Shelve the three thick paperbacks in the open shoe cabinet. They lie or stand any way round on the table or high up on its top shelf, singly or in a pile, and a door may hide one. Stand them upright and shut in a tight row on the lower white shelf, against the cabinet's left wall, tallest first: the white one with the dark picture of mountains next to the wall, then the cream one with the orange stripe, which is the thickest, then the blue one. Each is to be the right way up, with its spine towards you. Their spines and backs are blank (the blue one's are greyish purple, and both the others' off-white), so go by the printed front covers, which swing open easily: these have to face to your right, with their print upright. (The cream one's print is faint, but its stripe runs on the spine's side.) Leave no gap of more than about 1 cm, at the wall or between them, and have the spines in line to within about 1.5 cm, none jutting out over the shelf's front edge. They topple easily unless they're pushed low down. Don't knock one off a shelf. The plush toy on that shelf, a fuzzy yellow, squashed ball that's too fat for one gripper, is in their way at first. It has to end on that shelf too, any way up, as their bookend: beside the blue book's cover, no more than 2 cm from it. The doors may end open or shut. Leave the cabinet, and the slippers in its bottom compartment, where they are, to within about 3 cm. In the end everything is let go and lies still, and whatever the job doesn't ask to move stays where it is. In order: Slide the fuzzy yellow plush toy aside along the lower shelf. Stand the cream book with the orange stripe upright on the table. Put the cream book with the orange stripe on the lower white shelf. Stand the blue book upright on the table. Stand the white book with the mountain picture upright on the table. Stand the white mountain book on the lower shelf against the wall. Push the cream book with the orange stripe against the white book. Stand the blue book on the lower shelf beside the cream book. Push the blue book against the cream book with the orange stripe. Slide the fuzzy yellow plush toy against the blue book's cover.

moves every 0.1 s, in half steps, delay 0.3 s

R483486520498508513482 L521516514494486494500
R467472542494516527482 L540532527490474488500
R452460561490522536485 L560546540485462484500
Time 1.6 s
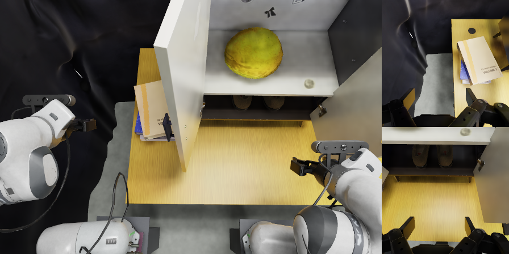C569 R588694298500587549600500500088e565682156 L409691329503587549600497498089e422648177

R446450575486526542495 L570554552484456482500
R444446582482528543500 L570556558483454480500
R444448589481528541500 L567554561483452480500
R442450591481530539500 L564548564484450482500
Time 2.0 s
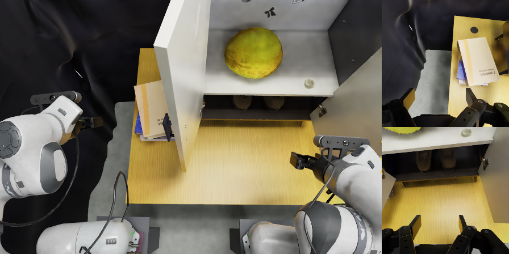C569 R584692301493587550599512493069e565676158 L415696330502589545599493510089e423644181

R443454593480530538500 L562546565482450483500
R441456594482532535500 L564544566484450482500
R441458594482534535500 L565544568484450482500
R439460594483534533500 L567544569484450482500
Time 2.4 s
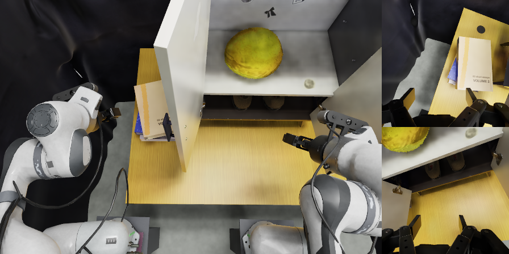C569 R576686312481587546592531478069e568658166 L425705336501593538593486533089e427635192

R439460594483536533500 L569544569486452481500
R437462593484538530500 L572544570486452481500
R434462592486538529500 L572544570486452481500
R432462590488540529500 L574544569486452481500
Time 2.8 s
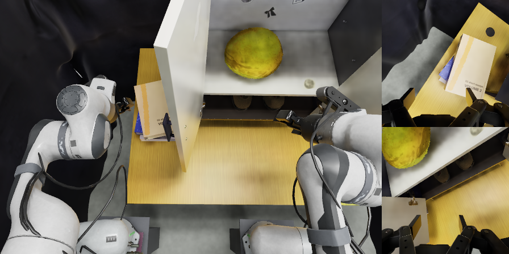C569 R568681323474586543581544461069e568645177 L435713343500596529582483555089e430628206

R431460588492542528500 L574546571488452481500
R432458586493546525500 L576546571487452479500
R434458583497550524500 L576546571487454479500
R437456582501552523500 L576546571487454479500
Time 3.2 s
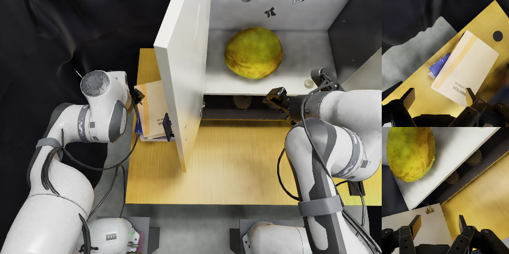C569 R559677335469585543565552445069e568636187 L444721350501598522565483574089e432623221

R440456583505552522500 L579546572487454479500
R442456583507552523500 L577548573488452481500
R444458584510550524500 L577548573486452481500
R442460585511546528500 L573548574486454483500
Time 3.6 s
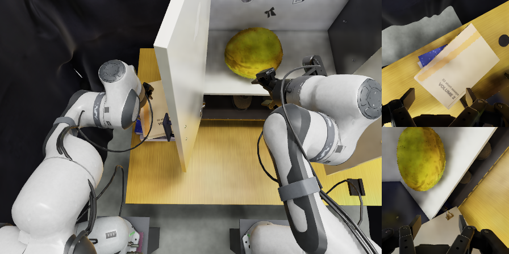C569 R549672346471582550545558431069e565632193 L455728357505599515545484588089e431621237

R443462587512542532500 L571548574487454485500
R451468578509534531500 L571550574487454485500
R458472567506528527500 L571548572490454486500
R473478548504520520500 L554534559493468490500
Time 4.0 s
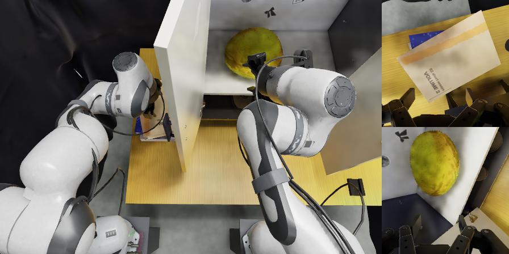C569 R541667357475576561521565427069e560630198 L465736364511599509522489597088e429622253

R485482532502512512500 L552530553495470491500
R492486521500508508500 L548524548496474493500
R494486514500504506500 L546520547496474495500
R495486512502504506500 L538514541499480496500
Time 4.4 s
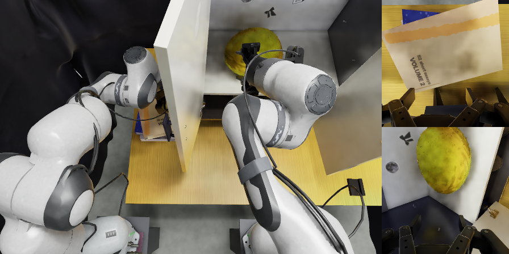C569 R535665364475571566505569428069e557629202 L474744371516599505501495600088e425626267

R495488510502504506500 L531512539499482498500
R497490509 L523510535501484497500
R496496508 L520508531502486499500
R497498505 L518508530502488499500
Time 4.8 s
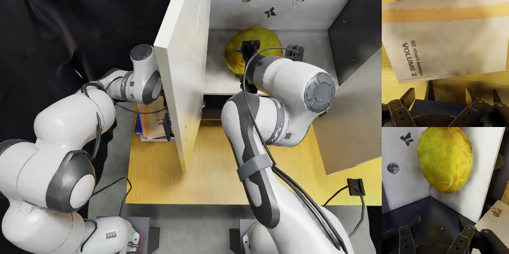C569 R535664365475570567503569428069e557628204 L480747375519598503489499599088e424629275

L517506528502490499500
L517506528502490499500
L517506528503490501500
L512502526503492501500
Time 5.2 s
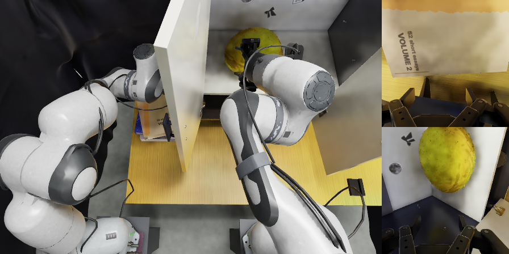C569 R534663367475569567501570428069e557628204 L483750377521598503482501598088e424631279

L509500522504494501500
L504496520505496503500
L501496516505498503500
L501494516
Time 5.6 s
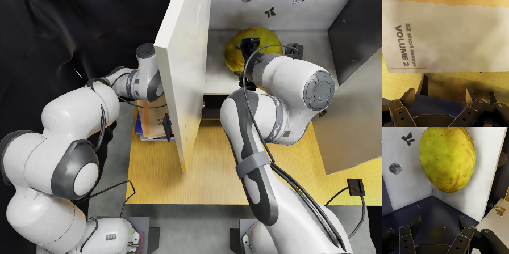C569 R534663367475569567500570428069e557628204 L485751378521598502478503598088e424632281

L501494516
L502494512
L500498508
L499500504
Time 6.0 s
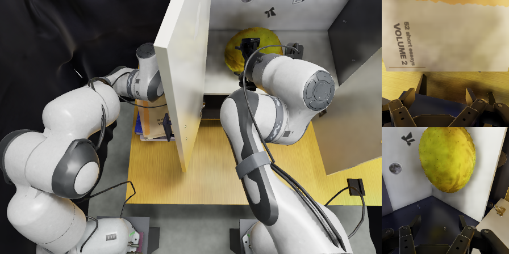C569 R534663367475569567500570428069e557628204 L485751379521598503477502597088e425633281

hold
hold
hold
hold
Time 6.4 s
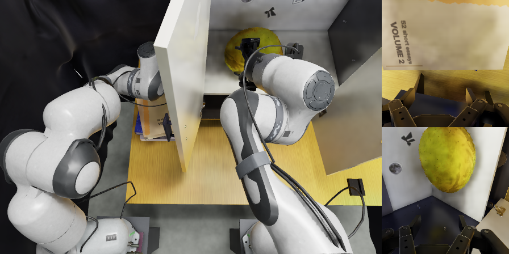C569 R534663367475569567500570428069e557628205 L485750381520598505477500597088e425633282

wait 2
R497516524
R494530550
R491546572
R487562586
R487568592
R485568593
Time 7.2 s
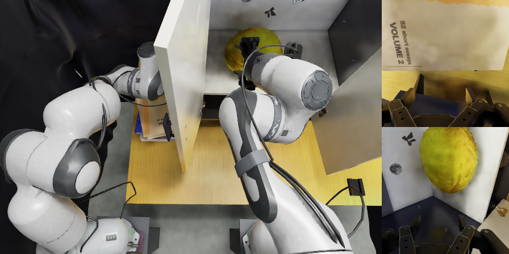C569 R534664369475569568500570429069e557627207 L485751381520598505477500597088e425633282

R482572583
R481578575
R481582567499494496500
R482584562499494496500
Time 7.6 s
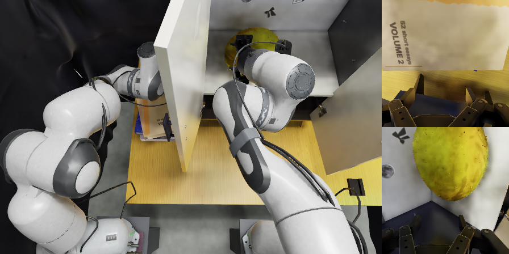C569 R532674379476569568499570428069e558623218 L485751381520598505477500597088e425633282

R487584560501494496500
R494582561501494496500
R522558552501498496500
R550534545501500496500
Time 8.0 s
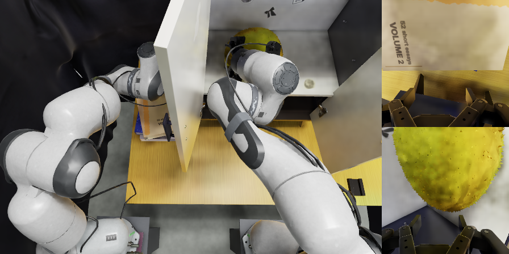C569 R530687387475570568498569428069e560621231 L485751381520598505477500597088e425633282

R575512540501506496500 L504528499
R592506532501510496500 L506558500
R599506530498514494500 L509586501
R599508528498514494500 L509606501
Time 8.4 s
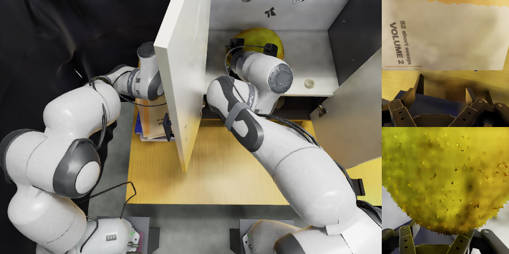C569 R533694393477569568496570428069e563621240 L485751381520598505477500597088e425633282

R597510529499516496500 L506608498
R597510529499518498500 L502600499
R597510531497518499500 L484568495
R597510531497518499500 L466538492
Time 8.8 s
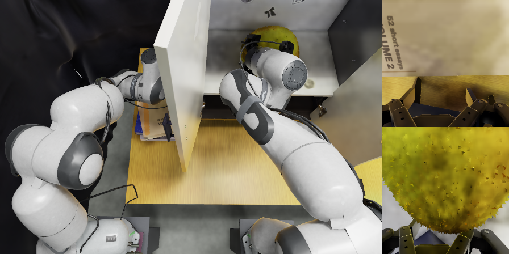C569 R547694397483569570491570429069e564621241 L486761381521598505478500598088e425636287

R591510530497518499500 L446514487
R582510527497516499500 L434502483
R566510524497512499500 L428498478
R550510518497508499500 L423498474
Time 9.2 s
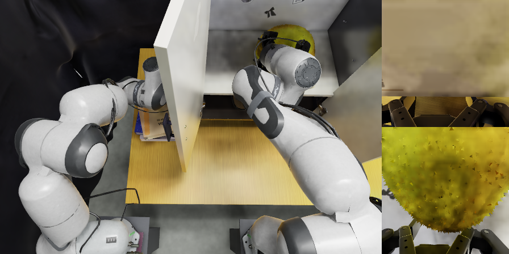C569 R562694400490569572484570431069e565621243 L485771381521598504477501597088e425641292

R536510514 L426498471
R526510511 L434498470
R521510508 L444498469
R521510508 L451498469
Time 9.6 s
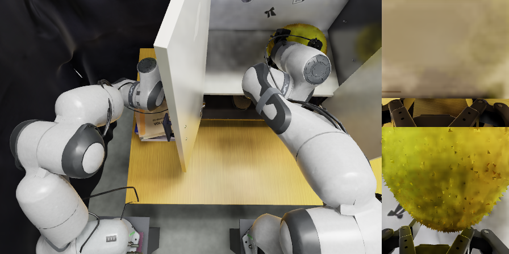C569 R571694402495569572480570432069e567621245 L479772382521598505477500597089e423640291

R517510507 L460498471
R515510508 L460498471
R515510508 L460498471
R517510507 L458500471
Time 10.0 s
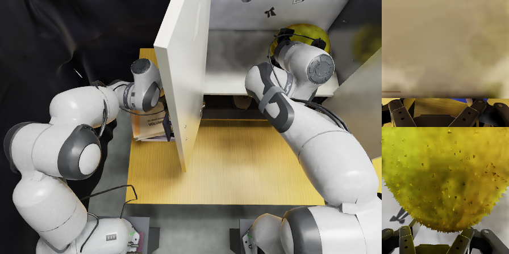C569 R574694403496569572478570432069e567621246 L474771381520598506477499597088e422639290

R514510506 L460500471
R511510507497494499500 L465500473
R506510506497494499500 L469500474
R502510506497494499500 L473500475
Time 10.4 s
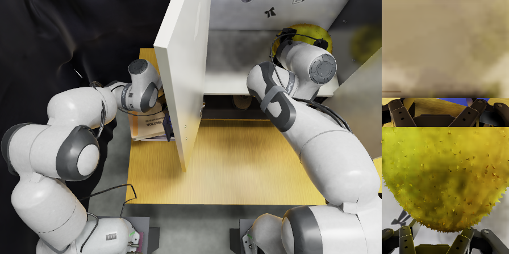C569 R576694403497569572478570432069e568621246 L472771380520598506477499597088e421638289

R500510506497494499500 L475500474
R498510507497494499500 L475500474
R497510505497494499500 L476500476
R499508504 L481500481
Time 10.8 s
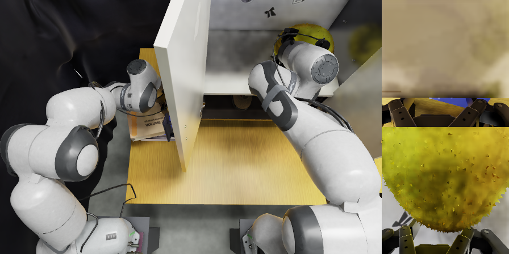C569 R577694403497569572478570432069e568621246 L471771380520598506477499597088e421638289

R498508501 L491500486
R499506498 L500500494
R499504498 L508500498
L509500501
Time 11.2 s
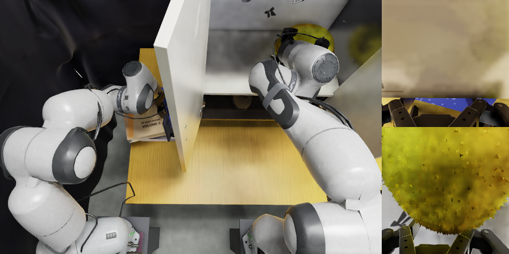C569 R577695404496569572480570432069e569621247 L468771377520598505477500597088e420636287

L508498506
L508498506
L508498506
L508498506
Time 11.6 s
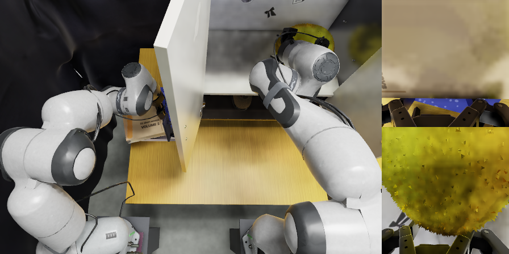C569 R577695404495569572480570431069e569621248 L467772376520598504477500597088e420636286

L508498506
L508498506
L508498506
L506498506
L504498507
L504500507
L504500505
L503502503
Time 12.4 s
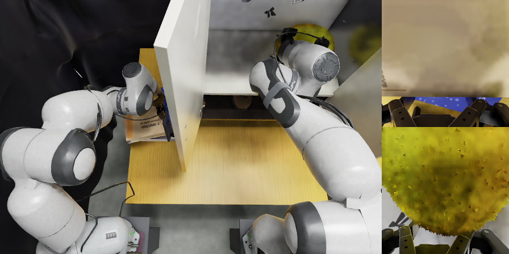C569 R577695404495570572480570431069e569621248 L468771376520598505477500597088e420636286

L503504501
L502504499
L500504500
L500504500
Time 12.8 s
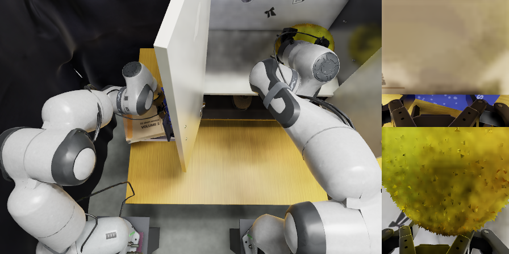C569 R577695404495570572480570431069e569621248 L468771377520598505477500597088e420636286

hold
hold
hold
hold
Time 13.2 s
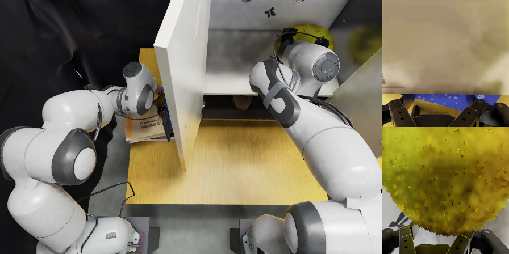C569 R577695404495570572480570431069e569621248 L469771377521598505477500597088e420636287

hold
R479488498 L512480505500502500485
R460478498 L527462506500502500485
R462440478 L516420504500502500487
R476400457 L501382497501504497500
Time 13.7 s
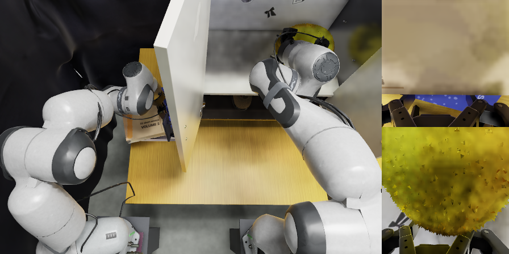C569 R577695404495570572480570431069e569621247 L469771377521598505477500597087e420636287

R497366436 L467358489503510491500
R507346422 L438350482507518483500
R511370421501500504500 L419368475511524480500
R510402426499496509500 L412394473512526479500
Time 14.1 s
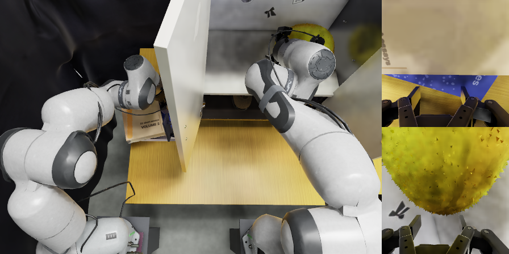C569 R571691401494571570481568430069e566621243 L472762379523597504477501597073e421634283

R511432434497490511500 L417416467513526481500
R512458438493484513500 L422430465515528481500
R517472438491482513500 L424434465517530482500
R515478441491480513500 L427440468517530482500
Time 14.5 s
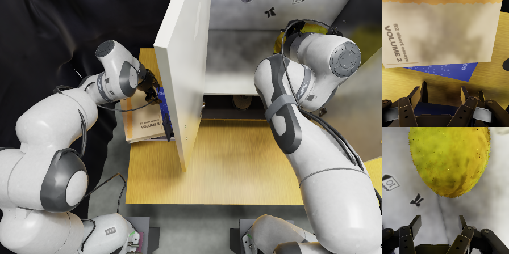C569 R573674390492572569479567428069e561621229 L463742380535594505486500599073e420627271

R517478432488478514500 L419444469522532483500
R518476423481478514500 L415448470528534481500
R522474416474478512500 L411458471533536479500
R526470415471480509500 L411468471535536479500
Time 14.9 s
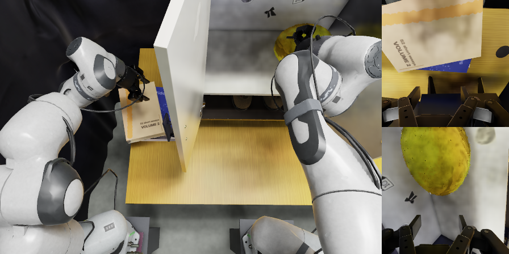C569 R575672380482576563480560422069e562622223 L454731378547588506499493600073e419624264

R533474417464484499500 L415486470540534479500
R542482418459490490500 L424500471542534481500
R547488427456496478500 L432516471544532480500
R548492437454502474500 L439526471547530481500
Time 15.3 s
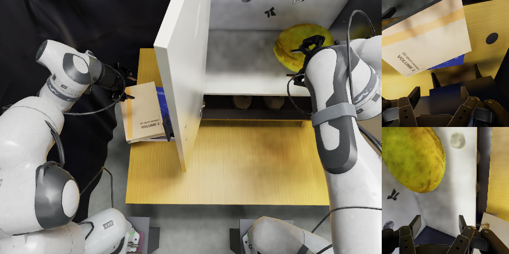C569 R577671366470583548485545412069e563622219 L442724376558580510514478597073e418623260

R549498449456508467500 L446538473547528481500
R548502460457510463500 L448548474548528479500
R551508463464512457500 L453558477548526479500
R552512465467512454500 L454564479547524477500
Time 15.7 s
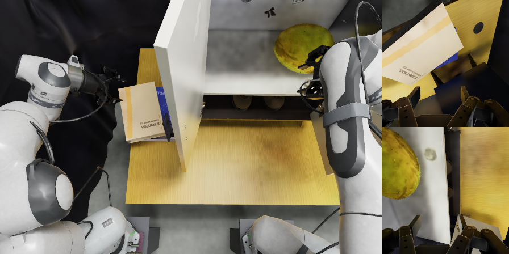C569 R582671351475593526492525403069e563622220 L432724374569570517524456586073e415623260

R556518458476510451500 L458568479549522476500
R559522453482508449500 L461570481549522474500
R560526444495504451500 L467566483545518476500
R559532434505502456500 L472562485541516477500
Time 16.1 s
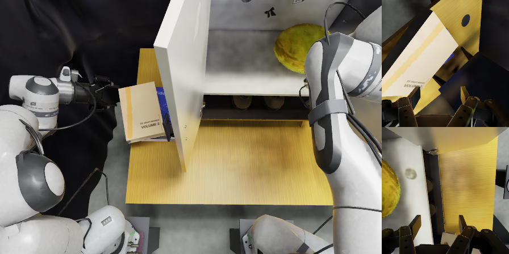C569 R588675342495600507491506401069e562622222 L425731372578558523528434570073e409625264

R558534430514498458500 L476554491538514480500
R559536427526494463500 L477550494536512481500
R557538426532488469500 L477548494536512481500
R555540422538482474500 L477548494535512479500
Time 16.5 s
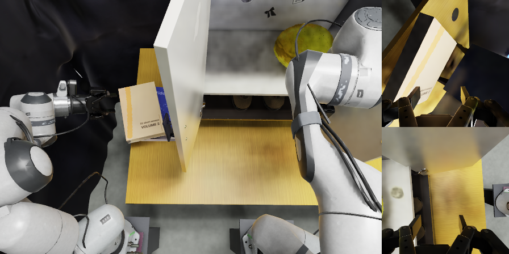C569 R595680334516599499490500400069e558624218 L421741369586543525526418552073e399630271

R555538420542476479500 L474558491540512475500
R550534426543474483500 L474564491542512472500
R535524445538476486500 L477556493535510477500
R525516459532478488500 L479554494531510478500
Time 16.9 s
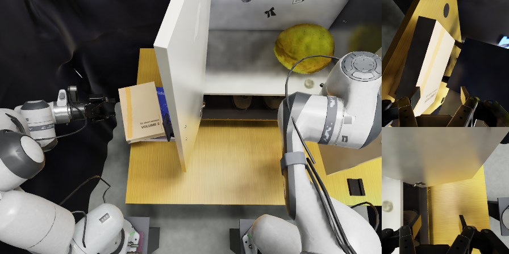C569 R602686324527596510493512401069e551631202 L418748368591531526521409536073e390637277

R517508474528480489500 L481548493530510480500
R516504485524482490500 L484544490526510483500
R515500489520484492500 L485540486523510487500
R513496496517486493500 L486532483518510490500
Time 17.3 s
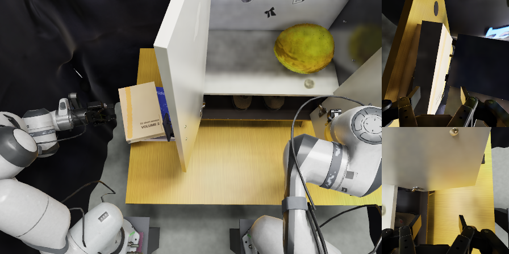C569 R607692314529592526501526404069e546644185 L416756367595516526511403520073e380648284

R509490503514488491500 L488526483517510493500
R507486510510490493500 L488520483515508493500
R508484512508492491500 L490520480515508493500
R509484514508492491500 L490520480513508494500
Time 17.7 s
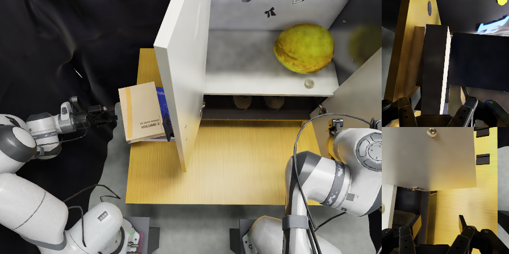C569 R609694310528590533505533406069e545651178 L414761367597507525505401510073e374657288

R509484514508492491500 L489522478513508494500
R505488511506494494500 L492518480513508494500
R502492506503496497500 L492514481509506495500
R501496502 L494508481508506498500
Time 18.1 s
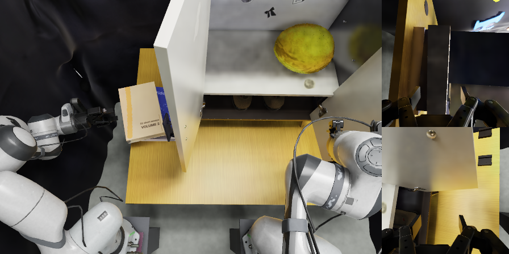C569 R609694311529589535507534406069e545652177 L414764367597503524502400505073e371662289

L495504483506506498500
L496500480504506501500
L497500482504506501500
L497500484
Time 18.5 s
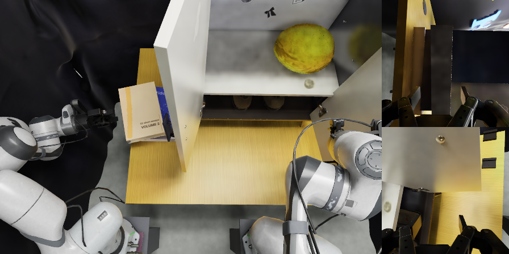C569 R609692312530588537510536407069e546653176 L413766367597500523500400502073e369665290

L499498490
L501500496
hold
hold
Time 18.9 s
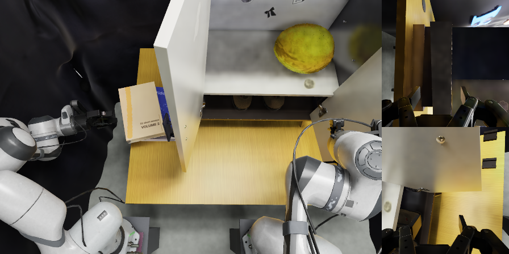C569 R609692312530588538510536407069e546653176 L412766365598501521500400500073e368665289

hold
hold
hold
hold
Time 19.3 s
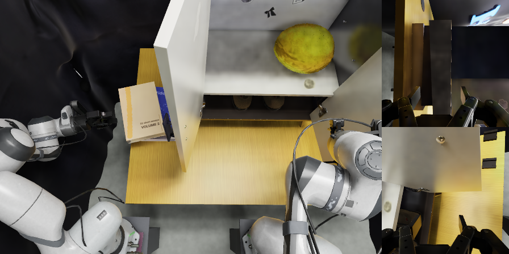C569 R609692312530588538510536407069e546653176 L413766364598500520500400500073e368666289

L527502506
L549502510
L554502513
L561506515497496503500
L557508516497494503500
L551506516497492503500
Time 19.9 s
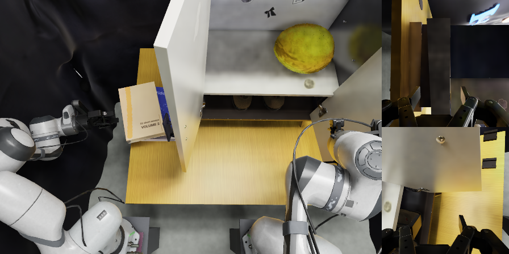C569 R609692312530588538510536407069e546653176 L415765365598499519499400499073e368666289

L542504514497492503500
L536504514497492503500
L527502513497492505500
L524502511497492505500
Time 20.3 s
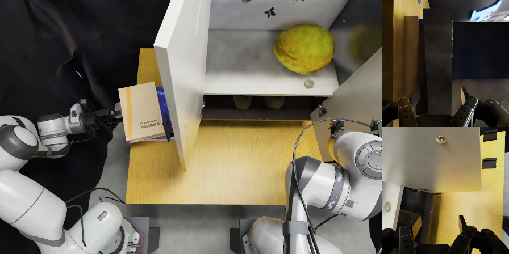C569 R609692312530588538510536407069e546653176 L423766366598498518498400500073e370666291

L523502512499492504500
L524500511497492505500
L527500513497492505500
L522500510497492505500
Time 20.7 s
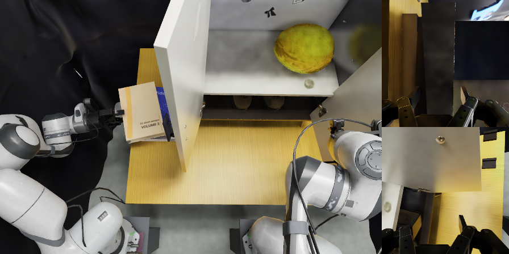C569 R610692312530588538510536407069e546653176 L426766367598498518498400500073e371666292

L518500509497492505500
L511500507497492505500
L507500508497492505500
L506500506497492505500
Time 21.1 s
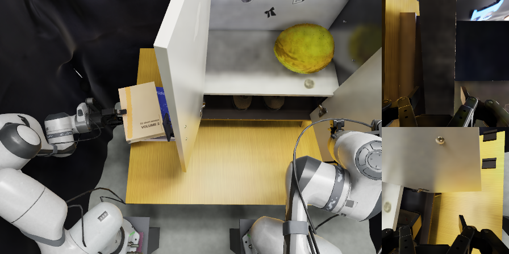C569 R610692312530588537510536407069e546653176 L429766367598498518498400500073e371666292

L506500506497492505500
L508500504497494505500
L504498501
hold
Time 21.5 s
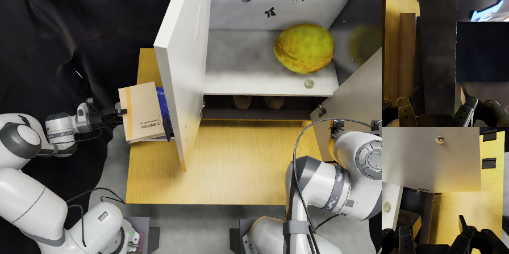C569 R610692312530588537510536407069e546653176 L429766368598498519498400500073e372665292

hold
L497502499
L497502499
hold
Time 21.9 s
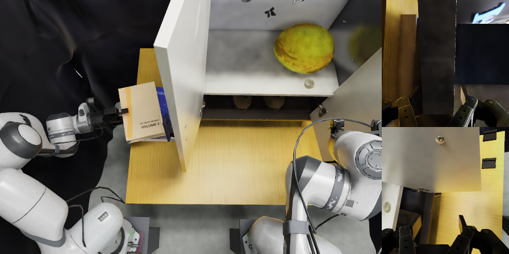C569 R610692312530588537510536407069e546652176 L430766368598500521500400501073e373663292

hold
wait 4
L501502502501500497460
L501502502501500497460
L501502502501500497460
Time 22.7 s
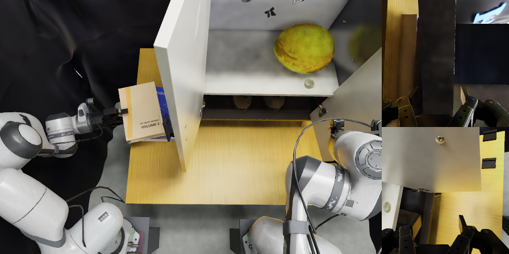C569 R610692312530588537510536407069e546652176 L430766368598501521501400501073e374662292

L499502503499500498460
L499500503499500498460
L499500504500500500460
L499500504500500500460
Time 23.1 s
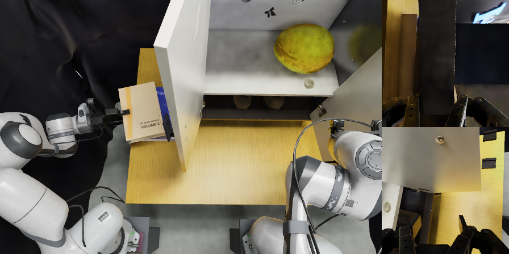C569 R610692312530588537510536407069e546652176 L430766368598501521501400501048e374662292

L499500504500500500460
hold
hold
hold
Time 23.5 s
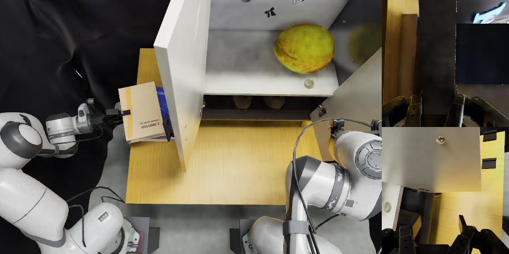C569 R610692312530588537510536407069e546652176 L430766368598501521500400501044e374663292

hold
hold
hold
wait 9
L498480494499504504490
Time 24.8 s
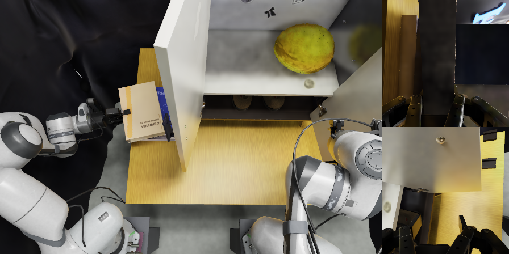C569 R610692312530588537510536407069e546652176 L430766368598500521500400501044e374663292

L499460490500506508490
L499440475500518521490
L499422456499528532490
L502408439500538542490
L504400424502544546490
L508398412502544546490
L510400405499542544490
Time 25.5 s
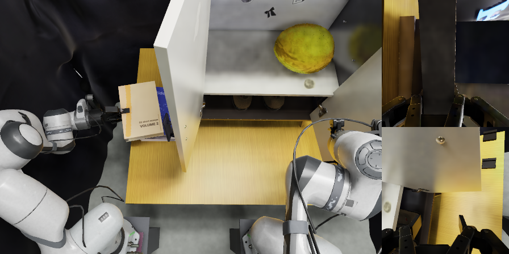C569 R610692312530588537510536407069e546652176 L429763369598508516508400500045e377658291

L512406398499540544490
L511410392501538544490
L509412388501538544490
L509414386503538543490
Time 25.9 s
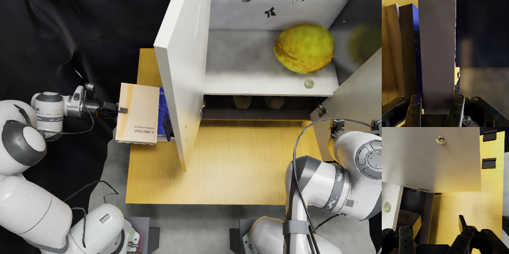C569 R610692312530588537510536407069e546652176 L429753363595531496530405493045e387645286

L508432405501528531490
L508448424497516518490
L505464442496508508490
L501478449494504502490
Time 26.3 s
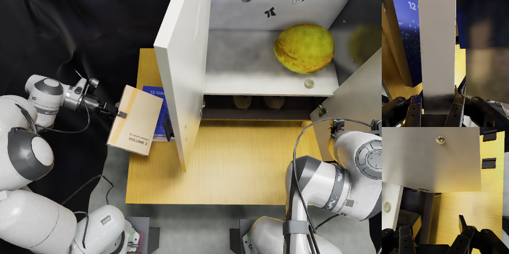C569 R610692312530588537510536407069e546652176 L429744354584551481548414482045e397634278

L499482456494502500490
L498482461494502500490
L498478467
L496476474
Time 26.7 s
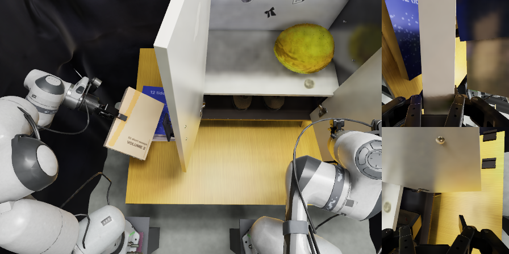C569 R610692312530588537510536407069e546652176 L430741350580556478552417480045e402630273

L497480484
L498488492
hold
L501504502
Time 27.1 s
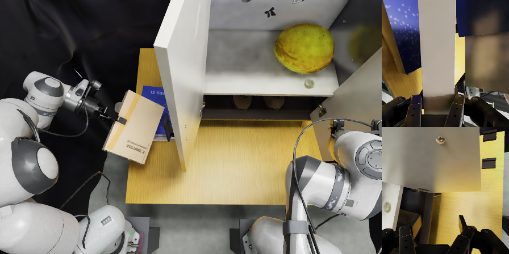C569 R610692312530588537510536407069e546652176 L430740346580555476552417481045e403629271

L501506504
L502506506
L502504506
L500504506
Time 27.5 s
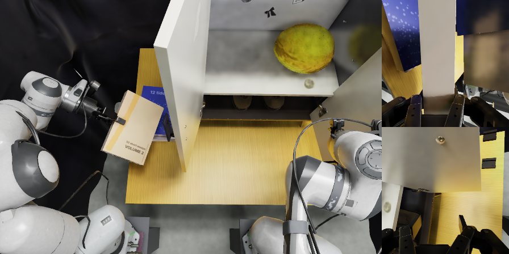C569 R610692312530588537510536407069e546652176 L430738345580556476552417481045e404628269

L500504506
L500504506
L500502508
L500500508
L500500508
L500498506
L499500504
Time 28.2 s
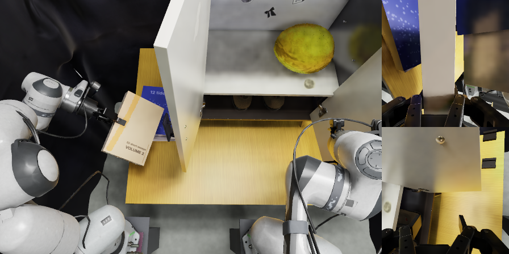C569 R610692312530588537510536407069e546652176 L430739344580555476552416482044e404628270

L501500502
hold
hold
hold
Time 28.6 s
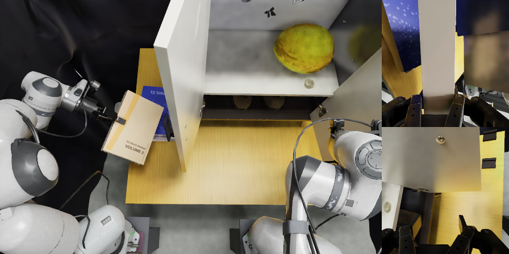C569 R610692312530588537510536407069e546652176 L430739345580555476552417481044e404629270

L505486475504512513490
L510472451508524525490
L512458429513532536490
L513444412517536541490
L514440395517538543490
L511444386520538544490
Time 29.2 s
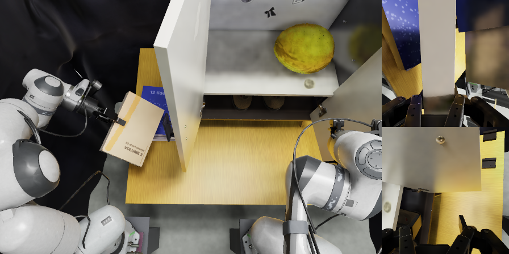C569 R610692312530588537510536407069e546652176 L430738343576559472555419477044e406628268

L509454380521536542490
L507462381523536541490
L507468381526536538490
L505472381528538535490
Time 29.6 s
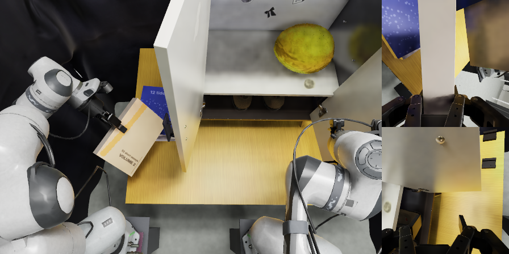C569 R610692312530588537510536407069e546652176 L433730333557574464562433461044e418622255

L506476383529538533490
L504478386529538533490
L503482388530538530490
L504484392532538530490
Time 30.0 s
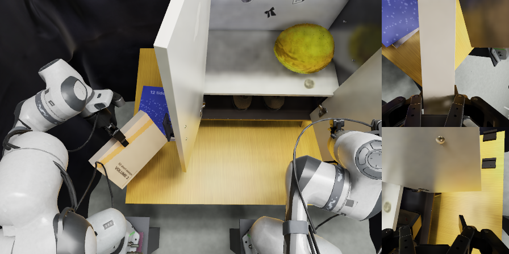C569 R610692312530588537510536407069e546652176 L437724319537585463564447443044e432622235

L505486396534538527490
L506488398535540525490
L508490403535540525490
L511490409536542522490
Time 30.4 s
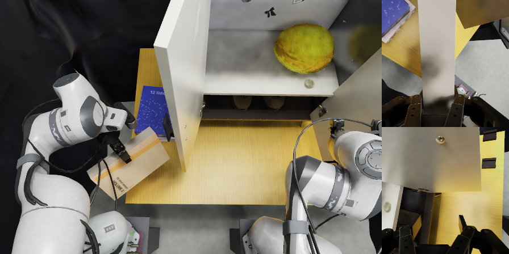C569 R610692312530588537510536407069e546652176 L441721304520592467557462428044e441628211

L518492417536542520490
L525492425536542516490
L535494437535544510490
L546496446533544506490
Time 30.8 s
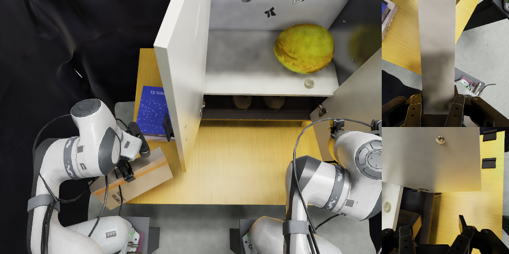C569 R610692312530588537510536407069e546652176 L447719289506597475545475414044e441642187

L563500462530542501490
L575504473526540496490
L580504482524536495490
L584508495519530494490e476532482
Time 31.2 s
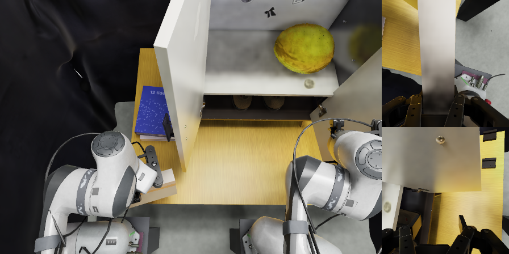C569 R610692312530588537510536407069e546652176 L454717276495599487527488404044e432658170

L590510508519526494490e491514492
L594508521519522494490
L600508532519516494490
L604506537517510495490
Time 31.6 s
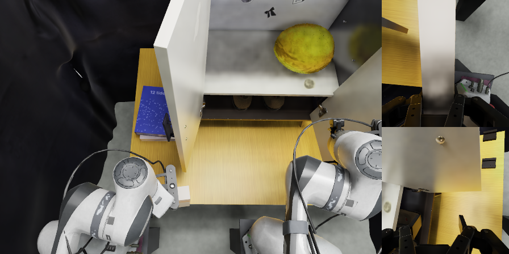C569 R610692312530588537510536407069e546652176 L466719269495600494511495401044e423666165

L607508540515506495490
L607510547513498496490
L609510554511492495490
L609510561511488495490
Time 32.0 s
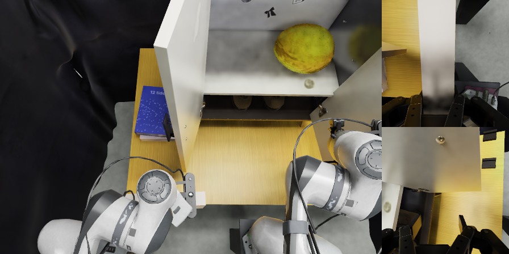C569 R610692312530588537510536407069e546652176 L478722269495600500503500400044e424667165

L607510569510486493490
L607510574512484492490e577442552
L605510574512482490490e575444554
L605510576509480489490
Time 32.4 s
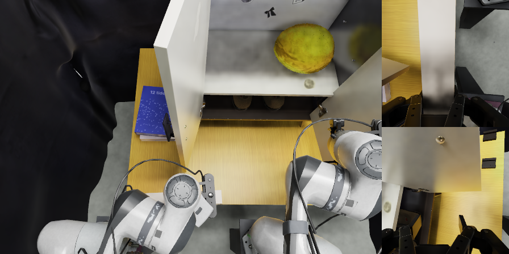C569 R610692312530588537510536407069e546652176 L492726271495600504505504400044e430663168

L605510576509480489490
L604508579509480489490
L604508585509480489490
L602506588509482487490
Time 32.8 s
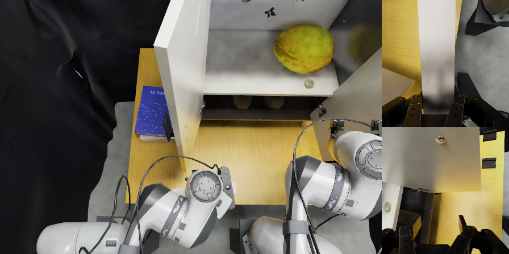C569 R610692312530588537510536407069e546652176 L505731276496600506513507401044e440658173

L601506588509482487490
L601504590509484487490
L599504591507484487490
L599504591507484487490
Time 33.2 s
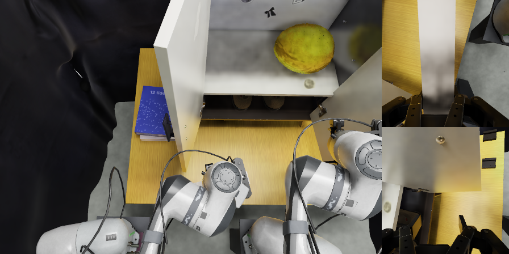C569 R610692312530588537510536407069e546652176 L518735283497600507522508403044e452655180

L599502595505486488490
L599502597505488488490e573480593
L599500597505488488490
L599498597503488489490
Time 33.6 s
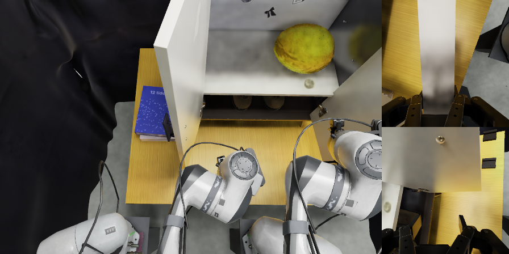C569 R610692312530588537510536407069e546652176 L529739291497600507529508405044e463654188

L599494597501490489490
L599494597501492489490
L597492598499492490490
L595492596499494490490
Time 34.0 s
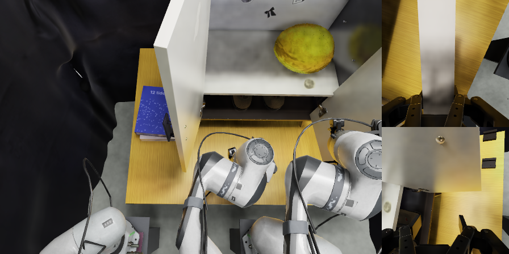C569 R610692312530588537510536407069e546652176 L540743299497600506534507406044e474655199

L589490592497494490490
L570484577500496492490
L560482572500496494490
L554482565503496495490
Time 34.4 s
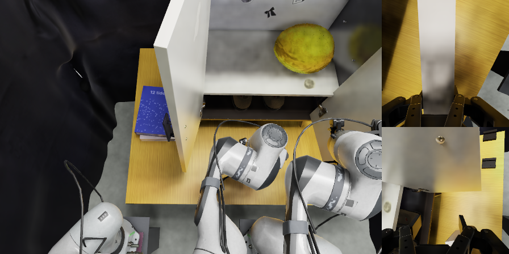C569 R610692312530588537510536407069e546652176 L552747309498600504536504407044e483657211

L552482561503496495490
L548482561503498495490
L543480558502498493490
L536478556504498492490
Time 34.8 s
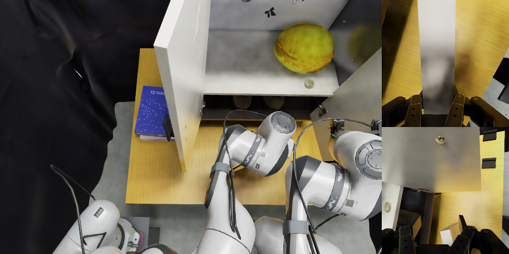C569 R610692312530588537510536407069e546652176 L559749315497600500537501407044e488660221

L533476553504496492490
L532474549504496492490
L531474547504498492490
L528474544504498492490
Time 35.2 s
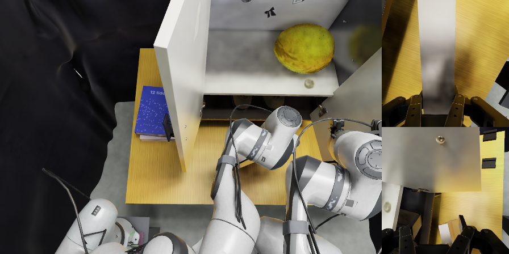C569 R610692312530588537510536407069e546652176 L563750318497600499537500407044e491663226

L525472540504498492490
L523472539504496492490
L520470538503496491490
L518468536505496490490
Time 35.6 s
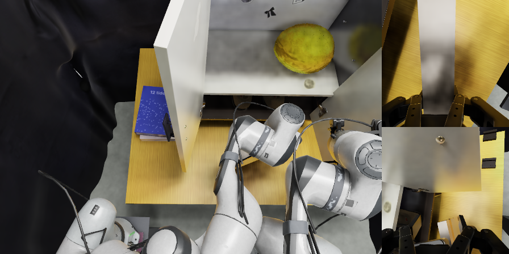C569 R610692312530588537510536407069e546652176 L565751320496600498537500407044e493665229

L515468535505498490490
L514468533505498490490
L514468533505498490490
L514468533505498490490
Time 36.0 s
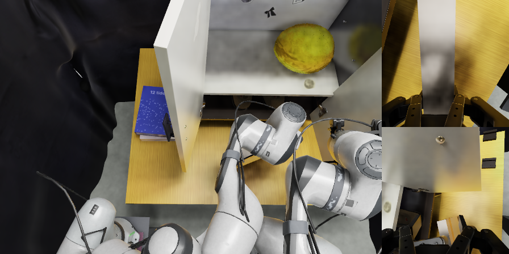C569 R610692312530588537510536407069e546652176 L566751321496600498537500407044e493666230

L512470532504498492490
L508474525504498492490
L506482513
L504492501
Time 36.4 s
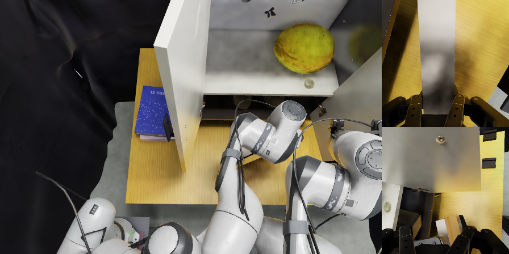C569 R610692312530588537510536407069e546652176 L567750323497600499538500407044e493665231

L502498493
L500502492
L500504492
L500506492
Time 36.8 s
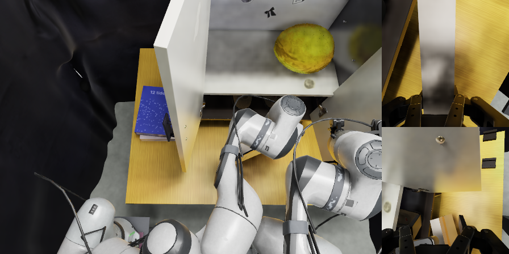C569 R610692312530588537510536407069e546652176 L568747326500600500539501408044e493665233

L498506492
L496504495
L496502499
L496500499
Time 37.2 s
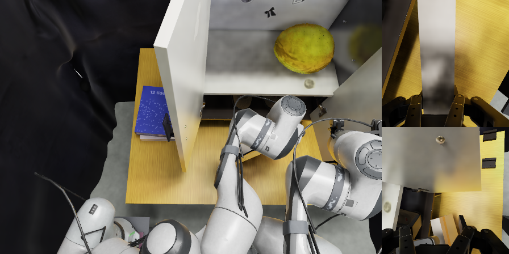C569 R610692312530588537510536407069e546652176 L568747325500600500538500408044e493665233

hold
hold
hold
hold
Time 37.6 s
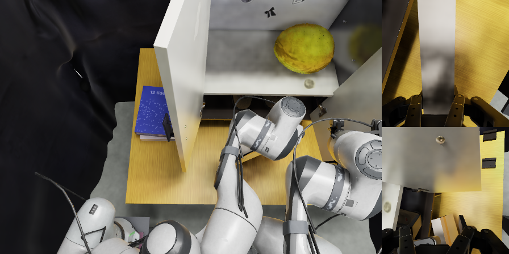C569 R610692312530588537510536407069e546652176 L568748325500600500538500408044e493665232

hold
hold
hold
L499520503
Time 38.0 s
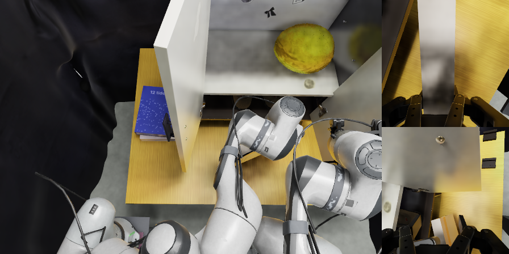C569 R610692312530588537510536407069e546652176 L568747325500600500539500408044e493664232

L499534503
L498544501
L499546503
L499542504
L499534509
L500530513
L500528513
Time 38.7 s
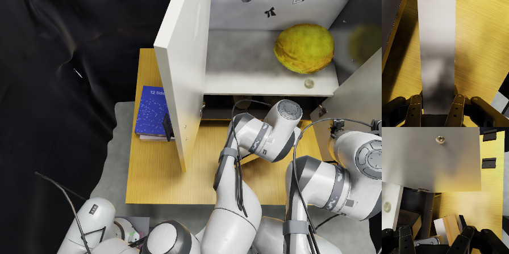C569 R610692312530588537510536407069e546652176 L567752324500600499539499408044e493665232

L500528513
L500530513
L500526513
L500520515
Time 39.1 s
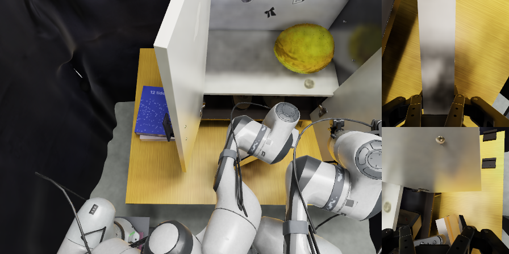C569 R610692312530588537510536407069e546652176 L567755323501600499540499408044e493665231

L498518515
L498518515
L498518515
L498518515
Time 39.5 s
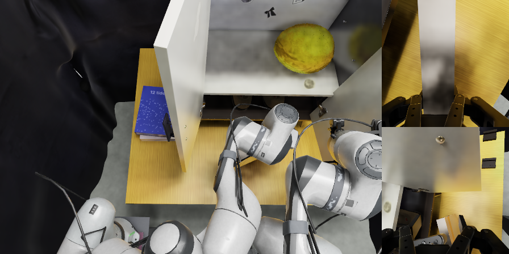C569 R610692312530588537510536407069e546652176 L567757323501600499540499408044e494666231

L498516513
L496516514
L495514512
L495514512
L495514512
L495514512
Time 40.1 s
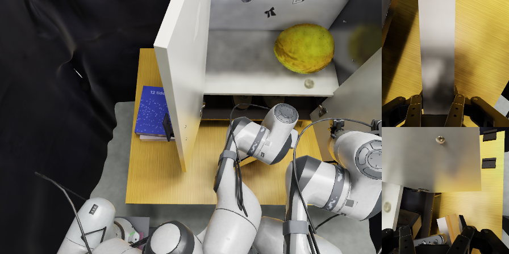C569 R610692312530588537510536407069e546652176 L568757324502600499539499408044e494666231

L495514510
L495514510
L495514510
L496514508
L496514508
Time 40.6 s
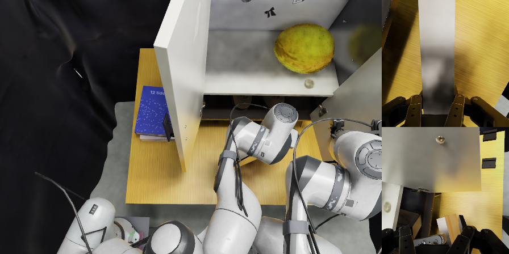C569 R610692312530588537510536407069e546652176 L568757324502600499538499408045e494667231

L496514508
L495514506
L495514506
L495514506
L495514506
L495514506
L495514506
L497506503501498504540
L500498500501498504540
L500470500501498504540
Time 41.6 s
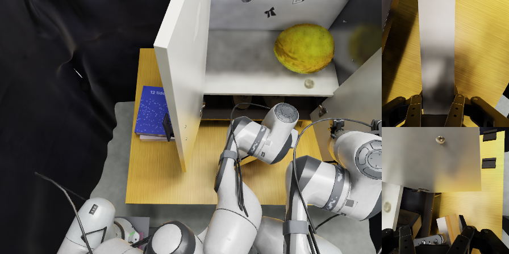C569 R610692312530588537510536407069e546652176 L568757324501600500538499407044e494668231

L501438496501498502537
L498406488498498501528
L493386479496496501520
L467398456499486498511
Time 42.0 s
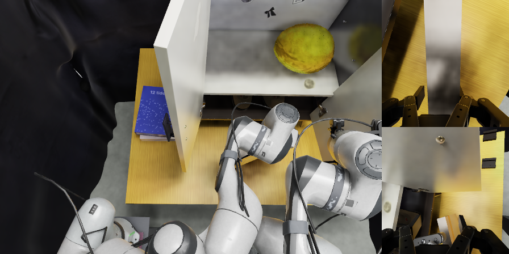C569 R610692312530588537510536407069e546652176 L568757326500600502538501407064e495668232

L444416434505474494500
L420444412508464491500
L404468400512458490500
L393488397511456488500
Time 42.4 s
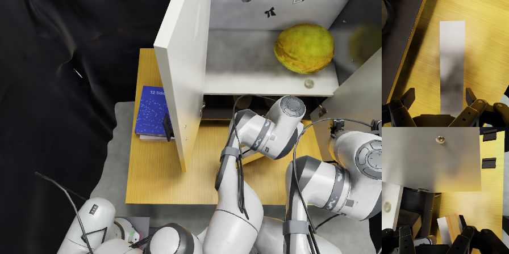C569 R610692312530588537510536407069e546652176 L568745329502600506539505408088e493666229

L388500401511454488500
L383506406510452486500
L385510412510452486500
L385510418510452486500
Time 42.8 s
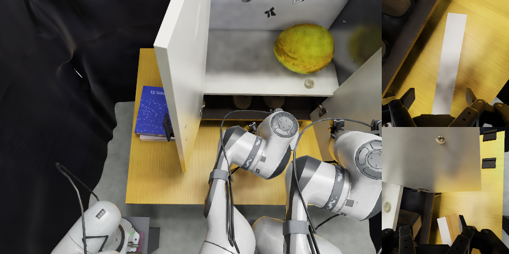C569 R610692312530588537510536407069e546652176 L560737321505598517554511417088e486662212

L387512424510450486500
L388512428513450488500
L388512430513450488500
L386512430511450488500
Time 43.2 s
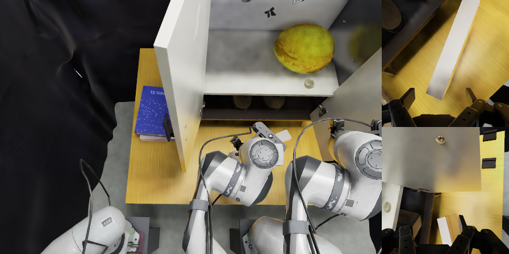C569 R610692312530588537510536407069e546652176 L547734310507596526571513431088e475661194

L385510433511450488500
L384508435509450489500
L382508436507450489500
L379510435503448491500
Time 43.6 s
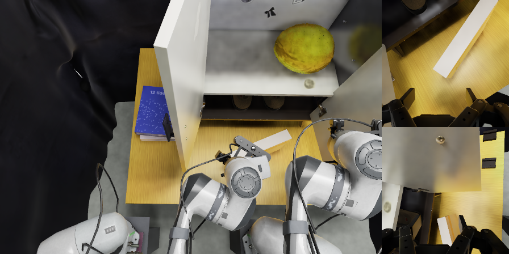C569 R610692312530588537510536407069e546652176 L536732301507594534584513448088e464666179

L377510433500448494500
L374506437496448495500
L370504438495448497500
L374504445493452498500e404522467
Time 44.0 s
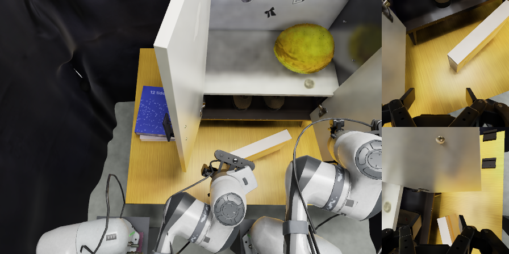C569 R610692312530588537510536407069e546652176 L525729293507591541594508467088e452674168

L374502445489452499500e404506475
L373502443485452498500
L372502443480452496500
L370500446475452495500
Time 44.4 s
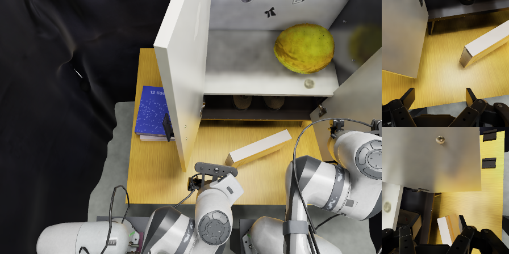C569 R610692312530588537510536407069e546652176 L514725286503590543599503486088e441682162

L368500453474452496500e420474498
L367500457472452496500e423466503
L367502464469454495500
L367504470464454492500
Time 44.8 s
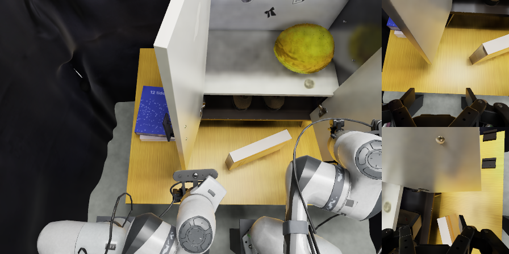C569 R610692312530588537510536407069e546652176 L501720279502593537600496505088e431684160

R488524510493492504500 L369508488464456490500
R477548522484484509500 L370512505464458490500e480444517
R464574532478476515500e560432540 L385522521464464492500e498432521
R456590541472474519500e572416555 L399530527465468494500
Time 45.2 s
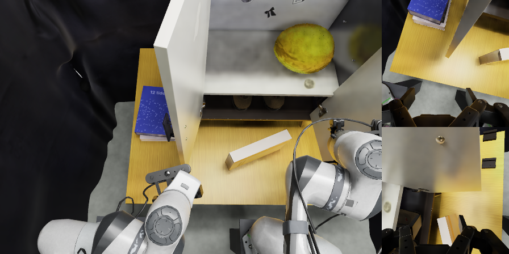C569 R610692312530588537510536407069e547652176 L488714275504596527596489524088e425681160

R453594544473474521500 L415538529463470497500
R454590548473476521500 L423546543461472497500
R457586551475478520500 L429550555460472498500
R460584552476480518500 L432554565457474497500
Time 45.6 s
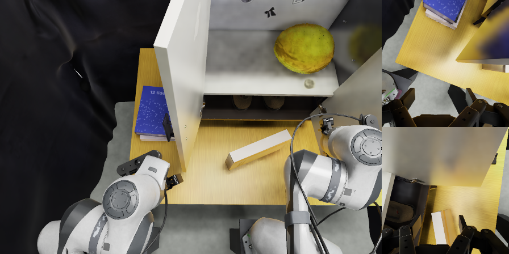C569 R606701314523593530517527405069e551646180 L475710280511598519590482539088e425677161

R460584554478482517500 L443560574453474498500
R458586555478484515500 L455564579451476498500
R458586555479486515500 L468566579449478497500
R458586555481486514500 L482570579449480497500
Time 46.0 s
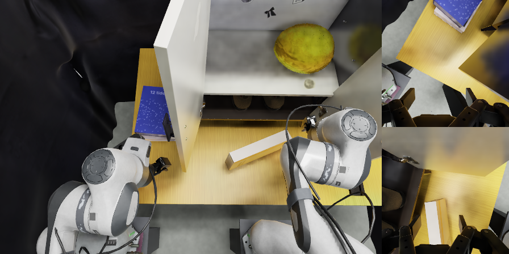C569 R599714319513597519526515405069e559635190 L468711289516598511583480553088e434666167

R458586555481488514500 L493576578449480497500
R458586553483488512500 L502580575449480499500
R460576548486490510500 L510584574452480500500
R465566542488490510500 L518584572454478502500
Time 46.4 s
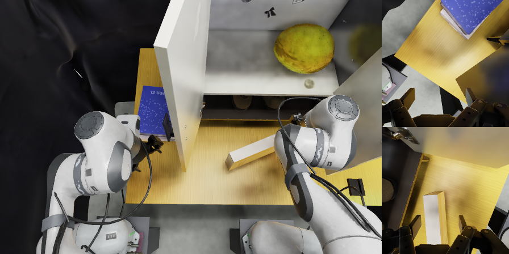C569 R594727324507599509532506406069e565627205 L464714303521598500574484565088e442646184

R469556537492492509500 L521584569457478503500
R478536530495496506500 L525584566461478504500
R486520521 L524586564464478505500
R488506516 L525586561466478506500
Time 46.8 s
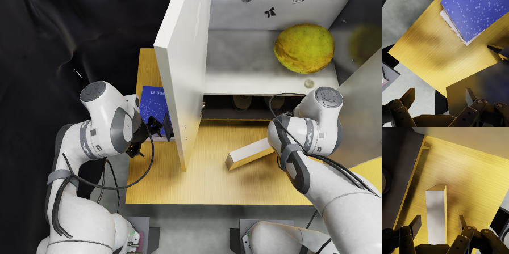C569 R589738329502600501537500407069e569622219 L465720317525596490566491575088e444631207

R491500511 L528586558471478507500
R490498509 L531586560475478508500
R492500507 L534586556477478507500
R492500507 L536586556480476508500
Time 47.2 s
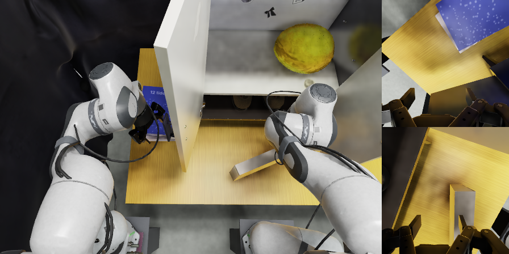C569 R588741331501600499538498408069e571621226 L467726331527595485556497583088e440624227

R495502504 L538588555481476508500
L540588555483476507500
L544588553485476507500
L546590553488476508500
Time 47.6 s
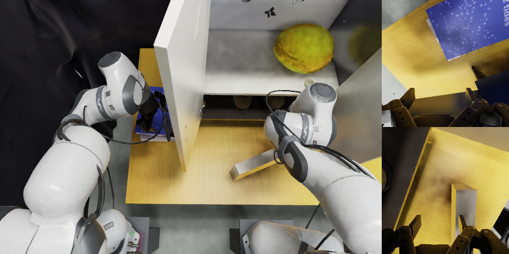C569 R587741332501600500538499408069e571621226 L470731345528595487543500590088e434622244

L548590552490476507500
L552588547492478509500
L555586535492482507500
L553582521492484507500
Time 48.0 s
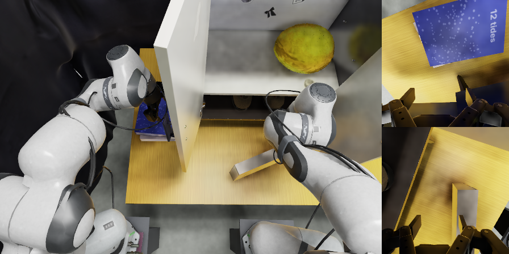C569 R586741332500600500538500408069e571621226 L472737358526596492529500596088e427623258

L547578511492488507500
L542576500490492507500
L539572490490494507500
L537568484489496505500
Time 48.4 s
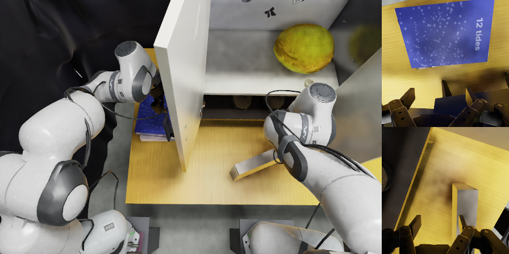C569 R586741332500600500538500408069e571621226 L475741370525597498518497598088e422626269

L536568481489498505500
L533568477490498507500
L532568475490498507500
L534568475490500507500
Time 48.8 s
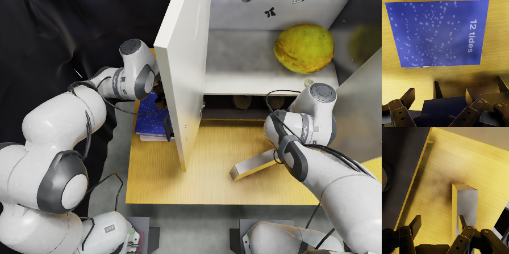C569 R587741332500600500538500408069e571621226 L476743375524597501512496599088e421628274

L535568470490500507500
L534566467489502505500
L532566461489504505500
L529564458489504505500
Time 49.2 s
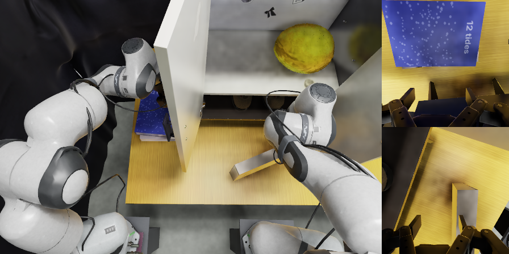C569 R586741332500600500538500408069e571621226 L477744378523597502509495600088e420629276

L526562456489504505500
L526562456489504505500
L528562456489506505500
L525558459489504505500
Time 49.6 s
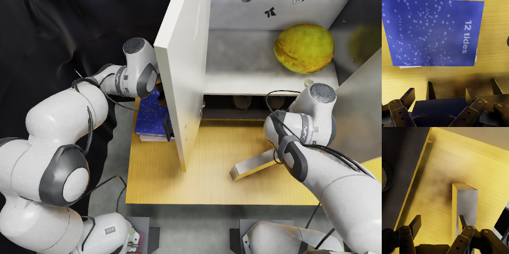C569 R586741332500600500538500408069e571621226 L478744379523597503508495600088e420630277

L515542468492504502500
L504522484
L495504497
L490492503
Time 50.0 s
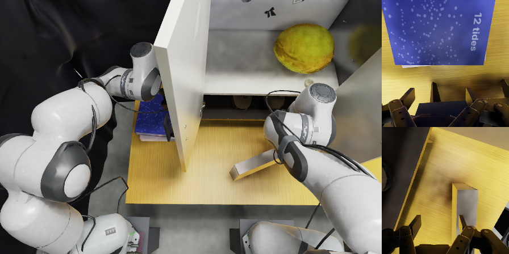C569 R586741332500600500538500408069e571621226 L481751375521598499510499600088e421631279

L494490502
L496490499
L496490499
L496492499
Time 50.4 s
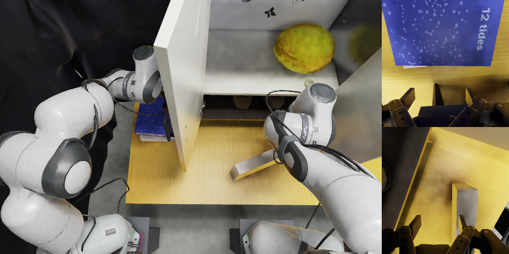C569 R586741332500600500538500408069e571621226 L482753373521598497510501599088e421632281

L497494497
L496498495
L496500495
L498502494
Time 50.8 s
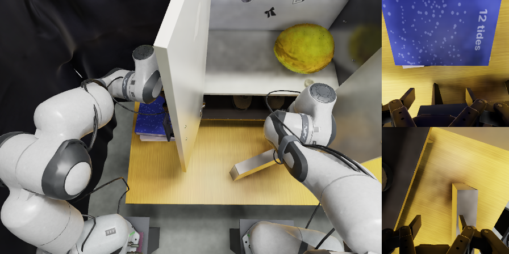C569 R586741332500600500538500408069e571621226 L481752374521598498510500600088e421632280

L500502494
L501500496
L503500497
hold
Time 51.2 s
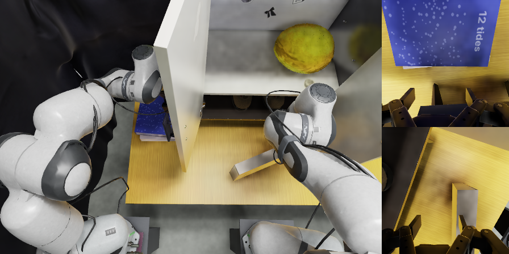C569 R586741332500600500538500408069e571621226 L481752374521598498510500600088e421632280

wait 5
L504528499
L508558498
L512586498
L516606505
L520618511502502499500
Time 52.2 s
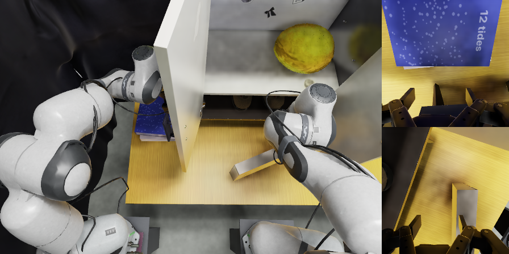C569 R586741332500600500538500408069e571621226 L481753373521598498511500599088e421632281

L523620512
L519614515
L515606514
R513504473 L503576518
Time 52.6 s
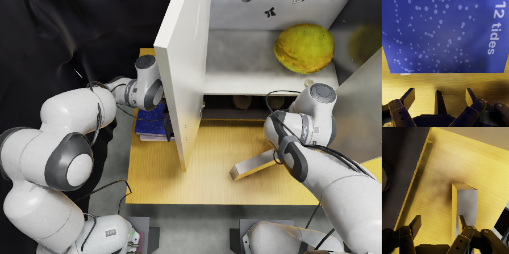C569 R586741332500600500538500408069e571621226 L481765371521598496512501599088e420635286

R525508446 L491548519
R537512424 L482526522
R536530428 L470514524
R532542442 L458512526
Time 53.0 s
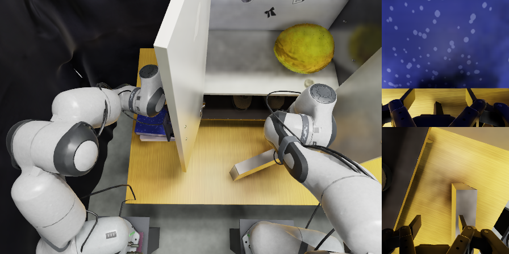C569 R587742331500600500538500407069e571621225 L482777370522597495513502599088e420641293

R524542463 L456512526
R517544480501494497500 L459512523
R514542491 L464512519
R514538498 L471512515
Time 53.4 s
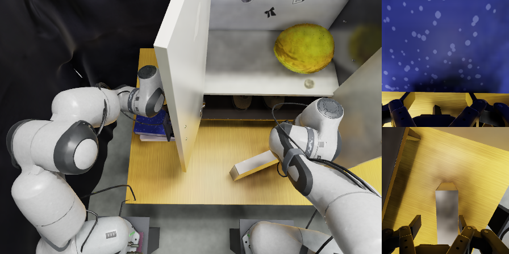C569 R590746322499600500536500407069e570622219 L480778371522597496512502599088e419642293

R515538502 L473512515
R516536504 L474512512
R516532505 L474512512
R516530505 L474512512
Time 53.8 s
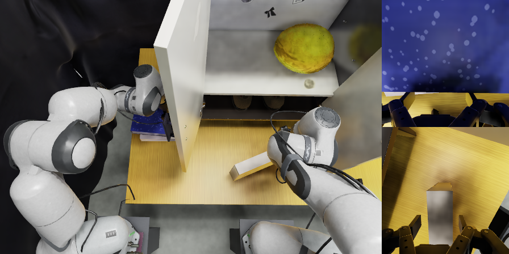C569 R590751319499600501537501407069e571622219 L477778372522597496511501599088e418642293

R514530506 L474512510
R514530504 L474512510
R514524504 L476512510
R514518504 L478512509
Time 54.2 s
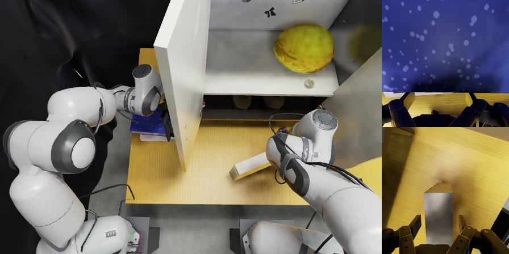C569 R591754319499600501537501407069e571621222 L476778373522597496511501599088e418642293

R514512504 L478512509
R514510504 L480512508
R514508504 L481512508
R514508504 L485510507
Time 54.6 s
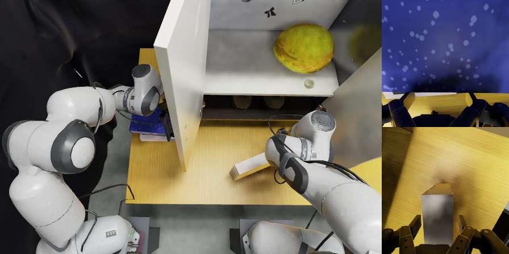C569 R591757319499600501537501407069e572621224 L476778373522597496511501599088e417642293

R510506505 L492508502
R506502505 L500506500
R502498506 L506506498
R502496506 L506504498
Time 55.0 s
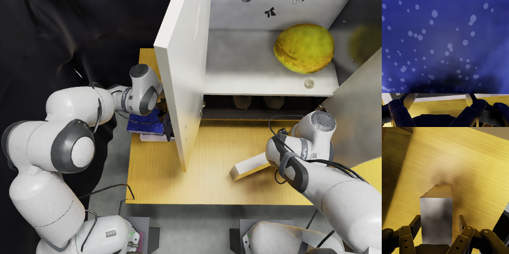C569 R592758319500600501538501408069e572621226 L473779374522598497511500599088e417642293

R499496504 L508504500
L508502500
L506502500
R499500496 L506500500
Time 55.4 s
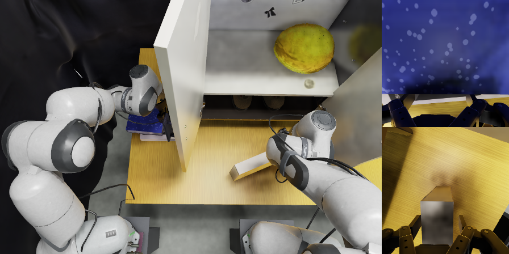C569 R593758320500600500539500408069e572621227 L472780374521598498512500599088e417642294

R499500496 L506500500
R499500496 L507498502
R499500496 L507498502
R499500496 L507496502
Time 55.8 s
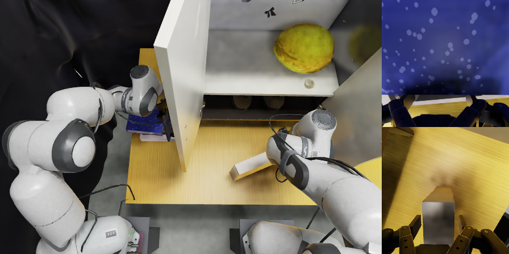C569 R593758320500600501539500408069e572621227 L472780374521598497512500599088e417642294

R499500496 L505496503
R499500496 L505496503
R499500496 L503496503
L503496501
L503498501
L503498501
hold
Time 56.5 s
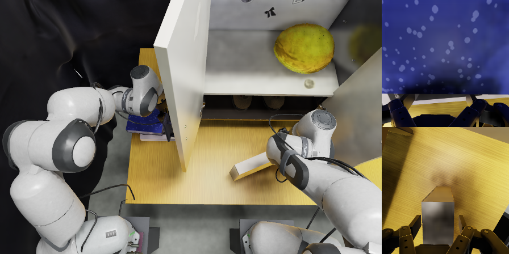C569 R593758320500600500539500408069e572621227 L473780374521598498512500599088e417642294

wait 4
R498498501500500500460 L527496500498498501500
R498498501500500500460 L554494500498494501500
R500498500500500500460 L576498504498490501500
R500498500500502500460 L583504506498486501500
R500498500500502500460 L566508509498488501500
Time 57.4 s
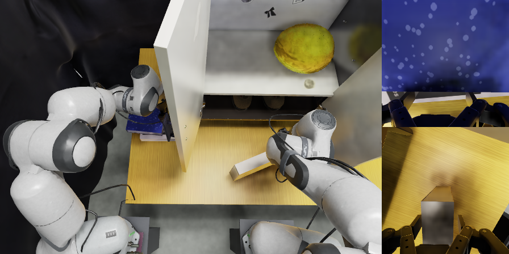C569 R592758320500600500539500408061e572621227 L474780374521598498511500599088e418642294

R500498500500502500460 L537526512498490501500
R500498500500502500460 L514538512501492502500
R500498500500502500460 L500544513
L495538512
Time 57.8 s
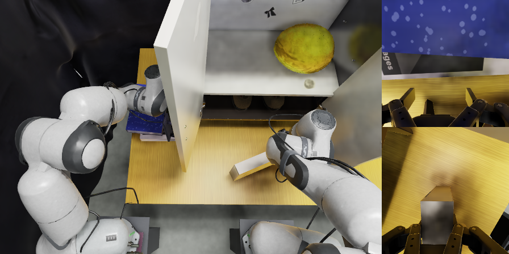C569 R592758320500600500539500408044e572621227 L487779374521598498505501600088e423643295

L495532510
L493526511
L493526511
L493526511
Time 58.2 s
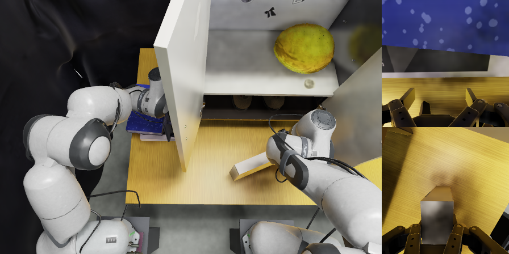C569 R592758320500600500539500408044e572621227 L489783374521598498502501600088e425646298

L492526509
L494528508
L494522508
L494516508
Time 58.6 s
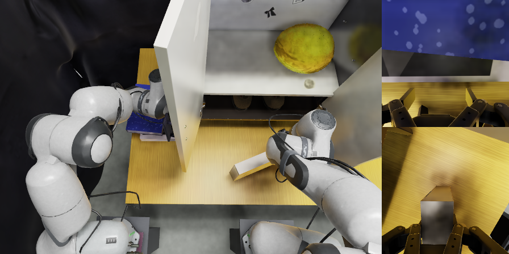C569 R592758320500600500539500408044e572621227 L489786374522598498502501600088e425647299

L494510508
L494508508
L494506506
L497504503
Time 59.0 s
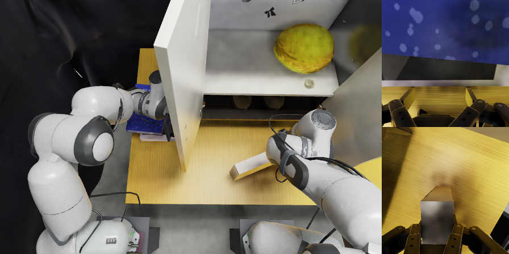C569 R592758320500600500538500408044e572621227 L488789374522598498502501600088e426649300

hold
hold
hold
hold
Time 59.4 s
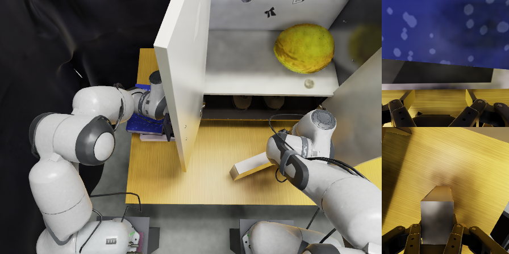C569 R592758320500600499538500407044e572621227 L488789375521598499502500600088e426649301

R485476492507500487490
R470452484511502476490
R455432476516504464490
R446420467521504458490
R443420457522504456490
R443422453524504455490
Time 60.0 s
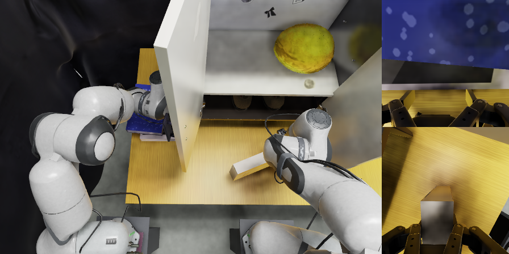C569 R591755319506600500537498407044e569622223 L488789375521598499502500600088e426649301

R442428453524504455490
R438434456522502456490
R459454469517500467490
R461462474514498471490
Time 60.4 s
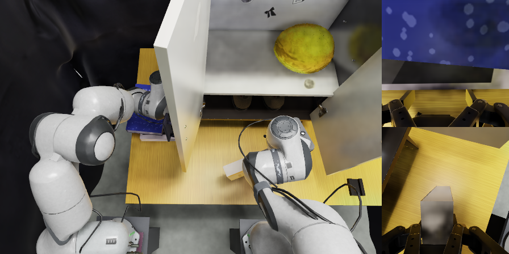C569 R581744315527596507533497406044e561628204 L488789375521598499502500600088e426649301

R466468479511498474490
R463470482509498476490
R470476490507496481490
R473474494504494486490
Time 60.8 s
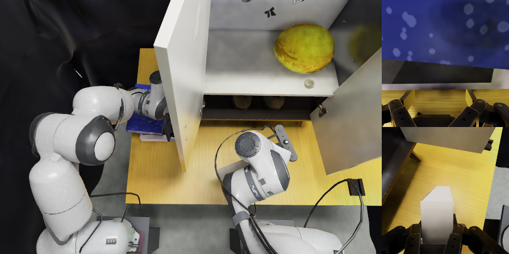C569 R573737310544589513530500405044e558636189 L488789375521598499502500600088e426649301

R479472498501494491490
R479468500500494492490
R478466505500494494490
R475462508503492495490
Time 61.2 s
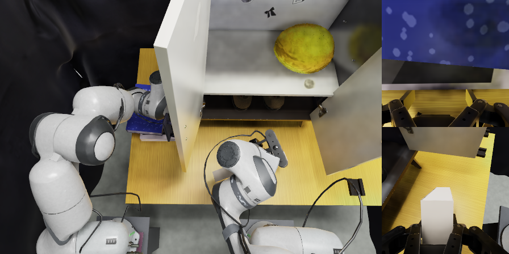C569 R570734307553583516528501404044e558640184 L488789375521598499502500600088e426649301

R474462510503492495490
R476462510503492495490
R476462510503492495490
R478468511503492497490
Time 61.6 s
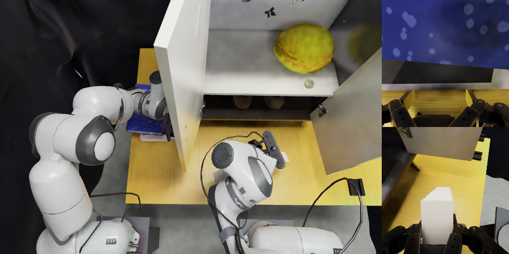C569 R569732306556581515527499404044e558640183 L488789375521598499502500600088e426649301

R481474512501492497490
R483478512502492499490
R485480511500492500490
R485480513500490500490
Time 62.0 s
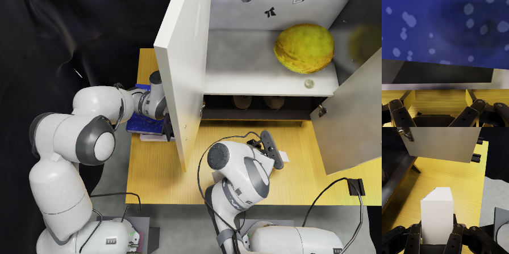C569 R568730305558580516527500404044e558641182 L488789375521598499502500600088e426649301

R485480513500490500490
R487482512500490500490
R492488509500492500490
R497492503
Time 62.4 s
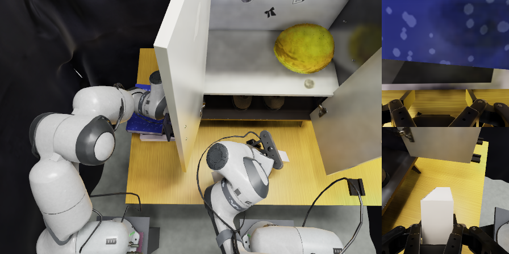C569 R567729305558580516527500404044e558641182 L488789375521598499502500600088e426649301

R503498501
R504500499
R504502499
R504502499
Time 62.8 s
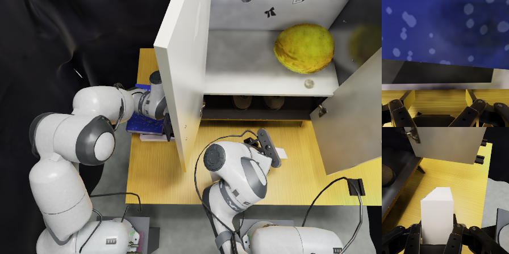C569 R565727307558580519530501405044e558642182 L488789375521598499502500600088e426649301

hold
hold
hold
hold
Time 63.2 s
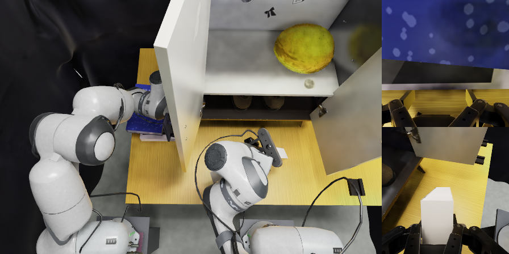C569 R566727307557580519531500405044e559642182 L488789375521598499502500600088e426649301

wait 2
R501472502505494496490
R497442505508488493490
R496414508517478486490
R493396511526468482490
R489388512531462478490
R490388509533460479490
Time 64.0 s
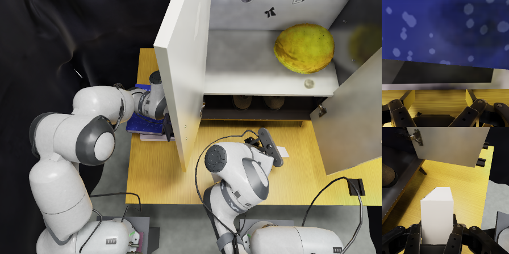C569 R566724307558578522534501406044e560644179 L488789375521598499502500600088e426649301

R495392504533460479490
R497394503533458479490
R497396505536458481490
R494394506536456482490
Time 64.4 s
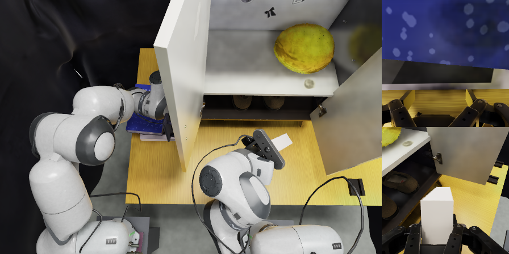C569 R564708309560569542550509414044e568654169 L488789375521598499502500600088e426649301

R490394509537454484490
R487392512537454484490e601618473
R486392515535452485490e613602492
R481392514533450486490
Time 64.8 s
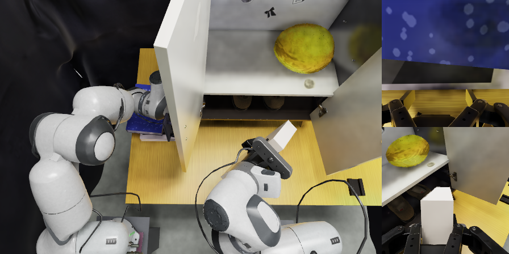C569 R563694308555556562567515427044e581670160 L488789375521598499502500600088e426649301

R474396518530448489490 L489500504
R467400521526446490490e656544558 L477500507
R461406529520448490490 L456500507
R461406535517450488490 L439500506
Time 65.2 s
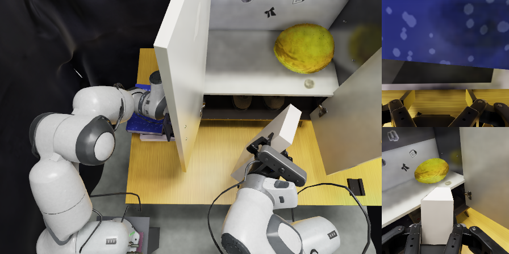C569 R563678309545541580581519445044e598683160 L488789375521598499502500600088e426649301

R463404549512456486490e537470531 L434500502
R466402559510462484490e515434529 L424500498
R463402564505464484490 L417502496
R454404575501468483490 L416502492
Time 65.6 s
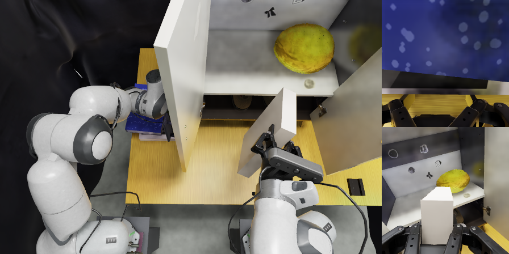C569 R561666313525533591593519468044e617687168 L484789377521598500500500600088e424649301

R449408585499472482490 L420502491
R445412592497474482490 L424502490
R443418599495476485490 L434500489
R442424597496480487490 L442500489
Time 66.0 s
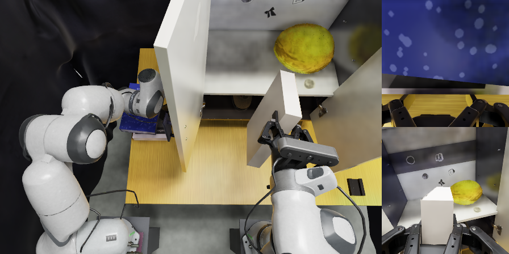C569 R561656320513529595597513482044e620683171 L476789378521598500501500600088e421648300

R444432591498482488490 L450500488
R445438580501484489490 L457500488
R447446567501484491490 L460502487
R448450556501486491490 L465502488
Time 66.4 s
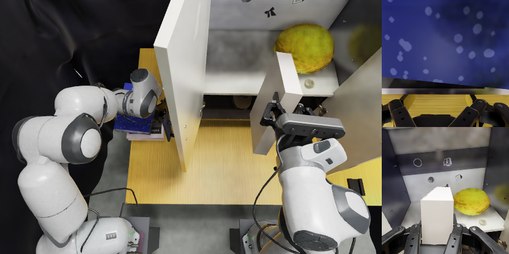C569 R560648330508531595599507489044e620669177 L470789378521598500501500600088e418648299

R450454549502486493490 L467502487
R450454543505488494490 L467502487
R452456540505488496490 L467504487
R451458538505488496490 L467504489
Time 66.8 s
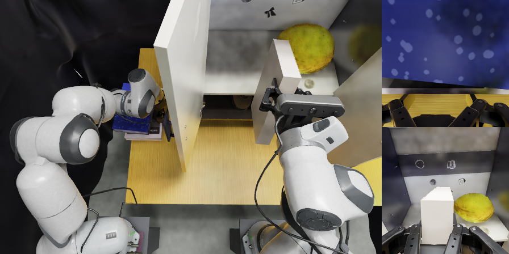C569 R559644338507533594600503492044e619659182 L468789378521598500501499600088e417647299

R450460536505488496490 L467504489
R450462536505488494490 L467504489
R451464532505488496490 L467504489
R451468526505488496490 L467504489
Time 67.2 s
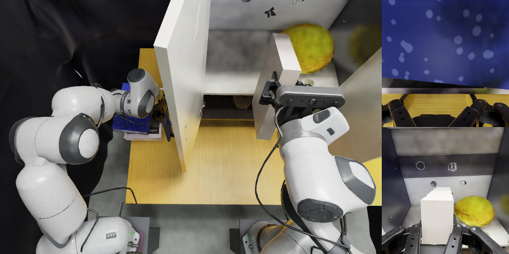C569 R559642341507533594600502492044e618655185 L467789378521598500501499600088e417647299

R452470521506488498490 L469504489
R453470519506488498490 L471504488
R453470517506488498490 L476504489
R453470517506488498490 L480504489
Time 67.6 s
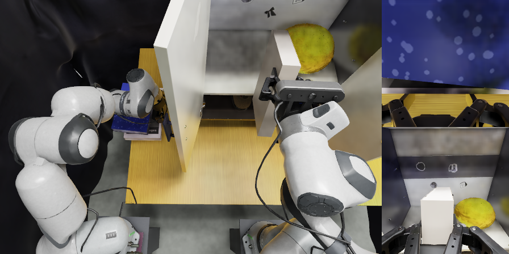C569 R559641343506533594600501493044e617653187 L467789378521598500501499600088e417647299

R459476515504492499490 L482504491
R471486513 L482504491
R482494510 L482504491
R493498504 L484504490
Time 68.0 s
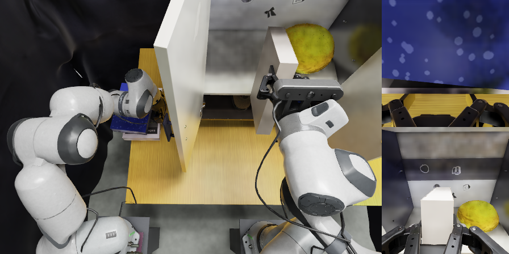C569 R556639343503531595600501496044e617652188 L466789378521598500502499600088e416647298

L485504492
R505500494 L487504493
R508500493 L488502495
R508500493 L490502495
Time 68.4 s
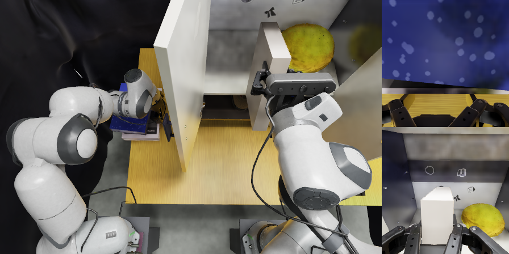C569 R552637346502531595600499499044e616648190 L465789378521598500502500600088e416646298

R508500493 L490502495
R508502493 L492502496
R506502494 L497502497
R505504494
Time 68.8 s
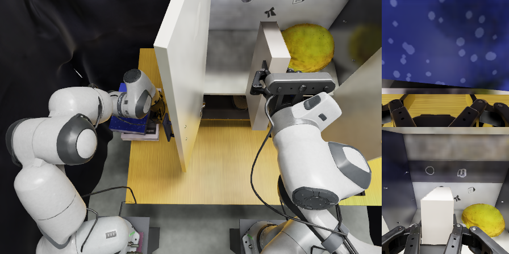C569 R552637346502531595600499498044e616648190 L464789377521598500502500600088e416646298

R503506495
R501508496
R499510496
R499508498
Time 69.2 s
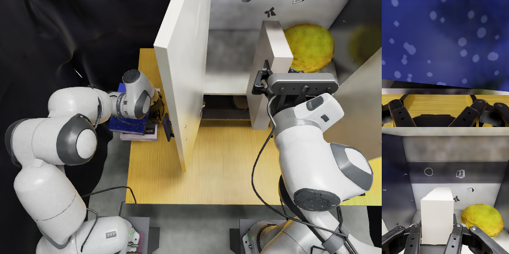C569 R553636345502531595600500498044e615649190 L463789377521598500502500600088e416646298

R499504498
hold
hold
hold
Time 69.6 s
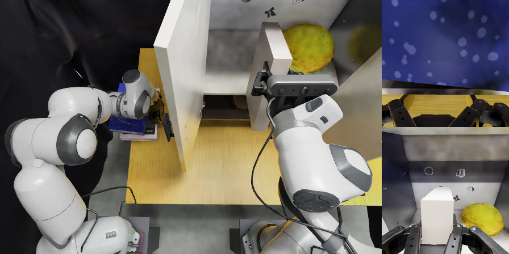C569 R553637345502531595600500498044e616649189 L463789377521598500502500600088e416646298

R501502531
R502504560
R502506589502498499490
R499504613
R495502627 L503498503
R492500630502498499490 L503498503
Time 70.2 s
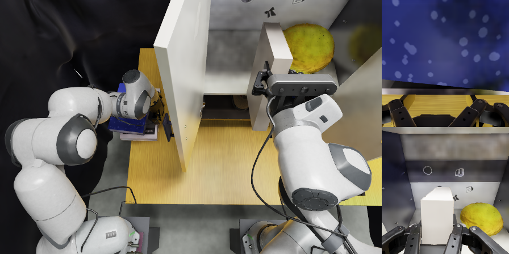C569 R554638347503531595600500497044e615648190 L463789376521598499502500600088e416646298

R491496633e428408598 L503498503
R491496633504498499490 L503498503
R492494630 L503498503
R495496631506498498490 L505482503
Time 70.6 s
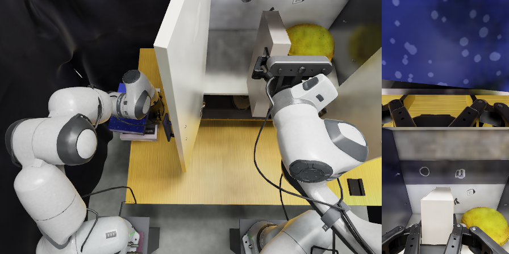C569 R555640360503531595600501497044e610639198 L463789376521598499502500600088e416646298

R495496631 L507468502500502500500
R497496631 L509452503500504500500
R497496631506498498490 L499440503499516498500
R497496631506498498490 L490434501501528497500
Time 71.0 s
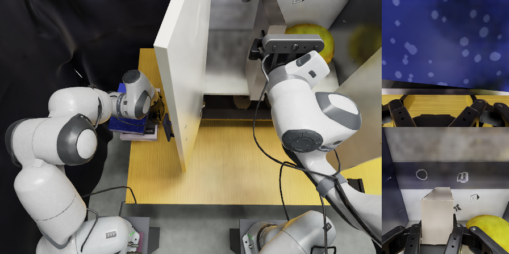C569 R554642375503530595600500497044e602630210 L463789376520598499502500600088e416646297

R495506585516498497490 L474446496501526497500
R495518544524496497490 L453464491503518497500
R493526498531496499490 L450480488503510495500
R499528469530496501490 L457490484503508495500
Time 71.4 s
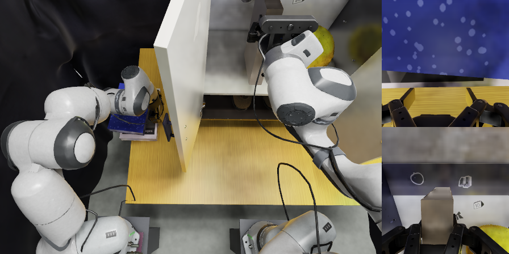C569 R555643389504528596600499496044e594624222 L461783375519598497509502600088e416643294

R500518466522498504490 L479492486503506495500
R500512458520500504490 L491490492503506495500
R499514456520500504490 L497488499503504497500
R499516456520500502490 L494488502
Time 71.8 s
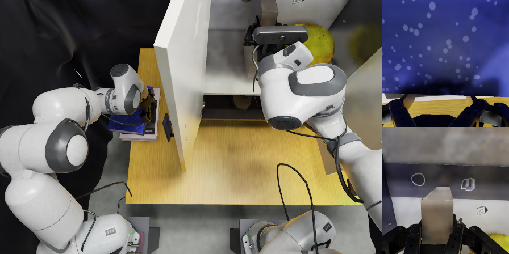C569 R554648391503515599600497498044e592623225 L452781374519598496513502599088e413640292

R500514465513500502490 L494488502
R500514466511500503490 L494490502
R501514470511500503490 L494490502
R500514473511500501490 L496490501
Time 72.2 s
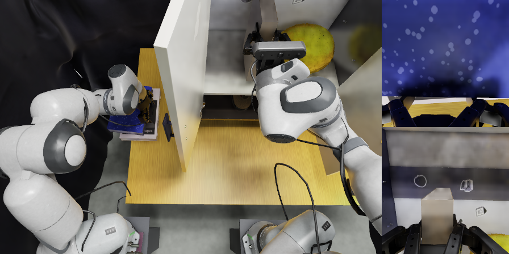C569 R554650387503506600600498498044e596625222 L451781374520598495513502599088e412640291

R500514473511500501490 L496490501
R501516475511498501490 L494490502
R501516475511498501490 L494490502
R500514479507498502490 L499492503
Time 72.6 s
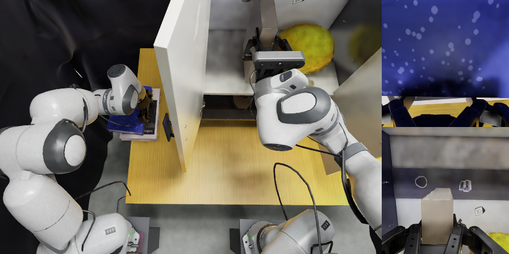C569 R554651384503501600600499497044e599626219 L450781374520598496513502599088e412640291

R500510485 L501492504
R498508488 L505494503
R500508492 L505494503
R500508492 L505494503
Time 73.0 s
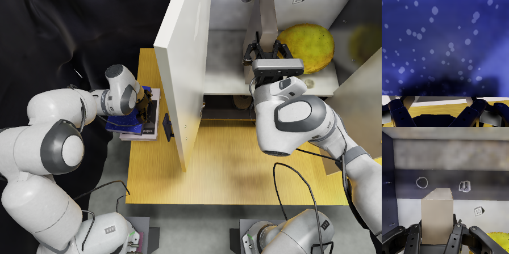C569 R554652382503497600600499497044e601627217 L449781374520598496514501599088e411640290

R498508494 L505496503
R498508494 L505498503
R499506496 L507500502
R499506496 L506502500
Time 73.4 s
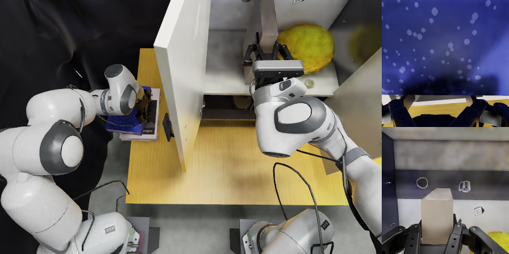C569 R554652381502496600600499497044e601627217 L449780374520598496515501599088e411639290

R497506499 L504502501
R497504499 L504502501
R498504501
R498504501
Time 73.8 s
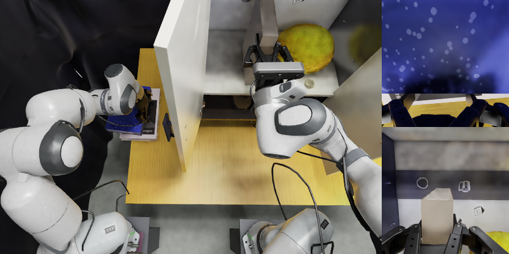C569 R554652380502495600600500498044e603628217 L449780374520598496515501599088e411639290

R498504501
R498504501
R498504501
R498504501
R498504501
R498504501499500498521 L515480500
R498504501499500498521 L527458498
R498504501499500498521 L521430500
R501506502497502499515 L506406498500502500500
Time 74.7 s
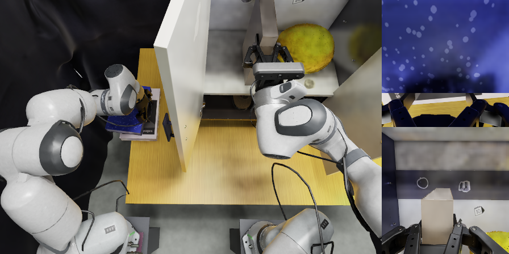C569 R554652380502495600600500498044e603628216 L450780374521598497515500599088e411639289

R506510505497502499505 L490394495
R505510475 L471390494502514499500
R504510446 L458392494506524498500
R506512417 L455410495509532495500
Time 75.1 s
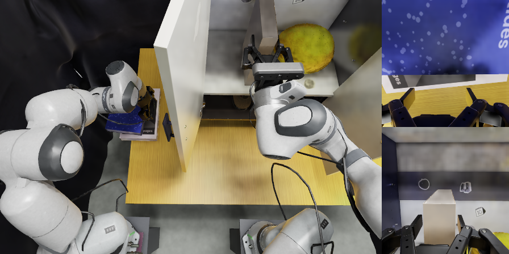C569 R553652380501495600600500499065e604629216 L454772375522597498514498599088e413636286

R512514396496506501500 L456428493511534495500
R516516384497508503500 L462442491510536493500
R524524388493516513500 L463450488514540490500
R531534396490524522500 L464450490517544488500
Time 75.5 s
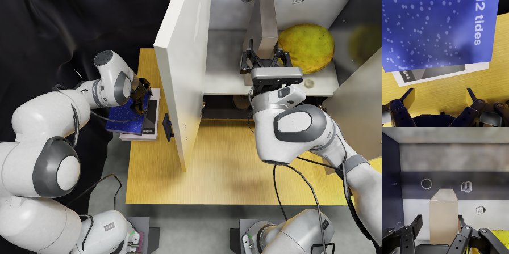C569 R552652375501495600600500499065e604630212 L450758377524597501525493597088e414630277

R542546412485532528500 L462452493519548488500
R548556424482538531500 L462456493521550487500
R558562438480540531500 L465462494523550487500
R563566447478542532500 L465468496524548484500
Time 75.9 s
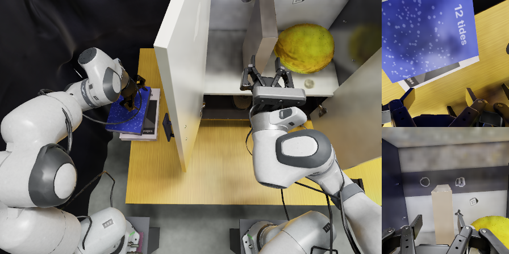C569 R553653361507499600599509493065e606637199 L444751377531595505542482589088e414628272

R567566454474540531500 L465476496526548483500
R571564459472540530500 L465482496526548482500
R572560463470538530500 L465488496528546481500
R575558464470538530500 L464492499530546480500
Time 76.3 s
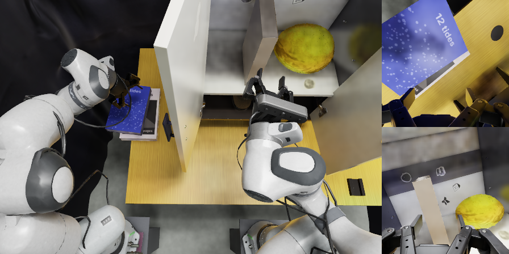C569 R559661352525511596593525473065e605641191 L439746378539592509559467573088e413626269

R576556468470538530500 L463498501533544479500
R577552470467536529500 L462504505535542477500
R575546473465536530500 L458512507536540474500
R578544474466536532500 L455516510538538474500
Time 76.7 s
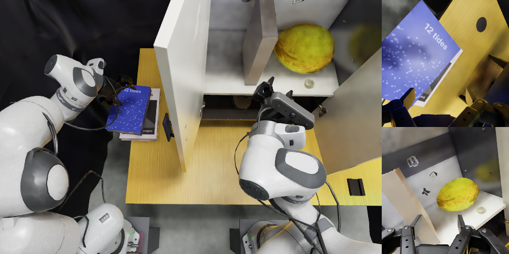C569 R568669348538530588581536453065e605642189 L432745379548586514570452553088e410626268

R578542476464534532500 L449522512539536471500
R580544475462534533500 L444526515541532471500
R580546475462534533500 L437528520542528468500
R580548473462534533500 L432530525544524466500
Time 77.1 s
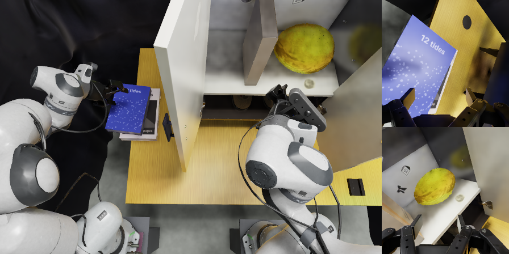C569 R578675343546549574564540434065e605643188 L424748379559578520573438529088e404628269

R578548469460534533500 L431528528542518466500
R577550466460534533500 L434528529540514467500
R572546463461532531500 L458516526528510475500
R565540465465530528500 L480504523517508482500
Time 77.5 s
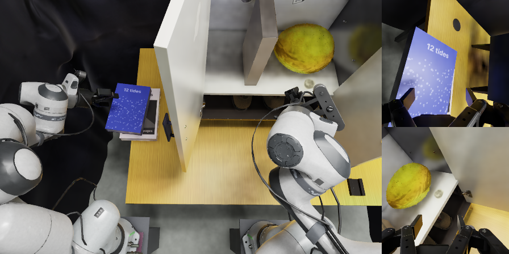C569 R589681338546567558545538419065e606642189 L413753378569567527568427506088e392633271

R553534469470524524500 L498492521510506486500
R544528472472520519500 L508484519505506490500
R537524476476518516500 L507480515504504492500
R531522478477516513500 L508482512502504493500
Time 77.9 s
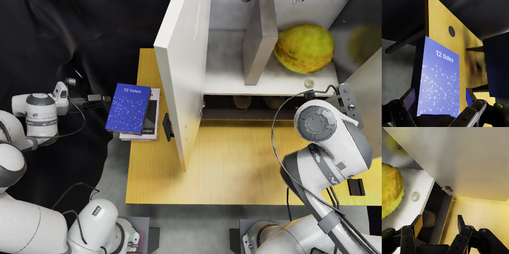C569 R599687333542582540527531409065e605641191 L405758380576557533561421494088e381640273

R526518482481512512500 L505488509502502493500
R522516483483510512500 L504496505
R520514483485510511500
R520514483484510509500 L500504500
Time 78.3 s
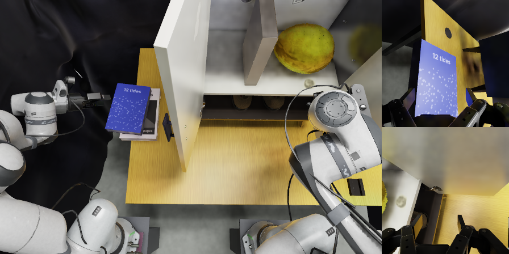C569 R604690330538587530517525405065e605640192 L406756381578554532559420491088e380641274

R518512484484508509500 L498504501
R515510487485506507500
R514508490487506506500
R510508491489504505500
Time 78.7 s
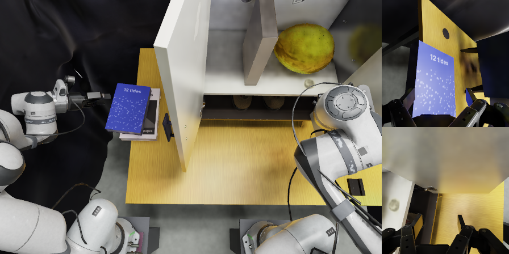C569 R606692328536590525513522403065e605639193 L407756382579552532558419491088e379641274

R508506491489504505500
R506506492491504505500
R506504492490502503500
R506504492490502503500
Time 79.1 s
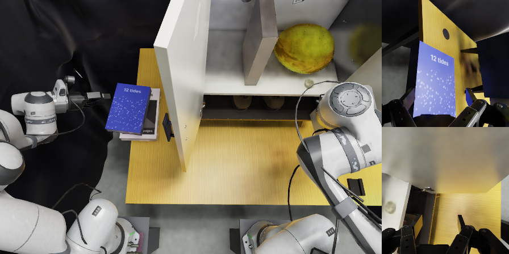C569 R607693327535591523511520403065e605639194 L406756382579552533557419491088e379642274

R505504496492502502500
R504502499
hold
hold
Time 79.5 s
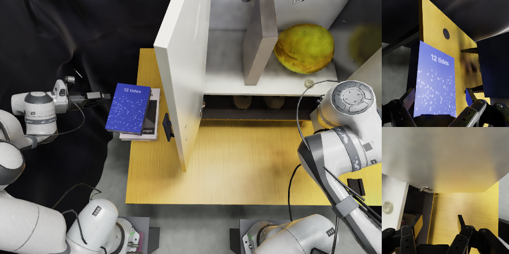C569 R607693327534592520510518402065e604638194 L406756382579552533557419491088e379642274

hold
hold
hold
hold
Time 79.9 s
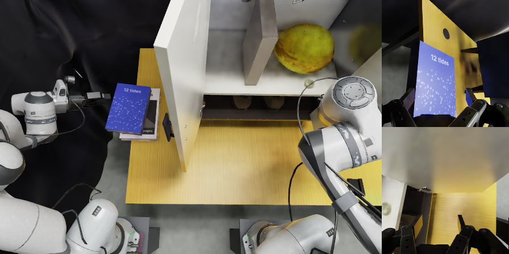C569 R608693327534592518509516402065e603637196 L406756382579552533558419491088e379642275

L500526500498500492500
L498554501497500484500
L497576505495500476500
L499588511496500472500
L498580515498500473500
L503570516497500470500
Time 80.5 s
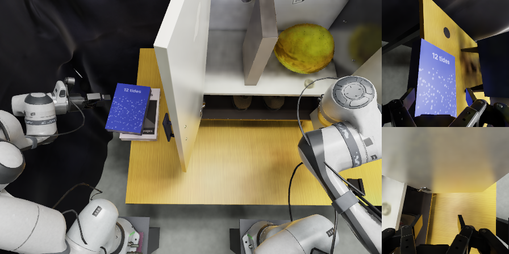C569 R608693327534592518509516402065e603637196 L406759381580551532556417492088e378643276

L507558515496500468500
L509546514497502470500
L512538511496502466500
L514530510496502466500
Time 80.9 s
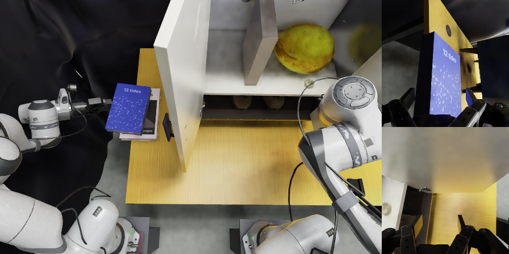C569 R608693327534592518509516402065e603637195 L406768381586541532544411495088e370654280

L515526508495502464500
L514524506493500456500
L514520506491500450500
L509518508491498459500
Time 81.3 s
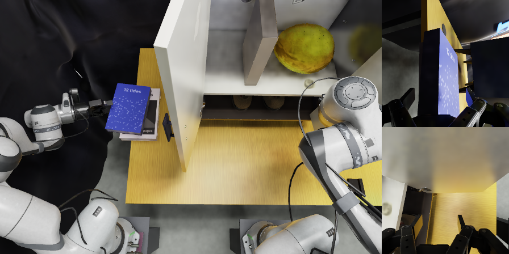C569 R608693327533592518509516402065e603637195 L408772381591527531530405495088e364664283

L504514511491498465500
L502510512492498469500
L499504511495498478500
L497504509495498485500
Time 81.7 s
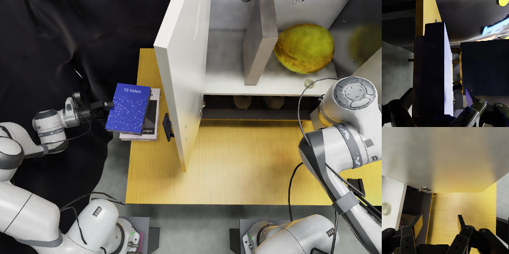C569 R608693326533592518509516402065e603637195 L411775380595510529512401498088e359675285

L494502508495498491500
L496500508496498493500
L495500506496498493500
L497502505496498495500
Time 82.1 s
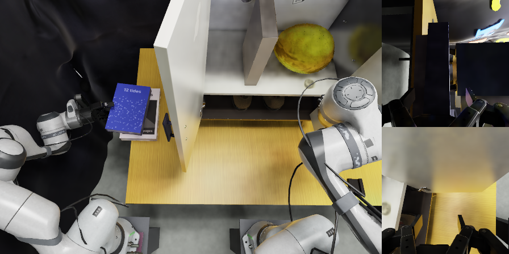C569 R608693326533592518509516402065e603637195 L412775381596503529503400499088e357681285

L499502503496498495500
hold
hold
hold
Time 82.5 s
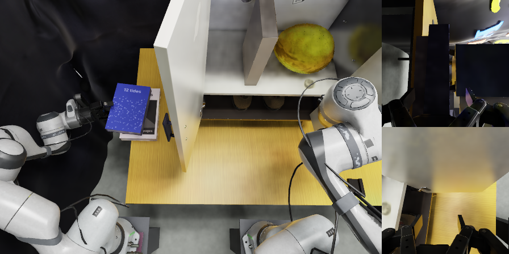C569 R608693326533592518509516402065e603637195 L411775382596502529502400500088e357682285

hold
hold
hold
L501504497
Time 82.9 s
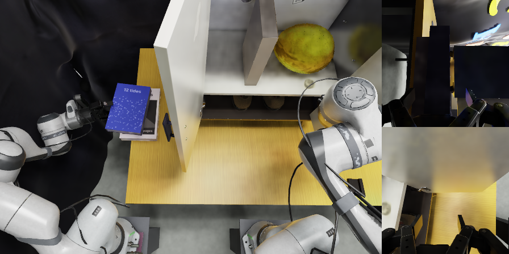C569 R608693326533592518509516402065e603637195 L411775382595499531499400501088e356683285

L501504497
L499504498
hold
hold
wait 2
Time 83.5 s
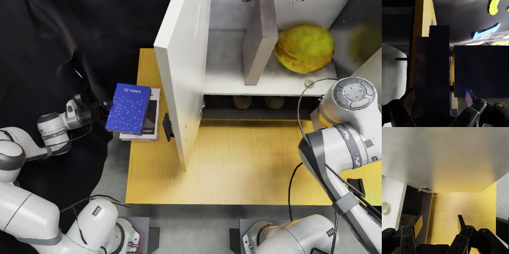C569 R608693326533592518509516402065e603637195 L411775382595500530499400501088e356683285

L500502500501500502460
L500502500501500502460
L502502499500500500460
L502502499500500500460
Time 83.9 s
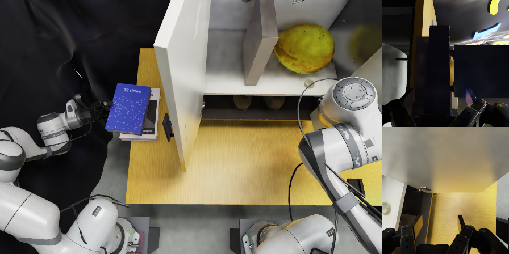C569 R608693326533592518509516402065e603637195 L411775382595500530500400501087e356683285

L502500499500500500460
L502500499500500500460
L502500499500500500460
L502498499500500500461
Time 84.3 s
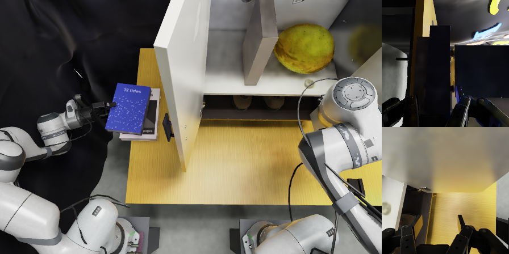C569 R608693326533592518509516402065e603637195 L411775382595500530500400501053e356683285

L502498499500500500461
L502498499500500500461
hold
hold
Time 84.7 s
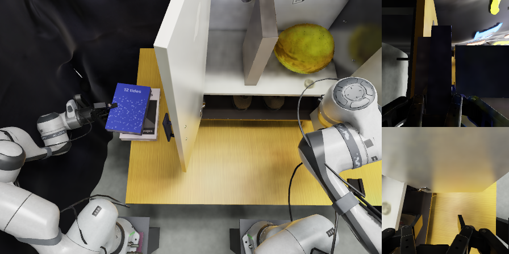C569 R608693326533592518509516402065e603637195 L411776382595501530500400501039e356683285

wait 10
L505474494501502504490
L509452487504506507490
L514430471507514517490
L519410454510522524490
L521400439513526529490
L522396430514530531490
L524400423514530533490
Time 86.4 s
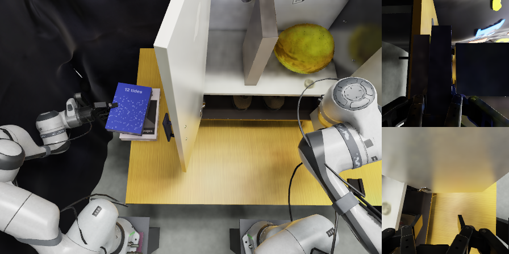C569 R608693326534592518509516402065e603637195 L412773381596505527505400500039e358678284

L526406416514530533490
L527412412516530533490
L527414410516530533490
L517434432513522521490
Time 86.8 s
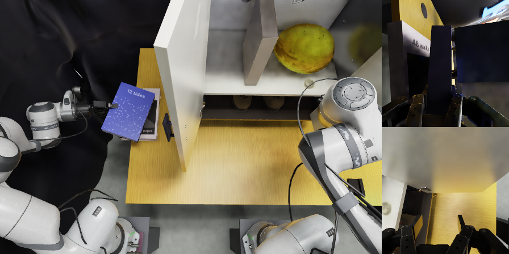C569 R608693326534592519509516402065e603637195 L416761373597519515520402492039e365661282

L506454452508514512490
L497470471505506503490
L493480483
L491484492
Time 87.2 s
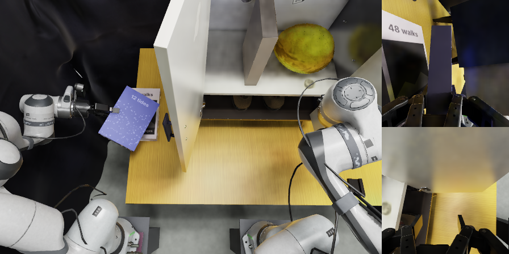C569 R608693326534592519509516402065e603637195 L420752364594533504534407482039e374647277

L489482497503502495490
L490480501
L494482502
L499484503
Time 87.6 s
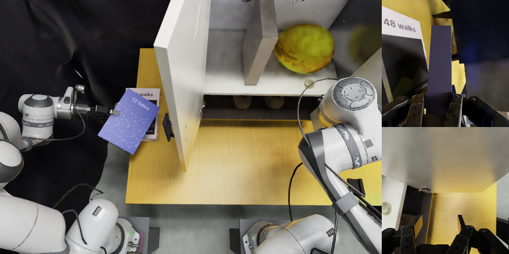C569 R608693326534592519509516402065e603637195 L420751361593535502535408481039e377644275

L501490504
L502494506
L502498506
L499502504
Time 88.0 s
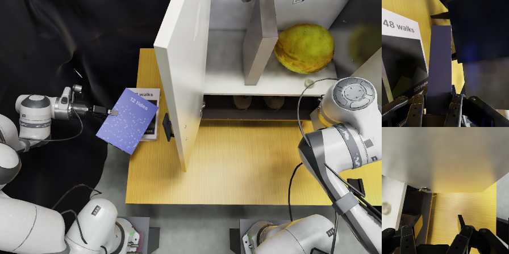C569 R608693326534592519509516402065e603637195 L419749360594534502534408480039e376643274

L499504504
L501504502
L501504502
hold
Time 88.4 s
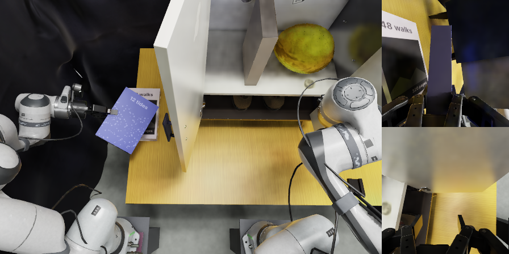C569 R608693326534592519509516402065e603637195 L419748361594534502533408479039e376643274

hold
hold
hold
hold
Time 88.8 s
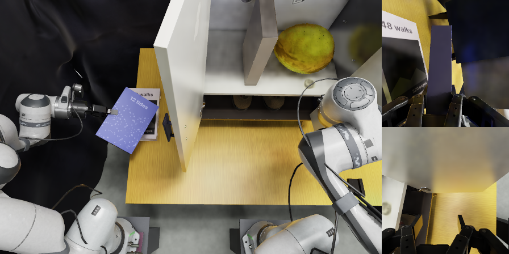C569 R608693326534592519509516402065e603637195 L419749361594533502533408480039e376644274

hold
L509486476505508511490
L517472455510516520490
L525458432515522529490
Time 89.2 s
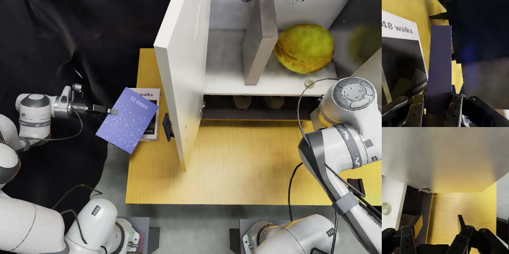C569 R608693326534592519509516402065e603637195 L419749361594533502533408480039e376644274

L530448413519526534490
L533450398522528537490
L533454389523528539490
L529464384524528538490
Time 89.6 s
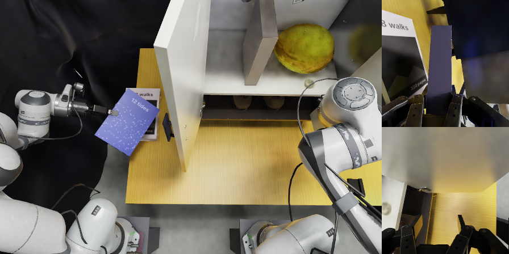C569 R608693326534592519509516402065e603637195 L421746358592538497536410475039e380640272

L524470382524528538490
L522476382526526536490
L521478385528526535490
L520482387529524533490
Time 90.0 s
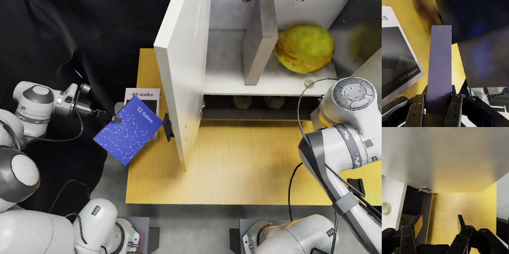C569 R608693326534592519509516402065e603637195 L427738346585552487543419460039e398629265

L523484392530524530490
L527486397532522530490
L528486401532524528490
L526486402534524527490
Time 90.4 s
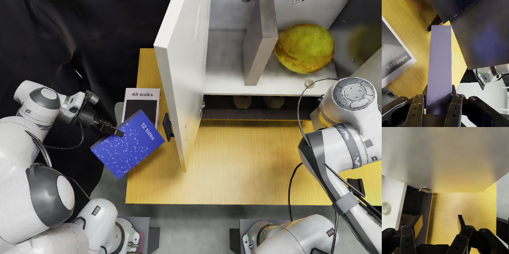C569 R608693326534592519509516402065e603637195 L431734331574564479546430446039e420622254

L525488404535524525490
L525488406537526524490
L525490406538528522490
L529488410539530519490
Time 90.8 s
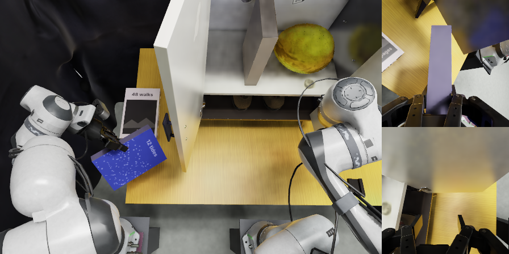C569 R608693326534592519509516402065e603637195 L437731316562574475545440433039e443624240

L530488413539530517490
L531484417540532515490
L532482421540536515490
L537476430541538512490
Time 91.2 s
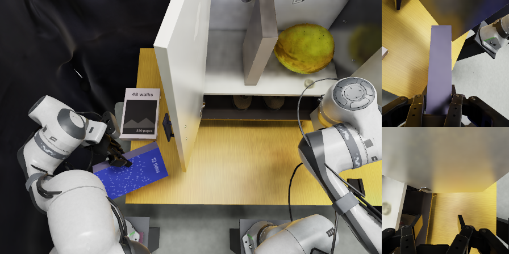C569 R608693326534592519509516402065e603637195 L442728302551582474538452421039e459633220

L539474436541540512490
L547468448541538510490
L552464459540536507490
L554464471539534505490
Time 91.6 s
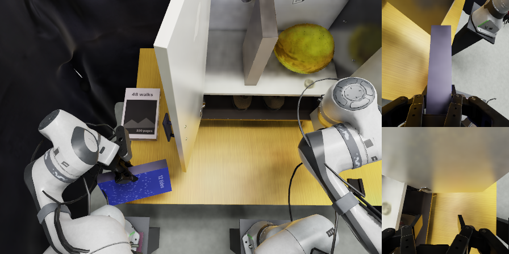C569 R608693326534592519509516402065e603637195 L450725289542587476525464410039e465648198

L564464484540524502490
L574466496540516500490
L580466502539510498490
L586472507542502500490
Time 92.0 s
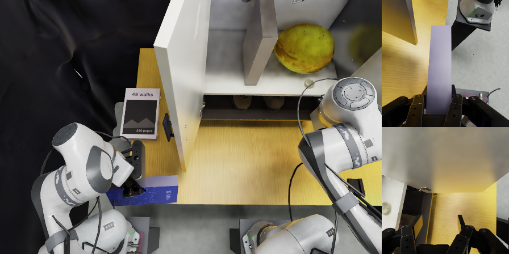C569 R608693326534592519509516402065e603637195 L459719280533592480508476403039e462664180

L589474510542494500490
L591476511544488501490e426616437
L591478516547484502490e415612442
L594478521548480500490
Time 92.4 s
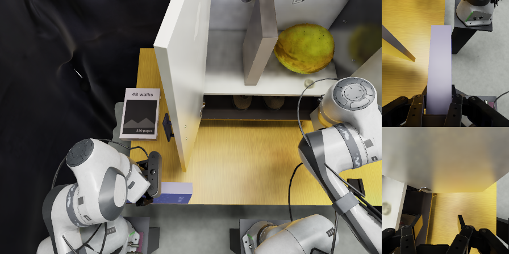C569 R608693326534592519509516402065e603637195 L471715276532594490502489401039e455677169

L599476522547480498490
L599476530547476498490e429576474
L598478541547474498490e442556482
L599476543547476496490
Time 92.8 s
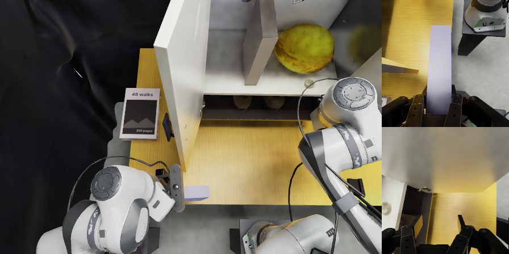C569 R608693326534592519509516402065e603637195 L485714273529596505507503400039e445692161

L603476541540478494490
L605474547538480495490e493490498
L605474555536480495490e507470502
L607474561528484496490
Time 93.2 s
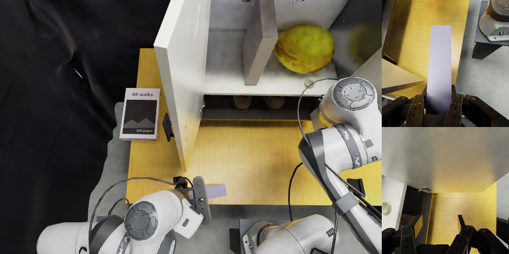C569 R608693326534592519509516402065e603637195 L499716271524594523518519403039e437701158

L611478560519490494490
L612478566513492494490e553392521
L610480583506496494490e569366533
L606482593500500494490
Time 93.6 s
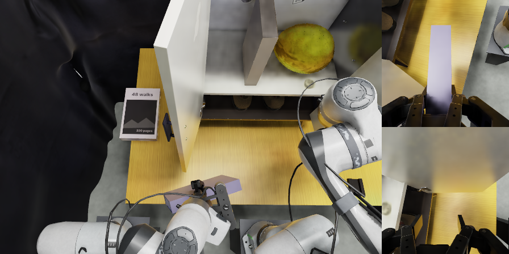C569 R608693326534592519509516402065e603637195 L512717273518591537526531409039e437701159

L602484594494502495490
L596486602491506492490
L596488606491508490490e598374581
L594490609491512490490e594382588
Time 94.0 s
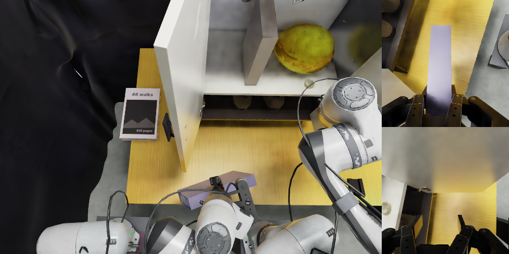C569 R608693327534592519509516402065e603637195 L525720278514592537528532409039e445691162

L591494610490514488490
L590496608489516485490
L587496611490518482490
L585498612492516481490
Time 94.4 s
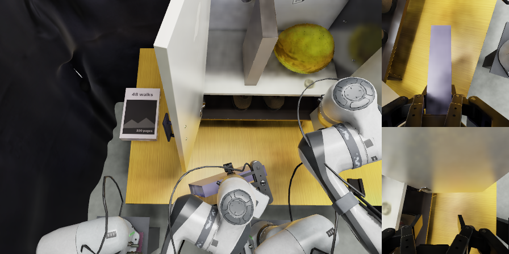C569 R608693327534592519509516402065e603637195 L536724287513595528527524407039e459678170

L583500613494516481490
L580502611494516481490
L580504611495514478490
L581504613497512478490
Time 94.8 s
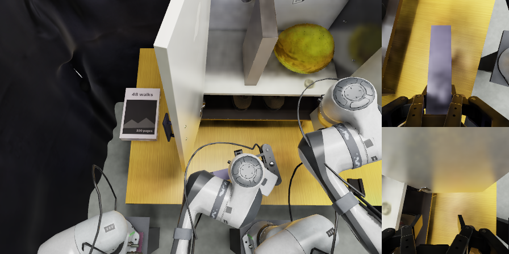C569 R608693327534592519509516402065e603637195 L546729296516597518523514404039e470669183

L579504614499512475490
L579504612502512474490
L579504612502510474490
L576504610504508474490
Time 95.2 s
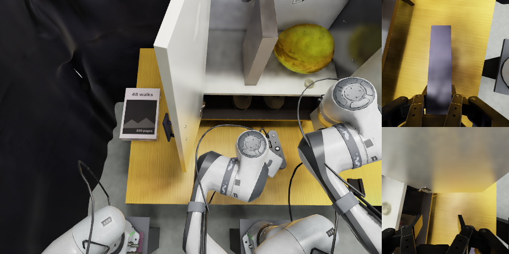C569 R608693327534592519509516402065e603637195 L555736306521597509519505402039e480666196

L576504610506508473490
L577504612508506470490
L575502613508506470490
L572502610508504472490
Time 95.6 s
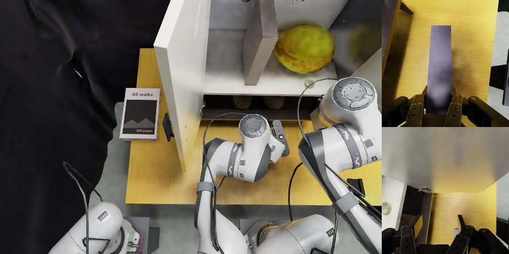C569 R608693327534592519509516402065e603637195 L564743315527596504515500401039e487666208

L565496608511502474490
L553488597512502477490
L536492581515500481490
L523496568516500485490
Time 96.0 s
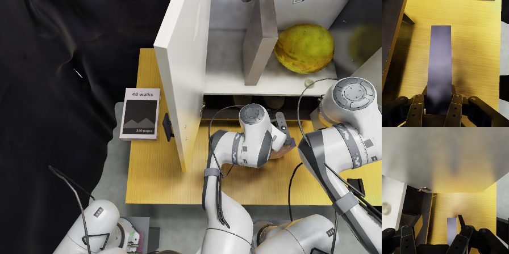C569 R608693327534592519509516402065e603637195 L573750324535594500512495401039e493668220

L514498559517498486490
L511496555517498488490
L506494555515498489490
L504492555516498491490
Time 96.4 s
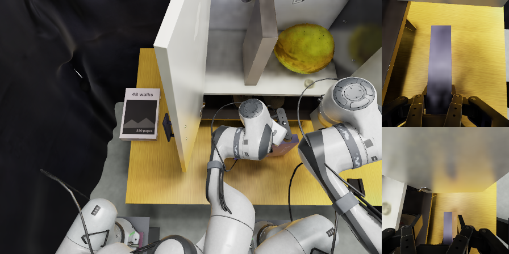C569 R608693327534592519509516402065e603637195 L578754328539592498511493401039e495670226

L503496556516498491490
L503500556516498491490
L503506556516498491490
L502508554516498491490
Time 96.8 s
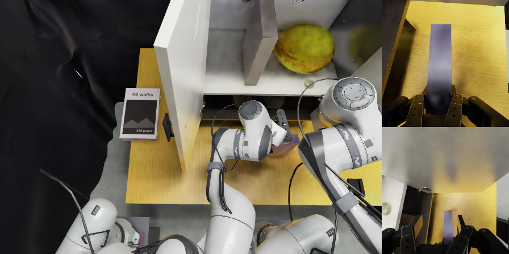C569 R608693327534592519509516402065e603637195 L578756328540592498511494401039e495671226

L502508554516498491490
L500508554516496491490
L500508554514496491490
L500508554515496493490
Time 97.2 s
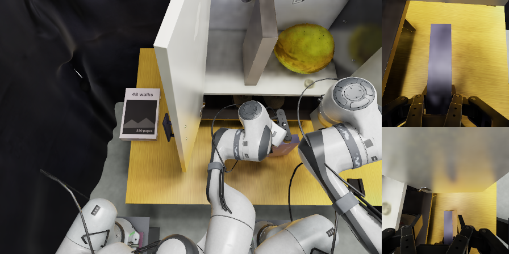C569 R608693327534592519509516402065e603637195 L579756328540592498510494401039e495672226

L500508554515496493490
L500508554515496493490
L498508553515498493490
L496508549515498495490
L496508549515498495490
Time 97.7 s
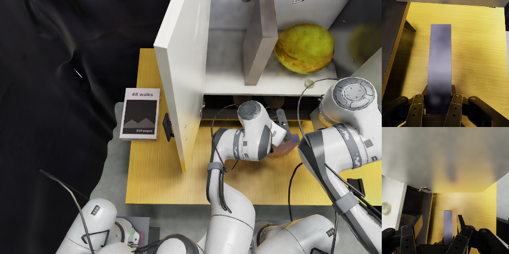C569 R608693327534592519509516402065e603637195 L579756329541591498511493401039e496672226

L496508547516498497490
L496508547516498497490
L496508547516498497490
L496508547516498497490
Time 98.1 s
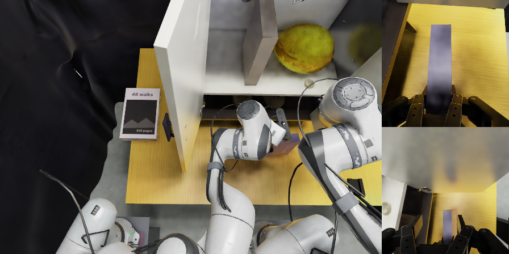C569 R608693327534592519509516402065e603637195 L579756329542591499510494401039e496672226

L496508547516498497490
L496508547516498497490
L496508547516498497490
L496508547516498497490
L496508547516498497490
L500500500500500500490
hold
hold
hold
L498490507502500499490
L498478515506500498490
L497480524508498498490
L495482533511498496490
L495482539513498496490
L494482542514498498490
L495488544516498497490
L493494544516498497490
L493500544516498497490
L493506544516498497490
L493506544516498497490
L493506544516498497490
L493506544516498497490
L493504544516498497490
L493506544516498497490
L493504544516498497490
L493504544516498497490
L493504544516498497490
L493506544516498497490
L493504544516498497490
L493504544516498497490
L493504544516498497490
L493504544516498497490
L500500500500500500490
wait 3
L501480502
L499458503
L497458511504500499490
L496458520506498498490
L492458530509496495490
L490458536511496495490
L488456543513494494490
L488456550515494493490
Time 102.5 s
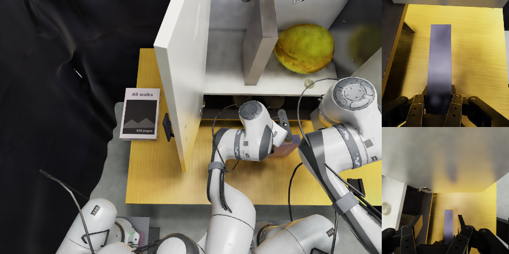C569 R608693327534592519509516402065e603637195 L580756328541591498509494401039e496672226

L489456552515494493490
L488458548513494494490
L488458543513496494490
L488458543513496494490
L490458541513496494490
L490458541513496494490
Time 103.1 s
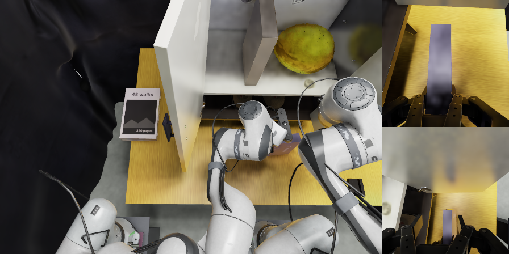C569 R608693327534592519509516402065e603637195 L580755329541591499510495401039e496672226

L489462533509498495490
L492470521505498496490
L496480508
L499490498
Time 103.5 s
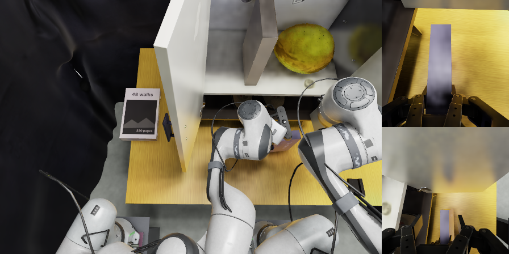C569 R608693327534592519509516402065e603637195 L579753333542591503511498401039e496671227

L502498493
L501502491
L501504491
L502504493
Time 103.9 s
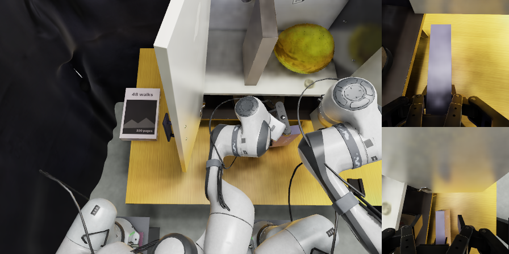C569 R608693327534592519509516402065e603637195 L578750336543590505512500401039e495670227

L501502496
hold
hold
hold
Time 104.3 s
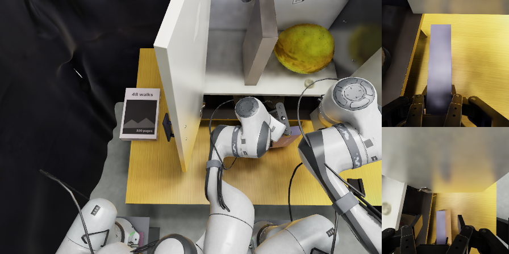C569 R608693327534592519509516402065e603637195 L579750335543590505512500401039e495670226

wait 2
L503510501
L503518501
L501524502
L501526504
L502518506
L503516510
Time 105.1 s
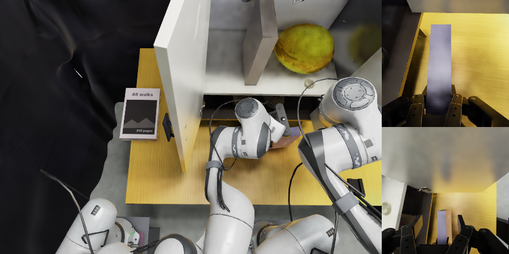C569 R608693327534592519509516402065e603637195 L578751334543590505512500401039e495670226

L504516511
L504518511
L504520511
L505516511
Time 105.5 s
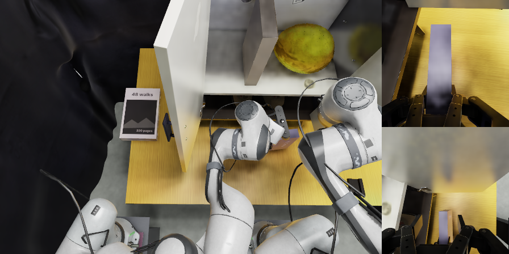C569 R608693327534592519509516402065e603637195 L578754333542590505512499401039e495671226

L506510513
L504508513
L504508513
L504508513
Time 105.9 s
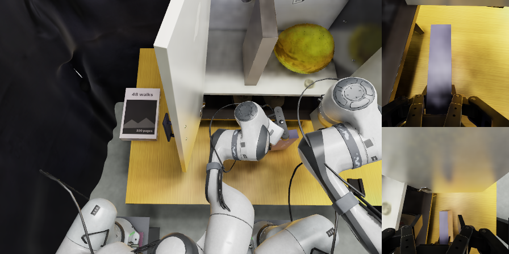C569 R608693327534592519509516402065e603637195 L578756333543590504512499401039e495671226

L504508511
L503510510
L502510508
L502510506
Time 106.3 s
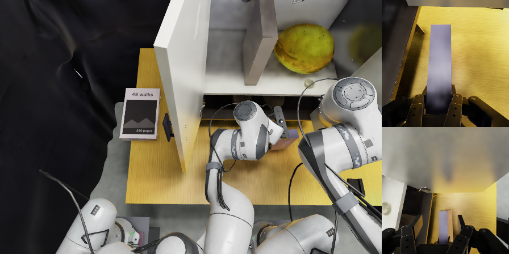C569 R608693327534592519509516402065e603637195 L578755334544590504512499401039e495671227

L500508506
L497506505
L497504503
L497504503
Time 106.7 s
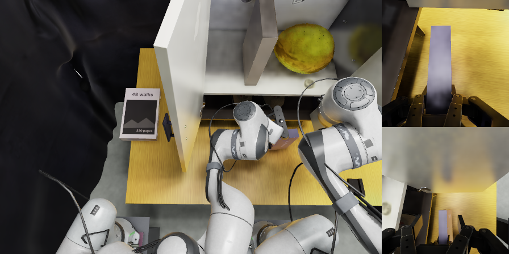C569 R608693327534592519509516402065e603637195 L579756334544589505512499401039e496672227

L496504501
L496504501
L496504501
L496504501
L496504501
L496504501
L496504499
L498502501500500500540
L500500500500500500540
L487474500500500500540
L475448495499500498540
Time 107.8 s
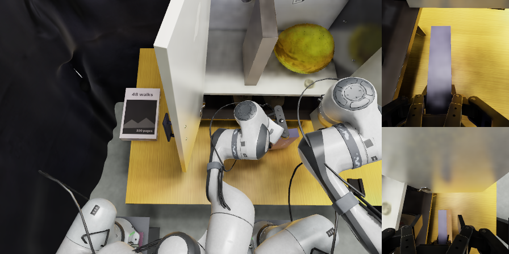C569 R608693327534592519509516402065e603637195 L579756335544590505512500401039e496673227

L456412478500498500534
L437390459501496502525
L424402429501488504516
L420426403502478506507
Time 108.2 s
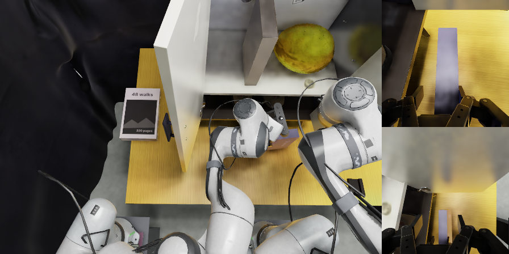C569 R608693327534592519509516402065e603637195 L578752338544589508512502401068e496672226

L420454391502474506500
L416474390505472509500
L412482399507470508500
L408484411509470510500
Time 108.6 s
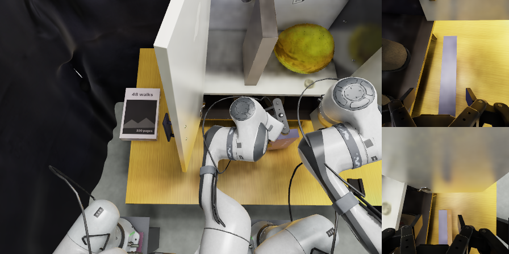C569 R608693327534592519509516402065e603637195 L571736334542590515517508402088e491668216

L404484421509470510500
L402484426510472512500
L400486428510472512500
L399486431510474512500
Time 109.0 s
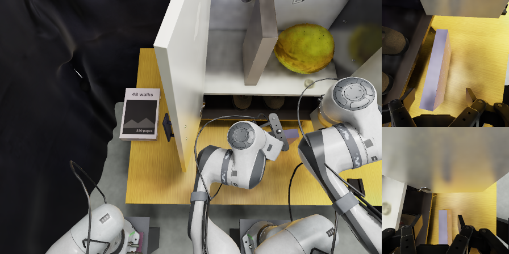C569 R608693327534592519509516402065e603637195 L563730320537590523528513405088e483666199

L397488431507476510500
L395488432507476510500
L391490431503478510500
L388494430501480510500e410520427
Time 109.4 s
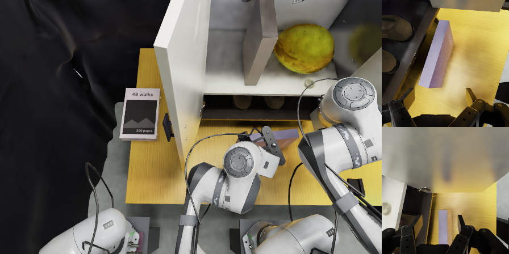C569 R608693327534592519509516402065e603637195 L554724311531589532538519409088e473669185

L387496432499482511500
L387498432497484509500
L385500433494484508500
L386500435492486509500
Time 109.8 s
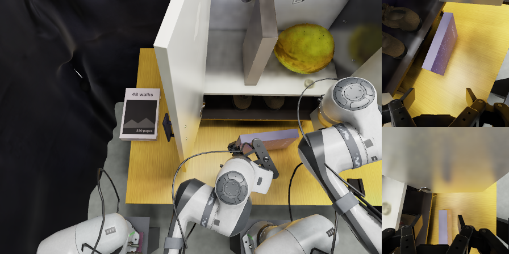C569 R608693327534592519509516402065e603637195 L543719302526589538544524414088e463673175

L382502438492486509500
L383504440490488507500
L382506442490488507500
L380508445487490506500e399498473
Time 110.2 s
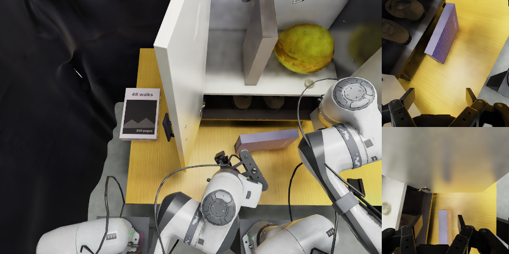C569 R608693327534592519509516402065e603637195 L532714293522589539548525416088e452676168

L378508445485490507500e395492478
L381512447483492505500
L380514449478492505500
L379518454478490503500
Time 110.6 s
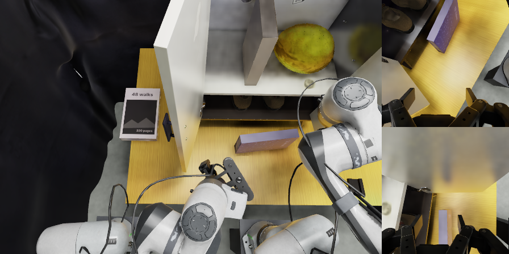C569 R608693327534592519509516402065e603637195 L520710285520590538550524417088e441679163

L378518458478490503500e402490495
L377520467475488501500e408484499
L375524469471486501500
L377528473468486497500
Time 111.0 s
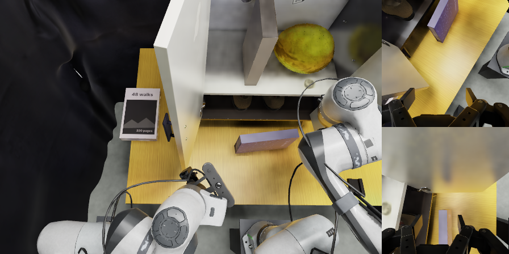C569 R608693327534592519509516402065e603637195 L506706278520593532552517417088e430679161

L377534490463484497500
L380538504463482497500e465458515
L383540513461482497500e479446519
L391546525461482497500
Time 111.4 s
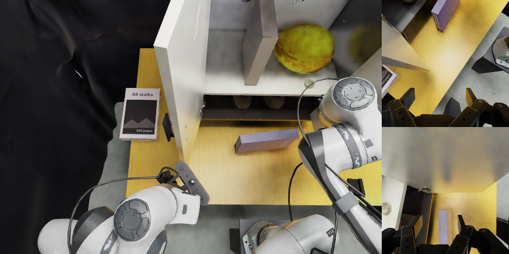C569 R608693327534592519509516402065e603637195 L491703275522595523557507418088e421678160

L398552536461484497500
L403556545462486499500
L410562553465490500500
L416566560467494502500
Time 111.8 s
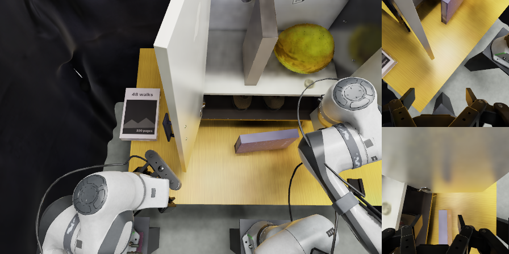C569 R608693327534592519509516402065e603637195 L477703277527595514564493424088e418674162

L423570562469496501500
L431574567473496500500
L436578570477496499500
L440580571479496500500
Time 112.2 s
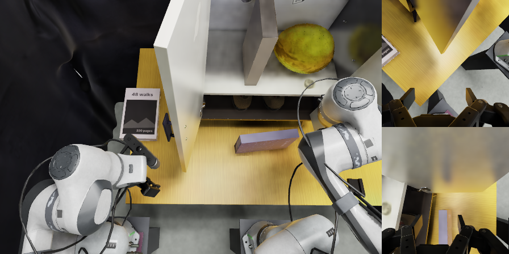C569 R608693327534592519509516402065e603637195 L465705286530595506569482430088e424664167

L444582570481496500500
L446584569481496500500
L449584566483496499500
L451586565482496497500
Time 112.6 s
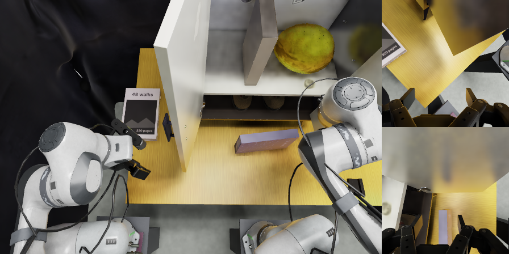C569 R608693327534592519509516402065e603637195 L456711298534594503573476435088e429651176

L454586567482496497500
L457588565482494495500
L462588566483494493500
L466590565482494491500
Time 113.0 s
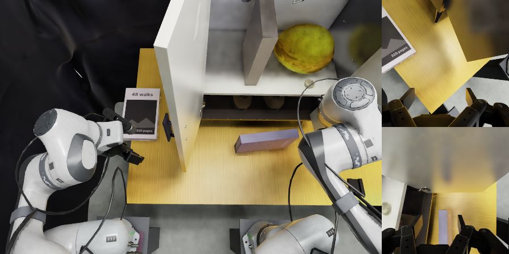C569 R608693327534592519509516402065e603637195 L449717309537593504576473441088e431639188

L470590566484494488500
L476592566483492486500
L478594565483492484500
L482594564484492482500
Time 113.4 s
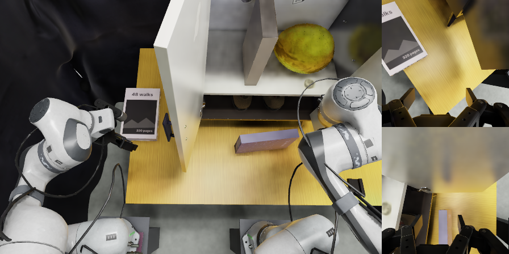C569 R608693327534592519509516402065e603637195 L441724321539592505579469447088e430629203

L482596564484490482500
L483598566483490480500
L484598564483490480500
L487600565483488478500
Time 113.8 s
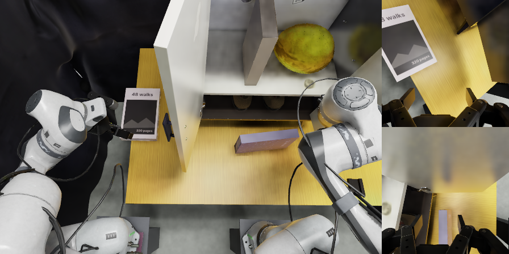C569 R608693327534592519509516402065e603637195 L436730333545589506580462454088e426623220

L488602564483488478500
L490602564482488476500
L492602563482488476500
L494602563482486474500
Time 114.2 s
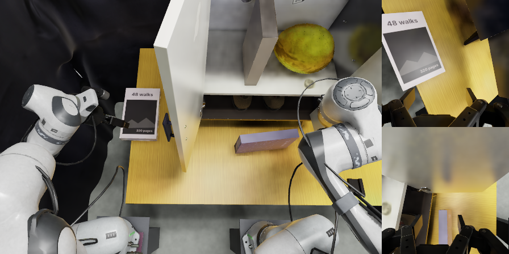C569 R608693327534592519509516402065e603637195 L430737345553584509580453463088e421620239

L497602559483486472500
L499602559482486468500
L503600556481486466500
L504598553481488466500
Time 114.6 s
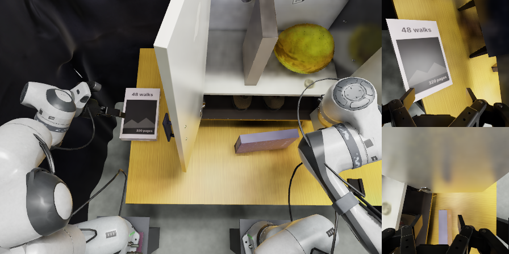C569 R608693327534592519509516402065e603637195 L424745357560579513578444474088e416623256

L516584531483494474500
L520580525484496476500
L527572519485496478500
L528566515487496477500
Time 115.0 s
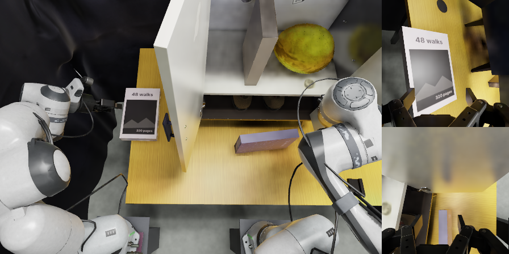C569 R608693327534592519509516402065e603637195 L418752369569571517573433485088e410628272

L530566508485496478500
L532560496486500481500
L535558491486500483500
L539554490487500485500
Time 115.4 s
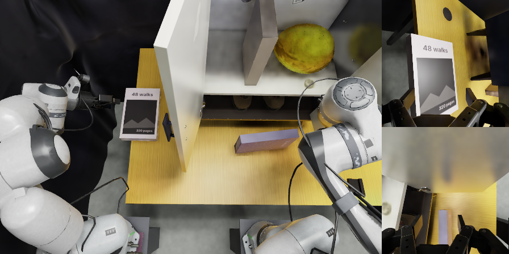C569 R608693327534592519509516402065e603637195 L416757376573566520568427490088e406634280

L540552488487500485500
L540552488487500485500
L540554486485500484500
L540554486485500484500
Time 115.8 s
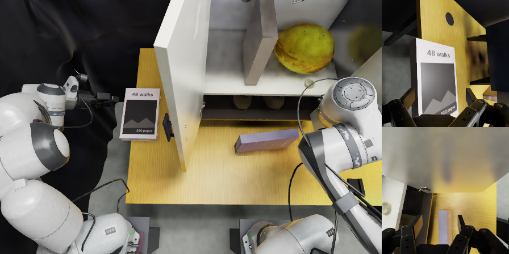C569 R608693327534592519509516402065e603637195 L414759379575562522565424493088e403637285

L540552481485502486500
L543550478486504488500
L547546475486504490500
L548544473486504490500
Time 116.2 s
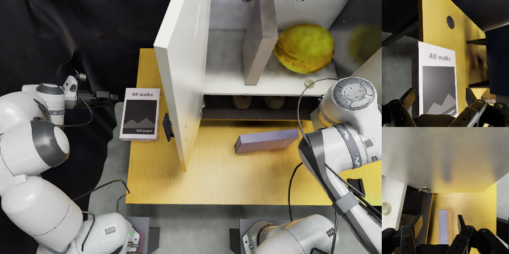C569 R608693327534592519509516402065e603637195 L413760382577560523563422495088e402639287

L549542470486504490500
L549542468486504490500
L542540472489504493500
L531530480492502496500
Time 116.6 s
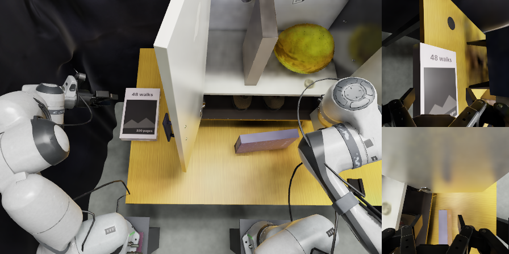C569 R608693327534592519509516402065e603637195 L413761382577559522562421495088e401640288

L519514488
L506500494
L499494498
L496492499
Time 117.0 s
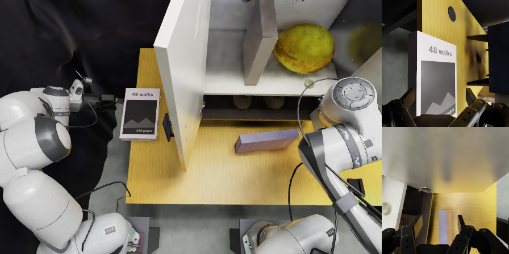C569 R608693327534592519509516402065e603637195 L418767379580557518558419498088e400642291

L496492499
L496492499
L497494497
L497498497
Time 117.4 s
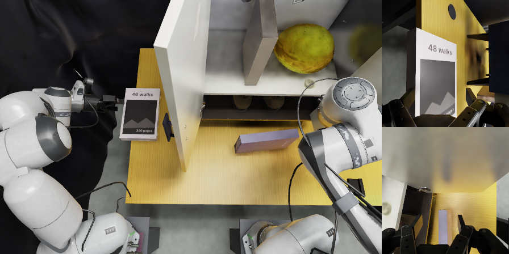C569 R608693327534592519509516402065e603637195 L419767379580557518558418499088e401643291

L499502496
L499504496
L499506498
L500504500
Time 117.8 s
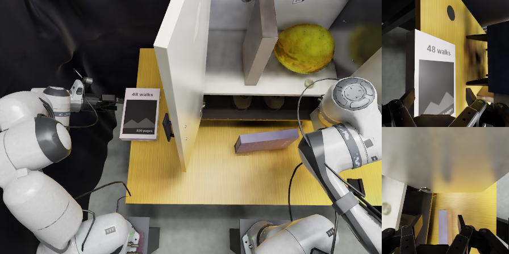C569 R608693327534592519509516402065e603637195 L419766379580557518558419498088e401642290

hold
hold
hold
hold
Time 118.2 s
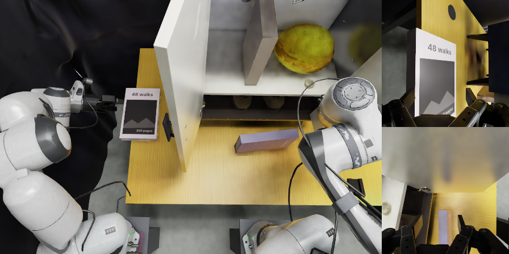C569 R608693327534592519509516402065e603637195 L419766378580557518559419499088e401642290

hold
L499528503500500492500
L501554502500502481500
L503578501501502475500
L501590504501504470500
L497578509502504472500
L501564516505504467500
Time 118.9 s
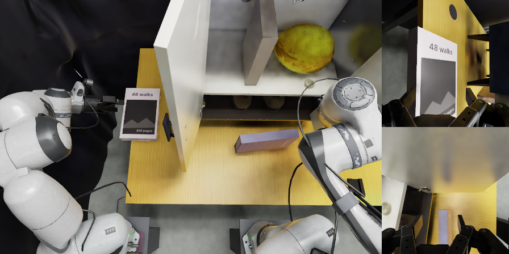C569 R608693327534592519509516402065e603637195 L419769378581556518557418500088e400644292

L504548520505504463500
L508536520505502463500
L510528520504502459500
L512520519505502456500
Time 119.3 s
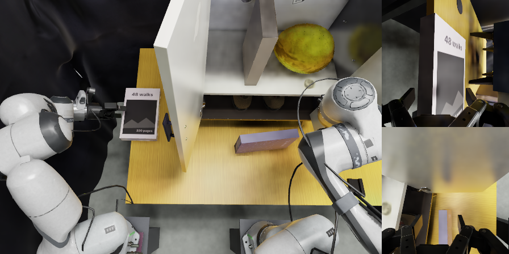C569 R608693327534592519509516402065e603637195 L420780376586547517548412501088e395653299

L514514517505502456500
L514512517506500450500
L513510515506500446500
L507508515507500454500
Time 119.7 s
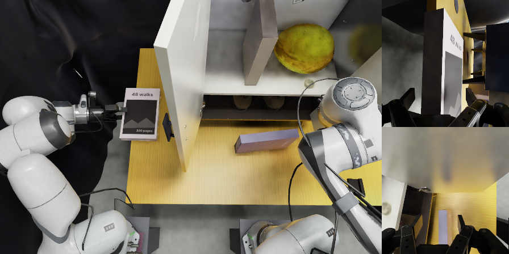C569 R608693327534592519509516402065e603637195 L422784376593533517533406502088e389663303

L502508514506500458500
L500504515505500463500
L498498515506500471500
L496496514504500480500
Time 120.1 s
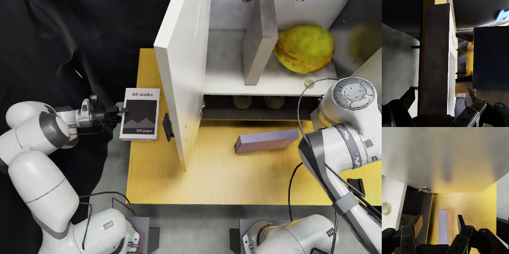C569 R608693327534592519509516402065e603637195 L425786377598514517514401503088e383674305

L493494513504500486500
L493492511503500489500
L492490509503500489500
L494492506503500489500
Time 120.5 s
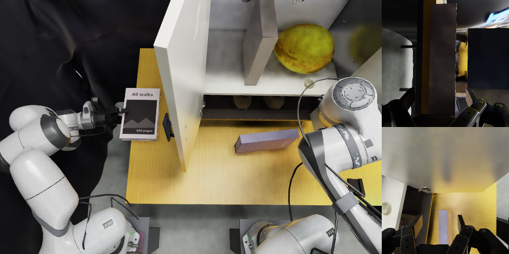C569 R608693327534592519509516402065e603637195 L425787377598505517505400502088e380682306

L493496504501498491500
L494502502500500494500
hold
hold
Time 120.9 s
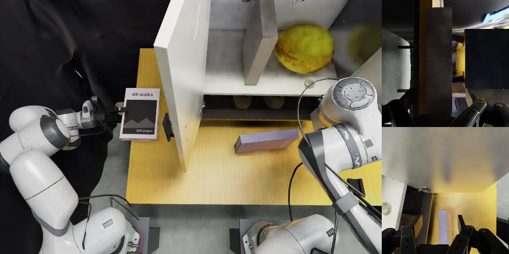C569 R608693327534592519509516402065e603637195 L425785378599502517502400500088e379683306

hold
L503498497
L503498495
L502500493
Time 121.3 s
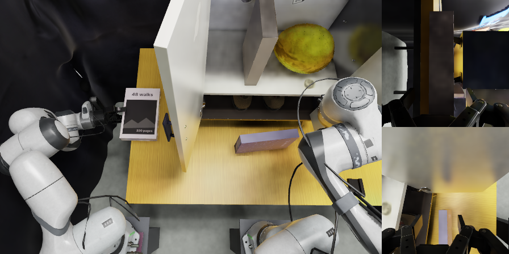C569 R608693327534592519509516402065e603637195 L424786379598499518499400500088e378686306

L502500493
L502500493
L502500493499502503460
L501500496499500503460
L501498496499500503460
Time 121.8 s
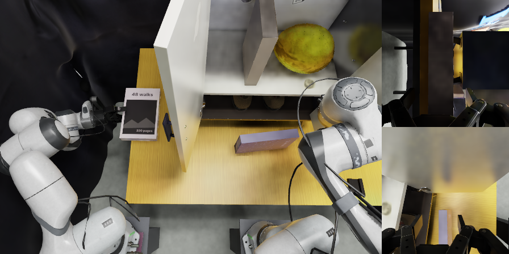C569 R608693327534592519509516402065e603637195 L424786379598499518499400500088e378686306

L501498497501500502460
L501498497501500502460
L501500497501500502460
L501500496501500502460
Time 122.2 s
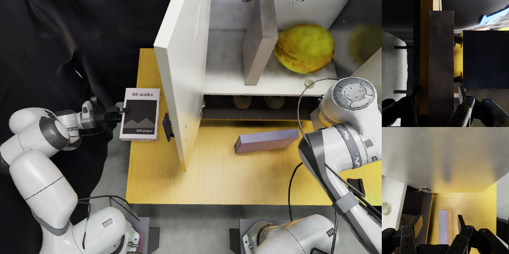C569 R608693327534592519509516402065e603637195 L424786379599499517499400500062e378686306

L501502496499500503461
L503504497499500503463
L501504497499500503463
L501504497501500502463
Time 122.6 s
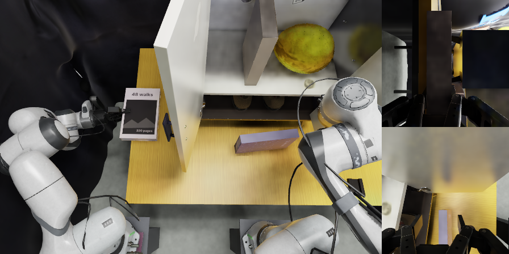C569 R608693327534592519509516402065e603637195 L424785379599499517499400500037e378685306

L501504497
L502504499
L502504499
L500504500
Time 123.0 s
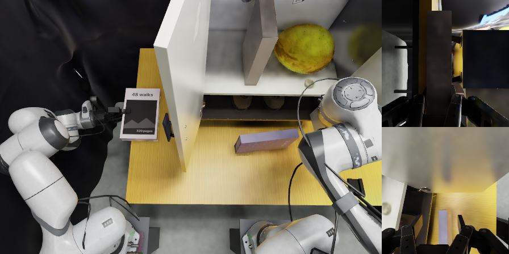C569 R608693327534592519509516402065e603637195 L424785379599499517499400500037e378685306

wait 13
L501482491501502504490
L501462483504506505490
L502442460508516512490
L504424438510526518490
L505408423513532521490
L506396419515534522490
L508388418517534520490
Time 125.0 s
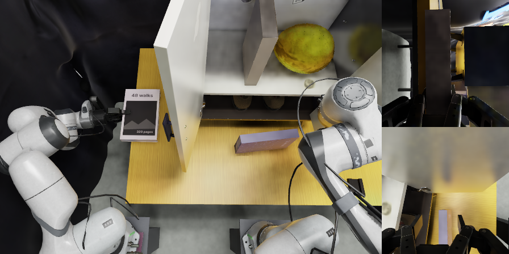C569 R608693327534592519509516402065e603637195 L424784376599504513504400498038e380681306

L510384417516534518490
L514382416514532517490
L516382416514532517490
L518380415513530515490
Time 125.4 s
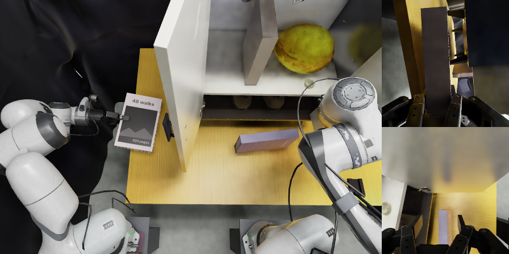C569 R608693327534592519509516402065e603637195 L424778365598518497518402487038e385668303

L520380414513530515490
L518398438507520508490
L517418459503510501490
L514438479
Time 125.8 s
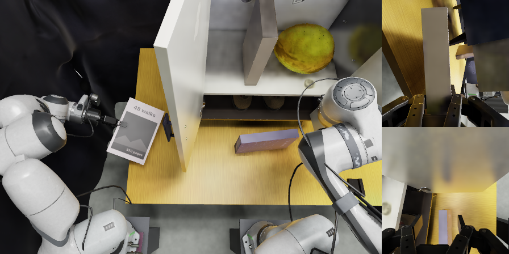C569 R608693327534592519509516402065e603637195 L425769354593532482527407474037e391654298

L509452489496498493490
L506456494494498494490
L508454498493498492490
L506454500494498494490
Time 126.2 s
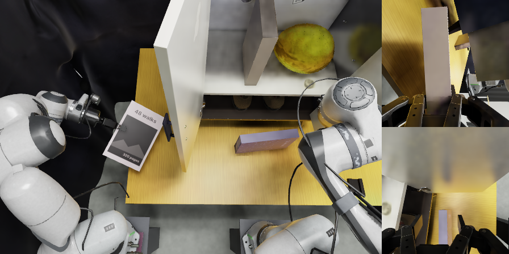C569 R608693327534592519509516402065e603637195 L426763348590538477530410467037e395646292

L507458502494498494490
L505468503494498495490
L503482503496498495490
L503494501
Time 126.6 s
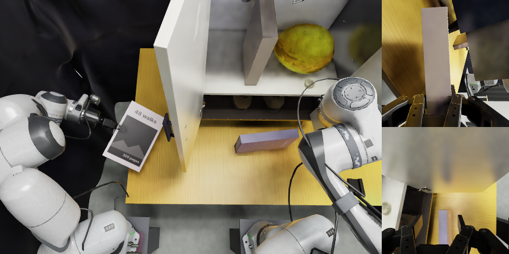C569 R608693327534592519509516402065e603637195 L426761347590537476529410468037e396645291

hold
L501506502
L501506504
L502506506
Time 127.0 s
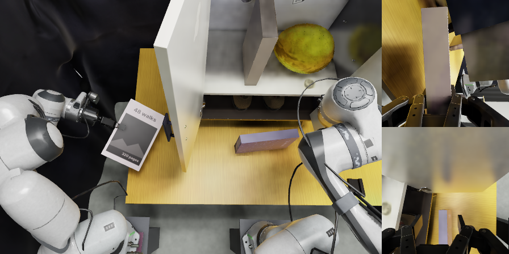C569 R608693327534592519509516402065e603637195 L426757347591535476527409470037e395644290

L502506506
L500506506
L500506506
L498504507
L499502509
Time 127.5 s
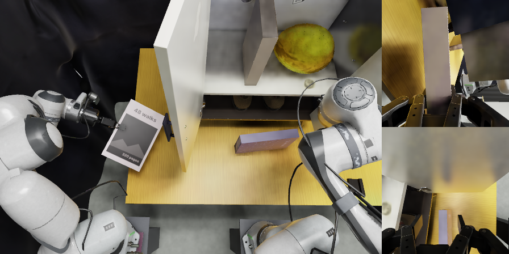C569 R608693327534592519509516402065e603637195 L427757346591534476527408470037e395644290

L499500509
L498500507
L499500504
hold
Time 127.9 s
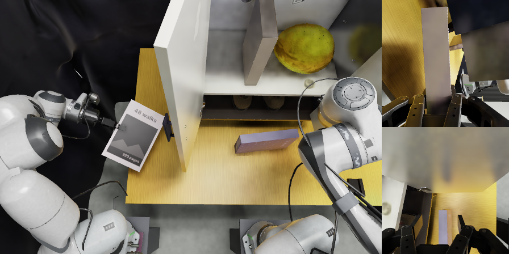C569 R608693327534592519509516402065e603637195 L427757346591534476527408470037e395644290

hold
hold
hold
L502480474506510506490
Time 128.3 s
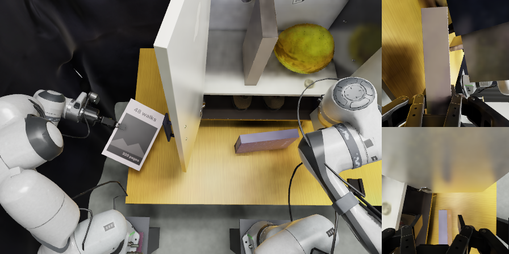C569 R608693327534592519509516402065e603637195 L427757347591534476527408470037e395644290

L507462450510520514490
L510444426517528520490
L512432404521536527490
L514428391523538528490
L515430386526538530490
L517438386528538529490
L515446386528538531490
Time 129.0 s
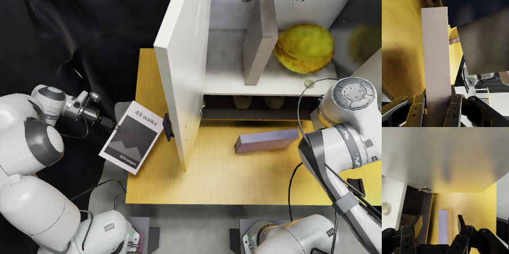C569 R608693327534592519509516402065e603637195 L428751342586541469528412462037e399639285

L514452389530536530490
L512454391532536530490
L513454393534536529490
L512456396534536529490
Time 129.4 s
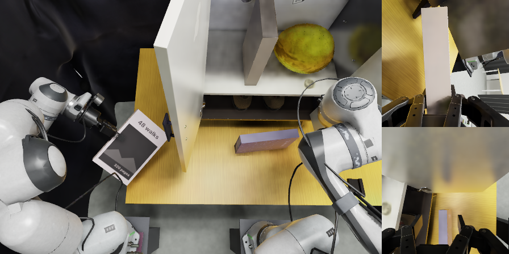C569 R608693327534592519509516402065e603637195 L431741329575552460528419448037e408628270

L512458398536536529490
L514460402539536530490
L514462404540536527490
L515462405540538527490
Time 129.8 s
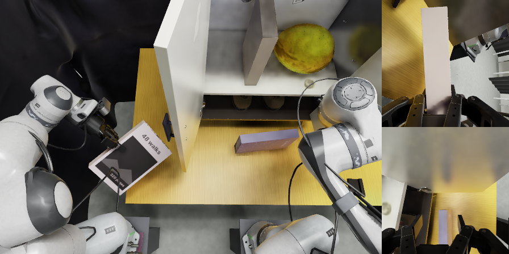C569 R608693327534592519509516402065e603637195 L435733316563563455525429435037e418622252

L516462409542536527490
L516462411542536527490
L521462412541536525490
L523462413543536524490
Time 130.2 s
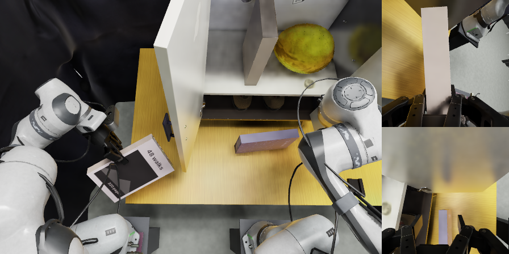C569 R608693327534592519509516402065e603637195 L440726304549575456520441422037e427621229

L528464420545534524490
L531466425546532521490
L541470435548530521490
L549474443548526519490
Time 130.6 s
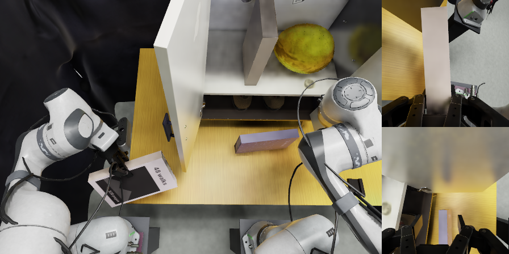C569 R608693327534592519509516402065e603637195 L447720291536585461511454412037e432629204

L555476456546520515490
L567480467545514511490
L574484475545510509490
L580486482544510507490
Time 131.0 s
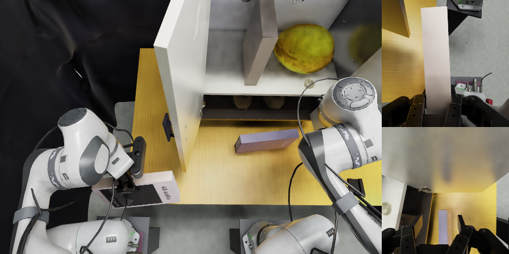C569 R608693327534592519509516402065e603637195 L454716280522593471500470405037e432644182

L584490495544506505490
L590492506542502502490
L592494520542498500490
L595496529539494496490
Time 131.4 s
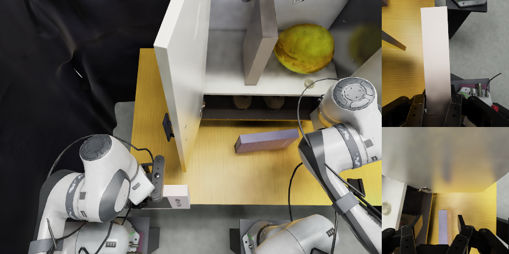C569 R608693327534592519509516402065e603637195 L466715272515598484495485401037e427660169

L597498535534492494490
L598496539531492492490
L602494544527490492490
L604492545524490490490
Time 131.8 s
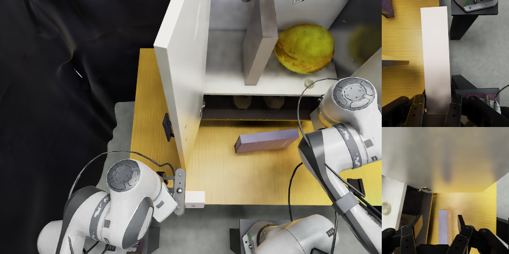C569 R608693327534592519509516402065e603637195 L479718270514599497495497400037e424669164

L608490546520490490490
L610490552516490491490
L612492557514490490490
L611492562512490490490
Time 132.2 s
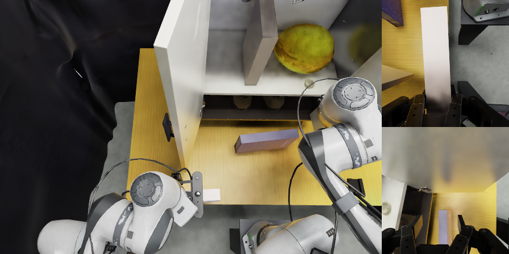C569 R608693327534592519509516402065e603637195 L492722271515599505501505400037e427671163

L612492566511492488490
L613492568511494488490
L613492568509494489490e563430556
L615492567510496491490e565430562
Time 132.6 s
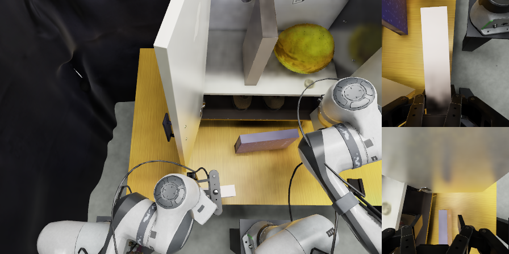C569 R608693327534592519509516402065e603637195 L505726274517598508506507400037e433668165

L615492567510498491490
L617492566510498491490
L617492568510500491490
L616492571510500491490
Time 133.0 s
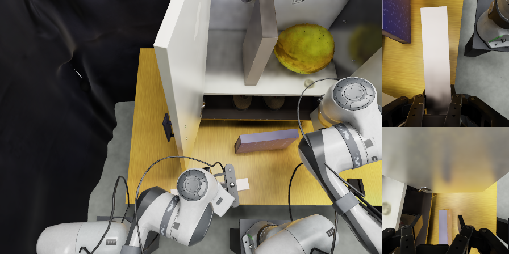C569 R608693327534592519509516402065e603637195 L518731279518598508510507401037e443662171

L616490571510502491490
L617490573507502489490
L617490573507502489490
L617488573507502489490
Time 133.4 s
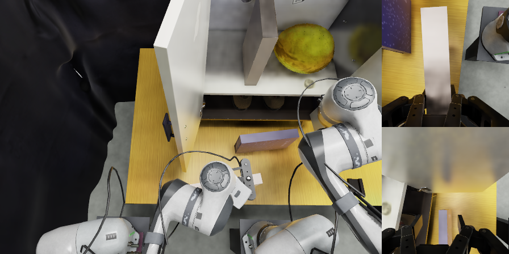C569 R608693327534592519509516402065e603637195 L531736284518598508510506401037e454658178

L619488572507502489490
L619486574507504489490
L619486572507504489490e560482586
L619484574507504489490
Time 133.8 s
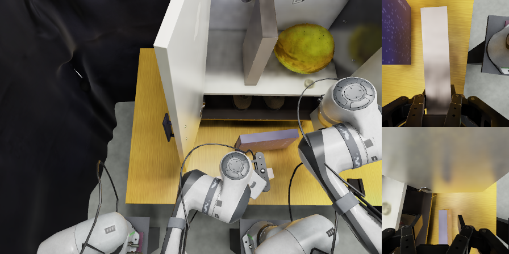C569 R608693327534592519509516402065e603637195 L543742290517598506510504401037e465656188

L619484574505502490490
L616480571505502490490
L596468560507502489490
L586464555507504489490
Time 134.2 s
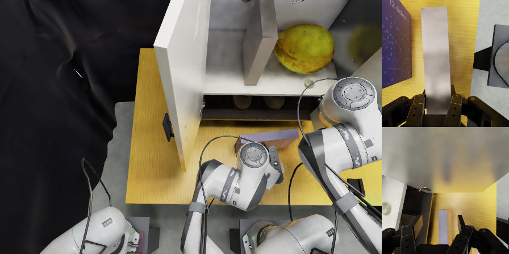C569 R608693327534592519509516402065e603637195 L555748296516599503509502400037e476658198

L576462550507504489490
L571464545507504489490
L565464543506502492490
L559462540508502491490
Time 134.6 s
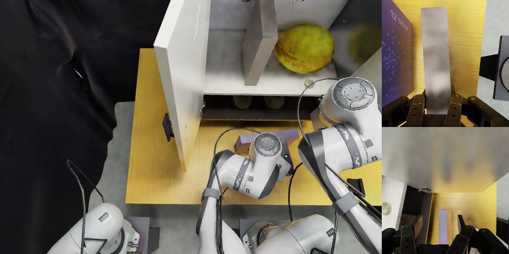C569 R608693327534592519509516402065e603637195 L565752301516599501509499400037e483660207

L554460540508502491490
L552458538510502491490
L549458537510502493490
L547458536510502493490
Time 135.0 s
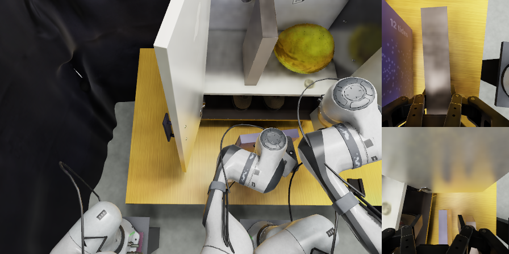C569 R608693327534592519509516402065e603637195 L570754303517599498509497400037e486661212

L544458534510502493490
L542456533510502491490
L537454532510502491490
L535452531510502491490
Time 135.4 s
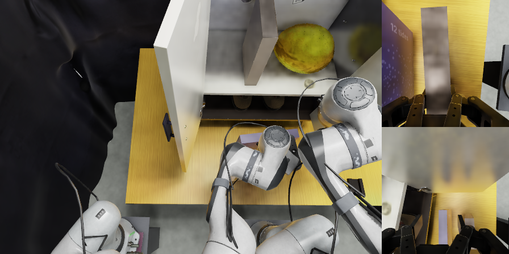C569 R608693327534592519509516402065e603637195 L573755305516599498509496400037e488663214

L534452529510502491490
L534452529512502490490
L532452528512502490490
L529454527512502492490
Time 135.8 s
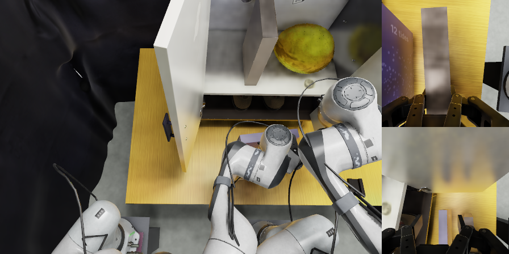C569 R608693327534592519509516402065e603637195 L574755305516599497509495401037e489664216

L519464521508502493490
L508478512505500496490
L497490505
L494500500
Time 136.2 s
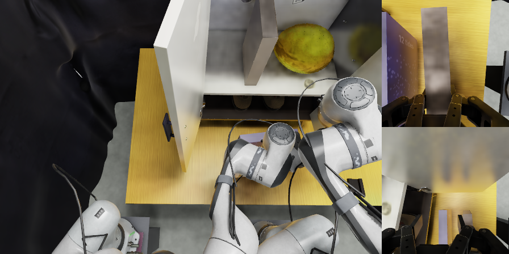C569 R608693327534592519509516402065e603637195 L577751308519598500508499400037e489664216

L492502496
L492502496
L492502496
L492502496
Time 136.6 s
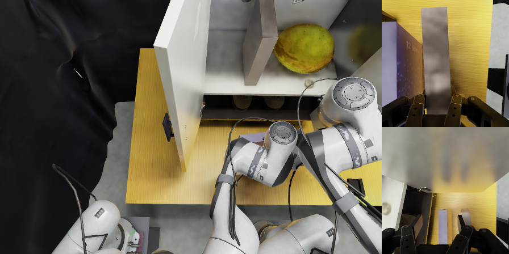C569 R608693327534592519509516402065e603637195 L578749309520598502508500400037e489663217

L494502495
L494500495
L496500495
L498500494
L501500496
hold
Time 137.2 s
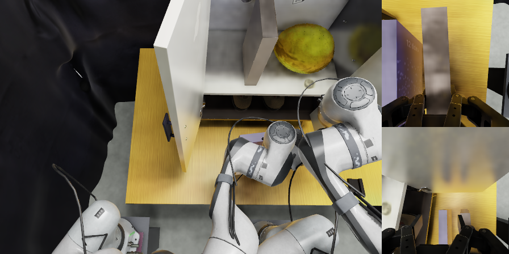C569 R608693327534592519509516402065e603637195 L578749309520598502508500400037e489663217

hold
hold
hold
hold
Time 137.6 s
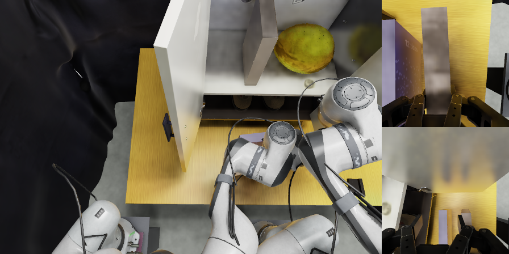C569 R608693327534592519509516402065e603637195 L578749309520598501508500400037e489662217

L499506504500504506490
L500512506498508515490
L502520506498506513490
L506524505497504511490
L509524508498502507490
L505520509498502507490
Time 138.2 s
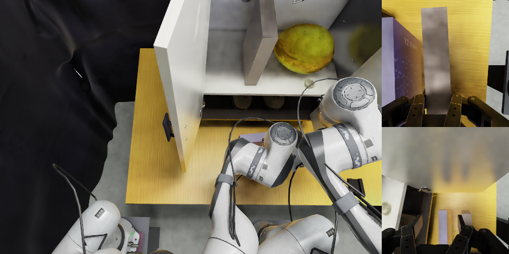C569 R608693327534592519509516402065e603637195 L577750309518598502506501400037e489662217

L505522509498502507490
L505522511
L505526511
L505528511
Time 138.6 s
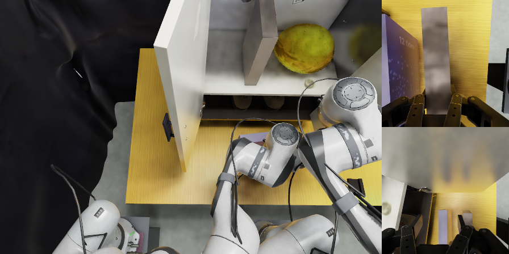C569 R608693327534592519509516402065e603637195 L577752308516599501505500400037e490663218

L506524513
L508518512
L509514514
L509510514
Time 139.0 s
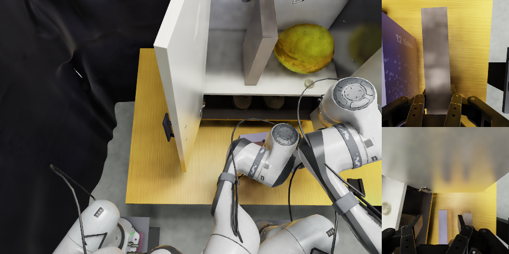C569 R608693327534592518509516402065e603637195 L577755308515599500505499400037e490663218

L509510514
L509510514
L507510510
L506508506
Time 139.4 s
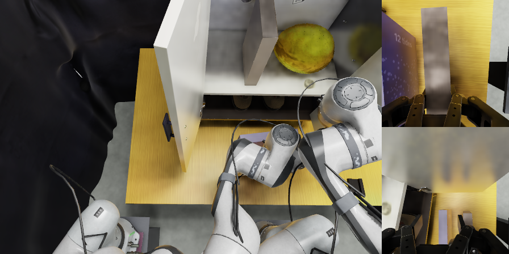C569 R608693327534592518509516402065e603637195 L577755308515599500505499400037e490664219

L504506501
L505502496
L503502495
L500500494
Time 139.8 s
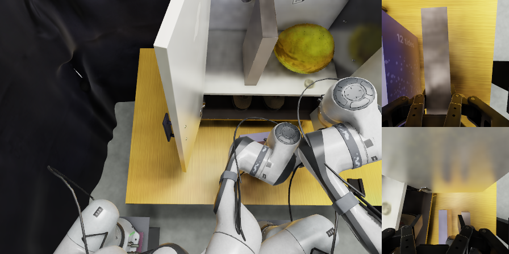C569 R608693327534592518509516402065e603637195 L577756310513599501504500400037e492666220

L499500496
L499500496
L499500496
L497502497
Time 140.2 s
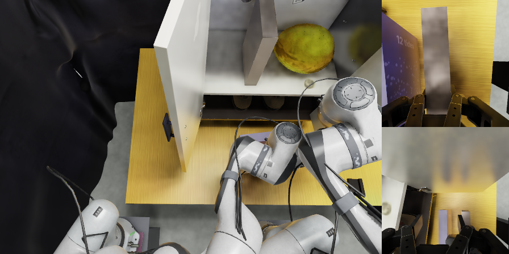C569 R608693327534592518509516402065e603637195 L578756310513599500504500400037e492667220

L497502497
L497502497
L497502497
L497500499500500500529
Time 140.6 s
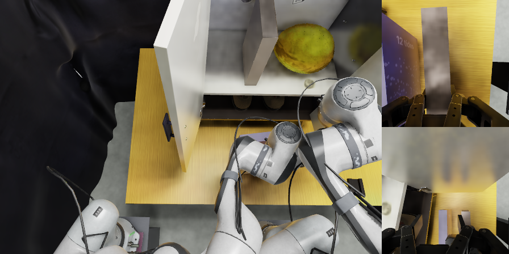C569 R608693327534592518509516402065e603637195 L578756310513599500505499400037e492667220

L499500503500500500529
L494470502500500500529
L488444502501500502522
L479424498501500502513
L472414496501498502500
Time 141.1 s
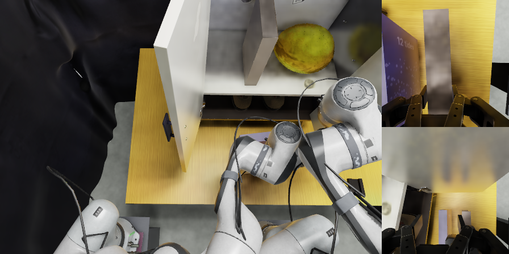C569 R608693327534592518509516402065e603637195 L578755310514599500505499400048e492667220

L443436491503484497500
L414460487506472492500
L389490480509464489500
L379508475512460486500
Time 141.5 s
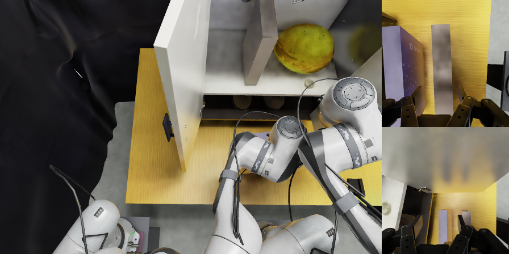C569 R608693327534592518509516402065e603637195 L579743311517599501506501400066e490664217

L380516470512458484500
L380516472514458483500
L379512475514460485500
L380508477517462488500
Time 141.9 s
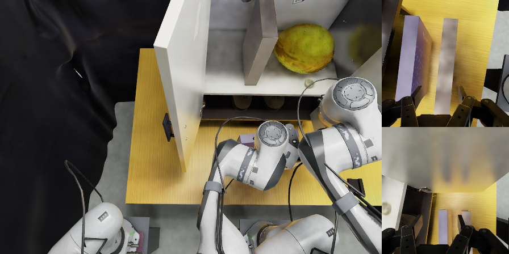C569 R608693327534592518509516402065e603637195 L567737309523597509522504402066e482658207

L383506480518462490500
L385500479519464494500
L385496481522466497500
L386492483523466499500
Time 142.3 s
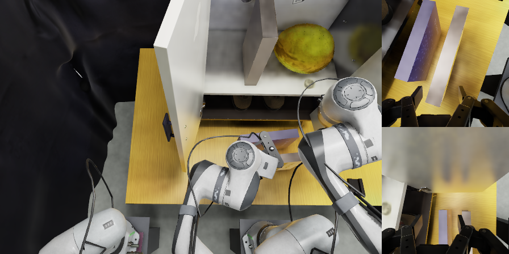C569 R608693327534592518509516402065e603637195 L553736304529594518540505408066e470656192

L387488480526468502500
L387484480525470505500
L385480481526472509500e406576414
L383474482525476513500
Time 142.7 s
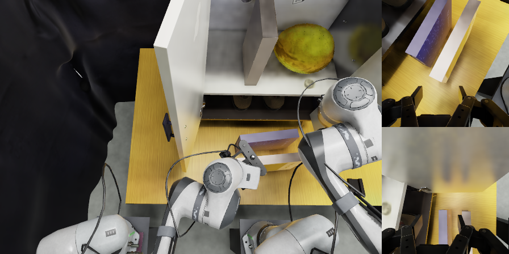C569 R608693327534592518509516402065e603637195 L540734298530592526553507416066e458659180

L382470478524478518500
L384470475520480519500
R495528491499500503500 L383468473519482519500
R490556482499500504500 L384464475517484522500
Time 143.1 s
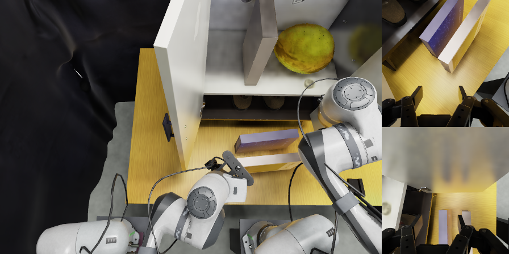C569 R608693327534592518509516402065e603637195 L528730292527590536562512423066e445666169

R485582473500498506500 L385462475515484522500
R482600468501498510500 L387460479512486524500
R479606467504498511500 L387458480509486522500e428538483
R479604465506500513500 L386458483507486521500e428526491
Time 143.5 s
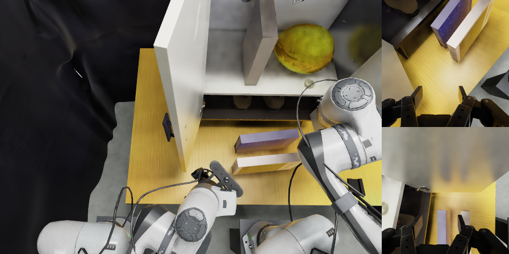C569 R608696325533593517509514402065e603637195 L516724285520589540566518427066e432674163

R477602465505500515500 L385460487501486516500
R477602465505500517500 L384464492496486514500
R475600468504500520500 L384464498493486511500
R474600470501500523500e509522476 L383468509490486507500e454484508
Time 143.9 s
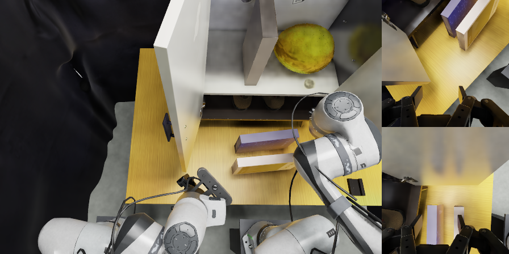C569 R605710321528595513510511401065e604639193 L504717279511591541567523430066e422679160

R472600471495500525500e510512491 L382470518484486503500e459474510
R470600472492500528500 L383476520481488500500
R467600475487500531500 L385484527475490495500
R466600477483500534500 L389492534473494494500
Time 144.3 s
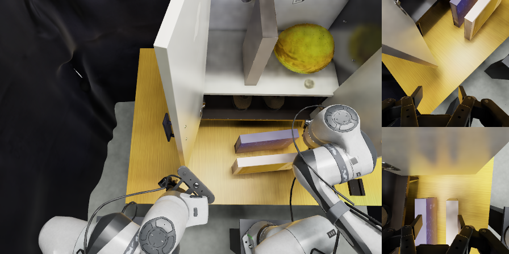C569 R603724316519598510509508401065e606641191 L490710277509594534570518431066e415679160

R471572488487498525500 L391498546470498492500
R478544496492498515500 L397504553470500492500
R482522503498498507500 L416508547476500497500
R485508507 L426512546481502500500
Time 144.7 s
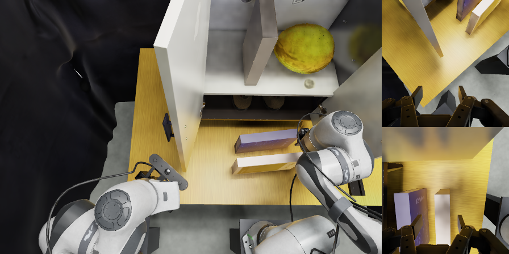C569 R600738311505600502507501400065e608641193 L476706278516596521574503433066e412674162

R488504508 L435514541484502503500
R490504509 L438514538487504504500
R492504507 L444512534487504504500
R493504504 L449510531489504505500
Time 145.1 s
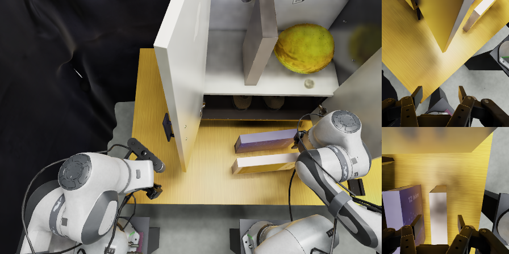C569 R599741310502600498507498400065e609639197 L467705283525596509573487433066e413665166

R494504500 L456506526494504508500
R496504499e511508496 L459506523495504510500
R497502499e511510496 L459504523497504509500
L457506524495504510500
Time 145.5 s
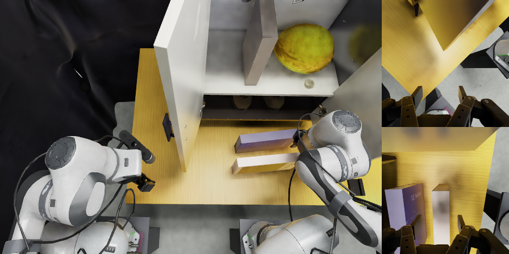C569 R598741311500600500508500400065e609639197 L462706286530595502571479433066e414659169

L455506524495504510500
R504498499 L457508524495502510500
R504496499 L462508520497502511500
R504496499 L465506515498502513500
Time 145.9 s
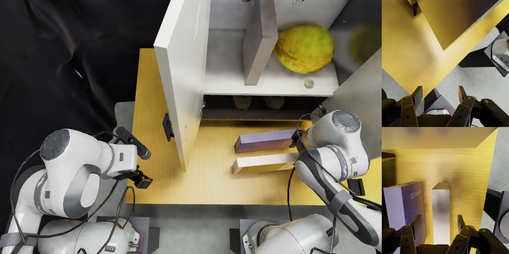C569 R597742311499600499508499400065e610639197 L461706288533594499569475432066e415655172

R504498499 L468506512500502515500
L468506512502502514500
L468506512502502514500
R499500496 L468506512502502514500
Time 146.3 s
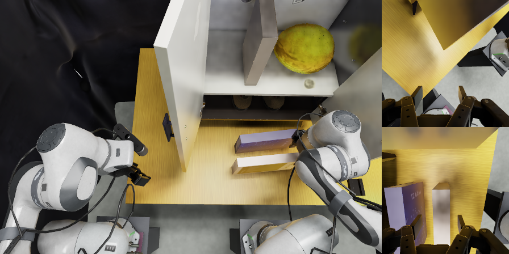C569 R597742312500600500509500400065e610639197 L459706289534594496569472433066e415652174

R498500494 L474506510502502512500
R498502494 L485504507500500508500
R499502496 L493502504
hold
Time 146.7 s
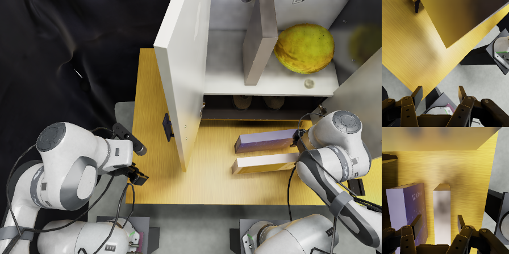C569 R598741312500600500508500400065e610640197 L457707290531595497569475432066e416652174

hold
hold
hold
hold
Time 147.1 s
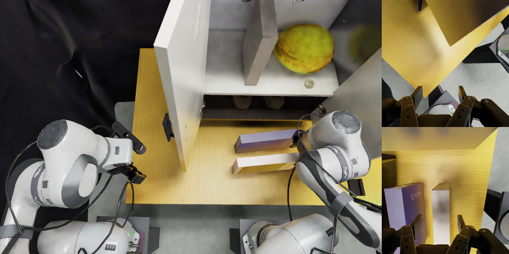C569 R597742311500600500508500400065e611640197 L455707290528596497570477432066e417651175

hold
R502528499
R502550499500496500500
R503556501
R500560506
R502554508
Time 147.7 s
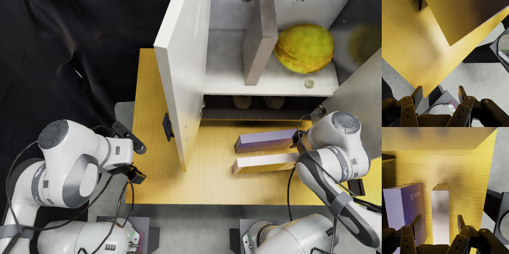C569 R598743311500600499508499400065e611640197 L455707290528596497570477432066e417651175

R503550510
R505544511
R505538511
R507532510
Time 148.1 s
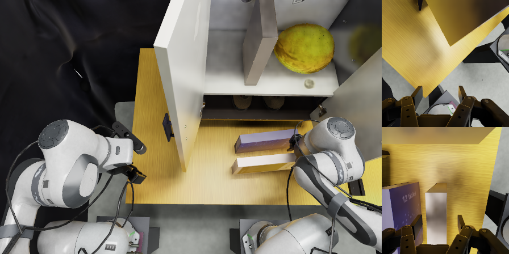C569 R597750310499600499510500400065e612639199 L455707290528596497570477432066e417651175

R507530510
R507530510
R505530509e497484530
R505526509e498486528
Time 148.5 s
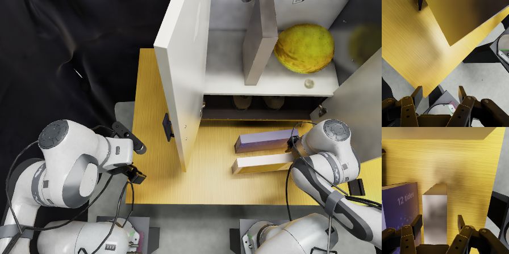C569 R597755310499600499510499401065e611637203 L455707290528596497570477432066e417651175

R505518509
R505512509
R505508511
R507506510
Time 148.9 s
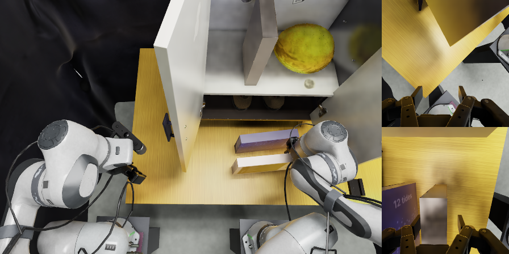C569 R597758310500600499510499401065e612636205 L455707290528596497570477432066e417651175

R505506511
R506506506
R506506505
R505504503
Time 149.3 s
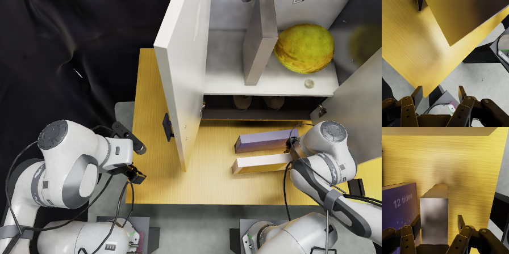C569 R597758310499600499510499401065e612636206 L455707290528596497570477432066e417651175

R504500501
R504498501
R503496501
R503496501
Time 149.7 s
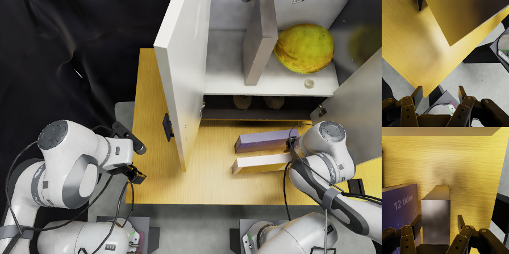C569 R597759311500600500510500400065e611635207 L455707290528596497570477432066e417651175

R503496501
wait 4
R499498498500500500460
R499498498500500500460
R499498498500500500460
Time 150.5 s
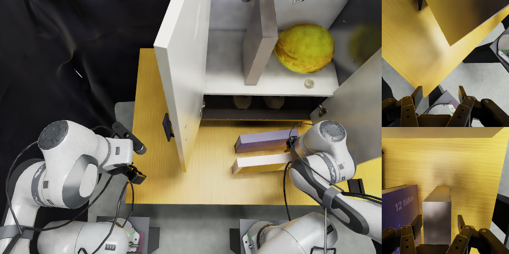C569 R598759311500600500510500400065e611635208 L455707290528596497570477432066e417651175

R497498499500500500460
R497498499500500500460
R497498499500500500462
R497498499500500500462
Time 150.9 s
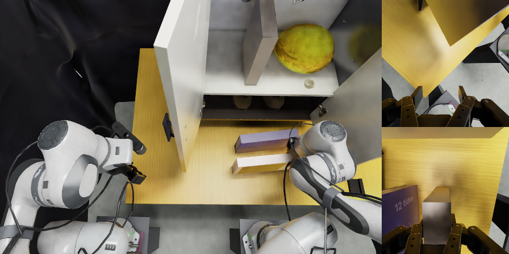C569 R598759311500600500509500400039e611635208 L455707290528596497570477432066e417651175

R497498499500500500463
hold
hold
hold
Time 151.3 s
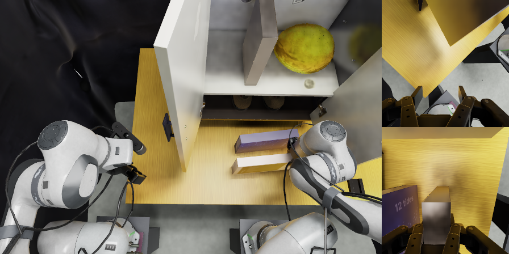C569 R598759311500600500509500400037e610635207 L455707290528596497570477432066e417651175

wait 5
R481476500503498489490
R465452502504496474490
R451432503505496463490
R442426501506494458490
R437428501506494458490
R433432500506494458490
R429436499506496458490
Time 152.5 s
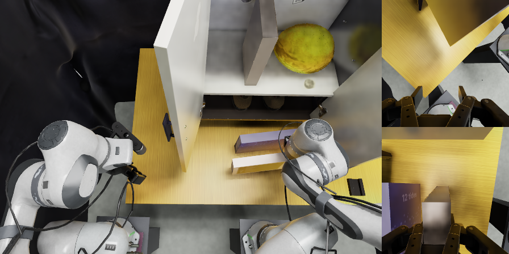C569 R593752311513599501511500401037e608635205 L455707290528596497570477432066e417651175

R422438499504496459490
R418442500503496457490
R413444502502496458490
R435462507499496469490
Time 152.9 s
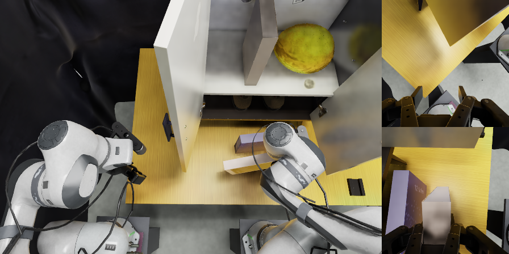C569 R584742311535593506513502401037e606634205 L455707290528596497570477432066e417651175

R440452510496496474490
R443440513495498476490
R450418515494494481490
R453404519495486485490
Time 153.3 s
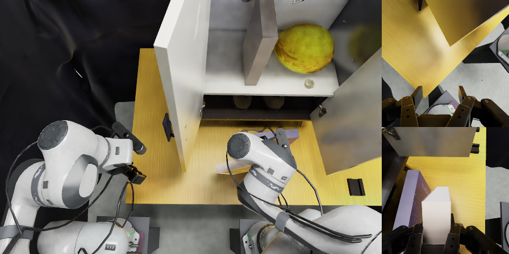C569 R575735309552584512516504401037e603630209 L455707290528596497570477432066e417651175

R463426516495488491490
R472454511492490496490
R479476507490492501490
R482488503488492502490
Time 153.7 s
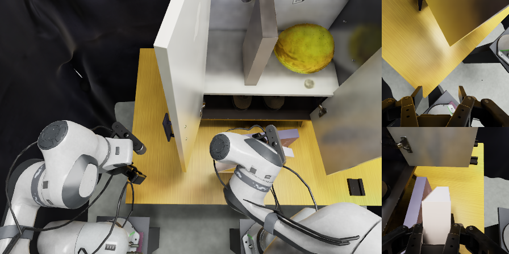C569 R571725310561578515518505402037e600628212 L455707290528596497570477432066e417651175

R482488503488492502490
R482488503488492502490
R483490505490494501490
R487494504492496500490
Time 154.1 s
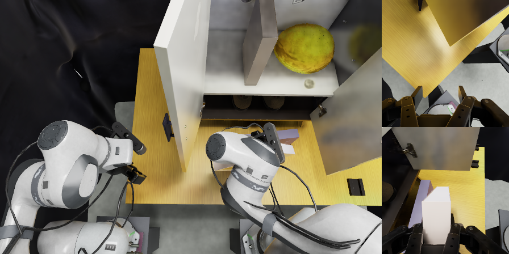C569 R570722310562577516519505402037e600628213 L455707290528596497570477432066e417651175

R493498504
R497502503
R501504502
R503504501
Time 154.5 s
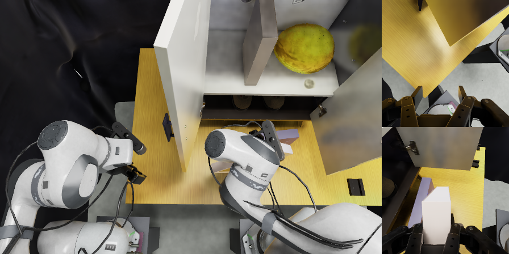C569 R568720310560578515522502402037e600628213 L455707290528596497570477432066e417651175

R503504501
hold
hold
hold
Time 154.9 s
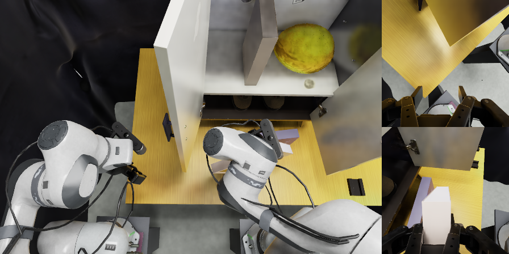C569 R568720311561578513522500402037e599627215 L455707290528596497570477432066e417651175

hold
R491470505505486496490
R485442511508472491490
R478416515510460486490
R476398518514452483490
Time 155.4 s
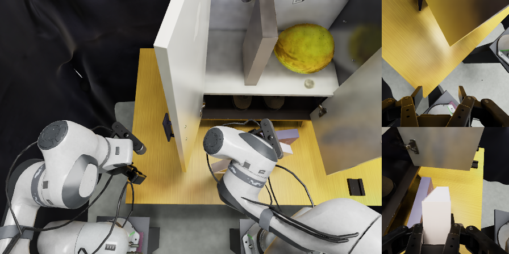C569 R567720311561578513522499402037e599627215 L455707290528596497570477432066e417651175

R476394518516450483490
R476394518516450483490
R476396516516450485490
R472396517516450485490e550542453
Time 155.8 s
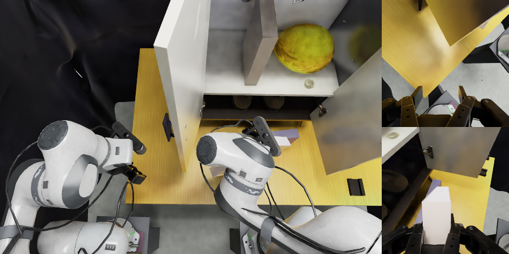C569 R563711313561575525538500407037e602629213 L455707290528596497570477432066e417651175

R470398518516450485490e549544456
R466398519519448486490
R463398522519448486490
R458400526519446488490
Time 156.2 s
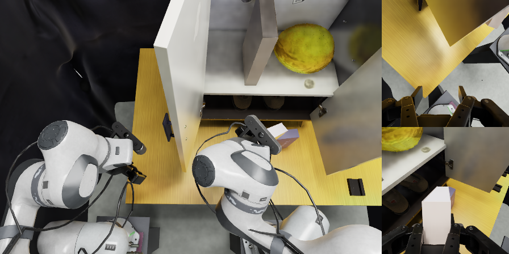C569 R557698315557570543559502419037e609633209 L455707290528596497570477432066e417651175

R451402530520446490490
R447404531520446492490
R444404534523446493490
R443404539525448492490
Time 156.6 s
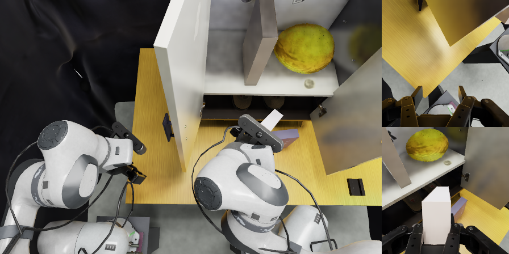C569 R552684316549565559576502435037e616638206 L455707290528596497570477432066e417651175

R444406542525450492490e532532488
R445406544527452492490e526528490
R441396552532450490490
R437384559538450488490
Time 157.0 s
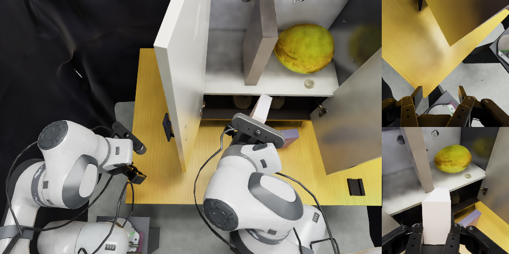C569 R545672320535559573589505454037e622643206 L455707290528596497570477432066e417651175

R437374568544452486490
R436370572547454483490
R440378571547460483490
R443388568547464481490e481482500
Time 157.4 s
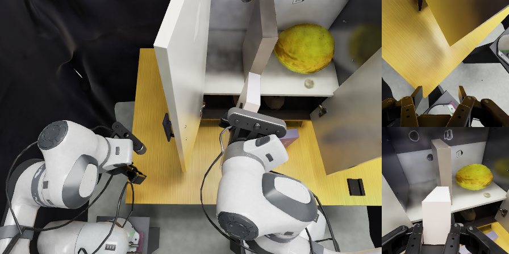C569 R538658327520547586596506474037e625646206 L455707290528596497570477432066e417651175

R451422544533474486490e478482496
R460452525523482487490
R466474511514488490490
R468482506512490490490
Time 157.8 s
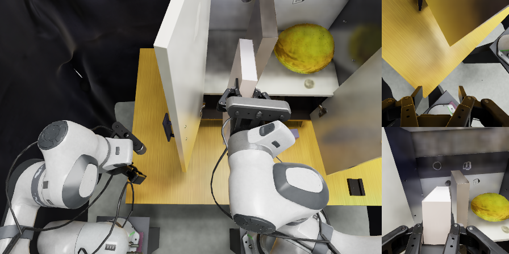C569 R534642337507528596599505491037e626646207 L455707290528596497570477432066e417651175

R470482503510490491490
R470482503510490493490
R473484502508492493490
R481488500507494496490
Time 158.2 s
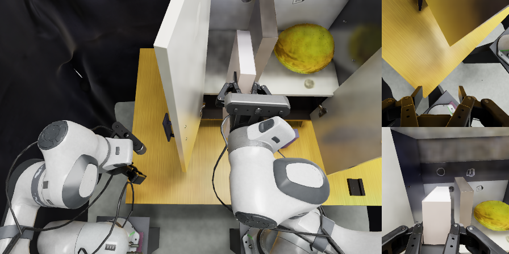C569 R532640339505525597600503494037e625645207 L455707290528596497570477432066e417651175

R487492498
R495496497
hold
hold
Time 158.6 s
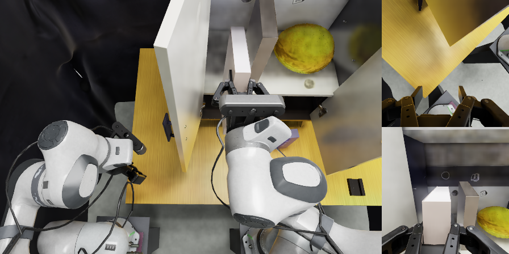C569 R529638340502521598600500497037e624644207 L455707290528596497570477432066e417651175

hold
R503502529
R503506558
R504510587
R503516604499502503490
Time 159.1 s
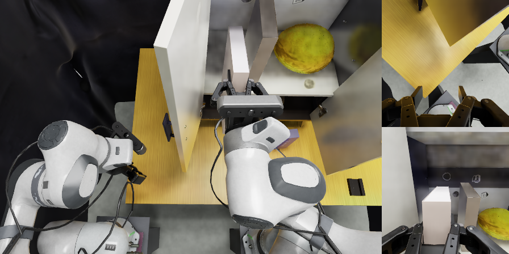C569 R529637340502520598600500498037e623643207 L455707290528596497570477432066e417651175

R496516610
R492516609501502504490
R489512608
R489512608
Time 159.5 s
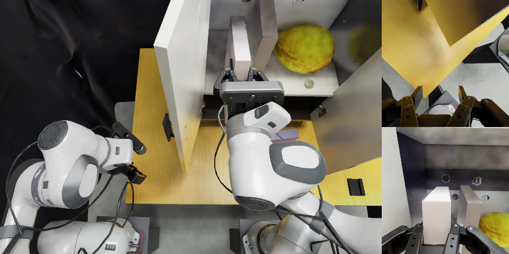C569 R531638350502519598600498498037e620640210 L455707290528596497570477432066e417651175

R491510607e433448561
R489508608e430452564
R489508608502502506490
R490508610
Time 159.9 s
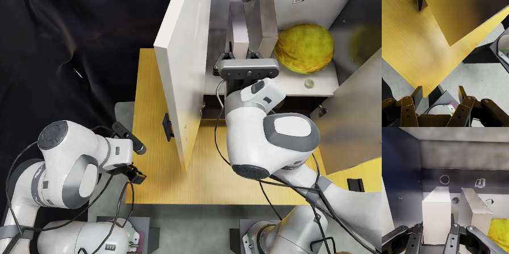C569 R531640365503518598600498498037e613633217 L455707290528596497570477432066e417651175

R490508610504502505490
R491508605504502505490
R489502579504500505490
R486512542508500506490
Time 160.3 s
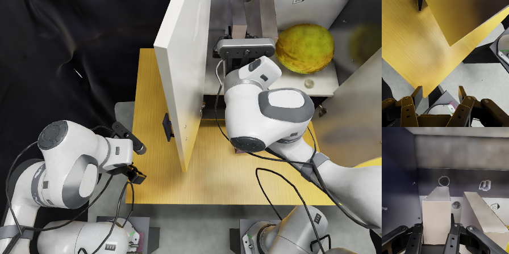C569 R532642379503518598600497497037e604627225 L455707290528596497570477432066e417651175

R483522512515500508490
R485530486519500509490
R491532471519500509490
R498530465518502509490
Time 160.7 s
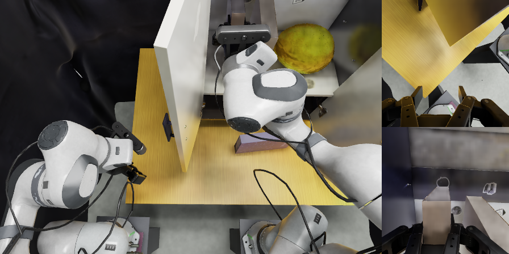C569 R532644390504515599600495497037e596624232 L455707290528596497570477432066e417651175

R501520462516502510490
R502510466510504512490
R506508465510504512490
R505510463509502510490
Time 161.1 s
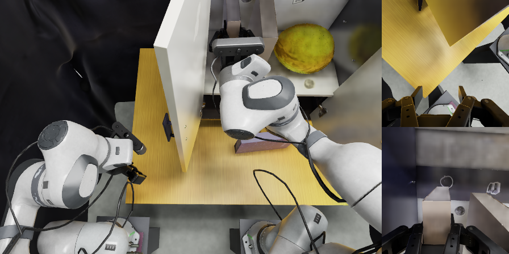C569 R530649389502507600600495498037e595623233 L455707290528596497570477432066e417651175

R505512461509502510490
R505512461509502510490
R507514460510502512490
R505512463509502510490
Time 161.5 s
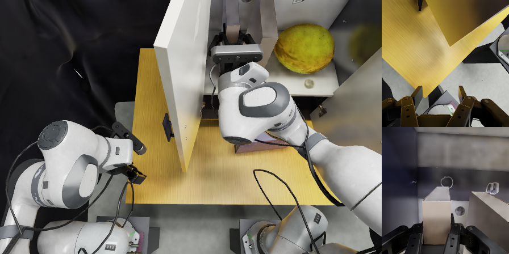C569 R529650387502503600600495498037e596624232 L455707290528596497570477432066e417651175

R505510469505502511490
R504506474503502510490
R505506475503502510490
R505506475503502510490
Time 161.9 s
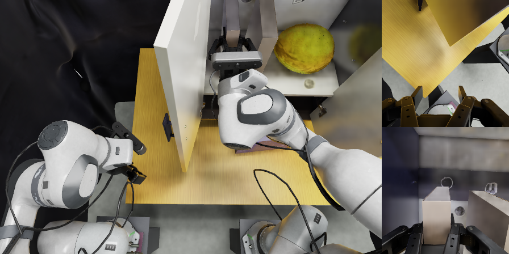C569 R530651385502499600600495498037e597624231 L455707290528596497570477432066e417651175

R505506475503502510490
R504504478502502508490
R501504483
R501502489
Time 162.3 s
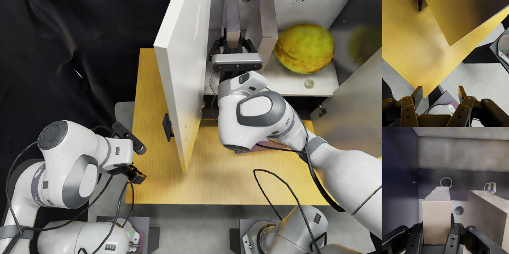C569 R530652385503498600600497497037e598624230 L455707290528596497570477432066e417651175

R501502497
hold
R499502504
R500502506
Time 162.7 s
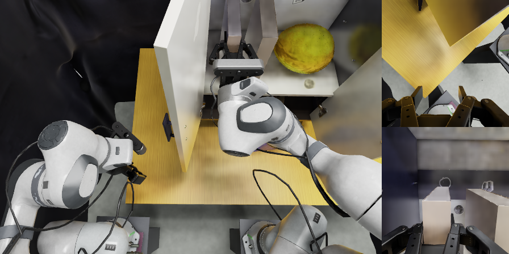C569 R530652382503497600600500497037e600625229 L455707290528596497570477432066e417651175

R500502506
R500502506
R500502506
R500502506
R500502506
R500502506
R500502506498500501519
R500502506498500501519
R500502506498500501519
R497508503497500499512
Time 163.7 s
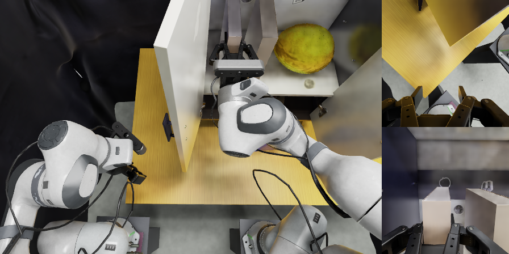C569 R530652381504497600600500496037e601625229 L455707290528596497570477432066e417651175

R496522501
R496524499
R497522499
R499516498
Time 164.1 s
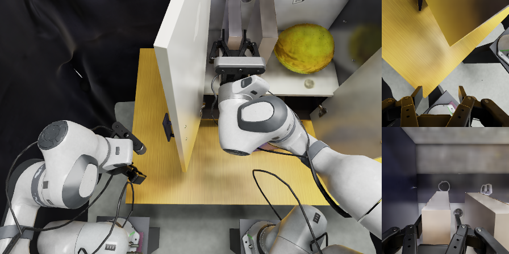C569 R531649382504496600600501496056e601625229 L455707290528596497570477432066e417651175

R501510496
R503506495
R503504495
R503502495
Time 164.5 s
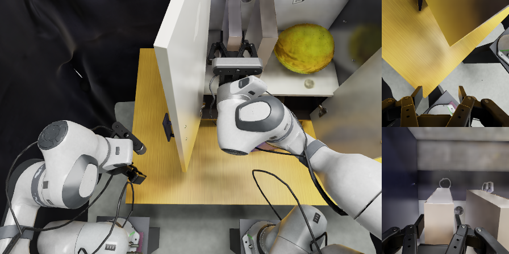C569 R530651383504497600600499496056e599625230 L455707290528596497570477432066e417651175

R501500496
R501498496
R502496466
R503496436
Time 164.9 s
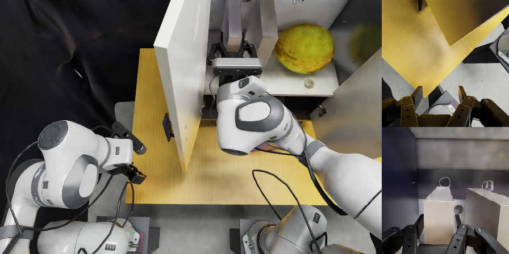C569 R530652383504497600600499496056e600625230 L455707290528596497570477432066e417651175

R503496409500498500500
R506492391501498497500
R515492386501500497500
R530498394497488499500
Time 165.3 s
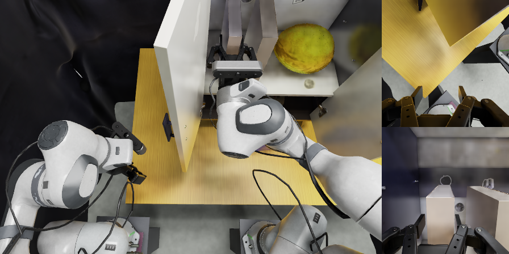C569 R529653379503499600600501497056e602626228 L455707290528596497570477432066e417651175

R541504403492478500500
R558516417483470507500
R571524426478466515500
R582532441474474523500
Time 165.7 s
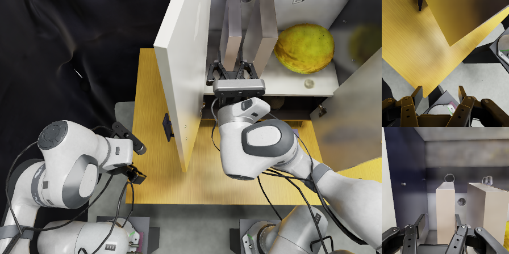C569 R528654365497502600600502503056e611632219 L455707290528596497570477432066e417651175

R586536453469480528500
R585540470468492533500
R583540485466500533500
R583542497464508532500
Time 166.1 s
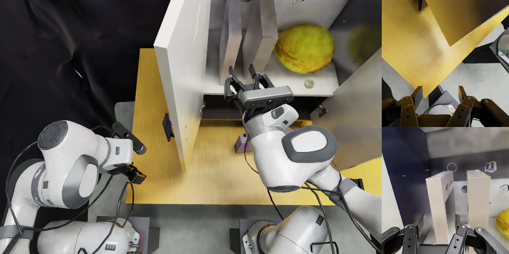C569 R536658356480514597598513518056e622643208 L455707290528596497570477432066e417651175

R581546506463514530500
R579548513463516530500
R574552515461518531500
R567554515461518531500
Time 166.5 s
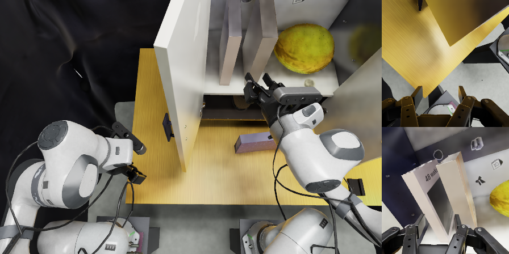C569 R548663353474527593592535515056e624648200 L455707290528596497570477432066e417651175

R565554513461518531500
R558552511462520533500
R554550511463518535500
R548546512463518535500
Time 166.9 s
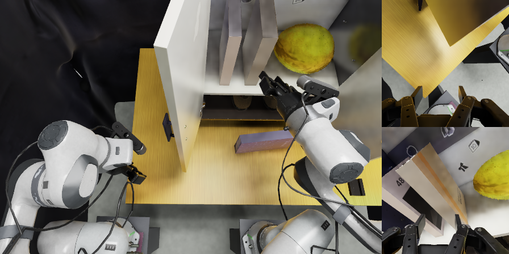C569 R559669356476539589584554499056e623649197 L455707290528596497570477432066e417651175

R547540517464520534500
R542534521465520536500
R539532526466522538500
R537528531466524540500
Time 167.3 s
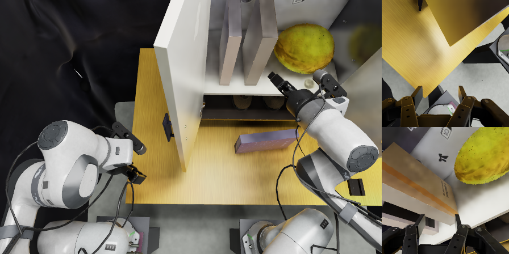C569 R566676357474550583571568481056e627653198 L455707290528596497570477432066e417651175

R534526536467526542500
R530524543469528543500
R527524548469528543500
R523522560471530542500
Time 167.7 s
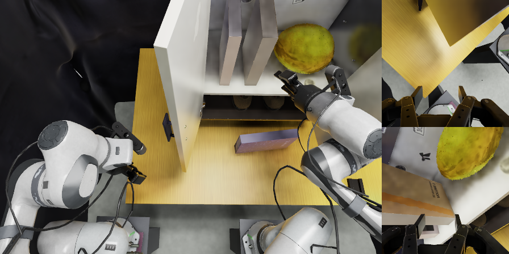C569 R571680360470556577553577465056e631655202 L455707290528596497570477432066e417651175

R520518565475530541500e490456564
R516510558482524529500
R513508555486522523500
R512504551489520518500
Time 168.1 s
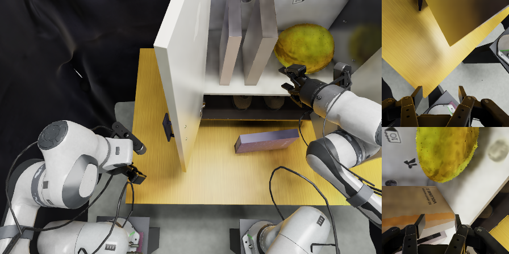C569 R574683365464558573530582450056e633655207 L455707290528596497570477432066e417651175

R511504549491520518500
R510504545490518516500
R509502541491516513500
R509502537493514511500
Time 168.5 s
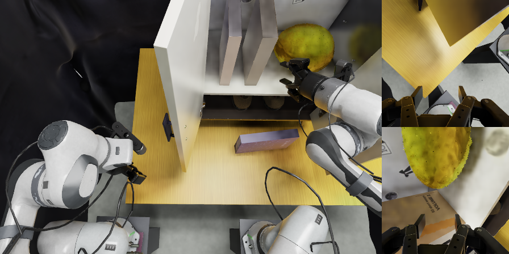C569 R575685371461556573514582444056e634652212 L455707290528596497570477432066e417651175

R509500535492514509500
R509500535492512509500
R508500533492512509500
R507500529494510506500
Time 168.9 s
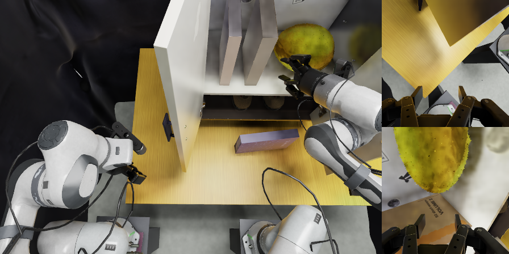C569 R575685374461555574505581442056e633650216 L455707290528596497570477432066e417651175

R507498523494508502500
R506498519496508499500
R507498515496508499500
R507498515496508499500
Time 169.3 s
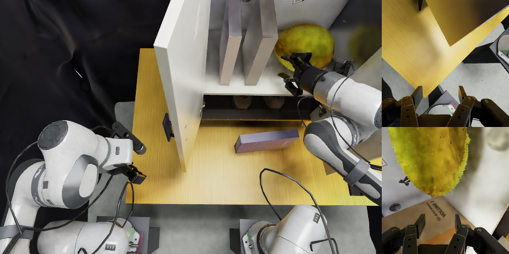C569 R576686377460554574500581441056e633649218 L455707290528596497570477432066e417651175

R507498515496506499500
R506498513497506499500
R503498510
R502500506
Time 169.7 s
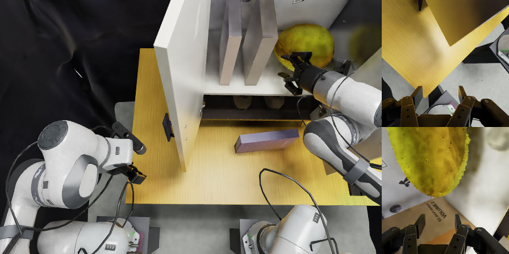C569 R576685378461554574498580440056e633648219 L455707290528596497570477432066e417651175

hold
hold
R499496496
R499496496
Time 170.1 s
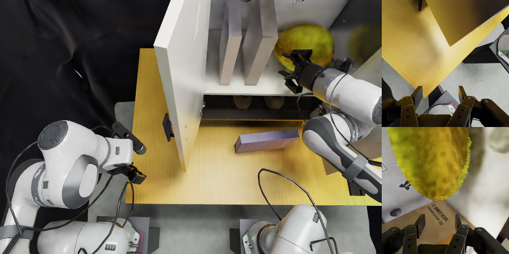C569 R576686379463556574498579439056e631646220 L455707290528596497570477432066e417651175

R499498496
R501498496
R501500496
R501500496
R501500496
R487516512500498500483
R472534530500498500483
R458550547500498500487
R449566560
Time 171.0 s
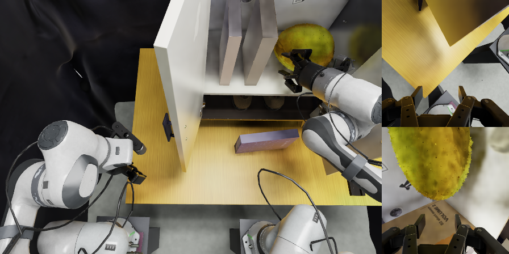C569 R576685379463556574498580439054e631646221 L455707290528596497570477432066e417651175

R450570568
R455566572498502494500
R461548562500504494500
R465530549500504494500
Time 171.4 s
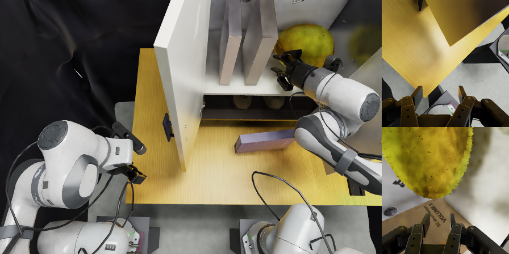C569 R570691384460554574497580440039e630644228 L455707290528596497570477432066e417651175

R464516534500504494500
R462508524498504494500
R453506519499504496500
R438506515
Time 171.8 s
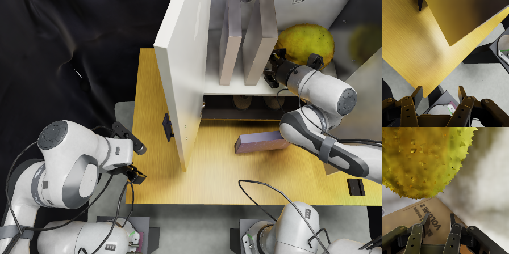C569 R562698390460555574498580440039e624638240 L455707290528596497570477432066e417651175

R420506512
R411508509e411454536
R408510507
R409512505
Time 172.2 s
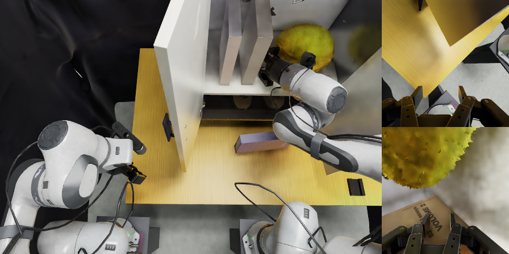C569 R557697392461555574498580440039e618634244 L455707290528596497570477432066e417651175

R413516502500500494500
R415516501
R410514499
R407512497
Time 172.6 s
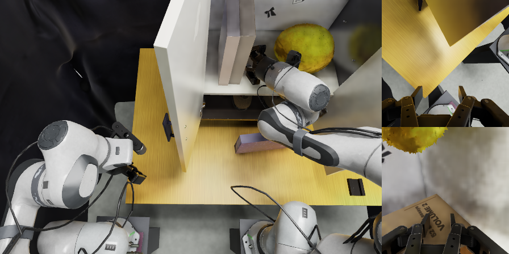C569 R546697393462555574497580440040e608629248 L455707290528596497570477432066e417651175

R418512498
R426510498
R434508497
R441506497
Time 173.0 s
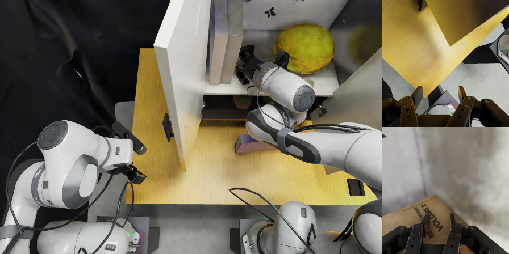C569 R537697393463555575498580440040e599626250 L455707290528596497570477432066e417651175

R444506496
R449506497
R451506496
R451506496
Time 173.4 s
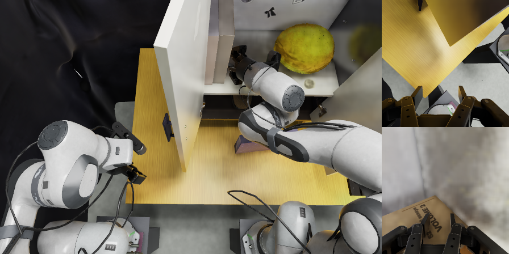C569 R532698394463555575498580440040e593625252 L455707290528596497570477432066e417651175

R451504496
R451504496
R456504495
R463504495
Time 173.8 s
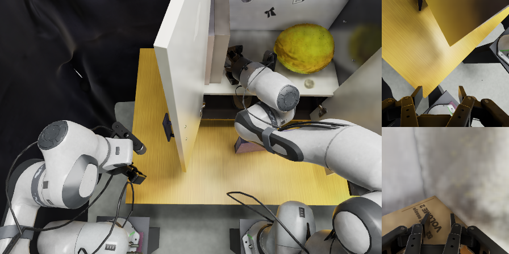C569 R529698394463555575498580440040e591624252 L455707290528596497570477432066e417651175

R467504495
R469504495
R471504494
R471504494
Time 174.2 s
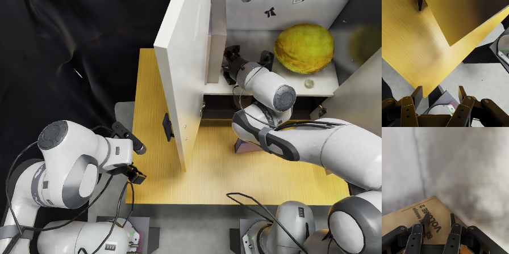C569 R527698394463555575498580440040e589624253 L455707290528596497570477432066e417651175

R474504496
R475502495
R475502493
R475502493
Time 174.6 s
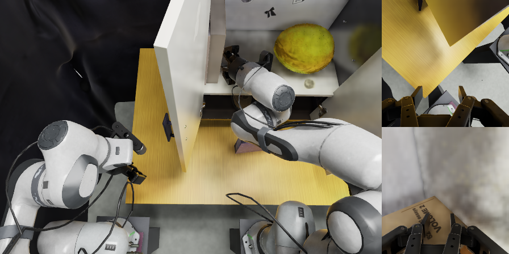C569 R526698394463555575498580440040e588624253 L455707290528596497570477432066e417651175

R475502493
R475502493
R475502493
R475502493
R475502493
R475502493
R475502493
R504494492498498501528
R532484490498498501528
R553452467498498501525
R573426446498498501515
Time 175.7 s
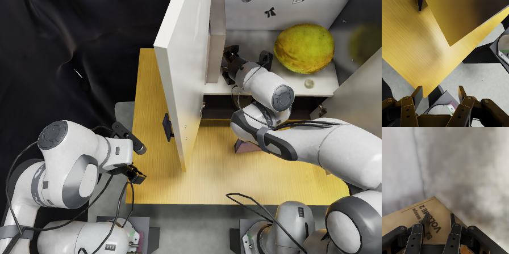C569 R526698394464555575498580440041e588624253 L455707290528596497570477432066e417651175

R590426426496498501505
R599438413
R596456403496498499500
R590484397493500498500
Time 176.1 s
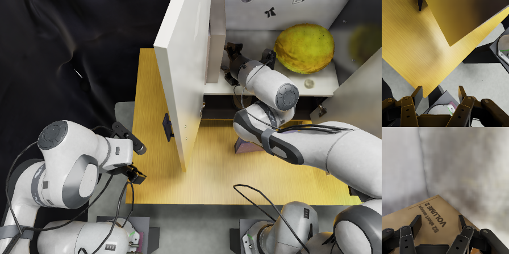C569 R529693392464556575498580440068e592624248 L455707290528596497570477432066e417651175

R583504395492500496500
R579518396492500494500
R577528397491500490500
R577534399490502488500e540546379
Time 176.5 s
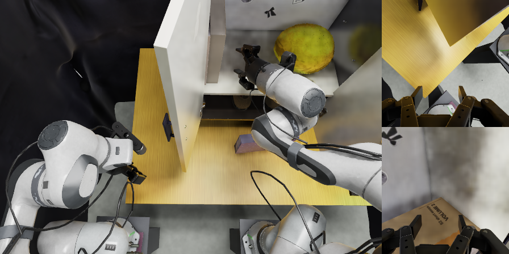C569 R539686382464557574498579438068e604627233 L455707290528596497570477432066e417651175

R576536399491502486500e531548377
R577542403490500482500
R575548405490498480500
R574552408487498479500
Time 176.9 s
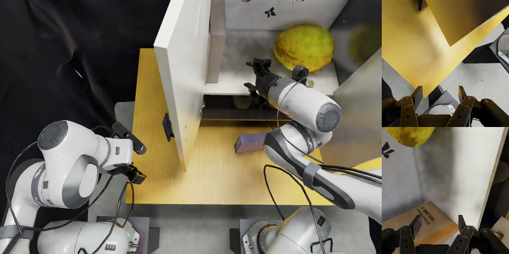C569 R548689370467562571498575434068e610631220 L455707290528596497570477432066e417651175

R573556410485498478500
R572560415482498476500
R571562419480498477500
R573566423476498476500
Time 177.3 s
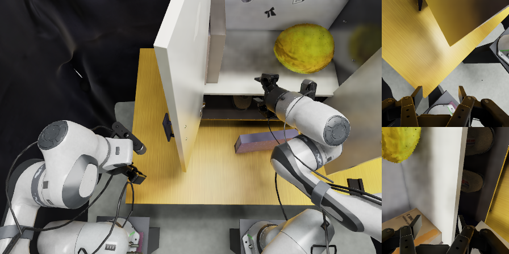C569 R556696359472569567502570429068e613636208 L455707290528596497570477432066e417651175

R572570429471498475500
R570568434471496475500
R570570443468498477500
R571574447464498478500
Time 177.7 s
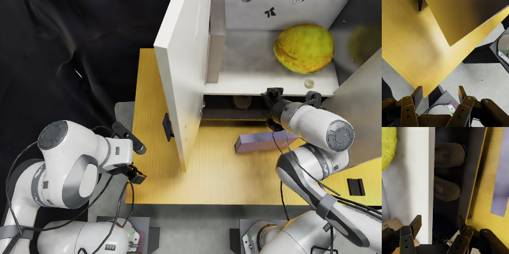C569 R563706349479579558507560421068e614640201 L455707290528596497570477432066e417651175

R576578455458500479500
R579580465456500480500
R583582476455500483500
R579582484454500485500
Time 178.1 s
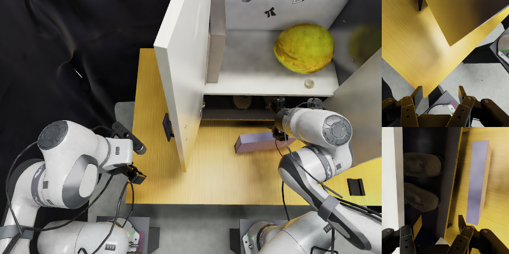C569 R570716340487589544512545412068e613640200 L455707290528596497570477432066e417651175

R560560492465500488500
R553554496468500491500e464454574
R549550495472498492500
R550550493473498494500
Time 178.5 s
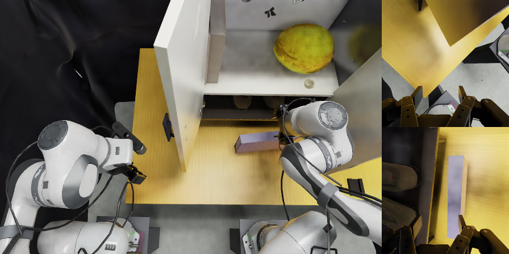C569 R578728336494596526512526404068e610635206 L455707290528596497570477432066e417651175

R548546492475498495500
R543538491478498496500
R539530492480498496500
R536524493482498497500
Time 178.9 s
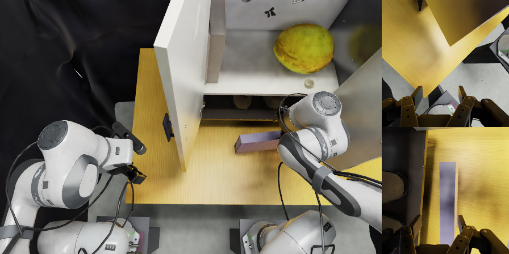C569 R582735335497599514511515402068e606630215 L455707290528596497570477432066e417651175

R531516492487496498500
R531516492487496500500
R531516491487496500500
R531516491485496500500
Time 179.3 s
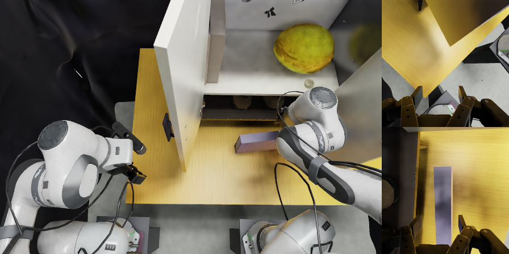C569 R585740335499600507510507401068e604627221 L455707290528596497570477432066e417651175

R529512491487496500500
R525508492490496501500
R523504493492496500500
R522502491494496502500
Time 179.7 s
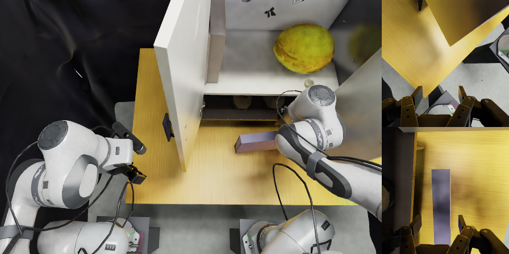C569 R586742335500600504510504401068e602626224 L455707290528596497570477432066e417651175

R522500491494496502500
R522500489494496502500
R519498492494498502500
R513498494
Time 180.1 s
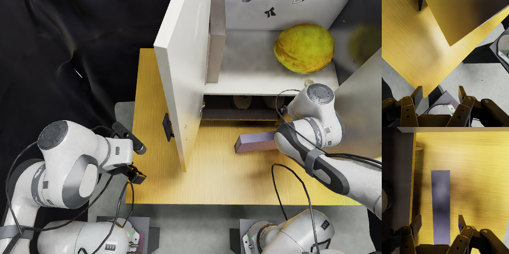C569 R587743335501600503510502401068e601626226 L455707290528596497570477432066e417651175

R505498496
hold
hold
hold
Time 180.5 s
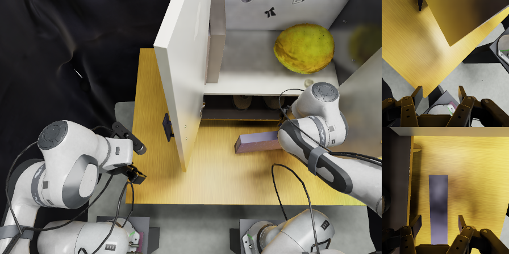C569 R589743334500600500511500401068e602626226 L455707290528596497570477432066e417651175

R501528504
R502548508
R504558511
R500562513
R497560509
R494552508
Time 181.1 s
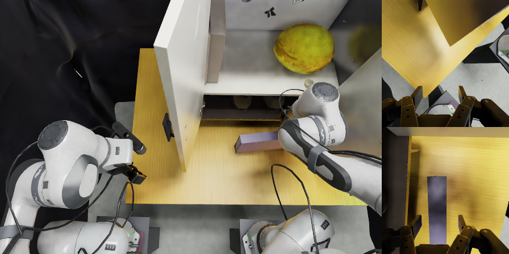C569 R590745334500600499511499401068e601625227 L455707290528596497570477432066e417651175

R494546506
R493538504
R491534505
R491528505
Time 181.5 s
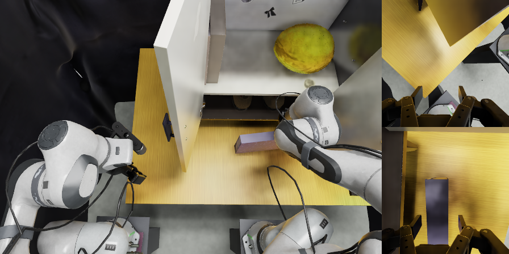C569 R590752335500600498511498401068e597624234 L455707290528596497570477432066e417651175

R490526503
R490526503
R490526503505500503500
R492522502505500503500
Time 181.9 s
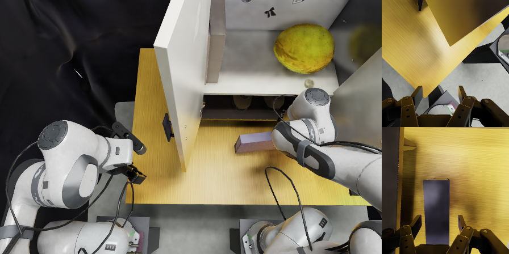C569 R591756335501600498511498401068e595623237 L455707290528596497570477432066e417651175

R492518502
R492512502
R490510501
R490510501505498503500
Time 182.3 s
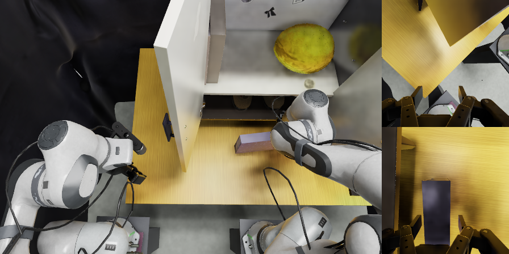C569 R591758335501600498511498401068e594623239 L455707290528596497570477432066e417651175

R490510501505498503500
R490508501
R494506500
R496502499
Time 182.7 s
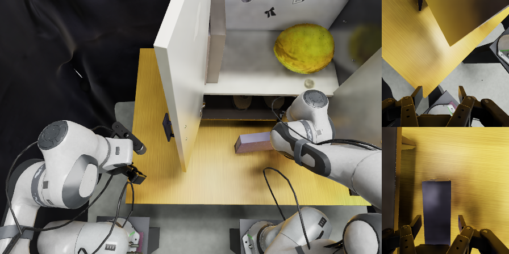C569 R591759335501600499511499401068e594623240 L455707290528596497570477432066e417651175

hold
hold
hold
hold
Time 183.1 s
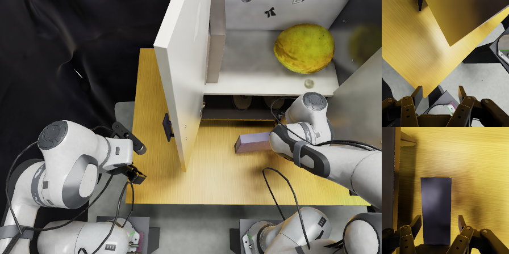C569 R589760335500600500512500401068e594623240 L455707290528596497570477432066e417651175

R500498500500500500460
R500498500500500500460
R500498500500500500460
R500498500500500500460
R500498500500500500460
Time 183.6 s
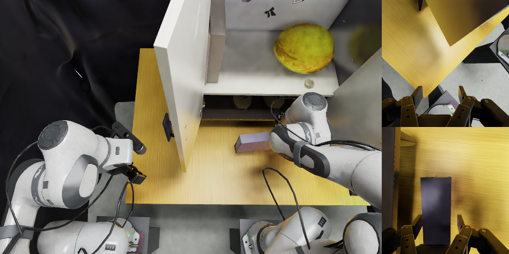C569 R589760335500600500512500401059e594623240 L455707290528596497570477432066e417651175

R502498499500500500461
R502498499500500500461
R502498499500500500461
hold
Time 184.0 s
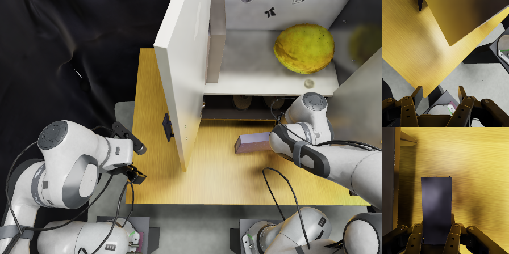C569 R589760335500600500512500401038e594623240 L455707290528596497570477432066e417651175

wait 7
R484476495502504485490
R467454489503506468490
R449434482505510456490
R439424477506512452490
R451416469505510463490
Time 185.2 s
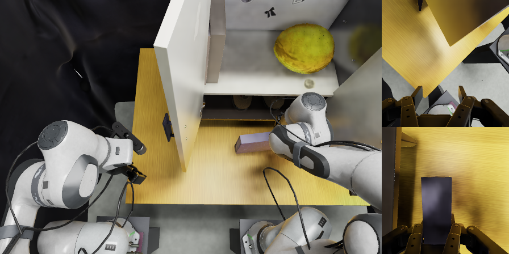C569 R589759335503600500512500401038e593623239 L455707290528596497570477432066e417651175

R467408466507506475490
R480398470509494481490
R486390475511482482490
R490414482509484487490
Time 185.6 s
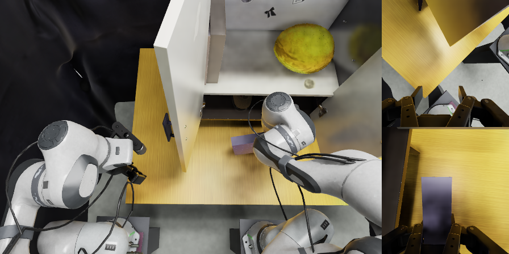C569 R581750332525597500510498400038e592623233 L455707290528596497570477432066e417651175

R490444486508490493490
R495472491505496496490
R498488494
R497492497
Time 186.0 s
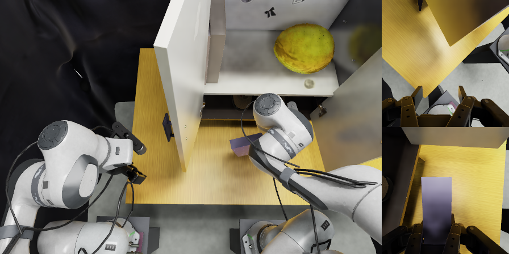C569 R579737329532594505516500401038e597625224 L455707290528596497570477432066e417651175

R496492499
R494492502
R497492503
R501494502
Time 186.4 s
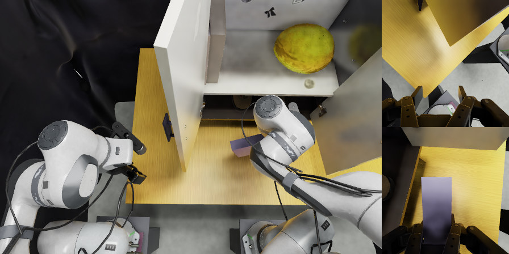C569 R579736328533594506517501401038e599626221 L455707290528596497570477432066e417651175

R503496501
hold
hold
hold
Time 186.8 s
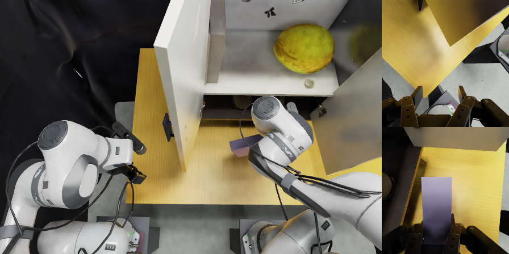C569 R578735328534594507518501402038e598626220 L455707290528596497570477432066e417651175

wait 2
R489472499501486491490
R480446496504474484490
R472420492508464479490
R468406491510458478490
R467400489512456477490
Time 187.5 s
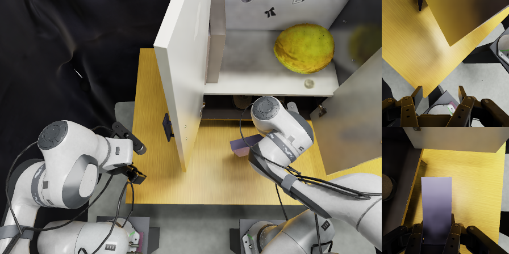C569 R578734328536593508519501402038e599626219 L455707290528596497570477432066e417651175

R469402489512456477490
R469406487514456479490
R469410487514456479490
R465414488516454478490
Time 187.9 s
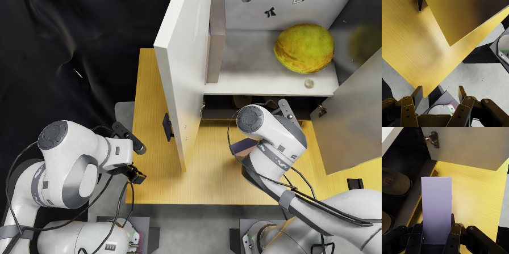C569 R574720327545587521535504406038e602629213 L455707290528596497570477432066e417651175

R464414490517454480490
R460416493519452480490e542548447
R457416497519450480490e542550452
R456416501519450480490
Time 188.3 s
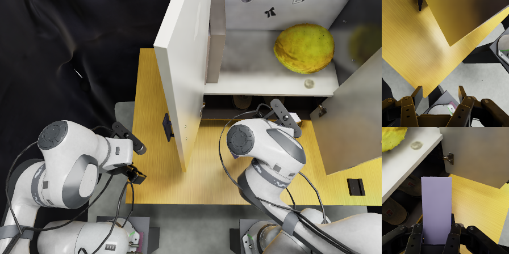C569 R570705326549579537551508415038e607634205 L455707290528596497570477432066e417651175

R451418505521450479490
R447418510521448481490
R441420514521446481490
R436420518522444483490
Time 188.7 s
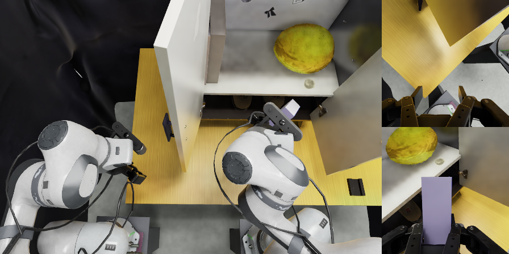C569 R565691326547569555567512427038e612641198 L455707290528596497570477432066e417651175

R435418520524444482490
R434418523523444480490
R434418525525444478490
R434420531525444478490
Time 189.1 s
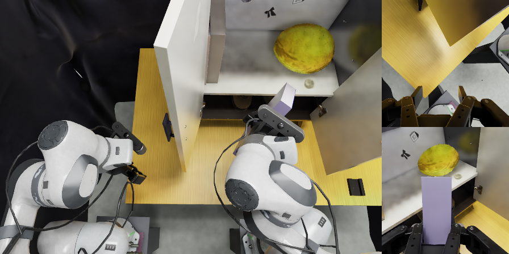C569 R559678327539558572581515444038e619647195 L455707290528596497570477432066e417651175

R433422535524444476490
R434426543525444473490
R434428550527444471490e519508515
R438440551525448471490e512498519
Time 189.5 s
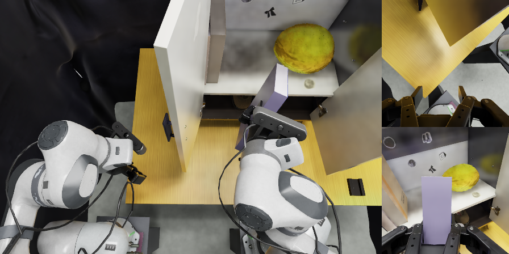C569 R553664330527544586592514464038e624653194 L455707290528596497570477432066e417651175

R443454547521454473490
R454474533512468477490
R462488520505476484490
R464494513502482487490
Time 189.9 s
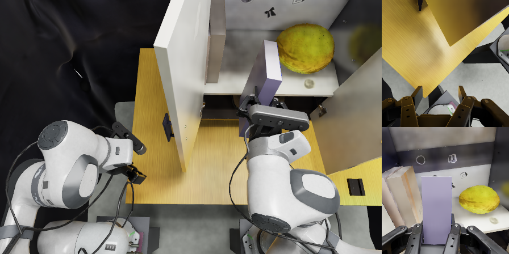C569 R548653337512529595599508486038e627656195 L455707290528596497570477432066e417651175

R465496509501484489490
R467498508499486490490
R467498508499486490490
R471500509500488492490
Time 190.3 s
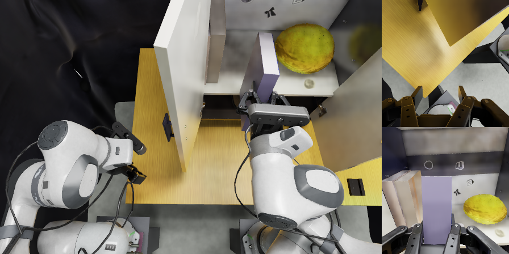C569 R547651339507524597600504491038e628656195 L455707290528596497570477432066e417651175

R478500509499492496490
R486498509
R494496506
R497494505
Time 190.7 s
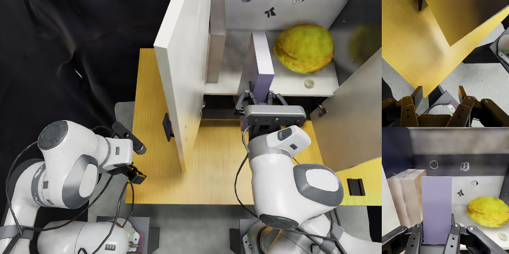C569 R544651339503524597600501497038e628655196 L455707290528596497570477432066e417651175

R499494503
hold
hold
hold
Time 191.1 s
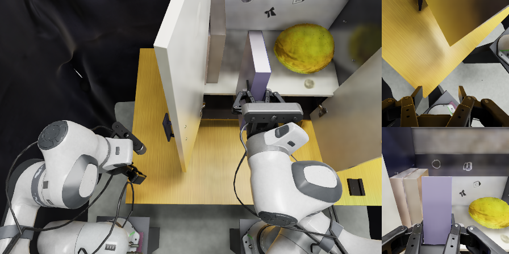C569 R543651340502524597600500498038e627654197 L455707290528596497570477432066e417651175

R501502497
R503502497
R503502497
R503502497
R503502497
R503502497
R504504526
R504508555
R503508583
R496508602
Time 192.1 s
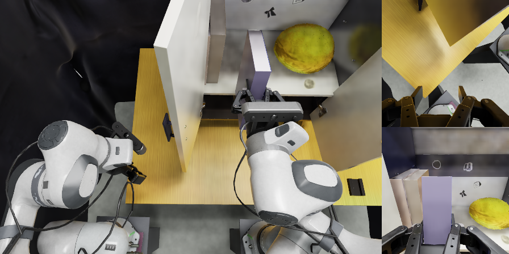C569 R543650341502524597600500498038e627653197 L455707290528596497570477432066e417651175

R488508610
R483506614
R482506617500500500490
R482504617
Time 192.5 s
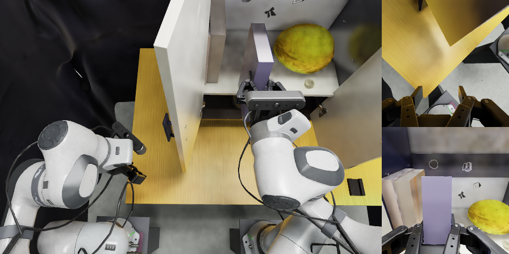C569 R546652350502524597600500498038e625649202 L455707290528596497570477432066e417651175

R484502616
R484502616
R485500614
R485500614
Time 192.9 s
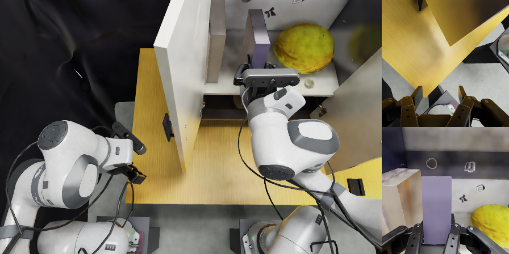C569 R546654364503525597600498498038e620639212 L455707290528596497570477432066e417651175

R486502611
R486502609505500503490
R485514572514500504490
R484526536524500503490
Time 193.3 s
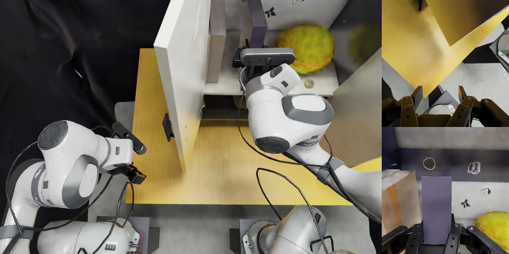C569 R546656379503525597600498498038e613632223 L455707290528596497570477432066e417651175

R485534498526498504490
R489536478525500505490
R496530468521502508490
R501520468517502507490
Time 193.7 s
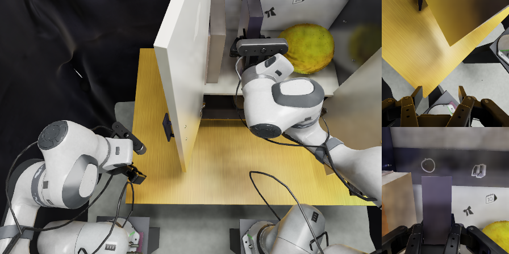C569 R545658389503518598600496498038e607628231 L455707290528596497570477432066e417651175

R502516466515500508490
R502516466515500508490
R502516466513502509490
R503516468513502509490
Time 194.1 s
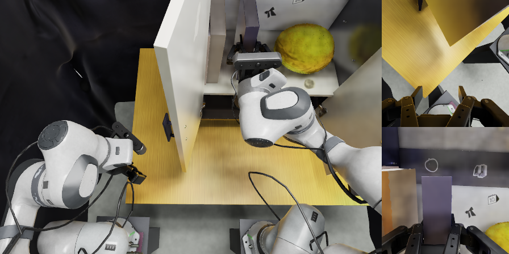C569 R544662388502509600600496498038e607628232 L455707290528596497570477432066e417651175

R501516468513502507490
R500518466513500507490
R499514471510500505490
R501512477506500506490
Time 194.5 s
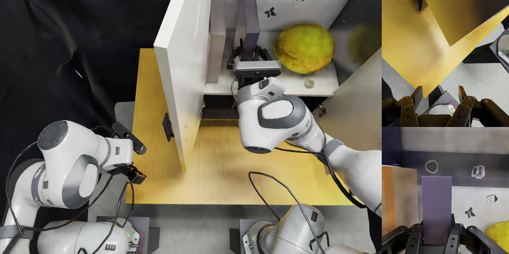C569 R544664385502503600600497498038e609629231 L455707290528596497570477432066e417651175

R500508479504500507490
R500508481502500508490
R500508481502500506490
R500506481502500506490
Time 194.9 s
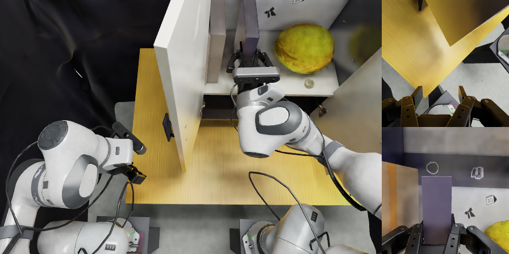C569 R544665384502499600600497498038e610629230 L455707290528596497570477432066e417651175

R499506484
R500506487
R500504492
R501504496
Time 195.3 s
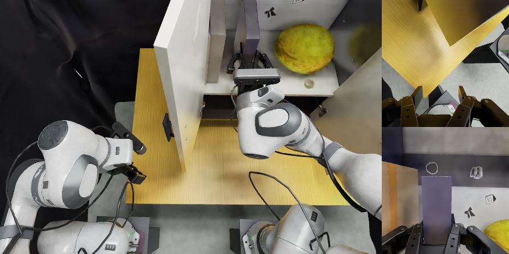C569 R544665383502498600600498498038e611630230 L455707290528596497570477432066e417651175

hold
R501504502
R501504504
R501504504
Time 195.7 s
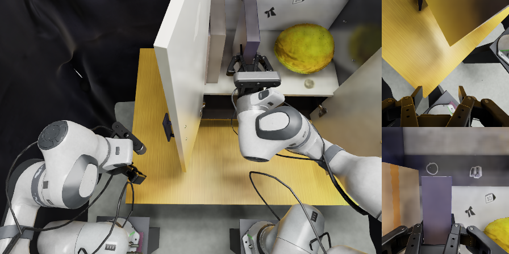C569 R544666381502498600600500498038e612630229 L455707290528596497570477432066e417651175

R501504504
R501504504
R501504504
R501504504
R501504504
R501504504500502500519
R501504504500502500519
R501504504500502500519
R501506502498500501512
R501508502
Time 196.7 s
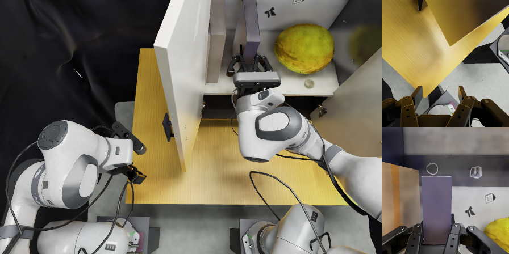C569 R544665381502497600600500498042e612630229 L455707290528596497570477432066e417651175

R501506502
R499506503
R499504503
R499504503
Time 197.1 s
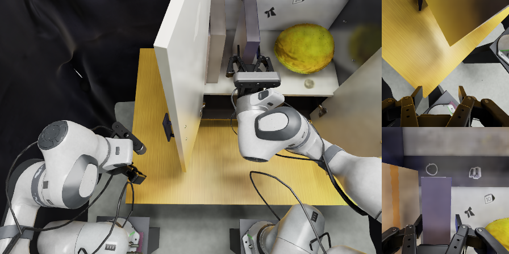C569 R544665381502497600600500498057e612630229 L455707290528596497570477432066e417651175

hold
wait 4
R499500471
R499500442
R500500412
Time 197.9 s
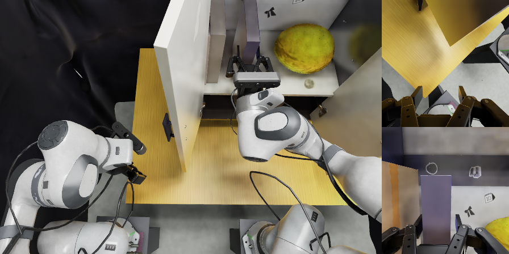C569 R544666381502498600600500498057e612630229 L455707290528596497570477432066e417651175

R503500388
R510498376499500498500
R527500379494494508500
R542504385491486518500
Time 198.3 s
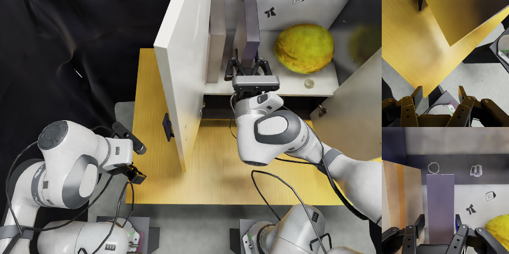C569 R542666377501499600600501499057e613631226 L455707290528596497570477432066e417651175

R558508403481484527500
R567508419477486532500
R568510441471490536500
R561512460468494537500
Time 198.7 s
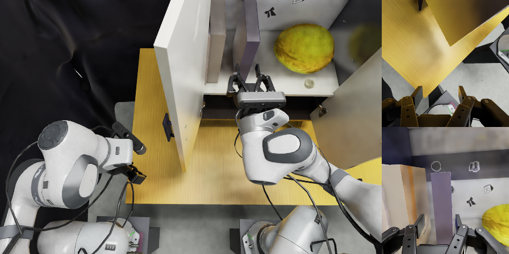C569 R543668364496504600600508503057e620639214 L455707290528596497570477432066e417651175

R552518480465498536500e498526454
R545518497465500536500e483500472
R539518511464502534500
R536522522464504534500
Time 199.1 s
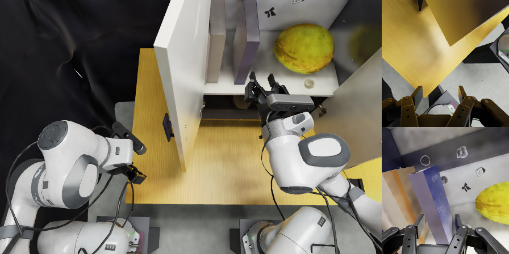C569 R553669357490518598595530505057e626649203 L455707290528596497570477432066e417651175

R530528530464504534500
R523532535465506536500
R517534535465506536500
R511534534466506538500
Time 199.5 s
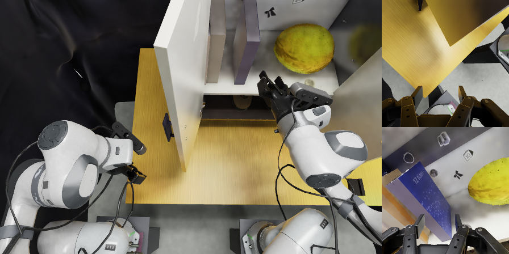C569 R560670358485532594586551496057e625649200 L455707290528596497570477432066e417651175

R502534535468504539500
R498534534468506539500
R498536534471508540500
R495536533471508540500
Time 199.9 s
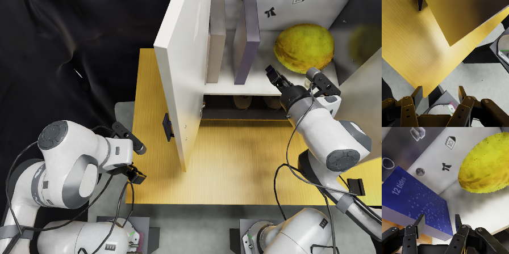C569 R565673363481543588572567482057e625647204 L455707290528596497570477432066e417651175

R495538533469512541500
R494536533469514543500
R491536532469516543500
R489536533467518544500
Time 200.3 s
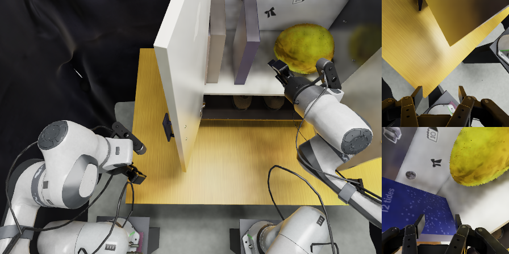C569 R566676368474549583554579470057e629647210 L455707290528596497570477432066e417651175

R489536531469518543500
R488534529472516538500
R486530523477514532500
R485526519479512527500e495488533
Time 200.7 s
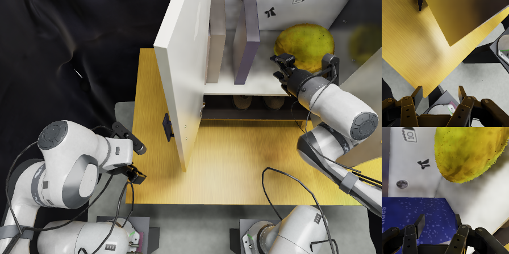C569 R567679373469552579531585457057e631647217 L455707290528596497570477432066e417651175

R482524516482510524500
R484524515484510524500
R482524516484510522500
R483522512486506517500
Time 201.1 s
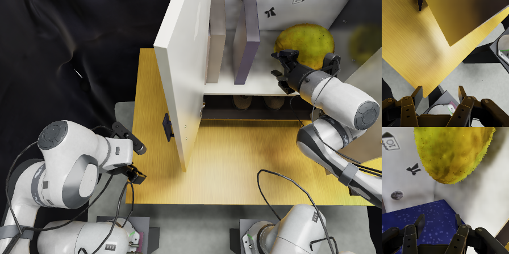C569 R568682377466554577513584447057e632647221 L455707290528596497570477432066e417651175

R481520508487504512500
R480516504490502509500
R479516500492500507500
R480514498493498504500
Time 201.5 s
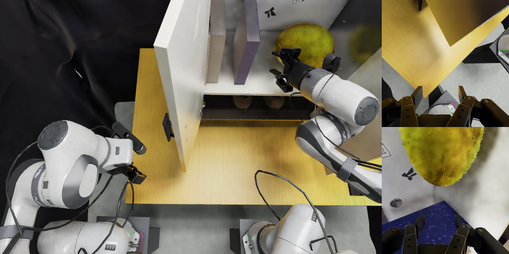C569 R568683380464554576502582443057e631646224 L455707290528596497570477432066e417651175

R480514498493498504500
R480514498492498502500
R480514496494498502500
R482514497494498502500
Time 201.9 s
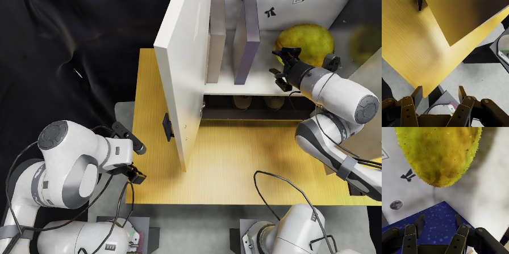C569 R568684380464554576499581442057e631645225 L455707290528596497570477432066e417651175

R489512497
R495510497
R501506496
R503504497
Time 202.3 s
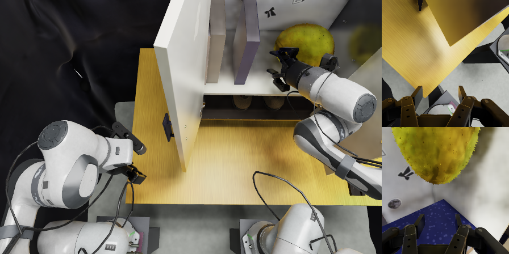C569 R566685380463555575498580440057e631645226 L455707290528596497570477432066e417651175

R503502497
hold
hold
R501498497
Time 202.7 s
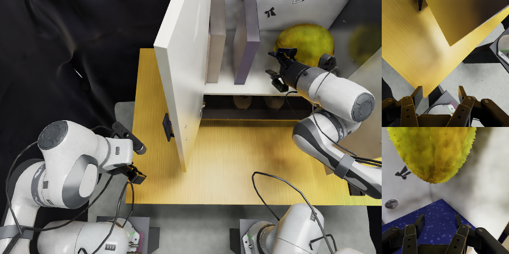C569 R565686380463556574498579439057e631645226 L455707290528596497570477432066e417651175

R501496497
R501496497
R501496497
R501496497
R501496497
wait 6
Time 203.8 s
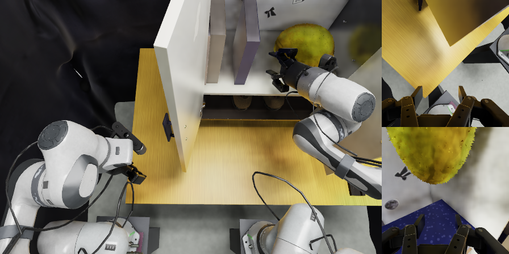C569 R566686380463556574498579439057e631645226 L455707290528596497570477432066e417651175

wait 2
R484518517500500500482
R471534534500500500482
R456550553500500500485
R448558568
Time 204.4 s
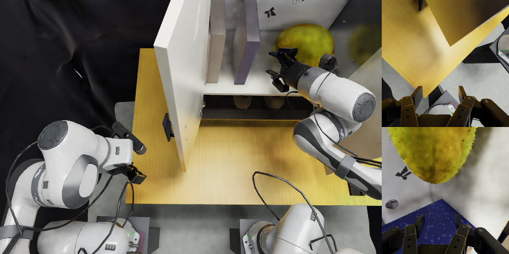C569 R566685380463556574498579439056e631645226 L455707290528596497570477432066e417651175

R447558579
R451554584505502494500
R455538572506504494500
R460522559506504494500
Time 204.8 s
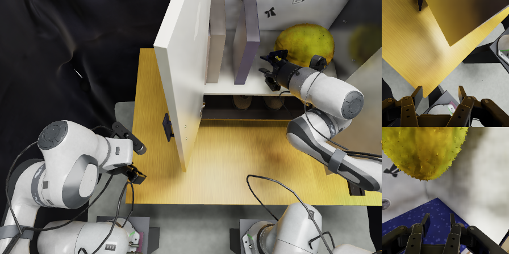C569 R560692384460556572497578438039e629642233 L455707290528596497570477432066e417651175

R459506542506504494500
R458496532506504494500
R449494526505504496500
R439494521505504496500
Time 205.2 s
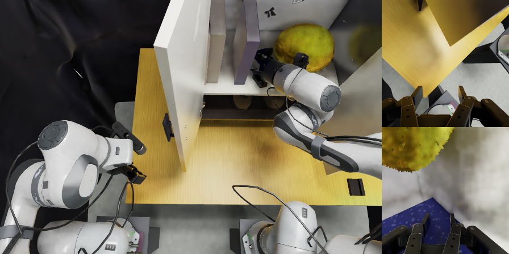C569 R552699391460557572498578437039e620636246 L455707290528596497570477432066e417651175

R447496517506502498500e416462526
R443496513
R447496512
R449496510505500496500
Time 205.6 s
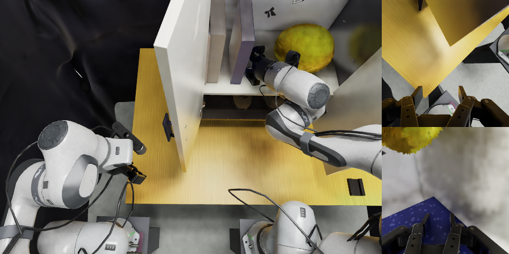C569 R546699393462557573498578438039e612632249 L455707290528596497570477432066e417651175

R456496507505500496500
R460496506
R463494507
R463494507
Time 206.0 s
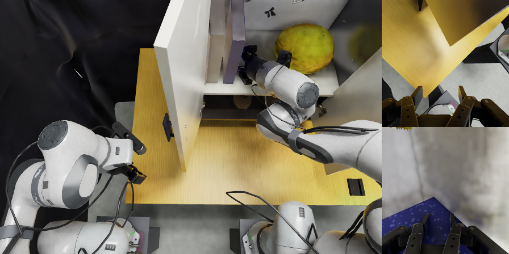C569 R540699394463557573498578438039e605629251 L455707290528596497570477432066e417651175

R463492507
R462492505
R464492505
R470492505
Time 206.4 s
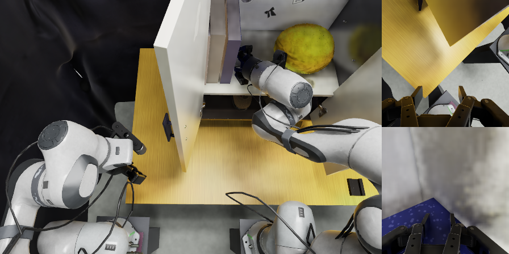C569 R537699394463558573499578438039e601627252 L455707290528596497570477432066e417651175

R473492506
R474490504505498503500
R474490504505498503500
R474490504505498503500
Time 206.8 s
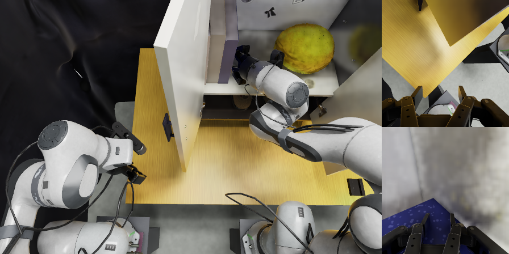C569 R535699394464558573499578438039e598626253 L455707290528596497570477432066e417651175

R474490504505498503500
R474490504505498503500
R473490502505498503500
R473490502505498503500
R473490502505496503500
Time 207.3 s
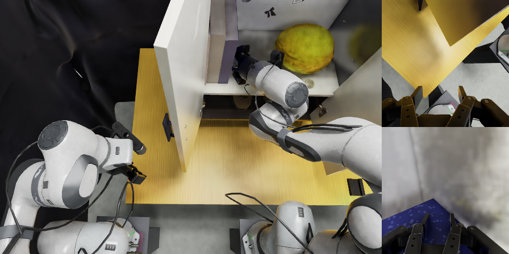C569 R535700394464558573499578438039e598626253 L455707290528596497570477432066e417651175

R473490502505496503500
R473490502505496503500
R473490502505496503500
R503486497505496503540
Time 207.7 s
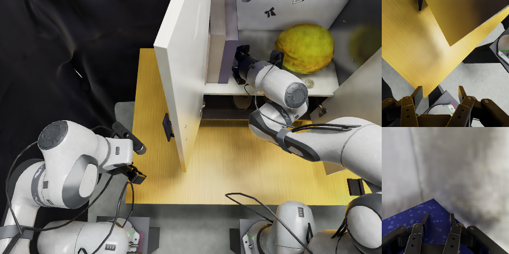C569 R535700394465558574499578438039e597626253 L455707290528596497570477432066e417651175

R532482494505496503540
R552450471505496503537
R572420448504496501527
R579412432508494491517
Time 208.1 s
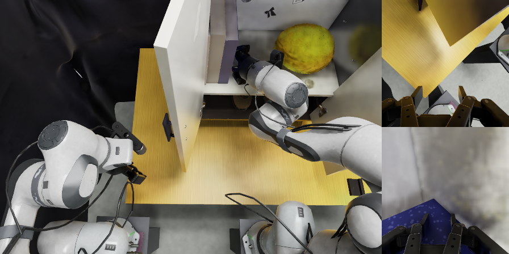C569 R535699395464557574498578438047e598626252 L455707290528596497570477432066e417651175

R579416423512490486508
R574442423516486472500
R567470425521484460500e536520393
R562492429523482451500e507508401
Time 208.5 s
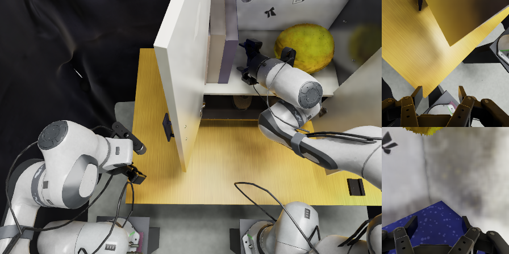C569 R543690391466557575498579439080e606628244 L455707290528596497570477432066e417651175

R560506436521484445500
R559514442520484442500
R559516446520484442500
R559516448517484440500
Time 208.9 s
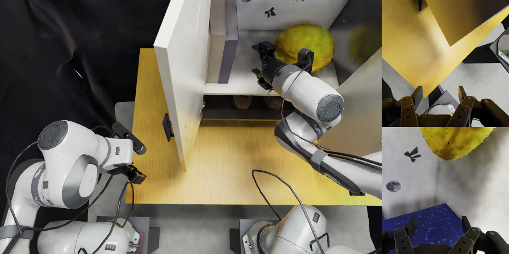C569 R553683382471554579515584448079e612630229 L455707290528596497570477432066e417651175

R559518448515484441500
R557518449515484439500
R556518451512484438500
R554520452510484438500
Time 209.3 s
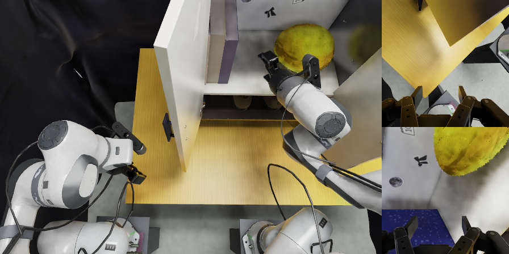C569 R560684376480554582540581457079e609630220 L455707290528596497570477432066e417651175

R553520454510482438500
R552520457508482437500
R552522457506482437500
R550520459503482436500e486514448
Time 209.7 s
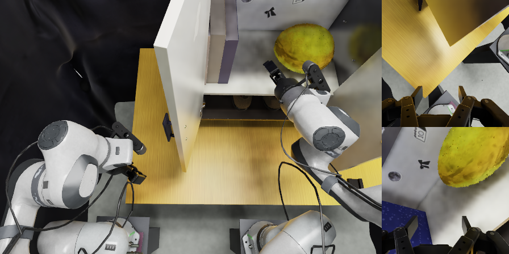C569 R567686371489553584563569465079e606631213 L455707290528596497570477432066e417651175

R548518460503482436500e485514450
R548518464501480437500
R548518466501480437500
R547516469499480435500
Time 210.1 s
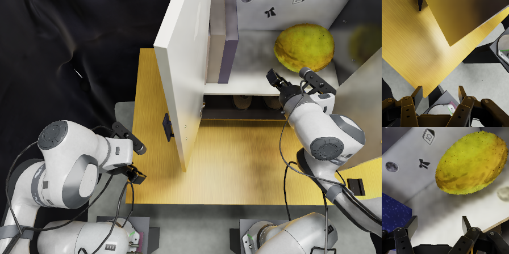C569 R573688367497552585582550472079e605632207 L455707290528596497570477432066e417651175

R546514471497480436500
R544510474495480437500
R543508476495478437500
R543506478493478437500
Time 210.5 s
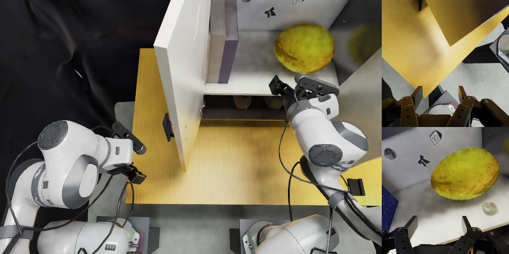C569 R579689364505552586595525480079e603633203 L455707290528596497570477432066e417651175

R544504480493478435500
R545502484491478436500
R544498486489478436500
R545496488487478437500
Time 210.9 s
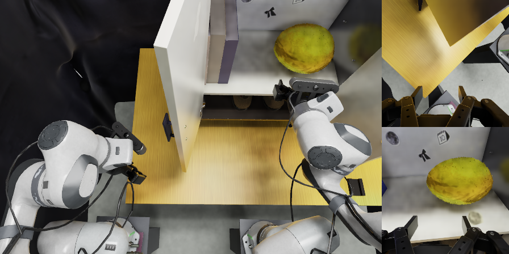C569 R585689362511552585599498489079e602634200 L455707290528596497570477432066e417651175

R544492493484478440500
R545486497482478441500
R549482502480478441500
R550476506480478441500
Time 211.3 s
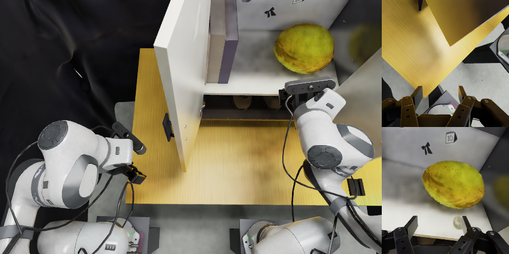C569 R590688361517552584595470499079e601634198 L455707290528596497570477432066e417651175

R549474508478478444500
R547472511475478445500
R543470512473476446500
R542466514471476446500
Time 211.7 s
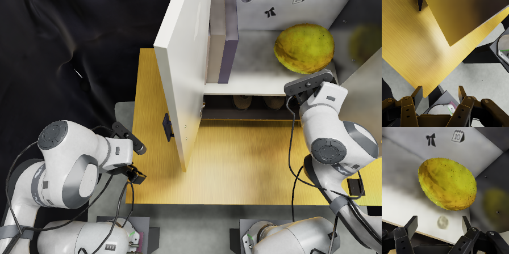C569 R597685362523553581584446511079e601635198 L455707290528596497570477432066e417651175

R541464517469476447500
R543462516466476450500
R541460517464476450500
R541454517462474453500
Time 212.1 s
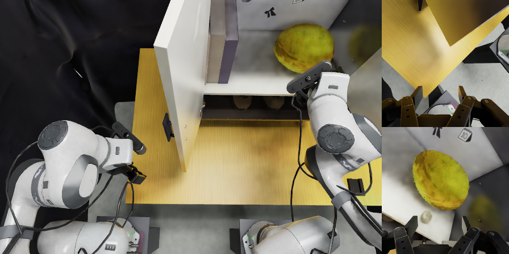C569 R603681363529556577567430526079e602635199 L455707290528596497570477432066e417651175

R539452517461474454500
R538446515459474456500
R536442516457474457500
R531444513461478462500
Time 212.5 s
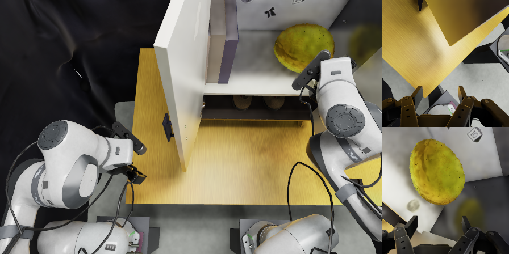C569 R608674364534561571547423544079e605635201 L455707290528596497570477432066e417651175

R525450513465480467500
R518468511476486476500
R514484512485492484500
R511496509488494489500
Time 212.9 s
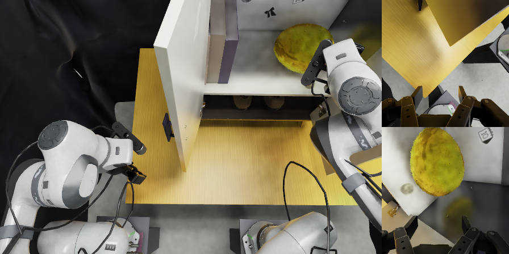C569 R613665364538567564527426561079e606634205 L455707290528596497570477432066e417651175

R511502507491496492500
R508502506492496494500
R508500506494498494500
R508500506494498495500
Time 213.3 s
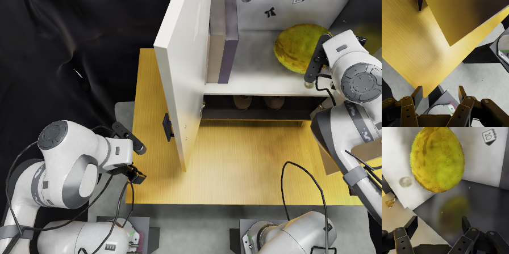C569 R614662365540568561521428566079e606632207 L455707290528596497570477432066e417651175

R506500505
R503500503
hold
hold
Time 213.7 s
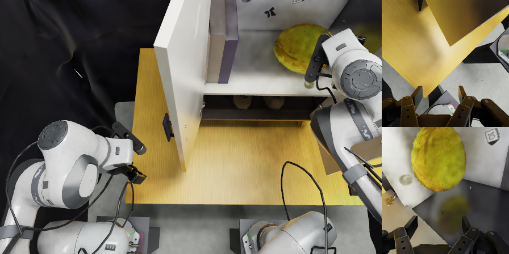C569 R614662365541569560518429568079e605632208 L455707290528596497570477432066e417651175

hold
hold
R510518524
R517532549
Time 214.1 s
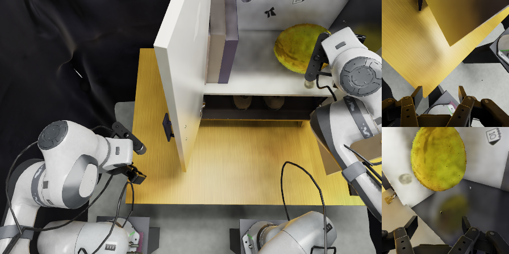C569 R614662366542569559517430569079e605631209 L455707290528596497570477432066e417651175

R522544571
R524552585
R525556588
R527558586
R528564577505500496500
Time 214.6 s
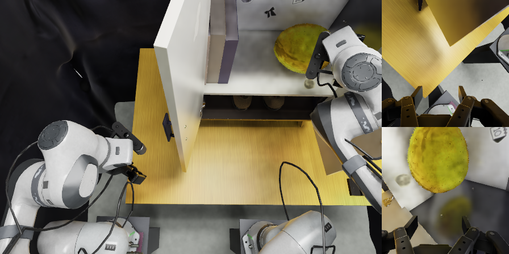C569 R617667370541570558519431570079e604630213 L455707290528596497570477432066e417651175

R530568568507502496500
R529574560508502498500
R528578556508502498500
R524580557508500498500
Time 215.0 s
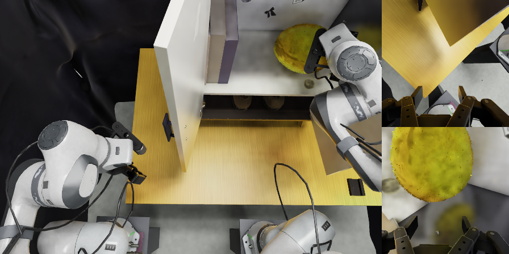C569 R621677380540571558518432571079e601626224 L455707290528596497570477432066e417651175

R520580559508498498500
R501556565508486498500
R481532569506474498500e452492574
R468512573504462499500e460496567
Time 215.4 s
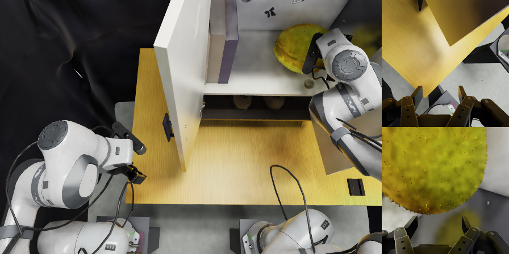C569 R625689387540571558517432571079e596624234 L455707290528596497570477432066e417651175

R465500576504452499500
R459500569503450497500
R456500562505452496500
R448500554505454496500
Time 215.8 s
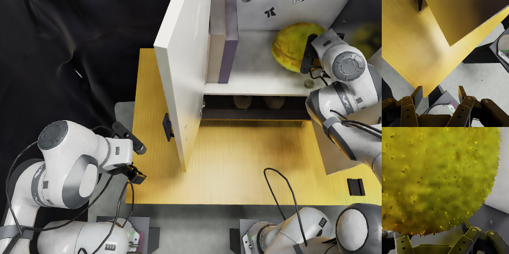C569 R623695397531570564508431572079e591623243 L455707290528596497570477432066e417651175

R441502547504456499500
R430504532503462503500
R417506517502468508500
R408510499503476510500
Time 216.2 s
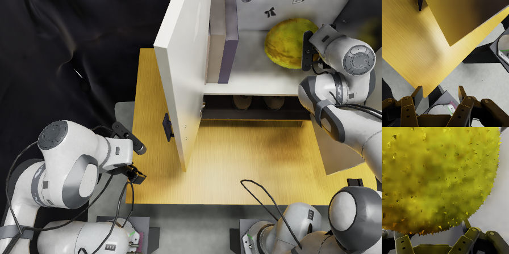C569 R617694406517569570489431571079e591624250 L455707290528596497570477432066e417651175

R402510486501482510500
R396512476501486510500
R401514470500490508500
R428514470500494508500
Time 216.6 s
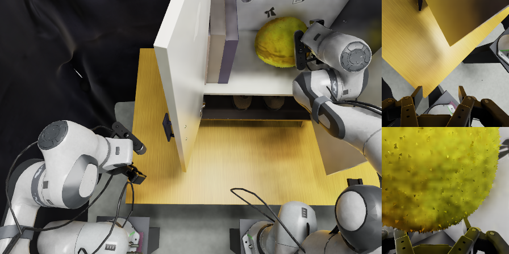C569 R606693410509569572478431569079e593625251 L455707290528596497570477432066e417651175

R441516470500496508500
R449516472502498506500
R454516474502500506500
R457516476502500506500
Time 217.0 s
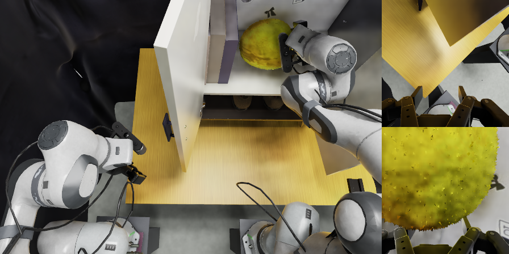C569 R593693408503569572475431567079e592624250 L455707290528596497570477432066e417651175

R461514476502502506500
R471514480502502506500
R475514480502502506500
R478516484500502506500
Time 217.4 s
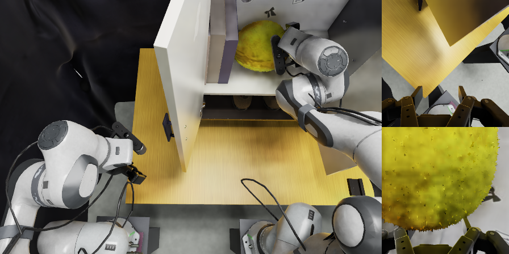C569 R586693407502569572474431567079e591623249 L455707290528596497570477432066e417651175

R478516484500504506500
R480514483502504506500
R478514482
R476514482
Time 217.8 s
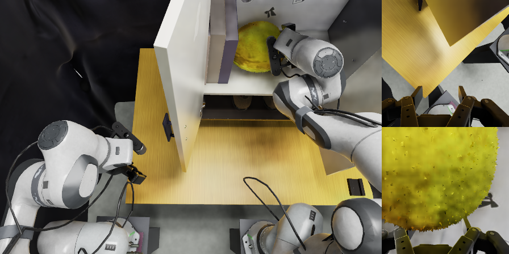C569 R583693406502569572474430567079e590623248 L455707290528596497570477432066e417651175

R478514484
R481514485
R483516484
R483516486
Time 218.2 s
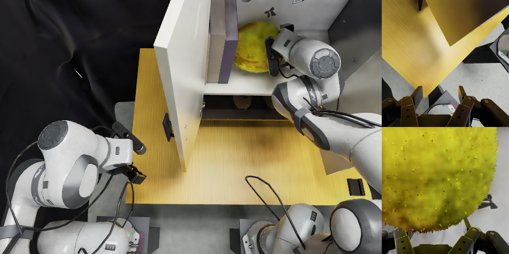C569 R582693405502569573475430567079e590623248 L455707290528596497570477432066e417651175

R483514486
R486512488
R486512490
R487512491
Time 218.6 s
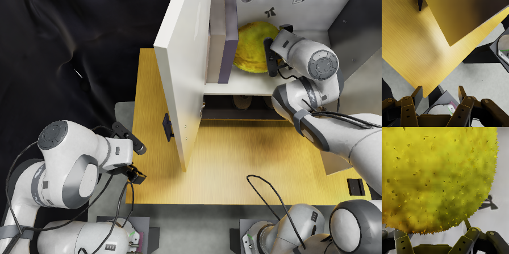C569 R582693405503568573475430567079e589623247 L455707290528596497570477432066e417651175

R487510491
R487510491
R487510493
R487510493
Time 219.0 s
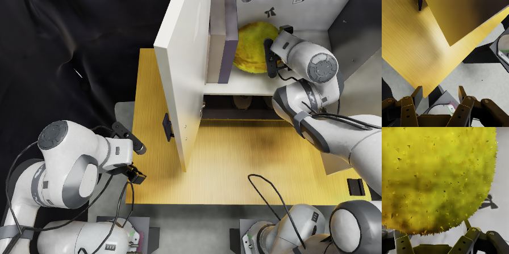C569 R581693405503568574477429566080e589623247 L455707290528596497570477432066e417651175

R487510493
R487510493
R487510493
R487510493
R487510493
R513502494496496501508
R537494497496496501508
R546468488496496501506
R555438481
R548400464
R541368450
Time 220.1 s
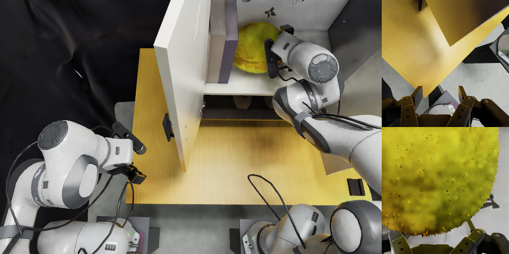C569 R582694404502568573477429566088e591623246 L455707290528596497570477432066e417651175

R526356427501494504500
R517358407502492508500
R508392397504488513500
R502426391505486515500
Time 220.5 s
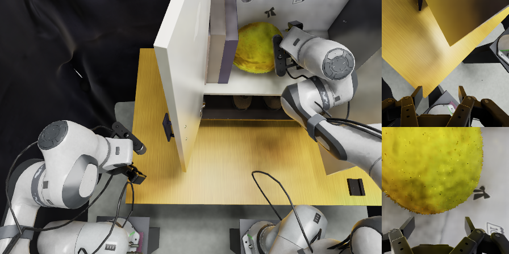C569 R585684400501569573478429567088e598624239 L455707290528596497570477432066e417651175

R496458392503484518500
R492476392503482518500
R488482393504482520500
R486484393504480520500
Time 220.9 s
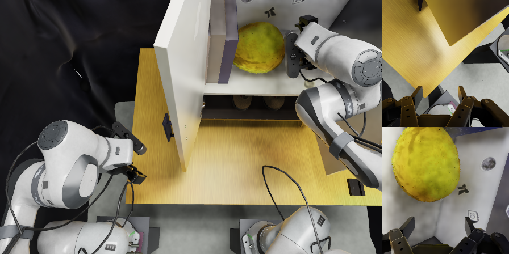C569 R583667387494566575481425564088e609630224 L455707290528596497570477432066e417651175

R485484392502480520500
R485482392503480522500
R485482396503480522500
R490488419501484516500
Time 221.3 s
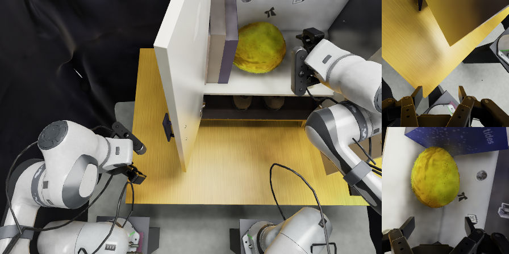C569 R580663374484562577484422560088e618639211 L455707290528596497570477432066e417651175

R491492430500484515500
R492494440500486513500
R494496445500486513500
R498496453499486511500
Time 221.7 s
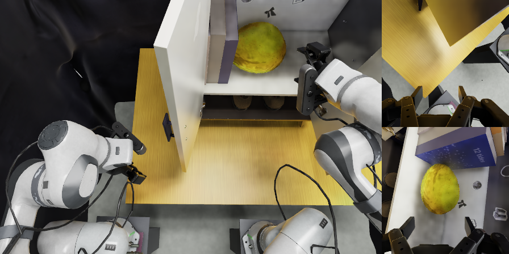C569 R576660361474558577488418557088e625650200 L455707290528596497570477432066e417651175

R500496458499488509500
R502496466499490509500
R503498470498490507500
R504500474498490507500
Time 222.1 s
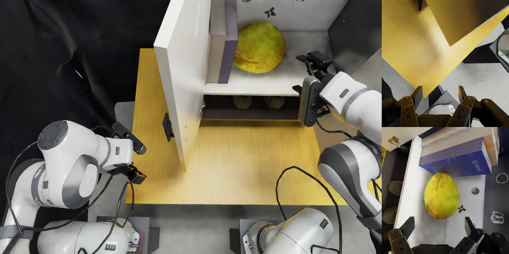C569 R574659354468555577490417555088e628657195 L455707290528596497570477432066e417651175

R507500475497490505500
R507500477497490505500
R509498481497492505500
R510500484495492504500
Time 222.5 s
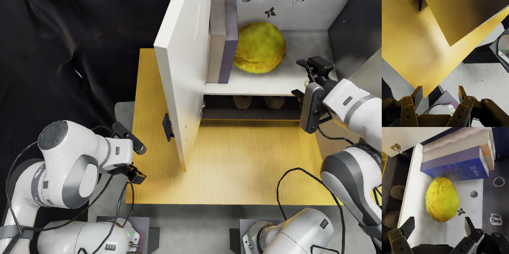C569 R572658350465553577491416553088e630661193 L455707290528596497570477432066e417651175

R512502490494494502500
R511502495496494501500
R511502496496494501500
R511502496496494501500
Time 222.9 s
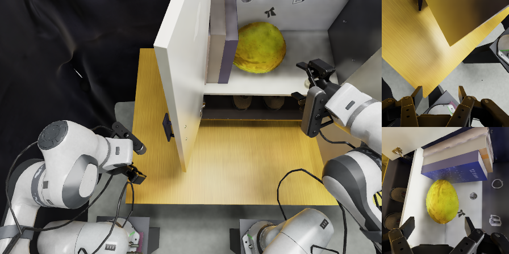C569 R572658348463552577492416553088e631664191 L455707290528596497570477432066e417651175

R512502498496494501500
R513498500
R509498503
R506498505
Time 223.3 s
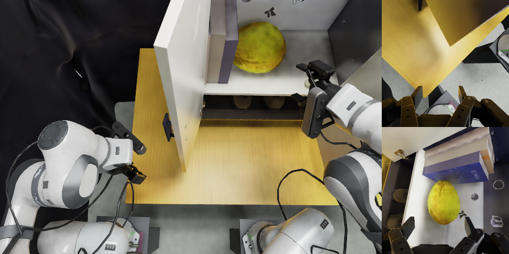C569 R572658347461553576492416554088e631664191 L455707290528596497570477432066e417651175

R502498506
R497498505
R495498504
R495498504
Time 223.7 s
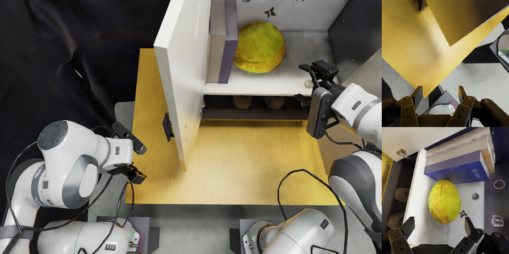C569 R574658347461553575491417554088e631665191 L455707290528596497570477432066e417651175

R497500503
hold
hold
hold
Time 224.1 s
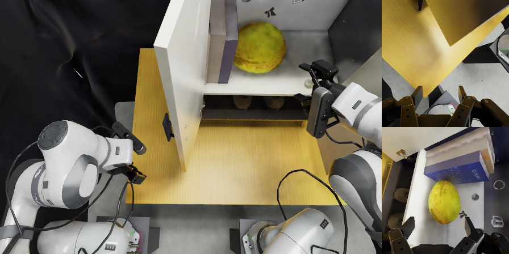C569 R573658347460553575491417554088e631665191 L455707290528596497570477432066e417651175

hold
hold
hold
hold
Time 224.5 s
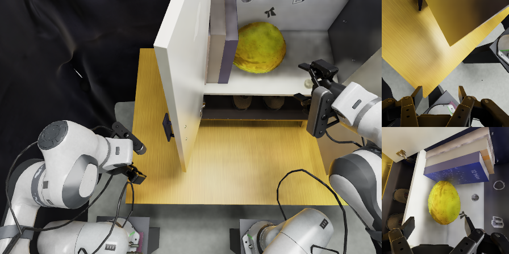C569 R573658347460553575491417554088e632665191 L455707290528596497570477432066e417651175

hold
hold
hold
hold
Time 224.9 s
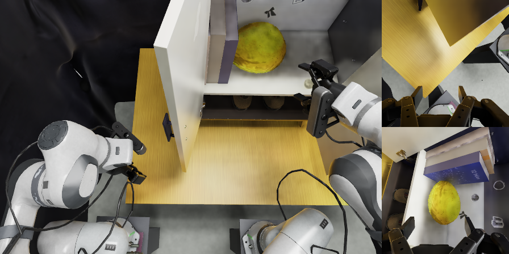C569 R573658347460553575491417554088e632665191 L455707290528596497570477432066e417651175

hold
hold
hold
hold
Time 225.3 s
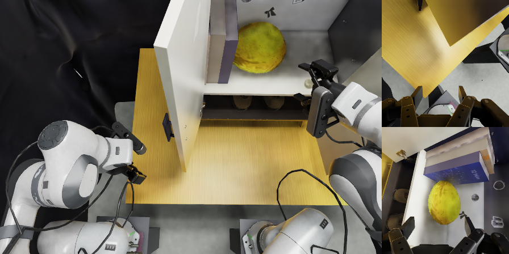C569 R573658347460553575491417554088e632665191 L455707290528596497570477432066e417651175

done
